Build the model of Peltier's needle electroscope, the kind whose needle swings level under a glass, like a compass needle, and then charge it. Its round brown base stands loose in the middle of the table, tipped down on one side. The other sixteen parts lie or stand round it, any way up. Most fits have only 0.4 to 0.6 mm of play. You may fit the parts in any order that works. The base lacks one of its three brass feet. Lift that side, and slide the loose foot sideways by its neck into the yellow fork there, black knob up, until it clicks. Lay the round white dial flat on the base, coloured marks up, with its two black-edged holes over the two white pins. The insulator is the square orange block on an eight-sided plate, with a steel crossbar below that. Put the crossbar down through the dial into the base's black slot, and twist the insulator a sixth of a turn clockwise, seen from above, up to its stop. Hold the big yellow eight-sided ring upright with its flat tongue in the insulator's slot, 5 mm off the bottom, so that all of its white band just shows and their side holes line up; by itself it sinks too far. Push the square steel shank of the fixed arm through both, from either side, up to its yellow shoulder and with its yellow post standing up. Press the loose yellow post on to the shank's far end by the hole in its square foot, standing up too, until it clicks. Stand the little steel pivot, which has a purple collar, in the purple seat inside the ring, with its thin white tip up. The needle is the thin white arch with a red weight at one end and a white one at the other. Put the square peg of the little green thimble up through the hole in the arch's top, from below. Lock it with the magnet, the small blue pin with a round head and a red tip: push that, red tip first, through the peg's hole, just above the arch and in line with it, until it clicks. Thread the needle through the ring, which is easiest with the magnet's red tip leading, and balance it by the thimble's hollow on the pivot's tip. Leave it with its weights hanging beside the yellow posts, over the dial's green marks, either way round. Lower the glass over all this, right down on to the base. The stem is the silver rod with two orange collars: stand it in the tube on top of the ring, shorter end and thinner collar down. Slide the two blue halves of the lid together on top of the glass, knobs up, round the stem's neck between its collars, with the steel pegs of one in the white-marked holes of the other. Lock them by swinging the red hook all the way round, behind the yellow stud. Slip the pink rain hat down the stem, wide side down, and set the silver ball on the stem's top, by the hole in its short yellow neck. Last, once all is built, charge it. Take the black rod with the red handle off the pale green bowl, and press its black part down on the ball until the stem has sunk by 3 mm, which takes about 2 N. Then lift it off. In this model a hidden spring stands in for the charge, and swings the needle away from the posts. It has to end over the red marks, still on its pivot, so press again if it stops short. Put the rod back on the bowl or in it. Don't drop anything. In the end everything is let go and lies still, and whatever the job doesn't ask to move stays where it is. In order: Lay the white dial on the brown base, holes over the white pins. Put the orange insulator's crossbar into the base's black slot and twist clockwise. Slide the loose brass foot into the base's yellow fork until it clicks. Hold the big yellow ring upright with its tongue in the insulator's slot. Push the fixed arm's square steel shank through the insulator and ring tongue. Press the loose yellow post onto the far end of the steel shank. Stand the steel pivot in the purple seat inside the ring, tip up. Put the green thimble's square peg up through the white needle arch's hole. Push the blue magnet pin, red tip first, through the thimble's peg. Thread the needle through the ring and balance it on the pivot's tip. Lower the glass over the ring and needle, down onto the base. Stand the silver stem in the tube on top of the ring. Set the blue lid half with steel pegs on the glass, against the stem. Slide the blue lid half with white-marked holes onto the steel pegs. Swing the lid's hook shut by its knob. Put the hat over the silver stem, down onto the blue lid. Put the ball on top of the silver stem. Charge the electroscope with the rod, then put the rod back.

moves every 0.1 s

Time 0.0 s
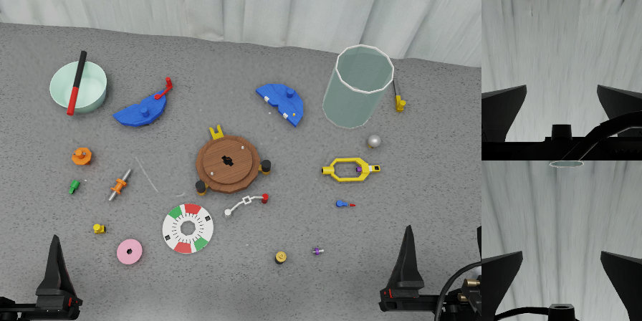C567 R560623280502505600400498502084 L434626277501512599400506500084

L507509505496506504464
L513518510492512508464
L518521512492516511477
L520518512493517511495
L520517512493518511500
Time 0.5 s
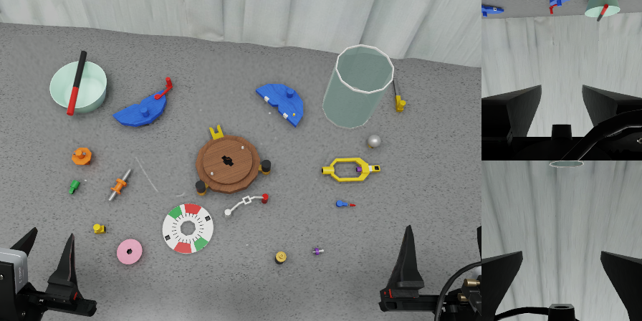C567 R560623280502505600400498502084 L440637281517530594402497519048

L519516512493518512500
L520514513495518512500
L519516513494517511500
L520517513494517511500
L519517513493518511500
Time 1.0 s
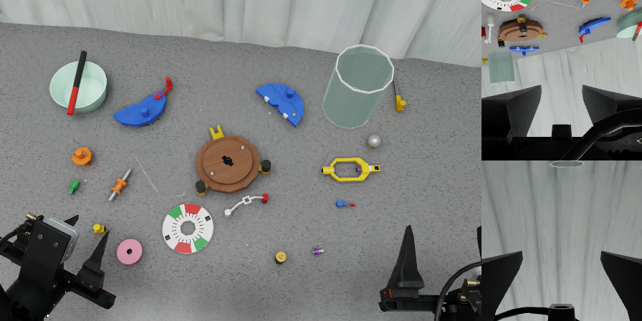C567 R560623280502505600400498502084 L448647287534548581412487545048

L519519512493518511500
L519521511492518511500
L519523509491517511500
L519523509490517511500
L518524509490518510500
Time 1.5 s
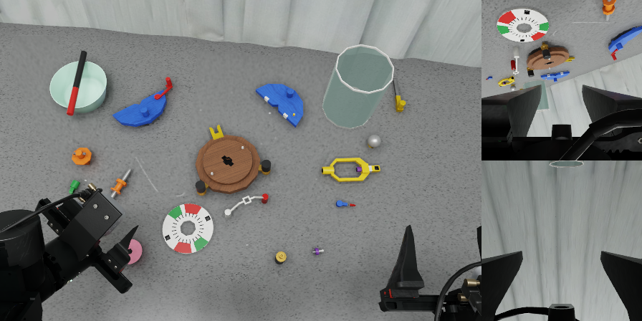C567 R560623280502505600400498502084 L456657293543566561430482569048

L517525508490518510500
L518525507490518510500
L518524507489517510500
L517525506489517511500
L516526506489517511500
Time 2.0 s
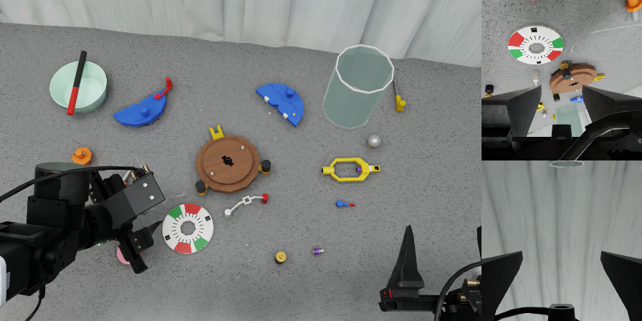C567 R560623280502505600400498502084 L464668299545581538453486587048

L516527505488517511500
L515526505488517511500
L509517500492511507500
L507516498492510506500
L508516501492510506500
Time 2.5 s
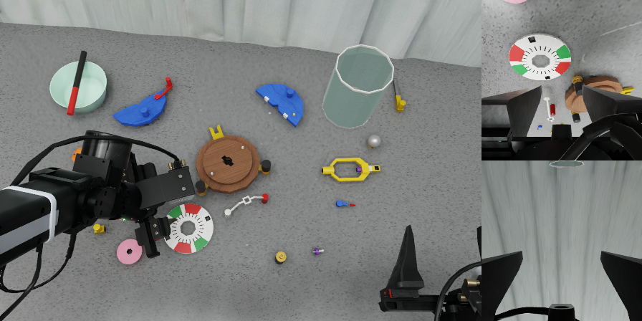C567 R560623280502505600400498502084 L470676303540590518473493596048

L509517501492510506500
L505513497494507505500
L502511496495505503500
L502511497496505503500
L503511497496504502500
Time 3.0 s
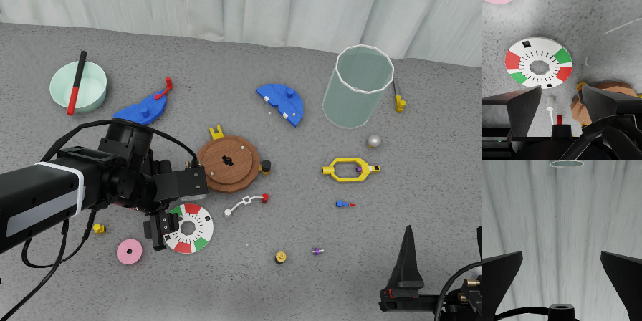C567 R560623280502505600400498502084 L472681304535593509482497598048

L503511496496504502500
L503511497496504502500
L503511497496504502500
L502509496496503502500
L500506496496502501500
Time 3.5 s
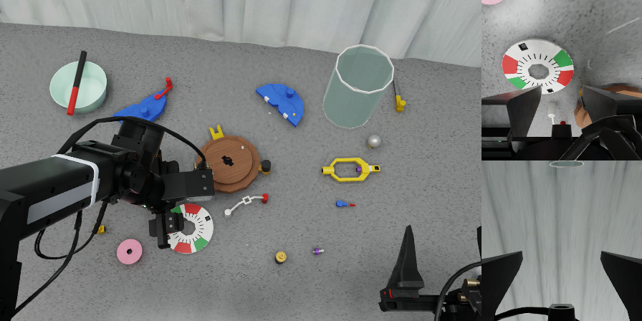C567 R560623280502505600400498502084 L474684304533594505486499599048

L500504496497501500500
L500504495
L500504495
L500504496
L500503496
L500502497
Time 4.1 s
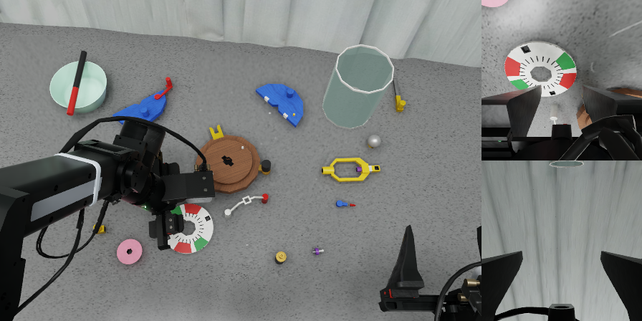C567 R560623280502505600400498502084 L474685304532595503487501599048

hold
hold
hold
hold
L502506500
L503510500
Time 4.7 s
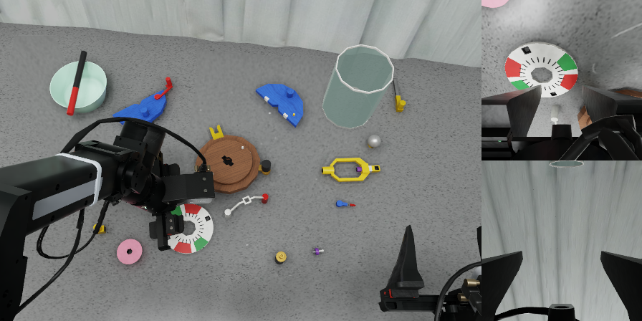C567 R560623280502505600400498502084 L474686303533594502487502599048

L503510501
L504507502
L503507502
L504507502
L503506502
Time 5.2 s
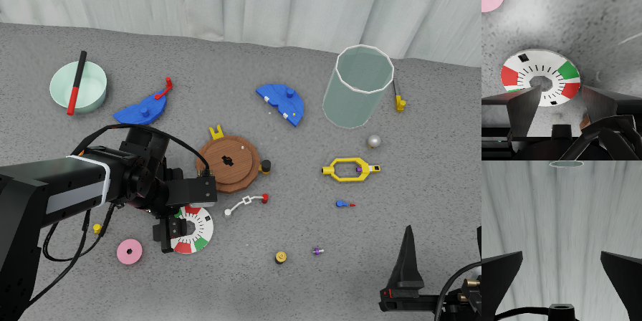C567 R560623280502505600400498502084 L474690303533594502488502599048

L503505502
L503505502
L503503502
L502501502
L502500502
L502500502
L502500502
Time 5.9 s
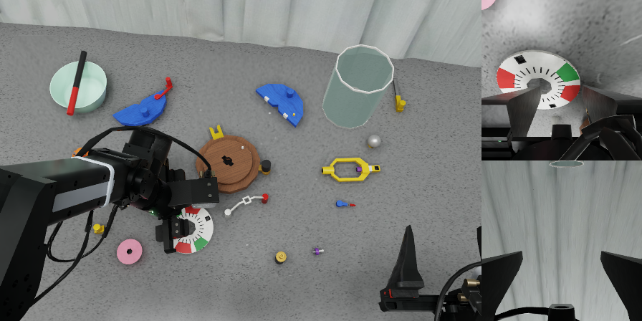C567 R560623280502505600400498502084 L475692304533594502488502599048

hold
hold
hold
L500500500500499501460
L500500500500499501460
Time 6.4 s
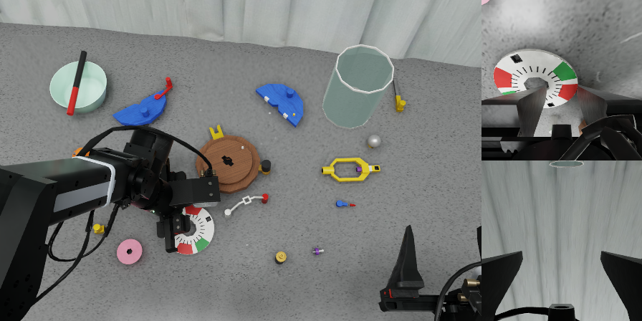C567 R560623280502505600400498502084 L476692304534594502487502599035

L499500500500500501465
L497501500500500501468
L498501500500500501468
L498501500500500501468
L498501500
L498501500
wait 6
L499484500500499500490
L500467499499497500490
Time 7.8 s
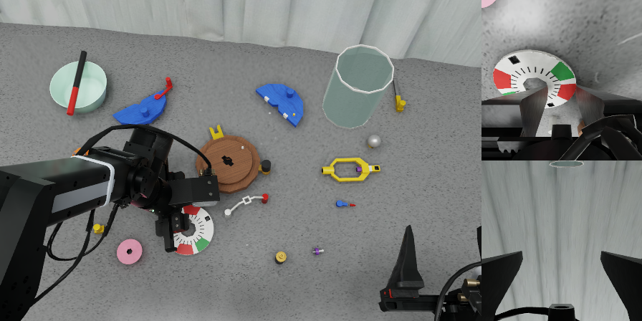C567 R560623280502505600400498502084 L474690304531595503486502599033

L507450506498494498490
L515443513496491495490
L521458522496491494490
L524476525496491495490
L526488526495492495490
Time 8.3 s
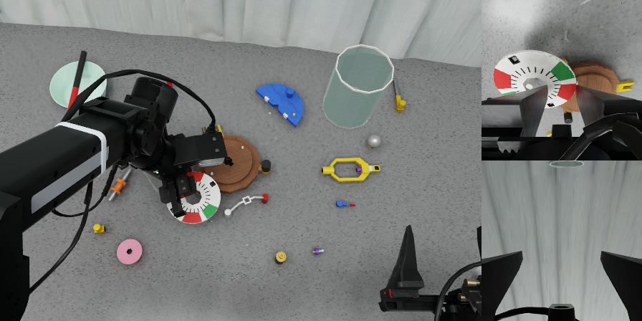C567 R560623280502505600400498502084 L479673315530595505475503597033

L520493516495495495490
L519494518496495495490
L523494524496494495490
L527495530497493495490
L521495518497494495490
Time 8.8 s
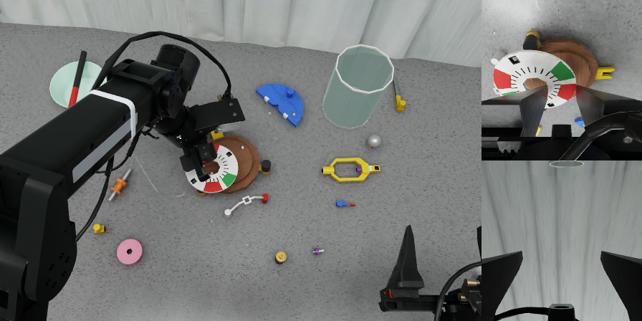C567 R560623280502505600400498502084 L486673328531595505467505594033

L518502514496494495490
L517507516496494495490
L518509517497494495490
L517506512497495496490
L514499506497497496490
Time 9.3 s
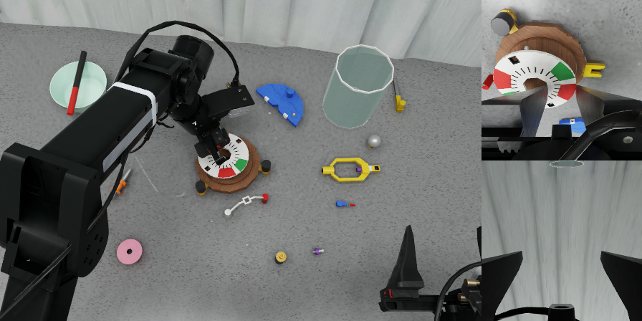C567 R560623280502505600400498502084 L490678336530595505460508591033

L510501501498498495490
L508505498498498495490
L508506499498498495490
L508505500499498495490
L508504499499499495490
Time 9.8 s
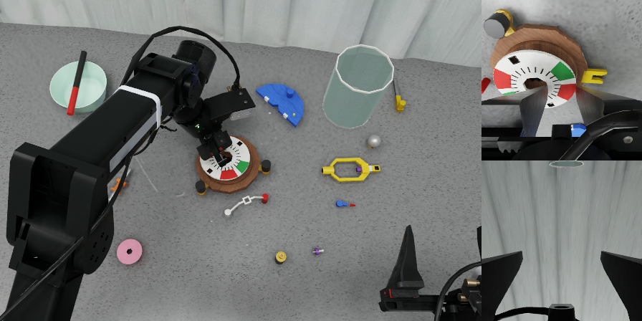C567 R560623280502505600400498502084 L490682336530595504458509591033

L508503500499499495490
L508504500499499495490
L508503499499498495490
L508499500499498495490
L508496500499499495490
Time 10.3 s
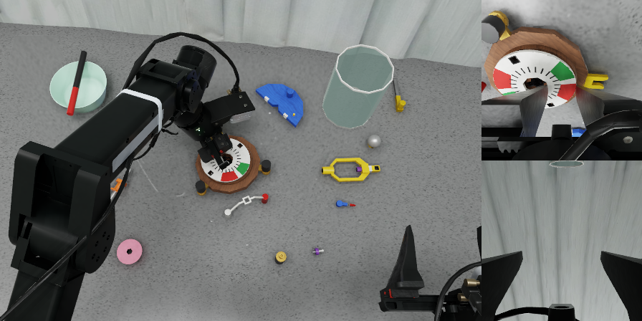C567 R560623280502505600400498502084 L490685336530595505458509590033

L508496499499499495490
L508496499499499495490
L508496499499500495490
L506496499499500496490
L505497500
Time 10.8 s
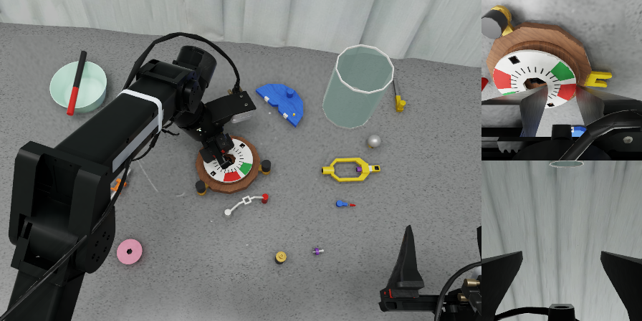C567 R560623280502505600400498502084 L491684336533594504457511590033

L503497500
L502498501
hold
hold
hold
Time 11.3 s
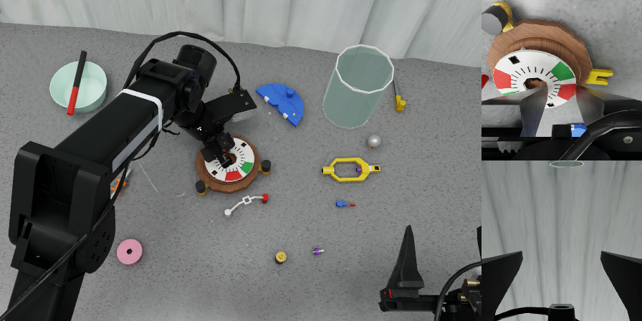C567 R560623280502505600400498502084 L492684336534594504457511590033

hold
L499500501500503500490
L498500502500505500490
L497502500499506500490
L496504499498504500490
L497504498
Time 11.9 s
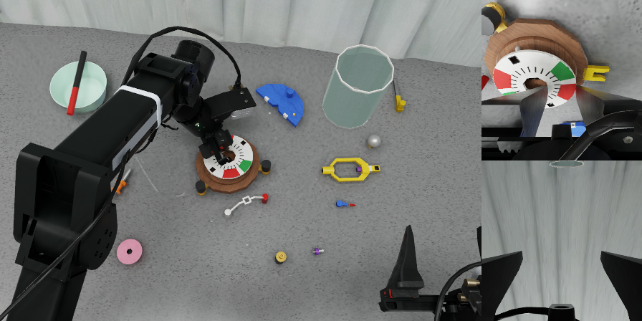C567 R560623280502505600400498502084 L492683337535594502462512592033

L498502498
L499502498
L499502499
L499502499
L499502499
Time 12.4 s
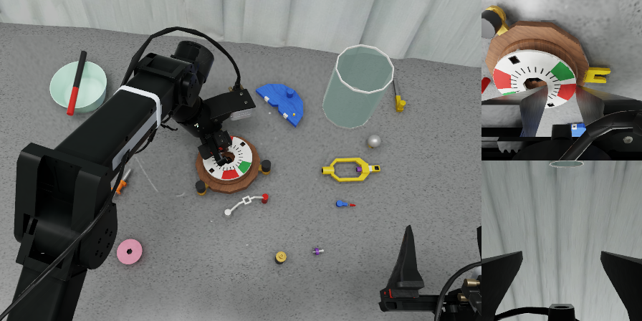C567 R560623280502505600400498502084 L491684337535594502463512592033

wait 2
L501501499
L502502499
L502504499
L502504499
L502505498
L502504499
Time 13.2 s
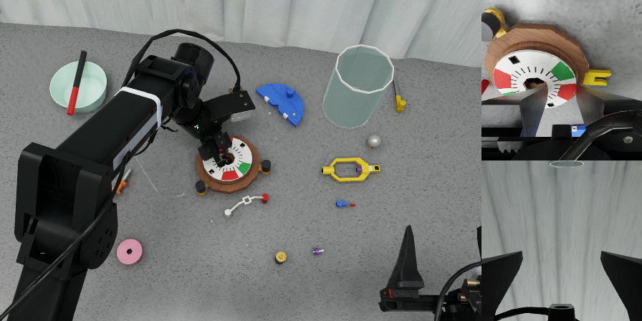C567 R560623280502505600400498502084 L491685337535594502463512592033

L502505499
L502506499
L502505499
L502504499
L502503499
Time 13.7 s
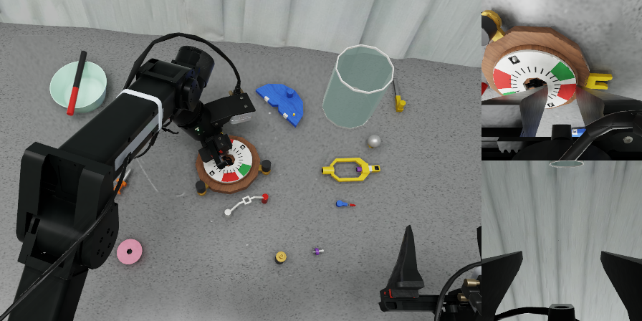C567 R560623280502505600400498502084 L491686336535594502463512592033

L502502499
L501502499
L501502499
L501502499
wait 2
L499501500500500501514
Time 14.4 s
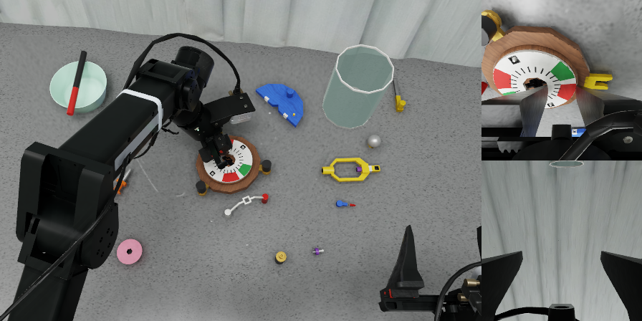C567 R560623280502505600400498502084 L492687336536593502463513592033

L499501500501500501507
L499501500501500501505
hold
hold
hold
hold
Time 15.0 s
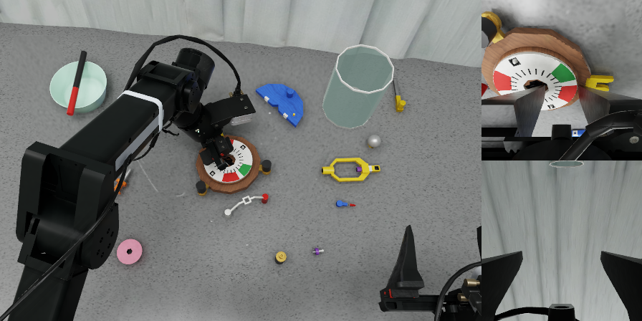C567 R560623280502505600400498502084 L492687336535594502463512592040

L495485500499498501500
L491471500499496500500
L478472499497490501500
L466480501497484502500
L472493500497487503500
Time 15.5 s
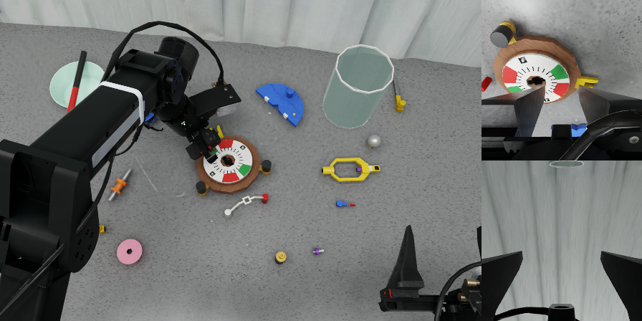C567 R560623280502505600400498502084 L483680335531595503451513586039

L473497500497487503500
L470494499497485503500
L478493500498488502500
L472493502499486502500
L469495500498484503500
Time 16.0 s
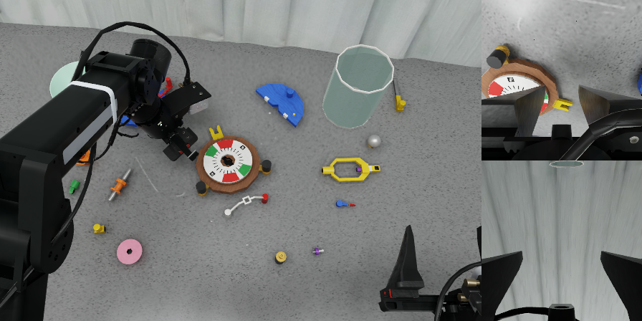C567 R560623280502505600400498502084 L471680334524597504434513574039

L476495500498488502500
L472494502498487502500
L469495499498485503500
L475495499498487502500
L472495501498486503500
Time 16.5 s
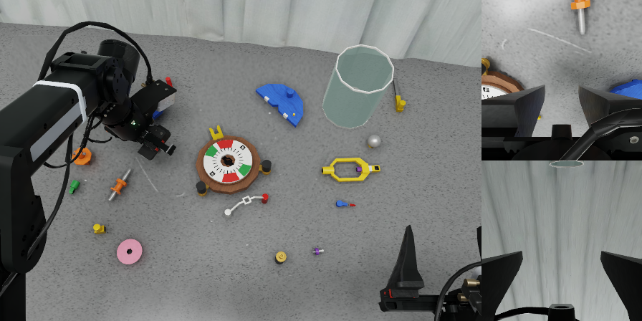C567 R560623280502505600400498502084 L457679334517598505419511558039

L469495500498485503500
L475495499498488502500
L472495499498487503500
L468495498497485503500
L475495498497488502500
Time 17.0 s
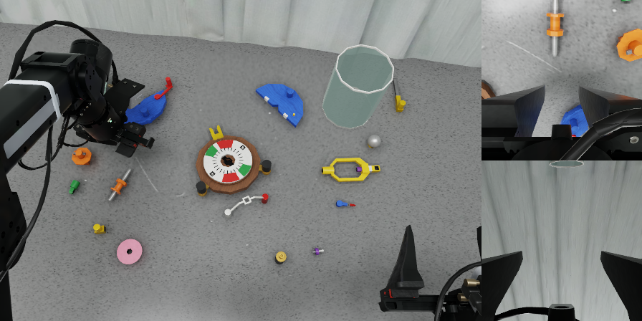C567 R560623280502505600400498502084 L444679333510599504408508539039

L471495498497486503500
L470494499498485503500
L476494500499488503500
L476495500499489502500
L480495501499490502500
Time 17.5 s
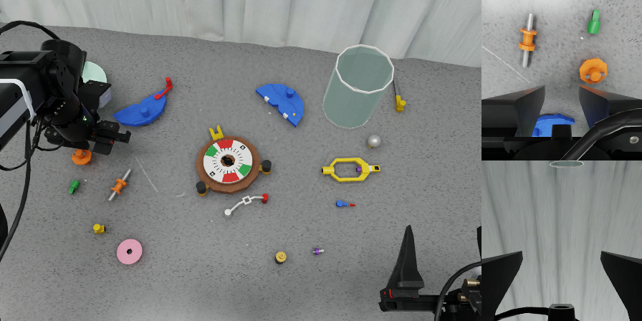C567 R560623280502505600400498502084 L432679332504600502402504521039

L480495501499490502500
L482496500499491502500
L487498499498493501500
L492501499498495500500
L494504499499496500500
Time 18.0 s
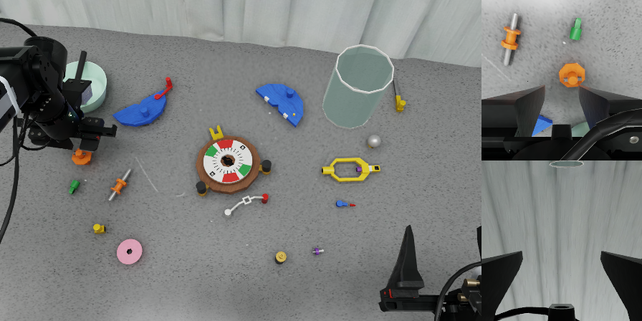C567 R560623280502505600400498502084 L426678332501600500401501511039

L494505500499496500500
L493505501499496501500
L493505500499496501500
L494503500500496500500
L496501501
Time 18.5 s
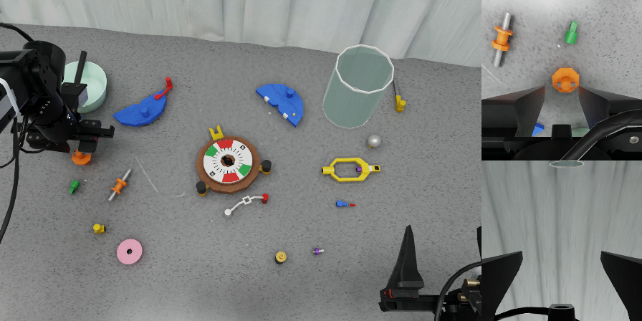C567 R560623280502505600400498502084 L424681332500600500400500506039

L498500501
hold
hold
hold
L499506499500499500513
L499510499500498499513
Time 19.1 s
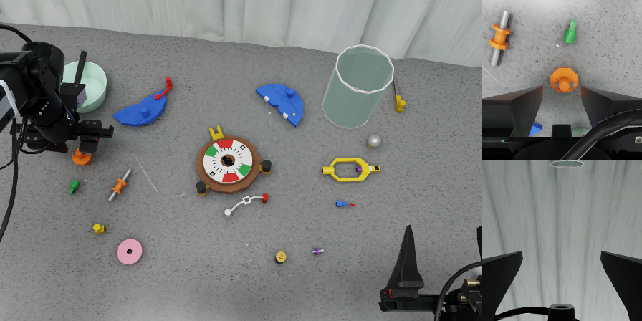C567 R560623280502505600400498502084 L423682332500600500400500505048

L499511499500498499508
L499509500
L500508501
L501508501
L501506500
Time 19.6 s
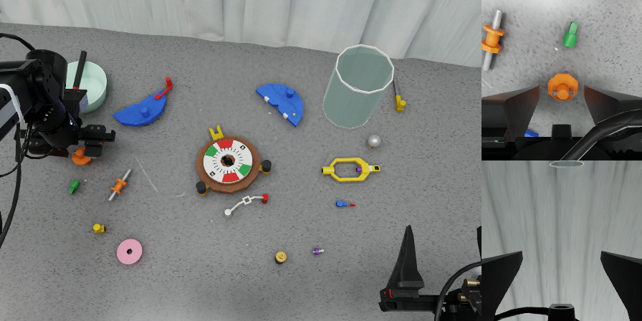C567 R560623280502505600400498502084 L423686332500600500400500504052

L501506500
L501506500
L501505500
L501502499
hold
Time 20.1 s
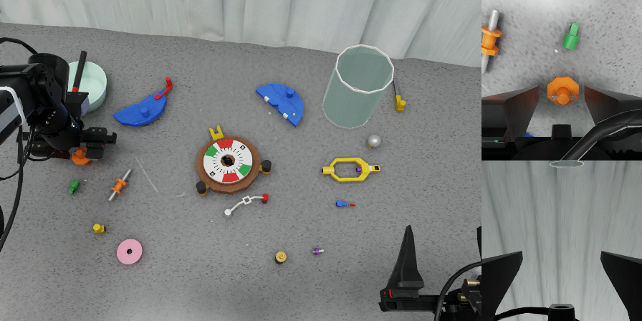C567 R560623280502505600400498502084 L423688331500600500400500504052

hold
hold
hold
L501500500500500500460
L500500500500500500460
L500499500500500500462
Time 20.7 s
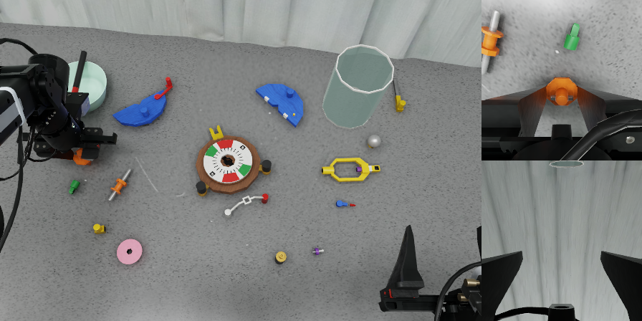C567 R560623280502505600400498502084 L423688331500600500400500504035

L500499501500500500466
L500499501500500500466
L500499500500500500466
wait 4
R495503504493501505460 L503487499500499497490
R490506508487503510460 L506474497500498495490
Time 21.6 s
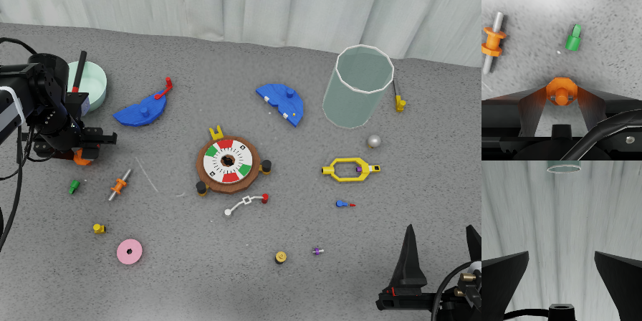C567 R558624281501511599400495501061 L424686331502600499400502503035

R490506509486505512464 L519471493500497490490
R494506508487506511483 L529476491500496487490
R496505506489505509494 L531487489499496487490
R495505506489504510500 L533489488499495486490
R493506507488504510500 L534486488500495485490
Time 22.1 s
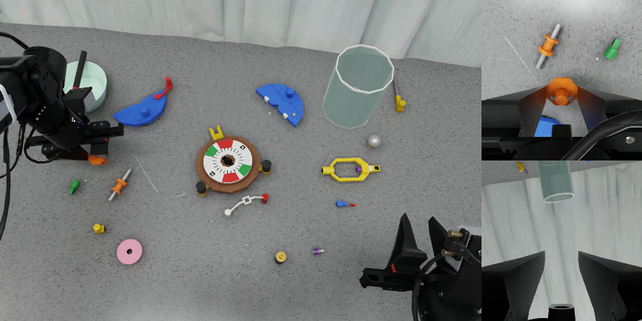C567 R553627284502533594402482509035 L436677327521598499402521495035

R493505506490504509500 L529486491500496487490
R493505506489504509500 L530486492501496487490
R493506507487504510500 L533486489500495486490
R493505506489504509500 L530487491500495487490
R492506505489503509500 L531486492501495486490
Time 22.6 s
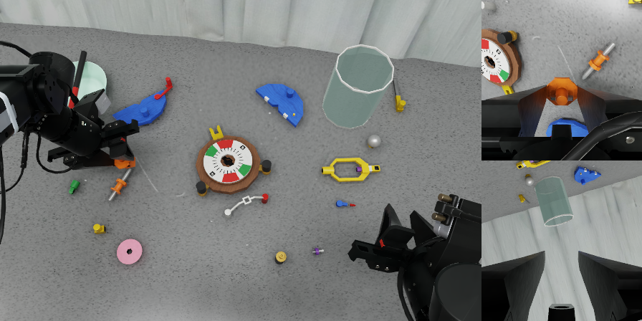C567 R549629287502550587406472518035 L450671322541591502409541488035

R491506506488504510500 L533486490501495485490
R492505505489503509500 L530487491500496487490
R492506505488503509500 L531486492501496487490
R491507506487503510500 L533485490501495486490
R493506505489503509500 L530486492501495487490
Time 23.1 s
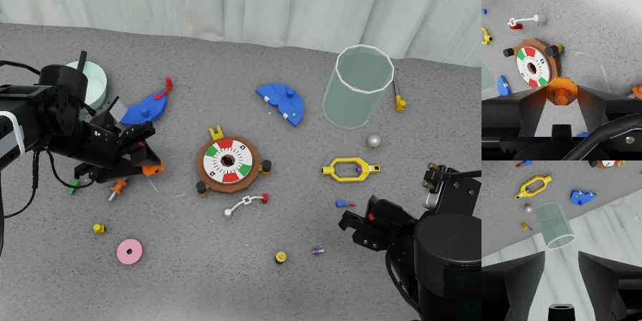C567 R545632289497566575411464528035 L464665317558581506421558481035

R492507504489503509500 L531485493501495486490
R491506505487504509500 L532484491500495485490
R492505505489503508500 L529485492501496487490
R493506505488503508500 L530485492501496486490
R491507505487503509500 L532484491501494485490
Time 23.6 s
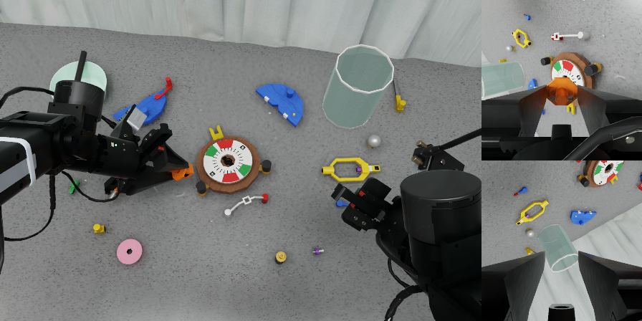C567 R541634292491578562418459539035 L477659313573567511437573475035

R492506505489503509500 L529485493501495487490
R492506504488503509500 L530483494502495486490
R491507505486504509500 L532482492502495485490
R492506504488503508500 L529484493501496487490
R491507504487503509500 L527483495502496487490
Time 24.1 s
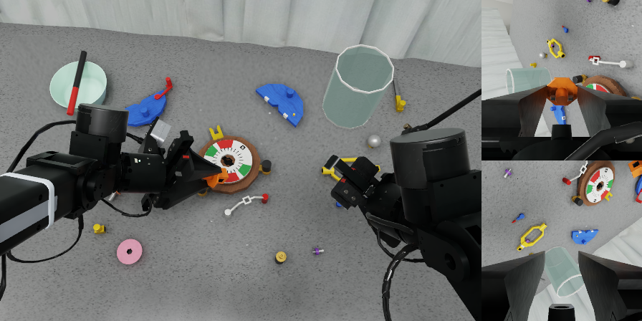C567 R536636295482587546425457551035 L491654308584551517455584470035

R489508506484504511500 L526484494502495487490
R487509507482504513500 L518487496502497491490
R487509505481504513500 L508491501502499496490
R487509505481504512500 L500495503
R487509505481504512500 L500497501
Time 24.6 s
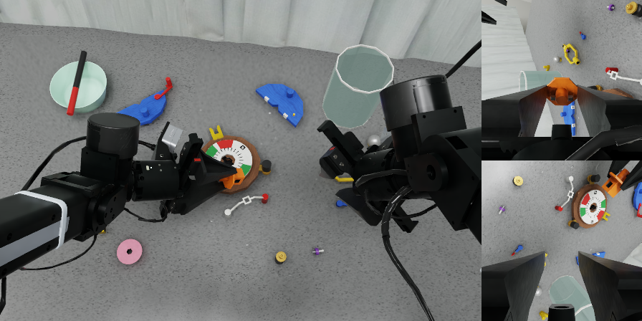C567 R529638299467591524437460566035 L496651307588544520463588469035

R488509504481504513500 L500497501
R487509504481504513500 L500497501
R487508504480504513500 L500497501
R486508504480504513500 L500498501
R487508504480504513500
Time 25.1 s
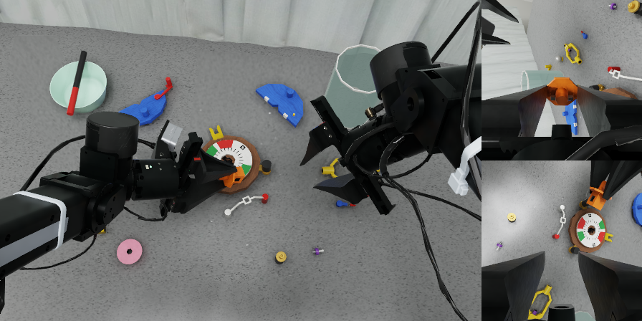C567 R523641303450586501448469580035 L496650307588543521463588470035

R486508504480504513500
R486508504480504513500
R486508503479504513500
R487507503479504513500
R487507503479504513500
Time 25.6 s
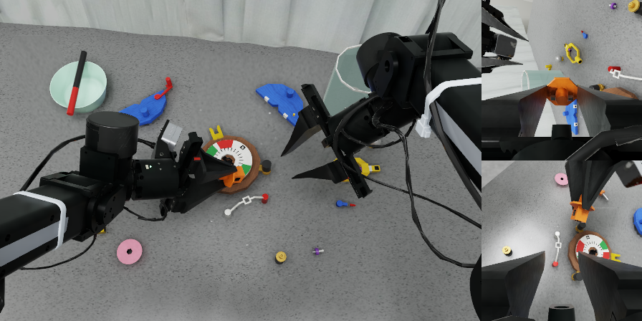C567 R516644308433572482458483589035 L496650307588543521463588470035

R486506502479504513500
R486507502479503513500
R486506503479503514500
R486506503478504514500
R486505501479504513500
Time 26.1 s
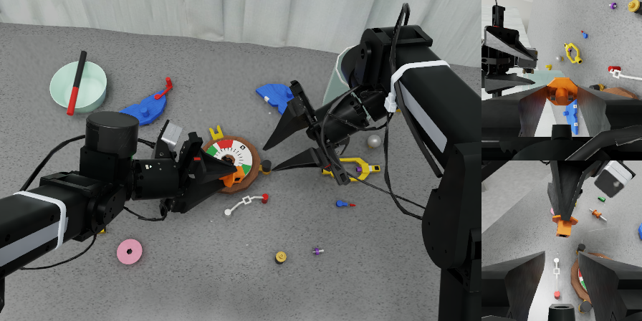C567 R509646312420551469464501593035 L496650307588543521463588471035

R487504499480503512500
R490502497484502509500
R491502494488501506500
R492501494491501504500
R492503494492501503500
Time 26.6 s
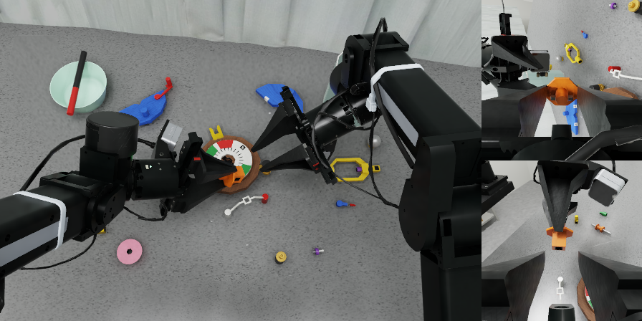C567 R505647312414538464466511593035 L496650307588543521463588471035

R492504494492501502500
R492505494492501502500
R493505495493502502500
R496504496493502501500
R498502497495501501500
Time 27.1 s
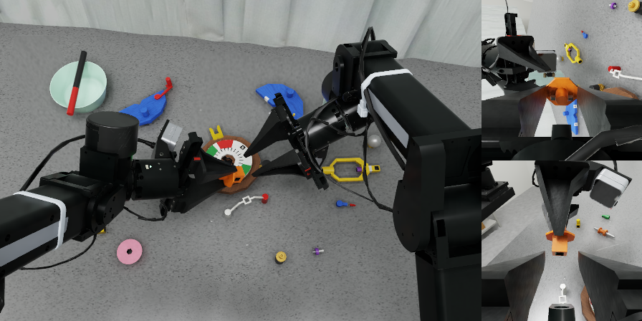C567 R502648311413534464466513593035 L496650307588543521463588471035

R499500497495501501500
R499500497495501501500
R499501497495501500500
R500501497495500500500
R500501497496500500500
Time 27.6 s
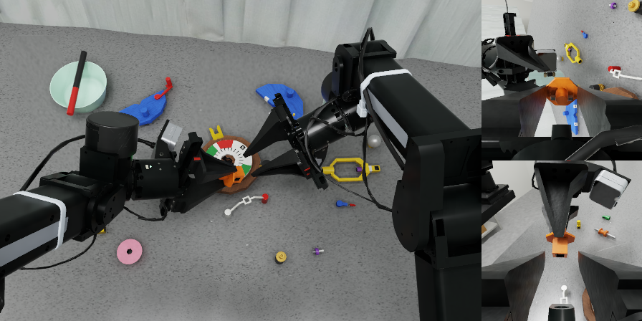C567 R502648311413533463467516593035 L496650307588543521463588471035

R500501498
hold
hold
hold
hold
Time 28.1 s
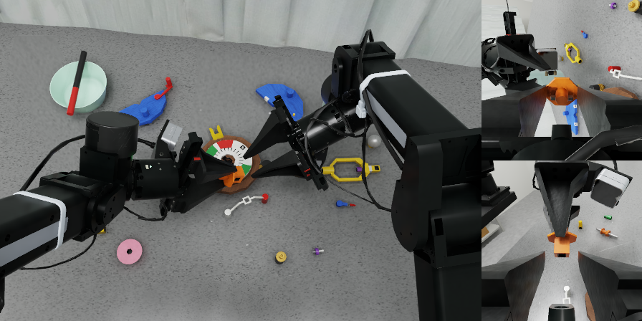C567 R502648310413533463467517593035 L496650307588543521463588471035

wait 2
R496503498501502500500
R492505496501504500500
R491504498502504500500
R491500501503503501500
R493500501
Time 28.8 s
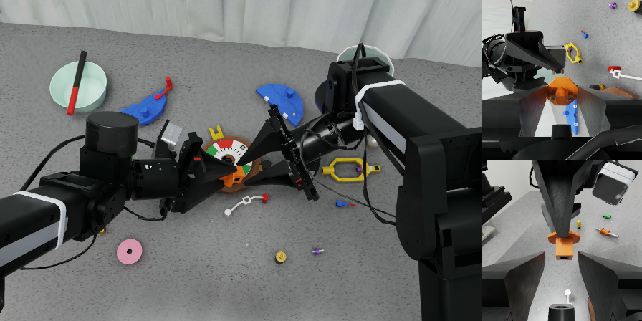C567 R499651308412532466470517594035 L496650307588543521463588471035

R493500500
R494500500
R494499501
R494499501
R496498501
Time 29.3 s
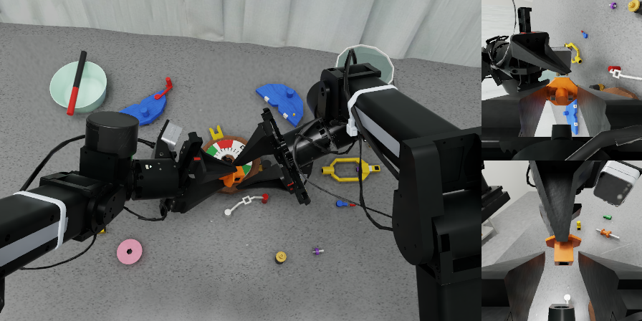C567 R496652307412533466470517594035 L496650307588543521463588471035

R498497501
R500497502
R500497502
R500497502
R500497502
R500497501
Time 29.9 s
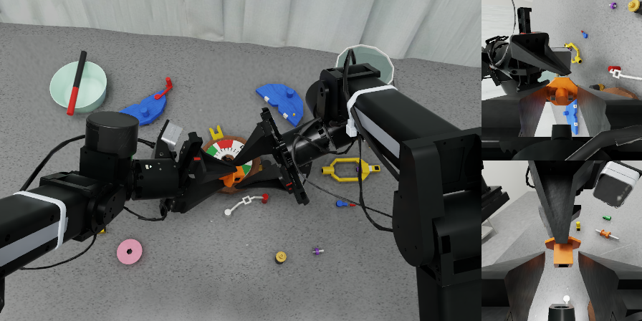C567 R496652307411533467471516594035 L496650307588543521463588471035

hold
hold
hold
R500500500499500500465
R500500500499500500465
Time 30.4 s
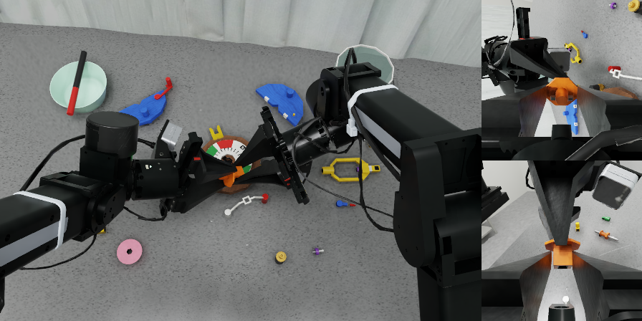C567 R496651307411533467471516594019 L496650307588543521463588471035

R500500500500500500479
R500501500499500500483
R500501500499500500484
R500501500499500500484
hold
hold
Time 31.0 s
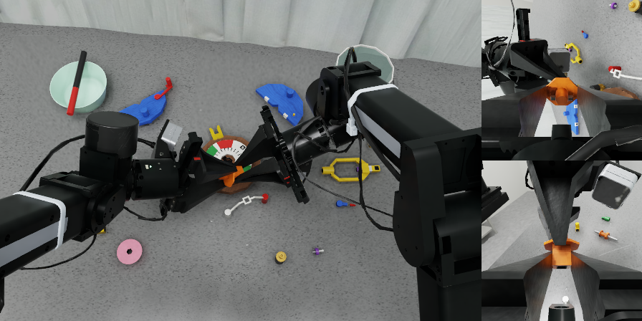C567 R496651308411533467471516594018 L496650307588543521463588471035

hold
hold
hold
L500500500500500500514
L500500500500500500512
L500500500500500500509
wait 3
L494497498
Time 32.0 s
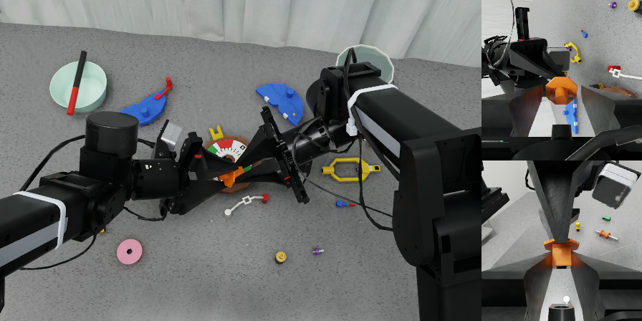C567 R496651308411532467471517594018 L496650307587544521463588471046

L489494497
L487493496
L493496496
L495498496
L494497496
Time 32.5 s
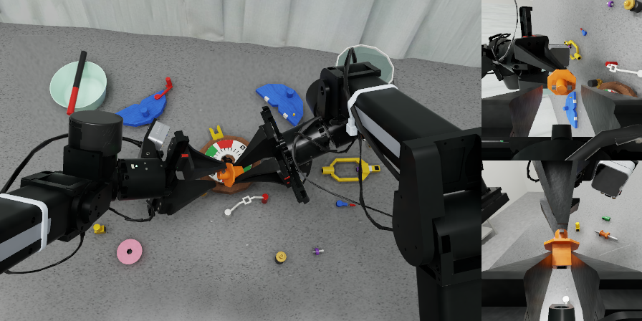C567 R496651308411532467471516594018 L492648307587544522463588471046

L493496496
L493496496
L494497496
L495497496
L497498496
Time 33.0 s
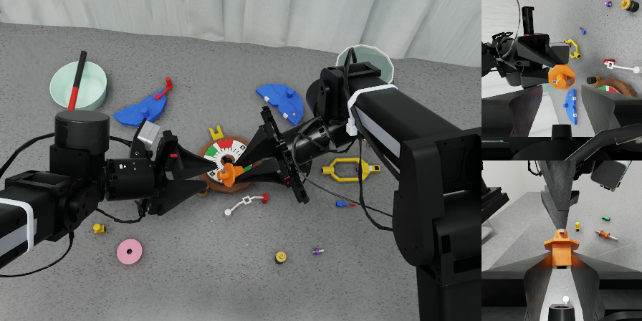C567 R496651308411532467471516594018 L488646306587544522463588471046

L499499497
L500499498
L501499498
L501499498
L501499498
hold
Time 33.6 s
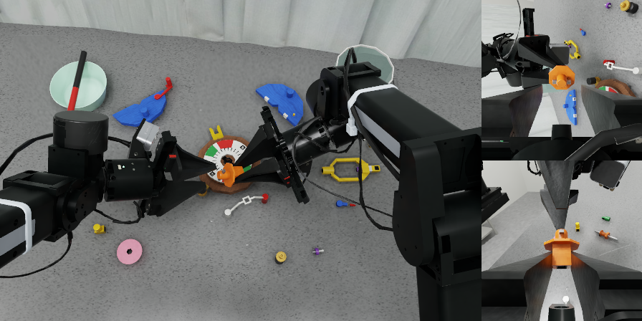C567 R496651308411532467471516594018 L488646306588543521463588471046

hold
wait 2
R500502502507495500490 L486500499504500505500
R499505504514491501490 L471499498509500510500
R499507503518488502490 L461500498512500515500
R500508502518488501490 L460502496512500516500
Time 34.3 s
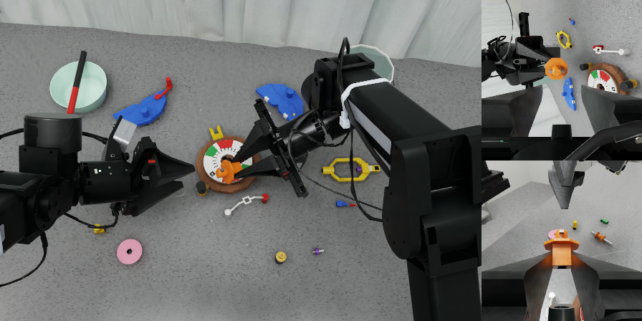C567 R495653310414536464461500592018 L478644304582551526453586480046

R501505500512491501490 L473503496508501511500
R501505501512491501490 L473503497508501511500
R501506502515490501490 L467502496510501514500
R500505501512492500490 L473501498508500511500
R500505502512492501490 L473501497508501511500
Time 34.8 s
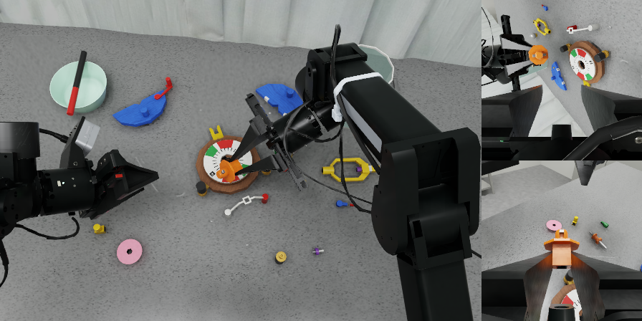C567 R495655311418542461450481585018 L466644302573560532439579492046

R500506503514490501490 L467501496509501513500
R501506501511492501490 L473500498508500511500
R501505501512491501490 L473501497508501512500
R501506503515490501490 L468501496510501513500
R500506501512492500490 L473500497508500511500
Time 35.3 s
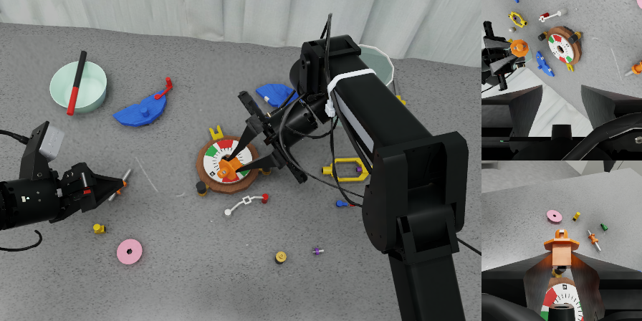C567 R495657312422547459441464572018 L452644300562567540426567503046

R500506502513491501490 L473500497508501511500
R500507504516490501490 L467500496509501513500
R501505503512492501490 L473500498507501510500
R500506503513491501490 L473500497508501511500
R500507504515490501490 L467499496510501513500
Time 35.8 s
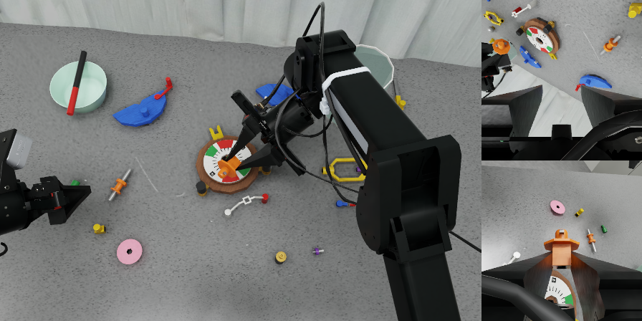C567 R495659314426554460434450556018 L440643298551571548416553512046

R501506503512492501490 L473499498508500511500
R500506504514491501490 L477499499507501510500
R500507506517489501490 L474499498508501510500
R500508507520487502490 L480498499506500508500
R500509507520487502490 L491499501503501504500
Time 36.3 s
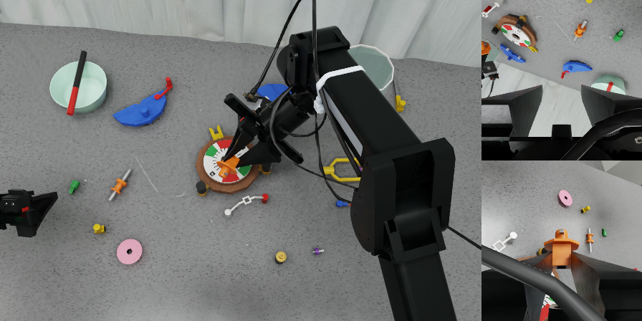C567 R494661316430561462428438533018 L430643297542572555410539517046

R500509507521487502490 L498500501
R500509508521487502490 L498500501
R499506509522487502490
R499503510523487502490
R499503510523486502490
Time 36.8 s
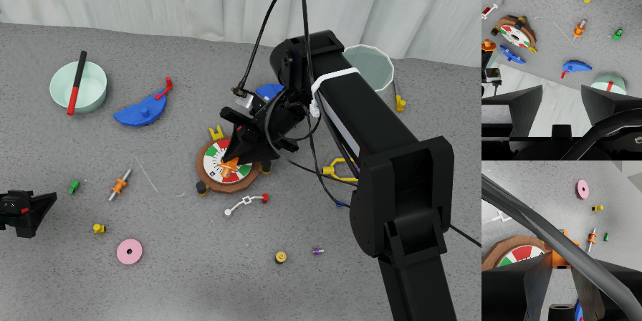C567 R494665318435568467428431500018 L429643297542572555410539518046

R499504510522486502490
R499505510522486502490
R499504510522487502490
R499503511523487503490
R499503512523487503490
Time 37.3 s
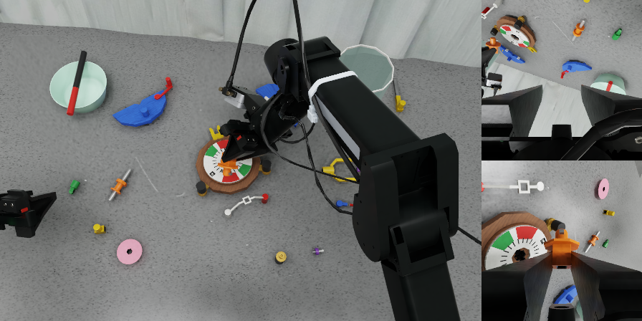C567 R494669320437574476434433467018 L429643297542572555409539518046

R499503513523486503490
R498504512523486502490
R498503512523487502490
R497502513523487503490
R498502513524487503490
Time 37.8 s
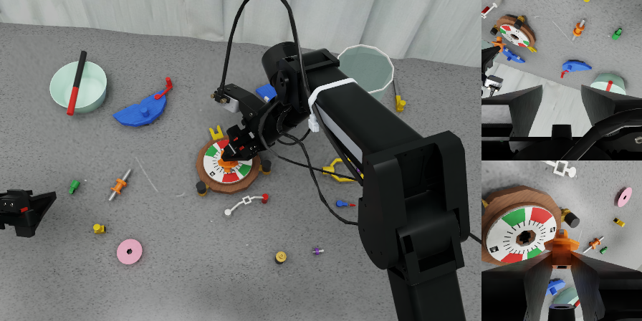C567 R494672323438577486446444437018 L429643297542572555409539518046

R498502513524486503490
R497502514524486502490
R497501513523486502490
R497501513523487502490
R498501513523487503490
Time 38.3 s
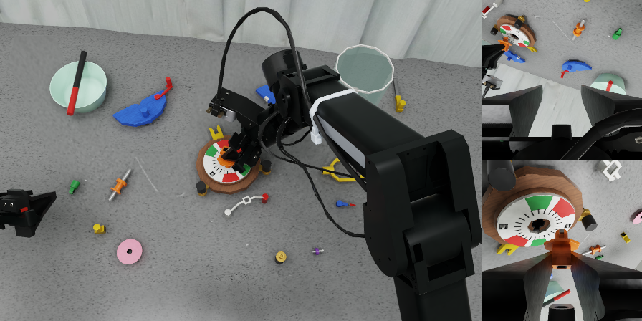C567 R493676326437577496462465414018 L429643297542572555410539518046

R498501512523487503490
R498501511523487503490
R499501510519490503490
R499501510514493502490
R499501508510495502490
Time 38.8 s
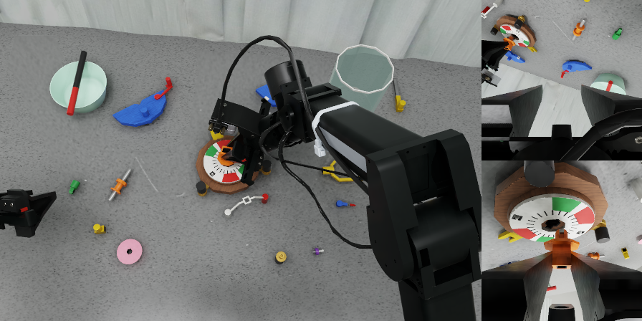C567 R493679328434575504477485404018 L429643297542572556410539518046

R499503507509496502490
R500502505507497502490
R499500505505498501490
R499498504504499501490
R499498504503499501490
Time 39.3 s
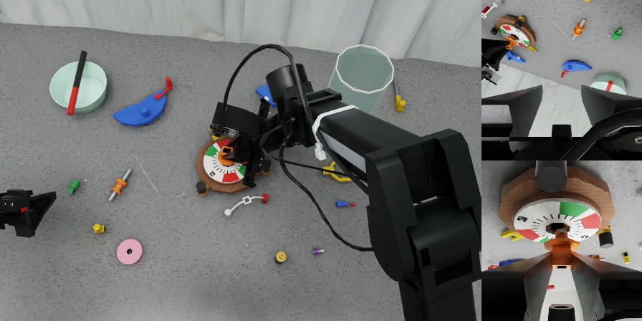C567 R493680328433574506479489403018 L429643297542572556410539518046

R499498504503499501490
R499497504503499501490
R499498503
R499498502
hold
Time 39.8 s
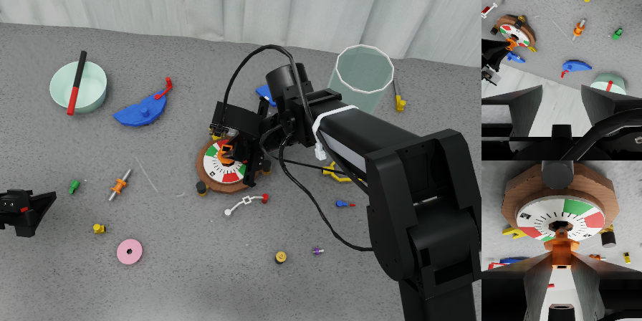C567 R493680329433574507480491402018 L429643297542572556410539518046

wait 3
R500502500
R501505499501499501490
R501506499
R501506498
R500506498
R500506498
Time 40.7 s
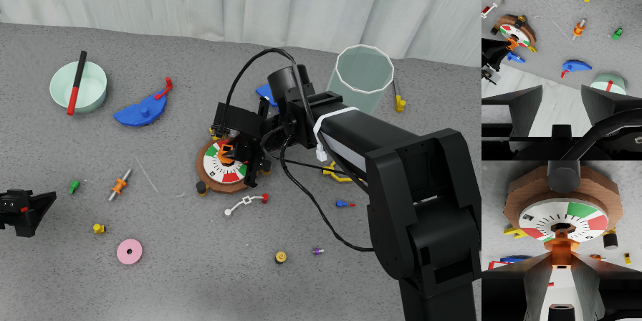C567 R493681330432573508481493402017 L429643297542572556410539518046

R500507498
R500508497
R500506497
R500504498
R500503499
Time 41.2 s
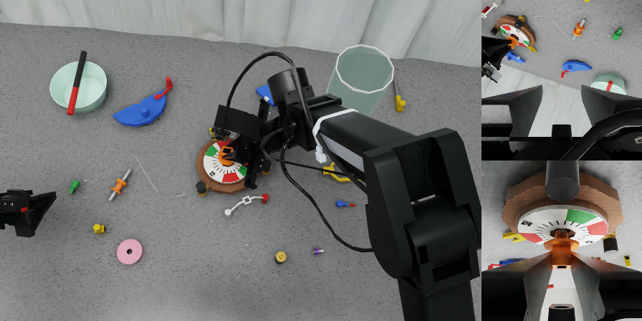C567 R493682330432573508481493402017 L429643297542572556410539518046

R500503498
R500503498
R500502499
hold
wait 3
R499500500500506500490
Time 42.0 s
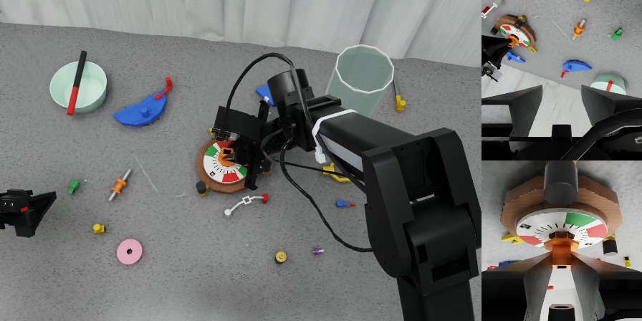C567 R493683329432572508480492402017 L429643297542572556410539518046

R498499501499513500490
R499499502499519498490
R500500502500521497490
R500499503500521497490
R501499503500521498490
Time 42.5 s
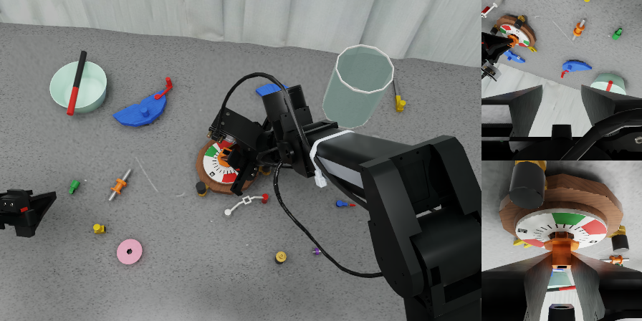C567 R493683329438574526455494411017 L429643297542572556410539518046

R501499503500521498490
R501499503500521498490
R501499503500521498490
R501499503501521498490
R501498503501514499490
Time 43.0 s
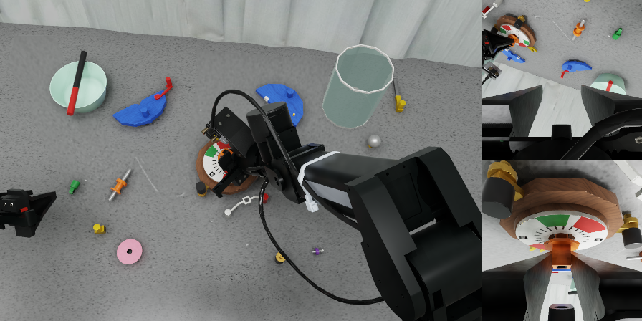C567 R493684329450576542432496427017 L429643297542572556410539518046

R502497503501507500490
R501498502
R501499503
R502500503
R502501503
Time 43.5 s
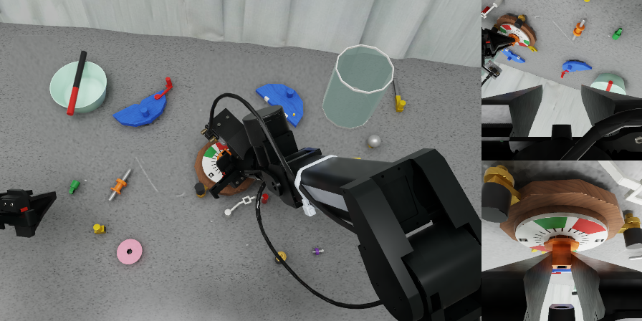C567 R493684329451576544430496429017 L429643297542572556410539518046

R502503503
R502504503
R502502503
R502500503
R502500502
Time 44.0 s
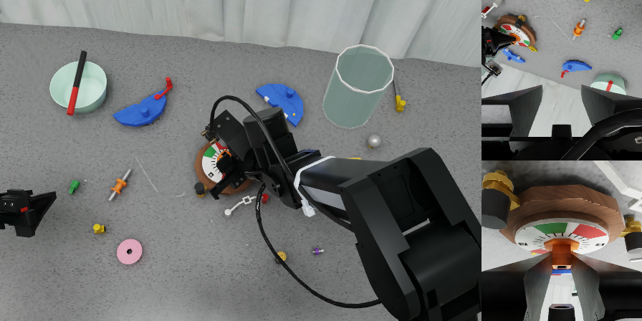C567 R493685329451575544430496429017 L429643297542572556410539518046

R502500502
R502500502
R502500502
R501500501
R501500501
hold
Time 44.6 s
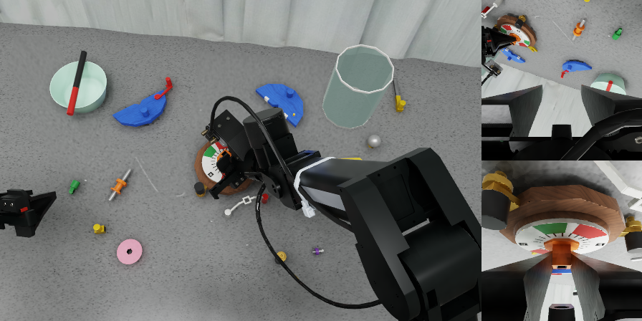C567 R493685329451575544429496429017 L429643297542572556410539518046

hold
R501501501500508499490
R500502500500516499490
R501502500500521498490
R502502499500522498490
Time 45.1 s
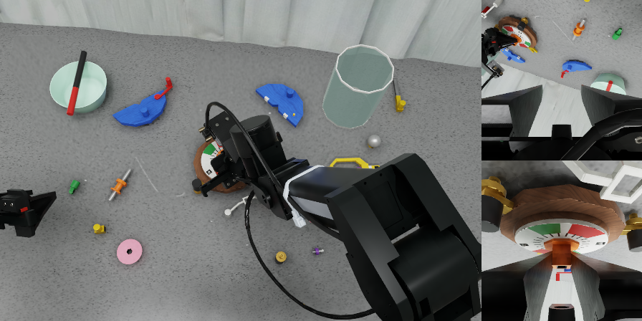C567 R492685330462575554417499444017 L429643297542572556410539518046

R503502498499522499490
R503502498498522499490
R504503498498523498490
R504503498499523498490
R504503498499523498490
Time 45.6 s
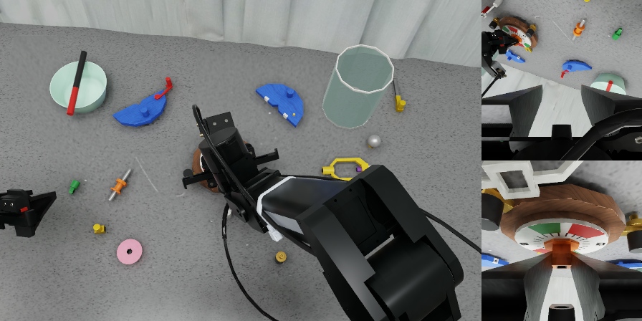C567 R492685330483575564403500475018 L429643297542572556410539518046

R506502499499523497490
R507503498499523497490
R508503498499523496490
R508503498499523496490
R508503497499523496490
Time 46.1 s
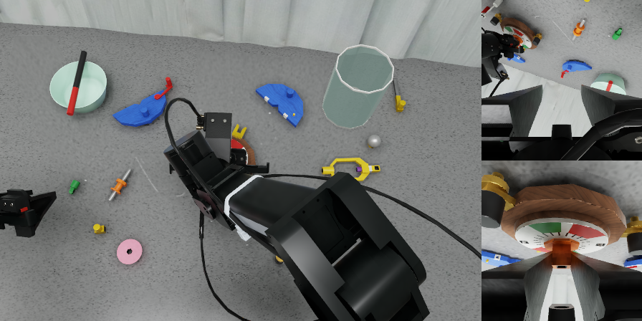C567 R492685331508574566400503509018 L429643297542572556410539518046

R508503495499523497490
R507503495498523497490
R507503495498523497490
R508503494498523497490
R508503493498515497490
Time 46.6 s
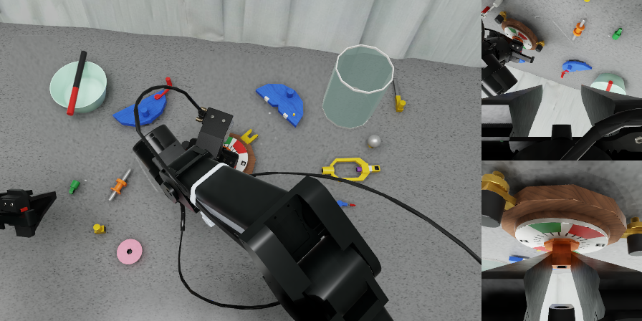C567 R492685332531573560409505541018 L429643297542572556410539518046

R508503493498506497490
R506503494498502497490
R505503495498501497490
R505503495498500497490
R505503496498500497490
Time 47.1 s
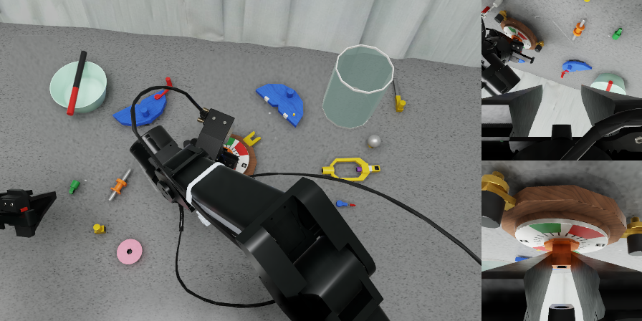C567 R493685331534573560411505545018 L429643297542572556410539518046

R504503496498500498490
R504503496497500498490
R503503497
R502503498
R501502499
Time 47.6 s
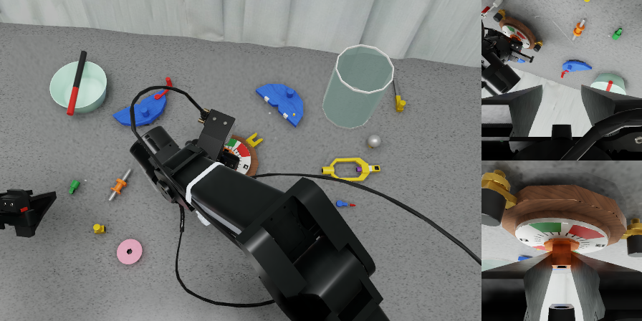C567 R493685331535573559411507545018 L429643297542572556410539518046

R501502499
R501502499
R501502499
R501502499
R501502499
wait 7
R500501499499508500490
R500502499499516499490
R502502498499521499490
R502501496499522499490
R503502494498522499490
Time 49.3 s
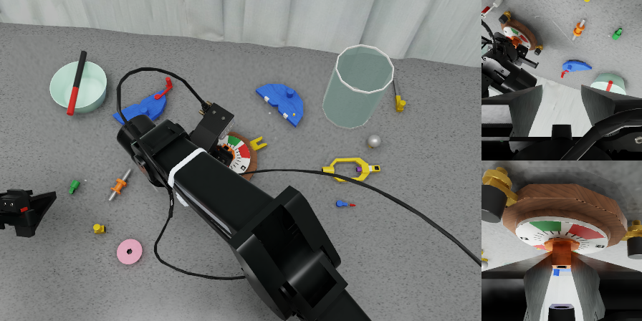C567 R493684332550573547424510565018 L429643297542572556410539518046

R505503491500520502490
R506502489501513502490
R502502493500506502490
R498502497500502502490
R497502498
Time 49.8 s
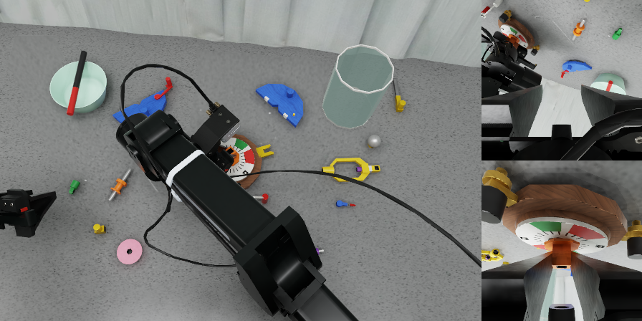C567 R495684331556572540434510574018 L429643297542572556410539518046

R497502498
R496502498
R496503498
R496502498
R496502498
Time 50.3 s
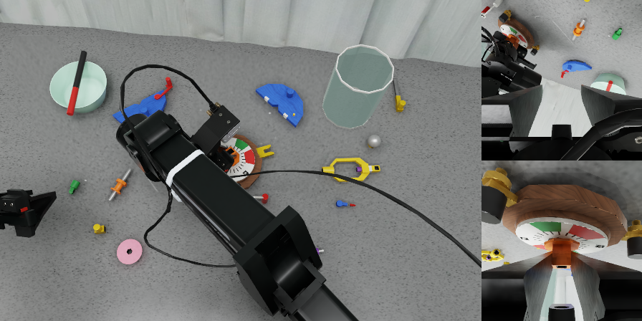C567 R496684331556572540434509575018 L429643297542572556410539518046

R497502499
R497502499
R497502498
R497502499
R497502499
R497502499
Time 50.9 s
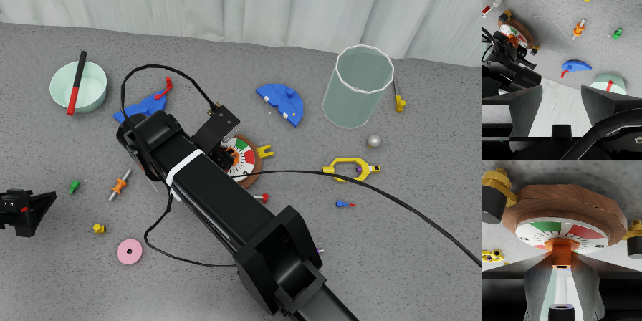C567 R496684331556573540434509575018 L429643297542572556410539518046

R498502499
R498502499
R498502500
R498502500
R498502500
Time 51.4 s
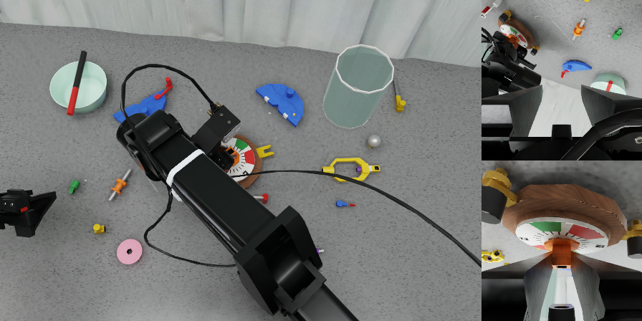C567 R496684331556573540434509575018 L429643297542572556410539518046

R499502500
R499501500
R499502500
R499502500
R498501500
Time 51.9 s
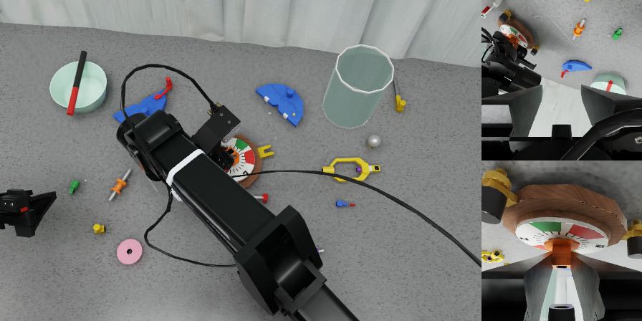C567 R496684331556573540434509575018 L429643297542572556410539518046

R498502500
R499502500
R499501500
R499502500
R501503498501505503490
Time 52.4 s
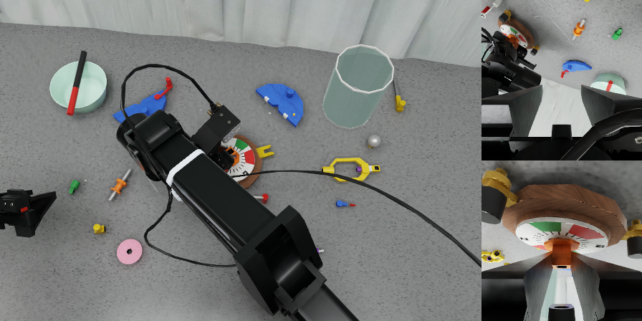C567 R496685330556573540435508575017 L429643297542572556410539518046

R501503498501505503490
R500503498500504502490
R500503498
R500502498
R500502498
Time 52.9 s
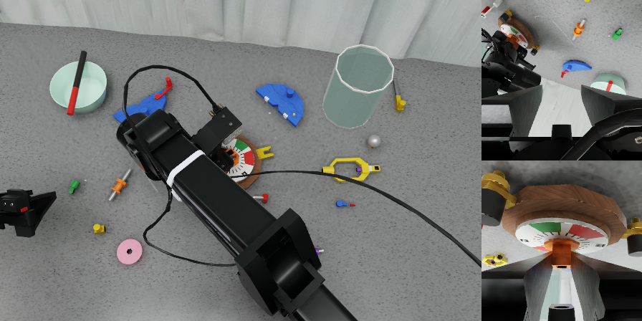C567 R495685330555574539437506578017 L429643297542572556410539518046

R500502499
R500502499
R500502499
R500502499
R500502499
R500502499
R500502499
R500502499
R500502499
R500502499
R500502499
R500502499
R500502499
R500502499
R500502499
R500502499
R500502499
R500502499
R500502499
R500502499
R500502499
R500502499
R500502499
R500502499499498500490
R499502499
R499502499
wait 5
R500502500
hold
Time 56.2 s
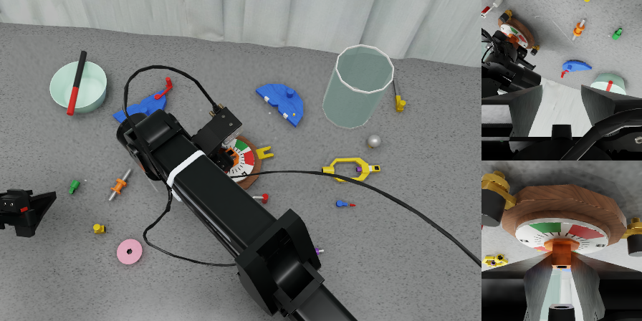C567 R495685330555574539437506578017 L429643297542572556410539518046

hold
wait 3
R500502499
R499502499
R499502499
hold
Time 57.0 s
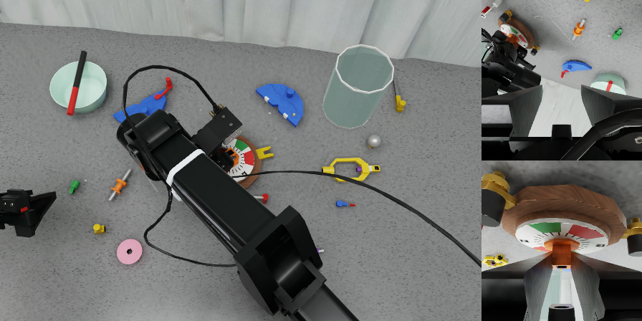C567 R495685330555574539437506578017 L429643297542572556410539518046

hold
R500502500499498500490
R500502500499497500490
R500502500499496499490
R499502500498496499490
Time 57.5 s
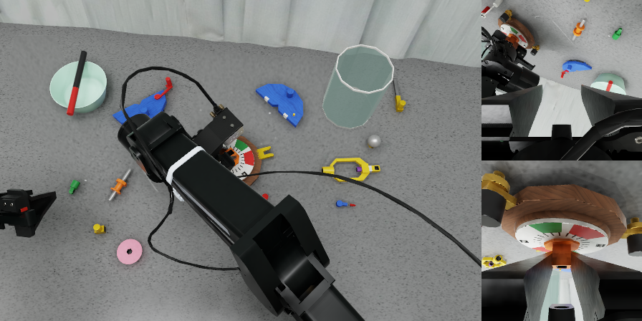C567 R495685330554574541436505577017 L429643297542572556410539518046

R500502500498496499490
R500502500499495499490
R499502500499492499490
R499501500499490499490
R498500501499487499490
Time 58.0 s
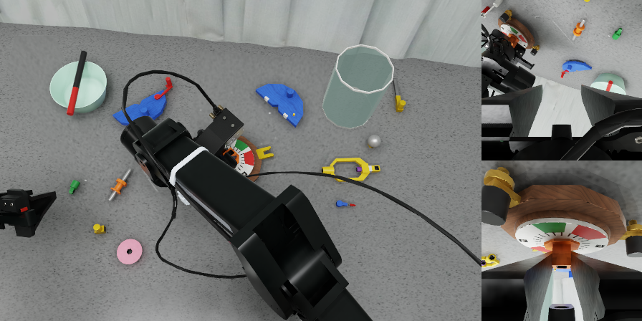C567 R495685330550574545430503571017 L429643297542572556410539518046

R499501500499485499490
R499501500499480499490
R498500502499477499490
R497500503499475500490
R497501503499474500490
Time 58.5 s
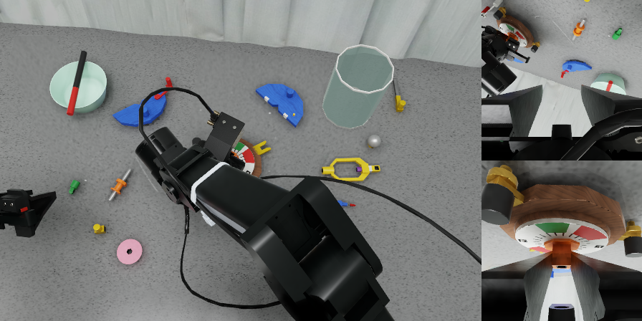C567 R495685329533574558412501548018 L429643297542572556410539518046

R497500503499474499490
R497500503499474498490
R498500502499475498490
R499500501499475498490
R500500501500475497490
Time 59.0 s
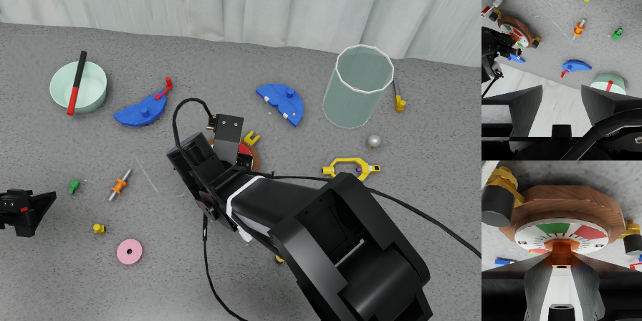C567 R494685330507575566401497514018 L429643297542572556410539518046

R501500501500475496490
R501500500500475496490
R503500500500476496490
R504500500500477496490
R504500500500477496490
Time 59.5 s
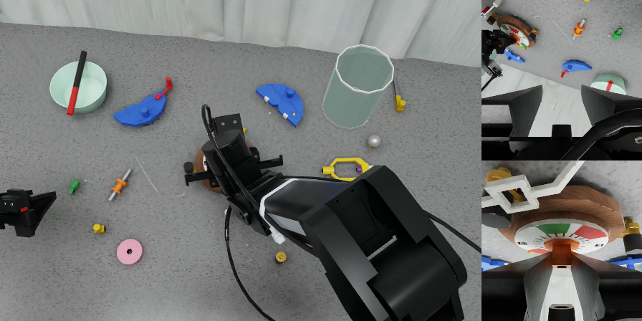C567 R494685330481575564403495476018 L429643297542572556410539518046

R503500500500477496490
R503500500500477496490
R504500500500478496490
R504500500500478497490
R505500501501478496490
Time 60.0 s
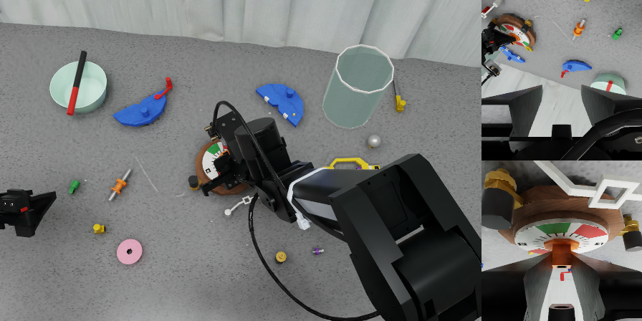C567 R493685329456574551419492442018 L429643297542572556410539518046

R505500502501479495490
R506501503502481494490
R507501504503481494490
R507501505503482494490
R508501505503482493490
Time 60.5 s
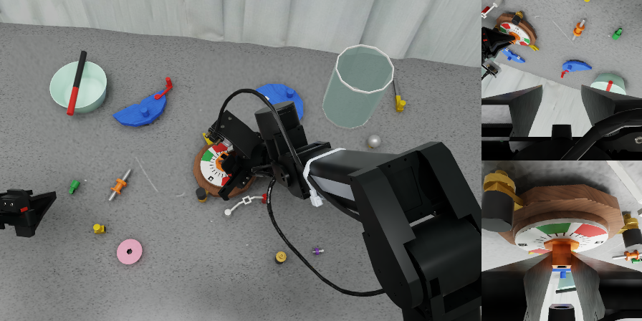C567 R492685328440573532444489418018 L429643297542572556410539518046

R509501506504482493490
R509502506504482493490
R509502507504490493490
R509502508505497492490
R509502509504501492490
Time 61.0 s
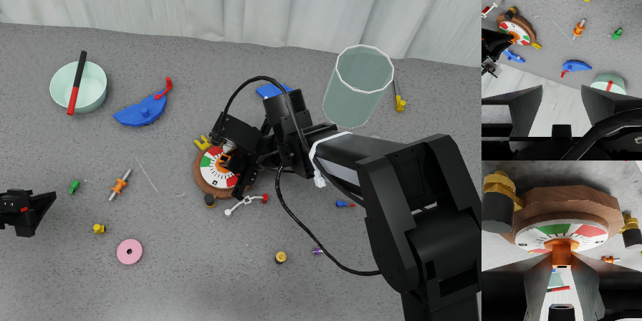C567 R492685327433572519462489408018 L429643297542572556410539518046

R510502509504502492490
R510502509504503492490
R509502510504503492490
R510502510504503492490
R509502509504503493490
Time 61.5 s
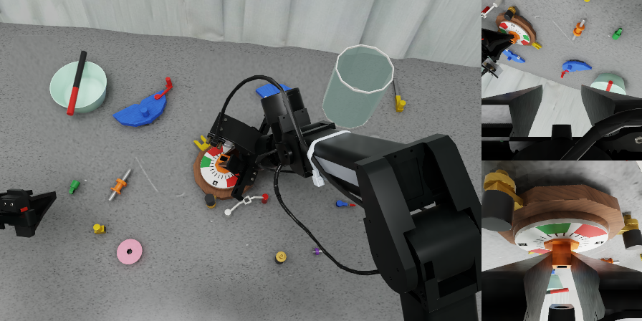C567 R492685327435573519463491407018 L429643297542572556410539518046

R509502508503503495490
R509502508502504496490
R508502507502504496490
R507502506502503497490
R506502505501502498490
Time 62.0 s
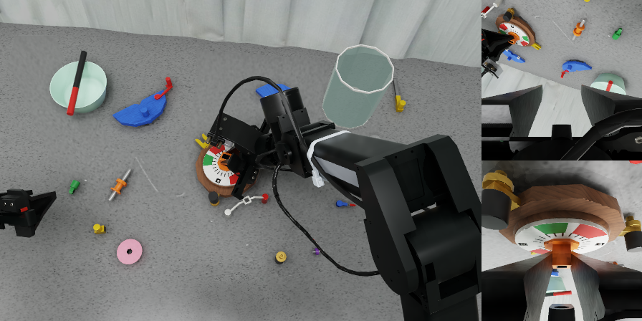C567 R493685328437575521462494408018 L429643297542572556410539518046

R504501503
R502501501
hold
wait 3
R500503499
R500505499501499499490
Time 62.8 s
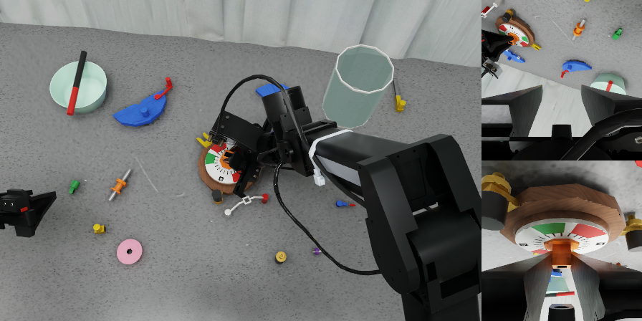C567 R494685329438575523461495408017 L429643297542572556410539518046

R500505499501507499490
R499505499501515499490
R500504500501520497490
R500504500500521497490
R500505500500522498490
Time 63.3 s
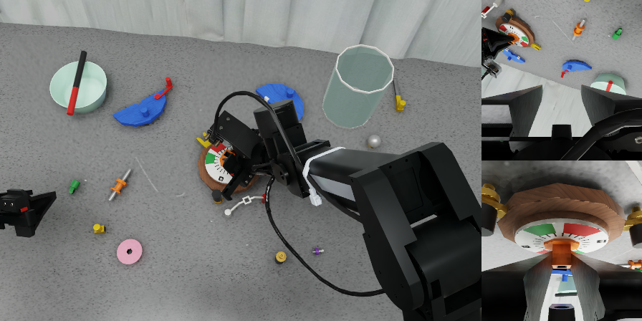C567 R494685329447575539440499420017 L429643297542572556410539518046

R501505500500522498490
R501504499500514499490
R501504498499506499490
R500505497
R500505497
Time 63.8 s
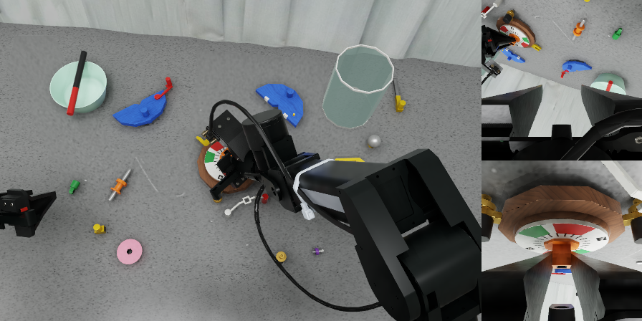C567 R494685330454575548428500431017 L429643297542572556410539518046

R500504497
R501505496
R500505496
R500505497
R501505496
R500505496
R500505496
R500504497
R500505496
R501505496499507499490
R501504497499515498490
R501505497499520498490
R502505496499521498490
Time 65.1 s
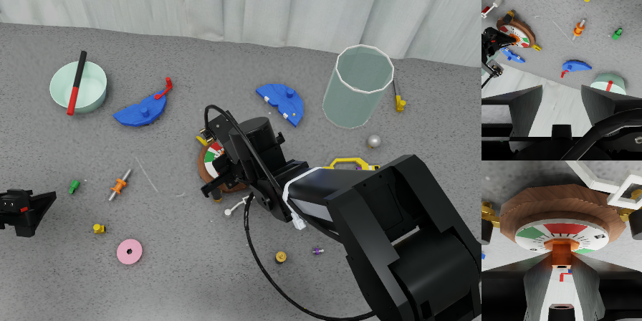C567 R494685330466575557416503445017 L429643297542572556410539518046

R502504496500521499490
R502505495499521499490
R502505495499521499490
R502505495499521499490
R502505495499521499490
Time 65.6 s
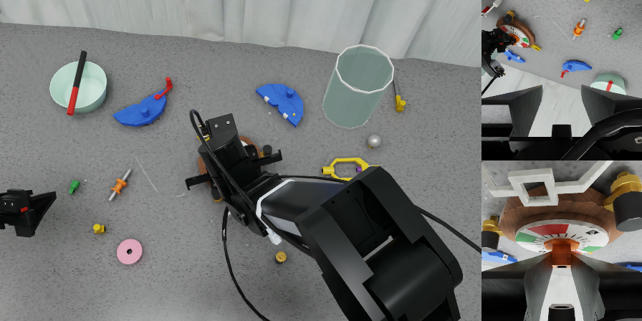C567 R494685330489574567403506477017 L429643297542572556410539518046

R502505495498520499490
R502505495498520500490
R502505495498520501490
R501505494497521501490
R498506494497520502490
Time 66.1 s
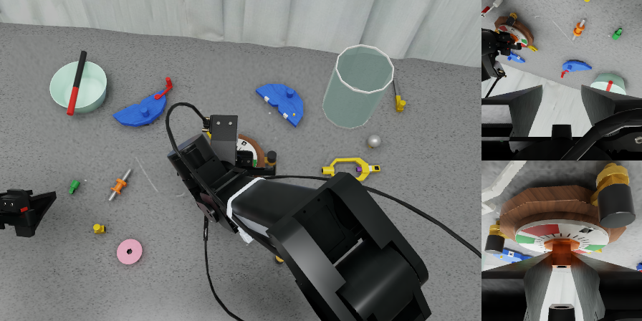C567 R496685330515572567401509512018 L429643297542572556410539518046

R497506493497512503490
R496506493497504503490
R494506495496499503490
R493506495496498503490
R493506495496498503490
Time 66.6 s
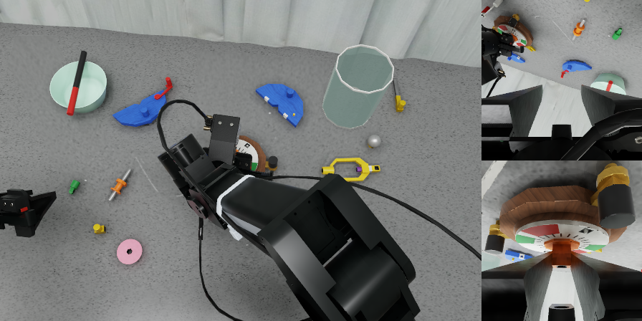C567 R497685330521572566403509521018 L429643297542572556410539518046

R493506495497497503490
R493505495497497503490
R494505496497497503490
R494505496497498502490
R494505496497498502490
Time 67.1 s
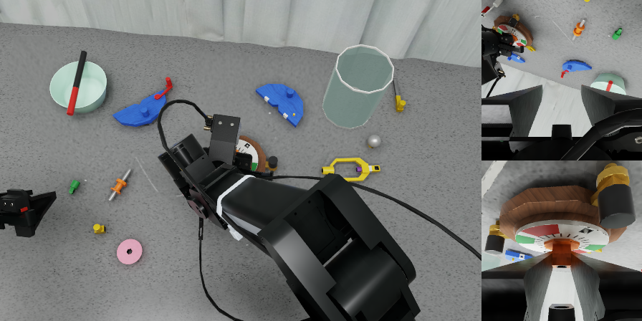C567 R497685330521572566403509521018 L429643297542572556410539518046

R495504496497498502490
R496504497498498502490
R495504497498498502490
R495504497498498502490
R496504497498498502490
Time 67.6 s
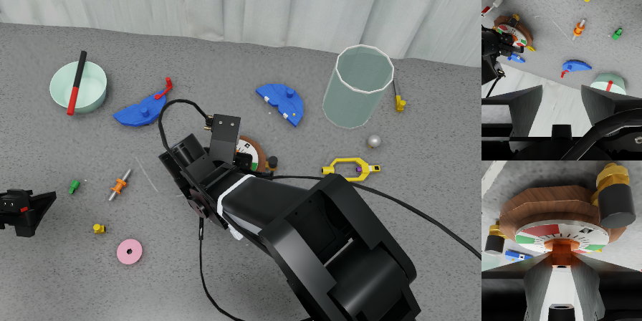C567 R497685330520572566403508521018 L429643297542572556410539518046

R496504497498498502490
R495504497497498501490
R495504497497498501490
R496504497
R496504497
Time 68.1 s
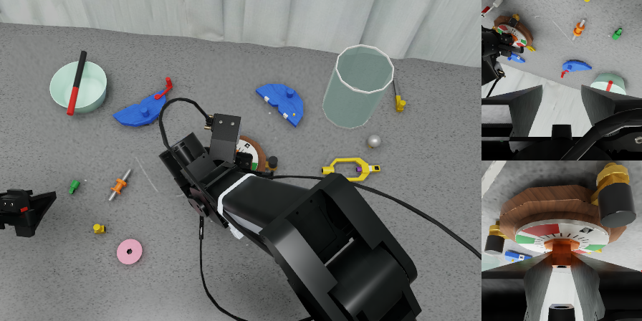C567 R497685330520573565403508521018 L429643297542572556410539518046

R496504497
R498503498
R499502499
R499502499
R498502498
R497502498
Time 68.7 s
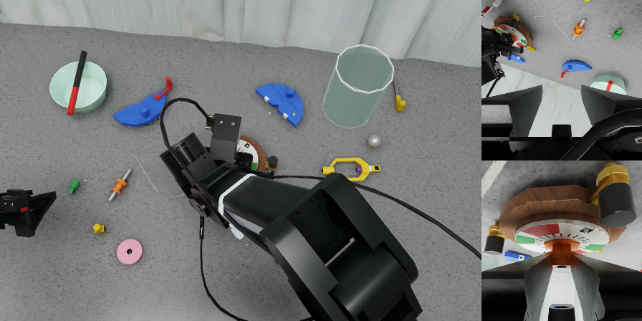C567 R497685330520573565402508521017 L429643297542572556410539518046

R497502498
R498502498
R498502498
R498502498
R498502498
R497502498
R497502498
R498502498
R498502498
R498502498
R498502498499499501514
R498502498499499501508
R499501499499499500505
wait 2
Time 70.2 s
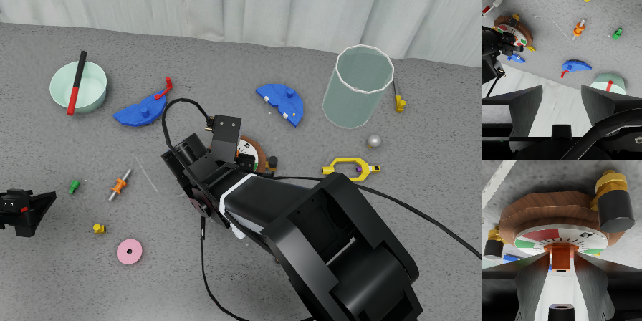C567 R497686330518574564402507519025 L429643297542572556410539518046

hold
R498488494499501500500
R496477487498503501500
R501474482494507504500
R510473487494512507500
R517472493495516510500
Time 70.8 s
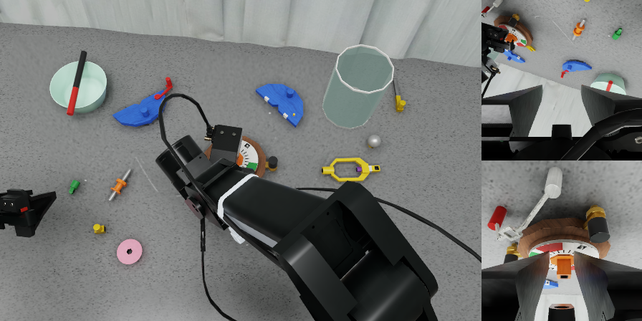C567 R496683318515586548403505522025 L429643297542572556410539518046

R519475494495516510500
R517478493494516510500
R516478493494515509500
R517479493494515509500
R518481493494514509500
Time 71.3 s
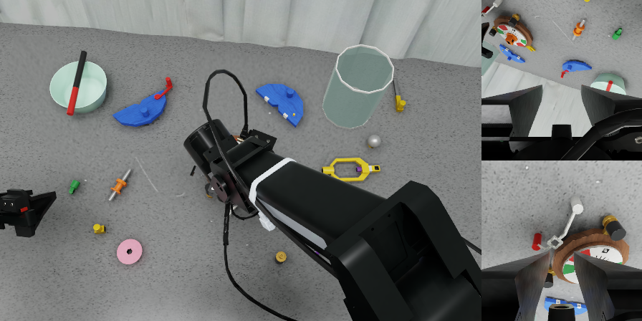C567 R502678307507597524409496541025 L429643297542572556410539518046

R518483493494514509500
R518484494494514509500
R517486494494514508500
R517489494494514508500
R518492493494513508500
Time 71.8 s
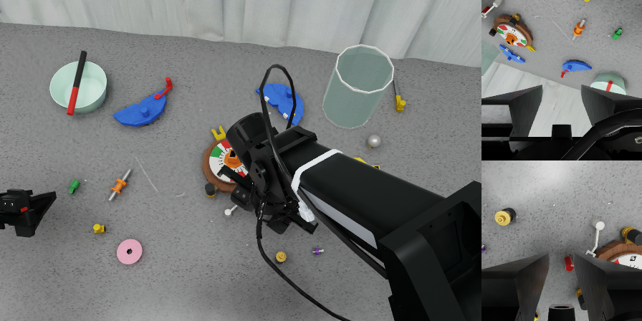C567 R508676297491600500420493559025 L429643297542572556410539518046

R518493494494513508500
R518495495494513507500
R518497495493512507500
R518498494493512507500
R518499494493512506500
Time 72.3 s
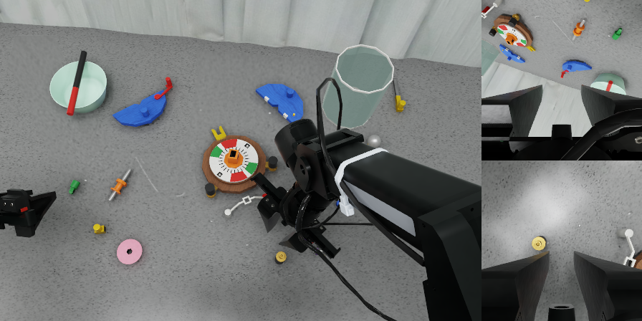C567 R514677288473594480433496575025 L429643297542572556410539518046

R513498501498508502500
R512499503500506501500
R513501502500506501500
R515501502499506501500
R512501506501504500500
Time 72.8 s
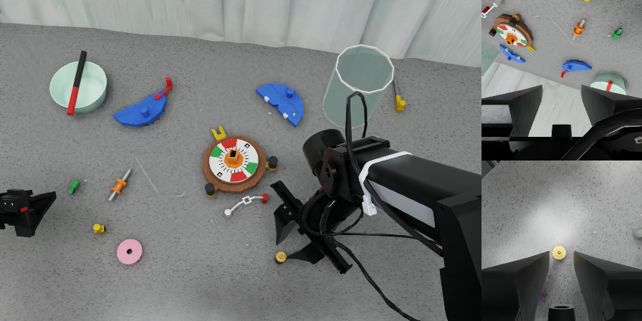C567 R517677283461588473442500582025 L429643297542572556410539518046

R509503507502503499500
R508506506502502497500
R508507507503502497500
R508507508503503497500
R508507509503503497500
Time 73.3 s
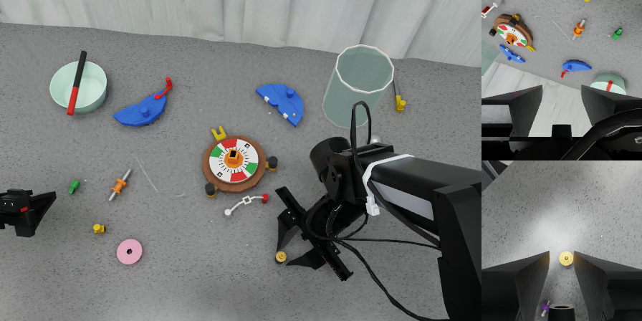C567 R517679280456584470445502584025 L429643297542572556410539518046

R508506510503502496500
R508503511504501495500
R508502511505501495500
R508501511505501495500
R509501512505500494500
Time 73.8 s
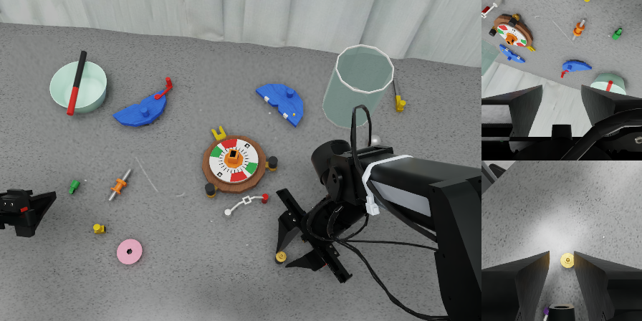C567 R517680280454583469447502584025 L429643297542572556410539518046

R509501512506500494500
R509501511506500494500
R508501508504500495500
R505500506503500497500
R502500504
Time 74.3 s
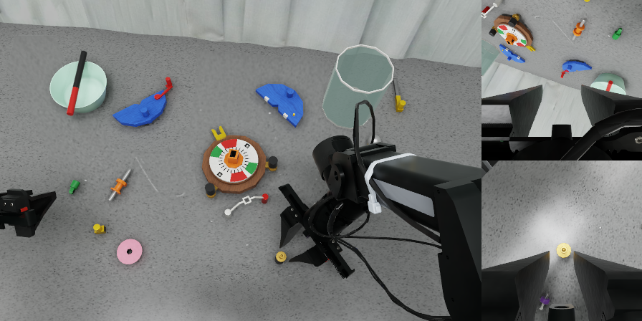C567 R519681282458586472447501585025 L429643297542572556410539518046

R501500502
hold
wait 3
R497505499500500499509
R496510498500501499509
R495512497500501500505
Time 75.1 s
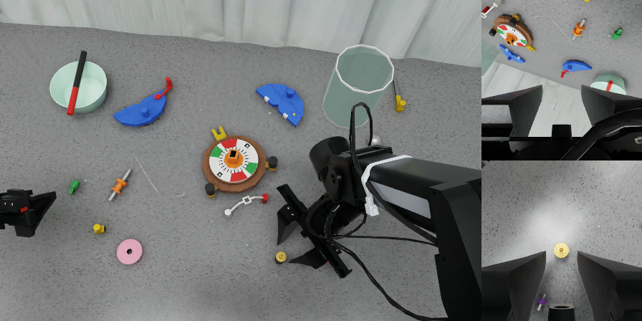C567 R518682283459587474447500585033 L429643297542572556410539518046

R497509498
R497507499
R496507498
R496508497
R497507497
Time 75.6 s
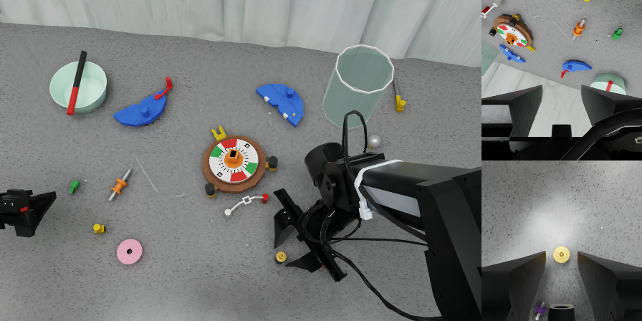C567 R517685282459587474447500585033 L429643297542572556410539518046

R497507498
R497507498
R498505498
R499503498
R499502498
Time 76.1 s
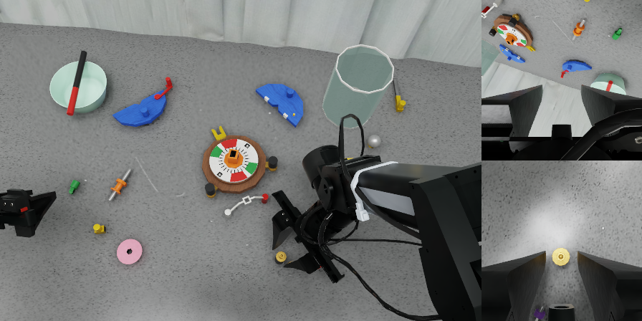C567 R516687282459587474447500585033 L429643297542572556410539518046

R499502498
R499502498
R499501498
hold
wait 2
R499500500500500500467
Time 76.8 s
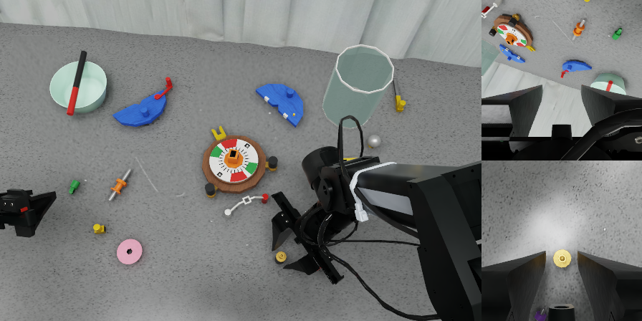C567 R516687281458587474447501585027 L429643297542572556410539518046

R500500500500500500467
R500500500500500500481
R500500500500500500484
R500500500500500500484
R500500500500500500484
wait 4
R500488501502498502490 L510501502492498497489
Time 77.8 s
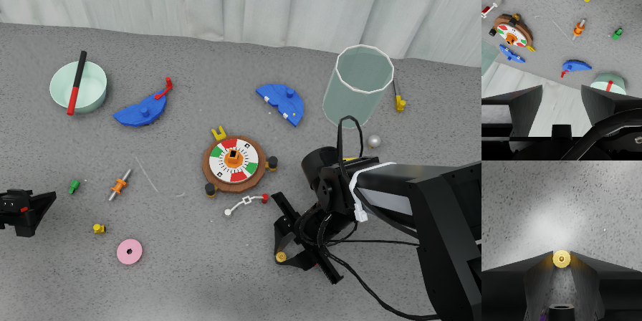C567 R516687281458587474447501585018 L430643297542572555410539517043

R499476501505496504490 L520502504485496494489
R493471507510492507490 L524503505480494492493
R488474512514488509490 L523504503479493492500
R486477515516487510490 L523505503479493493500
R485477517517487511490 L523505503478493493500
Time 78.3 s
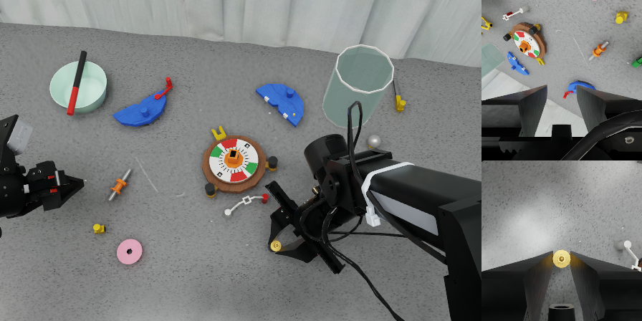C567 R512676285451585482438481576018 L441643301548580536415552498034

R485477519518487512490 L523504503478493493500
R484477519518487512490 L523503502478493492500
R484476519518487511490 L524503502478493492500
R484476520519487511490 L525503502478494492500
R484476520519487512490 L525503501479494492500
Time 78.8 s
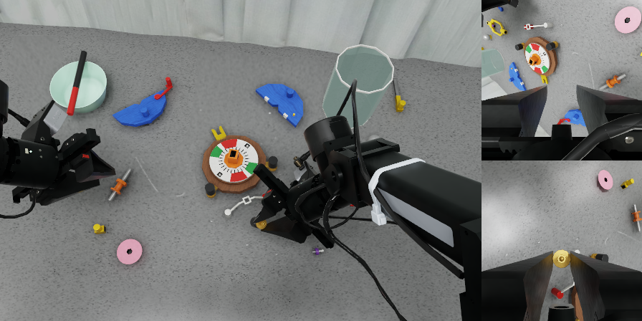C567 R506667292439579491432453556018 L451644305556582515423558473034

R485475520519487512490 L525503501478494492500
R485475520519487512490 L525502502478494492500
R485474521519487512490 L525502502478494492500
R485474520519487512490 L525501501478494492500
R485475519519487512490 L525502501478494492500
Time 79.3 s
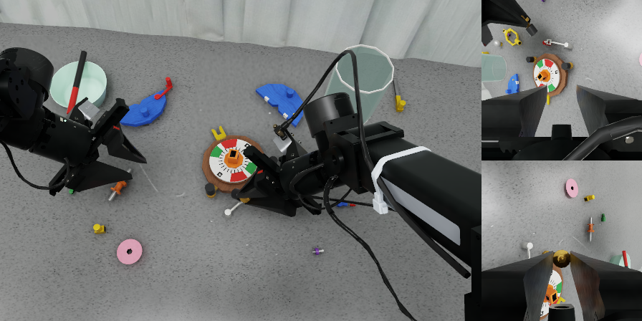C567 R499657300427568497434430529018 L463645309566575496434556450034

R485477518519487511490 L525502500477494492500
R485477519519488511490 L525502501477494493500
R490484513513492508490 L525501501477494493500
R495492506507495505490 L525501500477494492500
R498496502503498502490 L525501500477494492500
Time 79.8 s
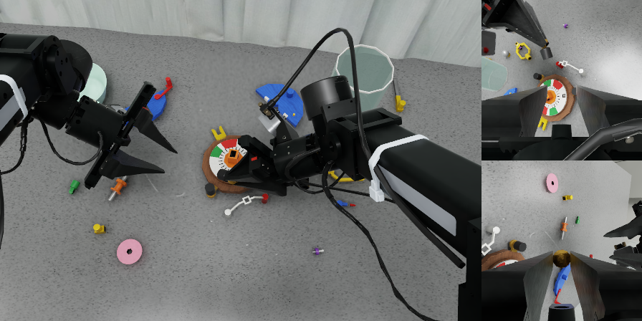C567 R495652305420560498440420510018 L474646312576562481446545429034

R499496502503499502490 L525501500476495492500
R499496503503499502490 L524501500478495493500
R499496503503499502490 L520501498480495494500
R499496503503499501490 L516501499483496495500
R499497502 L512502497487498497500
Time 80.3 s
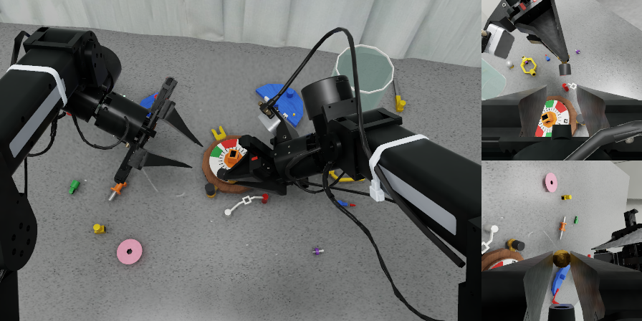C567 R495652305419559499441419508018 L483647315584547473455530416034

R499498501 L510504494491499499500
L509504493493499499500
L508505494494499499500
L507505494494499499500
L507505494494499499500
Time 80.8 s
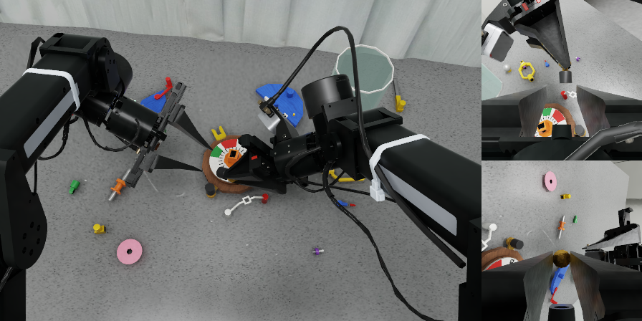C567 R495651305419559499441419507018 L487648313585544471457526414034

L506505494495499500500
L503504495496500500500
L501502496497500500500
L500501497497500500500
L500501497497500500500
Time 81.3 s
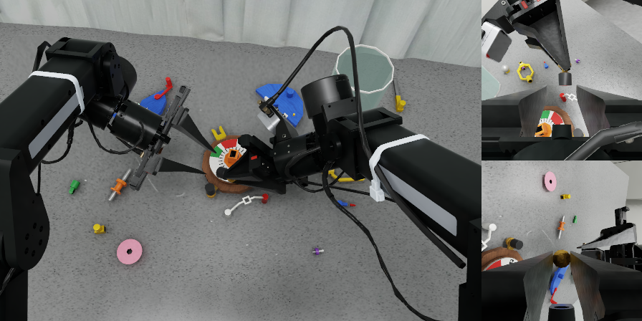C567 R495651305419559499441419507018 L488649313585543470457525413034

L500501497
L500501498
hold
hold
hold
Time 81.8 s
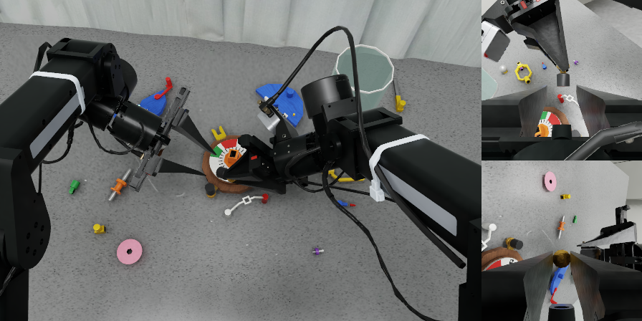C567 R495651305419559499441419507018 L488649312585542470457523412034

hold
L503502498
L506504497500499499500
L509506496
L509504497
L508502498
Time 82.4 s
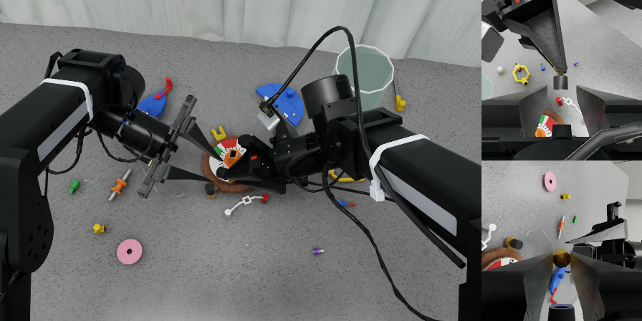C567 R495651305419559499441419507018 L491652310586541470458522412034

L507501498
L507501498
L506500499
L506500499
L505500498
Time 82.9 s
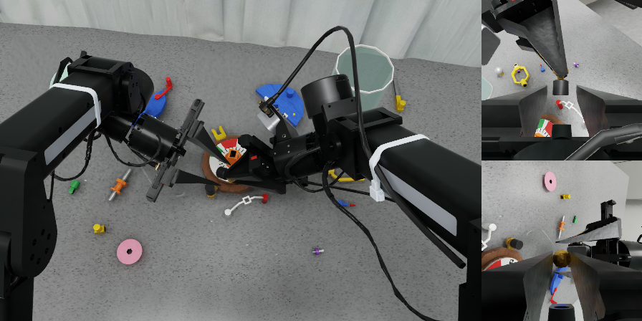C567 R495651305419559499441419507018 L494653309586542470458523412034

L504499499
L502499500
L500498501
L500498500
L500498500
L500498500
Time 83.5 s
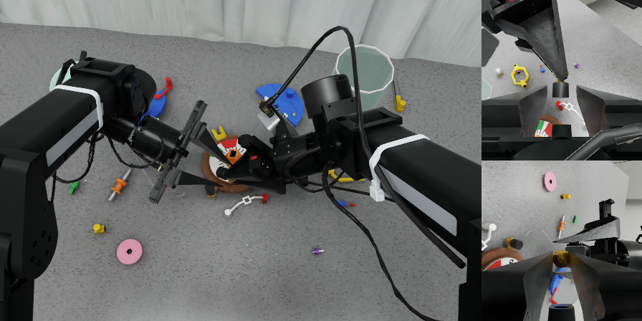C567 R495651305419559499441419507018 L494653309586542470458523412034

hold
hold
hold
L500500500500500499466
L500500500500500499466
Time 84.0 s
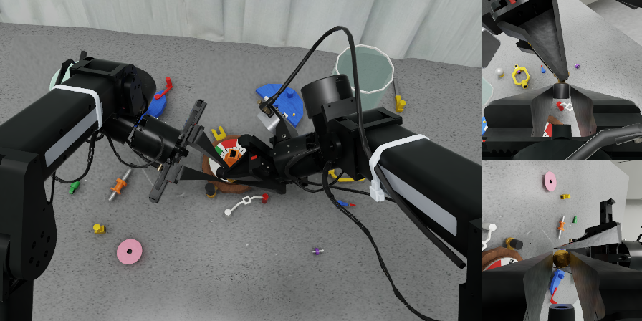C567 R495651305419559499441419507018 L494653309586541470459523412019

L500500500501500500481
L500500500500500500484
L500500500500500500484
L500500500500500500484
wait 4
R500500501500500500514
R500500501499500500512
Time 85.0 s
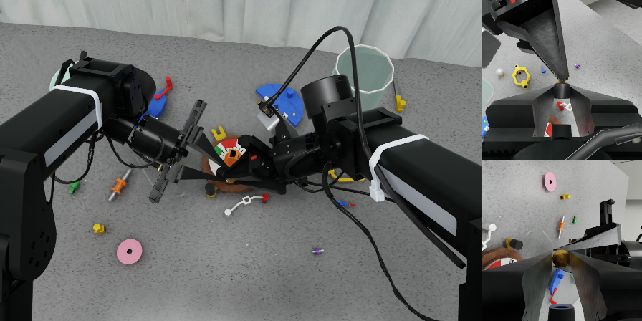C567 R495651305419559499441419506023 L494653309586541470459523412018

R500500500500500500509
R501502499
R501502499
hold
R507496499
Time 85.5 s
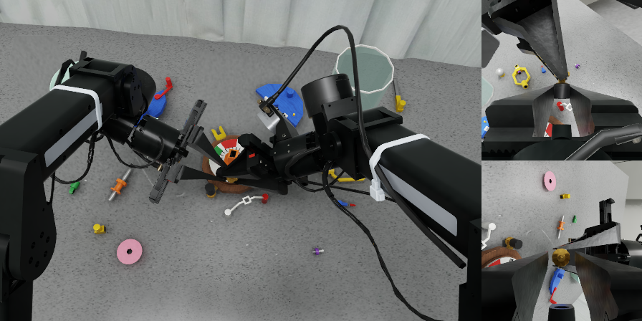C567 R495651305419559499441419507028 L494653309586541470459523412018

R514491498
R519487498
R518484498
R510490498
R503495498
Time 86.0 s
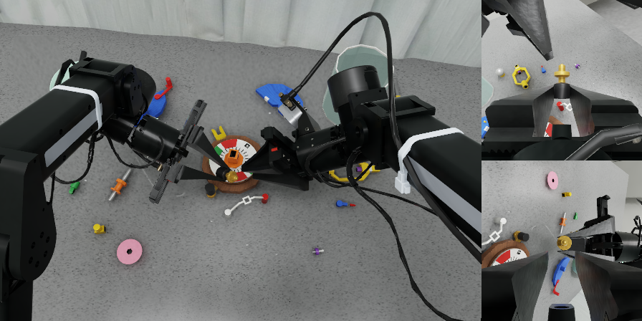C567 R502647306419559500441420508028 L494653309586541470459523412018

R499498498
R498498498
R498498499
R498498499
R499498499
hold
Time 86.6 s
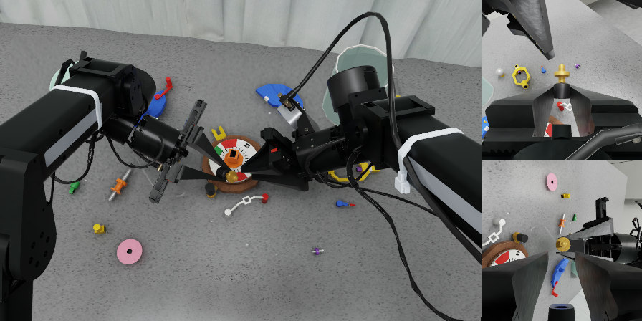C567 R502646305419559499441419507028 L494653309586541470459523412018

hold
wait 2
R502504502497502498506 L499503505508504499490
R503507504494505497506 L498506510515507499490
R505511506492508496500 L497510513520509499490
R507515507491509495500 L496512513520509499490
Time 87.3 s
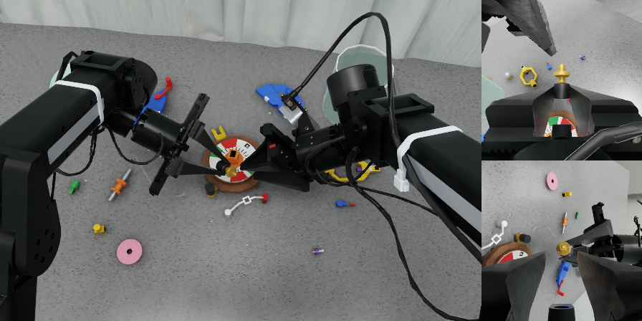C567 R502647306420560499440421514034 L494654313585545471452539421018

R509517510488512493500 L496512513521510499490
R511519512485514492500 L496511514522510499490
R511520513484515492500 L497511514522510498490
R512521512483516492500 L497512514522510498490
R512521512483516491500 L496512514521510499490
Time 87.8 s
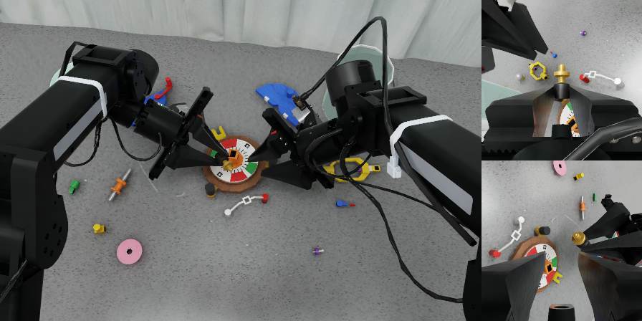C567 R505654312427568501438433542034 L493658318582552474444562445018

R512521512483517491500 L496511515522510499490
R512521511483517491500 L496511515522510498490
R513521510482517491500 L497512516522510498490
R513521511482516491500 L497512516522510499490
R513522510482516491500 L497511516522510499490
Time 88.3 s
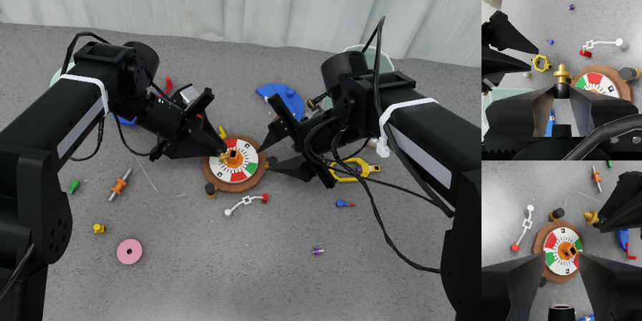C567 R509661318436577500444454568034 L492661324579557479439576476018

R513522509482517491500 L497510516523510498490
R514522508482517491500 L497511516523510498490
R514522509482517491500 L496512517523510498490
R514522508482516491500 L496513516522510499490
R513522507481516491500 L496512516522510499490
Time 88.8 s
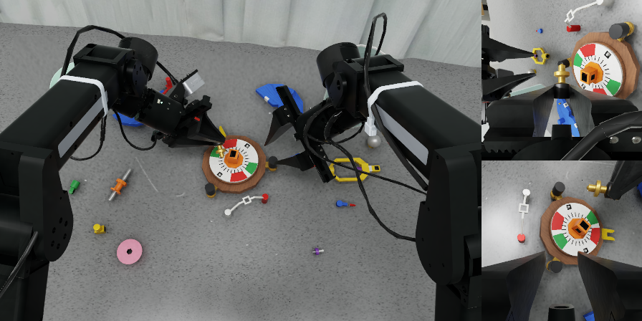C567 R512669324445583495458478588034 L491665330578561487440579511018

R513522506481517491500 L497510517523510498490
R514523506481517490500 L498510517523510498490
R514523505481517490500 L497511517523510498490
R509525501483514491500 L497512516522510499490
R504526496485512492500 L497513515522510499490
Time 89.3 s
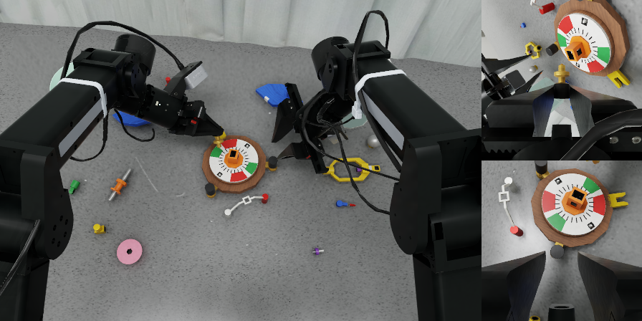C567 R515677329452587487477502597034 L490668336578562495446572545018

R502519494489508494500 L497512515522510498490
R502511494493504496500 L497511516522510498490
R504506496496502497500 L497511516522510498490
R505507496497502497500 L498510516522510498490
R505507495497502497500 L499508516523510497490
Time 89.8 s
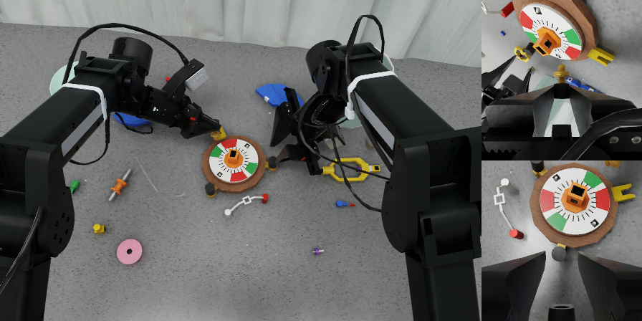C567 R515679328453587484481508598034 L489673341579561502456554572018

R505507496497502497500 L499508516523510497490
R504505498 L499508516523510496490
R502503498 L498509515522511497490
R502502498 L499509515522511497490
L499507515523510497490
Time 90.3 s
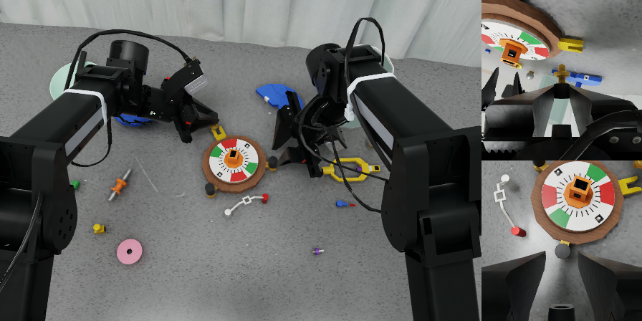C567 R516680328455588483483510598034 L488677348582557509470528591018

L499508514523510497490
L499508512522510497490
L500507507515507497490
L500506504509504498490
L501506502506503498490
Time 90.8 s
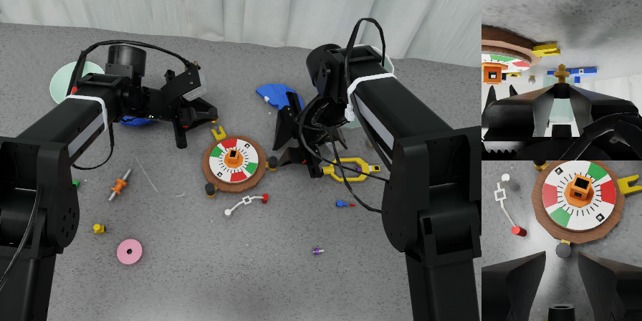C567 R516680328455588483483510598034 L488680351584553513481506598018

L500509501504503498490
L500510500504502498490
L500509501504502498490
L500507502505502498490
L500505501503501499490
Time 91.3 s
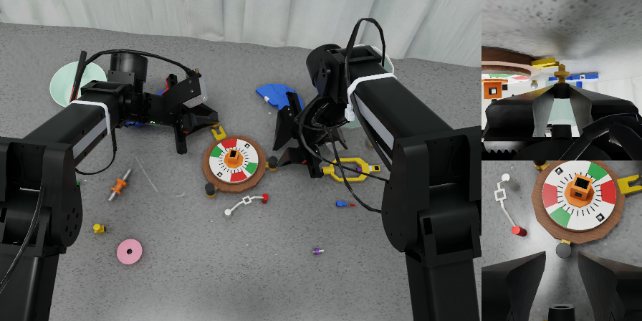C567 R516680328455588483483510598034 L488684351584552513483502599018

L500502501
hold
hold
hold
R498505500
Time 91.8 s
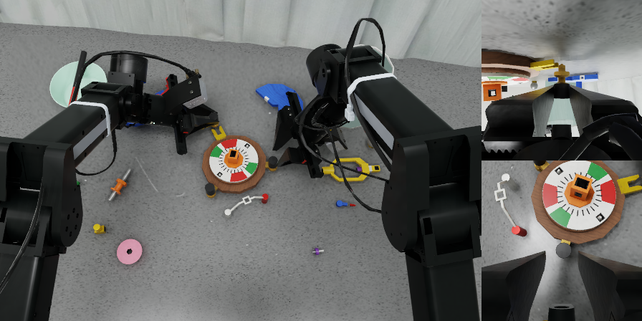C567 R516681328455588483483510598034 L488684351585552514483501599018

R496510500
R495512500
R495511499
R496509500
R496508500
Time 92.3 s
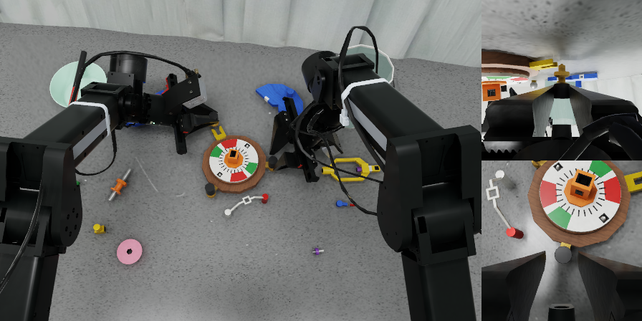C567 R514685327455588483483511598034 L488684351585551514483500599018

R496507500
R496507500
R497507500
R498505500
R498503500
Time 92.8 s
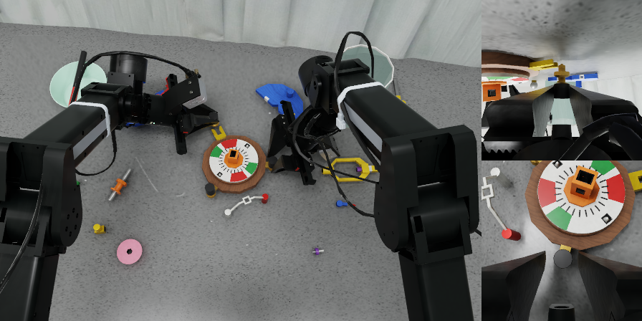C567 R514687327455588483483511598034 L488684351585551514483500599018

R498501500
R498501500
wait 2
R499501500500500500466
R499501500500500500466
R500501500500500500480
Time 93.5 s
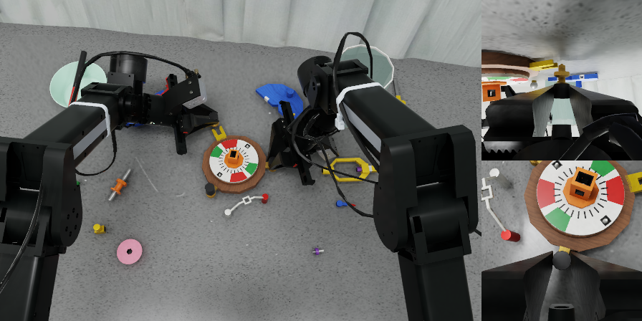C567 R513687327455588483483510598018 L488684351585551514483500599018

R500500500500500500483
R500500500500500500483
R500501500500500500483
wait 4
R500500500503500501490
R500500499506500502490
R500500499507499503490
R500500499507499503490
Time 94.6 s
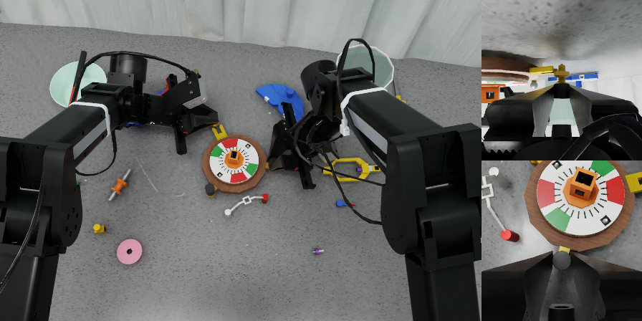C567 R513687326453587489483504599018 L488684351585551514483500599018

R501499498507499503490
R501500498508499503490
R501500499505499502490
hold
hold
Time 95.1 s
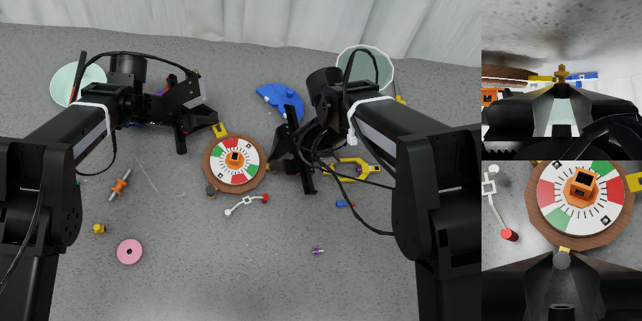C567 R514687326450586495483497599018 L488684351585551514483500599018

hold
L502500497501500500490
L505499495503500501490
L506497496503500501490
L505497496
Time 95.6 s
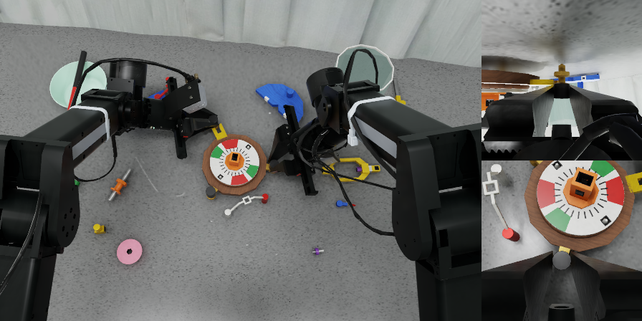C567 R514687326449586494482496598018 L488685350585551516483498599018

L505497494
L506497492
L507498491
L508497490
L507498490
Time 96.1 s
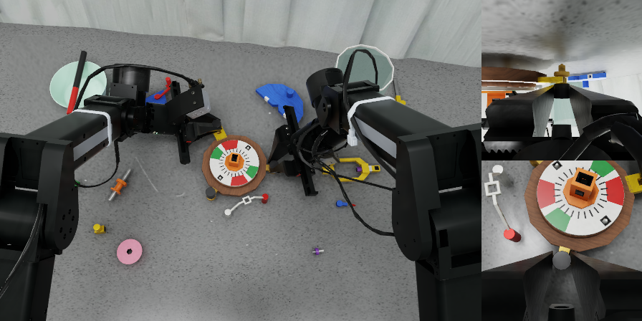C567 R513687325449586494482497598018 L489685347585551516484497599018

L505499493
L504498495
L504498496
L503498497
L502498499
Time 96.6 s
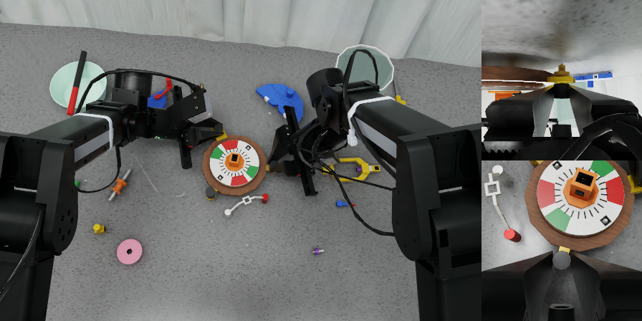C567 R514687325449586494483497598018 L490685345585551515484498599018

L502498500
L502498500
L501498500
hold
hold
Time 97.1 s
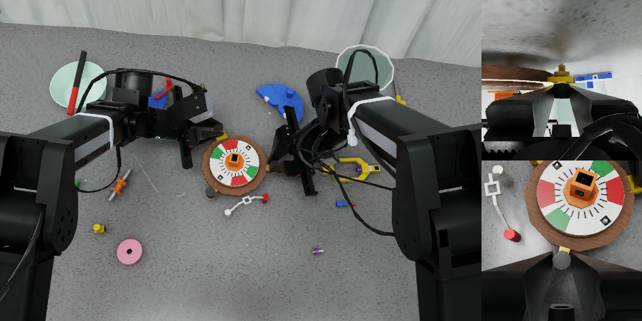C567 R514687325449586494483497598018 L490685345584552516483498599018

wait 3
L501499499
L502499498
L502499498
L502500497
L502500497
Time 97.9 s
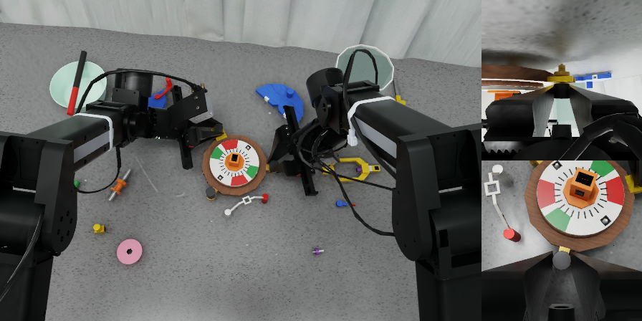C567 R514687325449586494482496598018 L490685345584552516483497598018

L502500497
L502500498
L502500498
L502500498
L502499498
L502499498
L502499498
L502499499
L502499499
L502499499
L502499499
L502499499
R500500500500500500514 L502499499500501499514
R500500500500500500511 L502499499500501499508
R499499500500500500508 L501500499500500500505
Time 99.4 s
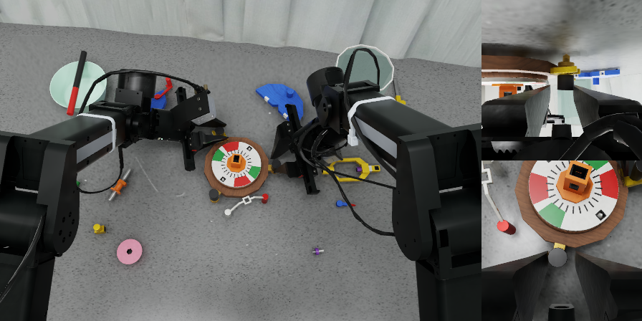C567 R515688327453588496483495598028 L493683343586550513485499599026

R494496495498500504500 L494504505501498503500
R493496495498499504500 L493504505501497503500
R494496496498499503500 L494504505501497503500
R496497497 L495504505501498502500
R504488497 L483489503501496502500
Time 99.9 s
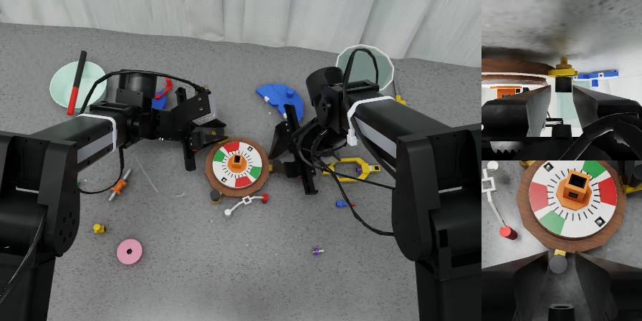C567 R514687326451587495483496598028 L492684343585551514484499599025

R510478498500499498500 L472476501501495502500
R514479499500501493500 L478464502501491502500
R514488500500502488500 L491460502500489501500
R514496498500502486500 L501460501499487501500
R510498498500502490500 L502474501499491501500
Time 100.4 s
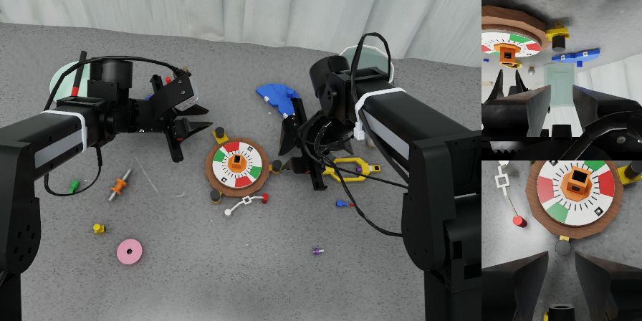C567 R519681325461592496483498599028 L485668343581553526470498595025

R512498500500502490500 L500473502499491501500
R515500500500503488500 L496470500498488501500
R517500500500503486500 L497461500498487501500
R513499500500502490500 L500471503500491500500
R513499500500502489500 L491479495499490500500
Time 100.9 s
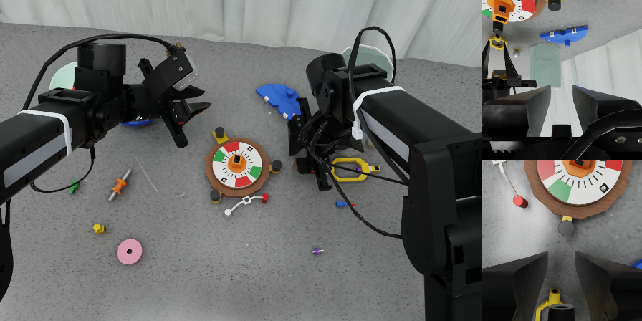C567 R524681325475597497486500599028 L485654343575555537456500590025

R515499500500503487500 L481482487498488501500
R518499500501503485500 L476473486499486501500
R513498500501502490500 L483477495501490501500
R514499500501503490500 L481487491500490501500
R516500500500503488500 L475492483499489501500
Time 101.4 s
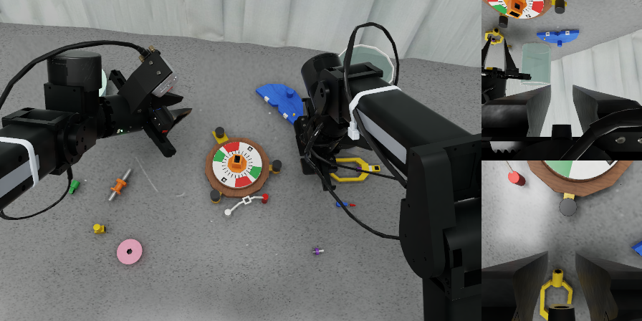C567 R529682326491600498489501599028 L476647335567558547441502581025

R518500499500503485500 L468488480499487501500
R513499499500502489500 L478488490501491501500
R514501498500502489500 L479493489501491501500
R516501499500503487500 L475496483500489501500
R519502499500503485500 L468494480500486501500
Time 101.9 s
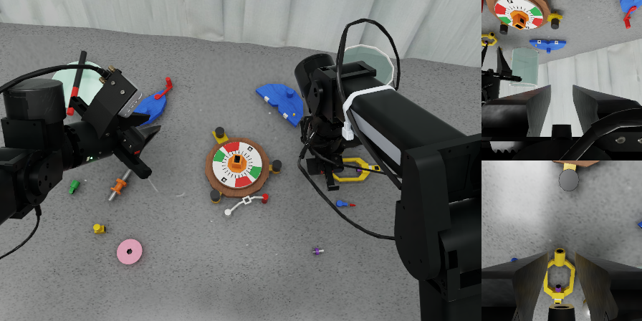C567 R535681326508600500492501600028 L465644325557560556429503570025

R514502499500502489500 L478493488501490501500
R512506498500502490500 L478496488501491501500
R510509499500502490500 L474498483500489501500
R510512499500502490500 L467497480500486501500
R508509500500502492500 L478496488501490501500
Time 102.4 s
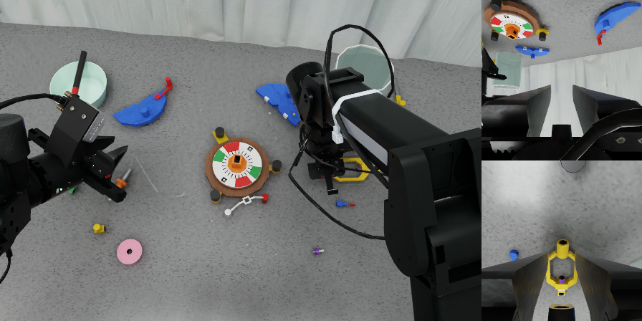C567 R539685325521598500494502600028 L453643316546562563418503557025

R506503501500501495500 L478497487501491501500
R504500501500501497500 L473497482500489501500
R504500500 L467497479500487502500
R504501499 L478498486500491501500
R504501498 L479499486499491501500
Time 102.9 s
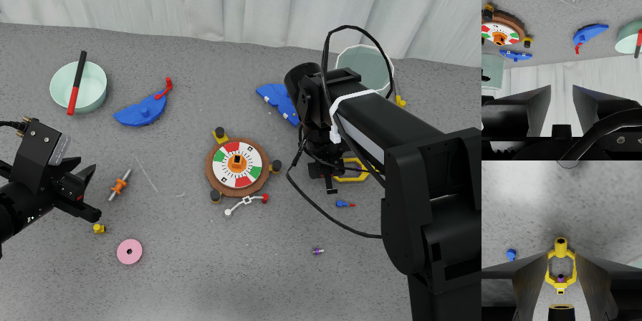C567 R539685326523597500495501600028 L443643308536563569410503544025

R503501499 L477498484499490501500
R502500500 L475498483500490501500
L480499486500492501500
L486499491500494501500
L488498493500495501500
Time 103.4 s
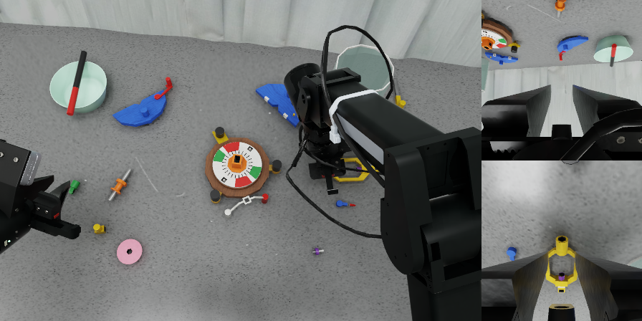C567 R540685326524597500495502600028 L434643301527565571406503533025

L489498493500495501500
L490499494500496501500
L491499495500497501500
L492498495501497501500
L493498495501497501500
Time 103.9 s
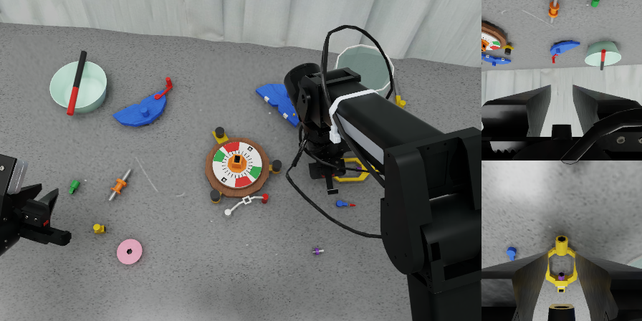C567 R540685326524597500495502600028 L431643298523565572404503528025

L492498495501497501500
L493498497501497501500
L496498499
L498498500
L498498500
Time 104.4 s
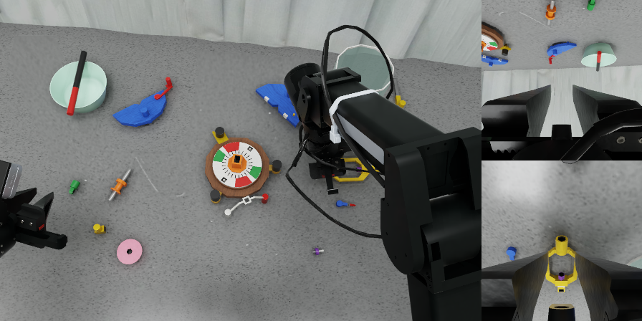C567 R540685326524597500495502600028 L429643297521566573403502526025

L498498500
L499498501
L499498501
hold
hold
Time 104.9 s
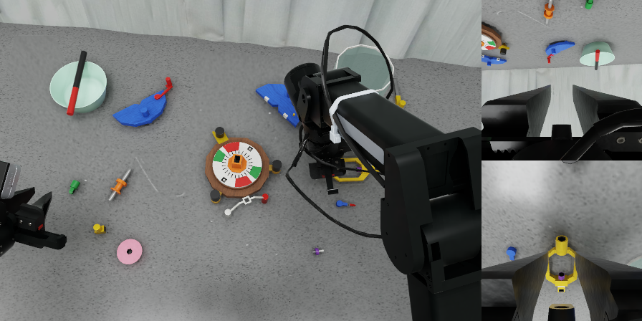C567 R540685326524597500495502600028 L429643297520565573403501525025

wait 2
R502506500
R504511500
R504512500501500500500
R503510501
R501508503
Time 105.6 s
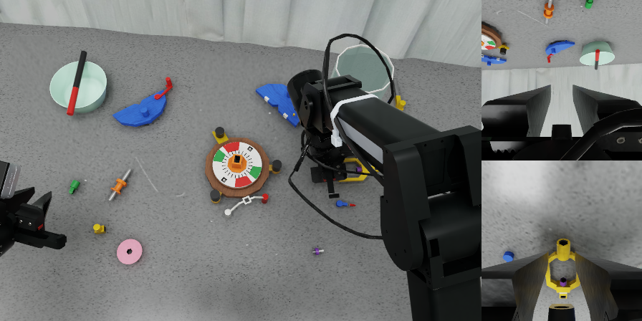C567 R542689325525597500497501600028 L429643297520565573403501525025

R500508502
R501507501
R501507501
R501507501
R500505501
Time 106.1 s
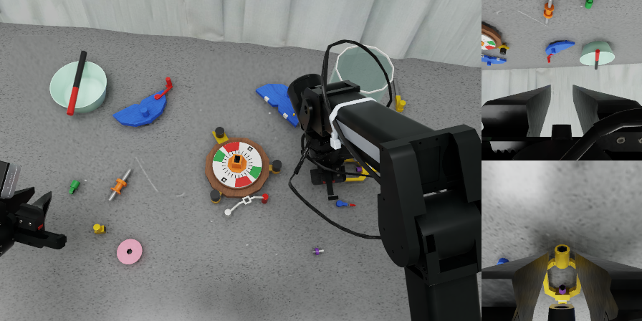C567 R542693326525597500497501600028 L429642297520565573403501525025

R500502501
hold
hold
R500500501500499500472
R500500501500499500472
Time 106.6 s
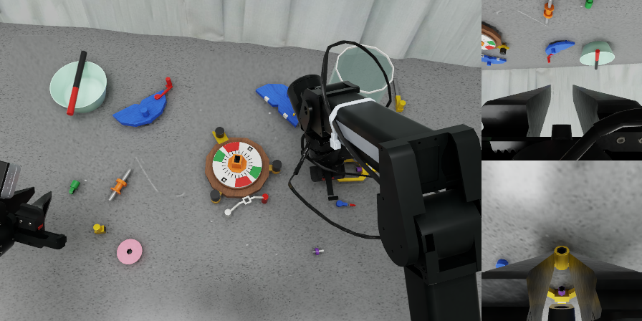C567 R542693326525597500496501600015 L429642297520565573403501525025

R500500500500499500486
R500500500500500500487
R500500500500500500487
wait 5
R499488500500500503490
R498475499500500507490
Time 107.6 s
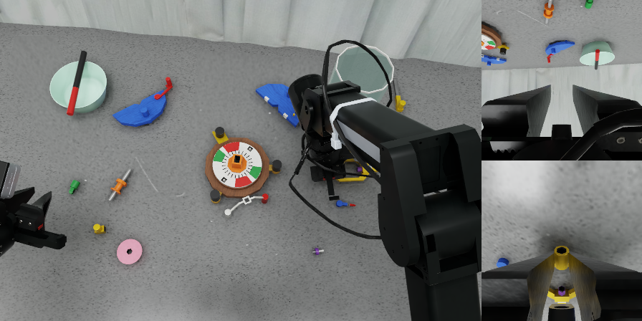C567 R542691325523597499496502600014 L429642297520565573403501525025

R490469500501501514490
R482470502503502520490
R476475501502502523490
R475476501502502523490
R475475502503502523490
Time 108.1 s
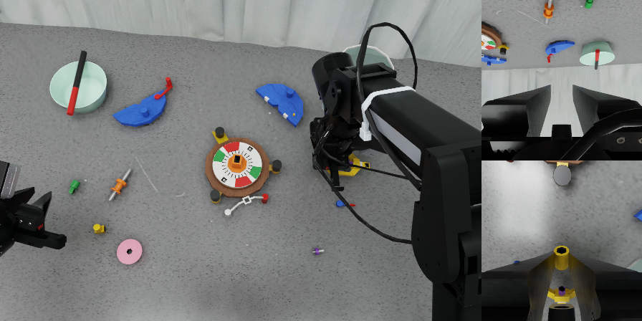C567 R535679326494600501500499600014 L429642297520565573403501525025

R475474503503503523490
R474474503504503524490
R474474503504503524490
R473473504504503524490
R473473504503503524490
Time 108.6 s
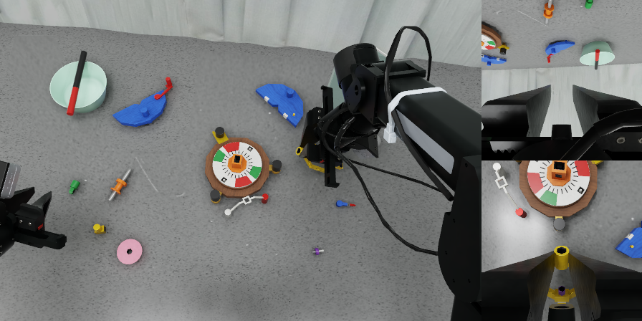C567 R525669326461592505506497600014 L429642297520565573403501525025

R472473504503502524490
R472473504504502524490
R470473504504503525490
R469473504504503525490
R469473504504502525490
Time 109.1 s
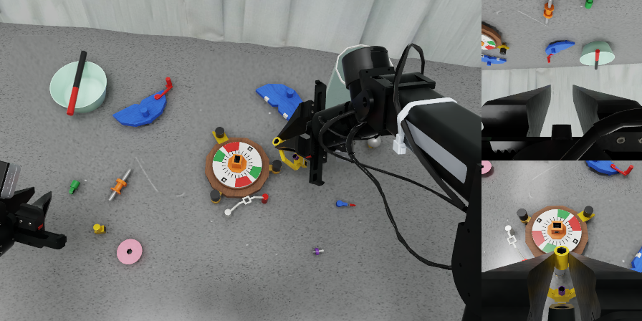C567 R514660326433573511512497599014 L429642297520565573403501525025

R468473504504502525490
R467473504504502526490
R468474504504502525490
R478478504504501518490
R481479503504500515490
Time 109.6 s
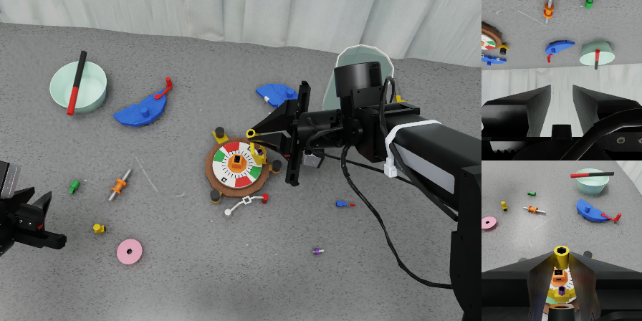C567 R503654327415550517518499598014 L429642297520565573403501525025

R482480502503500515490
R481481501503499515490
R484482501503499513490
R490487500502498509490
R492494498501498507490
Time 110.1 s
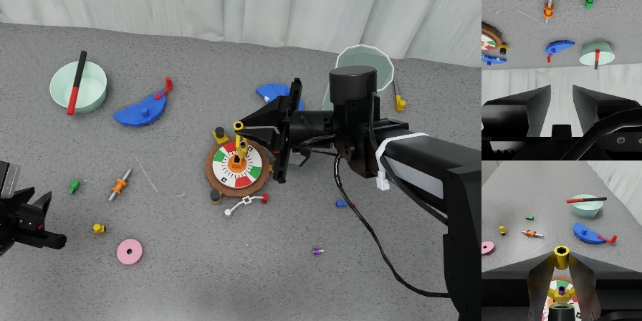C567 R498650328409537520521499598014 L429642297520565573403501525025

R493498498501498507490
R493500498501498508490
R493499498502498508490
R493498497502498508490
R494496497502497506490
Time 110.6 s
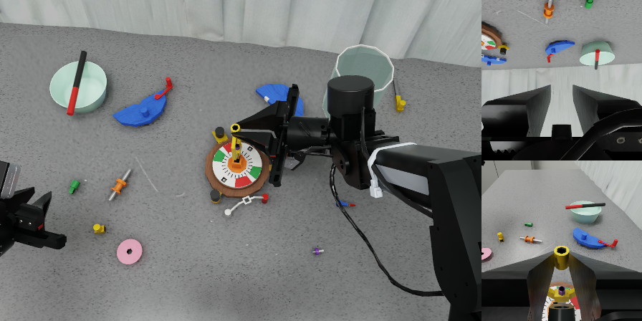C567 R496652329407529521522500597015 L429642297520565573403501525025

R495496497501497504490
R496496497500497503490
R496496497500497502490
R496496496500498502490
R496497496501498502490
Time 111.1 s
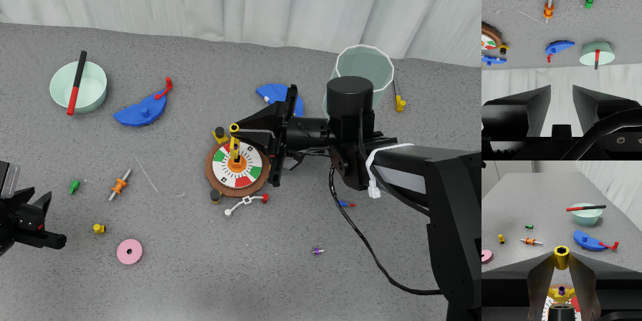C567 R496652328406528521522500598015 L429642297520565573403501525025

R497497497
R499497499
R500498500
hold
hold
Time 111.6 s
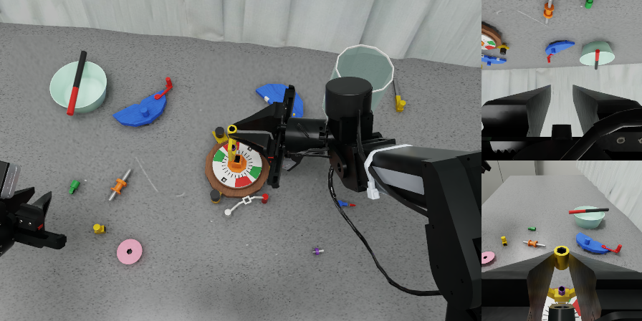C567 R495652328406527520520500598015 L429642297520565573403501525025

hold
hold
R503500499499497500490
R506500499499495500490
R506501498499496500490
R503503497499497500490
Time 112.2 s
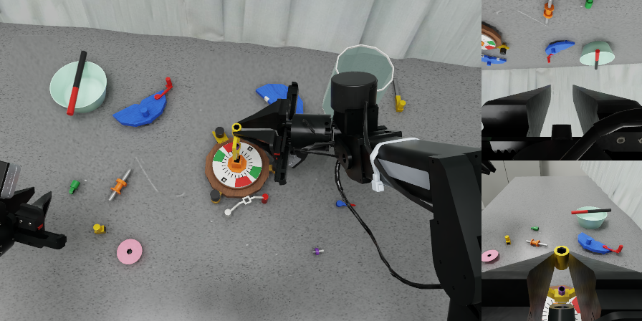C567 R497651328405526516517501599015 L429642297520565573403501525025

R501502497499497500490
R501501498
R501501498
hold
hold
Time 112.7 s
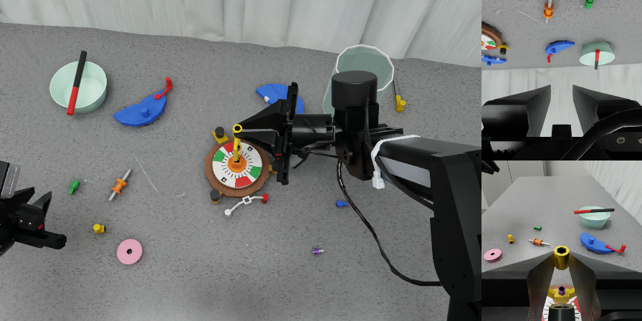C567 R497651328404526514515502599015 L429642297520565573403501525025

hold
R499501499
R498501499500499499490
R498500499
R498500499499499499490
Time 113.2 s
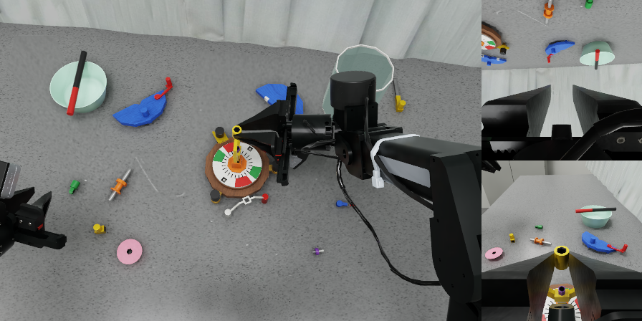C567 R497652327405527513514502599015 L429642297520565573403501525025

hold
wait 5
R500501501
R500503501501500500490
R500505500
R501505500
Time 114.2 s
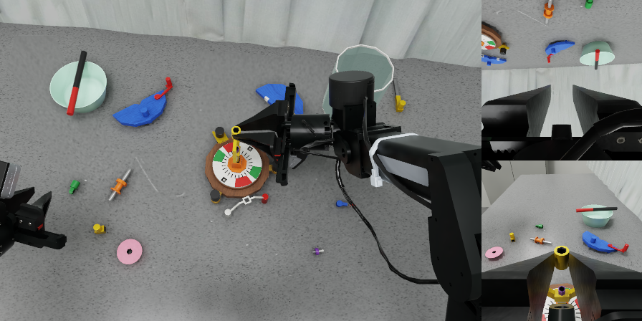C567 R497652327405527512513502599015 L429642297520565573403501525025

R501506500
R500508500
R500509500
R501510500
R501506500
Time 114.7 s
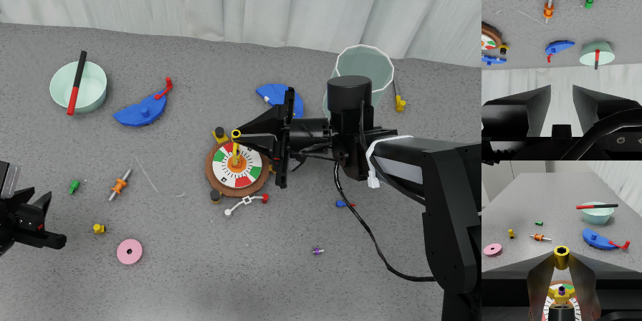C567 R497655327405527512513502599015 L429642297520565573403501525025

R501507500
R500508500
R501506500
R501503500
R501502500
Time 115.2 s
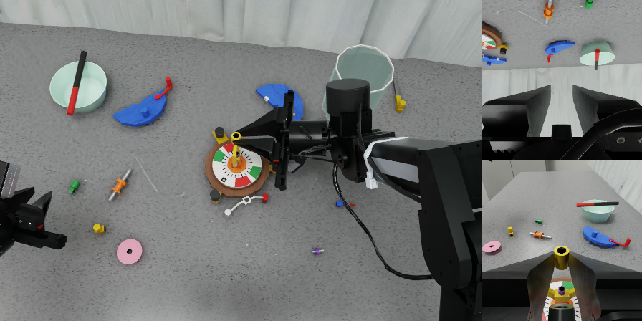C567 R497657327405527512513502599015 L429642297520565573403501525025

hold
hold
hold
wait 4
R500500500500500500522 L500500500500500500506
R500500500500500500522 L500500500500500500506
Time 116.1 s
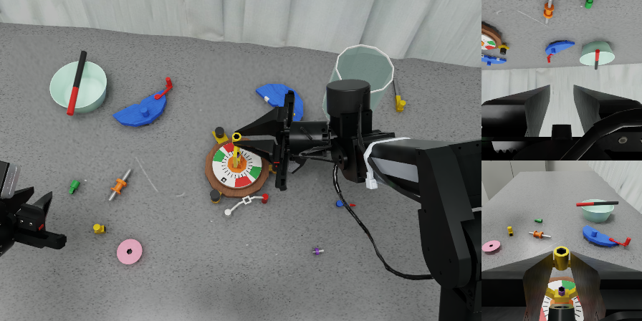C567 R497658327405527512513502599025 L429642297520565573403501525029

R500500500500500500517
hold
hold
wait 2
R510494498501500499500 L514502505500504500500
R520487496502499497500 L529503510501508499500
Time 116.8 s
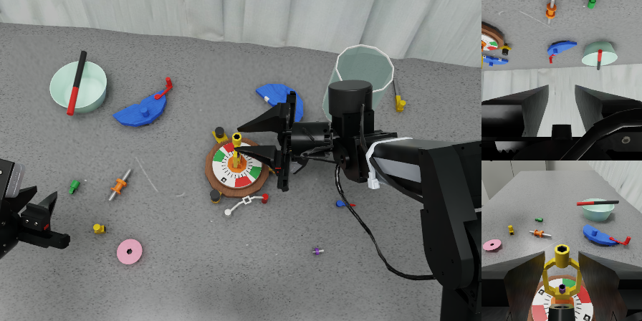C567 R499657327405528512513501599035 L432643298523565572404502528031

R519486497502498497500 L526501510501507499500
R516491496505497495500 L526499513502507500500
R513498492507496492500 L530500515502509500500
R516499492508496490500 L536502515502510499500
R512498496507497492500 L524500511502507499500
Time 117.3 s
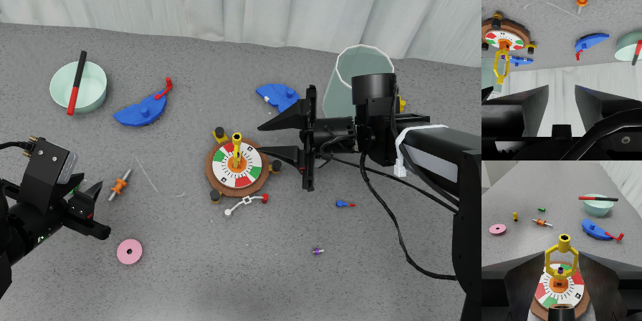C567 R507654325407535511508492599035 L446645303534564569409502542031

R512500495507497492500 L524500511502507499500
R515501494507496490500 L531501513502509499500
R518500494508496489500 L538502515502510499500
R513500495506497492500 L525500511502507500500
R512501495506497492500 L524500511502507500500
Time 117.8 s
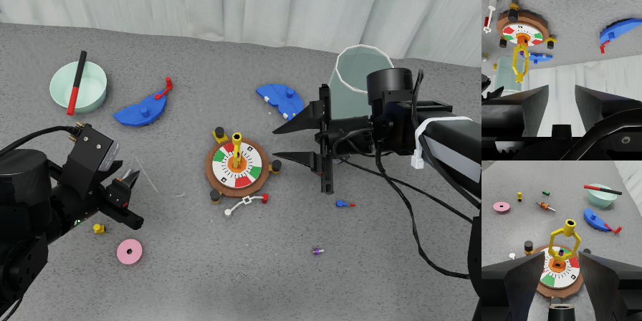C567 R513654323411544509501481598035 L459646309543563565415503553031

R515501495508497490500 L530501512501509500500
R519500495509496488500 L537502514502511499500
R513500496507497491500 L526501509502508500500
R513501496506497491500 L527501509502508499500
R516501497507496490500 L533502512501510499500
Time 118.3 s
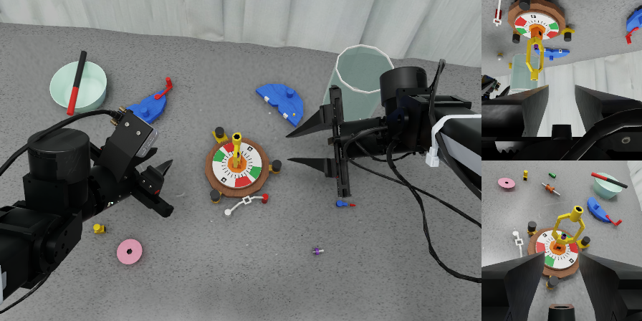C567 R519655321417554511493471595035 L472648314551561560423502564031

R520500498508496488500 L538504513501512499500
R514500499506497491500 L526502508501509499500
R514499499506497491500 L526503507501509500500
R517500500508496490500 L533503510501510500500
R522500501509495488500 L539506511501512499500
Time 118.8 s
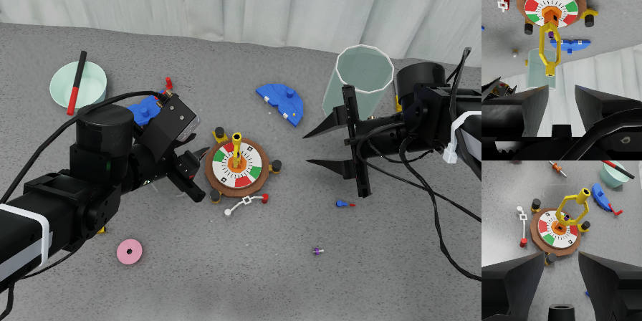C567 R527655321424563513484462591035 L486649320560560553433502574031

R514499501506497492500 L525505505500508499500
R517499501508496489500 L519509506500506500500
R523500502511494486500 L522512509501507500500
R531500505513493482500 L518511505500506500500
R532500506513493482500 L509505501500503500500
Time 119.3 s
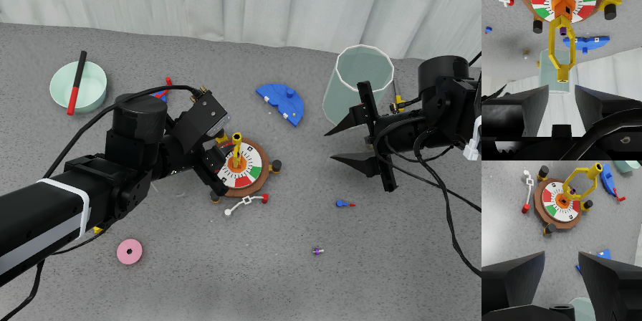C567 R537656323435573518469452582035 L495653323565560547440502580031

R531499507513493482500 L503500500
R531499508514493482500 L502501500
R531500509514493482500 L502501500
R531500511514492481500 L502501500
R531501512514493481500 L502502499
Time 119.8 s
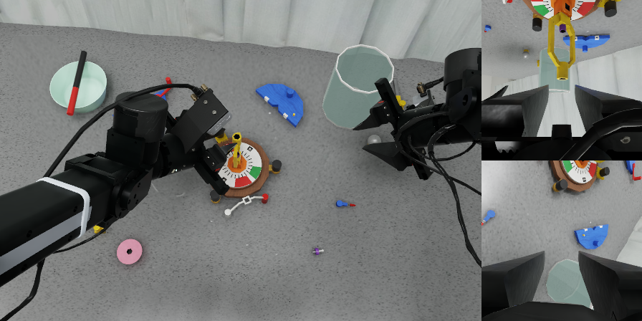C567 R550657326451583528449447567035 L495652324565559548440502580031

R530502513514493481500 L501502499
R530503514515493482500
R530504514515493482500
R529505516515493481500
R528506518515493481500
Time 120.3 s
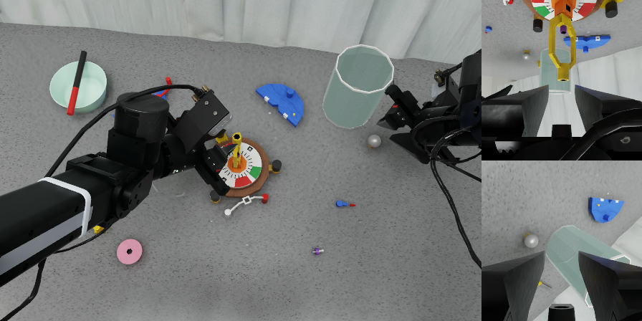C567 R562661332468585542429449549035 L496653324565560547440502580031

R526508519515493481500
R525511519514493481500
R523514519514493481500
R522514519514493481500
R521514520515493481500
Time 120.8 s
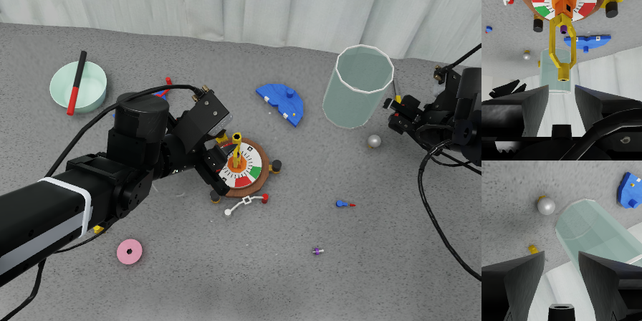C567 R571669340483580557413460530035 L496653324565560547440502580031

R520515521515493482500
R519515521515494482500
R518515521515494481500
R517514521516494481500
R517514521516494481500
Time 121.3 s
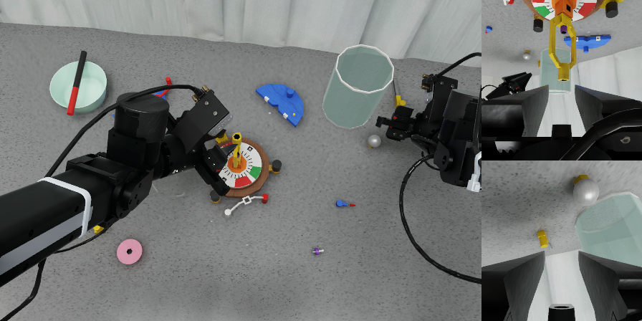C567 R578679348494569572403478512035 L496653324565560547440502580031

R513505515511496487500
R512503513509497489500
R511504513510497489500
R510508512509497489500
R508504509506498492500
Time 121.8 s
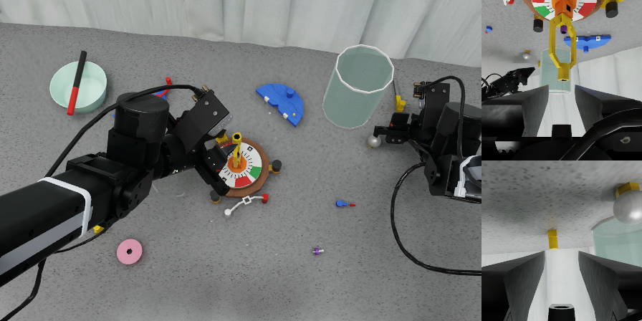C567 R582685352498560580400492504035 L496653324565560547440502580031

R506500509506499493500
R505500509505499494500
R504503508504499495500
R504502508504500496500
R504502508504500496500
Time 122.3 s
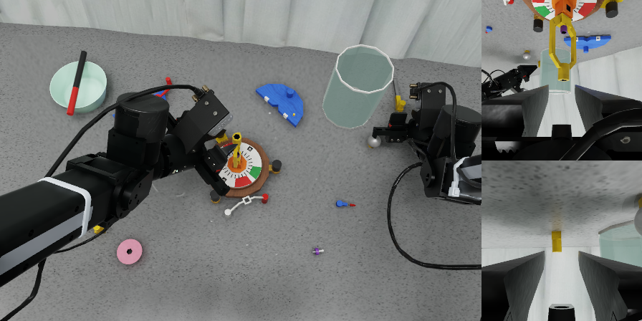C567 R583687355499555583400497501035 L496653324565560547440502580031

R503502508504500496500
R503501506503500496500
R502499504502500497500
R501497503
R501497502
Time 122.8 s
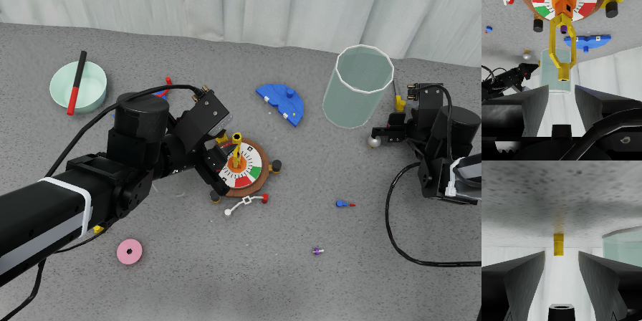C567 R584688357500553585400500500035 L496653324565560547440502580031

R501497502
R501497502
R501498501
R501498501
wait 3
R500504505501501500493 L503505503
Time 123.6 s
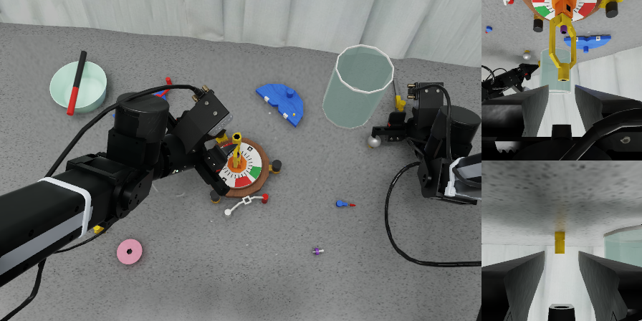C567 R584687358501552585400501501034 L496653324565559547440502580031

R500507508501501500493 L505508504
R500509507500501501495 L506508504500499500500
R500508505 L506505505
R500507505 L505504506
R500508504 L503505505
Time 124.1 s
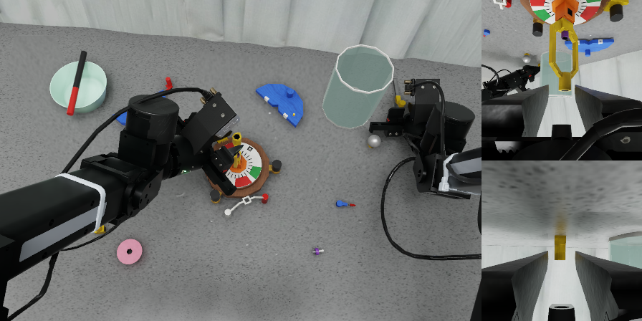C567 R584690361502551586400502501028 L498657325565559547441502581031

R499509503 L503505504
R500509502 L503504505
R500508503 L504504505
R500507501 L502502503
R499505499 L501500502
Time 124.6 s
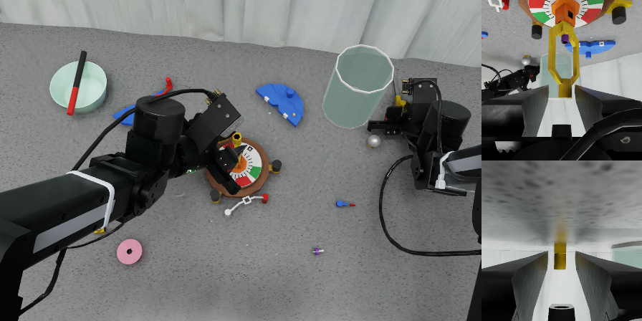C567 R584692363502551586400502501028 L499659326565559547441502581031

R499504499 L500499502
R499503499 L499500502
R500503498
R500503498
R500503499
R500502499
hold
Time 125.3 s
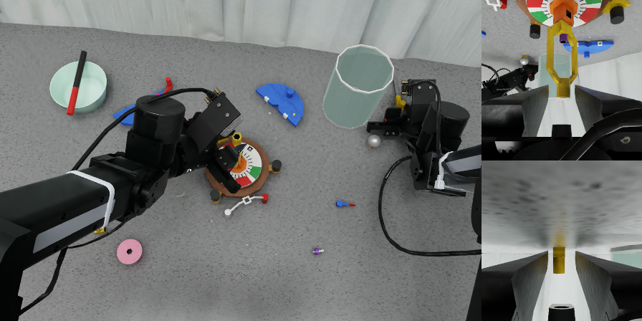C567 R584693363501552585400501501028 L499659326565560548440501580031

hold
hold
R500500500500500500472 L500499500500500500470
R500500500500500500472 L500500500500500500470
R500500500500500500486 L500500500500500500484
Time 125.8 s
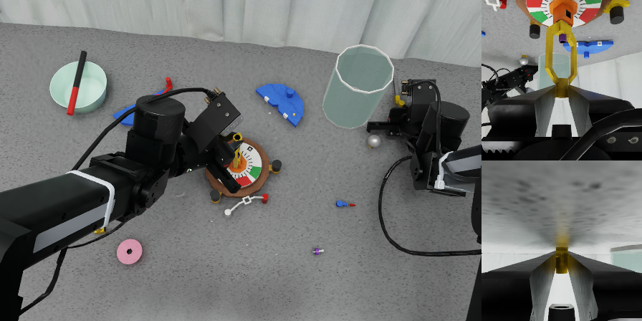C567 R584693363501552585400501501012 L499659327565560548440501580015

R500500500500500500489 L500500500500500500486
R500500500500500500489 L500500500500500500486
R500500500500500500489 L500500500500500500486
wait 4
R500487496500497499490 L500499500
R500474491499495499490 L500498500
R501472480500490499490 L500497500
R501476472501486498490 L500496500
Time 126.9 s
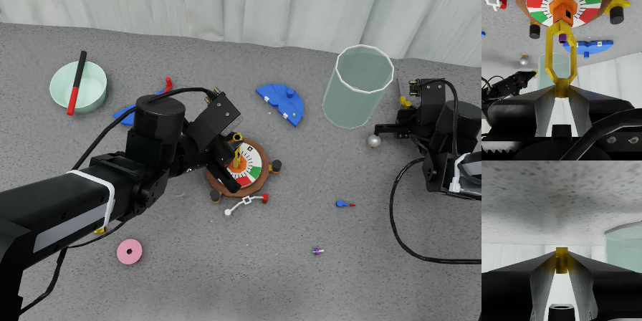C567 R584686356496554584400500495012 L499659327565560548440501580015

R500485466501485499490 L500496500
R495487466501484499490 L500496500
R491484468502483499490 L500496500
R490484468503483498490 L500496500
R484487469502484498490 L500497500
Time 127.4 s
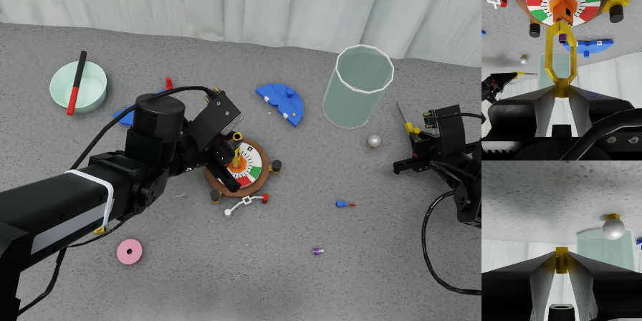C567 R583682339478555581404500473012 L499658327564560548440502580015

R478490470502484499490
R474491472502483499490
R472492473502483499490
R470492475502484499490
R468493476502483500490
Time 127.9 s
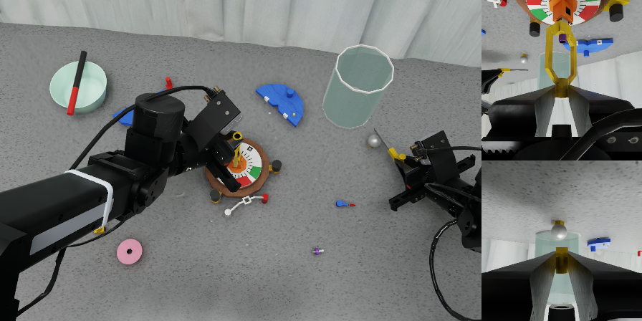C567 R572680325460555574412501452012 L499658327565560548440501580015

R466494477501483500490
R465494476501483500490
R464494477502484500490
R463495478502484501490
R463496480502484501490
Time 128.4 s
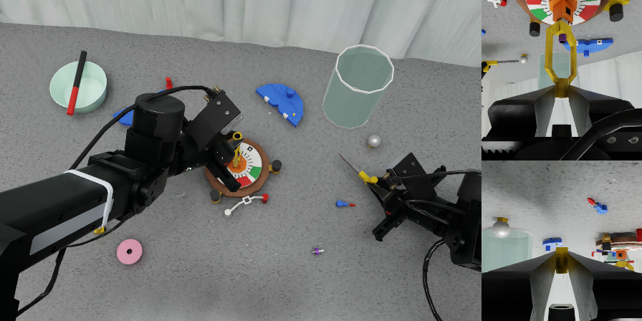C567 R557679313445555562425500434012 L499658327565560548440501580015

R463495480501484501490
R463495481501484500490
R462495481502483501490
R462495481502484501490
R460495486501484501490
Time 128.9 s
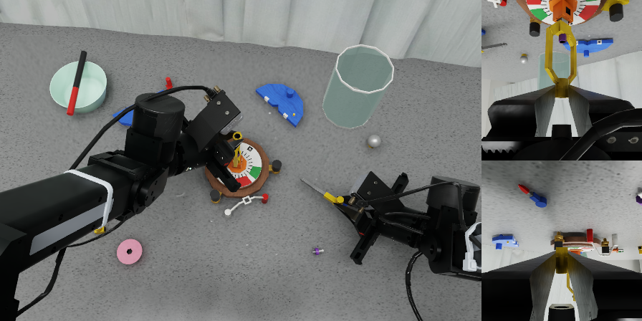C567 R541679304432556548443501418012 L499658327565560548440501580015

R459494491501484501490
R460495493501484502490
R470494508501484502490
R478495523500484502490
R485496526500485501490
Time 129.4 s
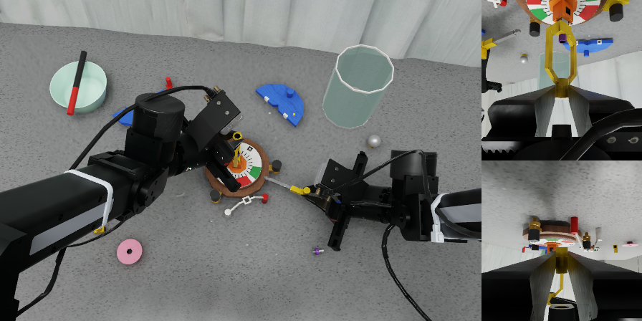C567 R528678310423556532463502407012 L499658327565560548440501580015

R489498521499486502490
R493498519498487502490
R495497517498488502490
R495497512498490502490
R495497508499492503490
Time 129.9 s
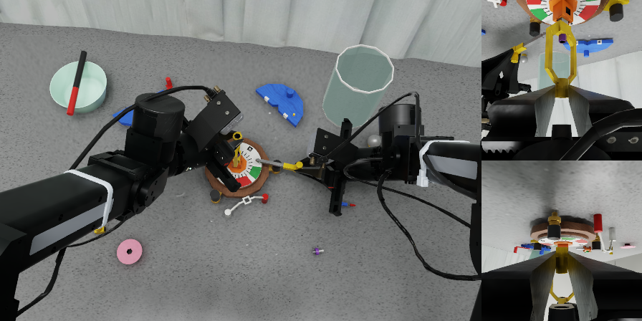C567 R526678321420557519478502402012 L499658327565560548440501580015

R496497502499495503490
R493499499499496503490
R491501499499496503490
R490502500499496503490
R491501499500496503490
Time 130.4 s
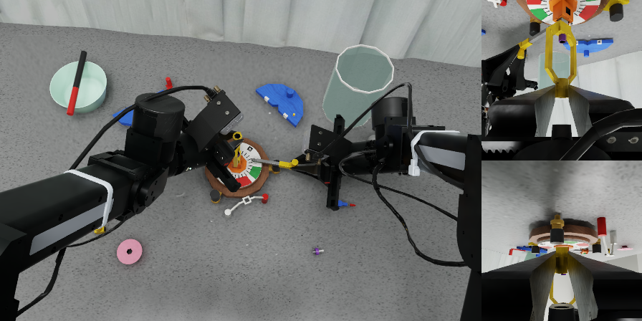C567 R524680323419557515483501402012 L499658327565560548440501580015

R491501500500497503490
R491501500500497503490
R492500500499497503490
R495497499500498503490
R496496497500498503490
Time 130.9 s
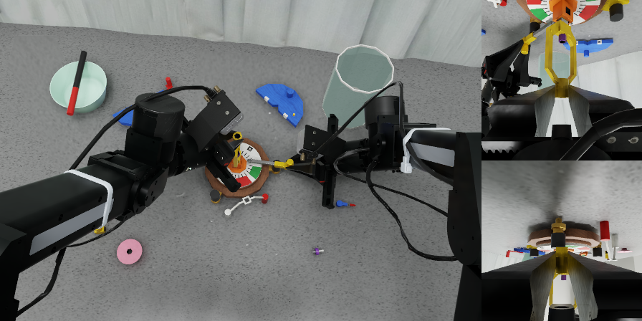C567 R522682324419557513485501401012 L499658327565560548440501580015

R496496497500499503490
R496495498500499503490
R496495498500499503490
R497496499
R499497499
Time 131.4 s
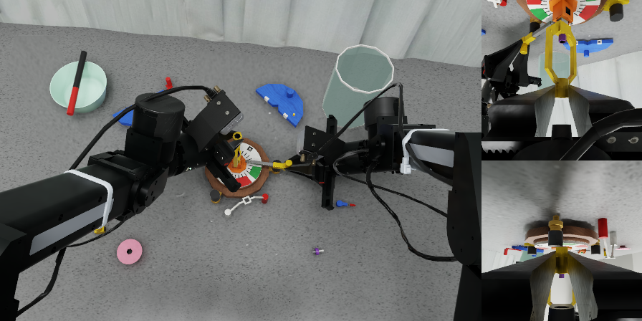C567 R521681323417555513485500401012 L499658327565560548440501580015

R499498499
hold
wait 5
R500501501499498501490
R499502502498497501490
R499503500497497501490
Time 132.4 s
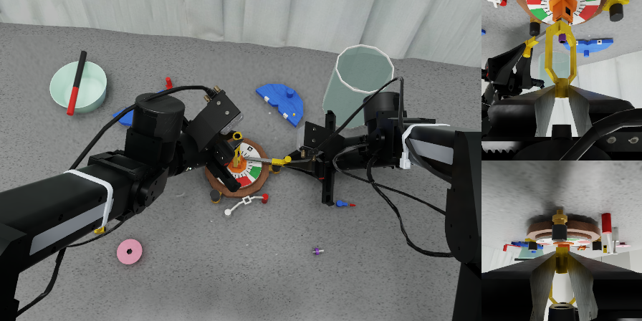C567 R521680324416554511488501401012 L499658327565560548440501580015

R500506497497498501490
R500505497
R501504498
R501503498
R501503498
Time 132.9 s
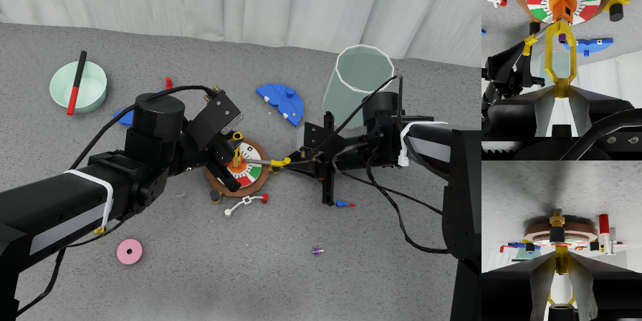C567 R521681324416553509489499401012 L499658327565560548440501580015

R501503499
R501502499
hold
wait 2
R499500500499500501490
R498501499
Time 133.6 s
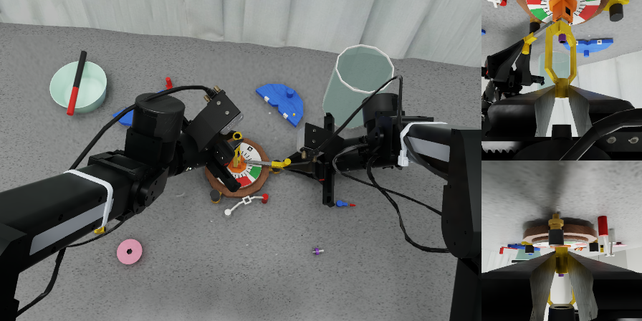C567 R521681324416553508489498401012 L499658327565560548440501580015

R497501499
R496501500499500501490
R495501501
R495501501500500502490
R495501501
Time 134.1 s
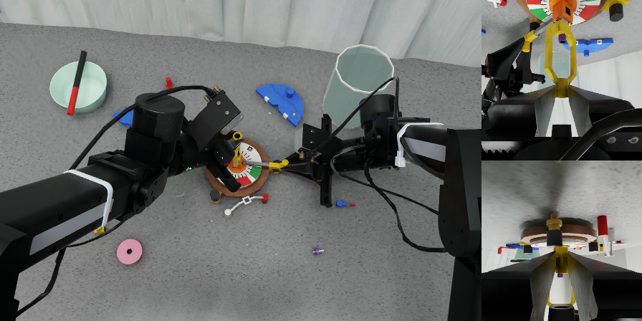C567 R520682323415552508489497401012 L499658327565560548440501580015

R496501501
R496501500
R495500500500500501490
R495500501
R495500500
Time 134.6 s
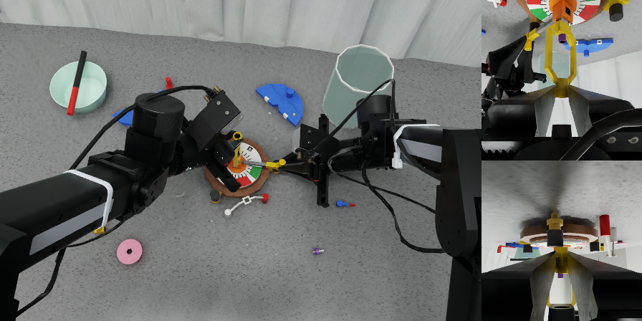C567 R518682324414551508489498401012 L499658327565560548440501580015

R493500500
R491500501
R490500501
R493500501
R494500501
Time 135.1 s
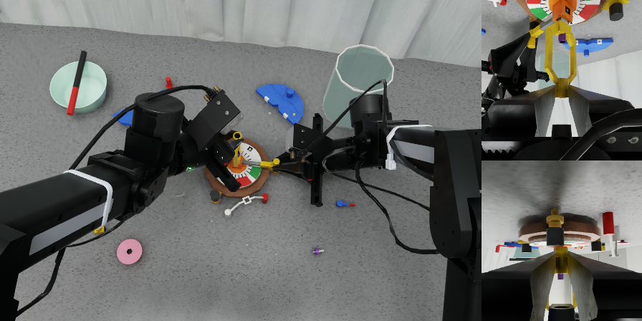C567 R516682324414551508489498401012 L499657327565560548440501580015

R495500500
R495500500
R497500500
R498500500
R498500500
R498500500
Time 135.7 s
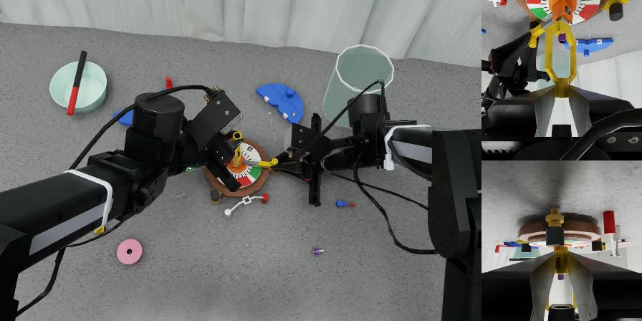C567 R515682324414551508489498401012 L499657327565560548440501580015

hold
R494500501500500501490
R490500501
R488500502500500502490
R488500502
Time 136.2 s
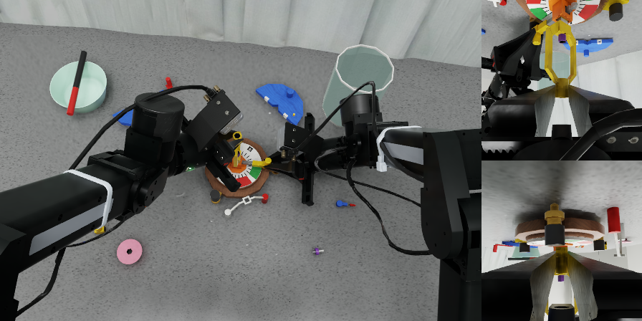C567 R511682325414550508489498401012 L499657327565560548440502580015

R492500501
R493500501
R493500501
R493500502
R493500502
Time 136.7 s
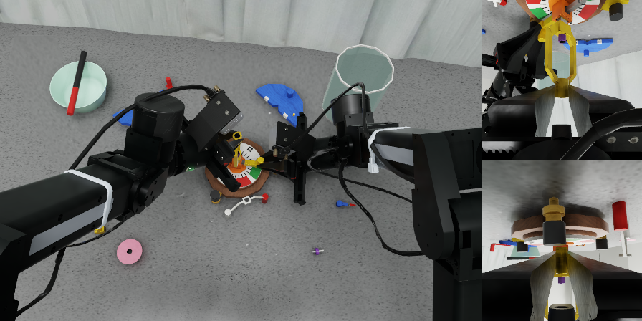C567 R508683325413549508489497401012 L499657327565560548440502580015

R493500502
R493500502
R496500502
R497500501
R498500501
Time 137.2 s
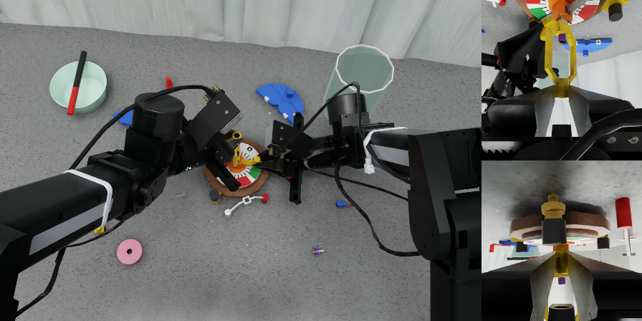C567 R507683325413549508489496401012 L499658327564560548439501580015

R498500501
R498500501
R498500501
R498500501
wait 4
L501500499500500500522
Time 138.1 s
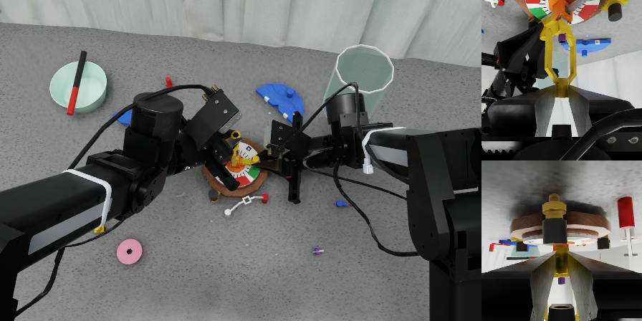C567 R506683325413549508489497401012 L499657327564560548439501579017

L501500499500500500522
L500500500500500500517
R502500500 L497501502
R503500500 L496501503
R503500500 L497501503
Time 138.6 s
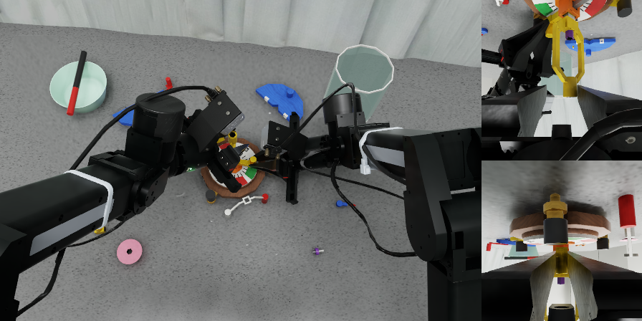C567 R505682325413549508490497401012 L500657326565559547440502580036

R503500500 L498501502
L489490496
L481479490501501501500
L473488486500504502500
L470505484499507503500
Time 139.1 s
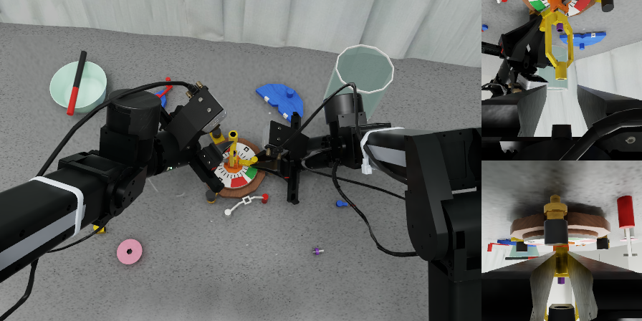C567 R505683325413549508490497401012 L492652324565559547441500581036

L468518481498508503500
L469516482499509503500
L470513483500510502500
L471513483500510502500
L471514482499510502500
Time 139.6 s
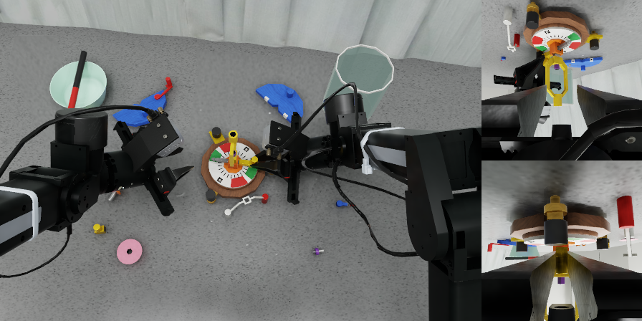C567 R506683325413549508489497401012 L476660317567563539450500587036

L471515482499510502500
L471516482499510501500
L471518481498510501500
L471517480498510501500
L471516481499510502500
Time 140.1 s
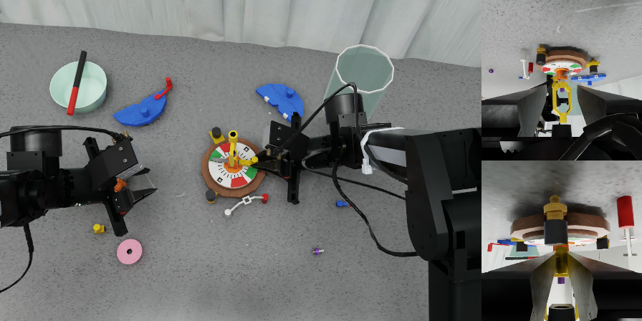C567 R506683325413549508489497401012 L461667310569566530461500592036

L472514482499510501500
L472514482499510501500
L472515482499509501500
L472515482499509501500
L472514482498510500500
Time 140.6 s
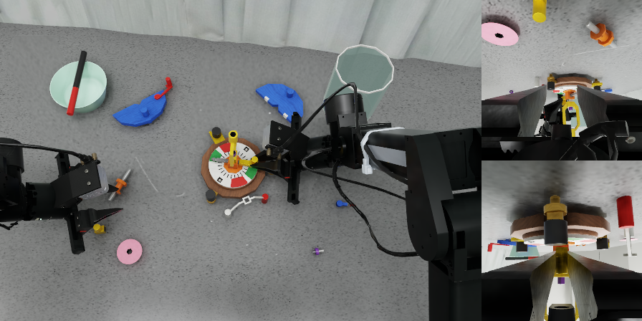C567 R506683325413549508489497401012 L445674304569569522472498596036

L472513481498510500500
L476512481498509500500
L481511483498508500500
L484509486498506500500
L487507487498505500500
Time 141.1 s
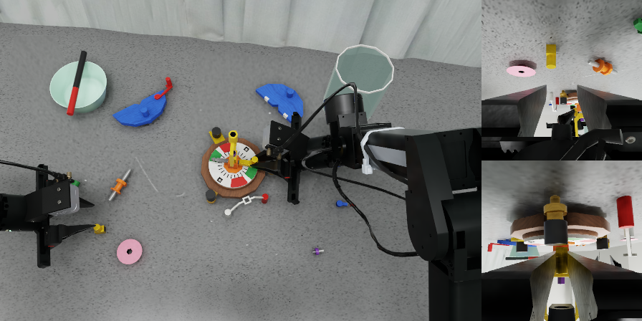C567 R506683325413549508489497401012 L434680299569571514482498598036

L490505489498504499500
L494504490498504499500
L498505491497503499500
L501506492497502499500
L502507493497502499500
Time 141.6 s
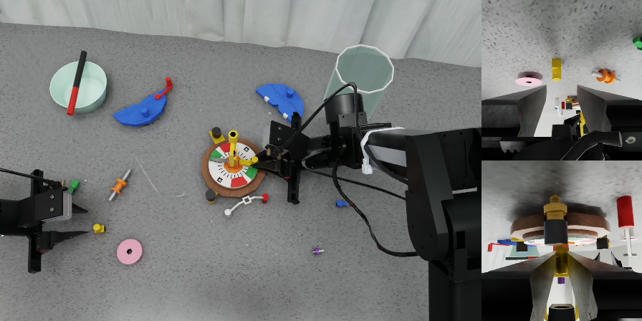C567 R506683325413549508489497401012 L431682297569571511486498599036

L502508494498502499500
L501508494
L501505495
L502502495
L502500495
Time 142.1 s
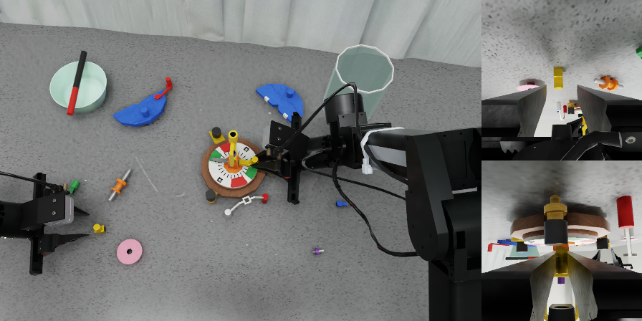C567 R506683325413549508489497401012 L430685296569571511487498599036

L502500495
L503500495
L503499495
L502499495
L502500497
L501500498
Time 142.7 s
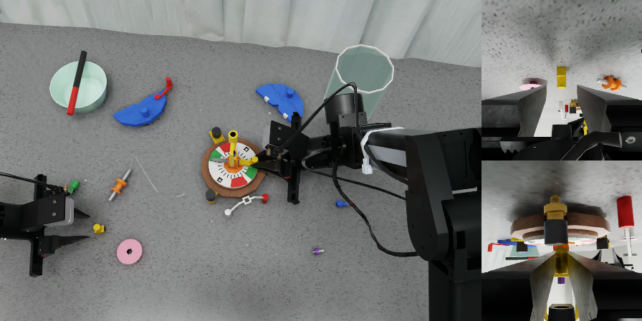C567 R506683325413549508489497401012 L431685295570571509487500599036

hold
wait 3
L504504500500500500492
L508508501499500500492
L509509502
L507508502
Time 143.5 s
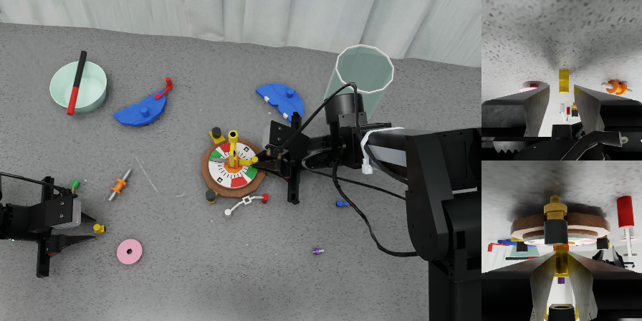C567 R506683325413549508489497401012 L433687295570571508488501599029

L505507502
L505507502
L505506502
L505505502
L505505502
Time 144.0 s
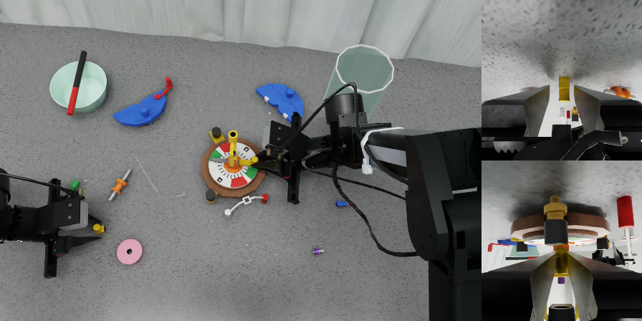C567 R506683325413549508489497401012 L435690295570571508488501599028

L504504502
L502502502
L501500502
hold
hold
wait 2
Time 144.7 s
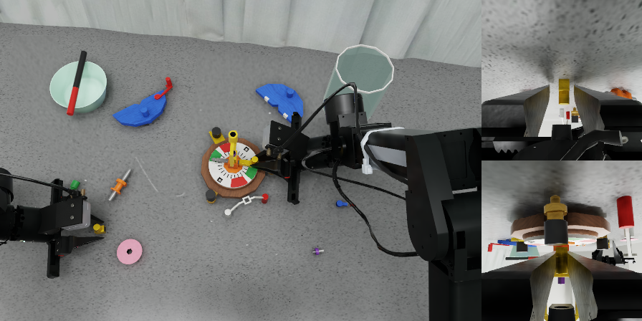C567 R506683325413549508489497401012 L435691295570571508487501599028

hold
hold
L500500501500500500472
L500500500500500500472
L500500500500500500486
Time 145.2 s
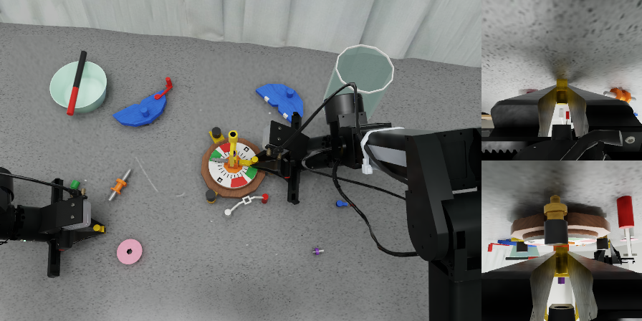C567 R506683325413549508489497401012 L435691296570571508487501599012

L500500500500500500490
L500500500500500500490
L500500500500500500490
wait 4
L503487502500501500490
L507475504
L518476511500503499490
L527485518500504499490
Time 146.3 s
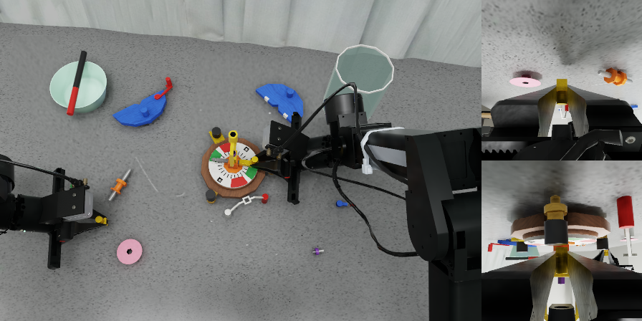C567 R506683325413549508489497401012 L439684299570571507490500600012

L531492519499505500490
L531493519499505500490
L530495519498504499490
L530495518498504499490
L531495519499504500490
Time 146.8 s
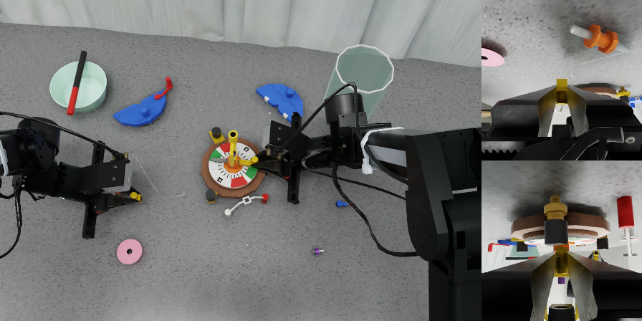C567 R506683325413549508489497401012 L454682309571571500499500600012

L531495519499504500490
L530495519499504500490
L530496519499504500490
L530496520499504500490
L530496519499504500490
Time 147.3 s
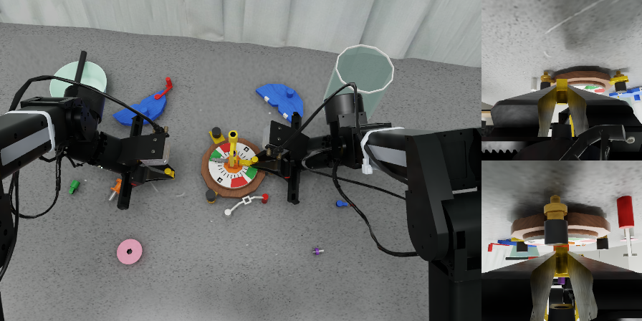C567 R506683325413549508489497401012 L469679320571571495507500600012

L527497517498504500490
L523498514498503500490
L519498510498503500490
L515498509
L512499507499502500490
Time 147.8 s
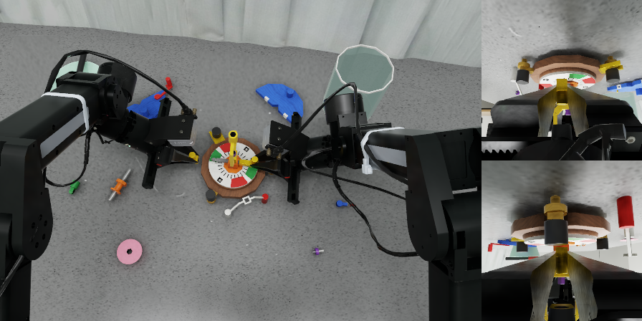C567 R506683325413549508489497401012 L479678326570570490513501599012

L507500504
L505503502
L505505502
L506506503
L507506504501501500490
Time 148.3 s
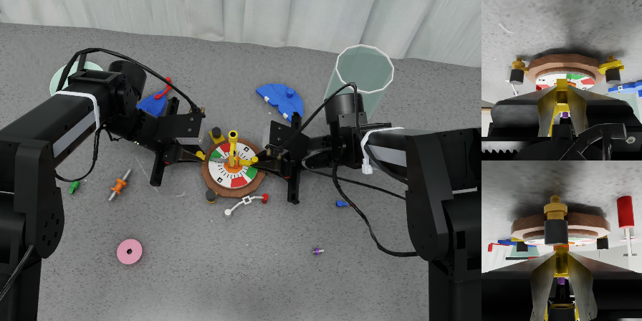C567 R506683325413549508489497401012 L482680327570570489514502599012

L506505504
L506505503
L504504503
L502502503
L500501503
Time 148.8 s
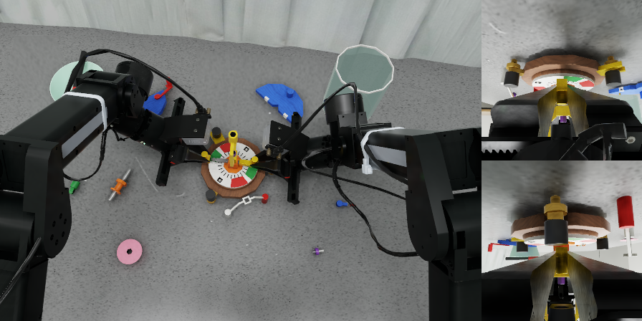C567 R506683325413549508489497401012 L484681328570570488514502599012

L499501502
L499501502
L499501502
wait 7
L500500499499499501490
L499499497499498501490
L499499497
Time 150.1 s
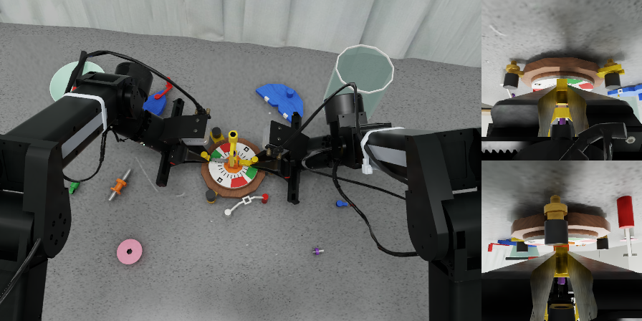C567 R506683325413549508489497401012 L484682328570570489513503599012

L500498498499498501490
L500496500
L500497500
L500497500
L500497500
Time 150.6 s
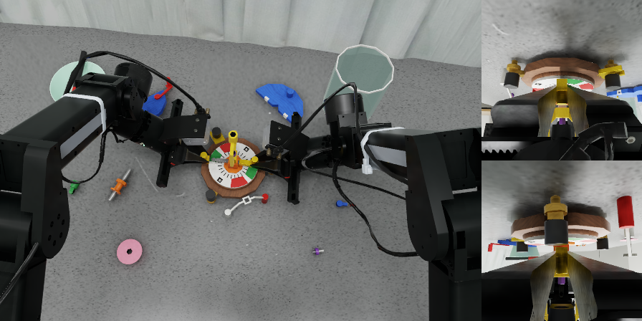C567 R506683325413549508489497401012 L484682328570571489512503599012

L500498499
hold
hold
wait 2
L502500500
L503499501
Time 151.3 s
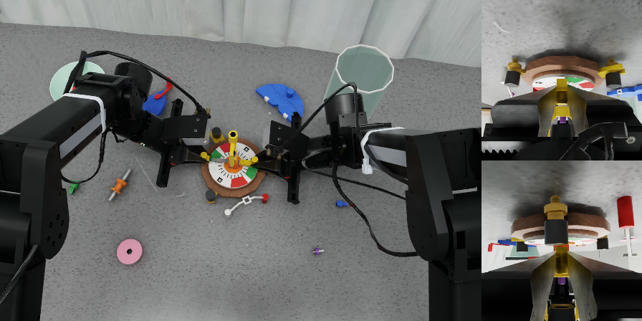C567 R506683325413549508489497401012 L484681327570571489511504599012

L503499501
L503500501
L503500501
L504500501
L504500501
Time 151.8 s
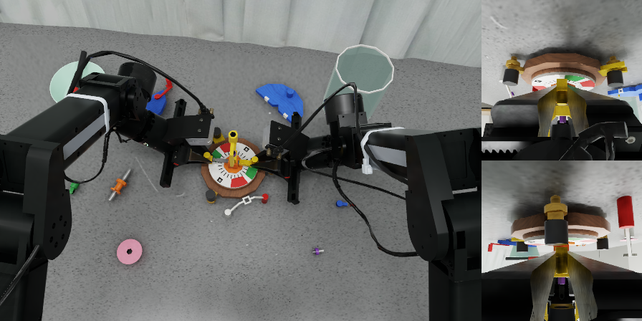C567 R506683325413549508489497401012 L485681327570571489512504599012

L503500501
L502500500
L502499500
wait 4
L503500500
L506501500501500501490
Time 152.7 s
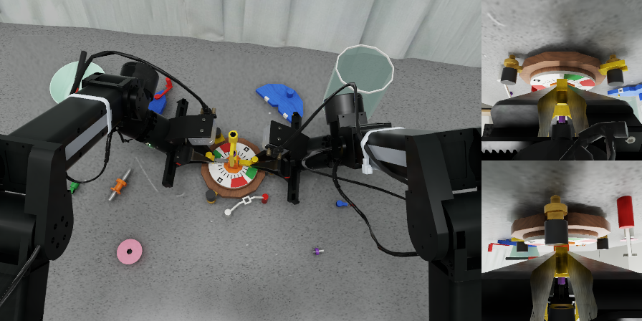C567 R506683325413549508489497401012 L486681327569571490511504599012

L507500500
R499500500 L506500499
R498500500 L505500499
R497500501 L505500499
R496500501 L505500500
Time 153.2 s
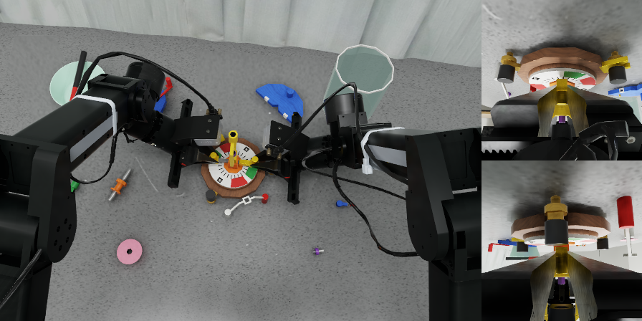C567 R506683325413549508489497401012 L488681327568572490511503599012

R496500501 L504500499
R497500501 L503500500
R497500501 L503500499
R497500501 L503500499
R497500501 L503500499
R497500501 L503500499
R497500501 L503500499
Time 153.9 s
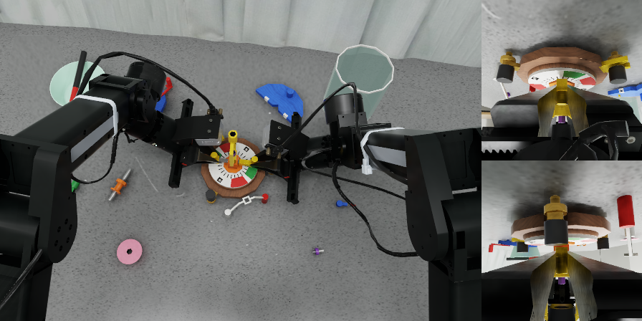C567 R506683325413549508489496401012 L488681327568572491510503599012

R497500501 L503500499
R498500501 L503500499
R498500501 L502500499
R498500501 L502500499
L502500499
L503499498
L503499498
L501500499
L499499499
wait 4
R499500499500502500490 L500499500499503499490
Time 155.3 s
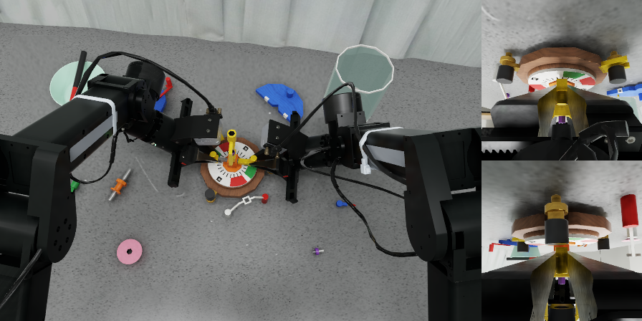C567 R505683326413549509488497401012 L488681328568573491511503599012

R499500498500505500490 L500500501499505499490
R499500498500506500490 L501500500499506499490
R499500498499507500490 L501500500500506499490
R499501498499506500490 L501500500500506499490
R499501498499505499490 L501500500500506499490
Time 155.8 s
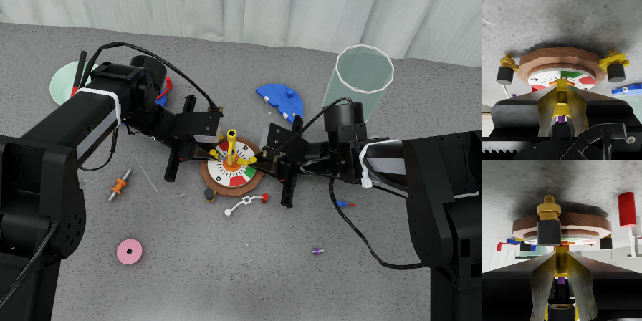C567 R505683325414549516480498402012 L488681329567572485519503598012

R499501498499503499490 L501500499499504499490
hold
L501500498
L502500498
L502500498
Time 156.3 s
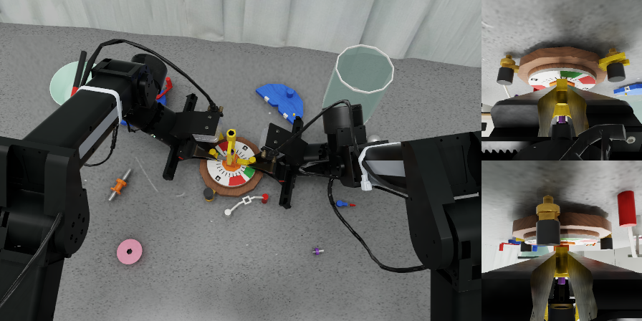C567 R505683325415549518479498402012 L487681329567572483522503598012

L502500498
L502500499
L502500499
hold
hold
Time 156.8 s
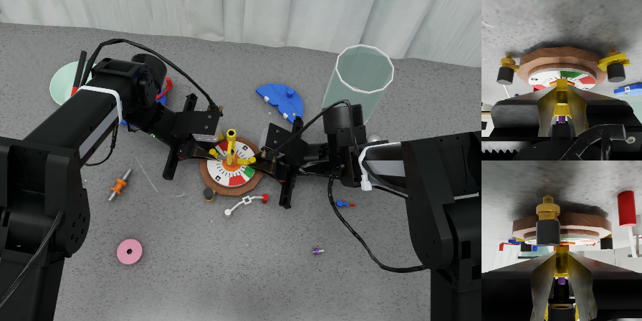C567 R505683325415549518479498402012 L487681329567572483522503598012

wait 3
L501500499500500499514
L501500499500500499514
L500501500501500500511
R504501499 L489504506502499505500
R504501499 L490504506502499504500
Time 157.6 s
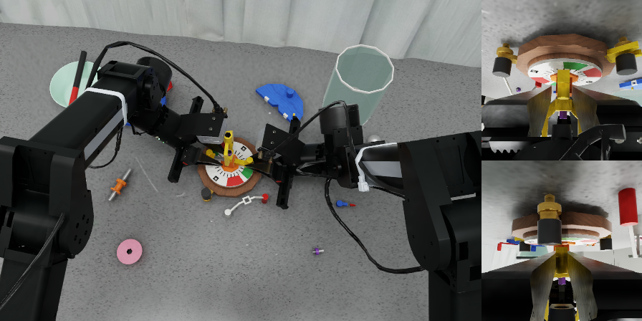C567 R503683325415549518479499402012 L491680327570569481523504597024

R504501499 L490504505502499504500
R503501499 L492503504502499503500
R502501499 L494502503501499503500
R502500499 L497500502
R502500500 L499498501
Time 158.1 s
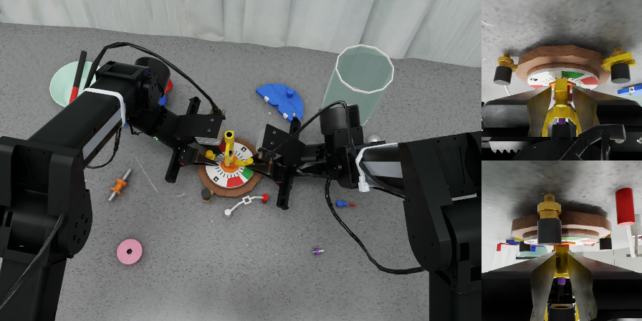C567 R503683325415549517479498402012 L489682328568571482523504597024

L500498501
L500498501
hold
hold
R501501501501501500522
R501500501501501500522
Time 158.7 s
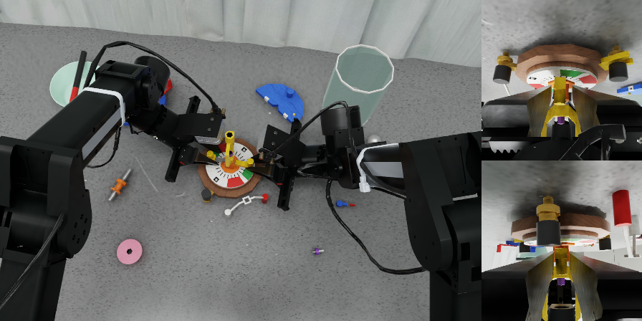C567 R504683324415550517478497402023 L489682328568572482522503597024

R500500501501500500516
R499497503
R499498502
hold
hold
R507491497499501500500 L491487501500498500500
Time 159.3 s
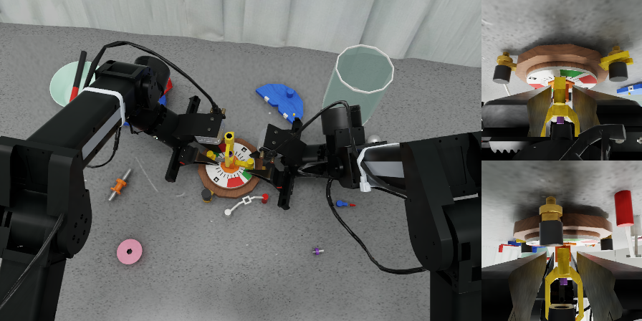C567 R504683324415550518478497403032 L489681328567572482522503597024

R516482495497502500500 L482474503500497499500
R516483496494505500500 L473472497500492499500
R510490497491507501500 L469480488500488499500
R505497494488508501500 L472484486500486498500
R505498494488510501500 L473484488501486498500
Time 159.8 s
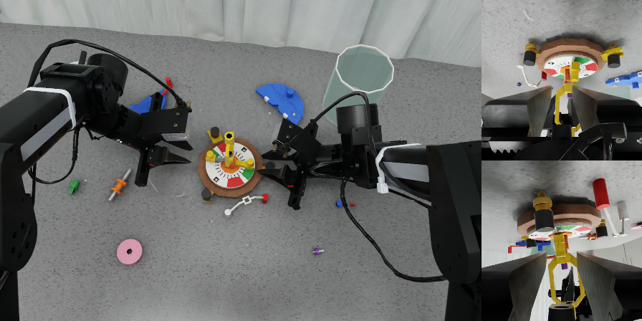C567 R510678322417552519469486406032 L475670324569572493506503600024

R506498495489511501500 L473483487502486498500
R507499496489511500500 L473483486502486498500
R507499497489510500500 L473483487502486497500
R507499497489510500500 L473484486501486497500
R507500495489510500500 L473484485501487497500
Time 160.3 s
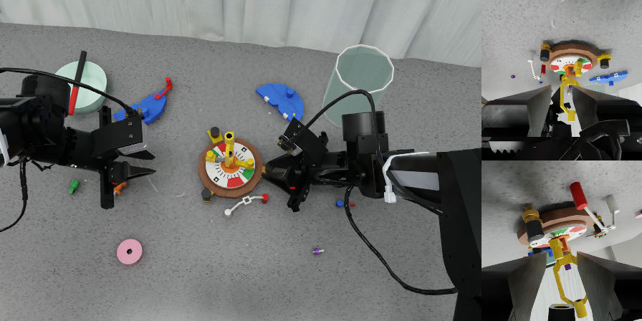C567 R512678319420555522456470415032 L461662316569571510483502599024

R507500495489511500500 L473483485501487498500
R507499496489511500500 L473483485501486498500
R507499497490511500500 L473483485501486498500
R506499496490511500500 L472484485501487498500
R507500496490511500500 L472483484501487498500
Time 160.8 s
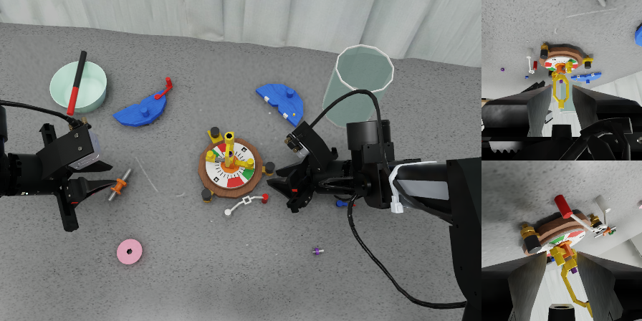C567 R515678315423560524444456430032 L447653307566570527461501592024

R506499497490510500500 L473483484501487498500
R507499497490510500500 L473483484501487497500
R507500495489511500500 L473484484501487497500
R507501495489511500500 L475485483501487498500
R508501494487512500500 L477485484501488498500
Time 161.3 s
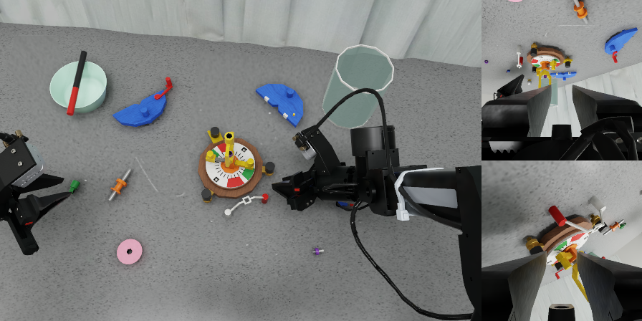C567 R517679313427564525434446448032 L434645300559569542442500581024

R509500493486514500500 L478486485501489498500
R510501491484515500500 L487492491500494498500
R510501491484515500500 L498497496
R510501491483515500500 L503499499
R510501491484516500500 L502499500
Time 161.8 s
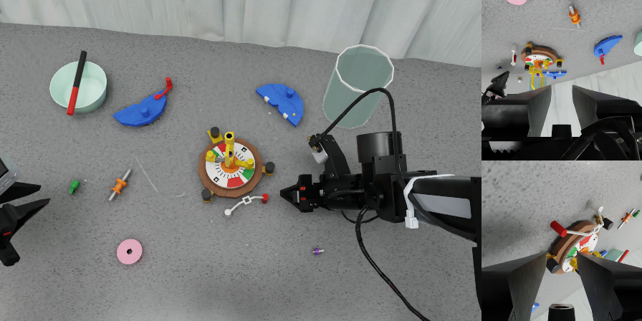C567 R521679308433570524426436478032 L429643296555569546435501576024

R509502491484516500500 L502499500
R510502491484515500500 L502499501
R510501491484515500500
R510501491483515500500
R510502491483516500500
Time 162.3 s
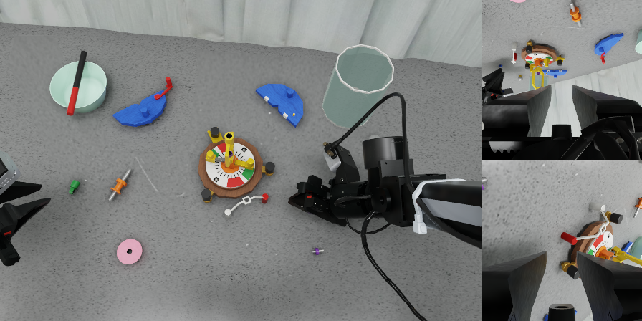C567 R524679303437575520426434512032 L430642297556568547436501577024

R510502490483516500500
R510502490484515500500
R510502490484515499500
R510502490483515499500
R510501489483515499500
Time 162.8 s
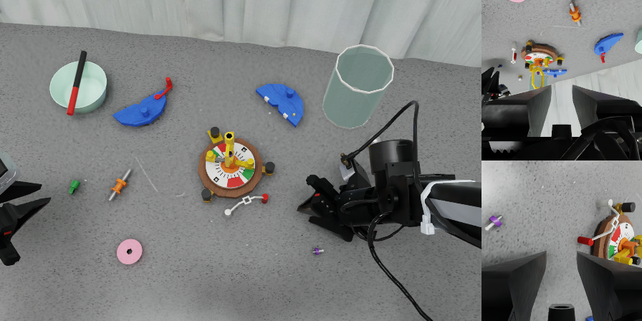C567 R528680299441579514432442545032 L430642297556568547436501577024

R510501489483515500500
R510501489483515500500
R510502489483515499500
R510502489483515499500
R510502489483515499500
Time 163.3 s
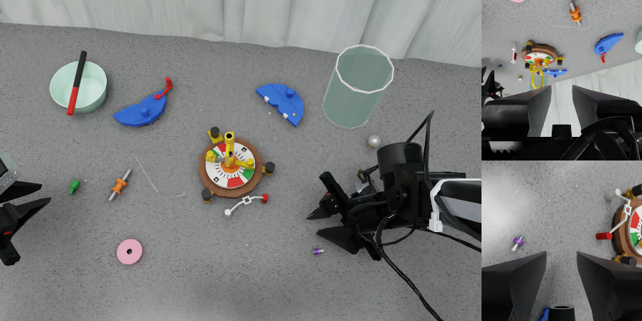C567 R531680294443582506446456572032 L430642297556568547436501577024

R510502488483516499500
R510503487483515499500
R510503487482515499500
R510503487482515499500
R510503486482515499500
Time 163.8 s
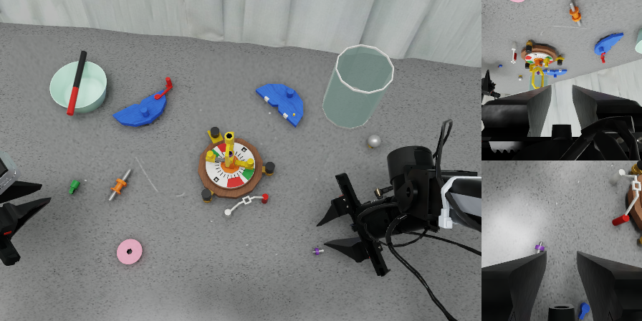C567 R535681290443582499465476591032 L430642297556568547436501577024

R509504486482514499500
R508504487483513500500
R506503489487510500500
R502504492490507499500
R499505494492505499500
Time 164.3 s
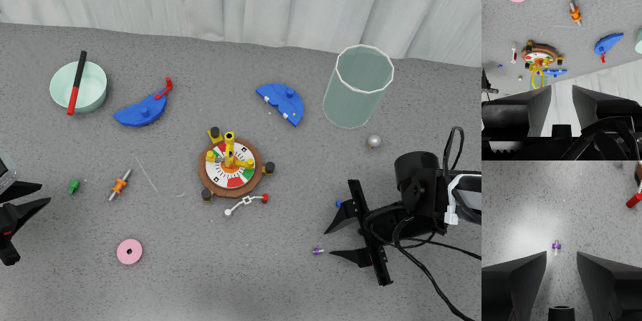C567 R537682287443582493480494598032 L430642297556568547436501577024

R498507495493505500500
R497507495493505500500
R498505496495504499500
R499502497496502499500
R500501497
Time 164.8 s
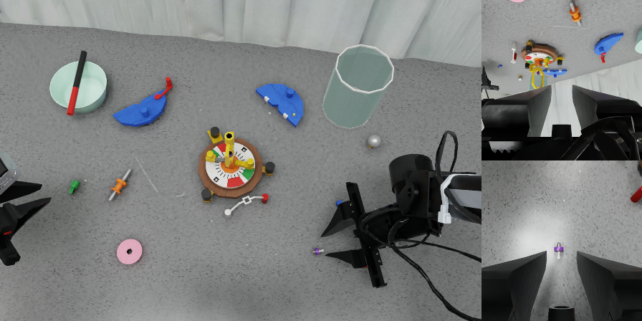C567 R536684287442581492485499599032 L430642297556568547436501577024

R501501496
R501501495
R501500496
R501500497
R501501498
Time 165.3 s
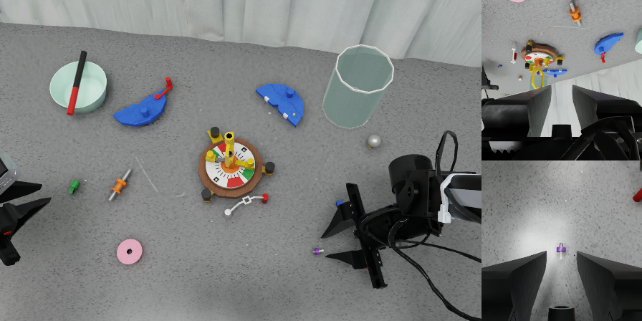C567 R536684286442581491485501599032 L430642297556568547436501577024

hold
hold
hold
hold
R497505499
R495510500
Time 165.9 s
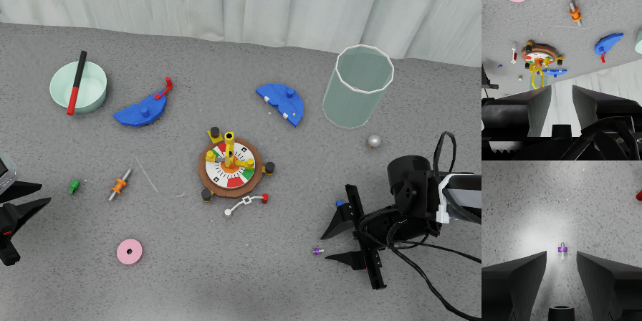C567 R536686286443581490485502599032 L430642297556568547436501577024

R495510501501501500500
R496508502
R496507502
R496507502
R497506501
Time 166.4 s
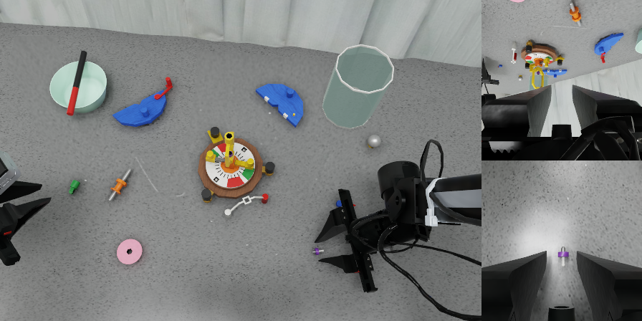C567 R534690285443582491486501599032 L430642297556568547436501577024

R497505501
R497505501
R498504502
R499502502
hold
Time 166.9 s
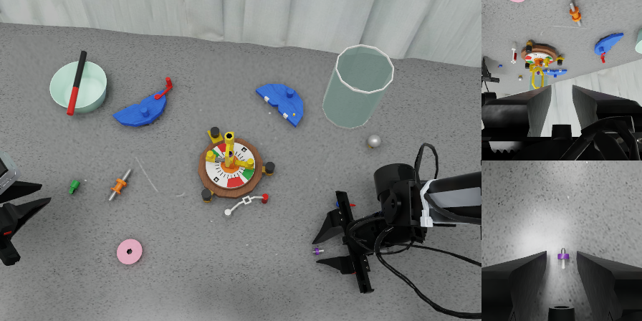C567 R533692285443582491486501599032 L430642297556568547436501577024

hold
hold
hold
hold
R499499500500500500468
R499499500500500500468
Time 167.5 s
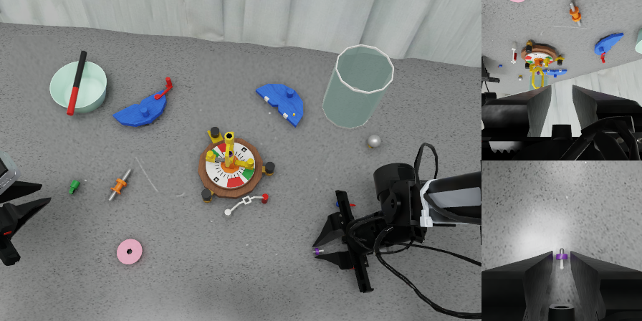C567 R533692286443582491486501599015 L430642297556568547436501577024

R499499500500500500482
R500499500500500500490
R500499500500500500490
R500499500500500500490
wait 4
R500489500502497501490
R500478500504495501490
R497480504509490501490
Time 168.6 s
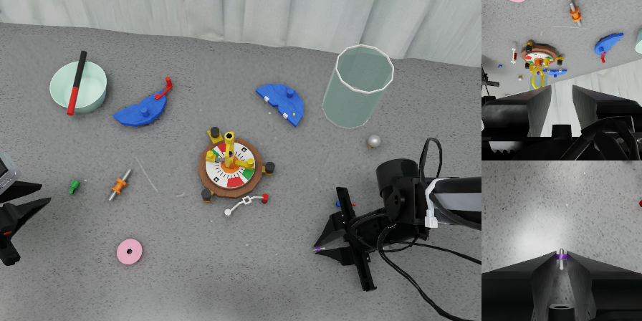C567 R533686286443582492482497598011 L430642297556568547436501577024

R495488506513486502490
R493494508515483502490
R493494511516483502490
R492494513517483501490
R492494514517483502490
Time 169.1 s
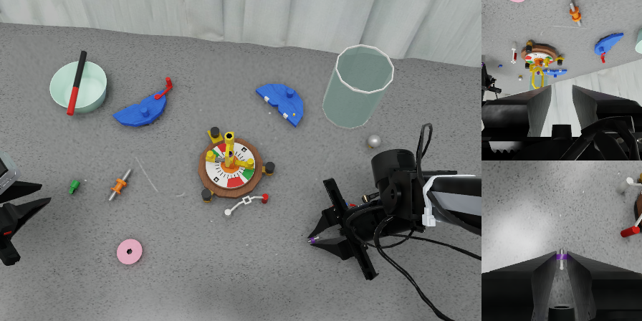C567 R530683289441581495460477589011 L430642297556568547436501577024

R492495514517483502490
R493495514517483502490
R492496513517483502490
R492496513517483502490
R491496513517483502490
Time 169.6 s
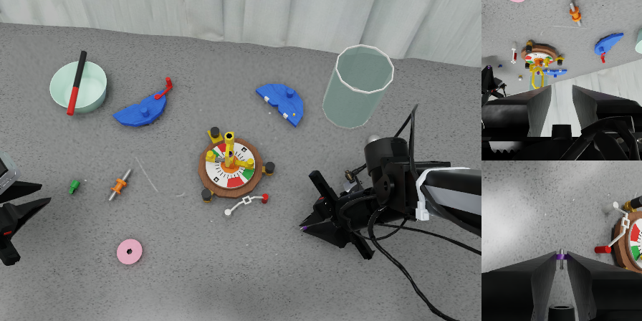C567 R526681294439579499442456568011 L430642297556568547436501577024

R491496513517483502490
R491496513517483502490
R492496513517483502490
R492496513518483502490
R491496513518483502490
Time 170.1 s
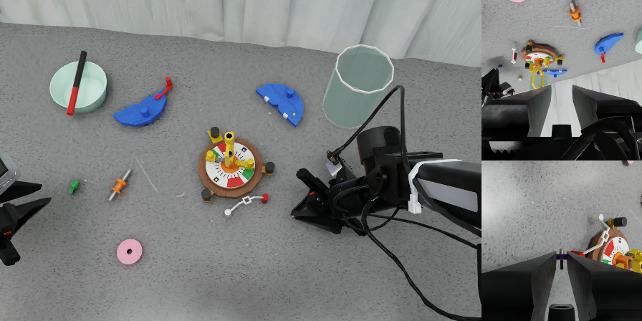C567 R522678299436577502430441540011 L430642297556568547436501577024

R491496514518483502490
R491496514517482502490
R491496514518482502490
R491496512517482502490
R491496512517483503490
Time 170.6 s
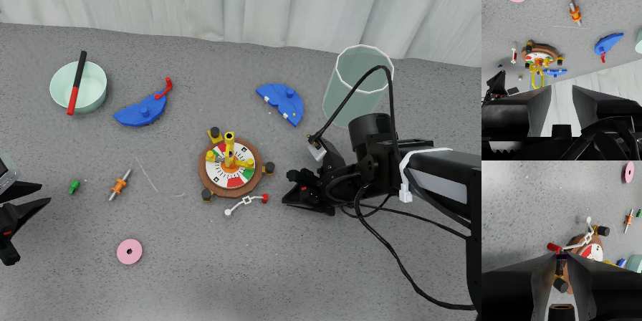C567 R519677304433574504426433505011 L430642297556568547436501577024

R491495513517483503490
R490495513517483503490
R490495513518482502490
R490496512517482502490
R491496512517482503490
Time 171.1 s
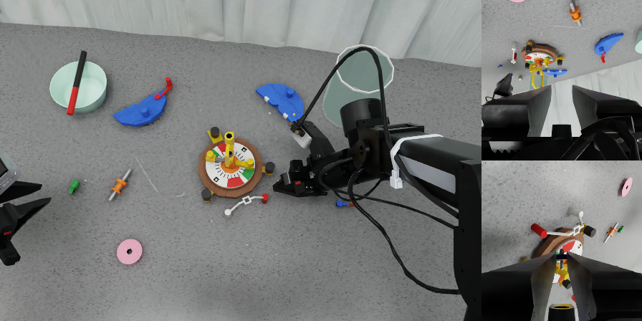C567 R515674310429571503432433471011 L430642297556568547436501577024

R491496511517483503490
R490495511517483503490
R489495512517482503490
R490495512517482503490
R491496511517483503490
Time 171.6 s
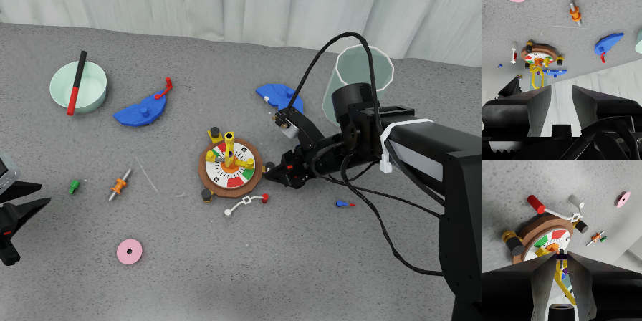C567 R511672315426567501445441440011 L430642297556568547436501577024

R490496511517483503490
R489496511517482503490
R489496511517482504490
R490496510517482504490
R490496510517483504490
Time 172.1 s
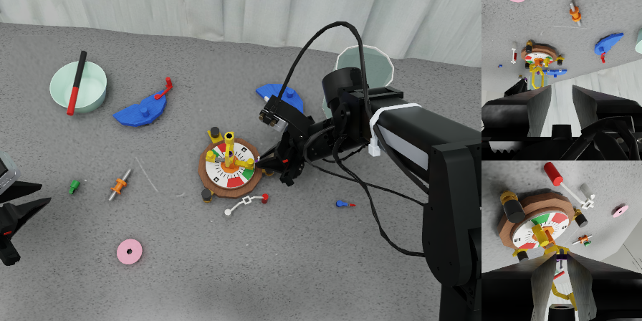C567 R508671320424565498466457416011 L430642297556568547436501577024

R490496510517483503490
R489496510517483503490
R489496510516482503490
R488497509516482504490
R487499505516483504490
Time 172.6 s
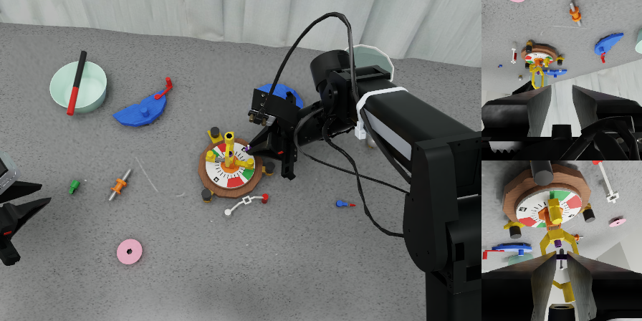C567 R503669325423563494491479403011 L430642297556568547436501577024

R486501502516483504490
R489501501510488503490
R490502501505494503490
R491502501503497502490
R490503501502497502490
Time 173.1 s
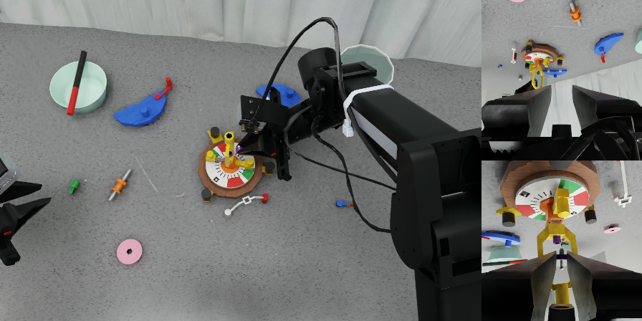C567 R499669325423563491504490401011 L430642297556568547436501577024

R489503502502498502490
R490503502502498502490
R491503502502498502490
R493503502
R496502502
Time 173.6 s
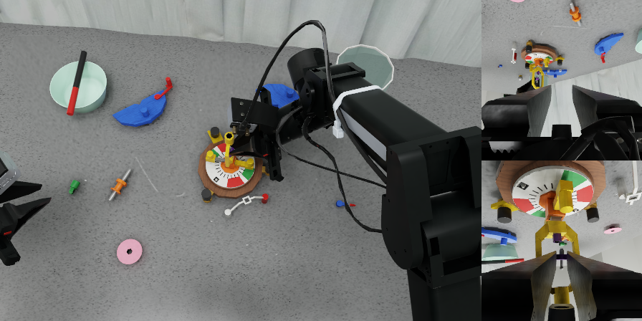C567 R496670325422562490506492401011 L430642297556568547436501577024

R497501502
R498501502
R498501502
R498502502
R498502502
R498501501
hold
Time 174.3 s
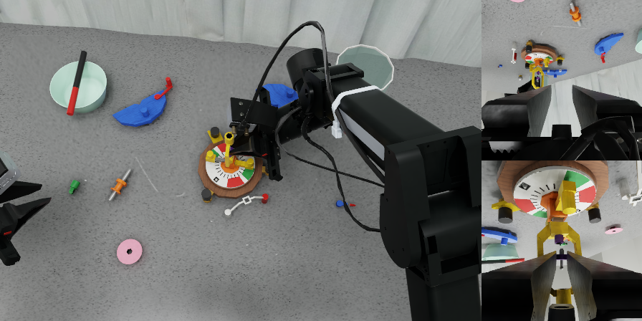C567 R495670326422562490507492401011 L430642297556568547436501577024

hold
hold
hold
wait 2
R501502499
R501503499
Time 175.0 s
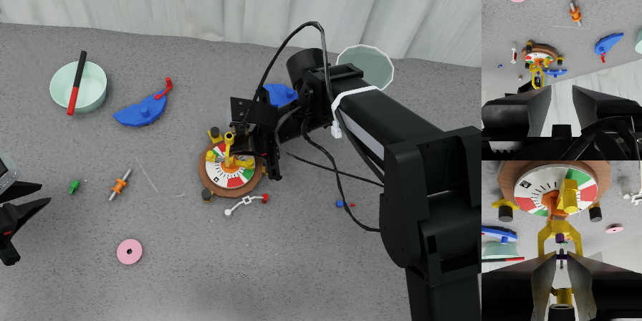C567 R495670326422561490507492401011 L430642297556568547436501577024

R502504499
R501504500
R501504500
R501504500
R501504500
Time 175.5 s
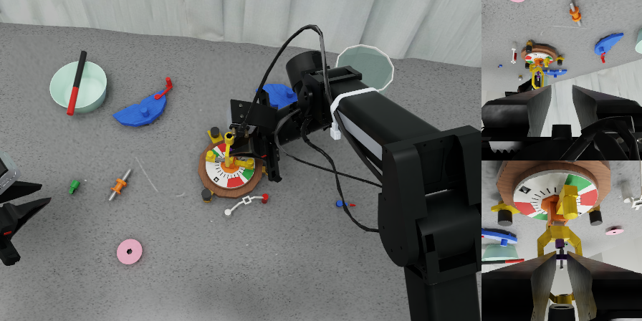C567 R495672326422561490507492401011 L430642297556568547436501577024

R501505500
R501505499
R502505499
R502504499
R501503499
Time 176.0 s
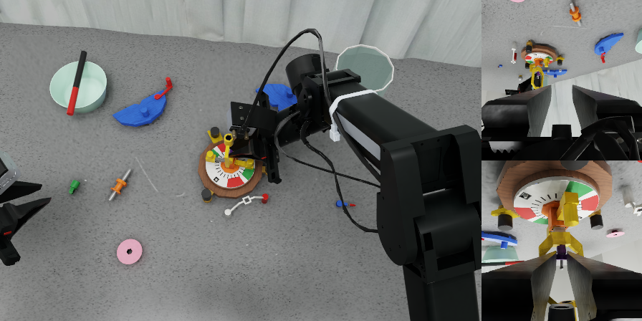C567 R495673326421561490507493400011 L430642297556568547436501577024

R501502499
R501501499
R501501499
R501502499
R501502499
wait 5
R501501500501500500514 L500500500500500500506
R501501500501500500507 L500500500500500500506
hold
R500498502
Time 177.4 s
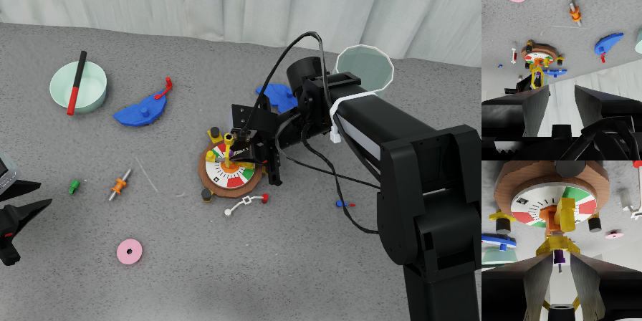C567 R496674325421561490507492401018 L430642297556568547436501577030

R500497502
R500498501
hold
R511496500500501500500 L498512507495497504500
R523493499500502500500 L496523514490494509500
R527492493501509499500 L492530519486491513500
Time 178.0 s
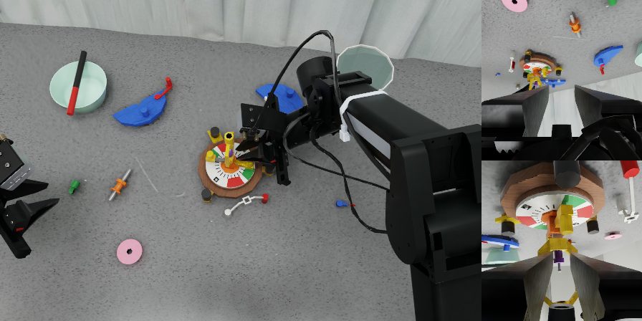C567 R501673325422561492504492400017 L430648299551575542433504574030

R522492486501515498500 L490530521486490514500
R514494484502518497500 L489531520485490514500
R511496485503519497500 L489531520485490514500
R511503486502520497500 L489530519485489514500
R511507487502520497500 L490531518485489514500
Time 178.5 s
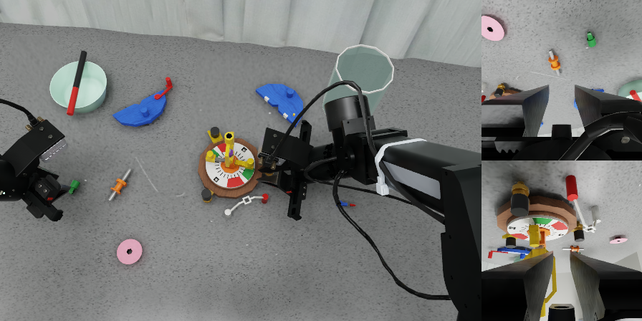C567 R509674314426566513477494403017 L427663309529592527423506564030

R511512489502520497500 L490531517485489514500
R510513492503520497500 L490530516485490513500
R506506499503514498500 L492518509490493509500
R504504500503512499500 L493516507491494508500
R505505499503512499500 L493516510492494508500
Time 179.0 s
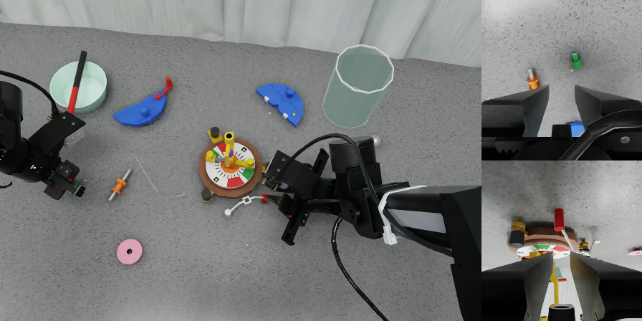C567 R513680309435570531454497411017 L424674315512599511416505553030

R505508496502511499500 L494518510492494508500
R504504500502509499500 L495512505493496506500
R501502503502507500500 L496510502495497505500
R499503504502505500500 L496510501496497504500
R498504504502504500500 L497510502496498504500
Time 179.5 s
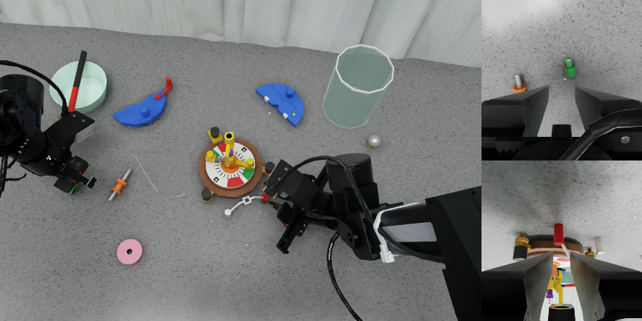C567 R515684308440570538445499416017 L423680318505600503413503549030

R498504503501504500500 L497508502497498504500
R498504502501504500500 L497508501497498504500
R498504502501504500500 L497508501497498503500
R499504502501504500500 L496508502497498503500
R499501503501503500500 L497505501498499503500
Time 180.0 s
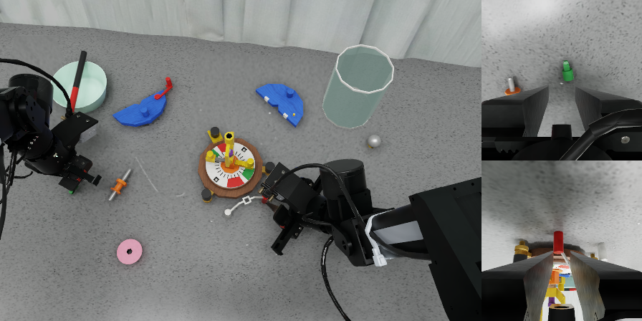C567 R514686308442571541441499419017 L422684319502600499411502546030

R499499503 L498503500
R499498502 L498501500
R500498502 L498501500
R500499502 L497501500
R500499502 L497501500
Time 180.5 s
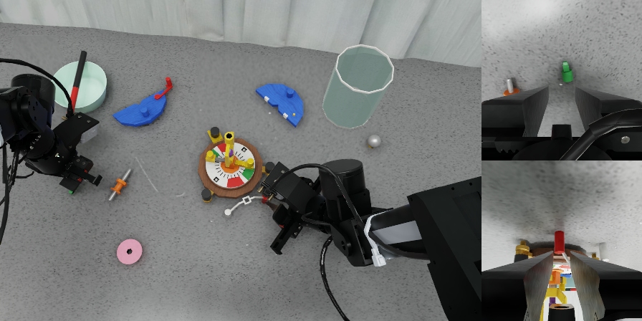C567 R514686308443571542441499419017 L422684319501600499411501546030

hold
hold
hold
hold
R497505502501500500512 L498506500500493500500
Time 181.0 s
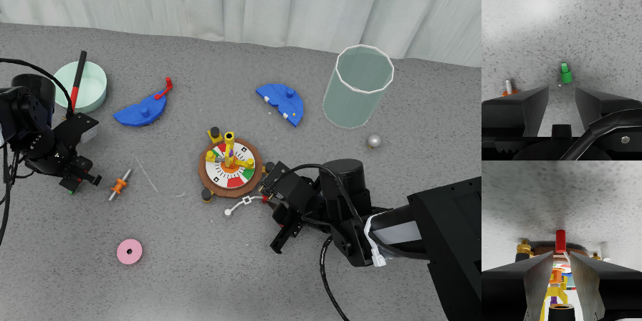C567 R514686308443570542440500420020 L422684318500600498411501545030

R495508503501500500512 L497510501500488499500
R495508503501500500507 L496511501500487499500
R496506504 L498509502501492499500
R496506505 L500508502501497499500
R496506504 L501508502
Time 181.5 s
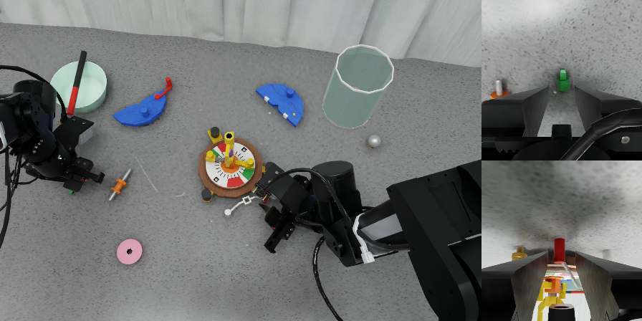C567 R512690310443570543440501420029 L421689318501600498406501534030

R497505503 L501508500
R497505503 L501507500
R497505503 L501507501
R498503502 L502505500
L502503499
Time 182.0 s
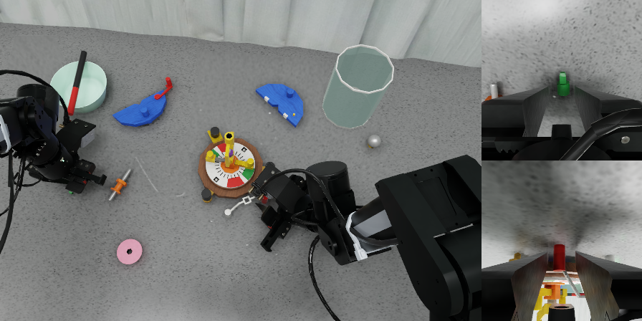C567 R510692311443570543440501420029 L421691319501600498406501534030

L502501499
L502501499
L502501499
hold
hold
hold
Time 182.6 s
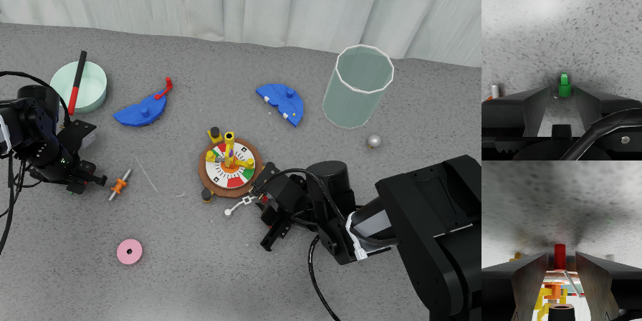C567 R510692311443570543440501420029 L421692318501600498406502534030

R500500500500500500471 L500500500500500500470
R500500500500500500471 L500500500500500500470
R500500500500500500484 L500500500500500500484
R500500500500500500490 L500500500500500500488
R500500500500500500490 L500500501500500500488
R500500500500500500490 L500500500500500500488
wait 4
R501484498500497501490 L502488499498498499490
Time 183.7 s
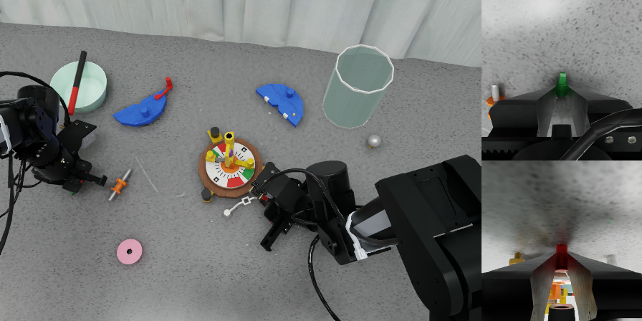C567 R511692310443570543440500420011 L421691318502600498406502534013

R501469497501494501490 L505476498496496498490
R504460493503488504490 L513476496492492497490
R506462488503484505490 L520482494490489496490
R507473486501486505490 L518492491490490496490
R506472485501485505490 L519496488488490496490
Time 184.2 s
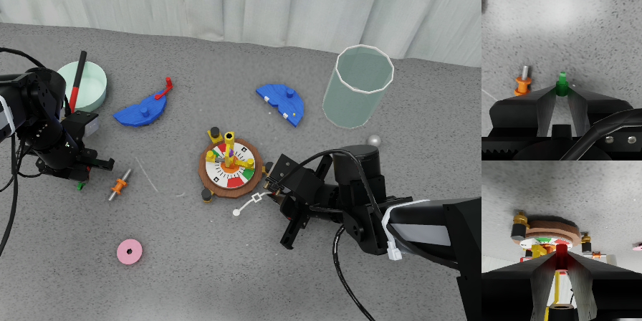C567 R514676308433565535454500411011 L428684318508599487403510521013

R506468483502483506490 L519494490488488497490
R505470486502485505490 L518494491490490497490
R504469484502484506490 L519494490489489496490
R504467481502483506490 L519494490488488496490
R503469483502485506490 L517494491489490497490
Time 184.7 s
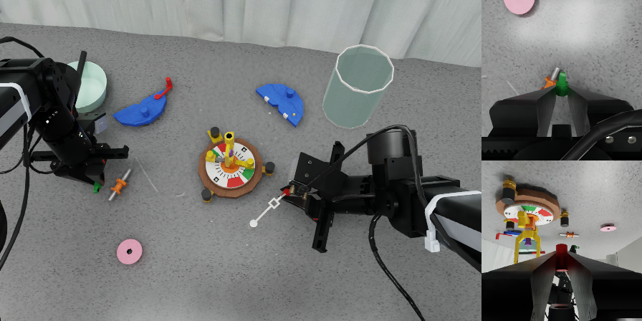C567 R517662303422559521474500403011 L436681315517595474402518502013

R486477489503483507490 L521493490488489497490
R471482494503480508490 L524492489486487496490
R464486504503480508490 L526492487485486495490
R464490510502481508490 L524492487485486495490
R474493509501486506490 L518493490488489497490
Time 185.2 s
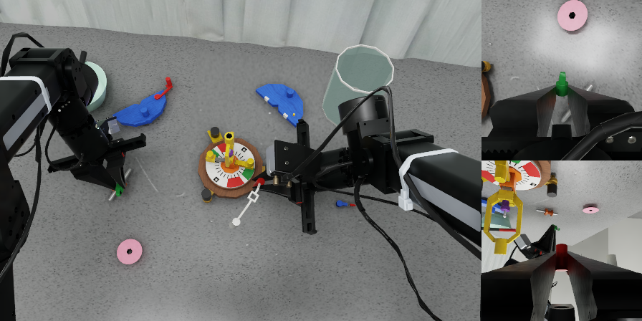C567 R504657306414551501501505400011 L447678312530587462405523479013

R478506504500485507490 L519493490488489497490
R478518503501483508490 L523492489486488496490
R484517499500487506490 L517494491489491497490
R489516495499494504490 L518493490488490497490
R490519497500498503490 L522492490487487496490
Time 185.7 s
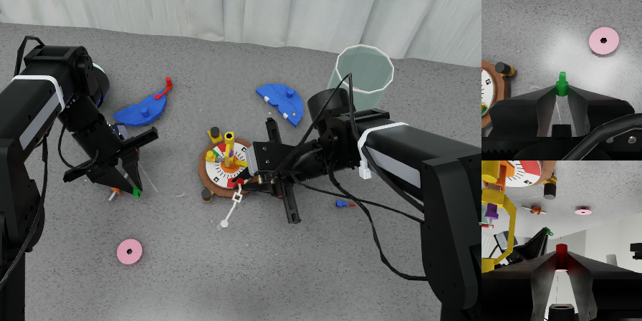C567 R497665307412546487518507402011 L456675310542579455412524460013

R492515498 L528490488484485495490
R496504498 L529490488483485495490
R499496500 L528490489483485495490
R500496499 L527490489483484495490
R500497499 L528490489483484495490
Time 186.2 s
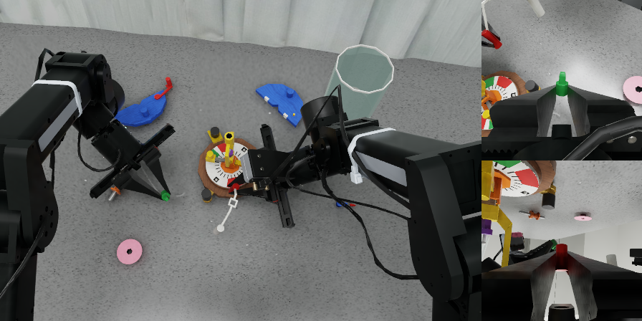C567 R496668307412545487518508402011 L469671306561563451427519435013

R500497499 L528490489483485495490
R500497499 L528488491484485495490
R500498499 L528488491485485495490
L528487492485484495490
L528488493485484495490
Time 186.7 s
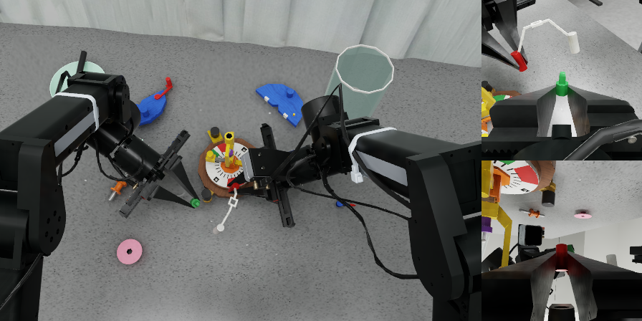C567 R495668307411544487518507402011 L483668302577545455447507416013

L517491496490490497490
L515492497491492498490
L515492496491491498490
L516492495490491497490
L511494497493494498490
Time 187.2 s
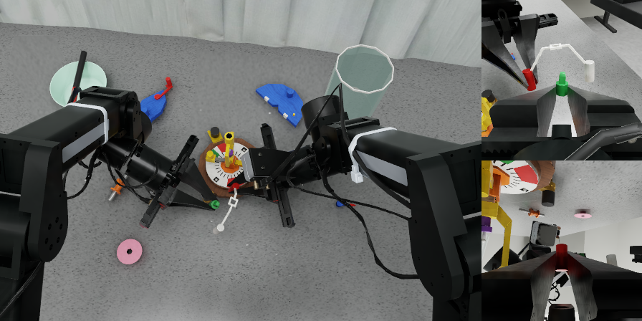C567 R495668307411544487518507402011 L490665301585535461459498409013

L509495497494495498490
L508494498495495499490
L509494497495495499490
L508495497495496499490
L507495498495496498490
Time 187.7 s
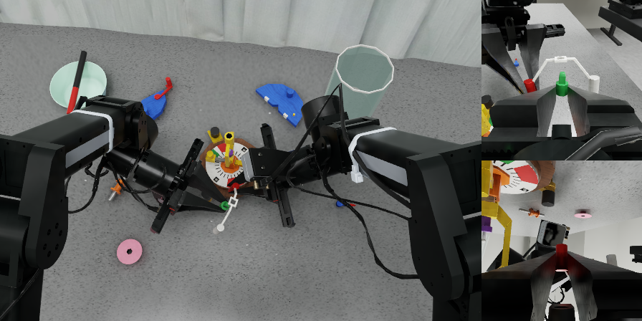C567 R495668307411544487518507402011 L494664300589530465466493406013

L507495498495496498490
L506495498496496499490
L503496499497498500490
L501498500
L500498499
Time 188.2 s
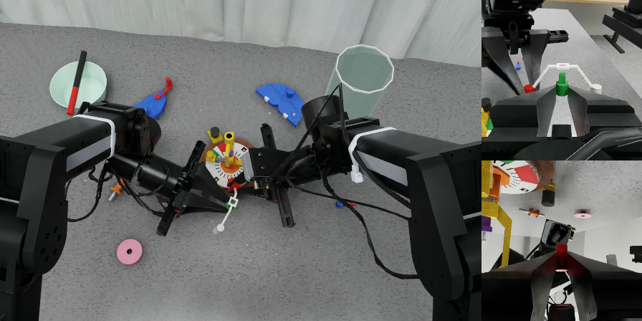C567 R495668307411544487518507402011 L496663299590528467469490406013

L500498499
L500498499
hold
hold
hold
hold
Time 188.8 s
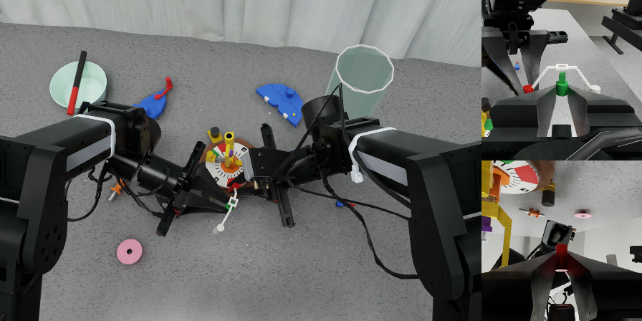C567 R495668307411544487518507402011 L496663299590528467469489406013

R500502500500501499490
R501504500500502498490
R501504500500502497490
R501502501501501497490
hold
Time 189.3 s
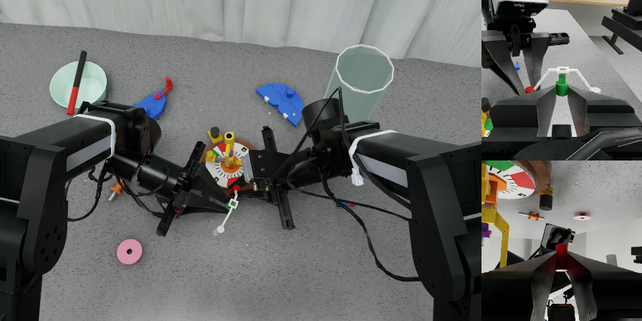C567 R496669306412545487517505402011 L496663299590528467469489406013

hold
hold
hold
hold
hold
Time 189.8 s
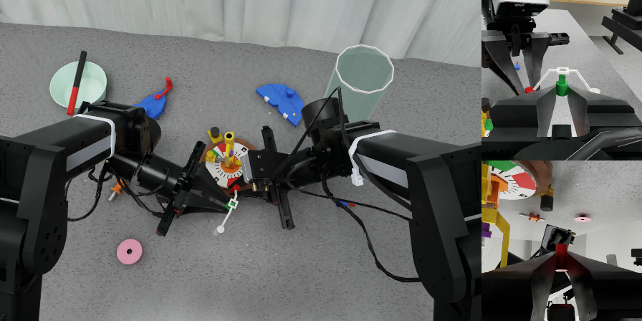C567 R496669307412546488517506402011 L496663299590528467469489406013

hold
hold
R499501501500500503490
R499502501501500505490
R498502500500500505490
R498503499499500503490
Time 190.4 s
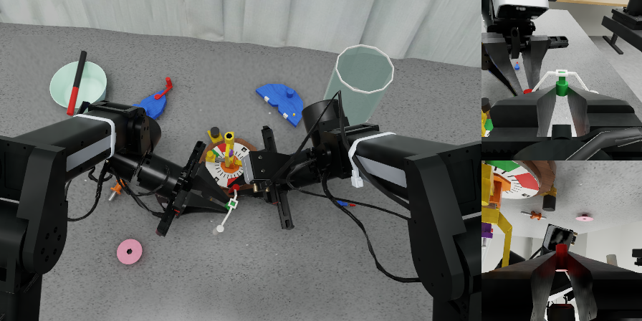C567 R495669307411544489516508402011 L496663299590528467469489406013

R498503499
R498504499
R499505499
R498506499
R498507500
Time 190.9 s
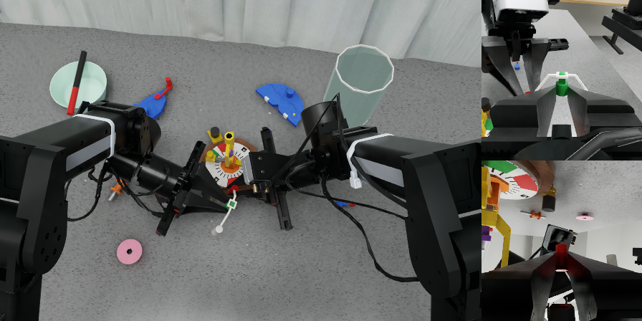C567 R495670307410543488516508402011 L496663299590528467469489406013

R498507500
R499506500
R499505500
R499504500
R499503500
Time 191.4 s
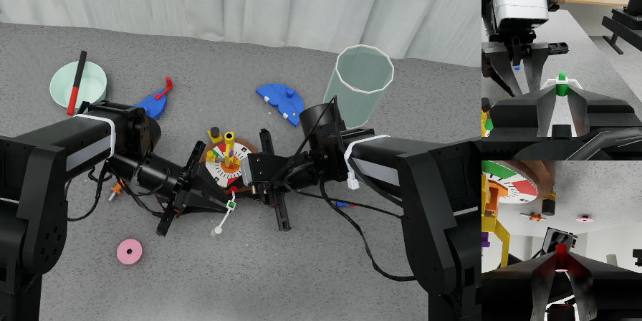C567 R495671307410543488516508402011 L496663299590528467469489406013

R499503500
R499503500
R500502500
hold
hold
R500501500500500500514
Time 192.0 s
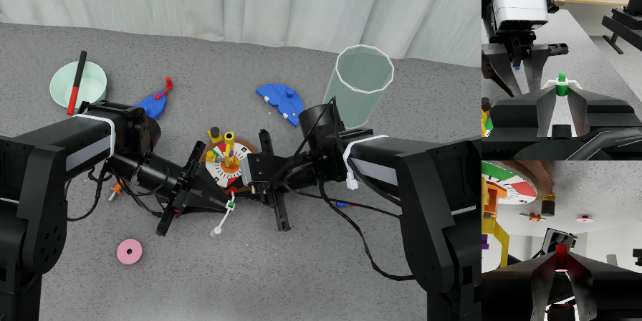C567 R494672307410542488516507402012 L496663299590528467469489406013

R500501500500500500512
R500501500500500500509
hold
hold
hold
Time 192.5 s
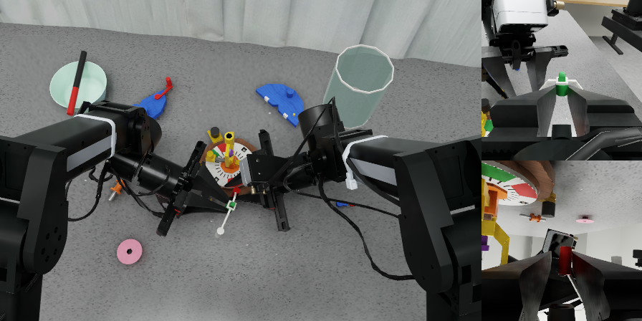C567 R494672307410542488516508402022 L496663299590528467469489406013

R511494501499502500500
R522488502499504500500
R523488503496511500500
R516491502493516500500
R511497503492519500500
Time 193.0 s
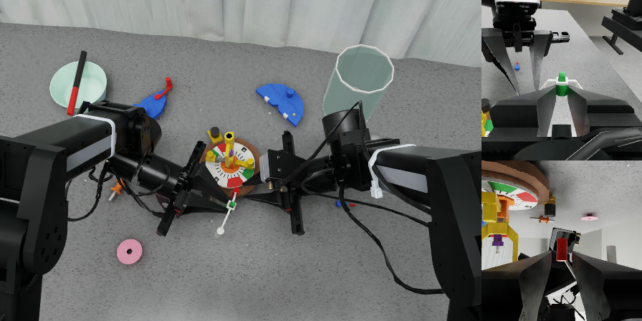C567 R502670307410543498502500400022 L496663299590528467469489406013

R510499505492520499500
R512499507492521499500
R512499507492521499500
R512499507492521500500
R512499507492521500500
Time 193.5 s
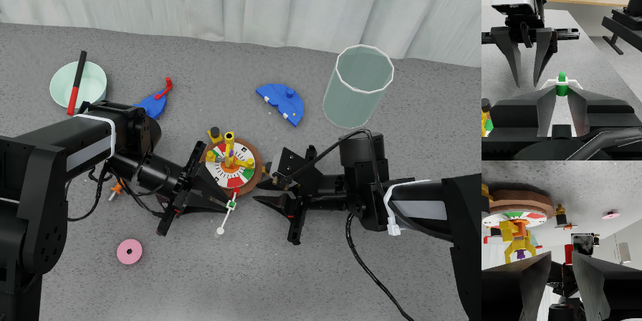C567 R507672307414547520470485406022 L496663299590528467469489406013

R513498507493521500500
R513498507493521499500
R513499506493522499500
R513499506493522499500
R512499506493521500500
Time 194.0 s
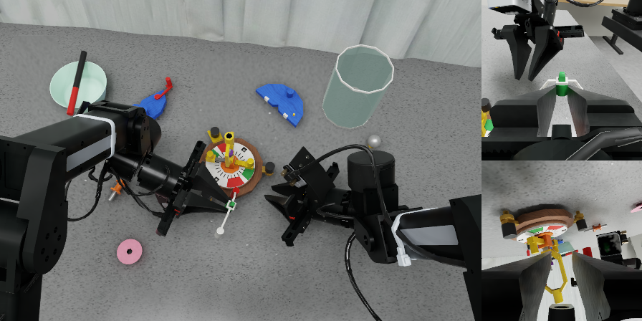C567 R513673307425554539441474424022 L496663299590528467469489406013

R512498506493521500500
R512499505493521499500
R513499505493521499500
R514499506493521499500
R514499505493522499500
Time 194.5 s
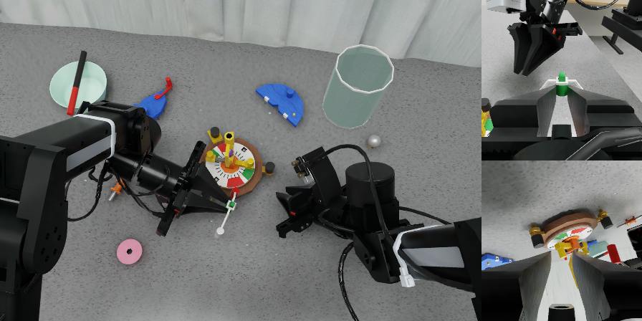C567 R518675308442563552420467451022 L496663299590528467469489406013

R513500504493522499500
R514501503493522499500
R515501503492521499500
R515500503492521499500
R514500503492522499500
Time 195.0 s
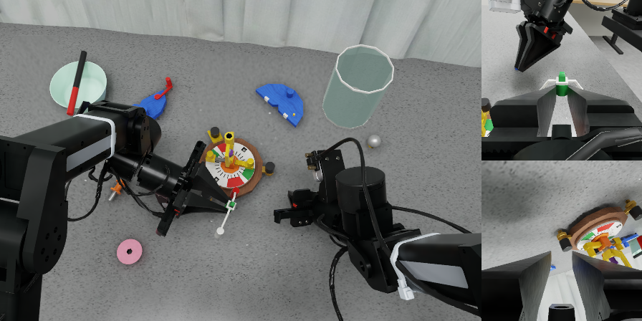C567 R524677308462572558408464484022 L496663299590528467469489406013

R514501503493522499500
R515501502493522499500
R515501502492522499500
R515500502492522499500
R515501502492522498500
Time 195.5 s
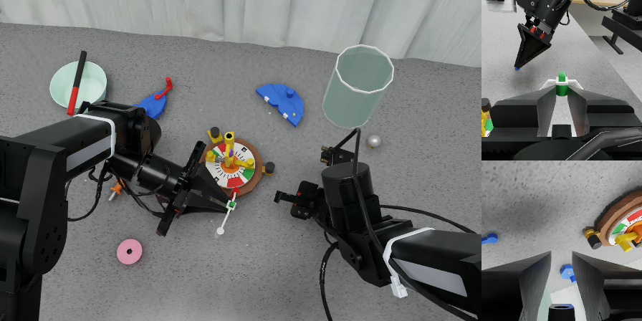C567 R529678308482581555408467519022 L496663299590528467469489406013

R516501501492522498500
R516502500492522498500
R516503499492522498500
R516504499492522498500
R517503499492522498500
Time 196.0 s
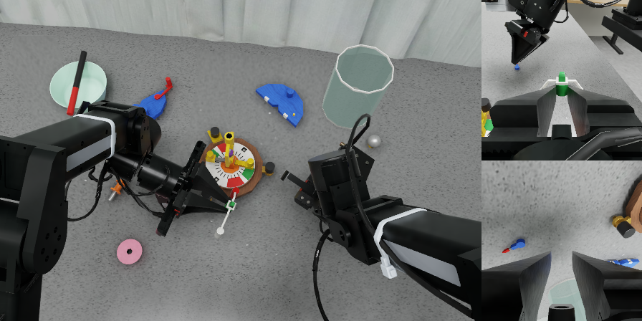C567 R535680308501589546419473552022 L496663299590528467469489406013

R517503498491522497500
R517503498491522497500
R518504497491522497500
R518504497491522497500
R518504497491522497500
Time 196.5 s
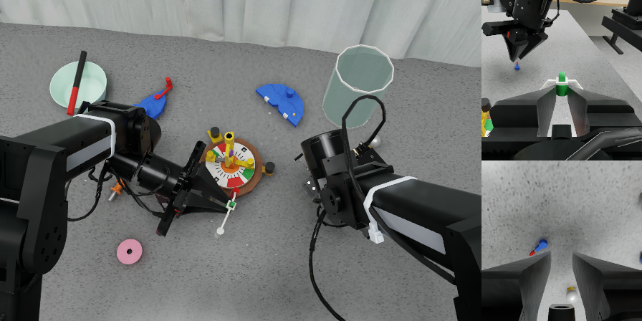C567 R540682309515594530440485578022 L496663299590528467469489406013

R517503496491521497500
R517503496492519496500
R513502496494514496500
R510503497496510497500
R508505498497508497500
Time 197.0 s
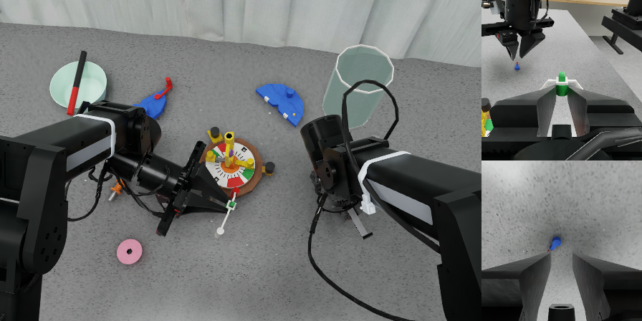C567 R544684308522596516459494591022 L496663299590528467469489406013

R508506499497507497500
R508506499497507497500
R507504500498506497500
R506501500499503497500
R505499499
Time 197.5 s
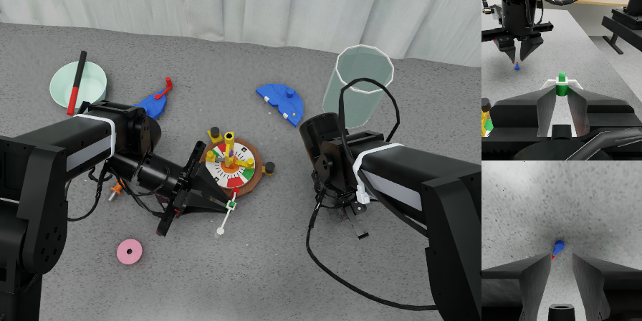C567 R544686308523597511466498594022 L496663299590528467469489406013

R505498499
R505499499
R505499499
R504499500
R503499500
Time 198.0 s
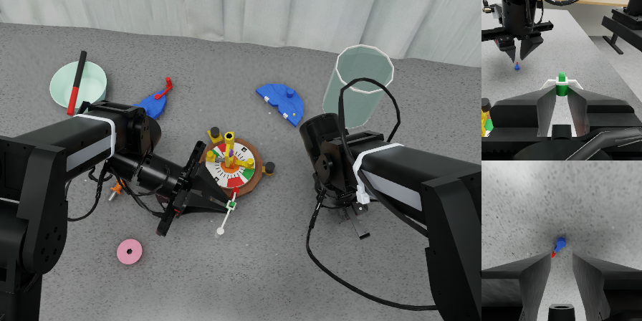C567 R545686308525596511466499594022 L496663299590528467469489406013

hold
hold
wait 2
R501505500500499500506
R502510501500498500506
R502512502
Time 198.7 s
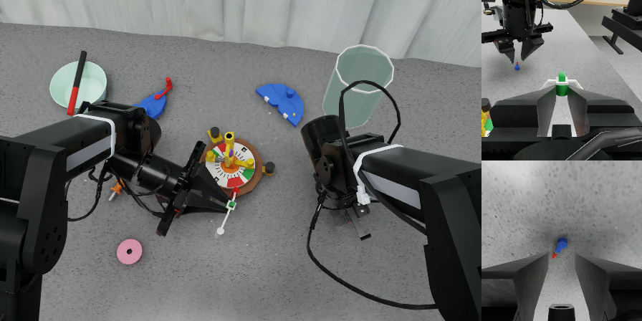C567 R546688308526596511466499594027 L496663299590528467469489406013

R501510502
R500509502
R500509502
R501508501
R501507501
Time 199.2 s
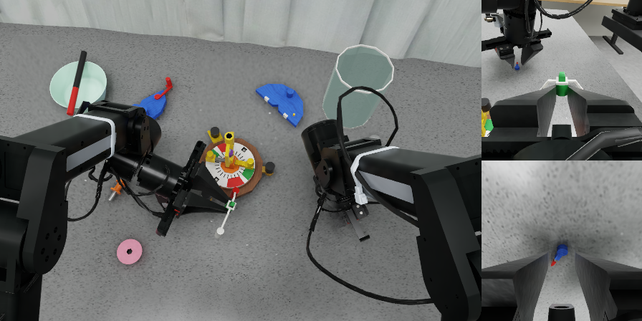C567 R547691308526596511465499594027 L496663299590528467469489406013

R501507501
R500506501
R500503501
R499502501
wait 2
R499501501501498501500
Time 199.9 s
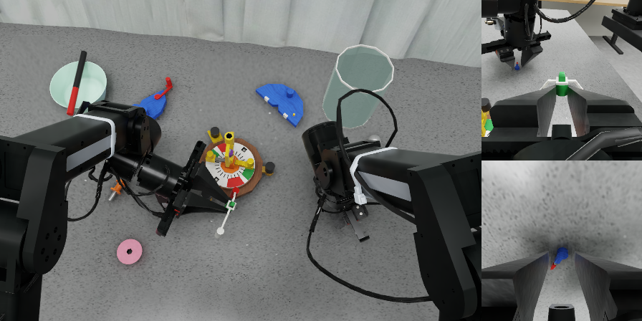C567 R547693309526596511465499594027 L496663299590528467469489406013

R499501501
hold
hold
hold
hold
R499500500500500501473
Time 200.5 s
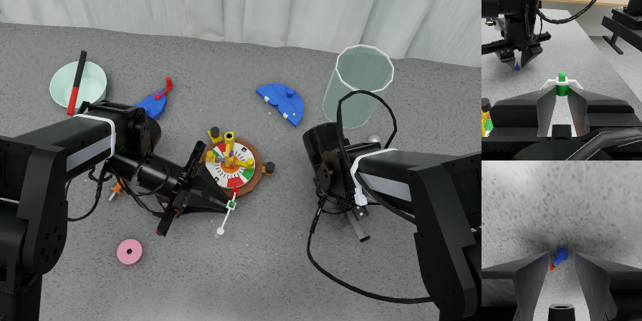C567 R547693309525596512464498593021 L496663299590528467469489406013

R499500500500500500473
R499500500500500500486
R500500500500500500491
R500500500500500500491
R500500500500500500491
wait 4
R499488500500497500491 L504500500502492500490
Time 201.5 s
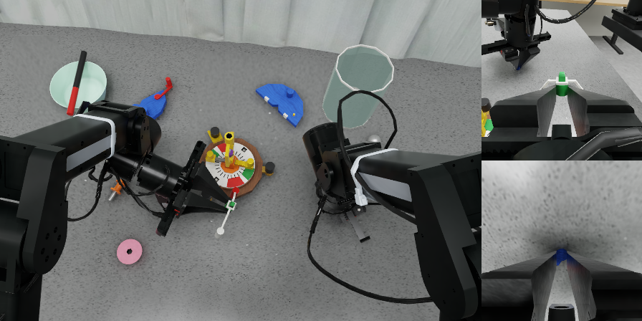C567 R547693308525596512463498593011 L496663298590528468470488405013

R499476500501493501491 L509500500504485500490
R495475498502486501491 L514498506507481499490
R491481494503481501491 L516497509508479498490
R488485492503478501491 L516498509507479498490
R487484495504477501491 L515497510507478499490
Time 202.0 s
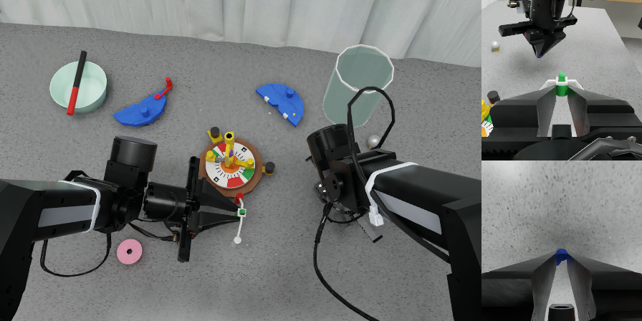C567 R544683306518596520442494581011 L500664297595532497499495400013

R487484497505477501491 L514495511508477498490
R487484496505477501491 L514494509509477498490
R487484496505477502491 L513493509509477498490
R486484497506477502491 L512492508509478498490
R486484496506477501491 L507492507506485498490
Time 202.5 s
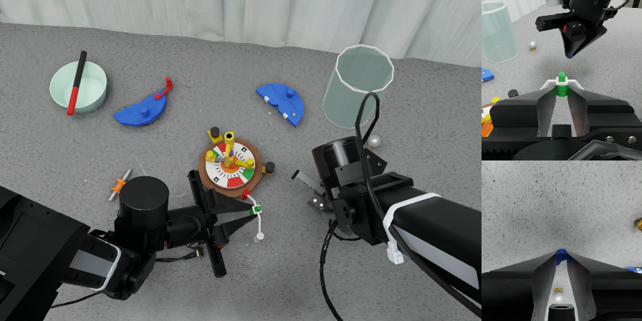C567 R539676302506595531418487556011 L506664298590531531531505405013

R485484496506477501491 L503494506504493498490
R485484496505477501491 L500497504502498499490
R485484496505477502490 L500498501
R484485495506477502491 L500498501
R484485495506477502491 L500498501
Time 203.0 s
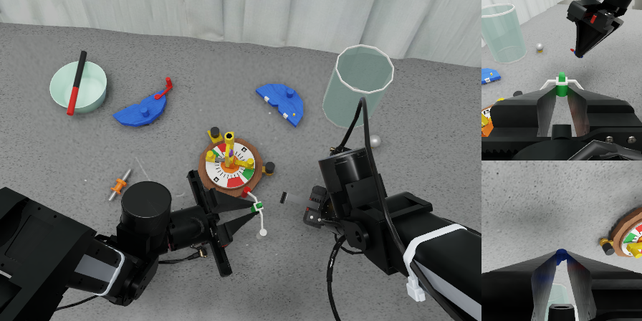C567 R533670298491592537405482524011 L506663299589530535535506406013

R483485495506477502490 L500498501
R483485494506477502490
R482486493506476502490
R482487493506476502490
R482488492506477502491
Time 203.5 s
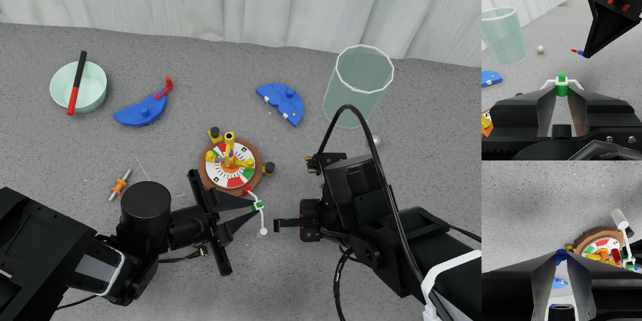C567 R526664294475589538403478488011 L506663299589529535535507406013

R481488491506477502491
R481489491506477502490
R481489491506477502491
R481490490505476502490
R480490490505476502490
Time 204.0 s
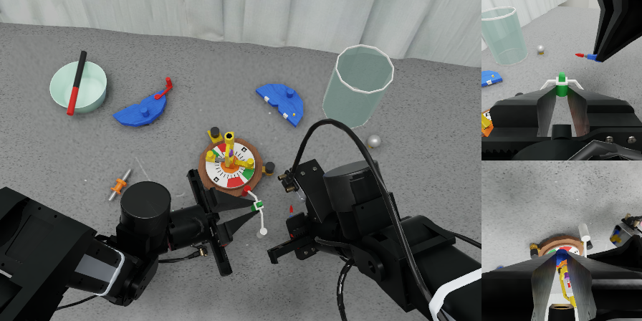C567 R519660289461586532414478454011 L506663299589529535535507407013

R480490491506478503490
R482490493506480503491
R485492495505484502491
R489496500503489502490
R491499504502493502490
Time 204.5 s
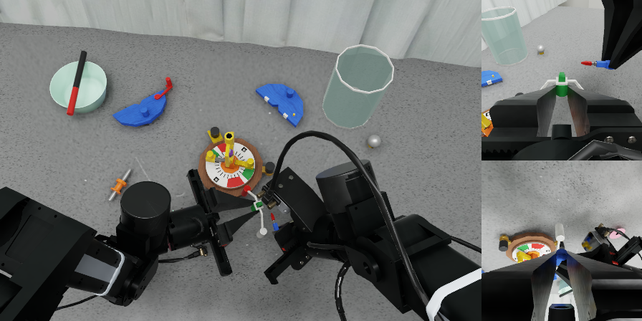C567 R514659286452584526428479434011 L506663299589529535535507407013

R492501506502494502491
R493501507502495502491
R493501508503495503491
R493500508503495503490
R494498506502496502490
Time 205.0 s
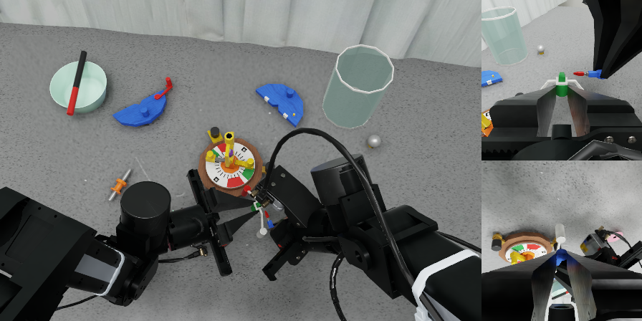C567 R512661288451584524432480430011 L506663299589529535535507407013

R495497504502498502491
R496497502
R497497502
R497497502
R497497502
R497497502
R498498501
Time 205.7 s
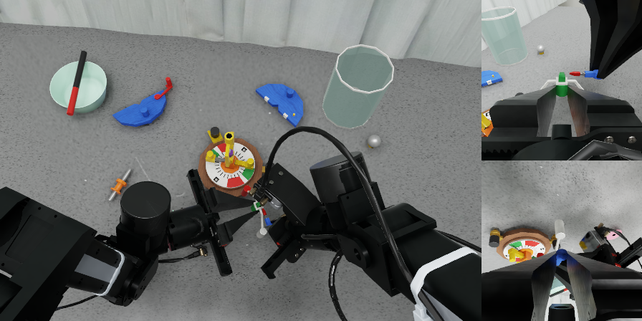C567 R511660288449583524433480429011 L506663299589529535535507407013

hold
hold
hold
R500500500497501501490
R500501500495502501490
R500503498493503502490
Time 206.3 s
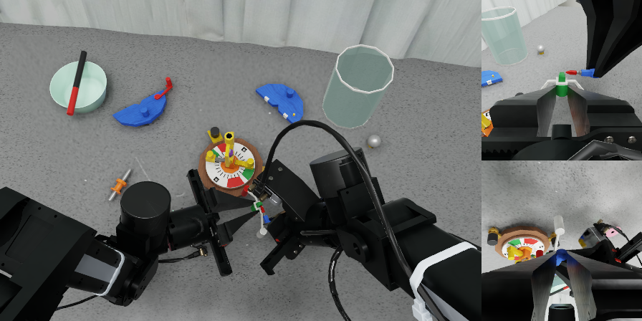C567 R511660289448582523433477429011 L506663299589529535535507407013

R500504497492503502491
R500503497492503502490
R501502498493503502490
R501502498495502501490
R501502498497501500490
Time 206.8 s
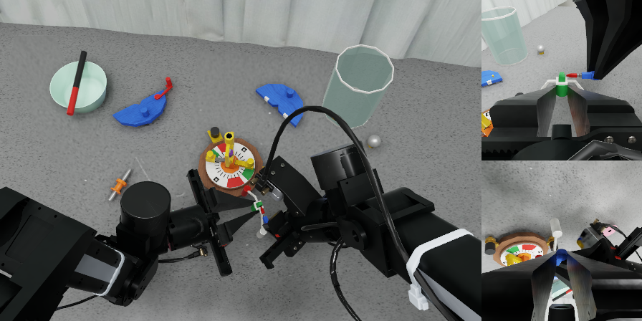C567 R510660289446583518432470433011 L506663299589529535535507407013

R501502498
R501502498
R501502498
R501501498
hold
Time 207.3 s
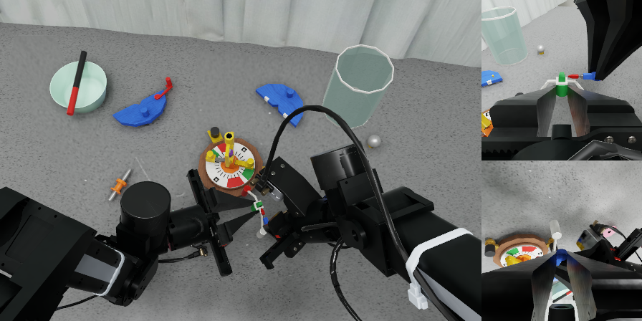C567 R511660288447583517432470434011 L506663299589529535535507407013

hold
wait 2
R499502501501500501490
R498503503502500502490
R498501505
R498499505
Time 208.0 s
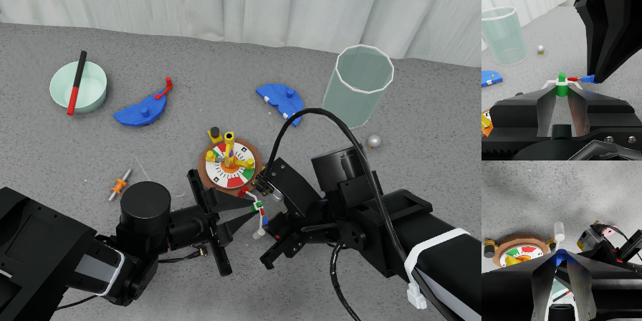C567 R510661289446582518432469434011 L506663299589529535535507407013

R498499505
R498499505
R498499505
R499499505
R499499503
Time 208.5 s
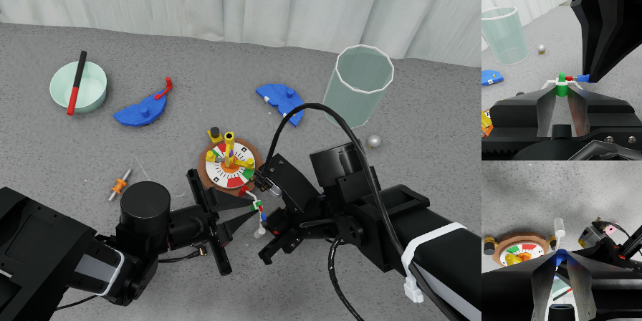C567 R510661290445582518432469434011 L506663299589529536535507407013

hold
hold
hold
R499500503
R498500505
R498499506
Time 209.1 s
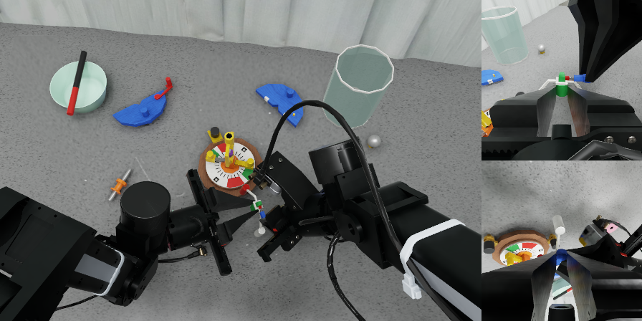C567 R509661291445582518432469434011 L506663299589530536535507407013

R498499506
R498500505
R498500505
R498499505
R498499505
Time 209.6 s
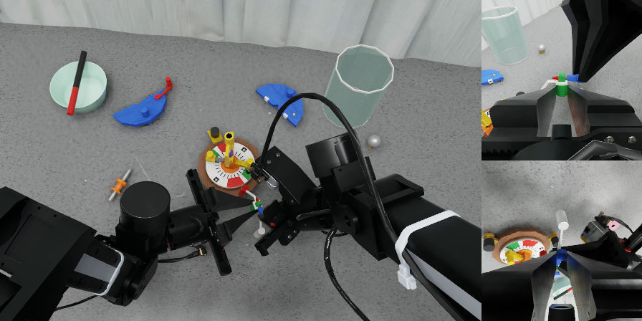C567 R509661293445582517432468434011 L506663300589530536536507407013

R498499507
R498499507
R498499507
R499499508 L502499498
R499498507 L502499498
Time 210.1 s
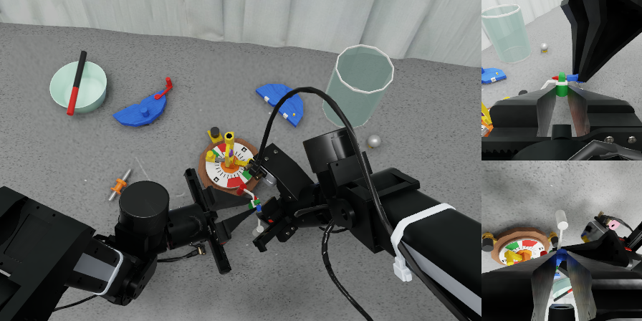C567 R508661294445582516432468434011 L505663300588530537537507407013

R499498507 L502499497
R499498507 L502498497
R499498507 L502498497
R499498507 L502499497
R499498507 L502499497
R499498506 L502499497
R500498506 L502499497
R500498506 L502499498
R499498506 L502499497
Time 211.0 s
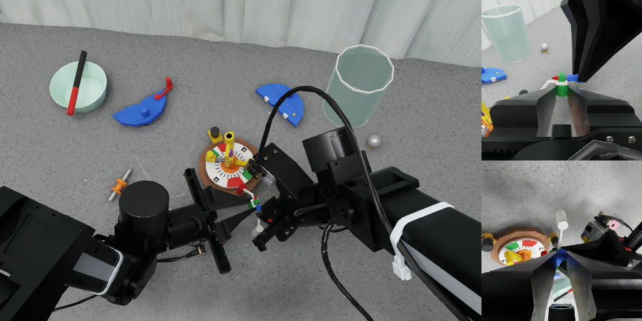C567 R508661294445582516432467434011 L505663300588530537537507407013

R499498505 L502499497
R500498504 L502499497
R500499504 L502499497
R500498504 L502499497
R500498504 L502499497
R500498504 L502499497
R500498504 L502499497
R500498504 L502499497
R500498504 L502499497
R500499504 L502499497
R500498504 L502499497
R499498505 L502499497
R499498507 L502499497
R499498506 L502499497
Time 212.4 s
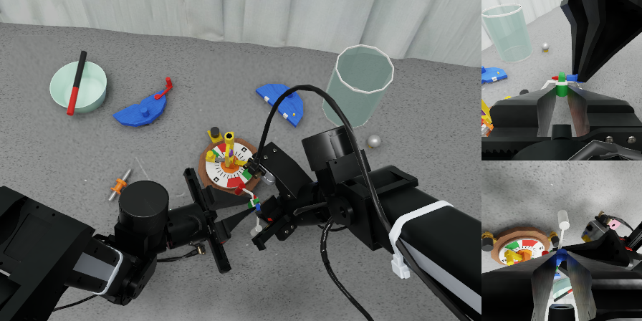C567 R508661294445582516432467434011 L505663301588530538538507408013

R499498506 L502499497
R499498506 L502499497
R499498506 L502499497
R500498506 L502498496
R500497506 L502498496
R499497506 L502499497
R499497506 L502499496
R500498506 L503498496
R500498506 L503498496
R500497506 L502498496
R500497506 L502499496
R499497506 L503499496
R499497507 L502498496
R499497508 L502498496
R499497508 L503499496
R499497508 L503498496
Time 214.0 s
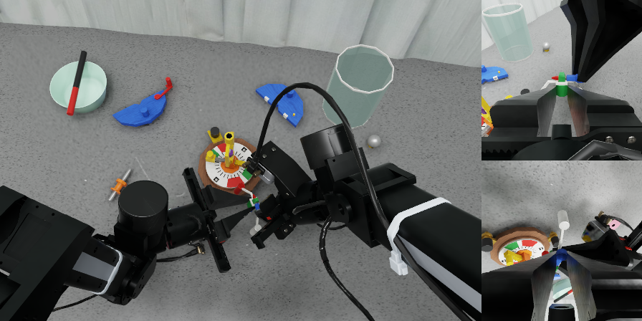C567 R507661294445582515432467434011 L505663301587530538538507408013

R499497507 L503498496
R499497507 L503498496
R499497507 L503498496
R499497507 L503498496
R499497507 L503498496
R499497507 L503498495
R499497507 L503498495
R499497507 L503499496
R499497507 L503498496
R499497507 L503498495
R499497507 L503498495
R500499501501500500491 L503498496
R501501495 L503498496
R501501496500500500491 L503498495
R501500495 L503498497
R502501494 L501498499
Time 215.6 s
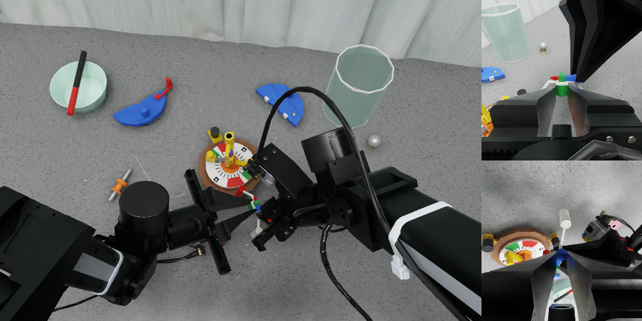C567 R508661294446582516432468434011 L505663300588530536536506407013

R503501492 L501498500
R502501491
R503502490 L500499502
R503502490 L499499503
R502503489 L498499504
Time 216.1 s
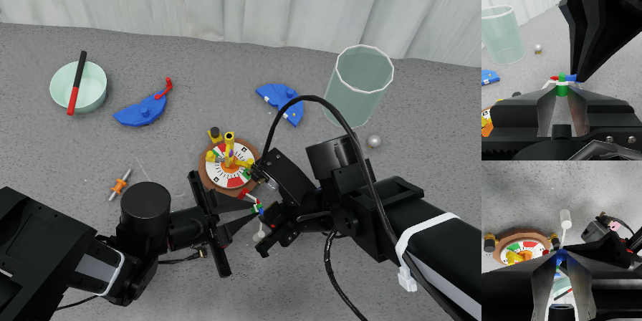C567 R509661292446582518432469434011 L506663298589529534534506406013

R502503487 L497500505
R503504485497499500491 L497500505501497500490
R504504484496499499490 L497501506501497501490
R503505485495499499491 L497502506500496501490
R503506485494499499491 L496503506500496501490
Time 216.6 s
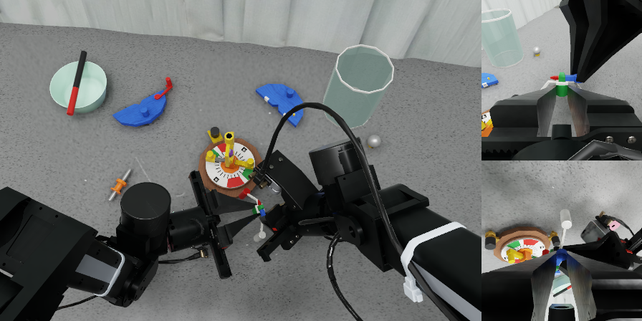C567 R509660292445581520432471433011 L507662298590528533533507406013

R502506486494499499491 L496502507500496501490
R502506485494499499491 L496502506500497501490
R502506485493499499490 L497503505500497501490
R503506485493499499490 L498503504
R502506485494499499491 L498502504
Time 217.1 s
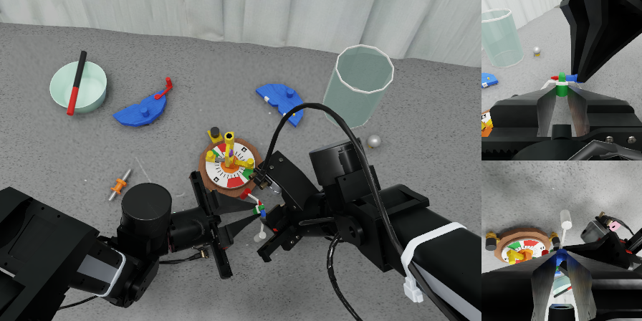C567 R510661291446582520432470433011 L507663298590528533533507406013

R501504488495499500491 L497501505
R501503491496499500491 L497500504
R500502495 L498500503
hold
hold
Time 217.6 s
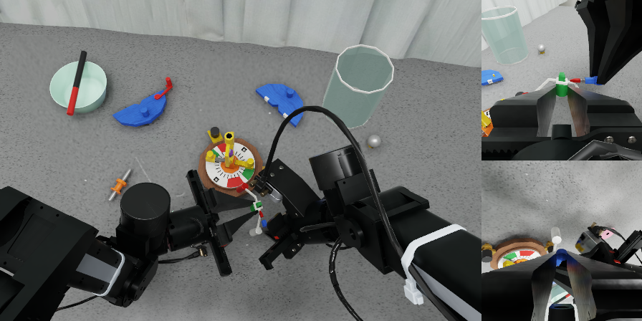C567 R510662288446583515432467434011 L506663299589529536535507407013

hold
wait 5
R501498501
R502497501502500501490
R502497501
R502497502
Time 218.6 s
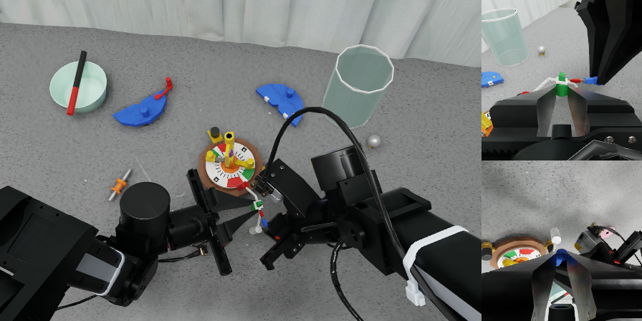C567 R510662288445582516433467433011 L506663299589528536535508407013

R501498502
R501498502
R501498501
R501498501
R501498501
R501499501
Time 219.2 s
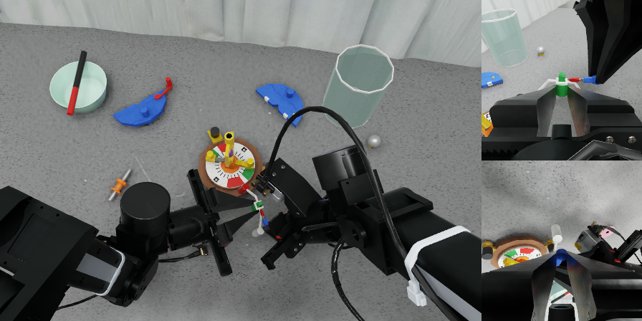C567 R510661288445582516433468433011 L506662299589528535535508407013

hold
hold
hold
R500499501500501499490
R500498500499501498490
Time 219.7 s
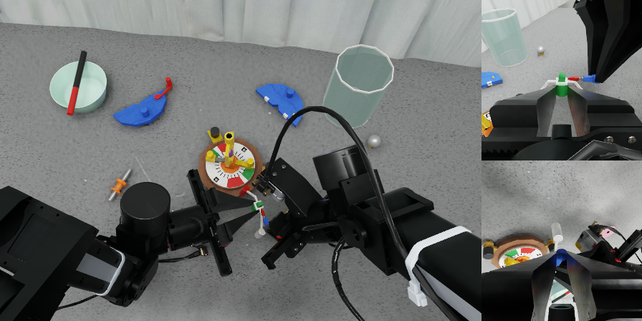C567 R511661288445582516432468434011 L506663299589528535535507407013

R500497500
R500498500
hold
hold
hold
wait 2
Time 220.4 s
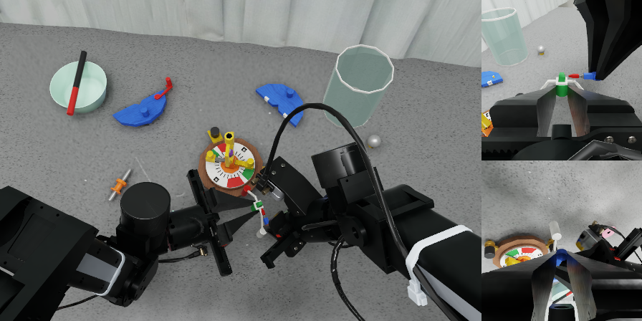C567 R511660288446583516432468434011 L506663299589529536535507407013

hold
R499501501501500500490
R498503502502500500491
R498503504
R499502504
R499501504
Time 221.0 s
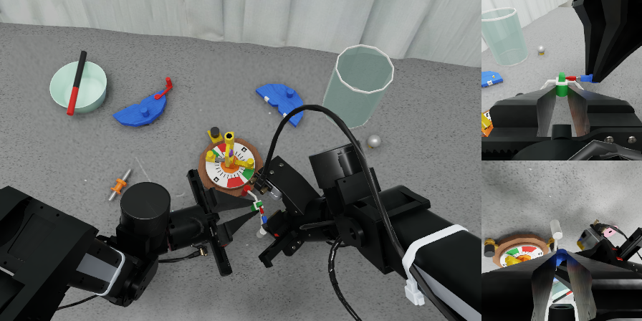C567 R510661289446583517432469434011 L506663299589529536535507407013

R499500504
R500500503
R500501503
R500501503
R500501502
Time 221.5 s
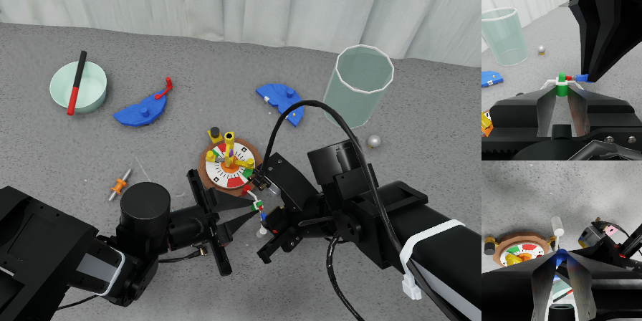C567 R510661290446583517432470434011 L506663299589529536535507407013

hold
hold
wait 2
R499500503500500499490
R498500505500501497491
R498500505
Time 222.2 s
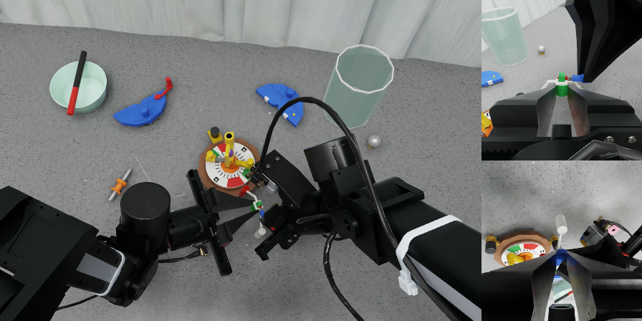C567 R509661292448584518431471434011 L506663299589529536535507407013

R499500504
R499500504
R499500504
R499500504
R499499505
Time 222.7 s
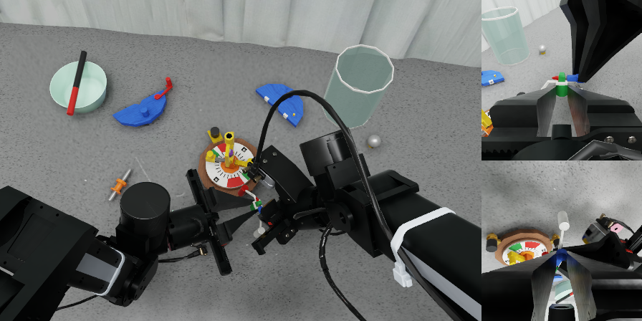C567 R509661293449584517431471434011 L506663300588529536536508407013

R499499506 L501499498
R499499507 L501499498
R499499507 L501499498
R499499508 L501499498
R499498507 L502499497
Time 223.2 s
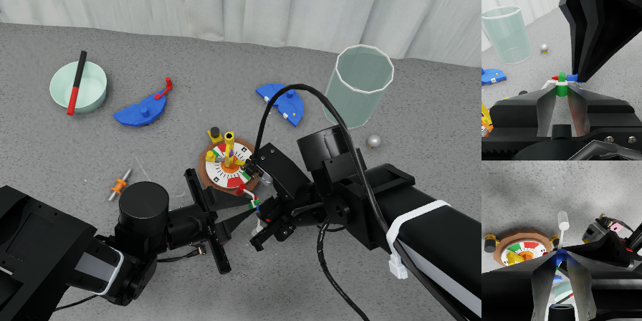C567 R508661294449584515431470434011 L505663300588529537537508407013

R500498507 L502499497
R500499506 L502499498
R500498506 L502499498
R500498506 L502499498
R500498506 L501499498
R500498506 L501499498
R499498505 L501499498
R500498505 L501499498
R500498505 L501499498
R500499504 L501499498
R500499504 L501499498
R500499504 L501499498
R500499503 L502500497
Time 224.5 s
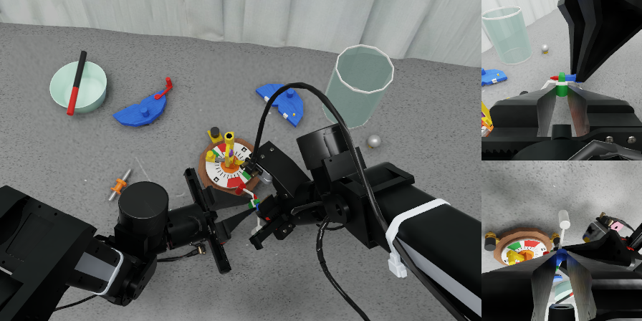C567 R508661294448584516431470434011 L505663300588529538537508407013

R500499503 L502500497
R500499503 L502500497
R500500503 L502500497
R500500503 L502500497
R500499503 L502500497
R500499503 L502500497
R500499503 L502500497
R500499503 L502499497
R500500502 L502500497
R500500501 L500500499
R500500500 L499500501
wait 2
L500500498
hold
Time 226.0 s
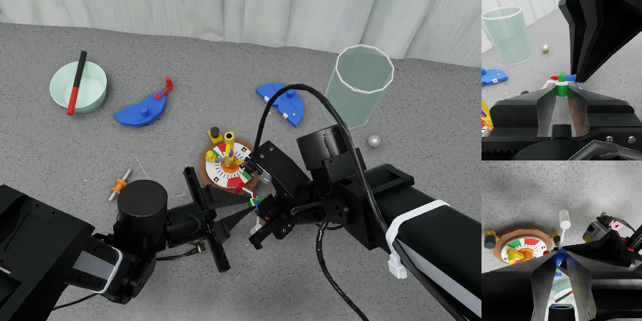C567 R507661295448584517431470434011 L505663301588529537537508407013

hold
hold
hold
L500501499499500500514
L500500500499500500509
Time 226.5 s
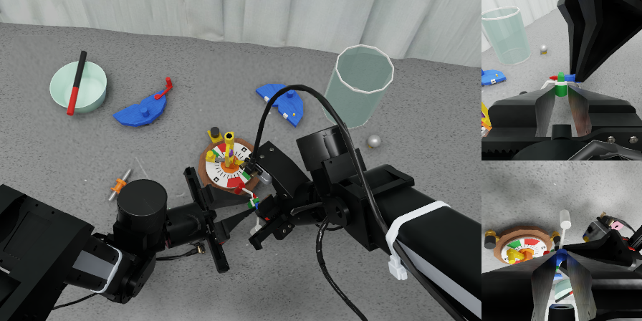C567 R508661295449584518431471434011 L505663300589529536535507407018

L500500500500500500505
R499500498 L499500502
R499500498 L499500503
R499500498 L499500503
R499500498 L486496498501499501500
R499500498 L472492494502499502500
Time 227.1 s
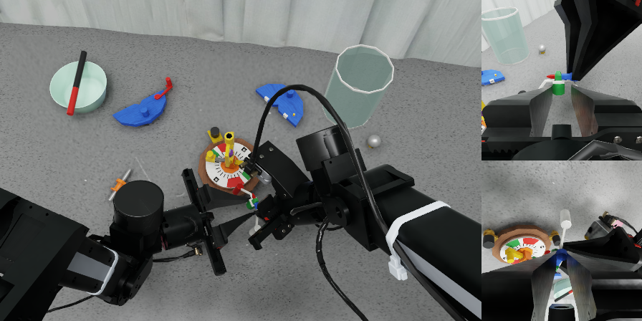C567 R507660295448583518431471434011 L503661298590528534533507406021

R502501500 L476493495
R502502498 L472497503504498505500
R498503490495498501490 L460499514507495510500
R498503490496498501490 L453498516509495512500
R498502493497498501490 L453499513508497513500
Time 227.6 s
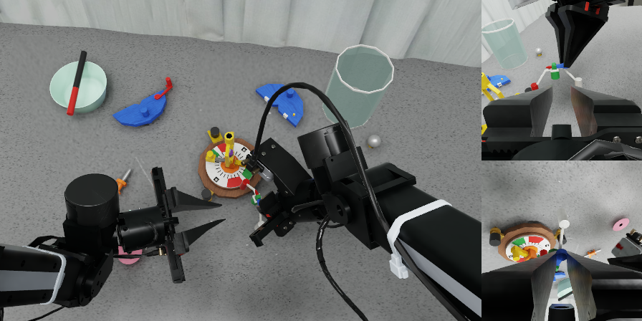C567 R508661296449584519430472434011 L491655295591530528524517404021

R498501496 L453501511508497513500
R499500498 L453501511508497513500
R502501504505497501490 L454500512508498514500
R505502510510495502490 L454500511508499514500
R507502514514494503490 L453501509508499515500
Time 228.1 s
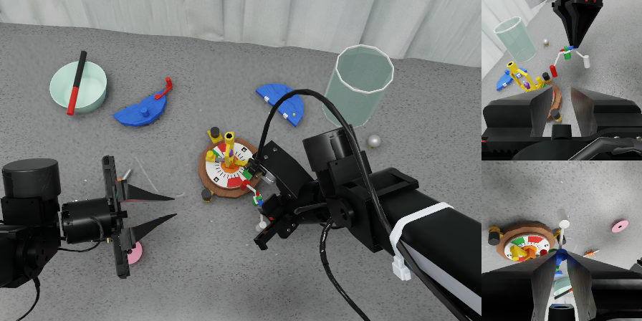C567 R509662297447582521433474430011 L473650296589536528517531406021

R507501515515494503490 L453502507507499515500
R507500515515493503490 L453502507507500516500
R507500515515493503490 L453502505507501516500
R507501514515493503490 L453502503507502516500
R507501513514493502490 L453503501506502516500
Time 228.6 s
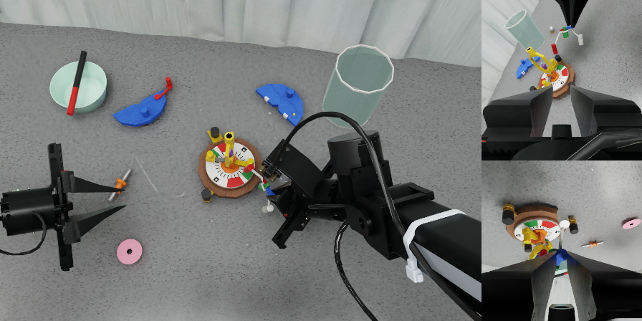C567 R513663303440573532441487420011 L455645298586542530508546412021

R507500513514493502490 L453504500505503517500
R507500514515492503490 L452505499505503518500
R506501513515492503490 L453505497505504518500
R506501512514493503490 L456506496503504516500
R503499508510495502490 L469508495500503513500
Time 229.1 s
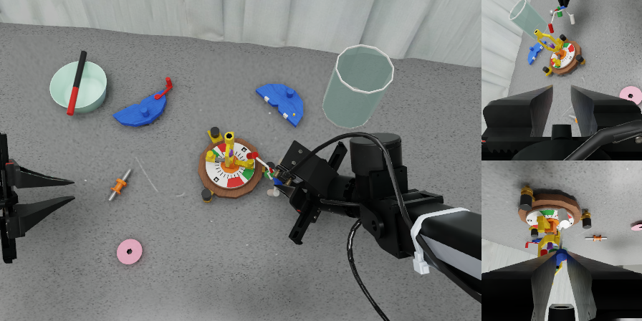C567 R516664308433563539450501414011 L439641299581549532497558419021

R502499509511495502490 L473509494499502513500
R502500510512494502490 L473508495499502512500
R503501510512495502490 L471508495499502512500
R502500508509496502490 L476509494497502511500
R497500505506497501490 L483510494496501510500
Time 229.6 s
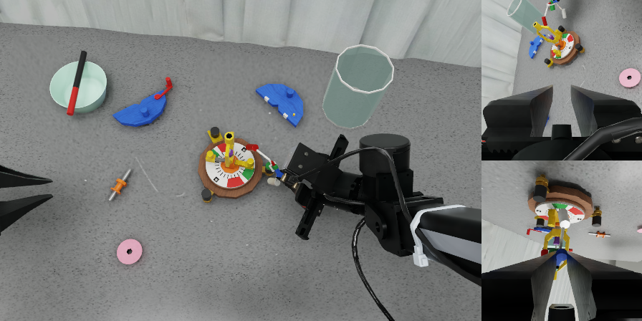C567 R516665312429555543455512411011 L432639299579552533492562422021

R494501503505497501490 L487511494495501509500
R492501503504498501490 L488512494495500508500
R492501502504498501490 L488511494495500508500
R492501502503498501490 L488512494495500508500
R492501502503499501490 L488512494495500508500
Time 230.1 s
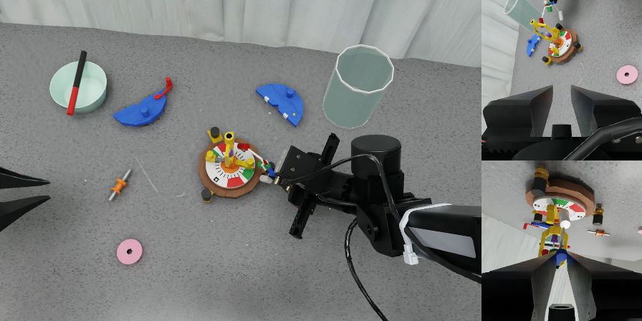C567 R513666313427552543458516410011 L431640298578554532490561421021

R495500501 L491509495496500506500
R498500501 L494506496497500504500
L497504498498500503500
L498502499
hold
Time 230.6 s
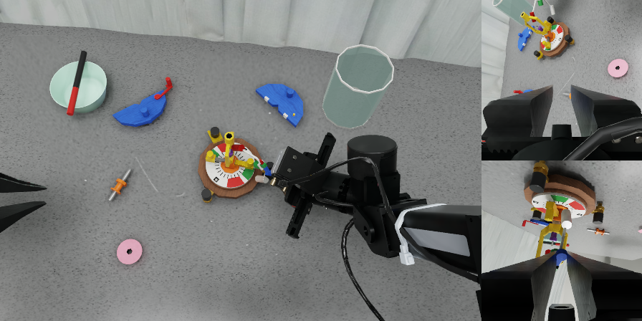C567 R512666314426551544459517410011 L429642297575559530487558419021

hold
hold
hold
R500502501504504499490
R499504501509508498490
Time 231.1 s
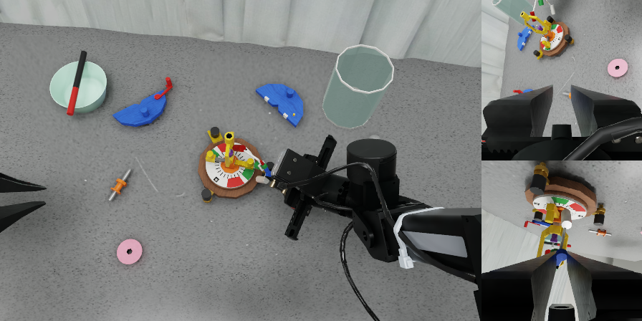C567 R512667313428551547456520412011 L429642297575559530487557419021

R496502504507506499490
R493498508504503500490
R493498509502498500490
R492501508501495500490
R492501506498493498490
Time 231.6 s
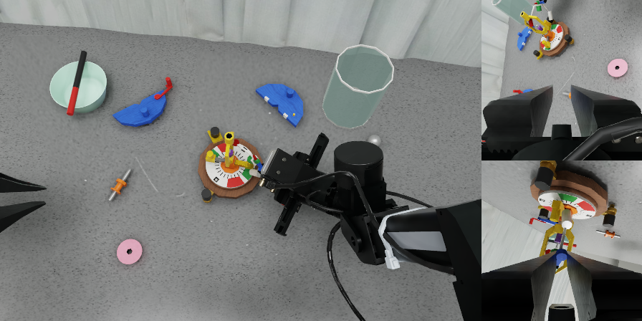C567 R509667317428549550456524414011 L429642297575559530487557419021

R492500503496492496490
R491499501493494493490
R490499499491496490490
R491498501489500488490
R494500502489502487490
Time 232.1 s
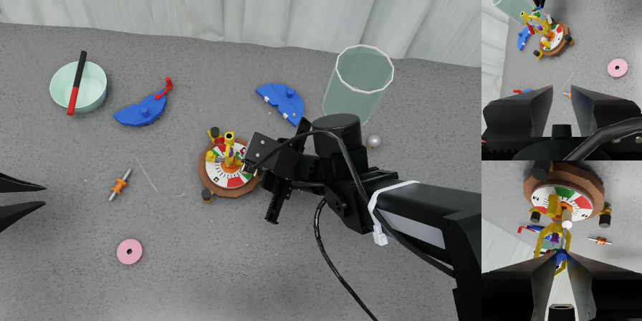C567 R504666319433563540463519409011 L429642297575559530487557419021

R497502500490503489490
R498501500491502491490
R498500502491501491490
R497499503491501491490
R498502500492501492490
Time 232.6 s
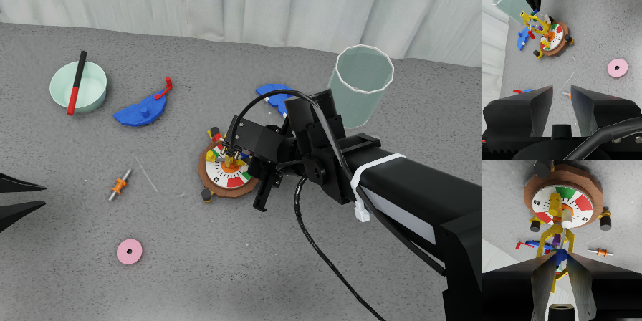C567 R502665321444576533464514408011 L429642297575559530487557419021

R500504497494501495490
R501503498497501498490
R501502499
hold
hold
R498499501497500497490
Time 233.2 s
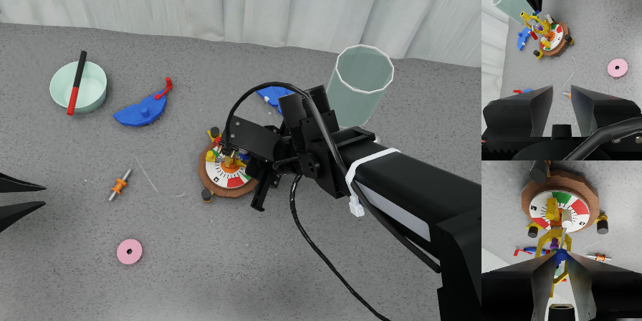C567 R502666320447579531463511408011 L429642297575559530487557419021

R497498503495500494490
R496498502493500492490
R497499500491500491490
R498500499490499490490
R499500500490498490490
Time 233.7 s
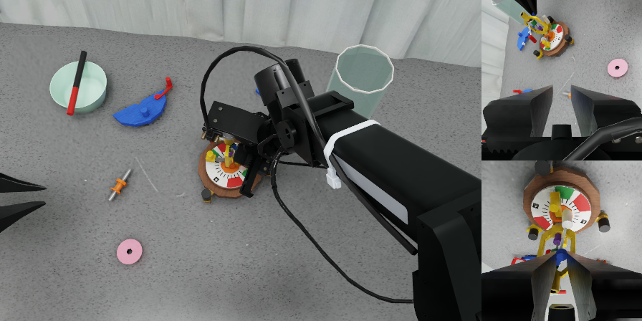C567 R500664323458588522465507407011 L429642297575559530487557419021

R500502498493498493490
R500502498493497492490
R499500500492496491490
R499500499493496493490
R502502496495498496490
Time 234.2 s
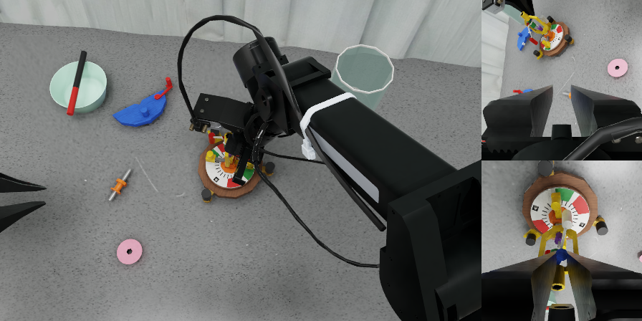C567 R499664324467594512468501405011 L429642297575559530487557419021

R502502496498499498490
R501501498
hold
hold
hold
hold
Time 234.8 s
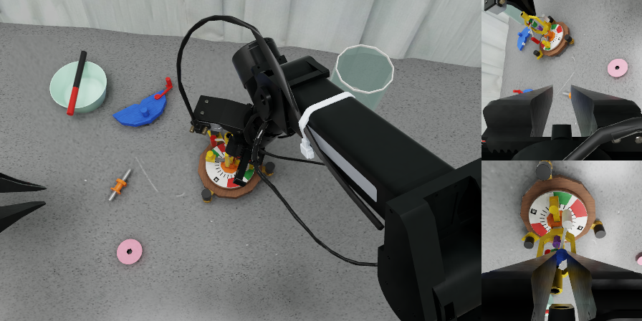C567 R499664323468594511469501405011 L429642297575559530487557419021

hold
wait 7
R500501501499499500490
R500502501499498499490
R500504501
R501506500
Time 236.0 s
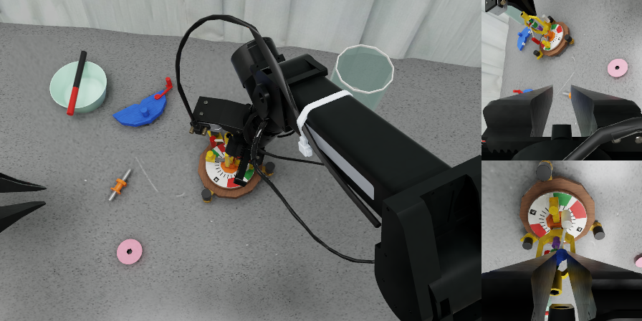C567 R499665323469594510471500404011 L429642297575559530487557419021

R501505501
R500505501
R500504501
R500503501
R500502501
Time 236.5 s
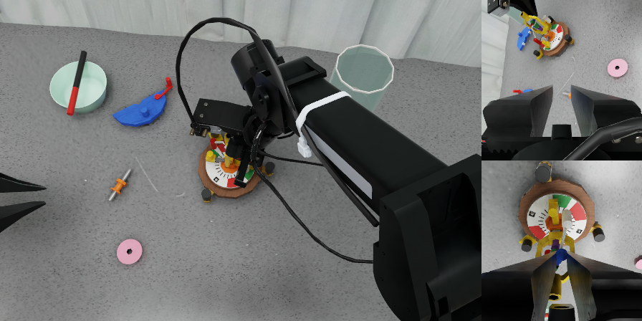C567 R499666323469594510471500404011 L429642297575559530487557419021

R500502501
R500502501
hold
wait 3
R500500501500500500522
R501500501500500500522
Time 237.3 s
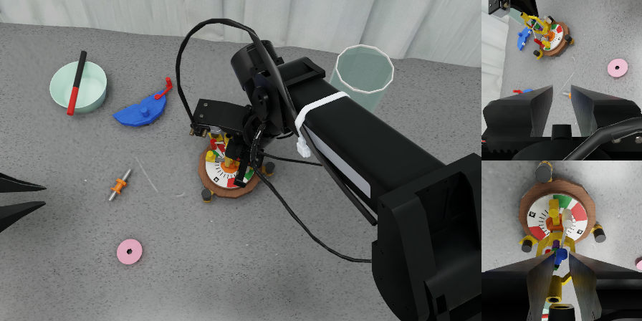C567 R499666323469594510471500404022 L429642297575559530487557419021

R501500500500500500516
hold
hold
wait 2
R503485498500502500500
R507470497500504500500
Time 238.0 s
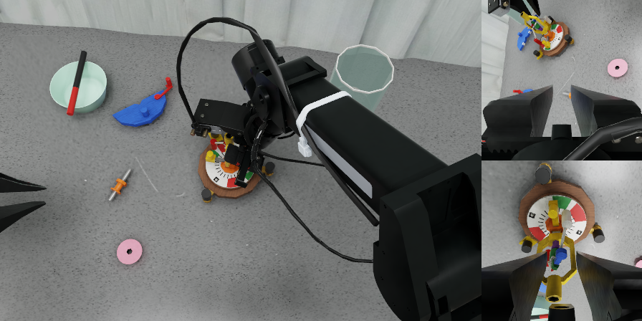C567 R500664323469595510471500404031 L429642297575559530487557419021

R519472504501511501500
R529481512503518502500
R536493516502522501500
R535495518502523501500
R533493518503523502500
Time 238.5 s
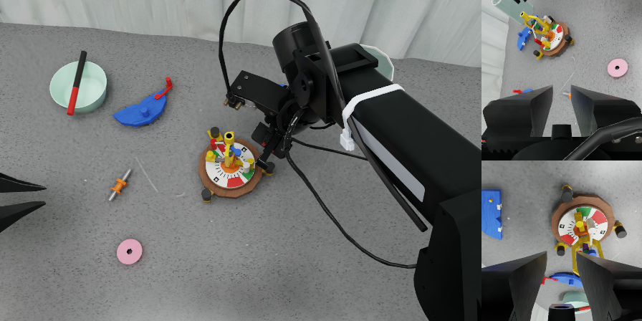C567 R514658328472594521445502416031 L429642297575559530487557419021

R533493518504523502500
R534493519504523502500
R534493519504523502500
R534493518504523502500
R535493518504523502500
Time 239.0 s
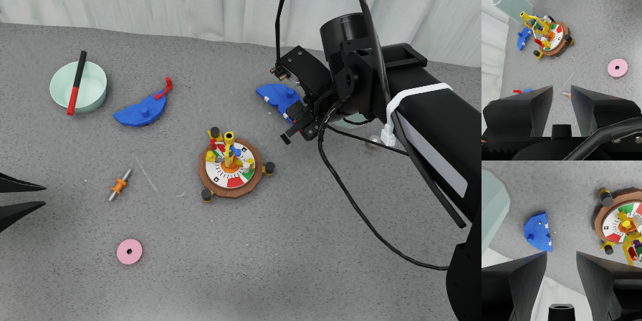C567 R529657336480592533420504440031 L429642297575559530487557419021

R535494518504523502500
R535494519504523502500
R535493519504523502500
R535494519504523502500
R536496519503523502500
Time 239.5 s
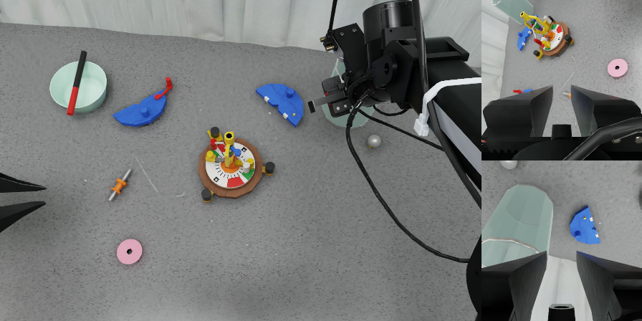C567 R545655345490590543404503471031 L429642297575559530487557419021

R536497518503523501500
R536497517503523501500
R534497516503522501500
R523498511502515501500
R520498509502513501500
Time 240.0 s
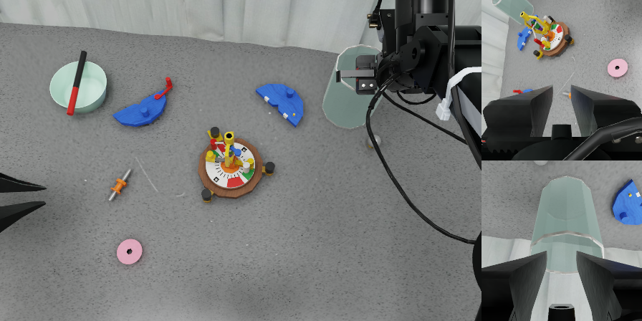C567 R559654352502588547400502501031 L429642297575559530487557419021

R518499509502513501500
R520499509502513500500
R518499507501511500500
R511499505501507500500
R508502504500506500500
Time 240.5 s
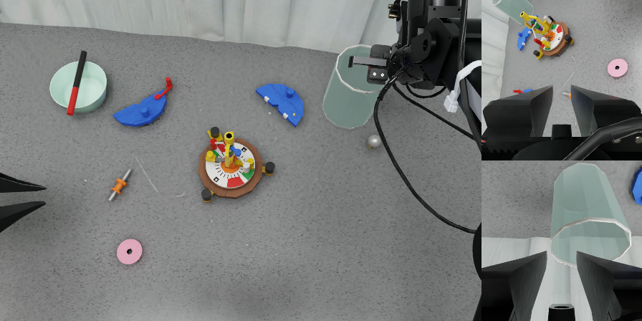C567 R565654355508587548401501514031 L429642297575559530487557419021

R507504505500506500500
R507505505501506500500
R508505504501506499500
R508504505501506499500
R508504506501506499500
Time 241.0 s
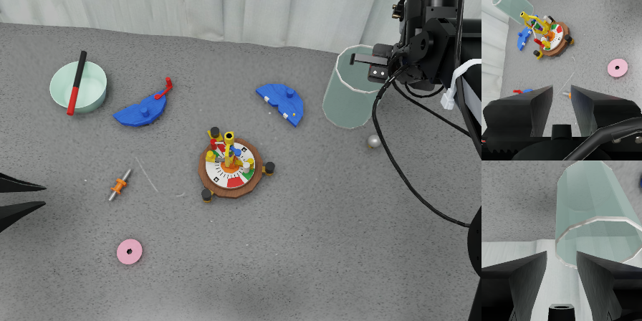C567 R567656357510588547402500521031 L429642297575559530487557419021

R506502505501504499500
R505500503
R503499502
R503499501
R503500501
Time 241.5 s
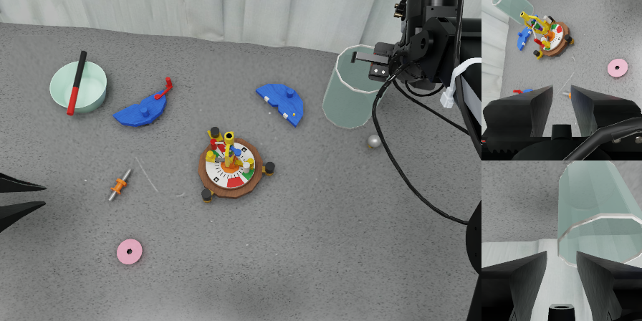C567 R568657358511587547403500523031 L429642297575559530487557419021

R503500501
R502500501
hold
hold
hold
R501505503501500500491
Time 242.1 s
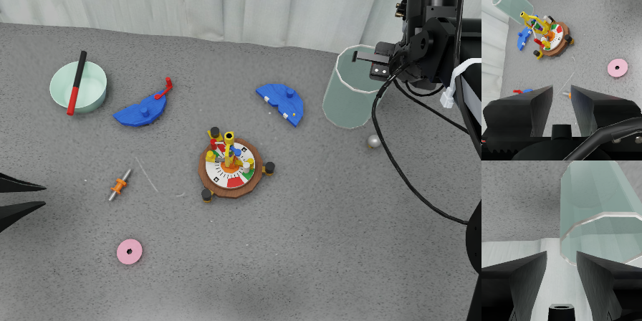C567 R568657358513587548403501524029 L429642297575559530487557419021

R501510504501500500491
R501511504500500500495
R501510503
R501507503
R501506503
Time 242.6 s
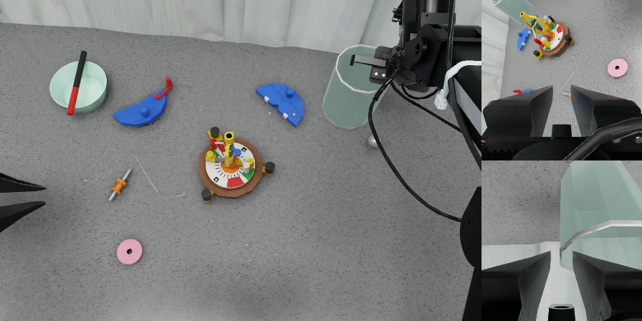C567 R569661360513587548403501524023 L429642297575559530487557419021

R501505503
R500505503
R500505503
R500503502
hold
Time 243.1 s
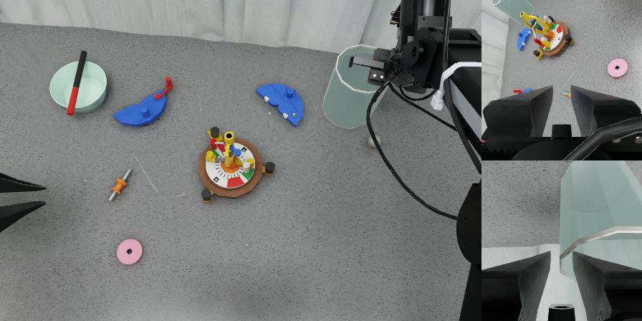C567 R569664360513587548403501524023 L429642297575559530487557419021

hold
hold
R500500500500499500477
R500500500500499500478
R499500500500499500491
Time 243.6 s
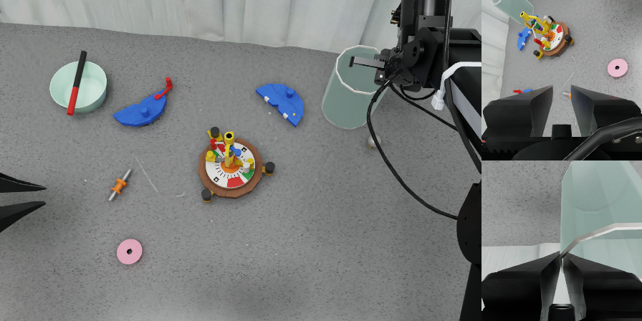C567 R569663361513587548403501524003 L429642297575559530487557419021

hold
hold
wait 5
R500488500
R500475500
R500478501
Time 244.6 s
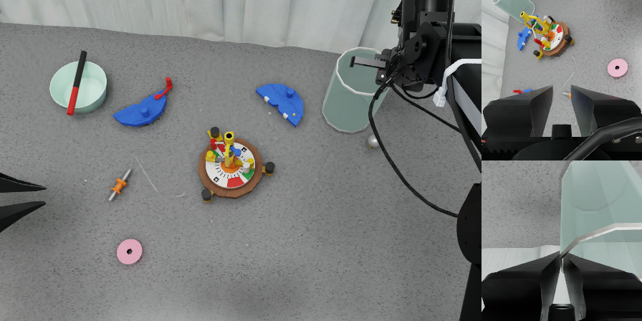C567 R569662359513588545403502523003 L429642297575559530487557419021

R500482505
R500488505
R500491503
R500490504
R500490505
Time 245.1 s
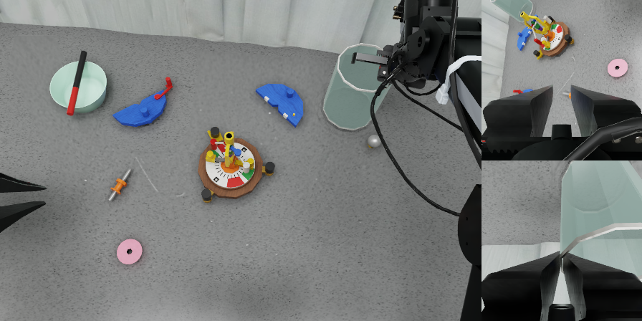C567 R569660360513588546403502523003 L429642297575559530487557419021

R500491504
R500493503
R500496502
hold
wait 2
R492488497499498500499
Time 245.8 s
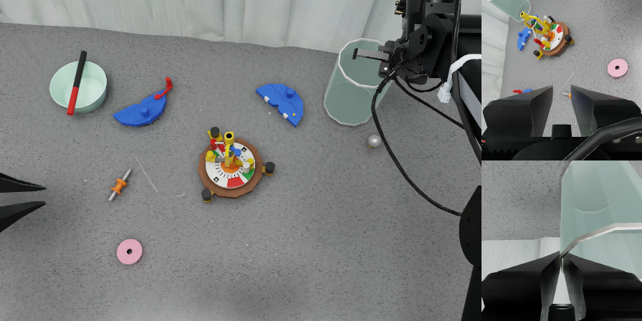C567 R569658360513587547403502523002 L429642297575559530487557419021

R483477493499494500499
R469468487499490500499
R458466483499487500499
R452470478498485500499
R452472476497485500499
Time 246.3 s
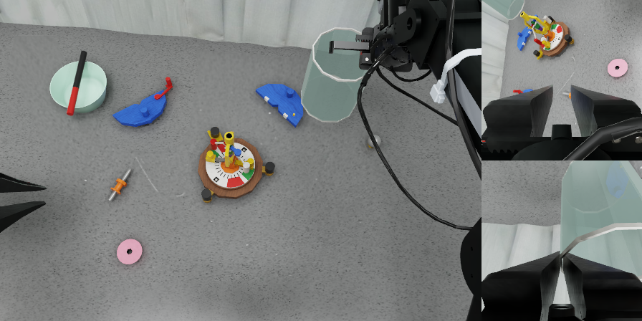C567 R553641354504587550400502506002 L429642297575559530487557419021

R454473477497486500499
R455473477498486500499
R459479480498488500499
R464483482499489500499
R469486484499491499499
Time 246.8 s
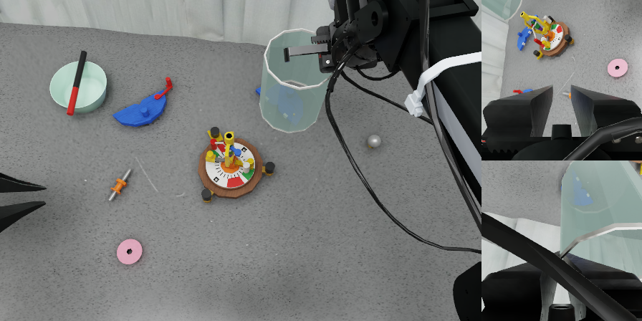C567 R533629345494587549401501487002 L429642297575559530487557419021

R482493489498494499499
R480494489498494499499
R476492487499493499499
R468489484499491499499
R476492488499493500499
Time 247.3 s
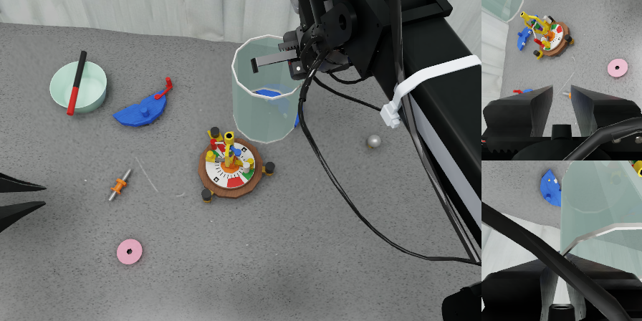C567 R520624340489587548403501475002 L429642297575559530487557419021

R480494489499494500499
R484496490499496499499
R481494490499495499499
R482494491499495500499
R486496492499496500499
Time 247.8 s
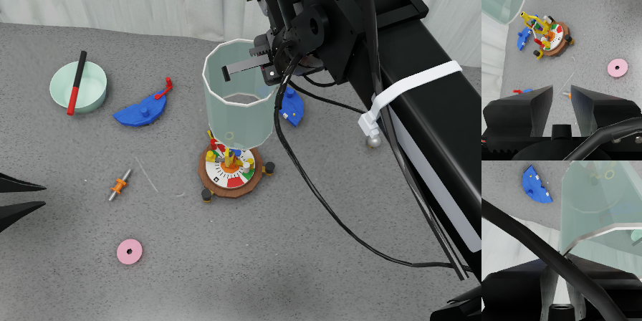C567 R512620336485587547405501468002 L429642297575559530487557419021

R492500494499497499499
R493502495499497499499
R493503495
R494503496499498499499
R494504496499497499499
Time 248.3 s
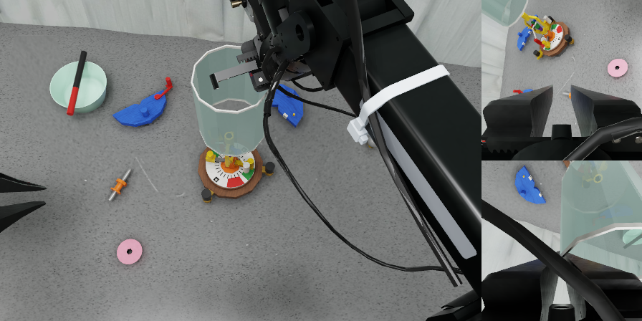C567 R508621334484587546406501465002 L429642297575559530487557419021

R494504496
R495504497
R497503498
R500503499
R501503500
R501503500
R501502500
R501502500
R500502500
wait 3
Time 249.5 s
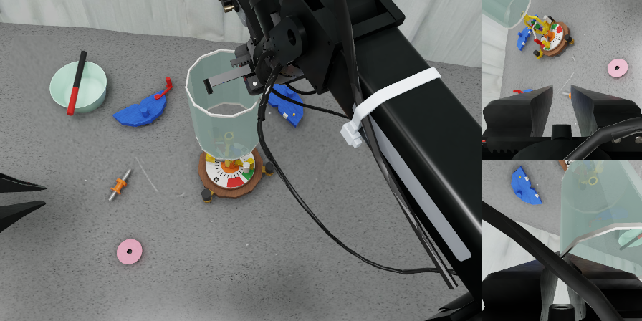C567 R506621333483587546407502463002 L429642297575559530487557419021

hold
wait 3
R500512500
R500525501
R500532501
R500529503
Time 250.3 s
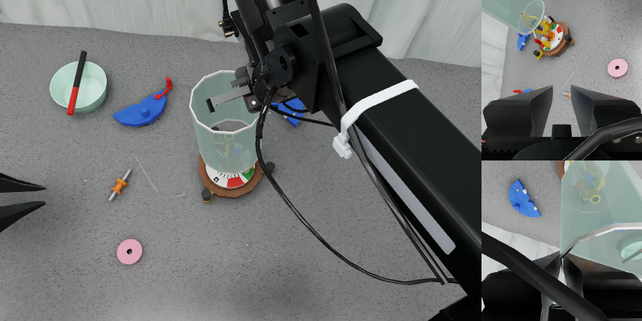C567 R507633332485589543407502463002 L429642297575559530487557419021

R500526504503500502499
R500526505504500502499
R499522504503500501499
R498518504503499501499
R498516504
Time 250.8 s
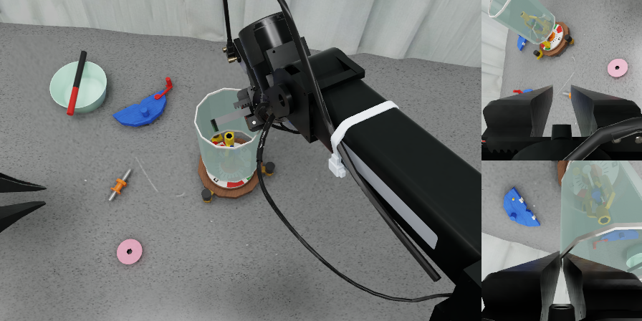C567 R507645332484588545407502463002 L429642297575559530487557419021

R498517502
R499515501
R499508502
R499505502
R499506502
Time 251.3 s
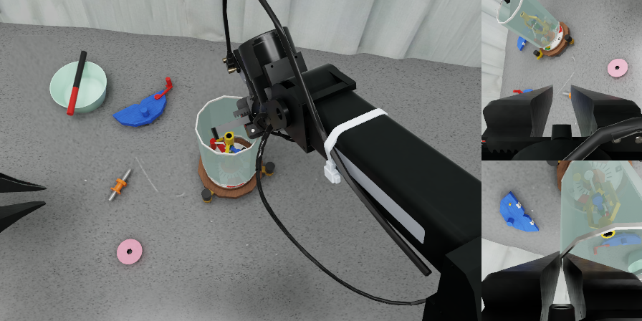C567 R507650333484587546407502463002 L429642297575559530487557419021

R499508501
R500509500
R500508501
R499507502
R499504501
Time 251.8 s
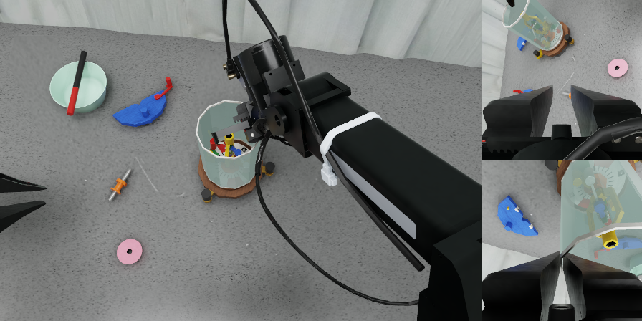C567 R507654333484587546407502463002 L429642297575559530487557419021

hold
hold
hold
hold
R500502500
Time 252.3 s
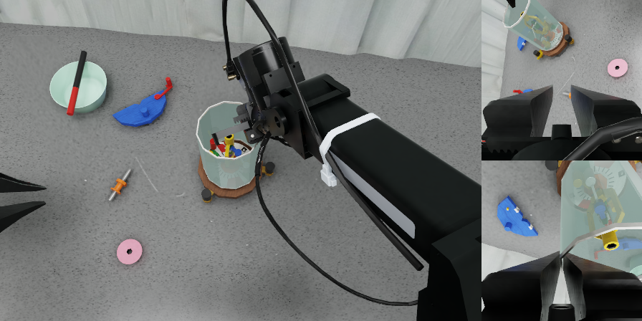C567 R507655333484587546407502463002 L429642297575559530487557419021

R500503500
R500503500
R500503501
R500504500
R500504500
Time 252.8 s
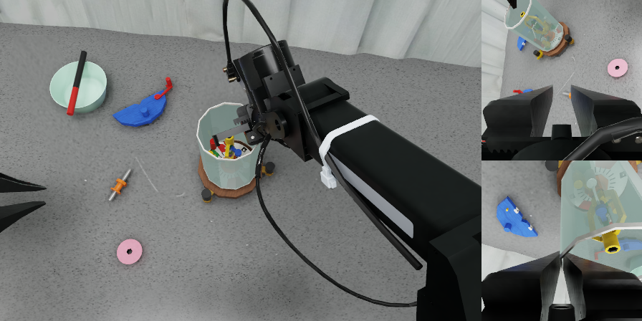C567 R507656333483587546407502463002 L429642297575559530487557419021

R499505500
R499506500
R500507500
R500507500
R500507499
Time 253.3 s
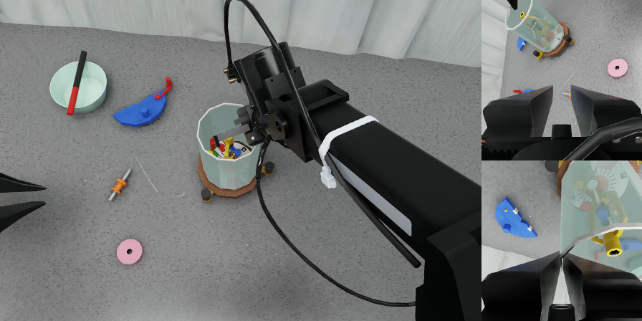C567 R507657333483587546407501463002 L429642297575559530487557419021

R500507499
R499506499
R499506498
R499506498
R499506499
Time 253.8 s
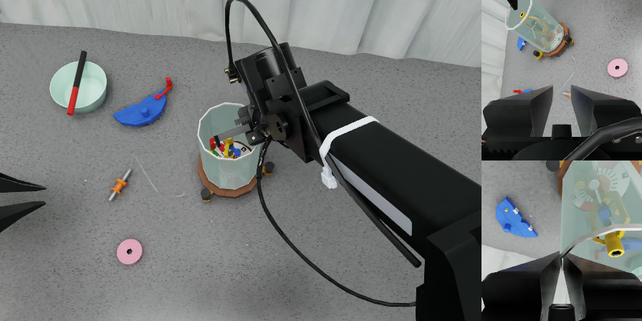C567 R507657333483587547407502463003 L429642297575559530487557419021

R500505499
R500505498
R500504498
R500504498
R500504498
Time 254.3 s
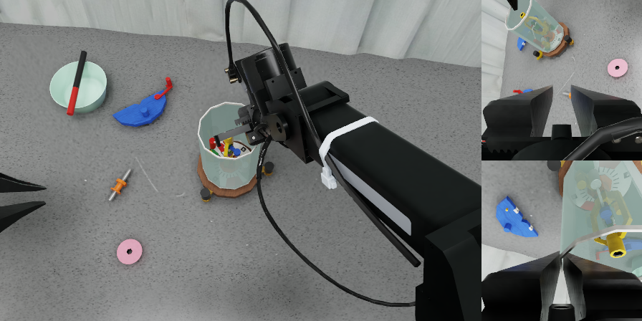C567 R507657334483586547407502463003 L429642297575559530487557419021

R500503498
R500503498
R499503498
R499503497
R499503497
R499503497
R500503497
R500504497
R500505497
R499506497
R500505498
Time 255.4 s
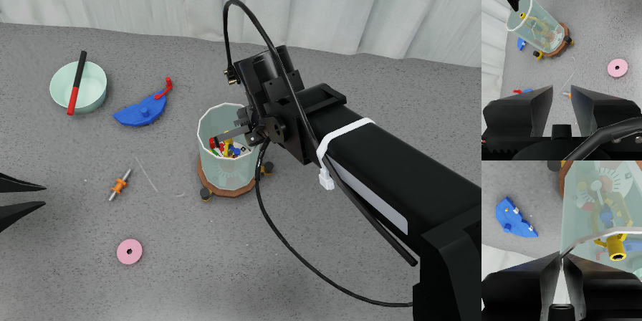C567 R507658334483586548407503463003 L429642297575559530487557419021

R500505498
R501505498
R501505498
R500504498
R500505498
R501505498
R501505498
R501505498
R500505498
R500505497
R501504498
R501505498
R501505498
R500504497
R499503497
R499502497
R498502497499500500498
R498502497
R499502498
R500502498
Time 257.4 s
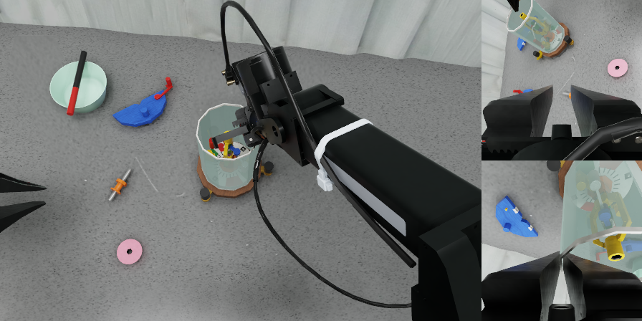C567 R506658334484586548407503463003 L429642297575559530487557419021

R500502498
R500502498
R500502498
R500502498
R500502498
R500502498
R500502498
R500502498
R500502498
R500502498
R500502498499500500514 L500501500500500500516
R500502498499500500514 L500500500500500500516
R500502498499500500510 L500500500500500500509
R502494501
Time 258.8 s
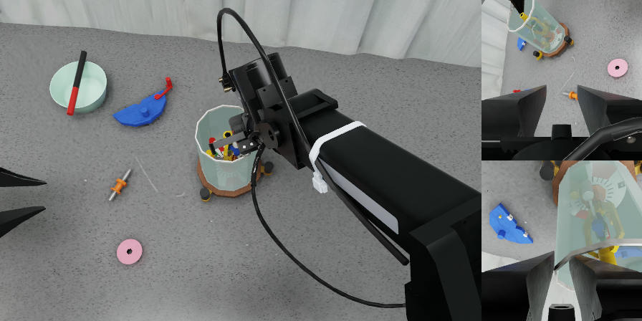C567 R505661332483587546407502462015 L429642297575559530487557419036

R503493503
R502494503
R502496502
R504484497 L503505503501506503500
R505470493501501499500 L505510506502512506500
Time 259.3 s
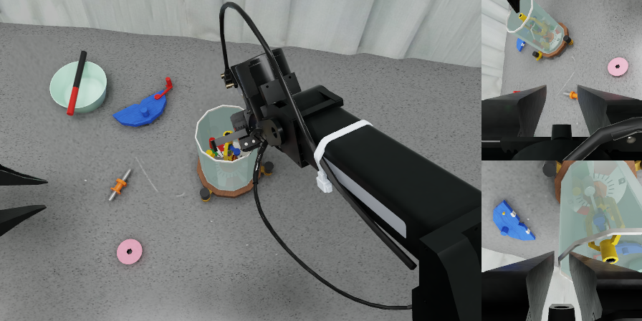C567 R506656332483587547407502463015 L430643298575560527483558420036

R504472494 L504511505501512506500
R511480487503501500500 L503510503501511506500
R518486477503501501500 L503510503501511506500
R522482476505501502500 L504511504501512507500
R522481479507501502500 L504512504501512507500
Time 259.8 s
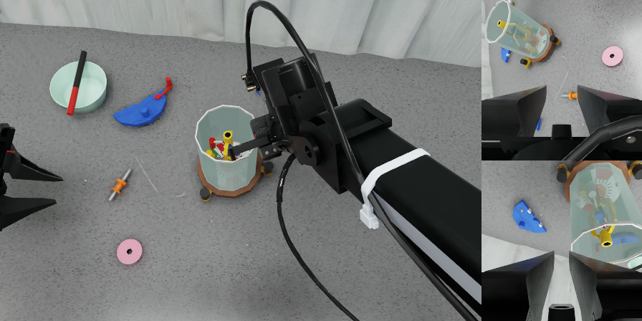C567 R514646323484584552406503466015 L432647301572567515463557427036

R522484478506501502500 L503512505501513507500
R522486476506501502500 L503512505501513506500
R513491487504500502500 L502508502500508504500
R515492487504499502500 L502508501500508504500
R520493482505500502500 L502509503500510505500
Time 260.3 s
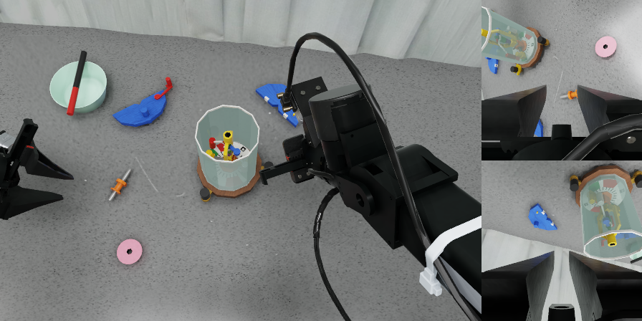C567 R524641314483580558405502468015 L434651304568573505447554435036

R526490477505500502500 L504512504501512506500
R515492487504499501500 L502509502500508504500
R516495487504499501500 L501508502500508505500
R521496483505500502500 L502509503500510506500
R529494479506501502500 L504512504501512506500
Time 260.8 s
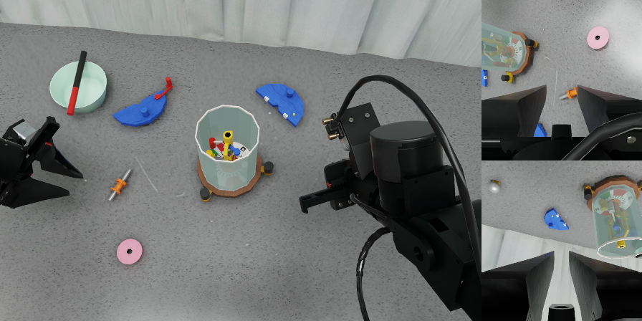C567 R536638305483576563404502471015 L435655306562578496433550445036

R516495488505499502500 L502509502500508504500
R516498489504498502500 L501509502500508504500
R523499486505499502500 L501509503500510505500
R530498482506500501500 L503512504501512506500
R517498490504498501500 L502508502500508504500
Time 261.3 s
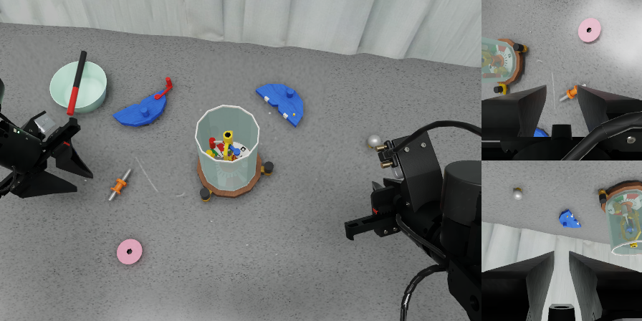C567 R549638298483571568403501474015 L437658308555583489422546457036

R518502494504498501500 L501509502500509505500
R525507494505498502500 L502511504500511506500
R530509493506499501500 L503512504500512506500
R522511503507498501500 L504514505501514507500
R517513512507498501500 L503516506501517509500
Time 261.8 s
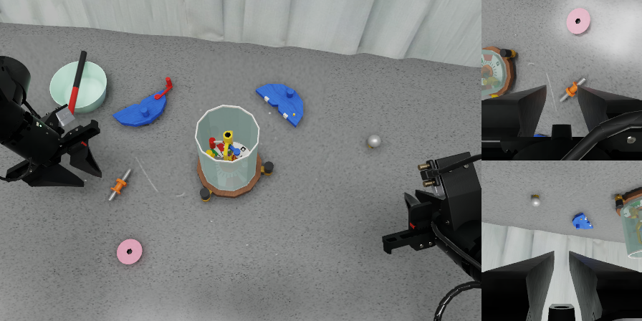C567 R561644296482567572403500476015 L439663311544588481412538473036

R508508511505498501500 L504518507501519510500
R502499506504498500500 L505517507501519510500
R497496503503497500500 L503517507501518510500
R498498501 L503517507501518510500
R498498501 L503517507501518510500
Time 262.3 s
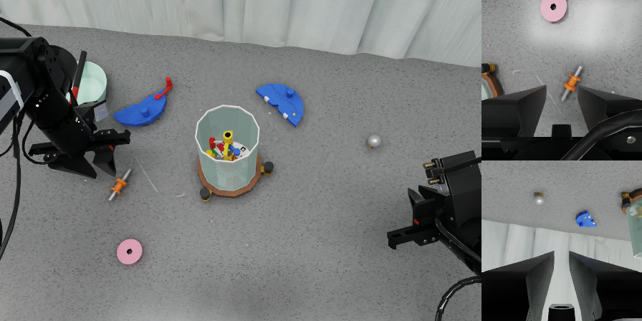C567 R563645298481565574403500475015 L442670316523594475403524502036

R498498501 L503518507501519510500
R498499501 L503518508501519510500
L503518508501519510500
L503516507501517509500
L502514505501515508500
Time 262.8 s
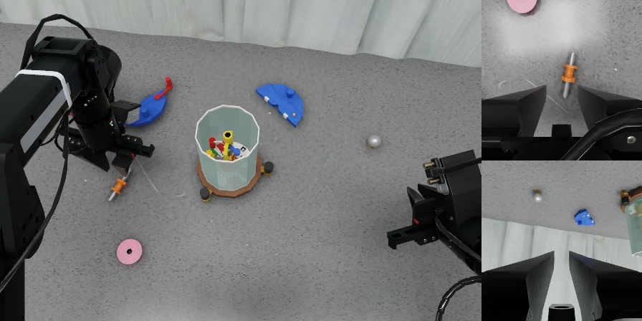C567 R563644299480564574403500474015 L444677320501597474405509531036

L500513505501512507500
L499512503500509505500
L498512501500506504500
L498511500500505503500
L499512500500504503500
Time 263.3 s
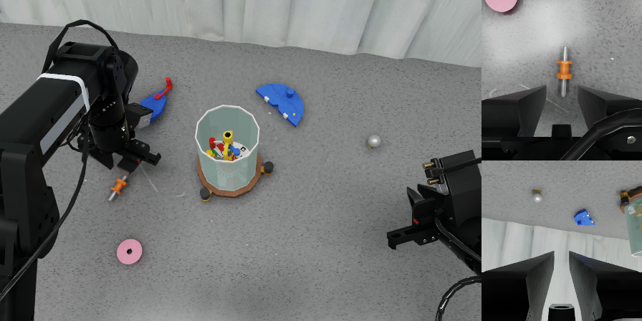C567 R562644299480564574403500474015 L444681321492597476409502542036

L499513498499504503500
L499511497499503502500
L499507497
L499504498
L499503499
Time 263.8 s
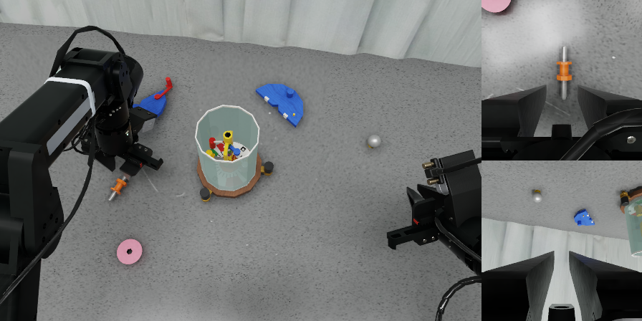C567 R562645299480564574403500474015 L444683321489597476411501545036

L499503498
L499503498
L499503498
L499503499
L499502499
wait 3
L498506499500498500500
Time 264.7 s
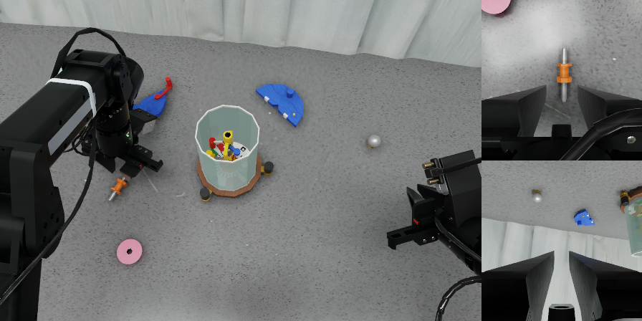C567 R562645299480564574403500474015 L444684320489596476411501545036

L497510498500497500500
L496511498501496500500
L497510499501497500500
L499508500
L500507501
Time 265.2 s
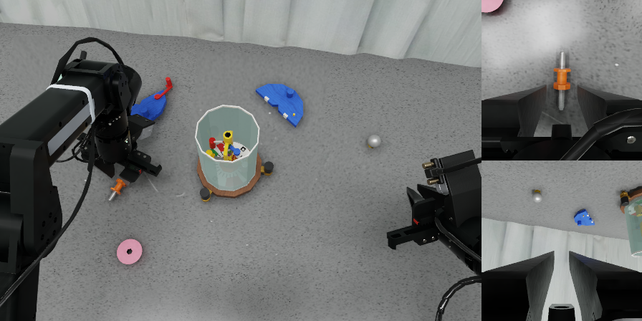C567 R562645299480564574403500474015 L443688320489597476410500543036

L500508499
L500508499
L499507499
L499504499
L500502499
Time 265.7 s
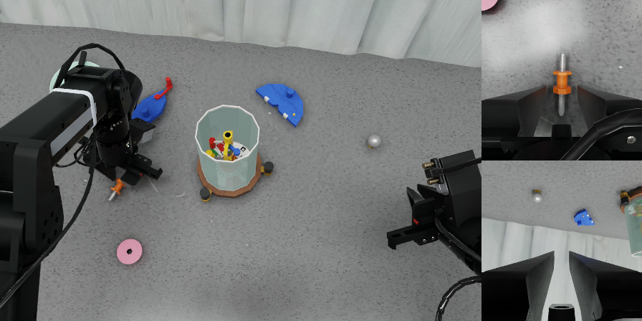C567 R562645299480564574403500474015 L443691319489596476410500543036

hold
hold
hold
L500501500500499500464
L500501500500500500464
L500500500500500500478
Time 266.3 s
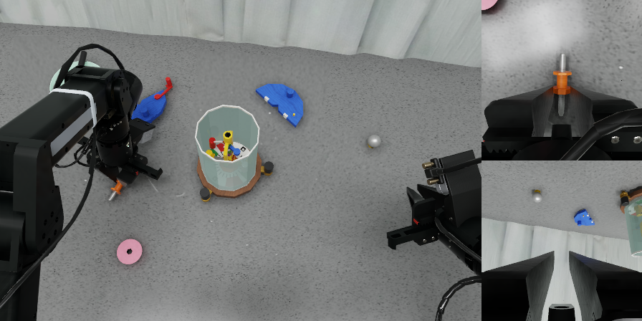C567 R562645299480564574403500474015 L443691319489597476410500543019

L500500500500500500482
L500500500500500500482
L500500500499500500482
hold
hold
hold
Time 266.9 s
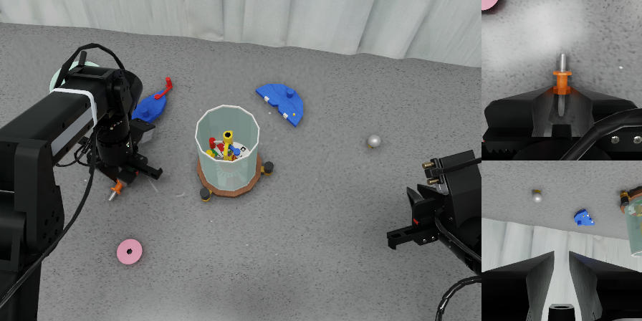C567 R562645299480564574403500474015 L443691319489596476410500543019

hold
L501486500502501498490
L501473500504502496490
L505463503508505490490
L509461506512507486490
L512464506514509485490
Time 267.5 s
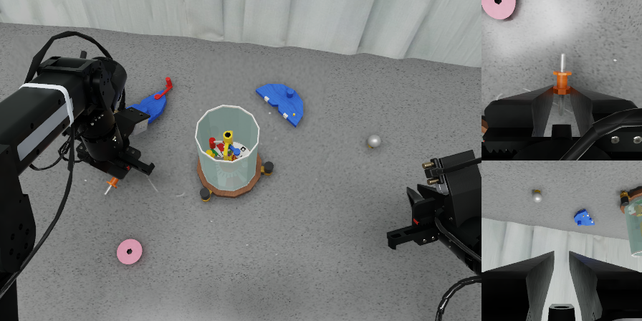C567 R562645299480564574403500474015 L444679319500599485412507547019

L513465506514509485490
L513464507514510484490
L513463506514509484490
L513463505514509484490
L514462506515510484490
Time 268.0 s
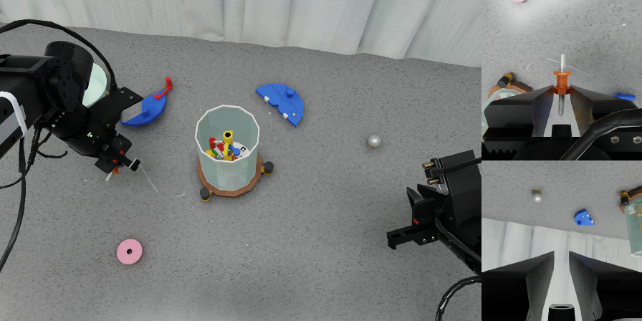C567 R562645299480564574403500474015 L449663319522597503421516560019

L516463506515510484490
L517463505515509484490
L519463505515509484490
L520463506515509484490
L524465506515510484490
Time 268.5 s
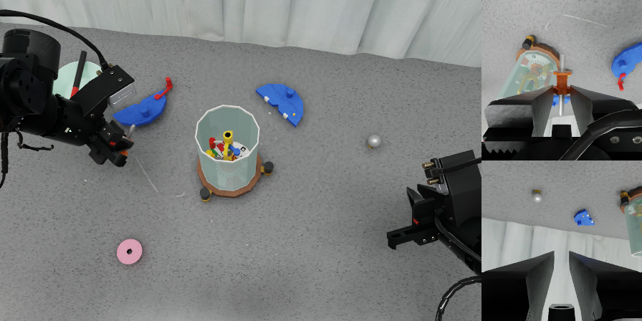C567 R562645299480564574403500474015 L456648321545587519433519572019

L528467505515510484490
L533473505515509484490
L536477505515509483490
L539483506515509483490
L539487507516509483490
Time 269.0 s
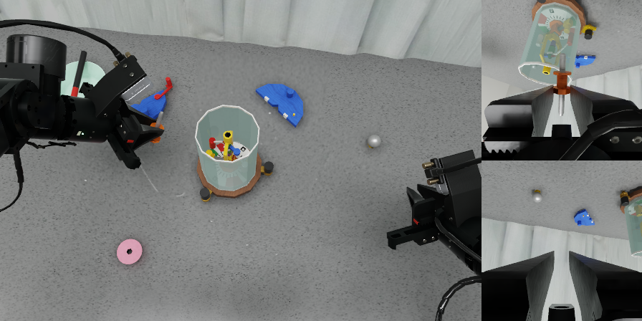C567 R562645299480564574403500474015 L471641323567569527448518583019

L539489507516509483490
L539488507516508483490
L539488507516508483490
L538489506515508484490
L524490505511506489490
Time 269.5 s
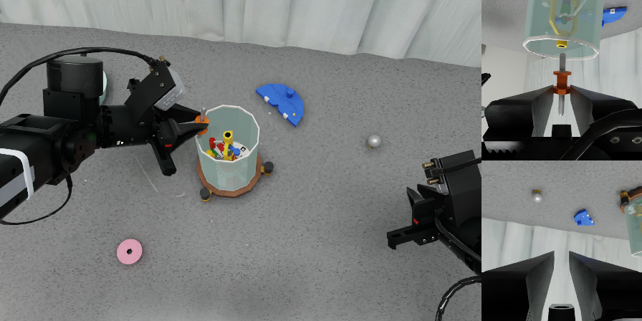C567 R562645299480564574403500474015 L487639325584545530461511592019

L521490504510505490490
L520492503509505491490
L522494502509505491490
L517493501508504493490
L509497501506503494490
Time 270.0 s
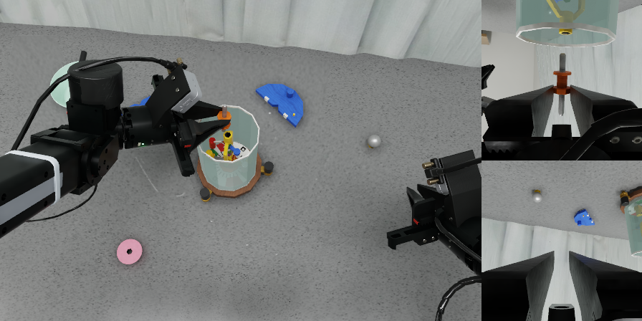C567 R562645299480564574403500474015 L495639326590532529468505594019

L503501501504502496490
L502504500503502497490
L501503500504501497490
L501503500504501497490
L501502501504501497490
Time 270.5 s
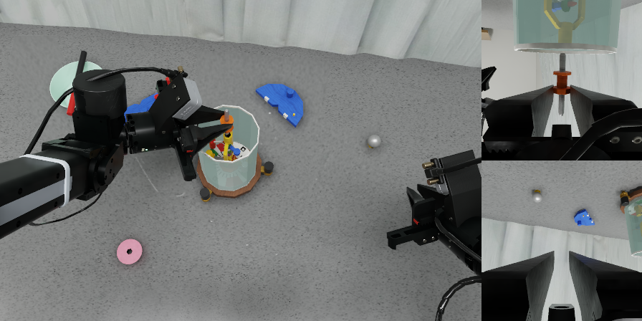C567 R562645299480564574403500474015 L495643327592528529469503595019

L501501501503501498490
L500499500503501499490
L500497500
L500496500
L500496500
L500496500
L500496500
L500497500
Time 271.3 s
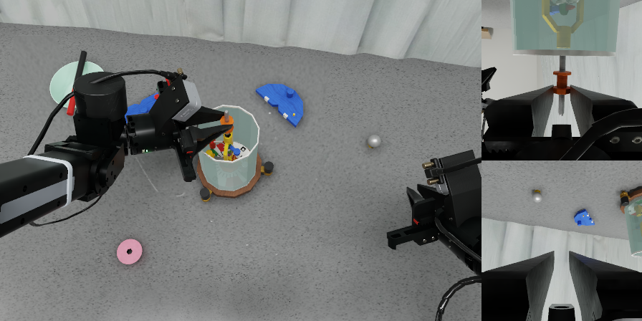C567 R562645299480564574403500474015 L495643327592527529470502595019

L500498500
hold
hold
hold
L500502500499500499490
L500505500
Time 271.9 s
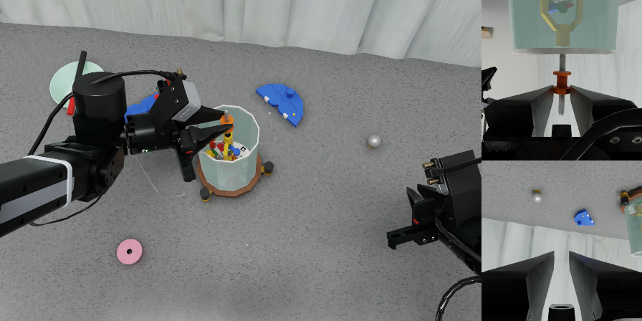C567 R562645299480564574403500474015 L495643327592526529470501595019

L500506501
L500507500
L500505500
L500505500
L500507500
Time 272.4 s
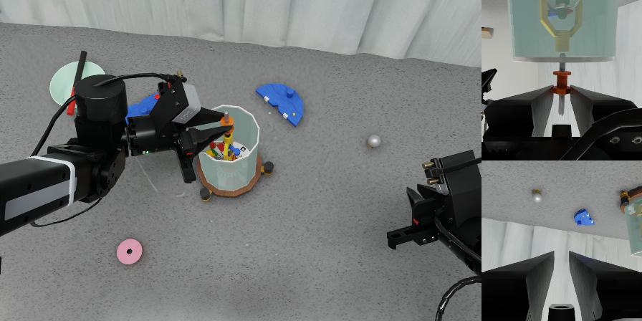C567 R562645299480564574403500474015 L495645327592526529470501595019

L500510500
L500507500
L500507500
L500507500
L500507500
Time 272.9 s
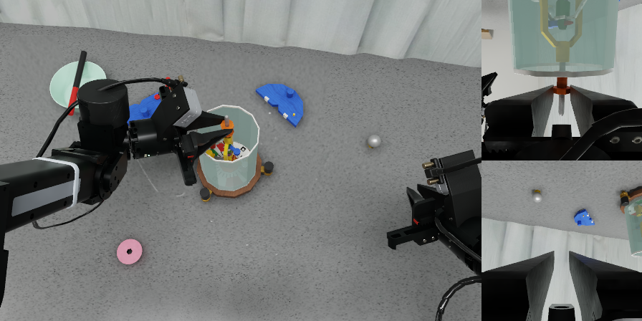C567 R562645299480564574403500474015 L495647327592526528470501595019

L500504500
L500502500
L500502500
L500502500
L500502500
L500502500
hold
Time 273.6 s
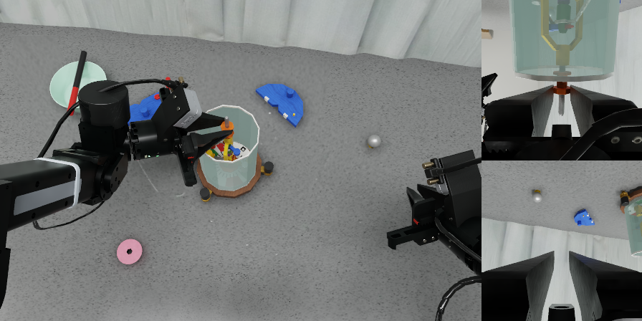C567 R562645299480564574403500474015 L495648327592526528470502595019

hold
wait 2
L500500500499500500514
L500500500499500500510
L500500500500500500508
hold
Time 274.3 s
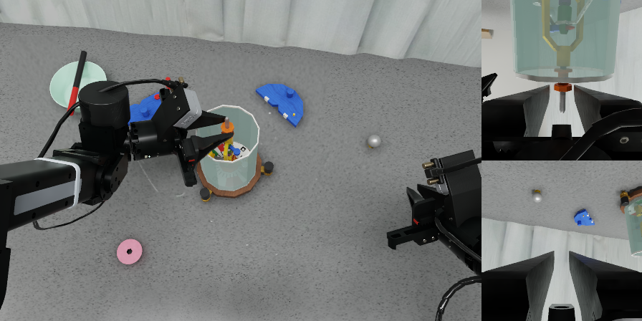C567 R562645299480564574403500474015 L495648327592526528470503595029

hold
hold
L488492497499498500500
L476484493499497501500
L469484502496490503500
L471491512492485505500
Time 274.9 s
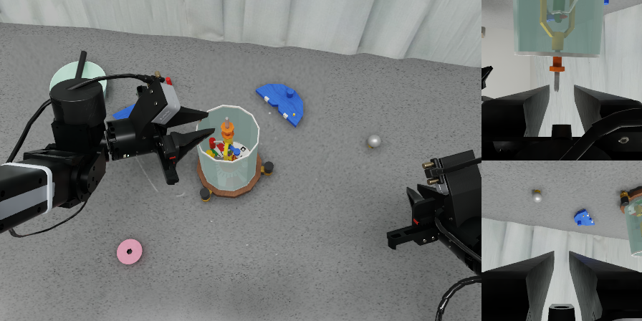C567 R562645299480564574403500474015 L487643327589528535462505593029

L473499518489482506500
L472501520488481506500
L472502523489480506500
L473504523490480506500
L474511521490480506500
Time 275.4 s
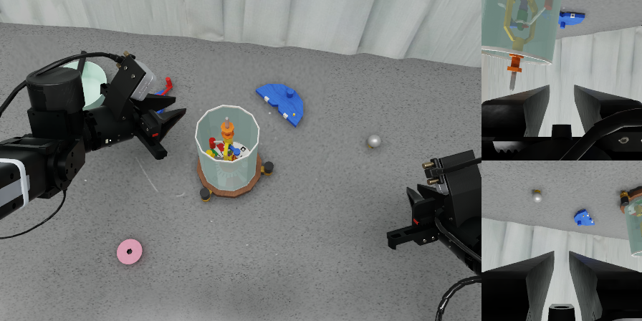C567 R562645299480564574403500474015 L474645336573544552436516575029

L474515520490481506500
L477519519490481506500
L479523517489481507500
L480526515489480507500
L481526514490480506500
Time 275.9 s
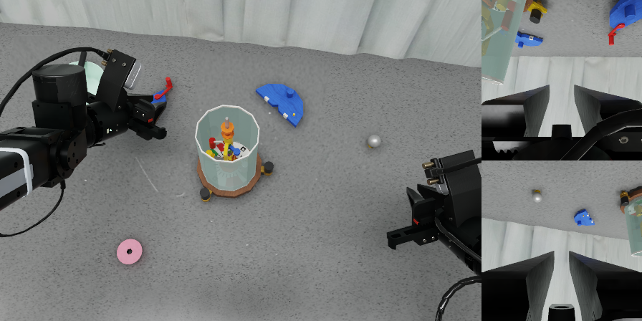C567 R562645299480564574403500474015 L464655343551560562416520550029

L482527513490480506500
L482527513490481506500
L482527512490481506500
L482527512490481506500
L489517507494487505500
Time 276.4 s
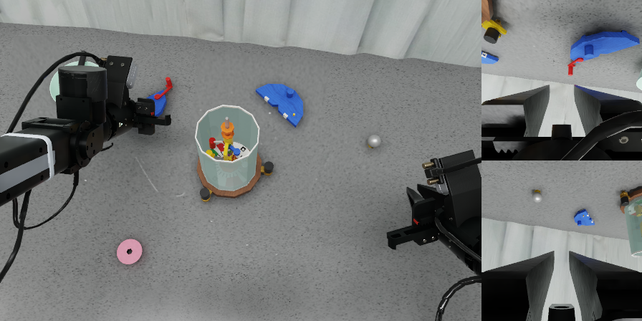C567 R562645299480564574403500474015 L457668348527573562404518521029

L490514506494489504500
L491514508495489504500
L490516507494488504500
L493512504496491503500
L495509504497494503500
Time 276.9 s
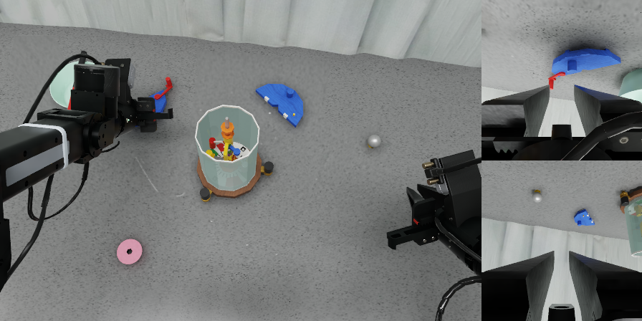C567 R562645299480564574403500474015 L453675350515579559401515506029

L496507505498495503500
L497508504498496502500
L498507504498496502500
L498506504499496502500
L498507504499496502500
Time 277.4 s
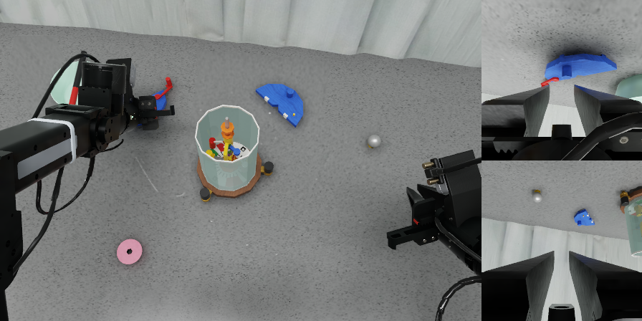C567 R562645299480564574403500474015 L452678352511582557401513500029

L498507504499496502500
L498504503499497502500
hold
hold
hold
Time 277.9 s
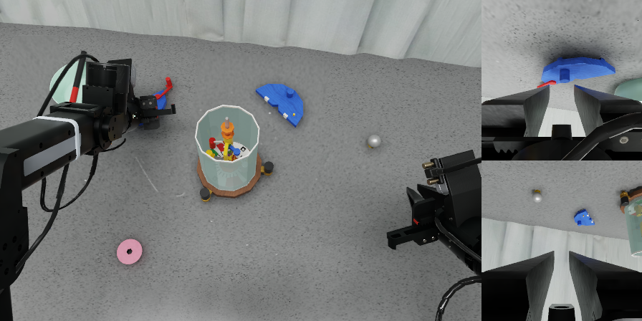C567 R562645299480564574403500474015 L452680353508582556401512497029

hold
hold
hold
hold
hold
L500505502
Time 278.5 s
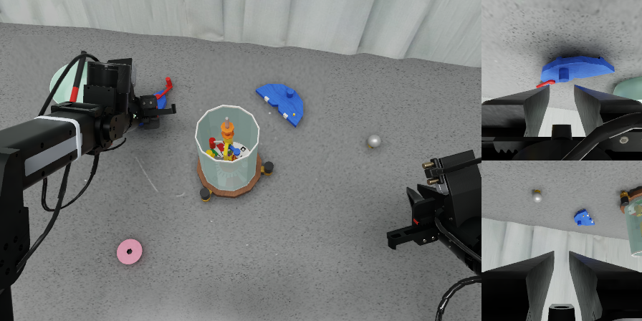C567 R562645299480564574403500474015 L452680353507582556401511496029

L501509505501501501500
L501509505
L501507505
L500504506
L500505506
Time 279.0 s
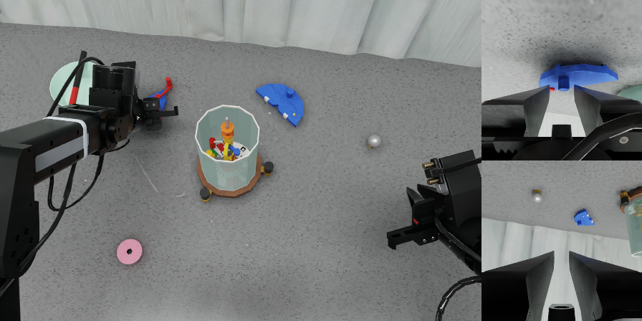C567 R562645299480564574403500474015 L452684355507582556401511497029

L500505505
L500505504
L500504504
L500502504
L499500503
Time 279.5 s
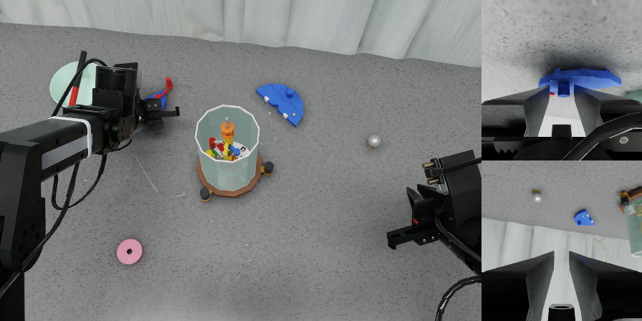C567 R562645299480564574403500474015 L452686356507582556401511497029

L499499502
hold
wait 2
L499499501501500500472
L499500500500500500472
L499500500500500500486
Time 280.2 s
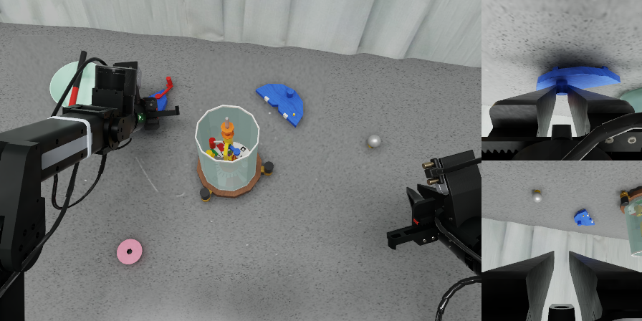C567 R562645299480564574403500474015 L452686357507582557401510497013

L500500499500500500488
L500500499500500500488
L500500500500500500488
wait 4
L500486499500503500490
L499472498501506500490
L500464492502514500490
L501463488504519499490
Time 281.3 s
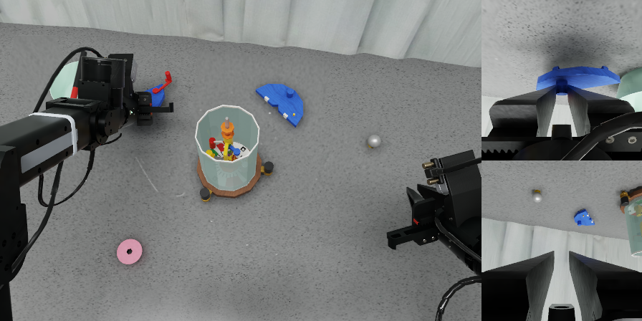C567 R562645299480564574403500474015 L451677355513581557401510508014

L503468482503522499490
L504469481503523499490
L505467481503524500490
L504467481503524500490
L504468479503524499490
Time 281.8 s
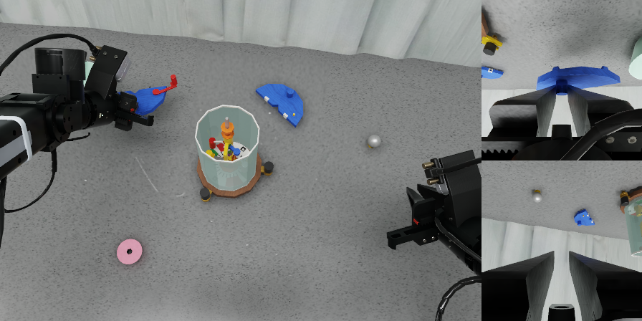C567 R562645299480564574403500474015 L452663346533578553409510541014

L505469478503523499490
L507470476502524499490
L508470476502524498490
L509470474502524498490
L510469474504524498490
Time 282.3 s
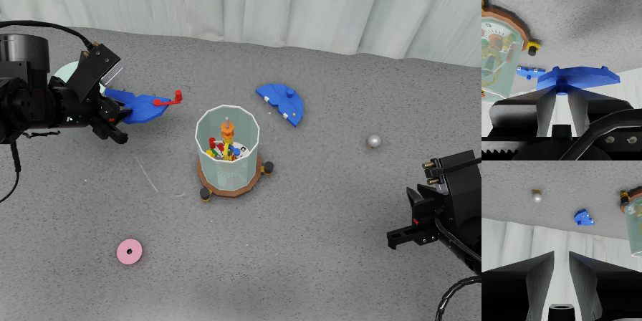C567 R562645299480564574403500474015 L453650336550576541429509570014

L515472471504524498490
L518476469503524498490
L521483468503524497490
L524488468503524497490
L528492469503524497490
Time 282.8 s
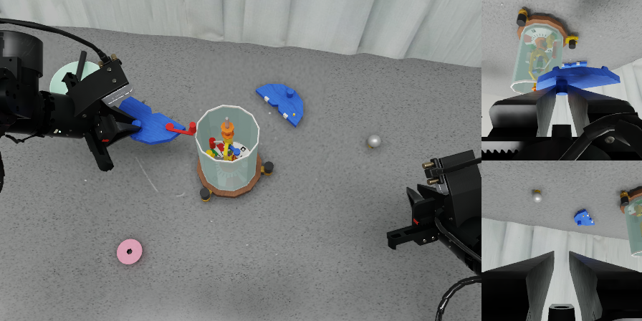C567 R562645299480564574403500474015 L461644324563574524458506591014

L530494470502524497490
L534494478502524497490
L536492486502523497490
L525494491501515497490
L521495496500513497490
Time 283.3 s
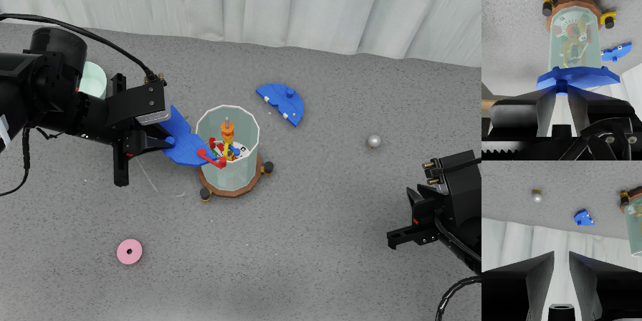C567 R562645299480564574403500474015 L473643318568573506488502599014

L520495502500512497490
L522496501500513497490
L517496497499510497490
L511500496499507497490
L507503497498504497490
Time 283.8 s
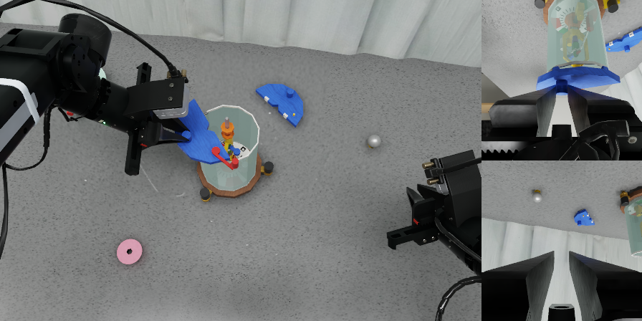C567 R562645299480564574403500474015 L479644320569573498503499600014

L507504497498504497490
L508503497498503497490
L507502497499503497490
L507502498499503497490
L507502498499503497490
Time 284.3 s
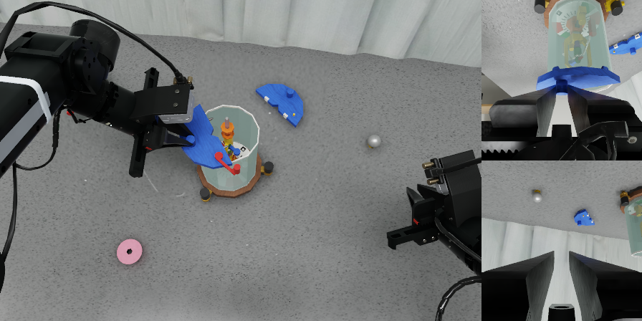C567 R562645299480564574403500474015 L480648320569573495507500600014

L506499497499502497490
L505497497499502497490
L504497497
L504497497
L504497497
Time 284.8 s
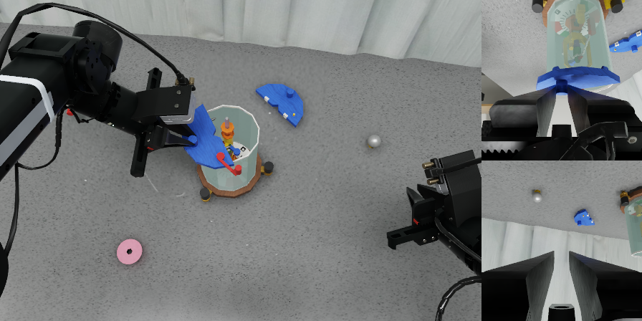C567 R562645299480564574403500474015 L481648321569572495509499600013

L503497497
L503497497
L502497498
L502498499
hold
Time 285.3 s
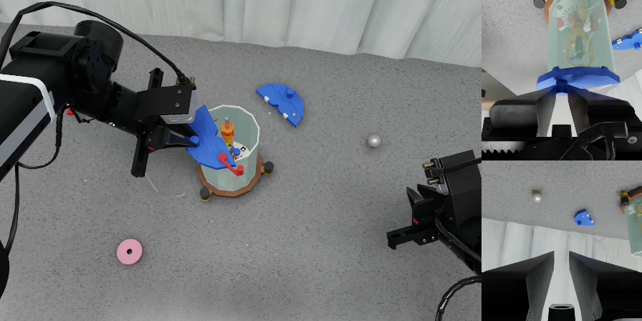C567 R562645299480564574403500474015 L482647320570571494509500600013

hold
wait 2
L498501501499500501490
L496502502
L495503501499500502490
L495502501
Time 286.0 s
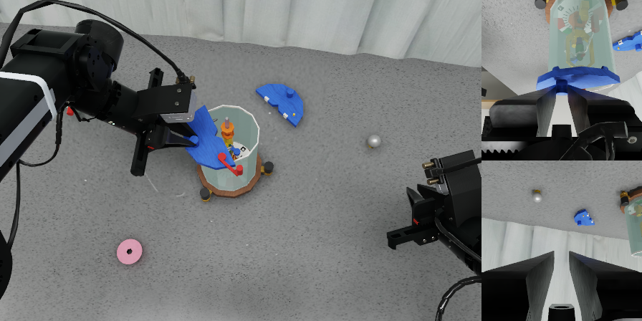C567 R562645299480564574403500474015 L481647320570571493509501600013

L497501501
L497502501
L497502501
L497502501
L497502501
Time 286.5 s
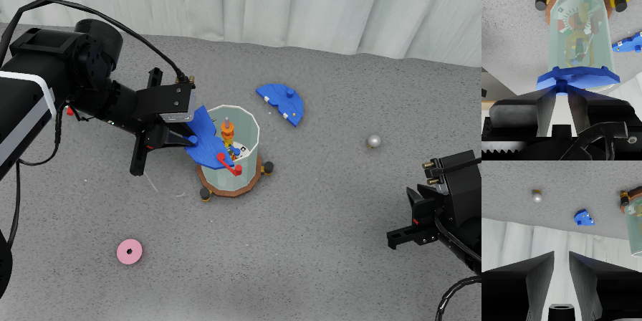C567 R562645299480564574403500474015 L481648320570571493509501600013

L498501501
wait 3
L502500500
L504500500
L505500500
L505500501
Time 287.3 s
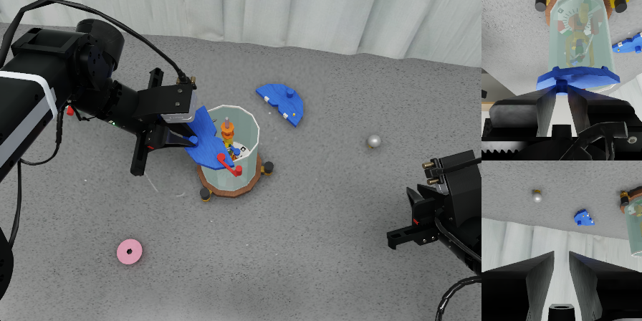C567 R562645299480564574403500474015 L481648320569572492510501600014

L504500501
L504500502
L506500502
L507500503
L508500503
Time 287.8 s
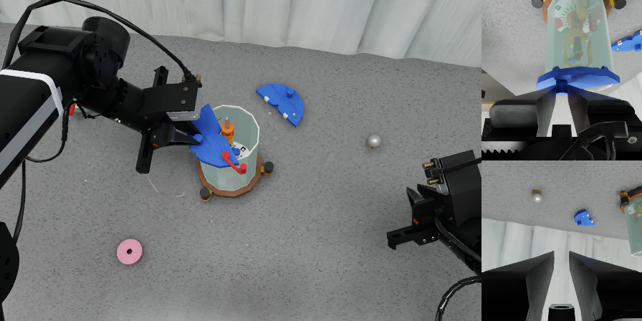C567 R562645299480564574403500474015 L483648321569572493510501600014

L507501503
L506501502
L504500501
L503500501
L502500501
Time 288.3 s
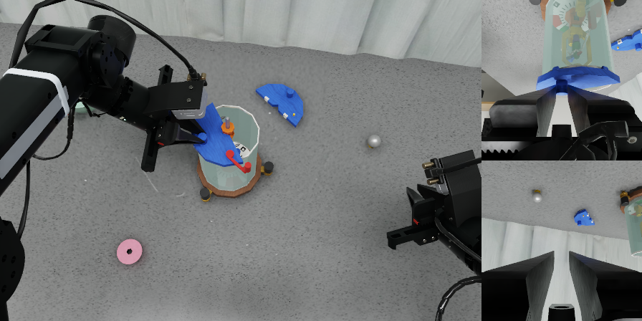C567 R562645299480564574403500474015 L484648322569572492509502600014

hold
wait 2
R495506512500497500515
R489513525500493500515
R490510524502493500508
R490508526503492500500
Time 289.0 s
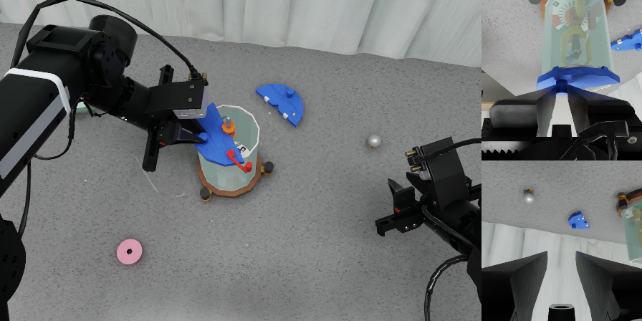C567 R559649306475565572405500467030 L485648322569572492509502600014

R488511529503491500500
R485514533503489500500
R489509522502492500500
R490508523502492501500
R488512527502491501500
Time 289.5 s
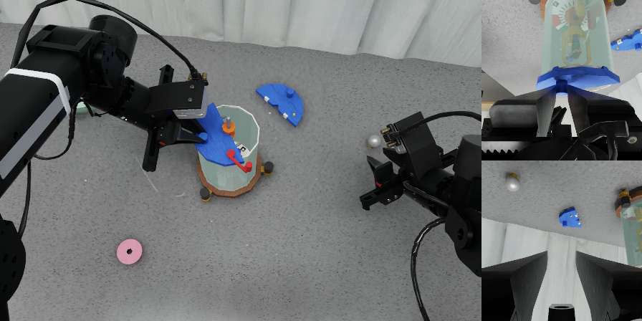C567 R554655318465563569411500455030 L485648322569572492509502600014

R485516531502489501500
R489510520501492500500
R489510521501492500500
R487514526501491501500
R484519529501489501500
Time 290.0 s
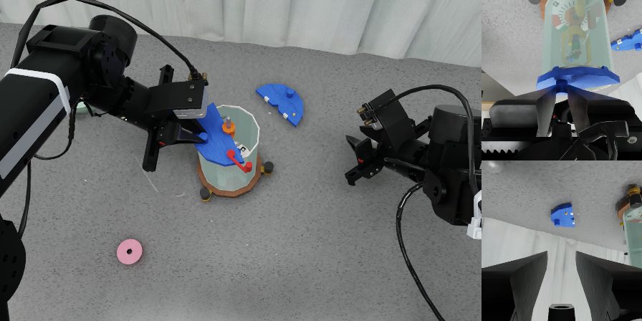C567 R548662331455562565418500443030 L485648322569572492509502600014

R489513519501492501500
R489512519500492501500
R487514525500491501500
R484519528500489501500
R488516516499492501500
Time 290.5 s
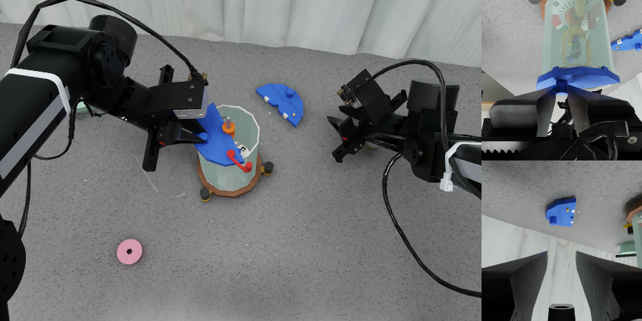C567 R542668344447560560426500433030 L485648322569572492509502600014

R488516516499492501500
R487517523500491501500
R484520527500489501500
R488516515498492501500
R489516514498492501500
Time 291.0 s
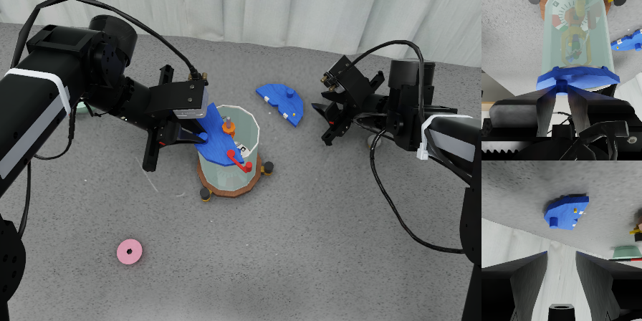C567 R537674355439559554434501425030 L485648322569572492509502600014

R488516518499492501500
R488518517499492501500
R489517512498493501500
R492513508498494501500
R493512505498495501500
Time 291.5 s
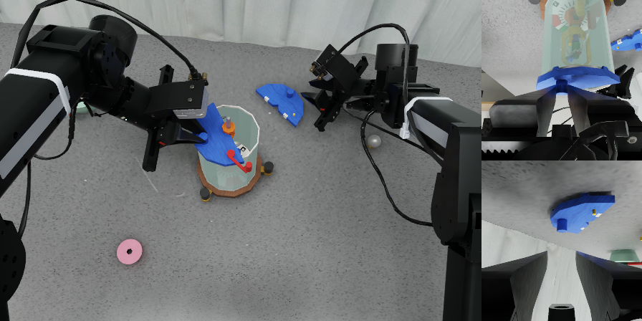C567 R533678364434558548442502419030 L485648322569572492509502600014

R493512502498496501500
R493512501498497501500
R493512500498497501500
R494511501498497501500
R495511501498498501500
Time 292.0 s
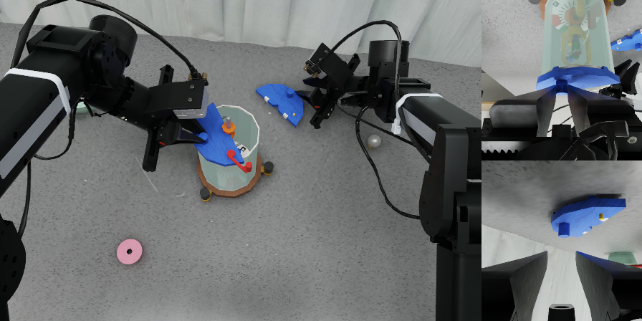C567 R530681366433558546445502417030 L485648322569572492509502600014

R495511500498498501500
R495510499
R496508497
R498506496
R499506496
R499506496
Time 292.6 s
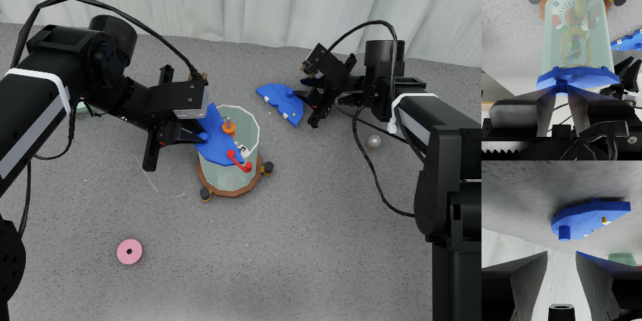C567 R529682367432558545445501416030 L485648322569572492509502600014

R499506497
R499505497
R500502498
hold
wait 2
R497505502
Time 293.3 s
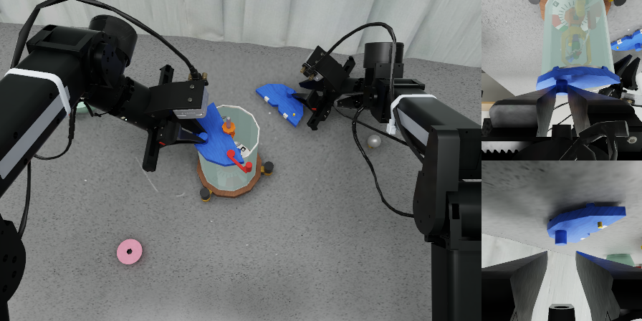C567 R529684366431558544446500416030 L485648322569572492509502600014

R495509504
R494509504
R493507504
R495505505
R495506505
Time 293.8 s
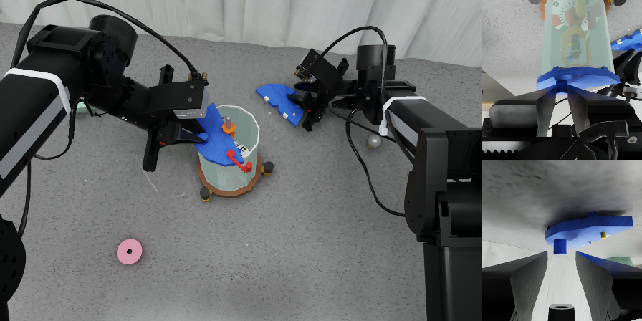C567 R527687367431558543447500415030 L485648322569572492509502600014

R496506504
R496505505
R497504505
R498504503
R499503502
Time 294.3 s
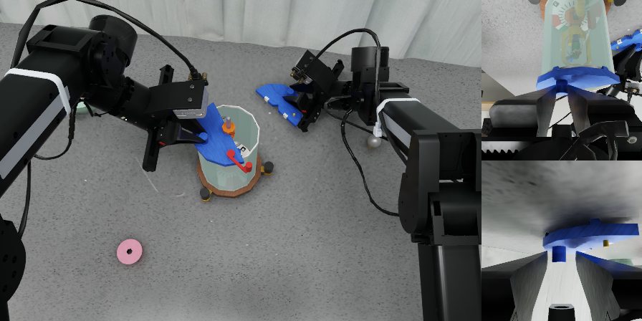C567 R525689368430558543447499415030 L485648322569572492509502600014

R500501503
R501500503
R501501502
R500502501
hold
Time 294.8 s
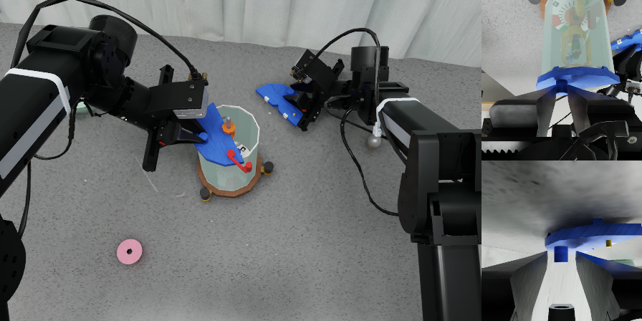C567 R525689368431558544446500416030 L485648322569572492509502600014

hold
hold
R500500500500500499470
R500500500500500499470
R500500500500500500484
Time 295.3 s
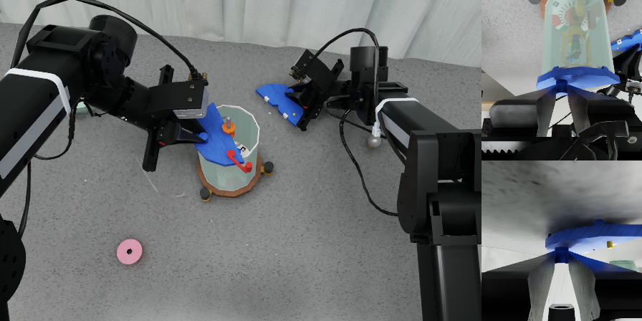C567 R525689369432558544446500416014 L485648322569572492509502600014

R500500500500500500488
R500500500500500500488
R500500500500500500488
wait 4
R499485499
R499470497500502500490
R494453489501505500490
R490440486502508501490
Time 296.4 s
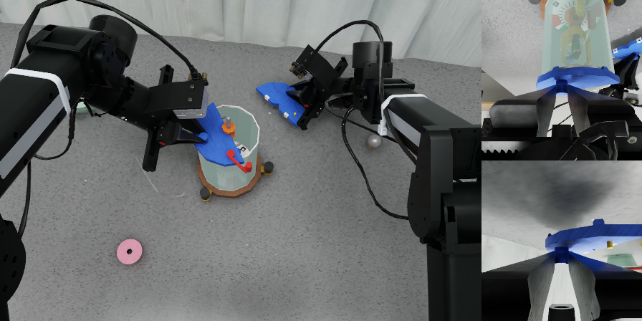C567 R525680364434560545443499418014 L485648322569572492509502600014

R487438484503509501490
R487441482502509501490
R487444478502509501490
R488446476501510501490
R485451470502510501490
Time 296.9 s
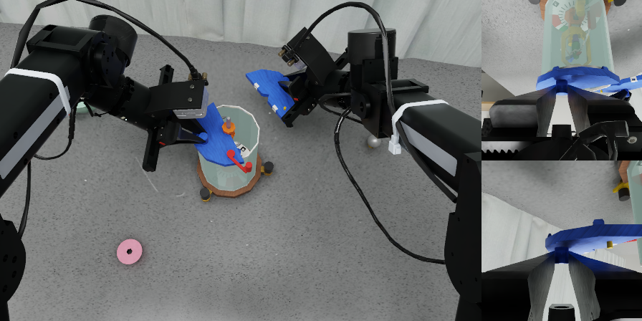C567 R518655352441560554432500426014 L485648322569572492509502600014

R482456465502509501490
R483472468501508501490
R486484475502507501490
R490491481502506501490
R493491486502505501490
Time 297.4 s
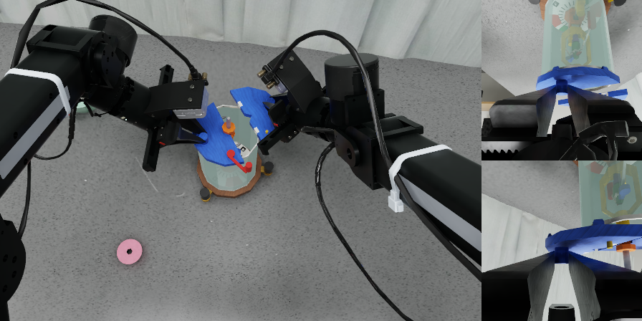C567 R511648337446561559426500433014 L485648322569572492509502600014

R495488492503504502490
R496493497503503501490
R497499500502502501490
R498500501502502501490
R498501502502502501490
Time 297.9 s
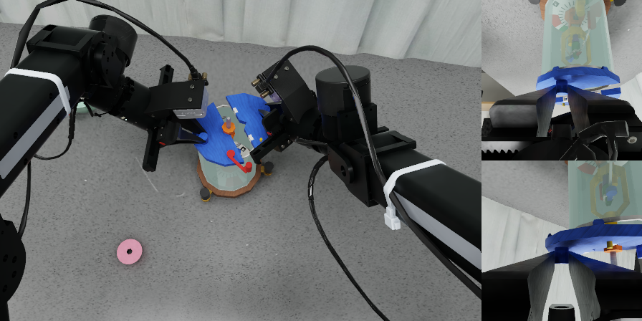C567 R509648334448560561424500435014 L485648322569572492509502600014

R498502502
R497502502
R498502501
R499499502
R500498501
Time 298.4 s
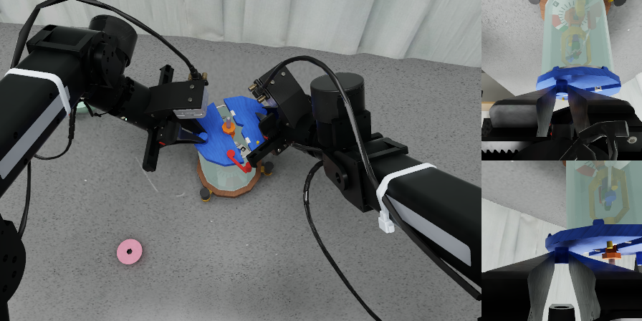C567 R508650334448559562424500436014 L485648322569572492509502600014

R500498501
R500498501
R500498501
R500498501
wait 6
R499499500
hold
R499499500500501501490
hold
hold
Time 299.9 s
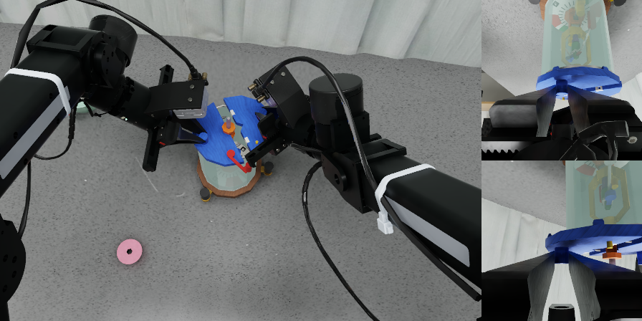C567 R508650334448559563423500437014 L485648322569572492509502600014

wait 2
R499500500
R498499500
R497500499
R497500499
R497500499
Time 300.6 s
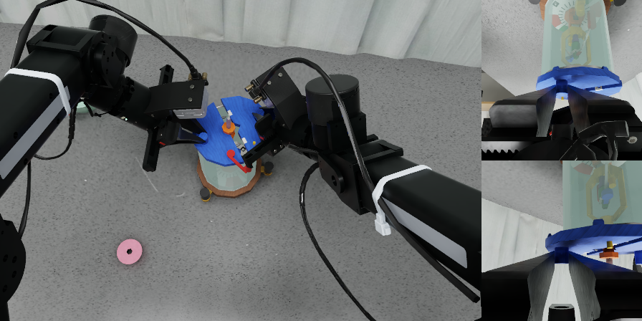C567 R507650334448558563423500437014 L485648322569572492509502600014

R497500499
R496500498
R495500498
R494500498
R494501498
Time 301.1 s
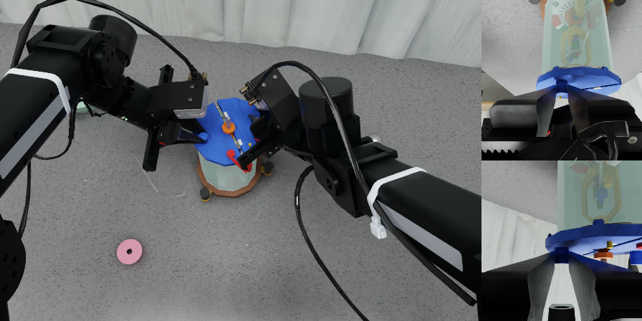C567 R505650333449559563422500437014 L485648322569572493509502600014

R495500498
R495500498
R495500498
R496500498
R496501498
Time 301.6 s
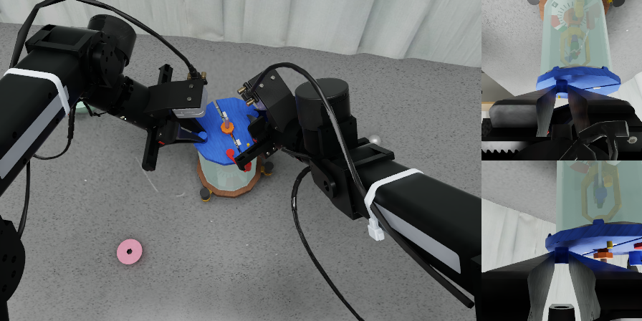C567 R504650333450558564422500438014 L485648322569572493509501600014

R496501498
R497500498
R498500499
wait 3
R499500499500499500514
R499500499500499500508
R500500499500500500505
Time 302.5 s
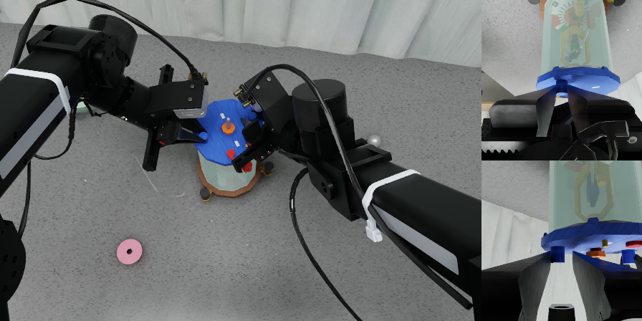C567 R503650332448558562423499436022 L485648322569572493509501600014

R502501501
R502501501
R502501501
R507492495
R513482489501500499500
R513481483501493499500
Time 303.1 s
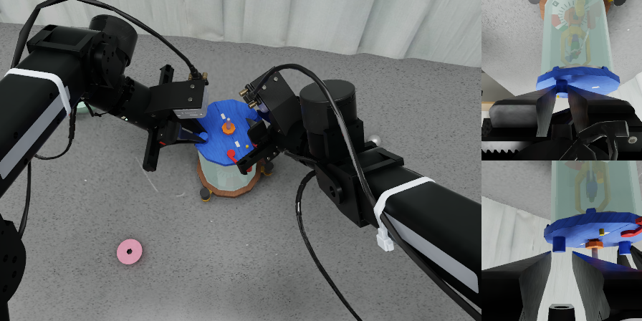C567 R505646329448557563423500436022 L485648322569572493509502600014

R509487479500486499500
R505494474499481498500
R503496471500480498500
R502496470500480499500
R502496472500481499500
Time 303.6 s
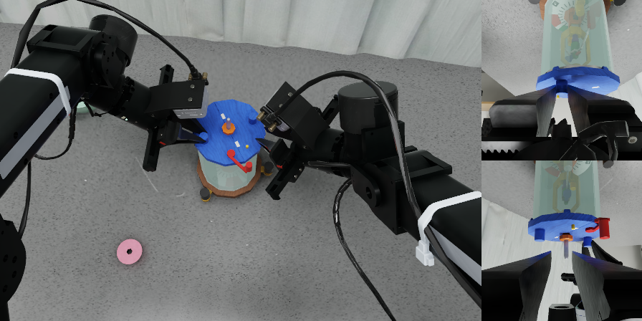C567 R508642318433558547443500418022 L485648322569572493509502600014

R501497481500487499500
R500498483500489499500
R501498484500489500500
R501498485501490500500
R501498487501491500500
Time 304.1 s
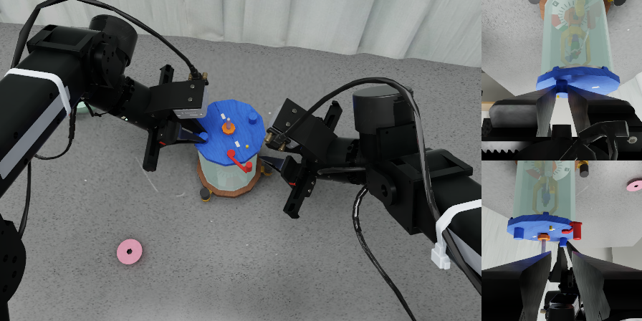C567 R509641311427558535457501410022 L485648322569572493509502600014

R500498491500494500500
R499501494500495500500
R497503496500495500500
R495504495500494500500
R495506495499493500500
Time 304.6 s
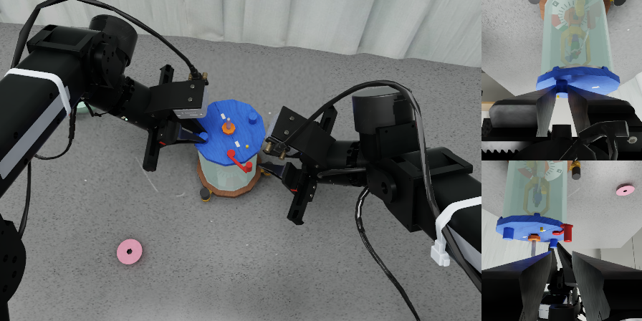C567 R508642309424558530464501407022 L485648322569572493509502600014

R496504496499495500500
R498502497
R499501498
R499500498
R499500498
hold
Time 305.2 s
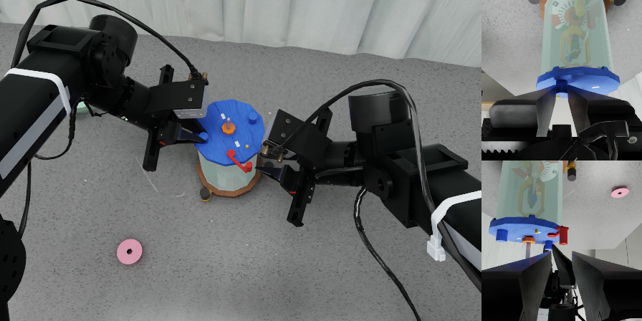C567 R507642308424558527467501406022 L485648322569572493509502600014

hold
hold
hold
R497505501
R495509501499501501500
R495509502
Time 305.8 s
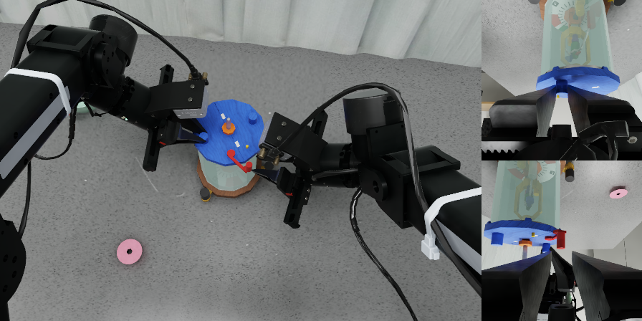C567 R506644308423558526468500405022 L485648322569572493509501600014

R496507503
R496506503
R496507503
R497507503
R497506504
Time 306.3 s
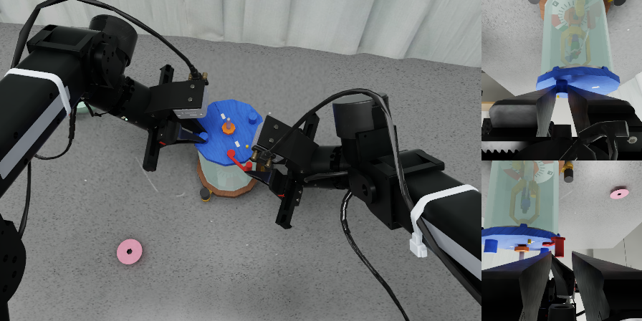C567 R503647309422557526468500405022 L485648322569572493509501600014

R498506504
R499504503
R501502503
R501501502
R502502502
R502502502
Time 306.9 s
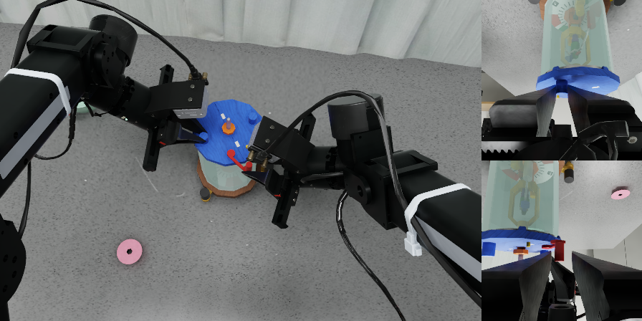C567 R502648309422557526468500405022 L485648322569572493509501600014

R502501502
R502501501
hold
hold
R500500501500500500479
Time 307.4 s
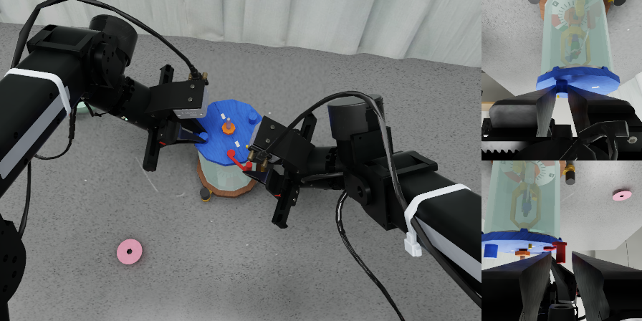C567 R503648309423558527467500406015 L485648322569572493509501600014

R500500501500500500479
R500500500500500501491
R500500500500500501492
R500499500500500501492
R500500500500500500492
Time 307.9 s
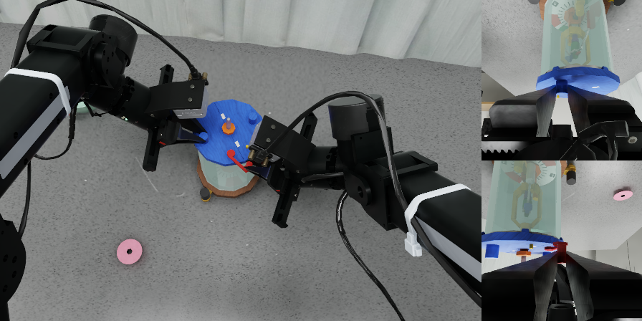C567 R503648309423558527466500406009 L485648322569572493509501600014

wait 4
R502500502
R504500505 L501500500
R505500507
R505500506
R504500506
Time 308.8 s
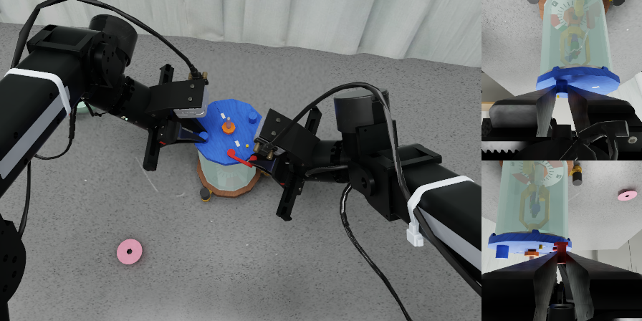C567 R505648312423558528466500406009 L485648322569572493509501600014

R503500506
R502500507
R502500507
R501500507
R501500506
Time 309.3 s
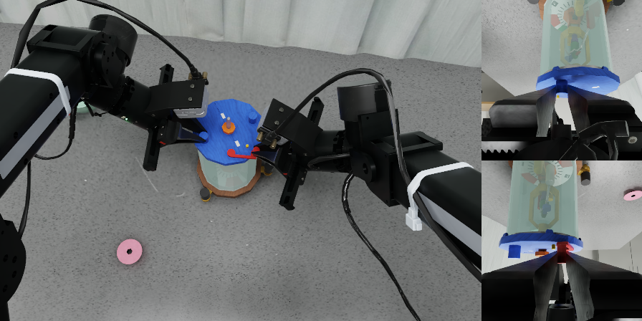C567 R506648316423558528466500406009 L485648322569572493509501600014

R500500507
R499500507
R499500507
R498500506
R499500504
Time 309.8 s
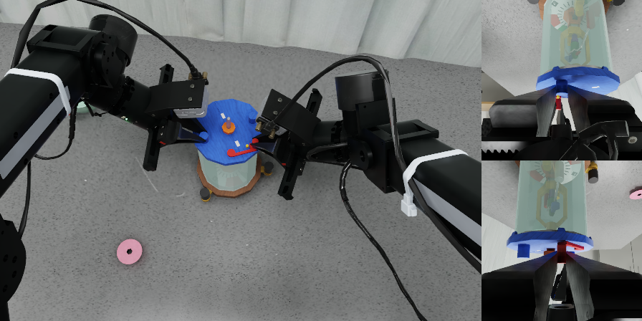C567 R505648319423558528466500406009 L485648322569572493509501600014

R498500504
R497500505
R498500504
R499500502
hold
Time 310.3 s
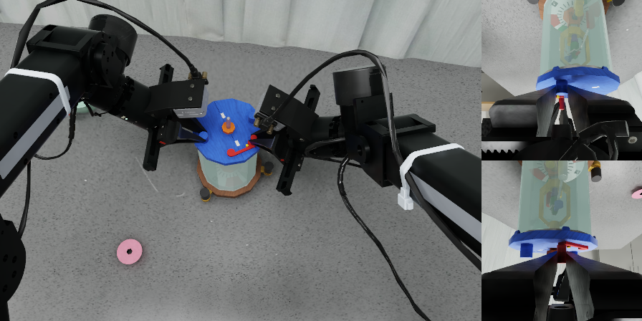C567 R505648321423558527466500406009 L485648322569572493509501600014

hold
hold
R499500500501500500514
R499500500501500500508
hold
hold
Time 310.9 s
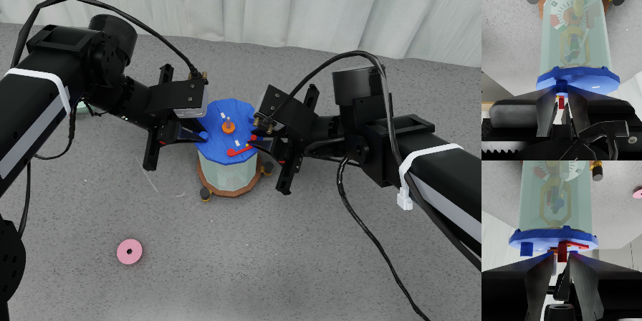C567 R504648321423557528467500406016 L485648322569572493509501600014

hold
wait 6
L500500501500500500514
L500500501500500500514
L500500500500500500511
hold
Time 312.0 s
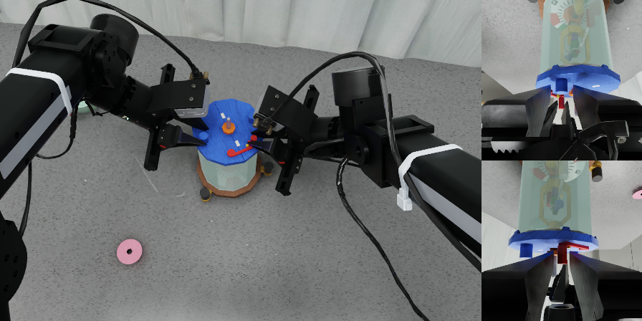C567 R504649321423558528467500406016 L485648322569572493509501600026

hold
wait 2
R510489496500502500500 L492489501499499502500
R520477492500504500500 L484478501499498503500
R528477485500509500500 L481485498497494506500
R529486478499513500500 L482497492495492510500
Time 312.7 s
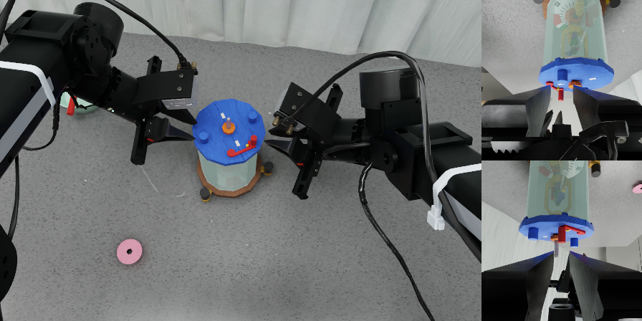C567 R512641317425557534459501409016 L481643322567574493505504600026

R524493478497514499500 L487503491495492511500
R524492481498515499500 L488506490495491511500
R527491480499515500500 L488507489495490511500
R526493481499514500500 L489507491496491511500
R527493483499515499500 L489508492496491511500
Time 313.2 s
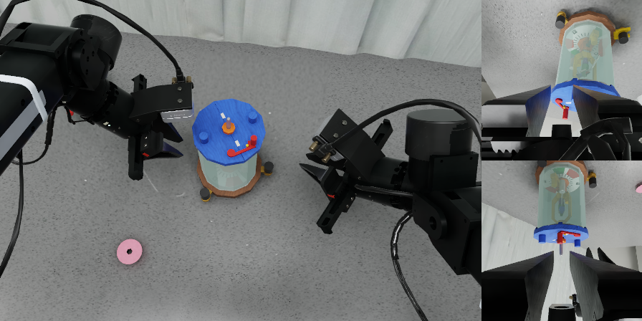C567 R524638306436559548440500420016 L476646316555583493491514599026

R529494481499516499500 L489509491496490511500
R529496483499514499500 L489508491496491511500
R530498483498514500500 L489508492496491511500
R533499483498515500500 L489509491496490511500
R531499485498514499500 L489508492496491510500
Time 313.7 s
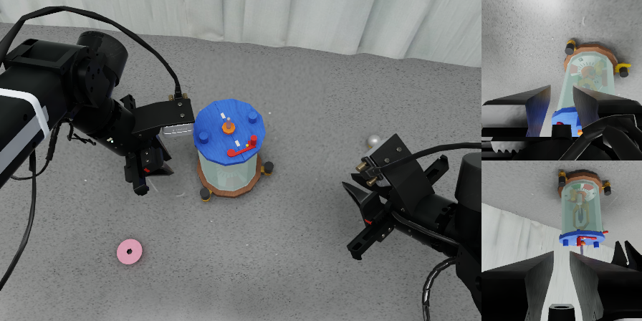C567 R538636298449560561423500437016 L472651311542590492475520595026

R532500487498514499500 L489508493496491511500
R534502487498515499500 L489510491496490512500
R532503488498514499500 L490510491496491511500
R532508495498515499500 L489510492496491511500
R535513501499516500500 L488511492496490512500
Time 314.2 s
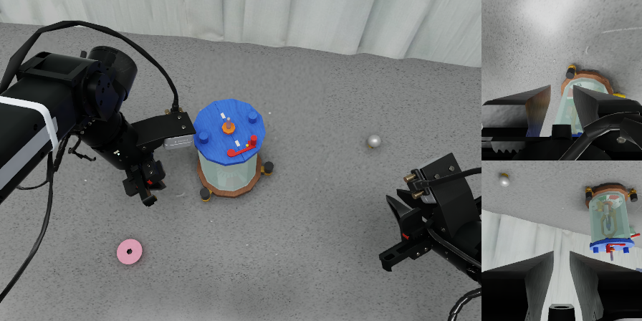C567 R554638294466563570410499457016 L468656306529595489460523589026

R530512503499514499500 L489510492496491511500
R523513511500513499500 L489511491496490512500
R518517518500513499500 L487515489494488514500
R512511513501509499500 L486518488493487516500
R506501507502504499500 L485519487492486516500
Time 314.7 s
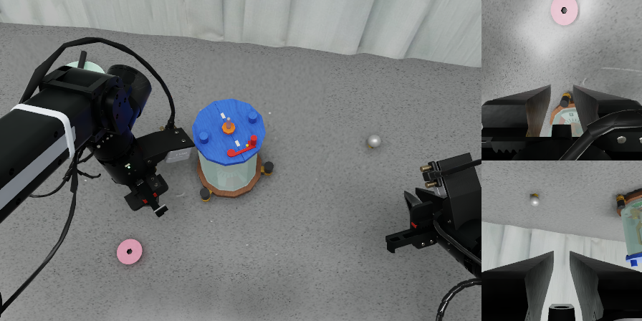C567 R562645298479565573404499473016 L463663301513598482442522578026

R502497503 L484520487492486516500
R501498502 L484520487493486517500
R501498501 L485520487493487517500
R501498501 L486519487493487517500
R501499501 L485518487492487517500
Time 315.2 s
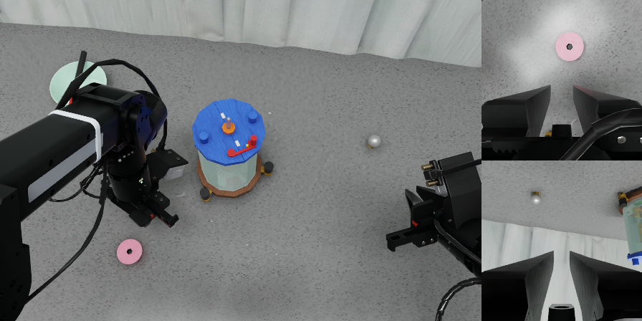C567 R562645298480564574404500474016 L458673295495595470423515562026

R501499501 L485517488493487517500
L490510493496491511500
L491508494497492510500
L491509494497492511500
L489511493496493512500
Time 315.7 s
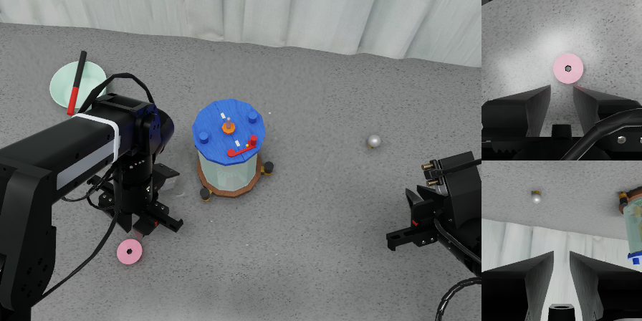C567 R562645298480564574404500474016 L454679290485590460413507548026

L492506496497496508500
L494503498498497506500
L495504498499497505500
L494506497499498506500
L494506497499498506500
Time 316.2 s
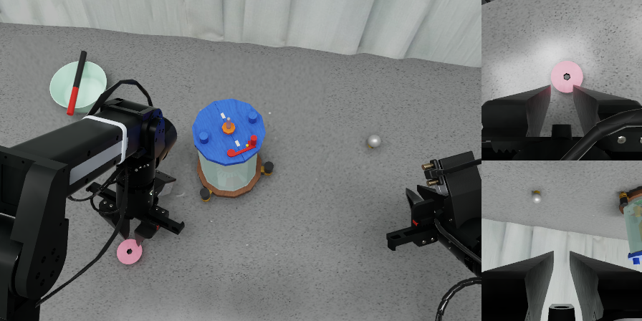C567 R562645298480564574404500474016 L453682289482588455410503543026

L494506497499498505500
L494505497499498505500
L495503499500499504500
L496501500500500503500
L496500501
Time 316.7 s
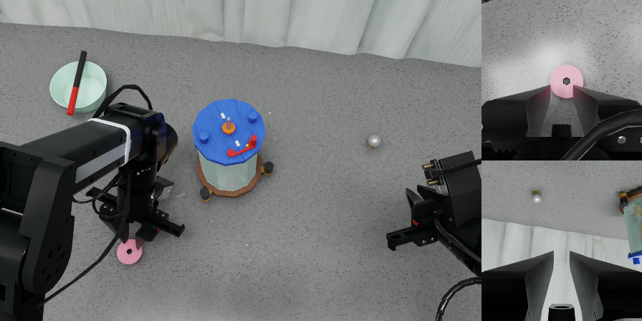C567 R562645298480564574404500474016 L453684288481586454409502541026

L496500500
L496499501
L496499501
L497499501
hold
hold
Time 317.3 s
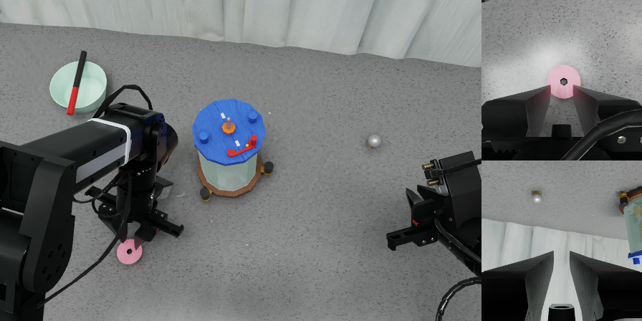C567 R562645298480564574403500474016 L452684288479586454409500542026

hold
hold
L498505498500499500534
L497510496499499500534
L497511496499499500520
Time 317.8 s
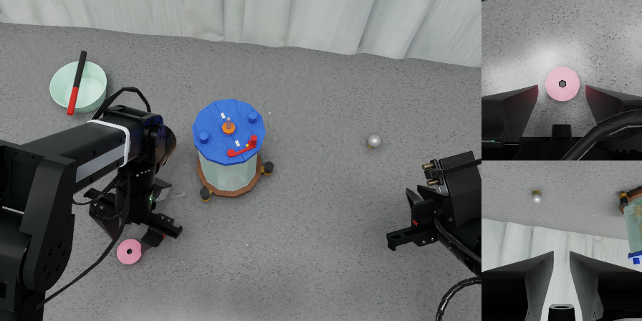C567 R562645298480564574403500474016 L451686287479586453409500541058

L498510496
L499509497
L499509497
L499508497
L500508497
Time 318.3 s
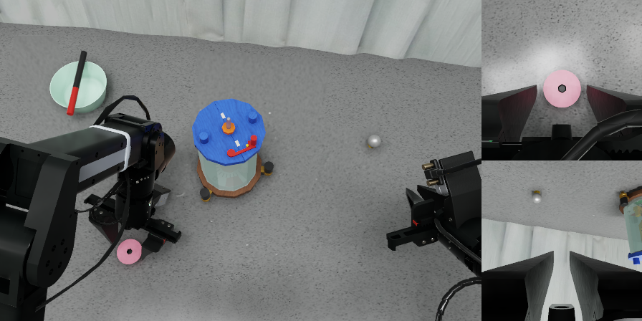C567 R562645298480564574403500474016 L450689286479586453409500541059

L500508497
L500506497
L500503498
hold
hold
hold
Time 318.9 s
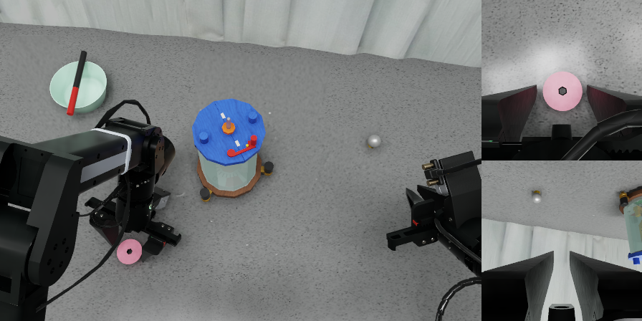C567 R562645298480564574403500474016 L450691285479586453409500541059

L500501500500500500460
L500500500500500500460
L501500500500500500460
L500500500500500500460
L500500500500500500460
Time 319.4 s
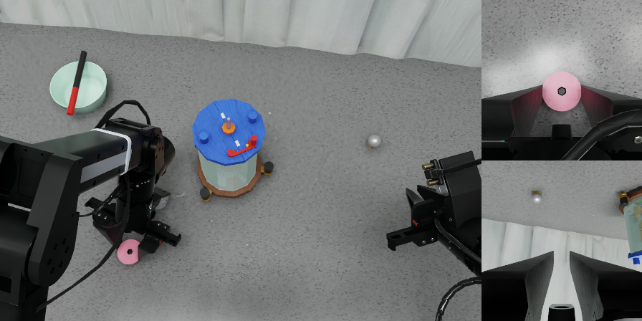C567 R562645298480564574403500474016 L450691285479586453409500541044

L500500500500501500460
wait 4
R490498502504494500540 L502485501500499497490
R480496504507487500540 L504470501500498495490
R481496503506488500530 L504473500500498495490
R481496502506488500511 L509473502500498491490
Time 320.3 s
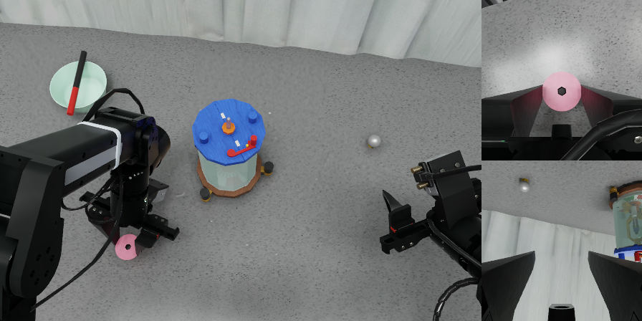C567 R557643300472559575407502464058 L451683286483587453408504540044

R479496502507487500500 L515471505500497486490
R479496502507487500500 L515470506501496486490
R479495503507487500500 L517469507501496485490
R478496503508486500500 L519467506500496483490
R480496502507487501500 L517469506501496485490
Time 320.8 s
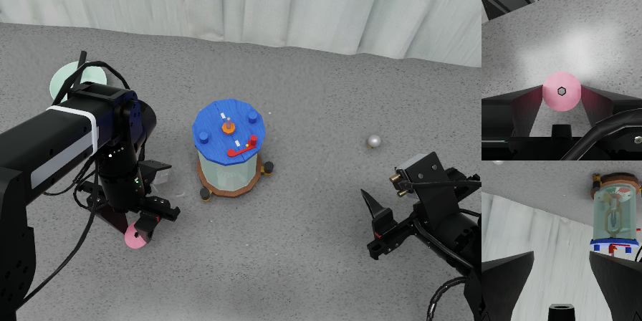C567 R549642301457551575415507447059 L458670289506589455409523534044

R479496501507487500500 L517468507501496485490
R477495502508486500500 L519466508501496484490
R479496501507487500500 L518469507501497485490
R479496501507487500500 L519469507501497484490
R478495501507486500500 L521467508501496483490
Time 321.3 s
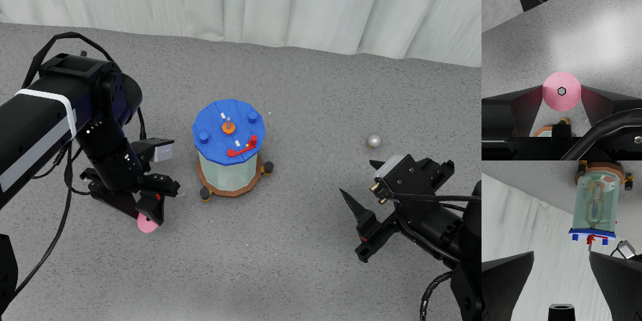C567 R540640302443543570427513433059 L466658293527586457414542530044

R480495501507487500500 L519470508501496485490
R480495501507487500500 L521469509502496484490
R477495501508486500500 L524468509501496483490
R480495501507487501500 L522471509502496484490
R480495501507487501500 L524473510502496484490
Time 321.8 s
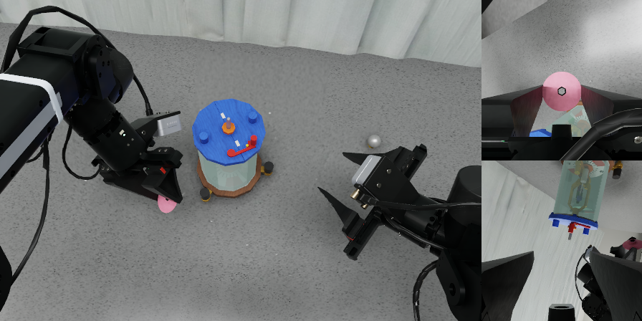C567 R531638304431535563441521422059 L475646297549578461424560525044

R478495501507486500500 L528474513502496483490
R480496500506487500500 L526476512501496484490
R480496500507487500500 L529482512500496484490
R478496499507486500500 L533483514501496483490
R480497499507487501500 L531485514502496485490
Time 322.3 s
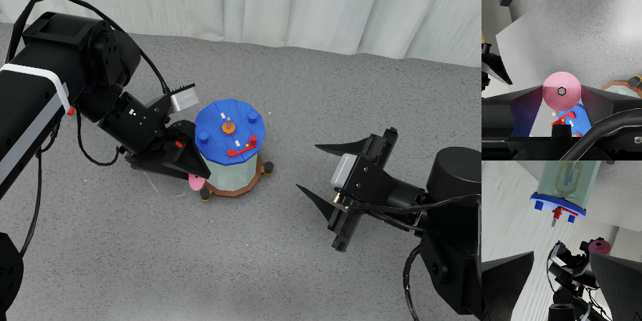C567 R522636305419529551457531415059 L487638303567566467438575523044

R479496499507486501500 L529485514502496485490
R475496500508483500500 L530485515501496484490
R471495500510481500500 L521489512501497489490
R471497499509481500500 L510493506501498494490
R482499497505488500500 L503495503501499497490
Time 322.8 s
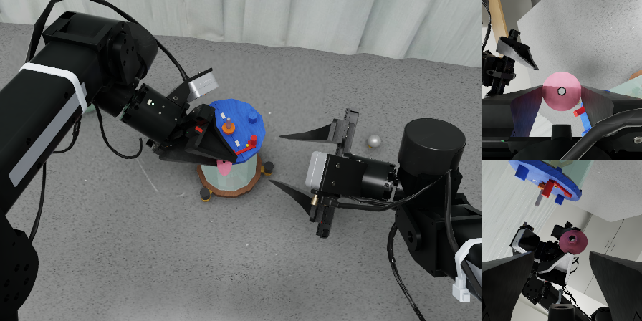C567 R511633307409522534478544413059 L495635307577557470448582521044

R484500497504489500500 L502496503
R483501497504488500500 L502495502
R482500497504488500500 L501495502
R489501496502492500500 L501496502
R491504496500495501500 L500497502
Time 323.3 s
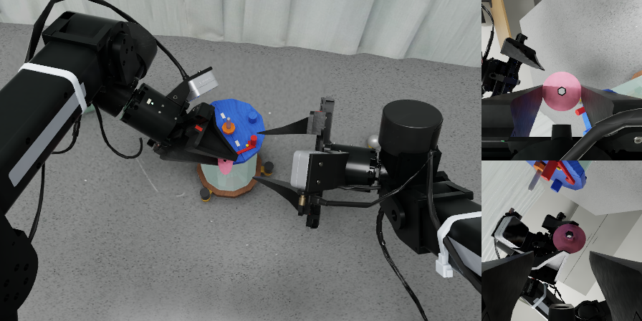C567 R505632307405520523490551415059 L495634307578555470449583521044

R491506497499496501500 L500498502
R490505498499496500500
R491503498499496500500
R492504498499497500500
R492505498499497501500
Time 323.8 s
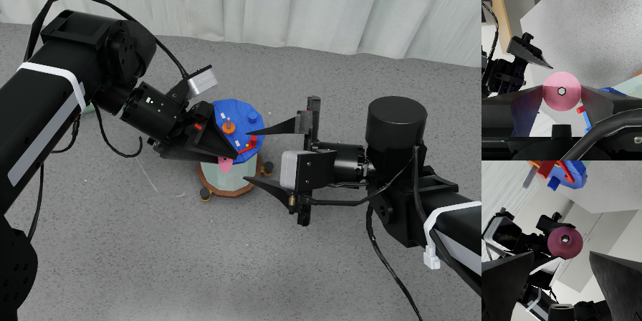C567 R501633307404519520493553415059 L495634307578555471449583521044

R493504498499497501500
R496503498
R498503497
R498503496
R499503496
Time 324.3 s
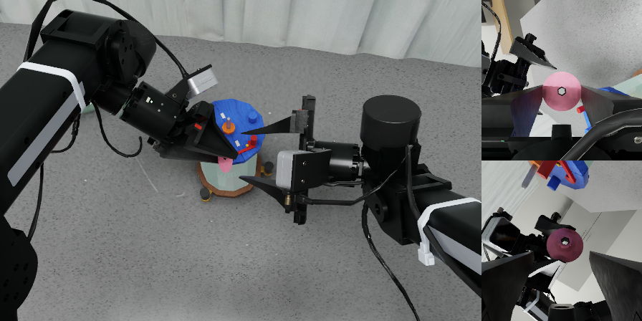C567 R500633308404519519494554416059 L495634307578555471449583522044

R499503496
R499503497
R499502498
R499501499
hold
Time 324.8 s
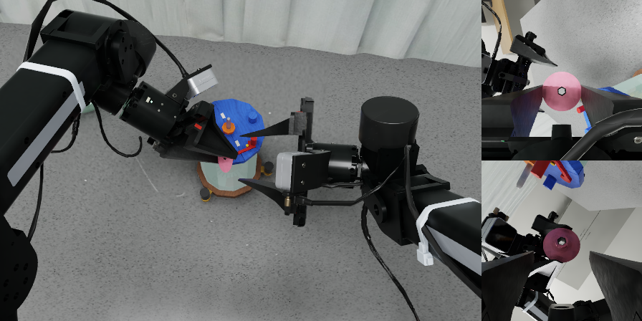C567 R500633307403519517495552415059 L495634307578555471449583522044

hold
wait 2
R494502501504502500500
R490503502507503501500
R491502505508504501500
R493499506506503501500
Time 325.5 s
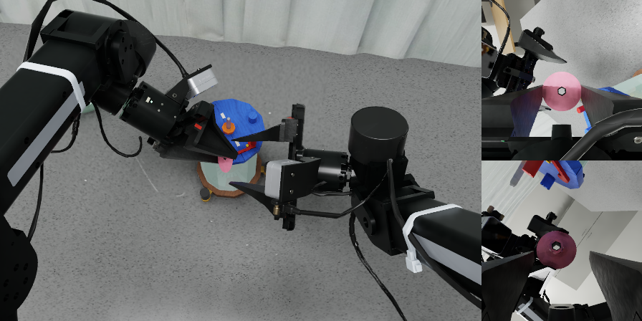C567 R496635307403516519493557418059 L495634307578555471449583522044

R494499506503502500500
R494500505
R494500505
R494501505
R494501505
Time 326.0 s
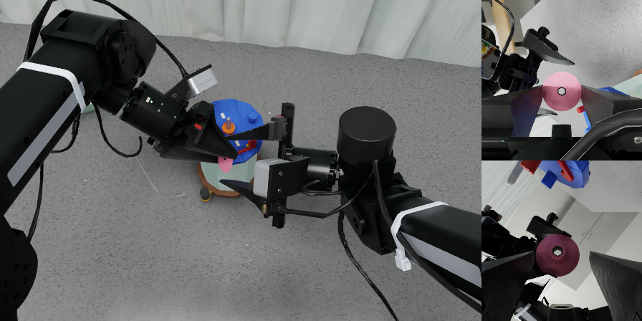C567 R493635307403516520493558418059 L495634307578555471449583521044

R497500505
R499499504
R501499504
R501499503
R501499503
R501499503
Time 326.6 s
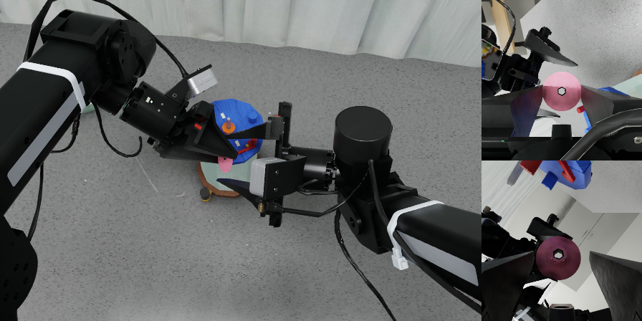C567 R492635308403516520493558419059 L495634307578555471449583521044

R501499502
hold
hold
hold
R500500501500500500460
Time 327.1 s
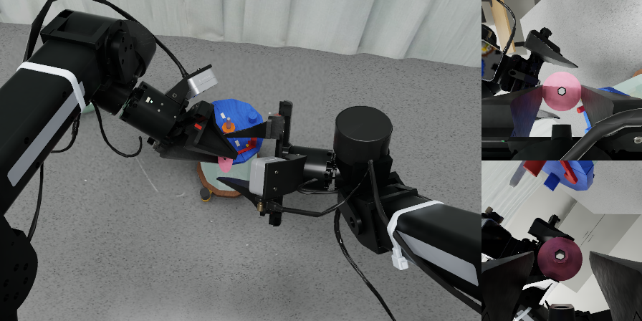C567 R492635308404516521492558419053 L495634307578555471449583521044

R500500501500500500460
R500500500500500500460
R500501499500500500460
R500501500500500500460
R500500500500500500460
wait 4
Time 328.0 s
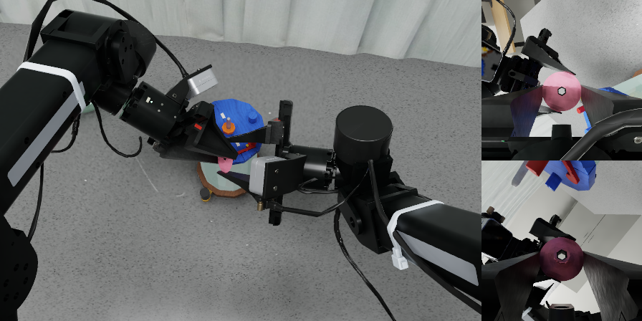C567 R492635309404516521492558419044 L495634307578555471449583522044

L501500500500500500514
L500500500500500500512
L500500500500500500509
hold
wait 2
L488492504
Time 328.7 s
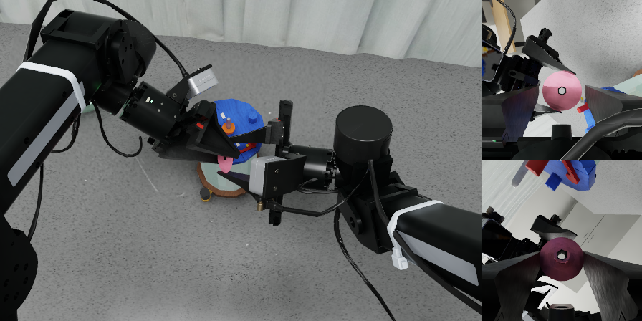C567 R492635309404516521492558419044 L495633308578555471450584522054

L477484508501499501500
L477486506
L474492500504499504500
L468496495507497507500
L462494494511496508500
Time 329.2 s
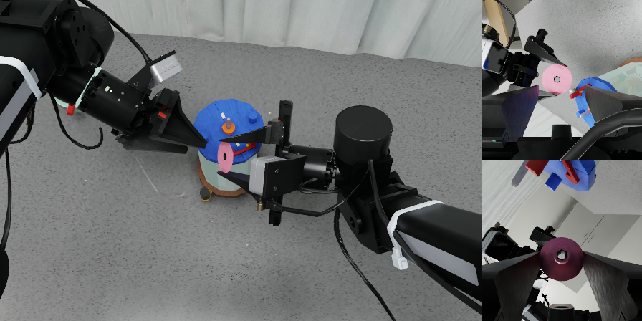C567 R492635308404516521492558419044 L482627309577560478445580524054

L474495499509497505500
L475498497508498505500
L470501493509497507500
L461497492512495508500
L473497497509497506500
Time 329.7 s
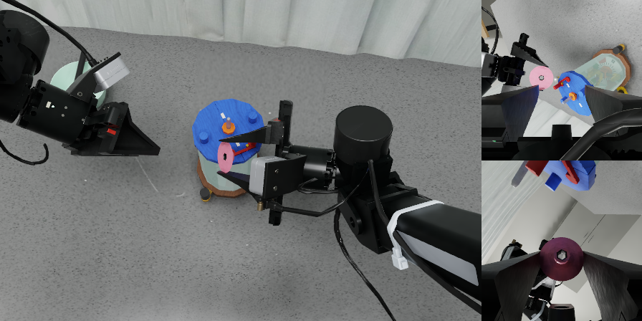C567 R492635308404516521492558419044 L468625306573568492436571530054

R500501501495501501490 L474499497508497505500
R500500502490502501490 L469500493509497506500
R500500503487503502490 L460497492512495508500
R500500503491503501490 L473498495509497506500
R500499503491503501490 L474500496509498506500
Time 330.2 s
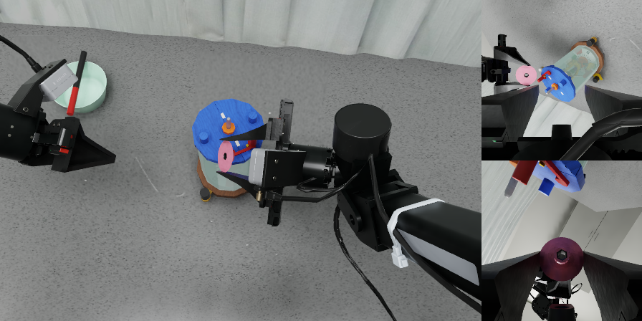C567 R492636309404518522489547412044 L455624303567574506429562534054

R500498504488503501490 L469501494509497506500
R500498504486503502490 L461500493511495508500
R500499502491502501490 L474500495508497506500
R500500502491503501490 L475504495509498506500
R500499504489503501490 L469508494510497507500
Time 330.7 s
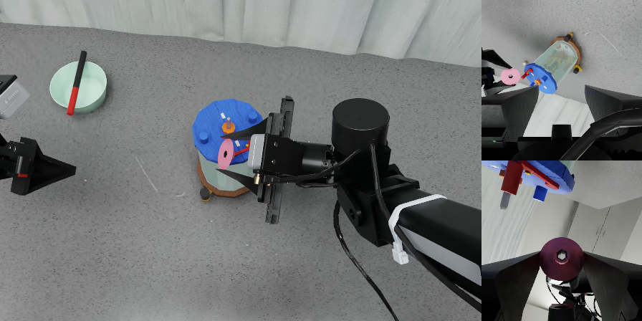C567 R492636310405521522485531406044 L441624299560577520422552536054

R500498504487504502490 L461509493512495508500
R500498503491503501490 L474505496508497506500
R500499503490503501490 L484516499509498506500
R500498504488503501490 L489529499510497507500
R500498504486503502490 L486533500511495508500
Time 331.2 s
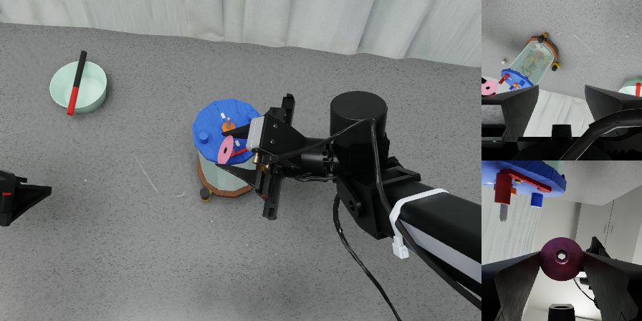C567 R492636311406524522480512403044 L432633296552579534416540537054

R500498504484505502490 L490531504512494508500
R501499505481506502490 L494530506512494508500
R501499505479506502490 L496518506508497505500
R500498505479506502490 L497504506505498503500
R501499505479507502490 L498498504502499502500
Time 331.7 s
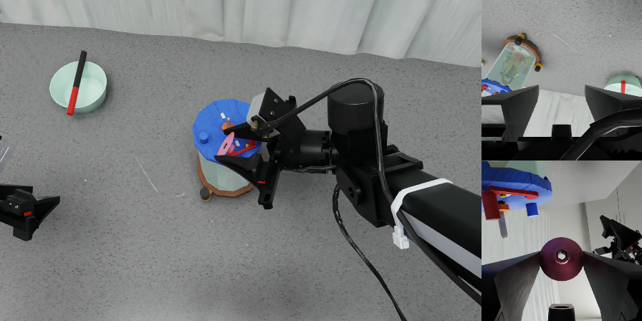C567 R492636312407529522472482406044 L430643297544578545412529536054

R501500506479507502490
R500500506479507502490
R500500506479507502490
R501501505478508502490
R501501505478508502490
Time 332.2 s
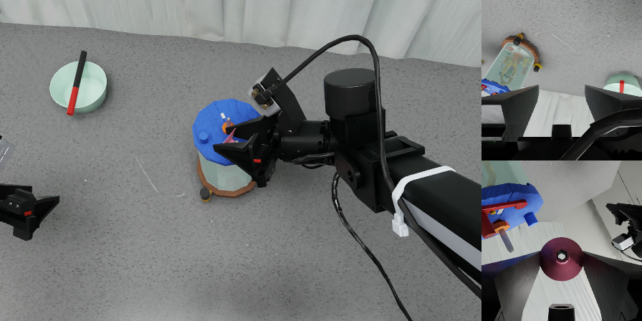C567 R492635314409535522463451421044 L430643297543578545411529536054

R501501506479508501490
R501501506479508501490
R501502506479508501490
R500502506479508501490
R500501506479508501490
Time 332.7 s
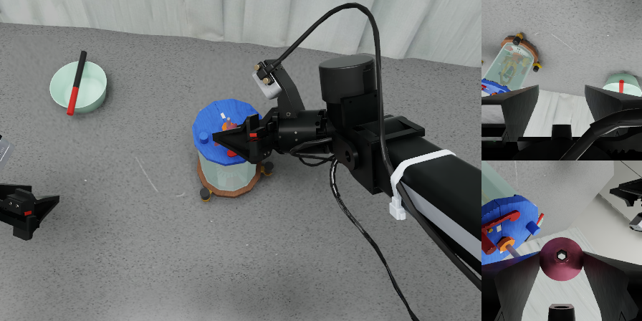C567 R492635316411541520455428447044 L429643297543578545411528536054

R501501506479509501490
R501501505480509501490
R501502506480509501490
R501501506480509501490
R501501506480509500490
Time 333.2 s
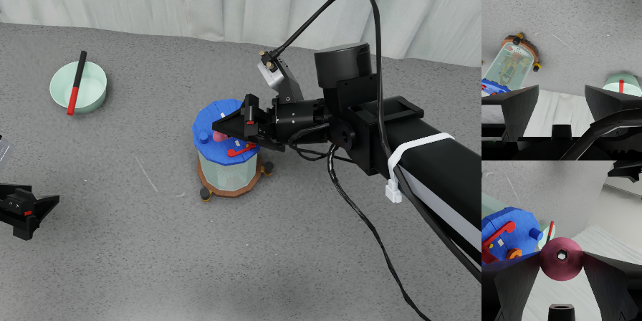C567 R492635318413547517450416480044 L429643297543578545411528536054

R501501506480510500490
R501502506480510500490
R501503506480510500490
R501502506480510500490
R500502505480510500490
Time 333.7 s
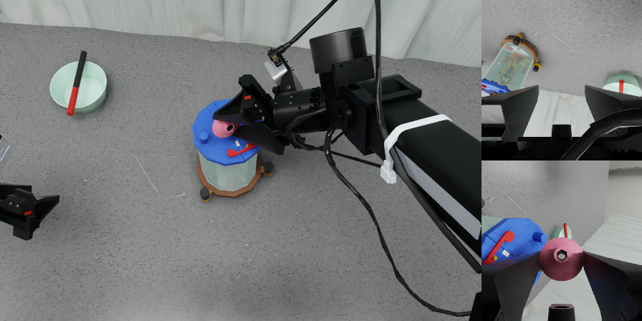C567 R493635320416553514449415515044 L429643297543578545411528536054

R501502505480510500490
R501502505480510499490
R501502505480511499490
R501503505480511499490
R500503505480511499490
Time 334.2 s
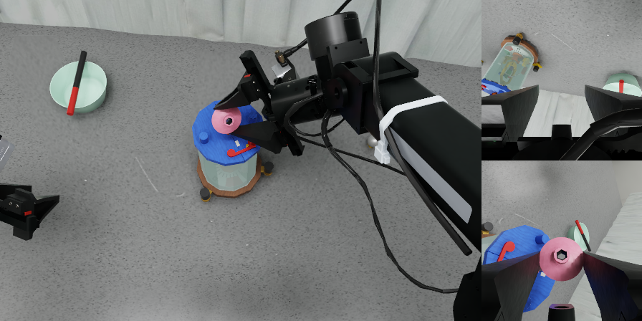C567 R493634322419558510454426549044 L429643297543578545411528536054

R501503505480511498490
R501503505481511498490
R500503504481511498490
R500504504480512498490
R500504504480512498490
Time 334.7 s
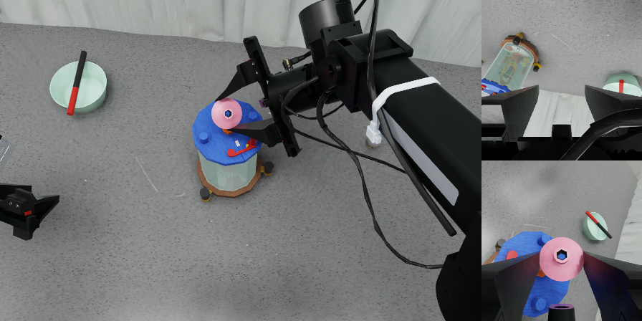C567 R492634325422562506463446576044 L429643297543578545411528536054

R501504504480512497490
R501505504480512497490
R501506503480512497490
R501507501480512497490
R500508499480512497490
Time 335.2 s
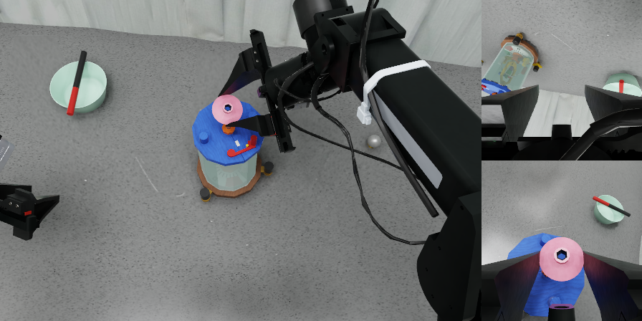C567 R493635327425567501477473594044 L429643297543578545411528536054

R500508498480512496490
R500509498480513496490
R501510499486509497490
R501511499491506498490
R501511500495503498490
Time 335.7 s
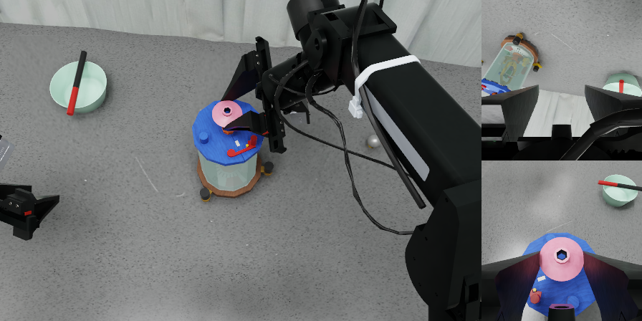C567 R493638326428569497490495599044 L429643297543578545411528536054

R500511500496503498490
R500511500496502498490
R500507500498501499490
R501505500
R501503500
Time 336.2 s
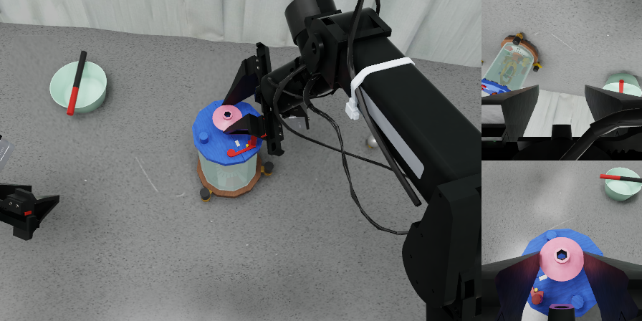C567 R493641326429570496492498600044 L429643297543578545411528536054

R500502501
R500502501
R500502501
R501503500
R501502500
hold
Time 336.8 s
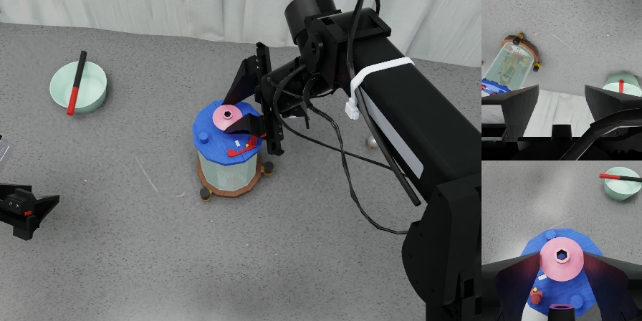C567 R493641327429570496492498600044 L429643297543578545411528536054

hold
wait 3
R501500500500500501490
R501500501500500503490
R501500500500499503490
hold
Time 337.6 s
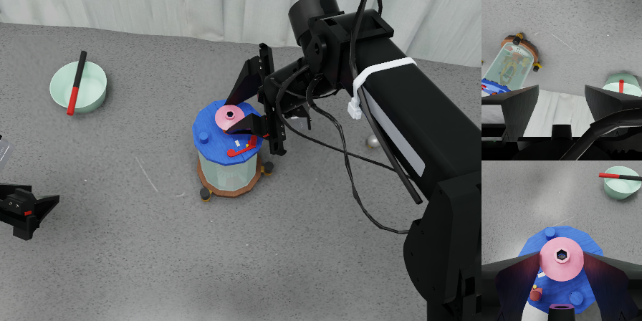C567 R494641327428569496493499600044 L429643297543578545411528536054

hold
R498498499
R498499499
R499499500
hold
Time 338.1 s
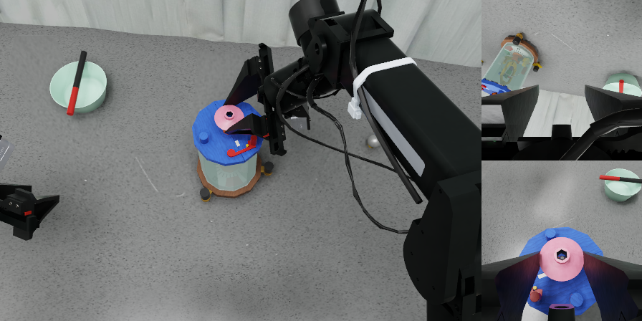C567 R493641327427568495492498600044 L429643297543578545411528536054

hold
R500502500
R499503500
R499504500
R499504500
R500504500
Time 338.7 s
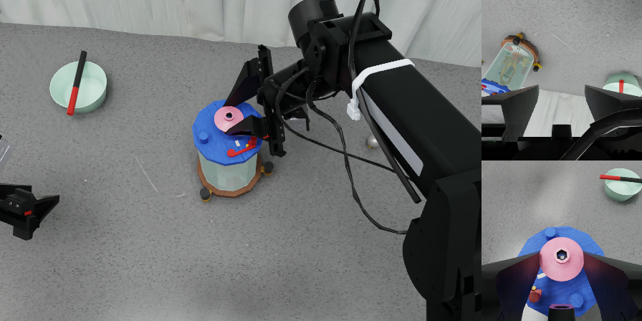C567 R493642327427568495492498600044 L429643297543578545411528536054

R500504500
R500506500
R499507500
R499508500
R499508500
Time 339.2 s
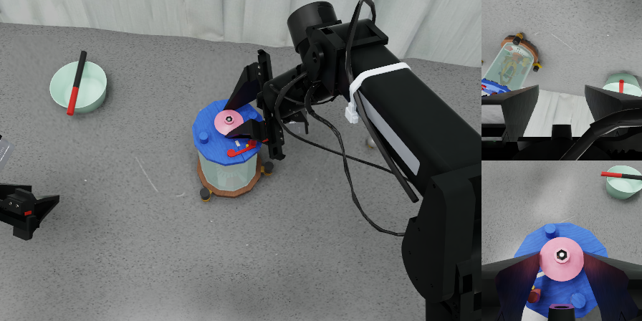C567 R493645327427568495492498600044 L429643297543578545411528536054

R500506500
R500506500
R499507500
R499505500
R499504500
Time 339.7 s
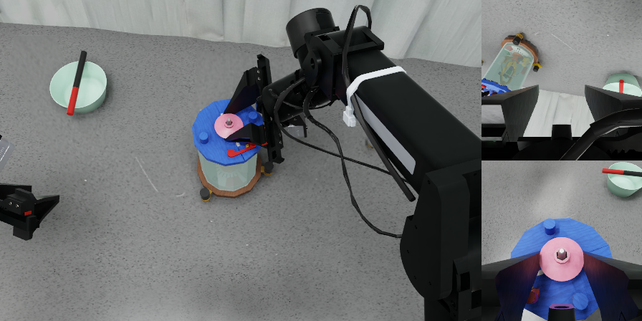C567 R493648327427568495492498600044 L429643297543578545411528536054

R500503500
R500503500
hold
hold
hold
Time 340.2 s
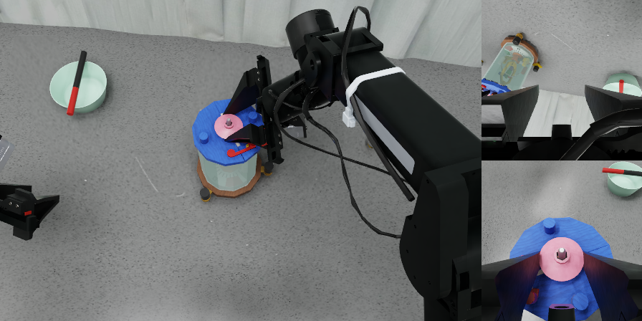C567 R493648327427568495492498600044 L429643297543578545411528536054

R500501500499500499514
R500500500499500499514
R500500499500500500512
hold
hold
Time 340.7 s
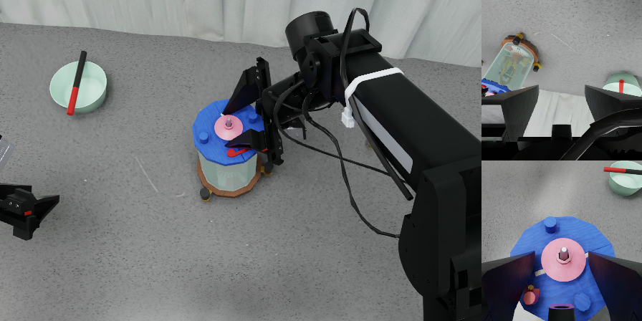C567 R493649326427568494492499600056 L429643297543578545411528536054

R500498501
hold
R511485500501499498500
R522472499502498498500
R538466489504495492500
R547469479505492487500
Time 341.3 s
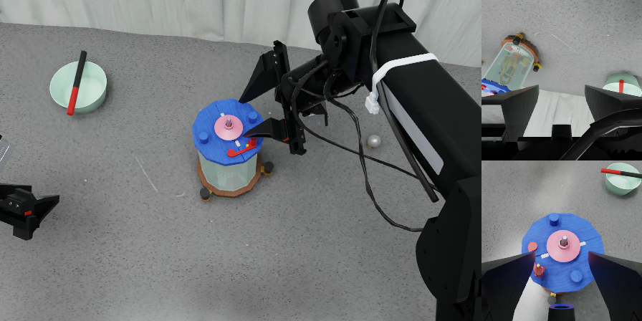C567 R502639325431573495488495599057 L429643297543578545411528536054

R543477476504491485500
R538483480504491487500
R535488483504492488500
R525492489502494492500
R527493494502495492500
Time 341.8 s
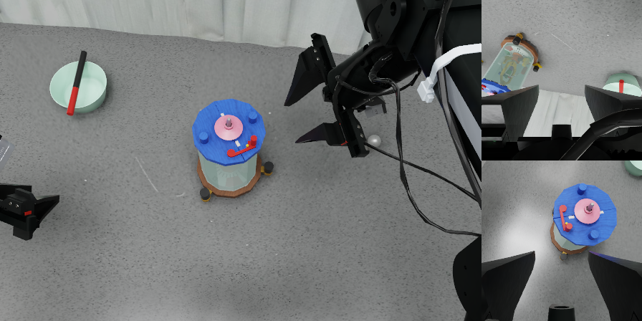C567 R518630319445584494475491596057 L429643297543578545411528536054

R533495495503494491500
R541496495503493489500
R530498496502495492500
R528500499502495493500
R532502501503494491500
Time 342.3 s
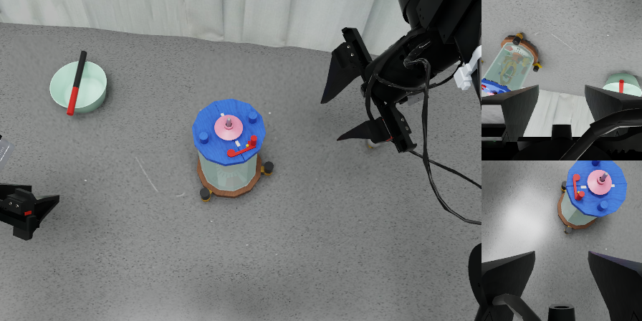C567 R532628319456590495466489593057 L429643297543578545411528536054

R541503503504493489500
R530505502502495492500
R526512504501494492500
R527519507502493491500
R534524509503493488500
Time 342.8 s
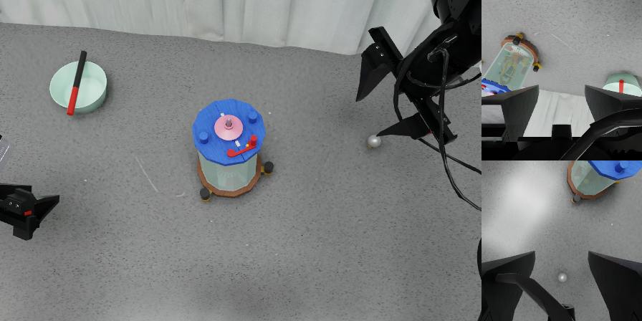C567 R546632322470595497456489589057 L429643297543578545411528536054

R525516508503495492500
R519521509503495492500
R517528511503494491500
R521535514504493489500
R516525511503495492500
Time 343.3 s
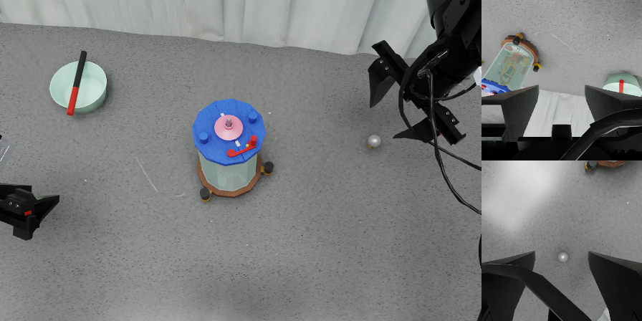C567 R555643326482598500447490584057 L429643297543578545411528536054

R514525511504495492500
R513531511504495490500
R513537514505494488500
R509526512504495492500
R509526512504495492500
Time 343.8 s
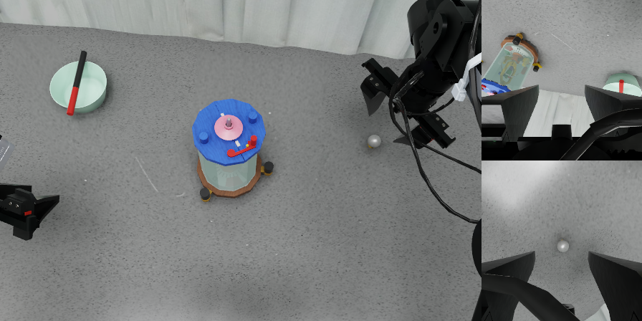C567 R559656330495600505440493579057 L429643297543578545411528536054

R510531513504494490500
R511539514505493488500
R508528510504495492500
R509525512504496492500
R510526513504495491500
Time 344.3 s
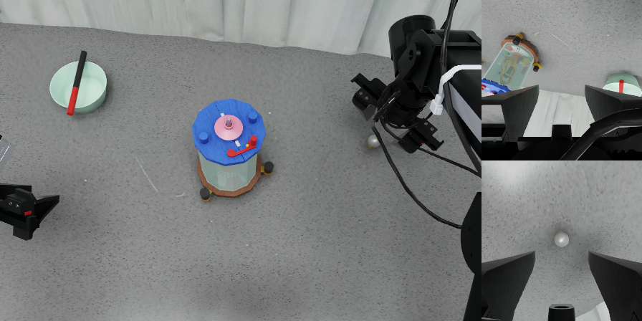C567 R562669335507599511432496574057 L429643297543578545411528536054

R509530511503495491500
R507525508503496493500
R506516508503497494500
R505514506502498495500
R505513504501498496500
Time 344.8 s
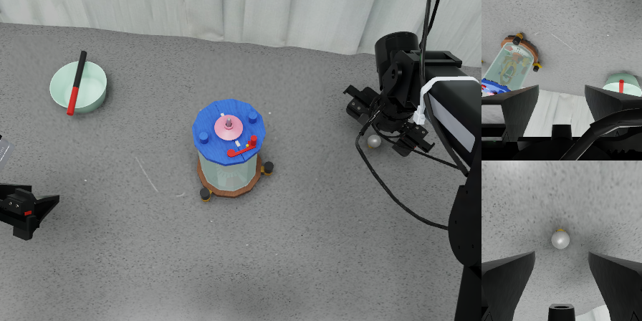C567 R564678338514598516428499570057 L429643297543578545411528536054

R504513503501499497500
R504511503501499497500
R504511503501499497500
R504511502
R503511502500499498500
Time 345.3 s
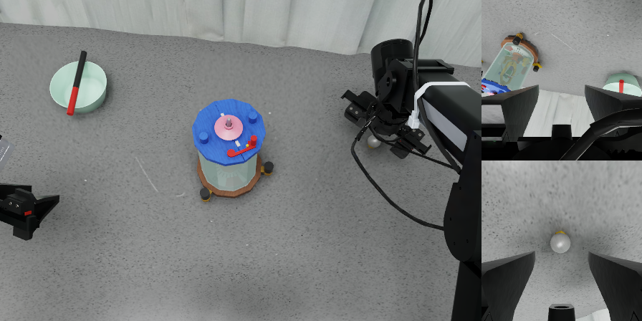C567 R565682339516597517427500568057 L429643297543578545411528536054

R503509502
R503506501
R503503501
R503502501
R503502501
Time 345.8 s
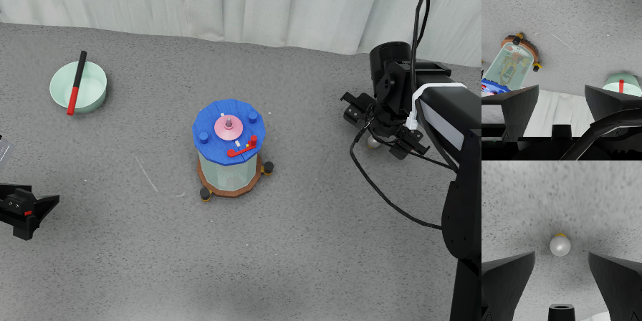C567 R565684339516597517427501568057 L429643297543578545411528536054

R503502500
R502502500
R501502500
hold
hold
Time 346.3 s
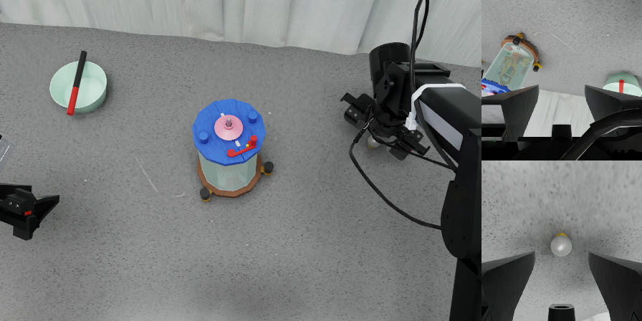C567 R566684339517597517427501568057 L429643297543578545411528536054

hold
hold
R501506501501500499485
R502510502501500499485
R501511501500500500492
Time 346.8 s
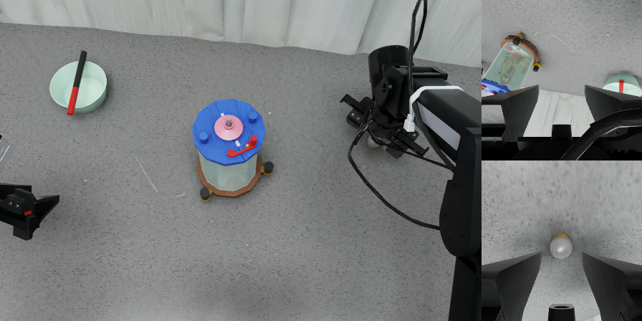C567 R566687340518597518427501568043 L429643297543578545411528536054

R501510500
R501508501
R500508502
R500507502
R500506502
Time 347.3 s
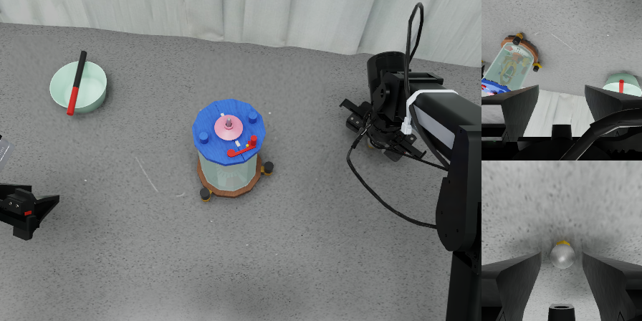C567 R567690340518597517427502568043 L429643297543578545411528536054

R500506501
R499504501
R499502500
hold
hold
hold
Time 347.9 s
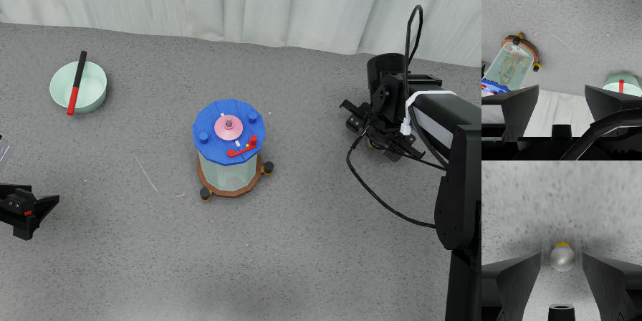C567 R567692340518597518427502568043 L429643297543578545411528536054

R498500500500500500460
R498500500500500500460
R499501500500500500472
R499500500500500500476
R499500500500500500476
R499500500500500500476
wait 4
R497486499500497500490
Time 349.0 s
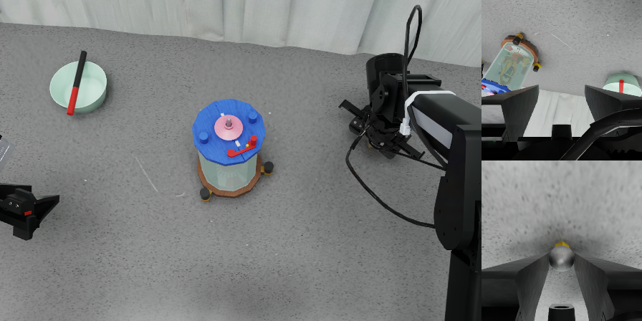C567 R567691340518597517427502568025 L429643297543578545411528536054

R494471499499495501490
R479459497500489501490
R466454497501484501490
R457457494501481501490
R455459492500480501490
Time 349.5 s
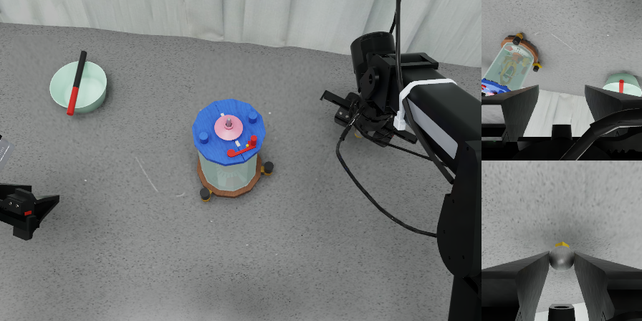C567 R554674338514597521414501551025 L429643297543578545411528536054

R457460492500481501490
R458460492500482501490
R456460492501481501490
R455460492501481501490
R455461492501481501490
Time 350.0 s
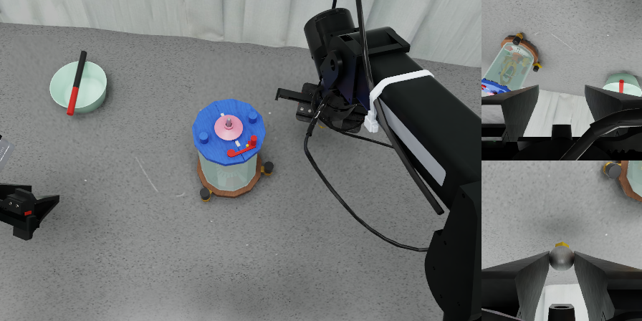C567 R533657334506597525403500523025 L429643297543578545411528536054

R454463491501481501490
R453465490500481501490
R452466490500481501490
R458472491500483501490
R464479491499486500490
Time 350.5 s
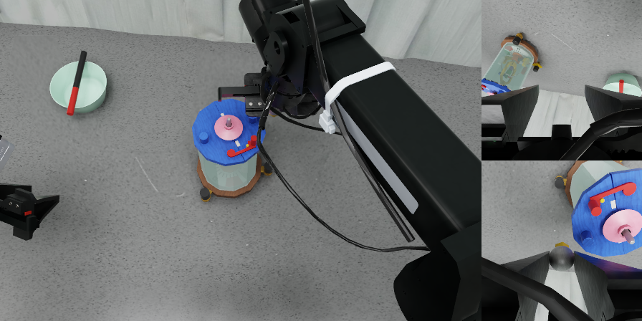C567 R512641330497596527400499494025 L429643297543578545411528536054

R469483492499488500490
R470484492499488500490
R473486493499489501490
R478490494499491501490
R483492495499493501490
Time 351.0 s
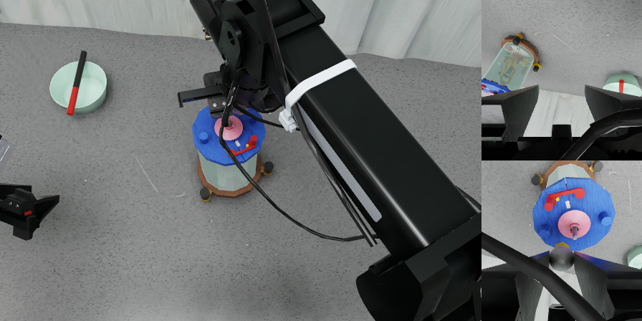C567 R499635327493596526402498478025 L429643297543578545411528536054

R486493496500495500490
R491495497500497500490
R496502498500498500490
R500506500500498501490
R499506502
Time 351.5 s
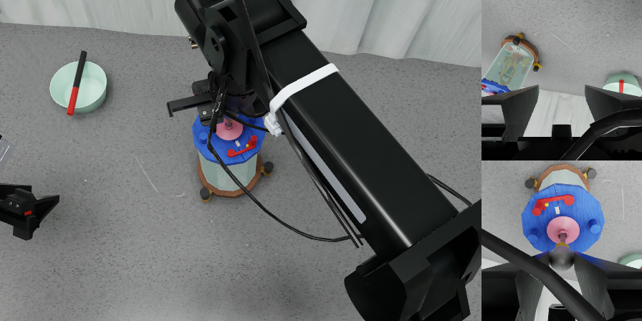C567 R496637325493597524404499473025 L429643297543578545411528536054

R498501503502498502490
R498500502502498502490
R498502502
R497500502
R498497502
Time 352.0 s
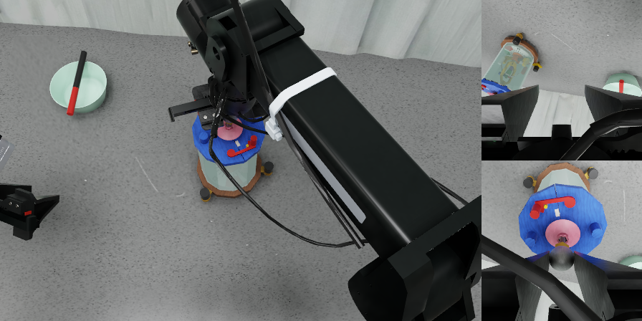C567 R496639326492597525404499472025 L429643297543578545411528536054

R498495501
R498495501
R498495501
R499494501
R499496501
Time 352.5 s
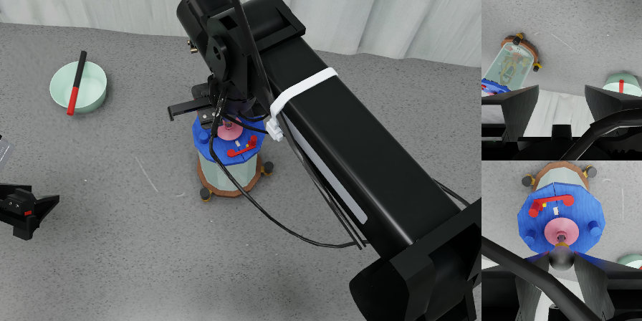C567 R496639326491596525404498472025 L429643297543578545411528536054

R499498501
hold
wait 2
R501501500500500501490
R501503501501500502490
R501503501
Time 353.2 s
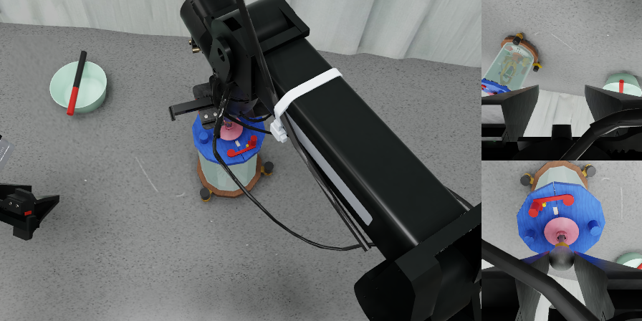C567 R496639326489596526404497472025 L429643297543578545411528536054

R499503501
R499503500
R499503499
R499505499
R499507500
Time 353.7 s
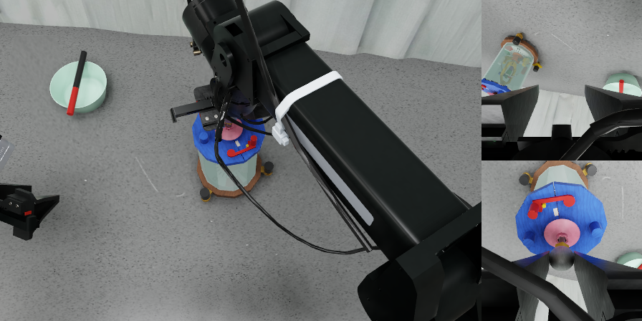C567 R496641326489596526404496472025 L429643297543578545411528536054

R499505500
R499505500
R499507499
R499505499
R499502500
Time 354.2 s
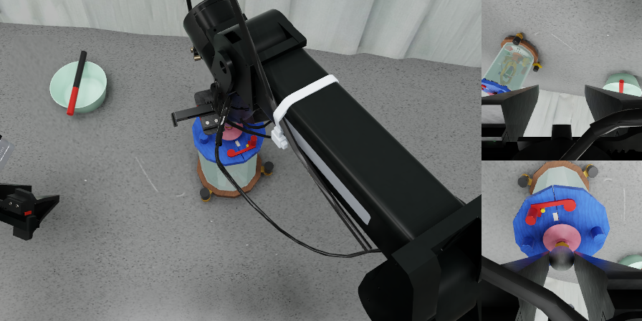C567 R496643326489596526404496472025 L429643297543578545411528536054

hold
hold
hold
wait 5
R500500499500500500522 L500500500500500500474
R500500500500500500522 L500500500500500500474
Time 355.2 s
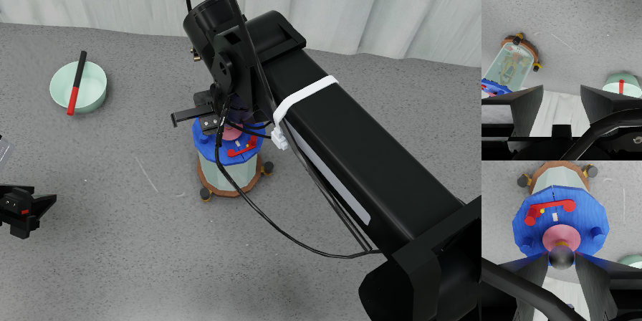C567 R495643326489596526404496471035 L429643297543578545411528536037

R500500500500500500518 L500500500500500500485
hold
hold
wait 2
R501490498500498500500 L498506513500498502500
R502479496501497501500 L495512527500496504500
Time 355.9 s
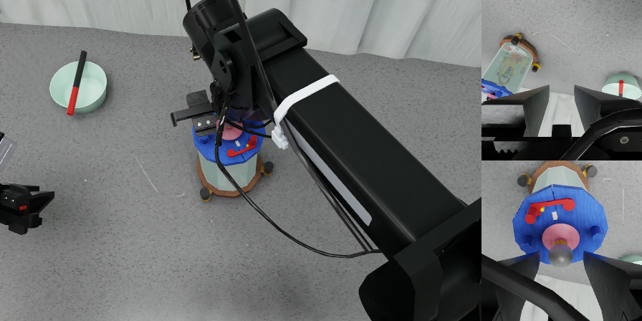C567 R495641326488596526405496470046 L429644299542579545410527535029

R503480496 L494510526500496504500
R504487498502495502500 L493510528500495504500
R505495499503491503500 L493512532500494504500
R504496501504489504500 L493515537500494505500
R501496503504492504500 L494509526500495503500
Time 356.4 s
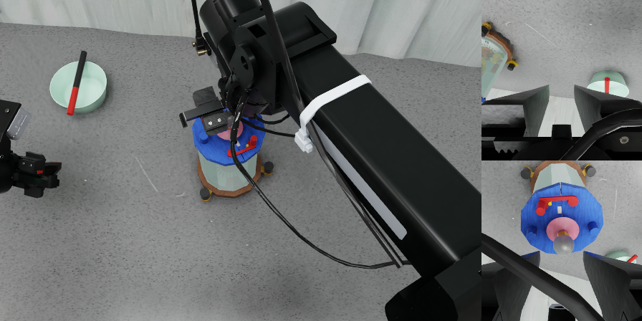C567 R497636325481594528408493460046 L427650313533582547407522528029

R502498503504492504500 L494509526500495503500
R504501502505490504500 L493512531500495504500
R506500504506488505500 L493516537500494505500
R503498505505492504500 L494511525500495504500
R502498504505492504500 L494510525500495504500
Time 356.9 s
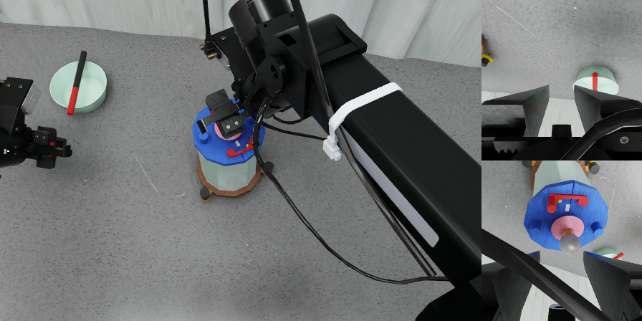C567 R499637326471591531415491448046 L424656326525584549404516522029

R503500503505490505500 L493513531499495504500
R505500504505488505500 L493516536499494505500
R504499504504491504500 L494512523499495503500
R502499502505491504500 L494512523499495503500
R502500502505489505500 L493514530499495504500
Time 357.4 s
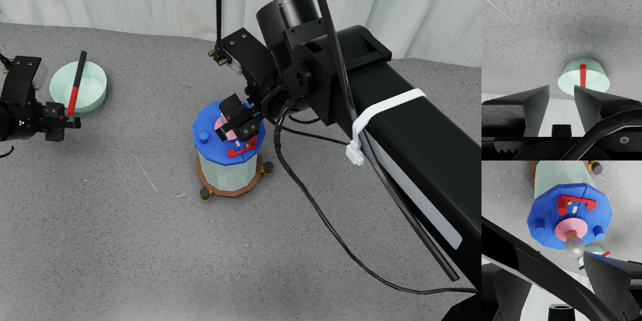C567 R502638327461587531424488435046 L421661339517585549402511516029

R505500504506488506500 L493518535499494505500
R504499503504492504500 L495514522499495503500
R502499502505491504500 L494514522499495503500
R502499502505489505500 L493515529499495504500
R505500503506488506500 L493519533498494505500
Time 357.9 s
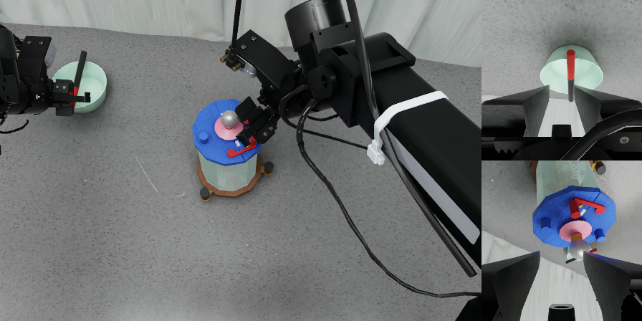C567 R504639328450582529436488424046 L419667354509586550401505509029

R503500502504492504500 L496515518497495503500
R502501501505489505500 L496517513498496503500
R503501502507485507500 L496520515499496503500
R505501502505488506500 L497518512499497502500
R505503502505487506500 L499512505
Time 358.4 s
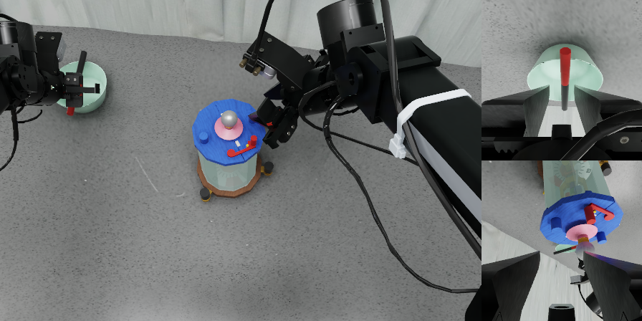C567 R507639329440575527450490414046 L418674360503587549400501505029

R504504501506484507500 L498504502
R507505501507481508500 L498503501
R508504501508481508500 L498505500
R507504500508480509500 L498505500
R505504499507482508500 L499505500
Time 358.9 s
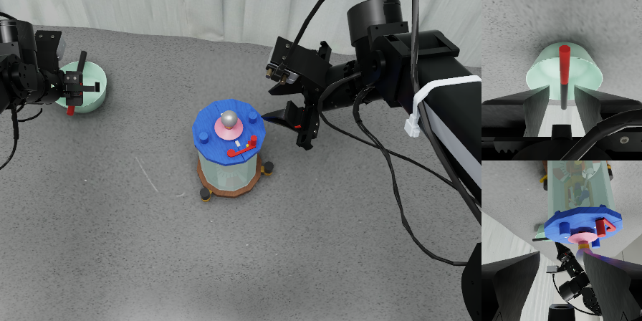C567 R511641332426565517475496403046 L418674361503587549400501504029

R503504498504487506500 L499503499
R498504497502491505500 L499502500
R494505497502492505500
R493506497501493504500
R493506497501494504500
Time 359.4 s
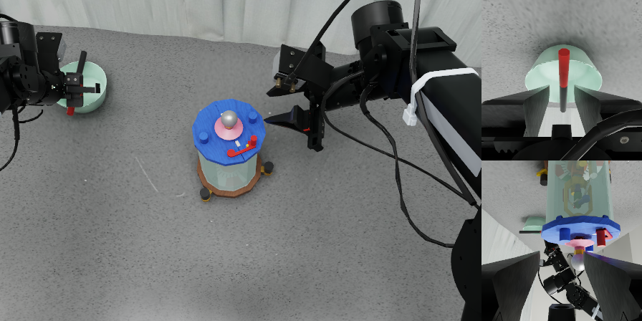C567 R510643332421560510488501401046 L417674361503588548400501504029

R495504497500495504500
R496502497499497503500
R498501497
R498500498
R498500498
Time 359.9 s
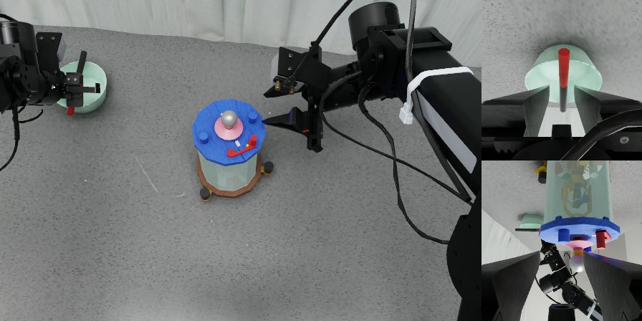C567 R510644332420559508491502400046 L417674361503588548400501504029

R498501497
R499502498
hold
hold
hold
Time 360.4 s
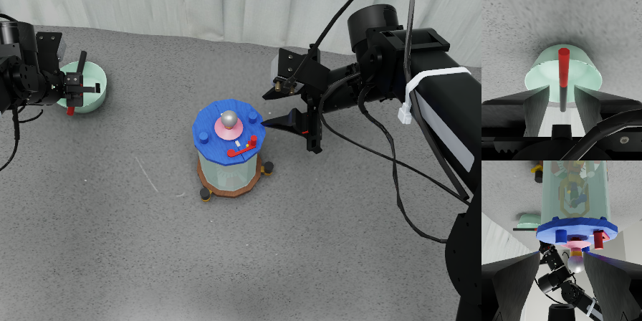C567 R509644331419558507491500400046 L417674361503587548400501504029

hold
R496504500500500500484 L500505502501501500500
R493508500500500500484 L499509504
R493510501500500500491 L499511504501502500500
R494509502 L500509503
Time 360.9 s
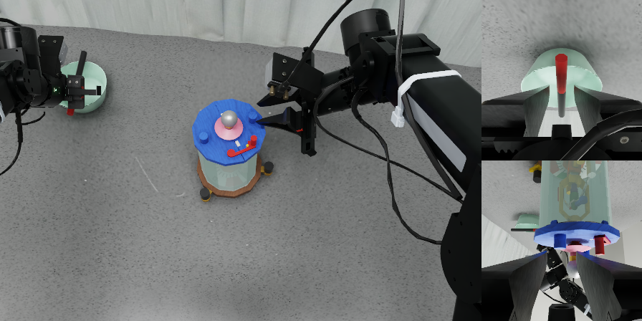C567 R507646331418557507492500400031 L417678362502587549400500504029

R495507502 L502506504
R494507501 L503506504
R495507501 L503506503
R496507501 L503506503
R496507501 L504505503
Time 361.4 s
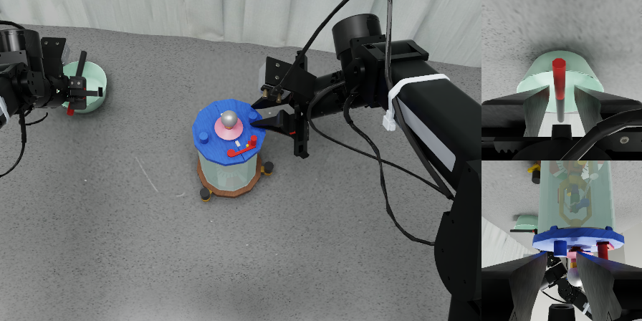C567 R505649331418557506492500400031 L416681363502587549400500504029

R498505501 L504503502
R500503501 L504502501
R501502501 L504500500
R501503501 L503500500
R501503501 L504500500
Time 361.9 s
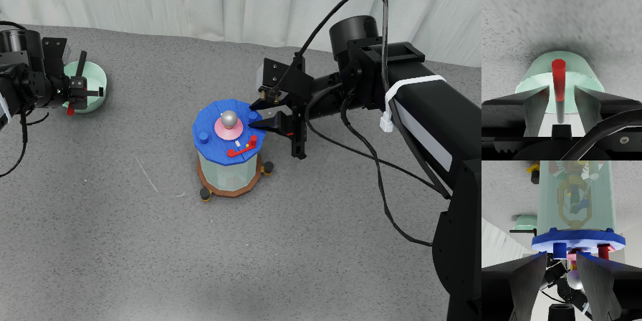C567 R504649331418557507492500400031 L416681364502587550400500505029

R501502501 L504500499
L503501499
hold
hold
hold
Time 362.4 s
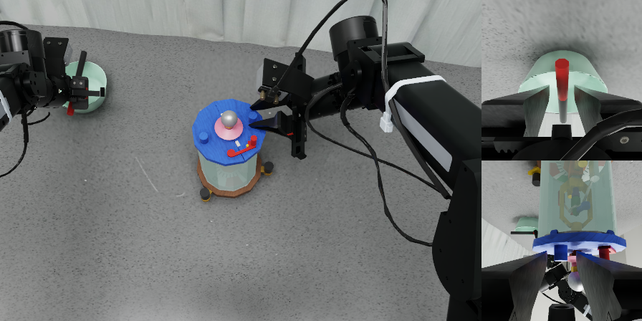C567 R505650331419558507492500400031 L417681364503587550400501506029

R499500500500500500470 L500500499500500500472
R500500500500500500470 L500500500500500500472
R500500500500500500484 L500499500500500500486
R500500500500500500488 L500499500500500500490
R500500500500500500488 L500499500500500500490
R500500500500500500488 L500499501500500500490
hold
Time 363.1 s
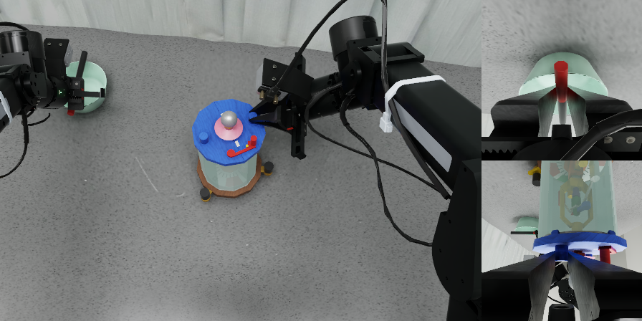C567 R504650331419558507492500400013 L417682364503587549400501506012

hold
hold
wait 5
L500496499
R500501500 L500492499
L500489499
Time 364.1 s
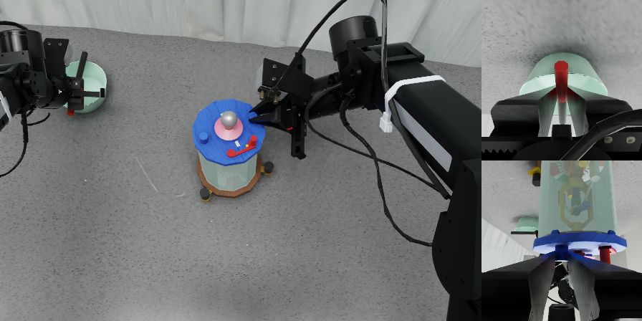C567 R504650331419558507492500400013 L417681363504587548400501506012

L500486501
L500485502
R500502500 L500487501
L500487500
L500489501
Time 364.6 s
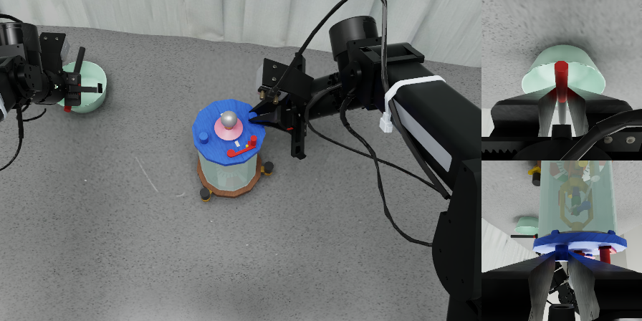C567 R504650331419558507492500400013 L417677363503587548400501506012

L500492501
L500494501
L500494501
L500495501
L500495501
L500496501
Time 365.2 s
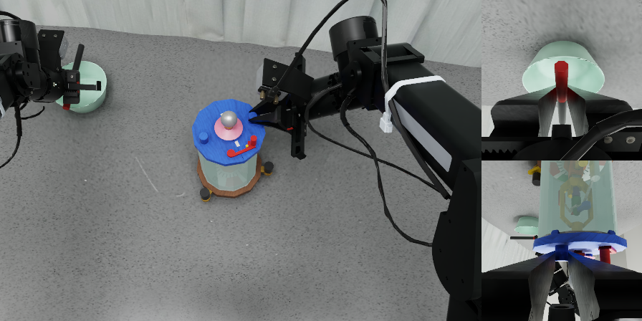C567 R504650331418557507492500400013 L417676363503587549400501506012

hold
hold
hold
L510491494500503500490
L520483487500506500490
L528479484500508500490
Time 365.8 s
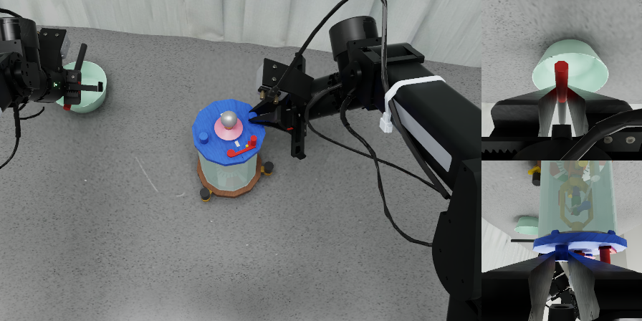C567 R504650331418557507491500400013 L421671361505587549400501509011

L531481483500509500490
L530485481500509500490
L528485481500508500490
L528484482500508500490
L529484482500509500490
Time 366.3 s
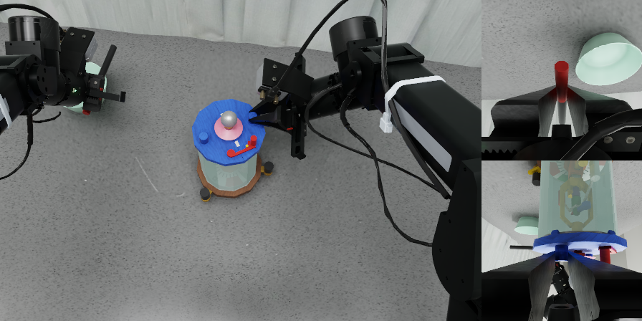C567 R504650331418557507491500400013 L436662352512587548403500523011

L529484481500509500490
L529484480499509500490
L528485480499509500490
L529485480499509500490
L528485479499508500490
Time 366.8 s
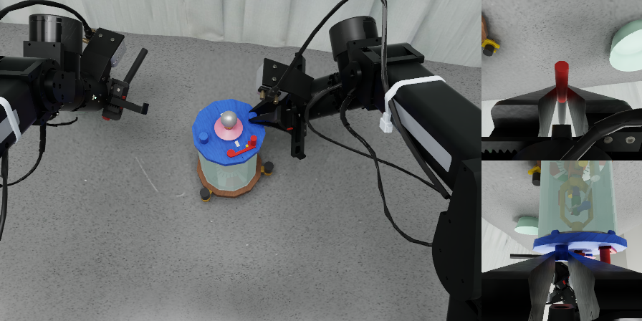C567 R504650331418557507491500400013 L450653344519587546407500537011

L528485479499508500490
L528485479499508500490
L529485480499509500490
L528485479498509500490
L528485479498509500490
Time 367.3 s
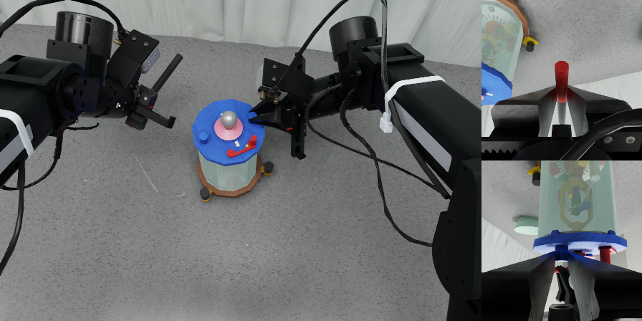C567 R504650331418557507491500400013 L464645336525587543413500549011

L528485478499508500490
L528485479499508500490
L527485480499508500490
L527485480499508500490
L528483481499508500490
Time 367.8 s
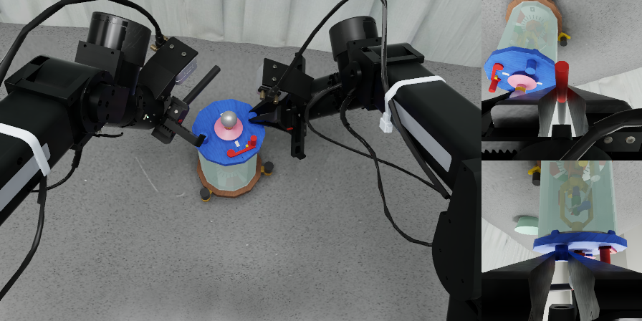C567 R504650331418557507491500400013 L478638326530587538420501561011

L527482482500508500490
L522486484500507500490
L517489487500505500490
L514491490500504500490
L512492492500504500490
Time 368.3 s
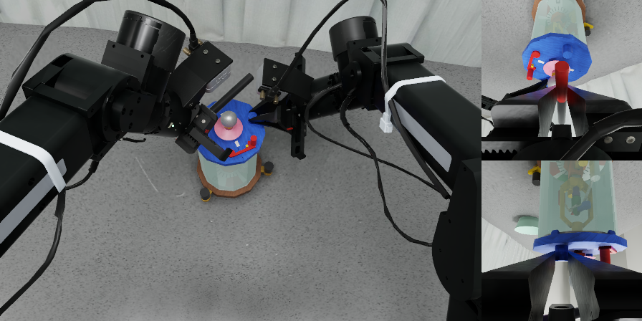C567 R504650331418557507491500400013 L488632320534587535427501568011

L506494495
L502501498
L501505500
L501507500
L502509500500501500490
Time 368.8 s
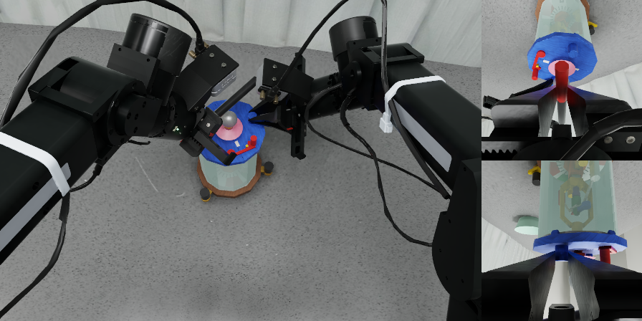C567 R504650331418557507491500400013 L489633319534587535428501569011

L502509499
L502509500500502500490
L501508500
L501505500
L500504500
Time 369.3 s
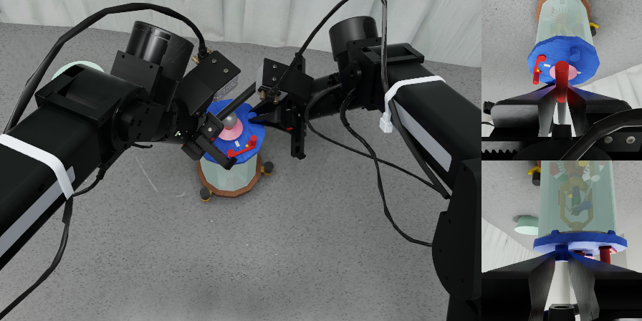C567 R504650331418557507491500400013 L489635319535587535429500570012

L500504500
L500504500
L500503500
L500502500
hold
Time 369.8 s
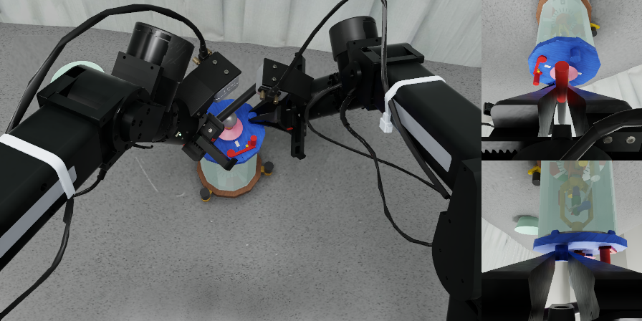C567 R504650331418557507491500400013 L489635319535587535429501571012

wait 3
L499502501
L498503502499500500490
L498504502
L499504501499500501490
L501502500
L501502500
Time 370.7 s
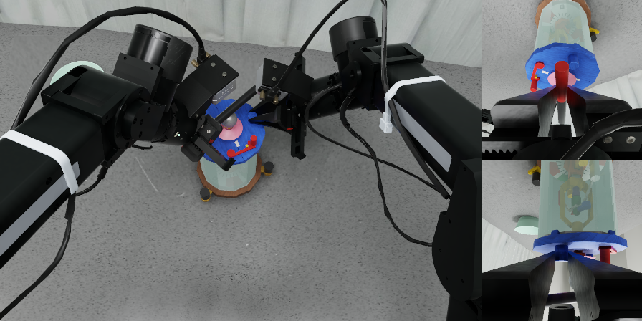C567 R504650331418557507491500400013 L488638320535588533429502570012

L501502500499500501490
L501503500
L500504499
L500505498
L500505498
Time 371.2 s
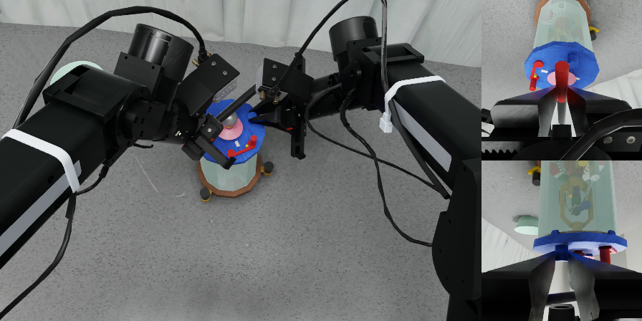C567 R504650331418557507491500400013 L489638320535587534429501570012

L500505498
L500505497
L499505497
L499505497
L499505497
L499504497
L499504497
L498504498
L498504498
L499503498
L499503499
L498503499
L499502499
L499502499
L499502499
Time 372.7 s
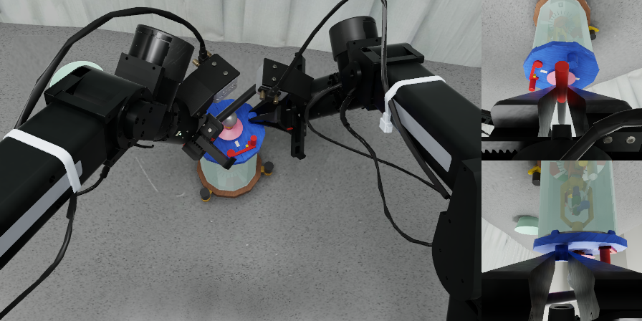C567 R504650331418557507491500400013 L489638320535588534429501570012

hold
hold
hold
hold
hold
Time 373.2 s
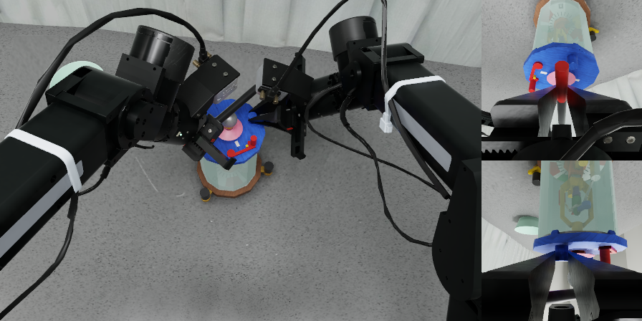C567 R504650331418557507491500400013 L489639320534588534429501570012

hold
hold
hold
hold
hold
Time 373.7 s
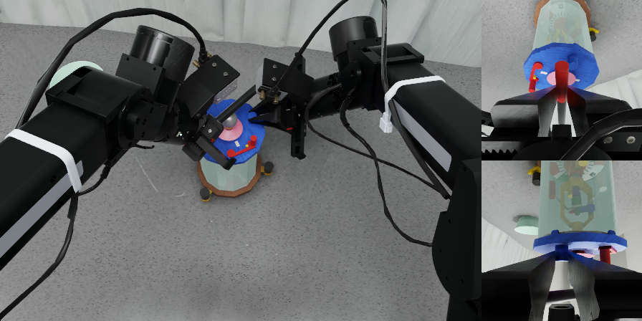C567 R504650331418557507491500400013 L489639320534588533429501570012

hold
hold
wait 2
L501498501
L502496501
L502495502
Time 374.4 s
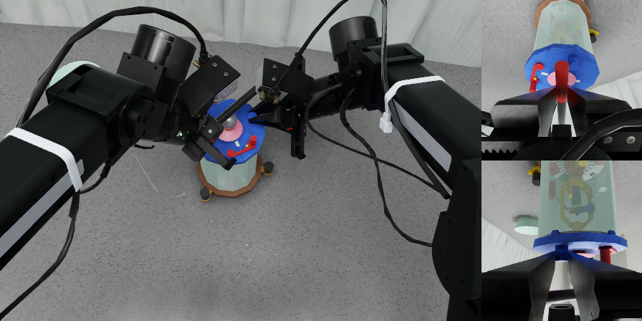C567 R504650331418557507491500400013 L489639320533589532429501570012

L502493502502500498490
L502486503504500497490
L503479503505500496490
L504480504505501496490
L505483507506501496490
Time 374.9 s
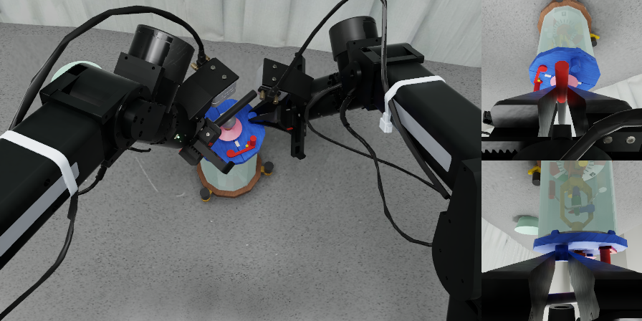C567 R504650331418557507491500400013 L488637318532589531429502570012

L506485509506501496490
L506485509506501496490
L506485509506501496490
L506485510506501496490
L506486509506501496490
L505490507504500497490
L503494504502500498490
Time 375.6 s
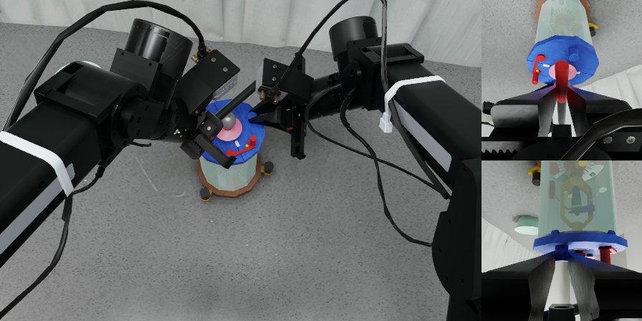C567 R504650331418557507491500400013 L489634320535587535429500570012

L502497502
L501499501
hold
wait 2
R500500500501500500514
R500500500501500500511
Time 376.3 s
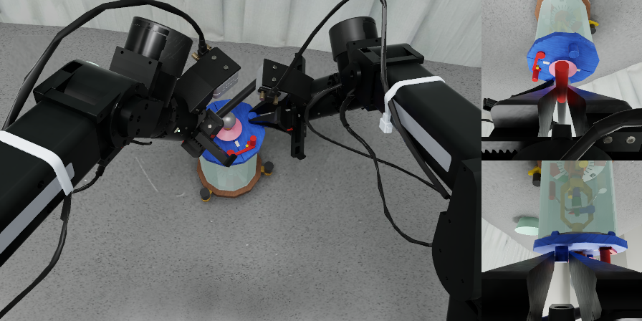C567 R505650332419558508491501400019 L489634320536587535429500571012

R500499500500500500508
R498495499
R498496499
R499496499
R508485498500501502500 L496491502500499500490
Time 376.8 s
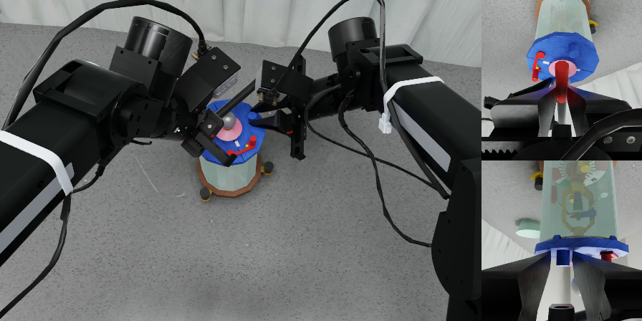C567 R505651331420559508491501400023 L489633320536587535429500571012

R518475497500503502500 L492481504500497500490
R524476494501508502500 L481493510500494500490
R523482491502511502500 L473510513499493501490
R520489490502512501500 L469519517499492501490
R513491497502509501500 L481515511499495501490
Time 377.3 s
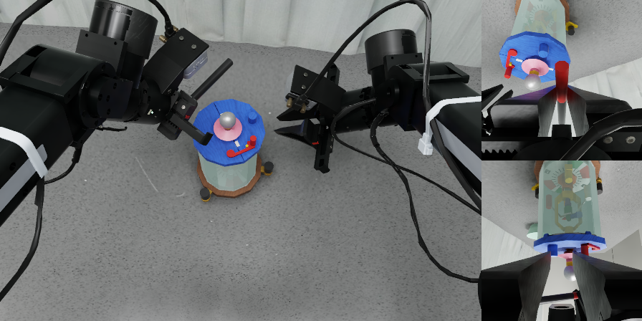C567 R516647326422560517478498403023 L479633326532586539422500563012

R514490497503509501500 L482516510499495501490
R517491493502511501500 L478518513500494500490
R522490491502514501500 L470522517500492500490
R515489498503510501500 L480515511499495500490
R514490497503509501500 L483514510499496500490
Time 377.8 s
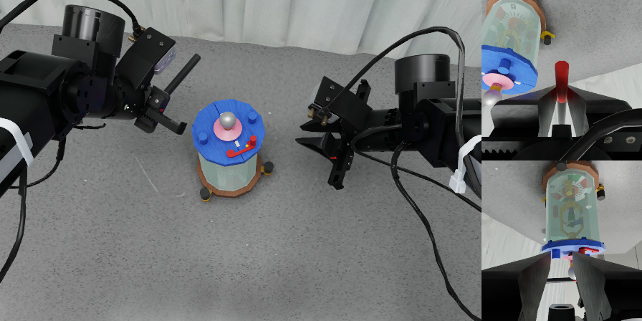C567 R523646321427561529462498407023 L469639332528586542417500556012

R517491493503511501500 L479517513500494500490
R522491491502513501500 L471521518500492500490
R515490498503509501500 L480515511500495501490
R514491497503509501500 L482516509499495501490
R517491492503511501500 L478518513500494501490
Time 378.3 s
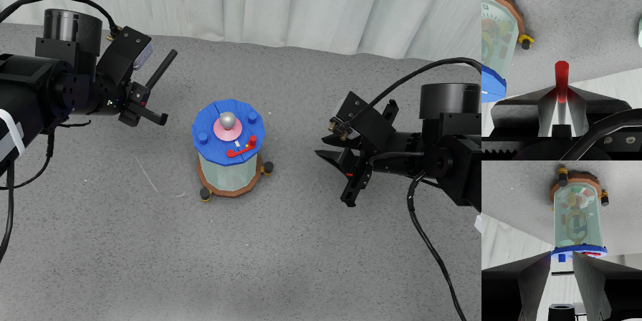C567 R532647316433563540448497415023 L459646338525586545412500548012

R522491490503513501500 L470523517499492501490
R515490497504509501500 L478514512500494501490
R515491497503509501500 L481512512500494501490
R518491493503511500500 L478515515501494501490
R523491490503513500500 L470522518500492501490
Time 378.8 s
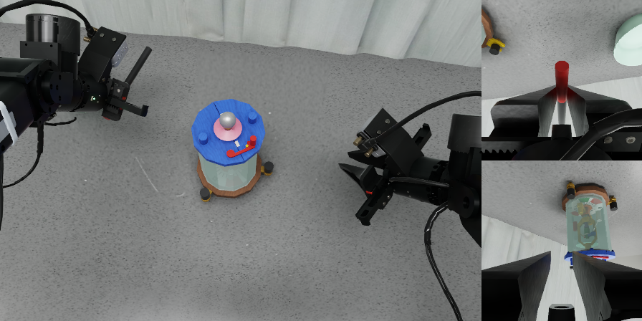C567 R541647310441563550433498425023 L448654345520586547408500539012

R515491496503509500500 L478515511499494501490
R515491497503509501500 L481513512500494501490
R518491493503511501500 L478515515500494500490
R523491490503513500500 L470522517500492501490
R515490496504509500500 L478516510499494501490
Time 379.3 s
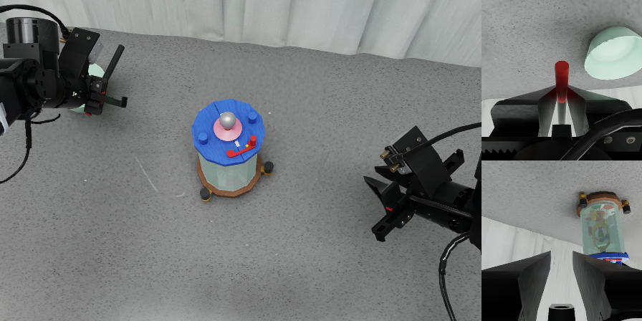C567 R549647305451564559422498438023 L436661351515586549404500529012

R515491496504509500500 L481514511500495501490
R519491493503511500500 L478516515500494501490
R524491490503513499500 L471522517500492501490
R515491495503509500500 L478517510499494501490
R512492496503507500500 L481514510499494501490
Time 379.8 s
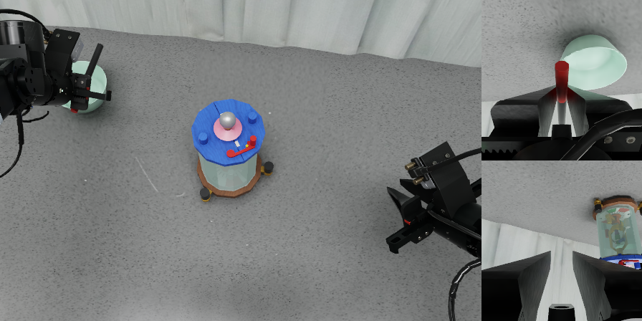C567 R557646300462565565413499451023 L426668358510586551402500520012

R512492497503507500500 L482514512500495500490
R513492497503507500500 L480517510499494500490
R511492498503506500500 L481516507498494501490
R508492498503505500500 L487512506499496501490
R505492501503503500500 L492512503
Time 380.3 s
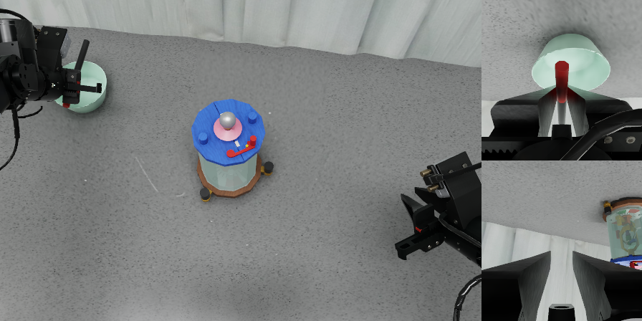C567 R562647297468566568409499459023 L419673363507585552401500513012

R502492503503501500500 L494514500499498501490
R501492504504500500500 L496513500
R501491504504500500500 L497512501499498501490
R501491504504500500500 L496513499
R500491504504500500500 L496512499499498501490
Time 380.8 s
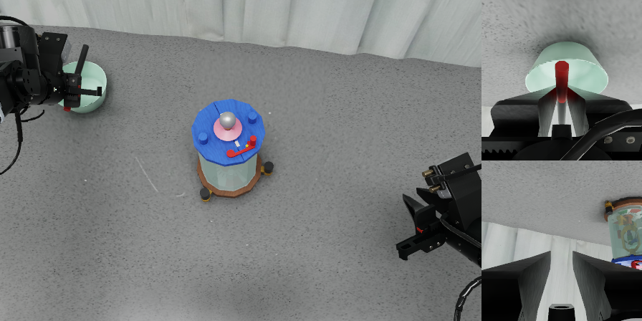C567 R562646297469565569409499460023 L418677363506586551401500511012

R500492504503500500500 L496510500
R500495503 L497508500
R499497501 L498507498
L498506498
L498505498
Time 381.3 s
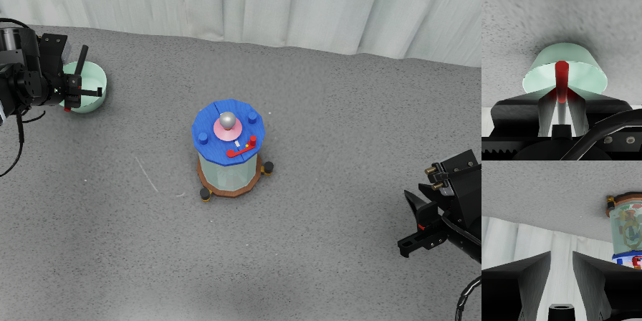C567 R562644298469564571409500460023 L418678364505585552401500511012

L498505498
L498505498
L498504498
L499503499
hold
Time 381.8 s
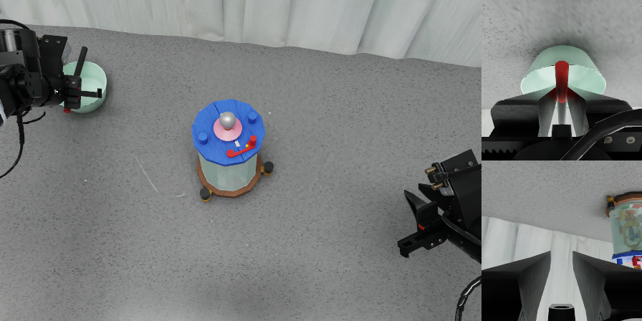C567 R562644298469564571409500460023 L417679363504586551401499510012

hold
hold
hold
L500501500499498499490
L500503501498496499490
L500505501498496499490
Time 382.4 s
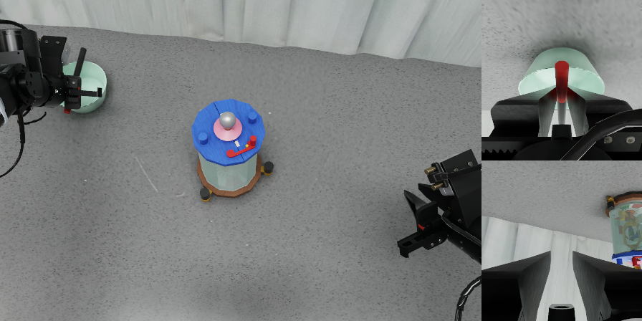C567 R562644298469564571409500459023 L417680364503586551400500507012

L500506500497496499490
L501505500498497499490
L502504500
L502503500
L502503501
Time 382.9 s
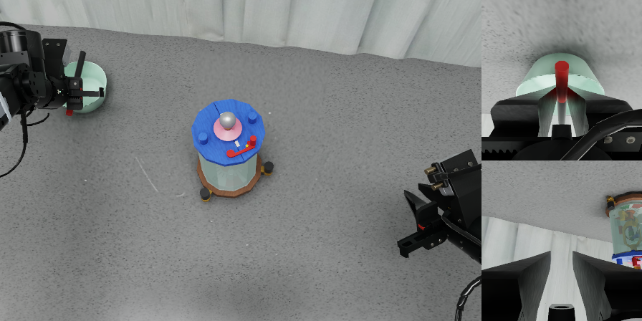C567 R562644298469564571409500459023 L416682363502587549400501504012

L502502501
L502502500
L501502500
L501502500
L502502500
L502502500
L501502500
hold
hold
L501501499
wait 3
L501501499500500500516
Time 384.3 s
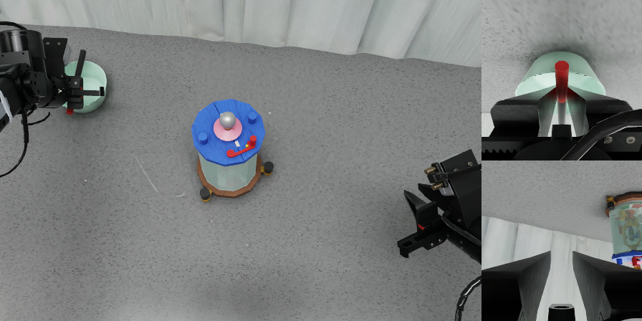C567 R562644298469564571409500459023 L417682364502587549400500504013

L501501499500500500516
L500501499500500500513
L498497501
L498496501
L498496501
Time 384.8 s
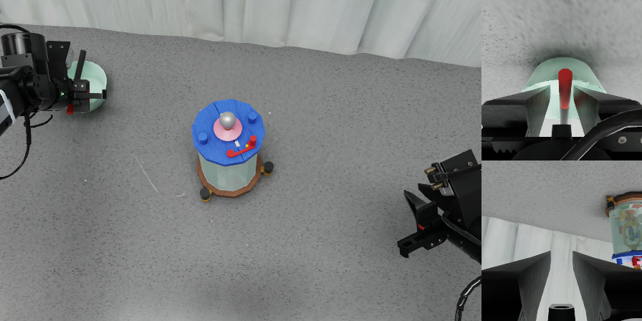C567 R562644298469564571409500459023 L417683363503588548400501504027

L498496502
L498480502
L498464501502501500500
L501462488504502500500
L504471476505503500500
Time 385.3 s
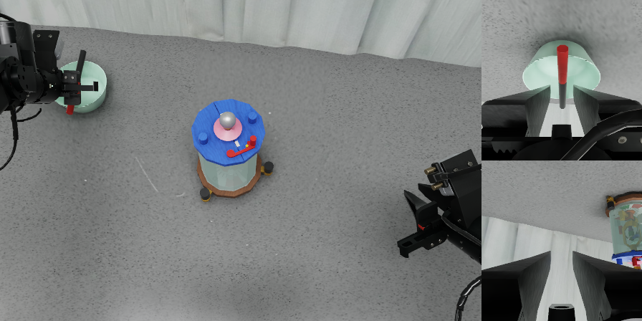C567 R562644298469564571409500459023 L417673360503586551400501504027

L506482468505504499500
L505490481504503499500
L504487483505503500500
L505484475505503500500
L506481469506504500500
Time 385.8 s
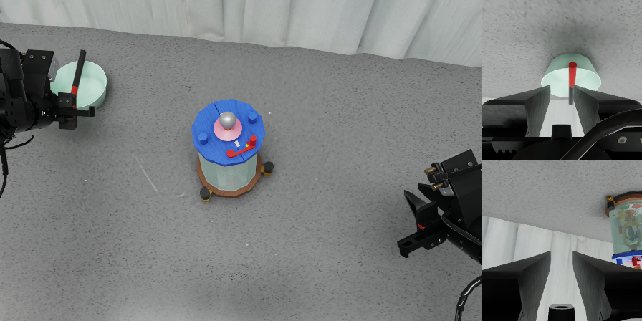C567 R562644298469564571409500459023 L420667346506583555400502508027

L503485483505503500500
L503487482505503500500
L505487473505504500500
L506483468506504499500
L504485482505503500500
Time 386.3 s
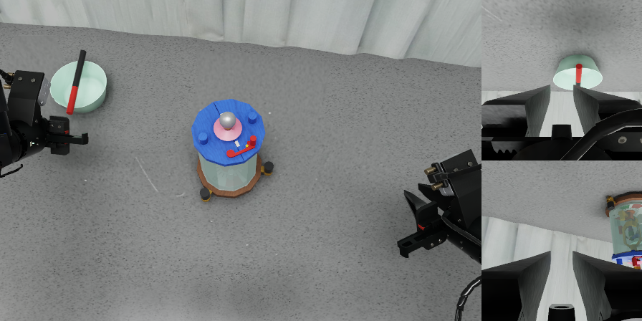C567 R562644298469564571409500459023 L422660334509579560401502512027

L504487481505503500500
L505486473505504500500
L506483468506504499500
L504486481505503500500
L505488480504503500500
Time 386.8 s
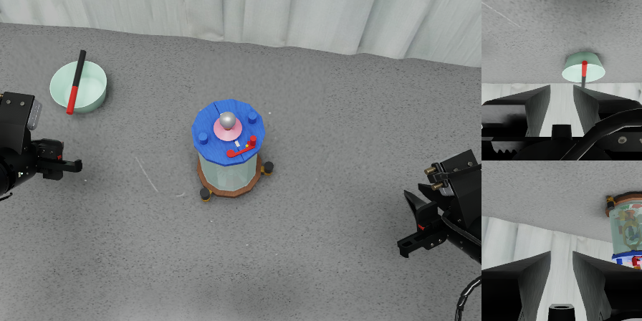C567 R562644298469564571409500459023 L424655322512575565401502516027

L505486473505504500500
L506483467506505499500
L504488480504503500500
L505489481504503500500
L505489477504503500500
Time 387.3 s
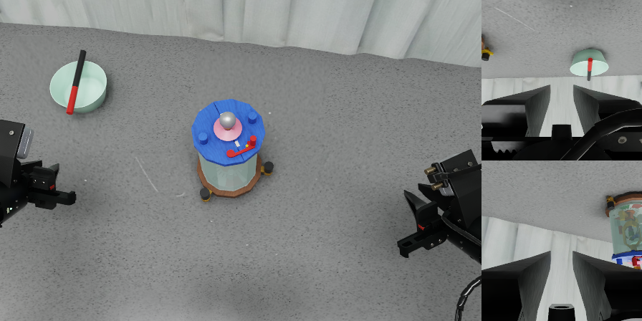C567 R562644298469564571409500459023 L426649310516570569402502520027

L505487476504504500500
L504489480503503500500
L504494485
L503495487501502500500
L503496489
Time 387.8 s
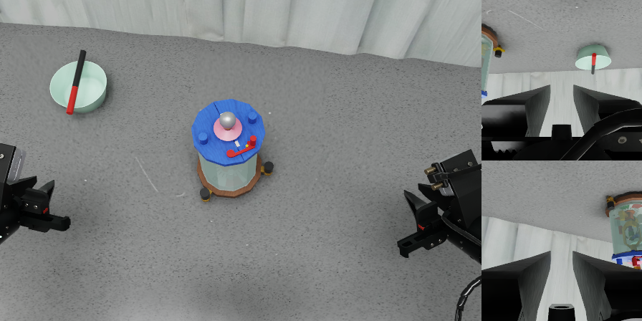C567 R562644298469564571409500459023 L428645302518567572403501523027

L503496490501502500500
L502497491
L502496491501502499500
L502496492
L503496492502502500500
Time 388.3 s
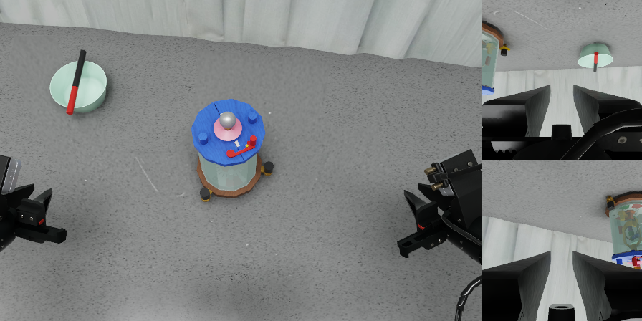C567 R562644298469564571409500459023 L429643298519566572403502524027

L502498494
L502499497
L501498499
L501498499
hold
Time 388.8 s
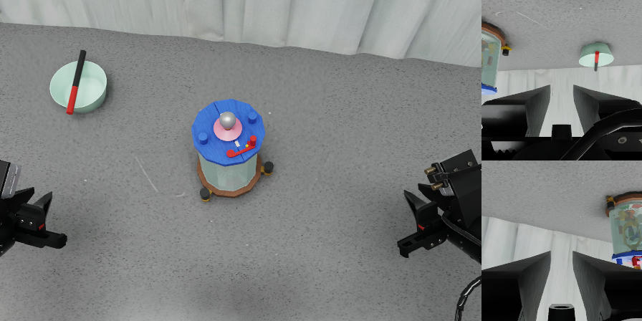C567 R562644298469564571409500459023 L429643297520566573403501525027

hold
hold
hold
hold
hold
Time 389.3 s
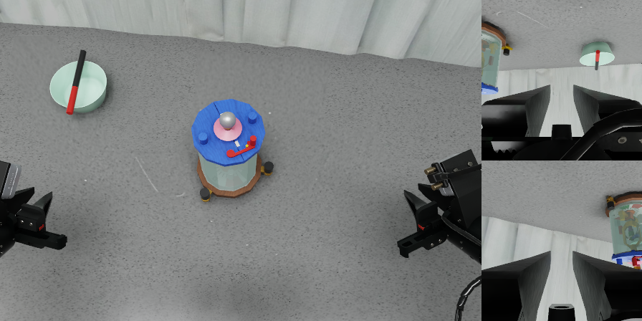C567 R562644298469564571409500459023 L429643297520565573403501526027

hold
hold
hold
hold
hold
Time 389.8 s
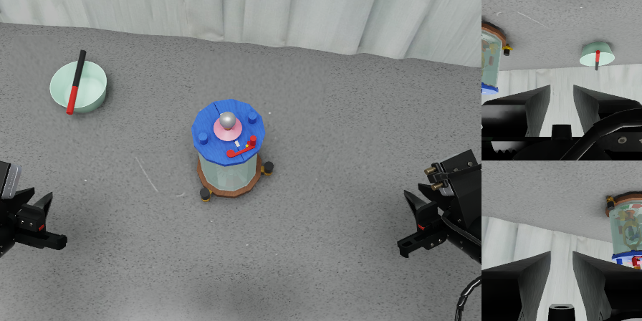C567 R562644298469564571409500459023 L429643297520565573403501526027

hold
hold
hold
hold
hold
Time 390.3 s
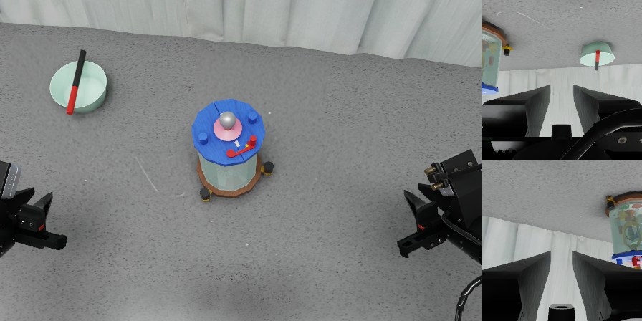C567 R562644298469564571409500459023 L429643297520565573403501526027

done
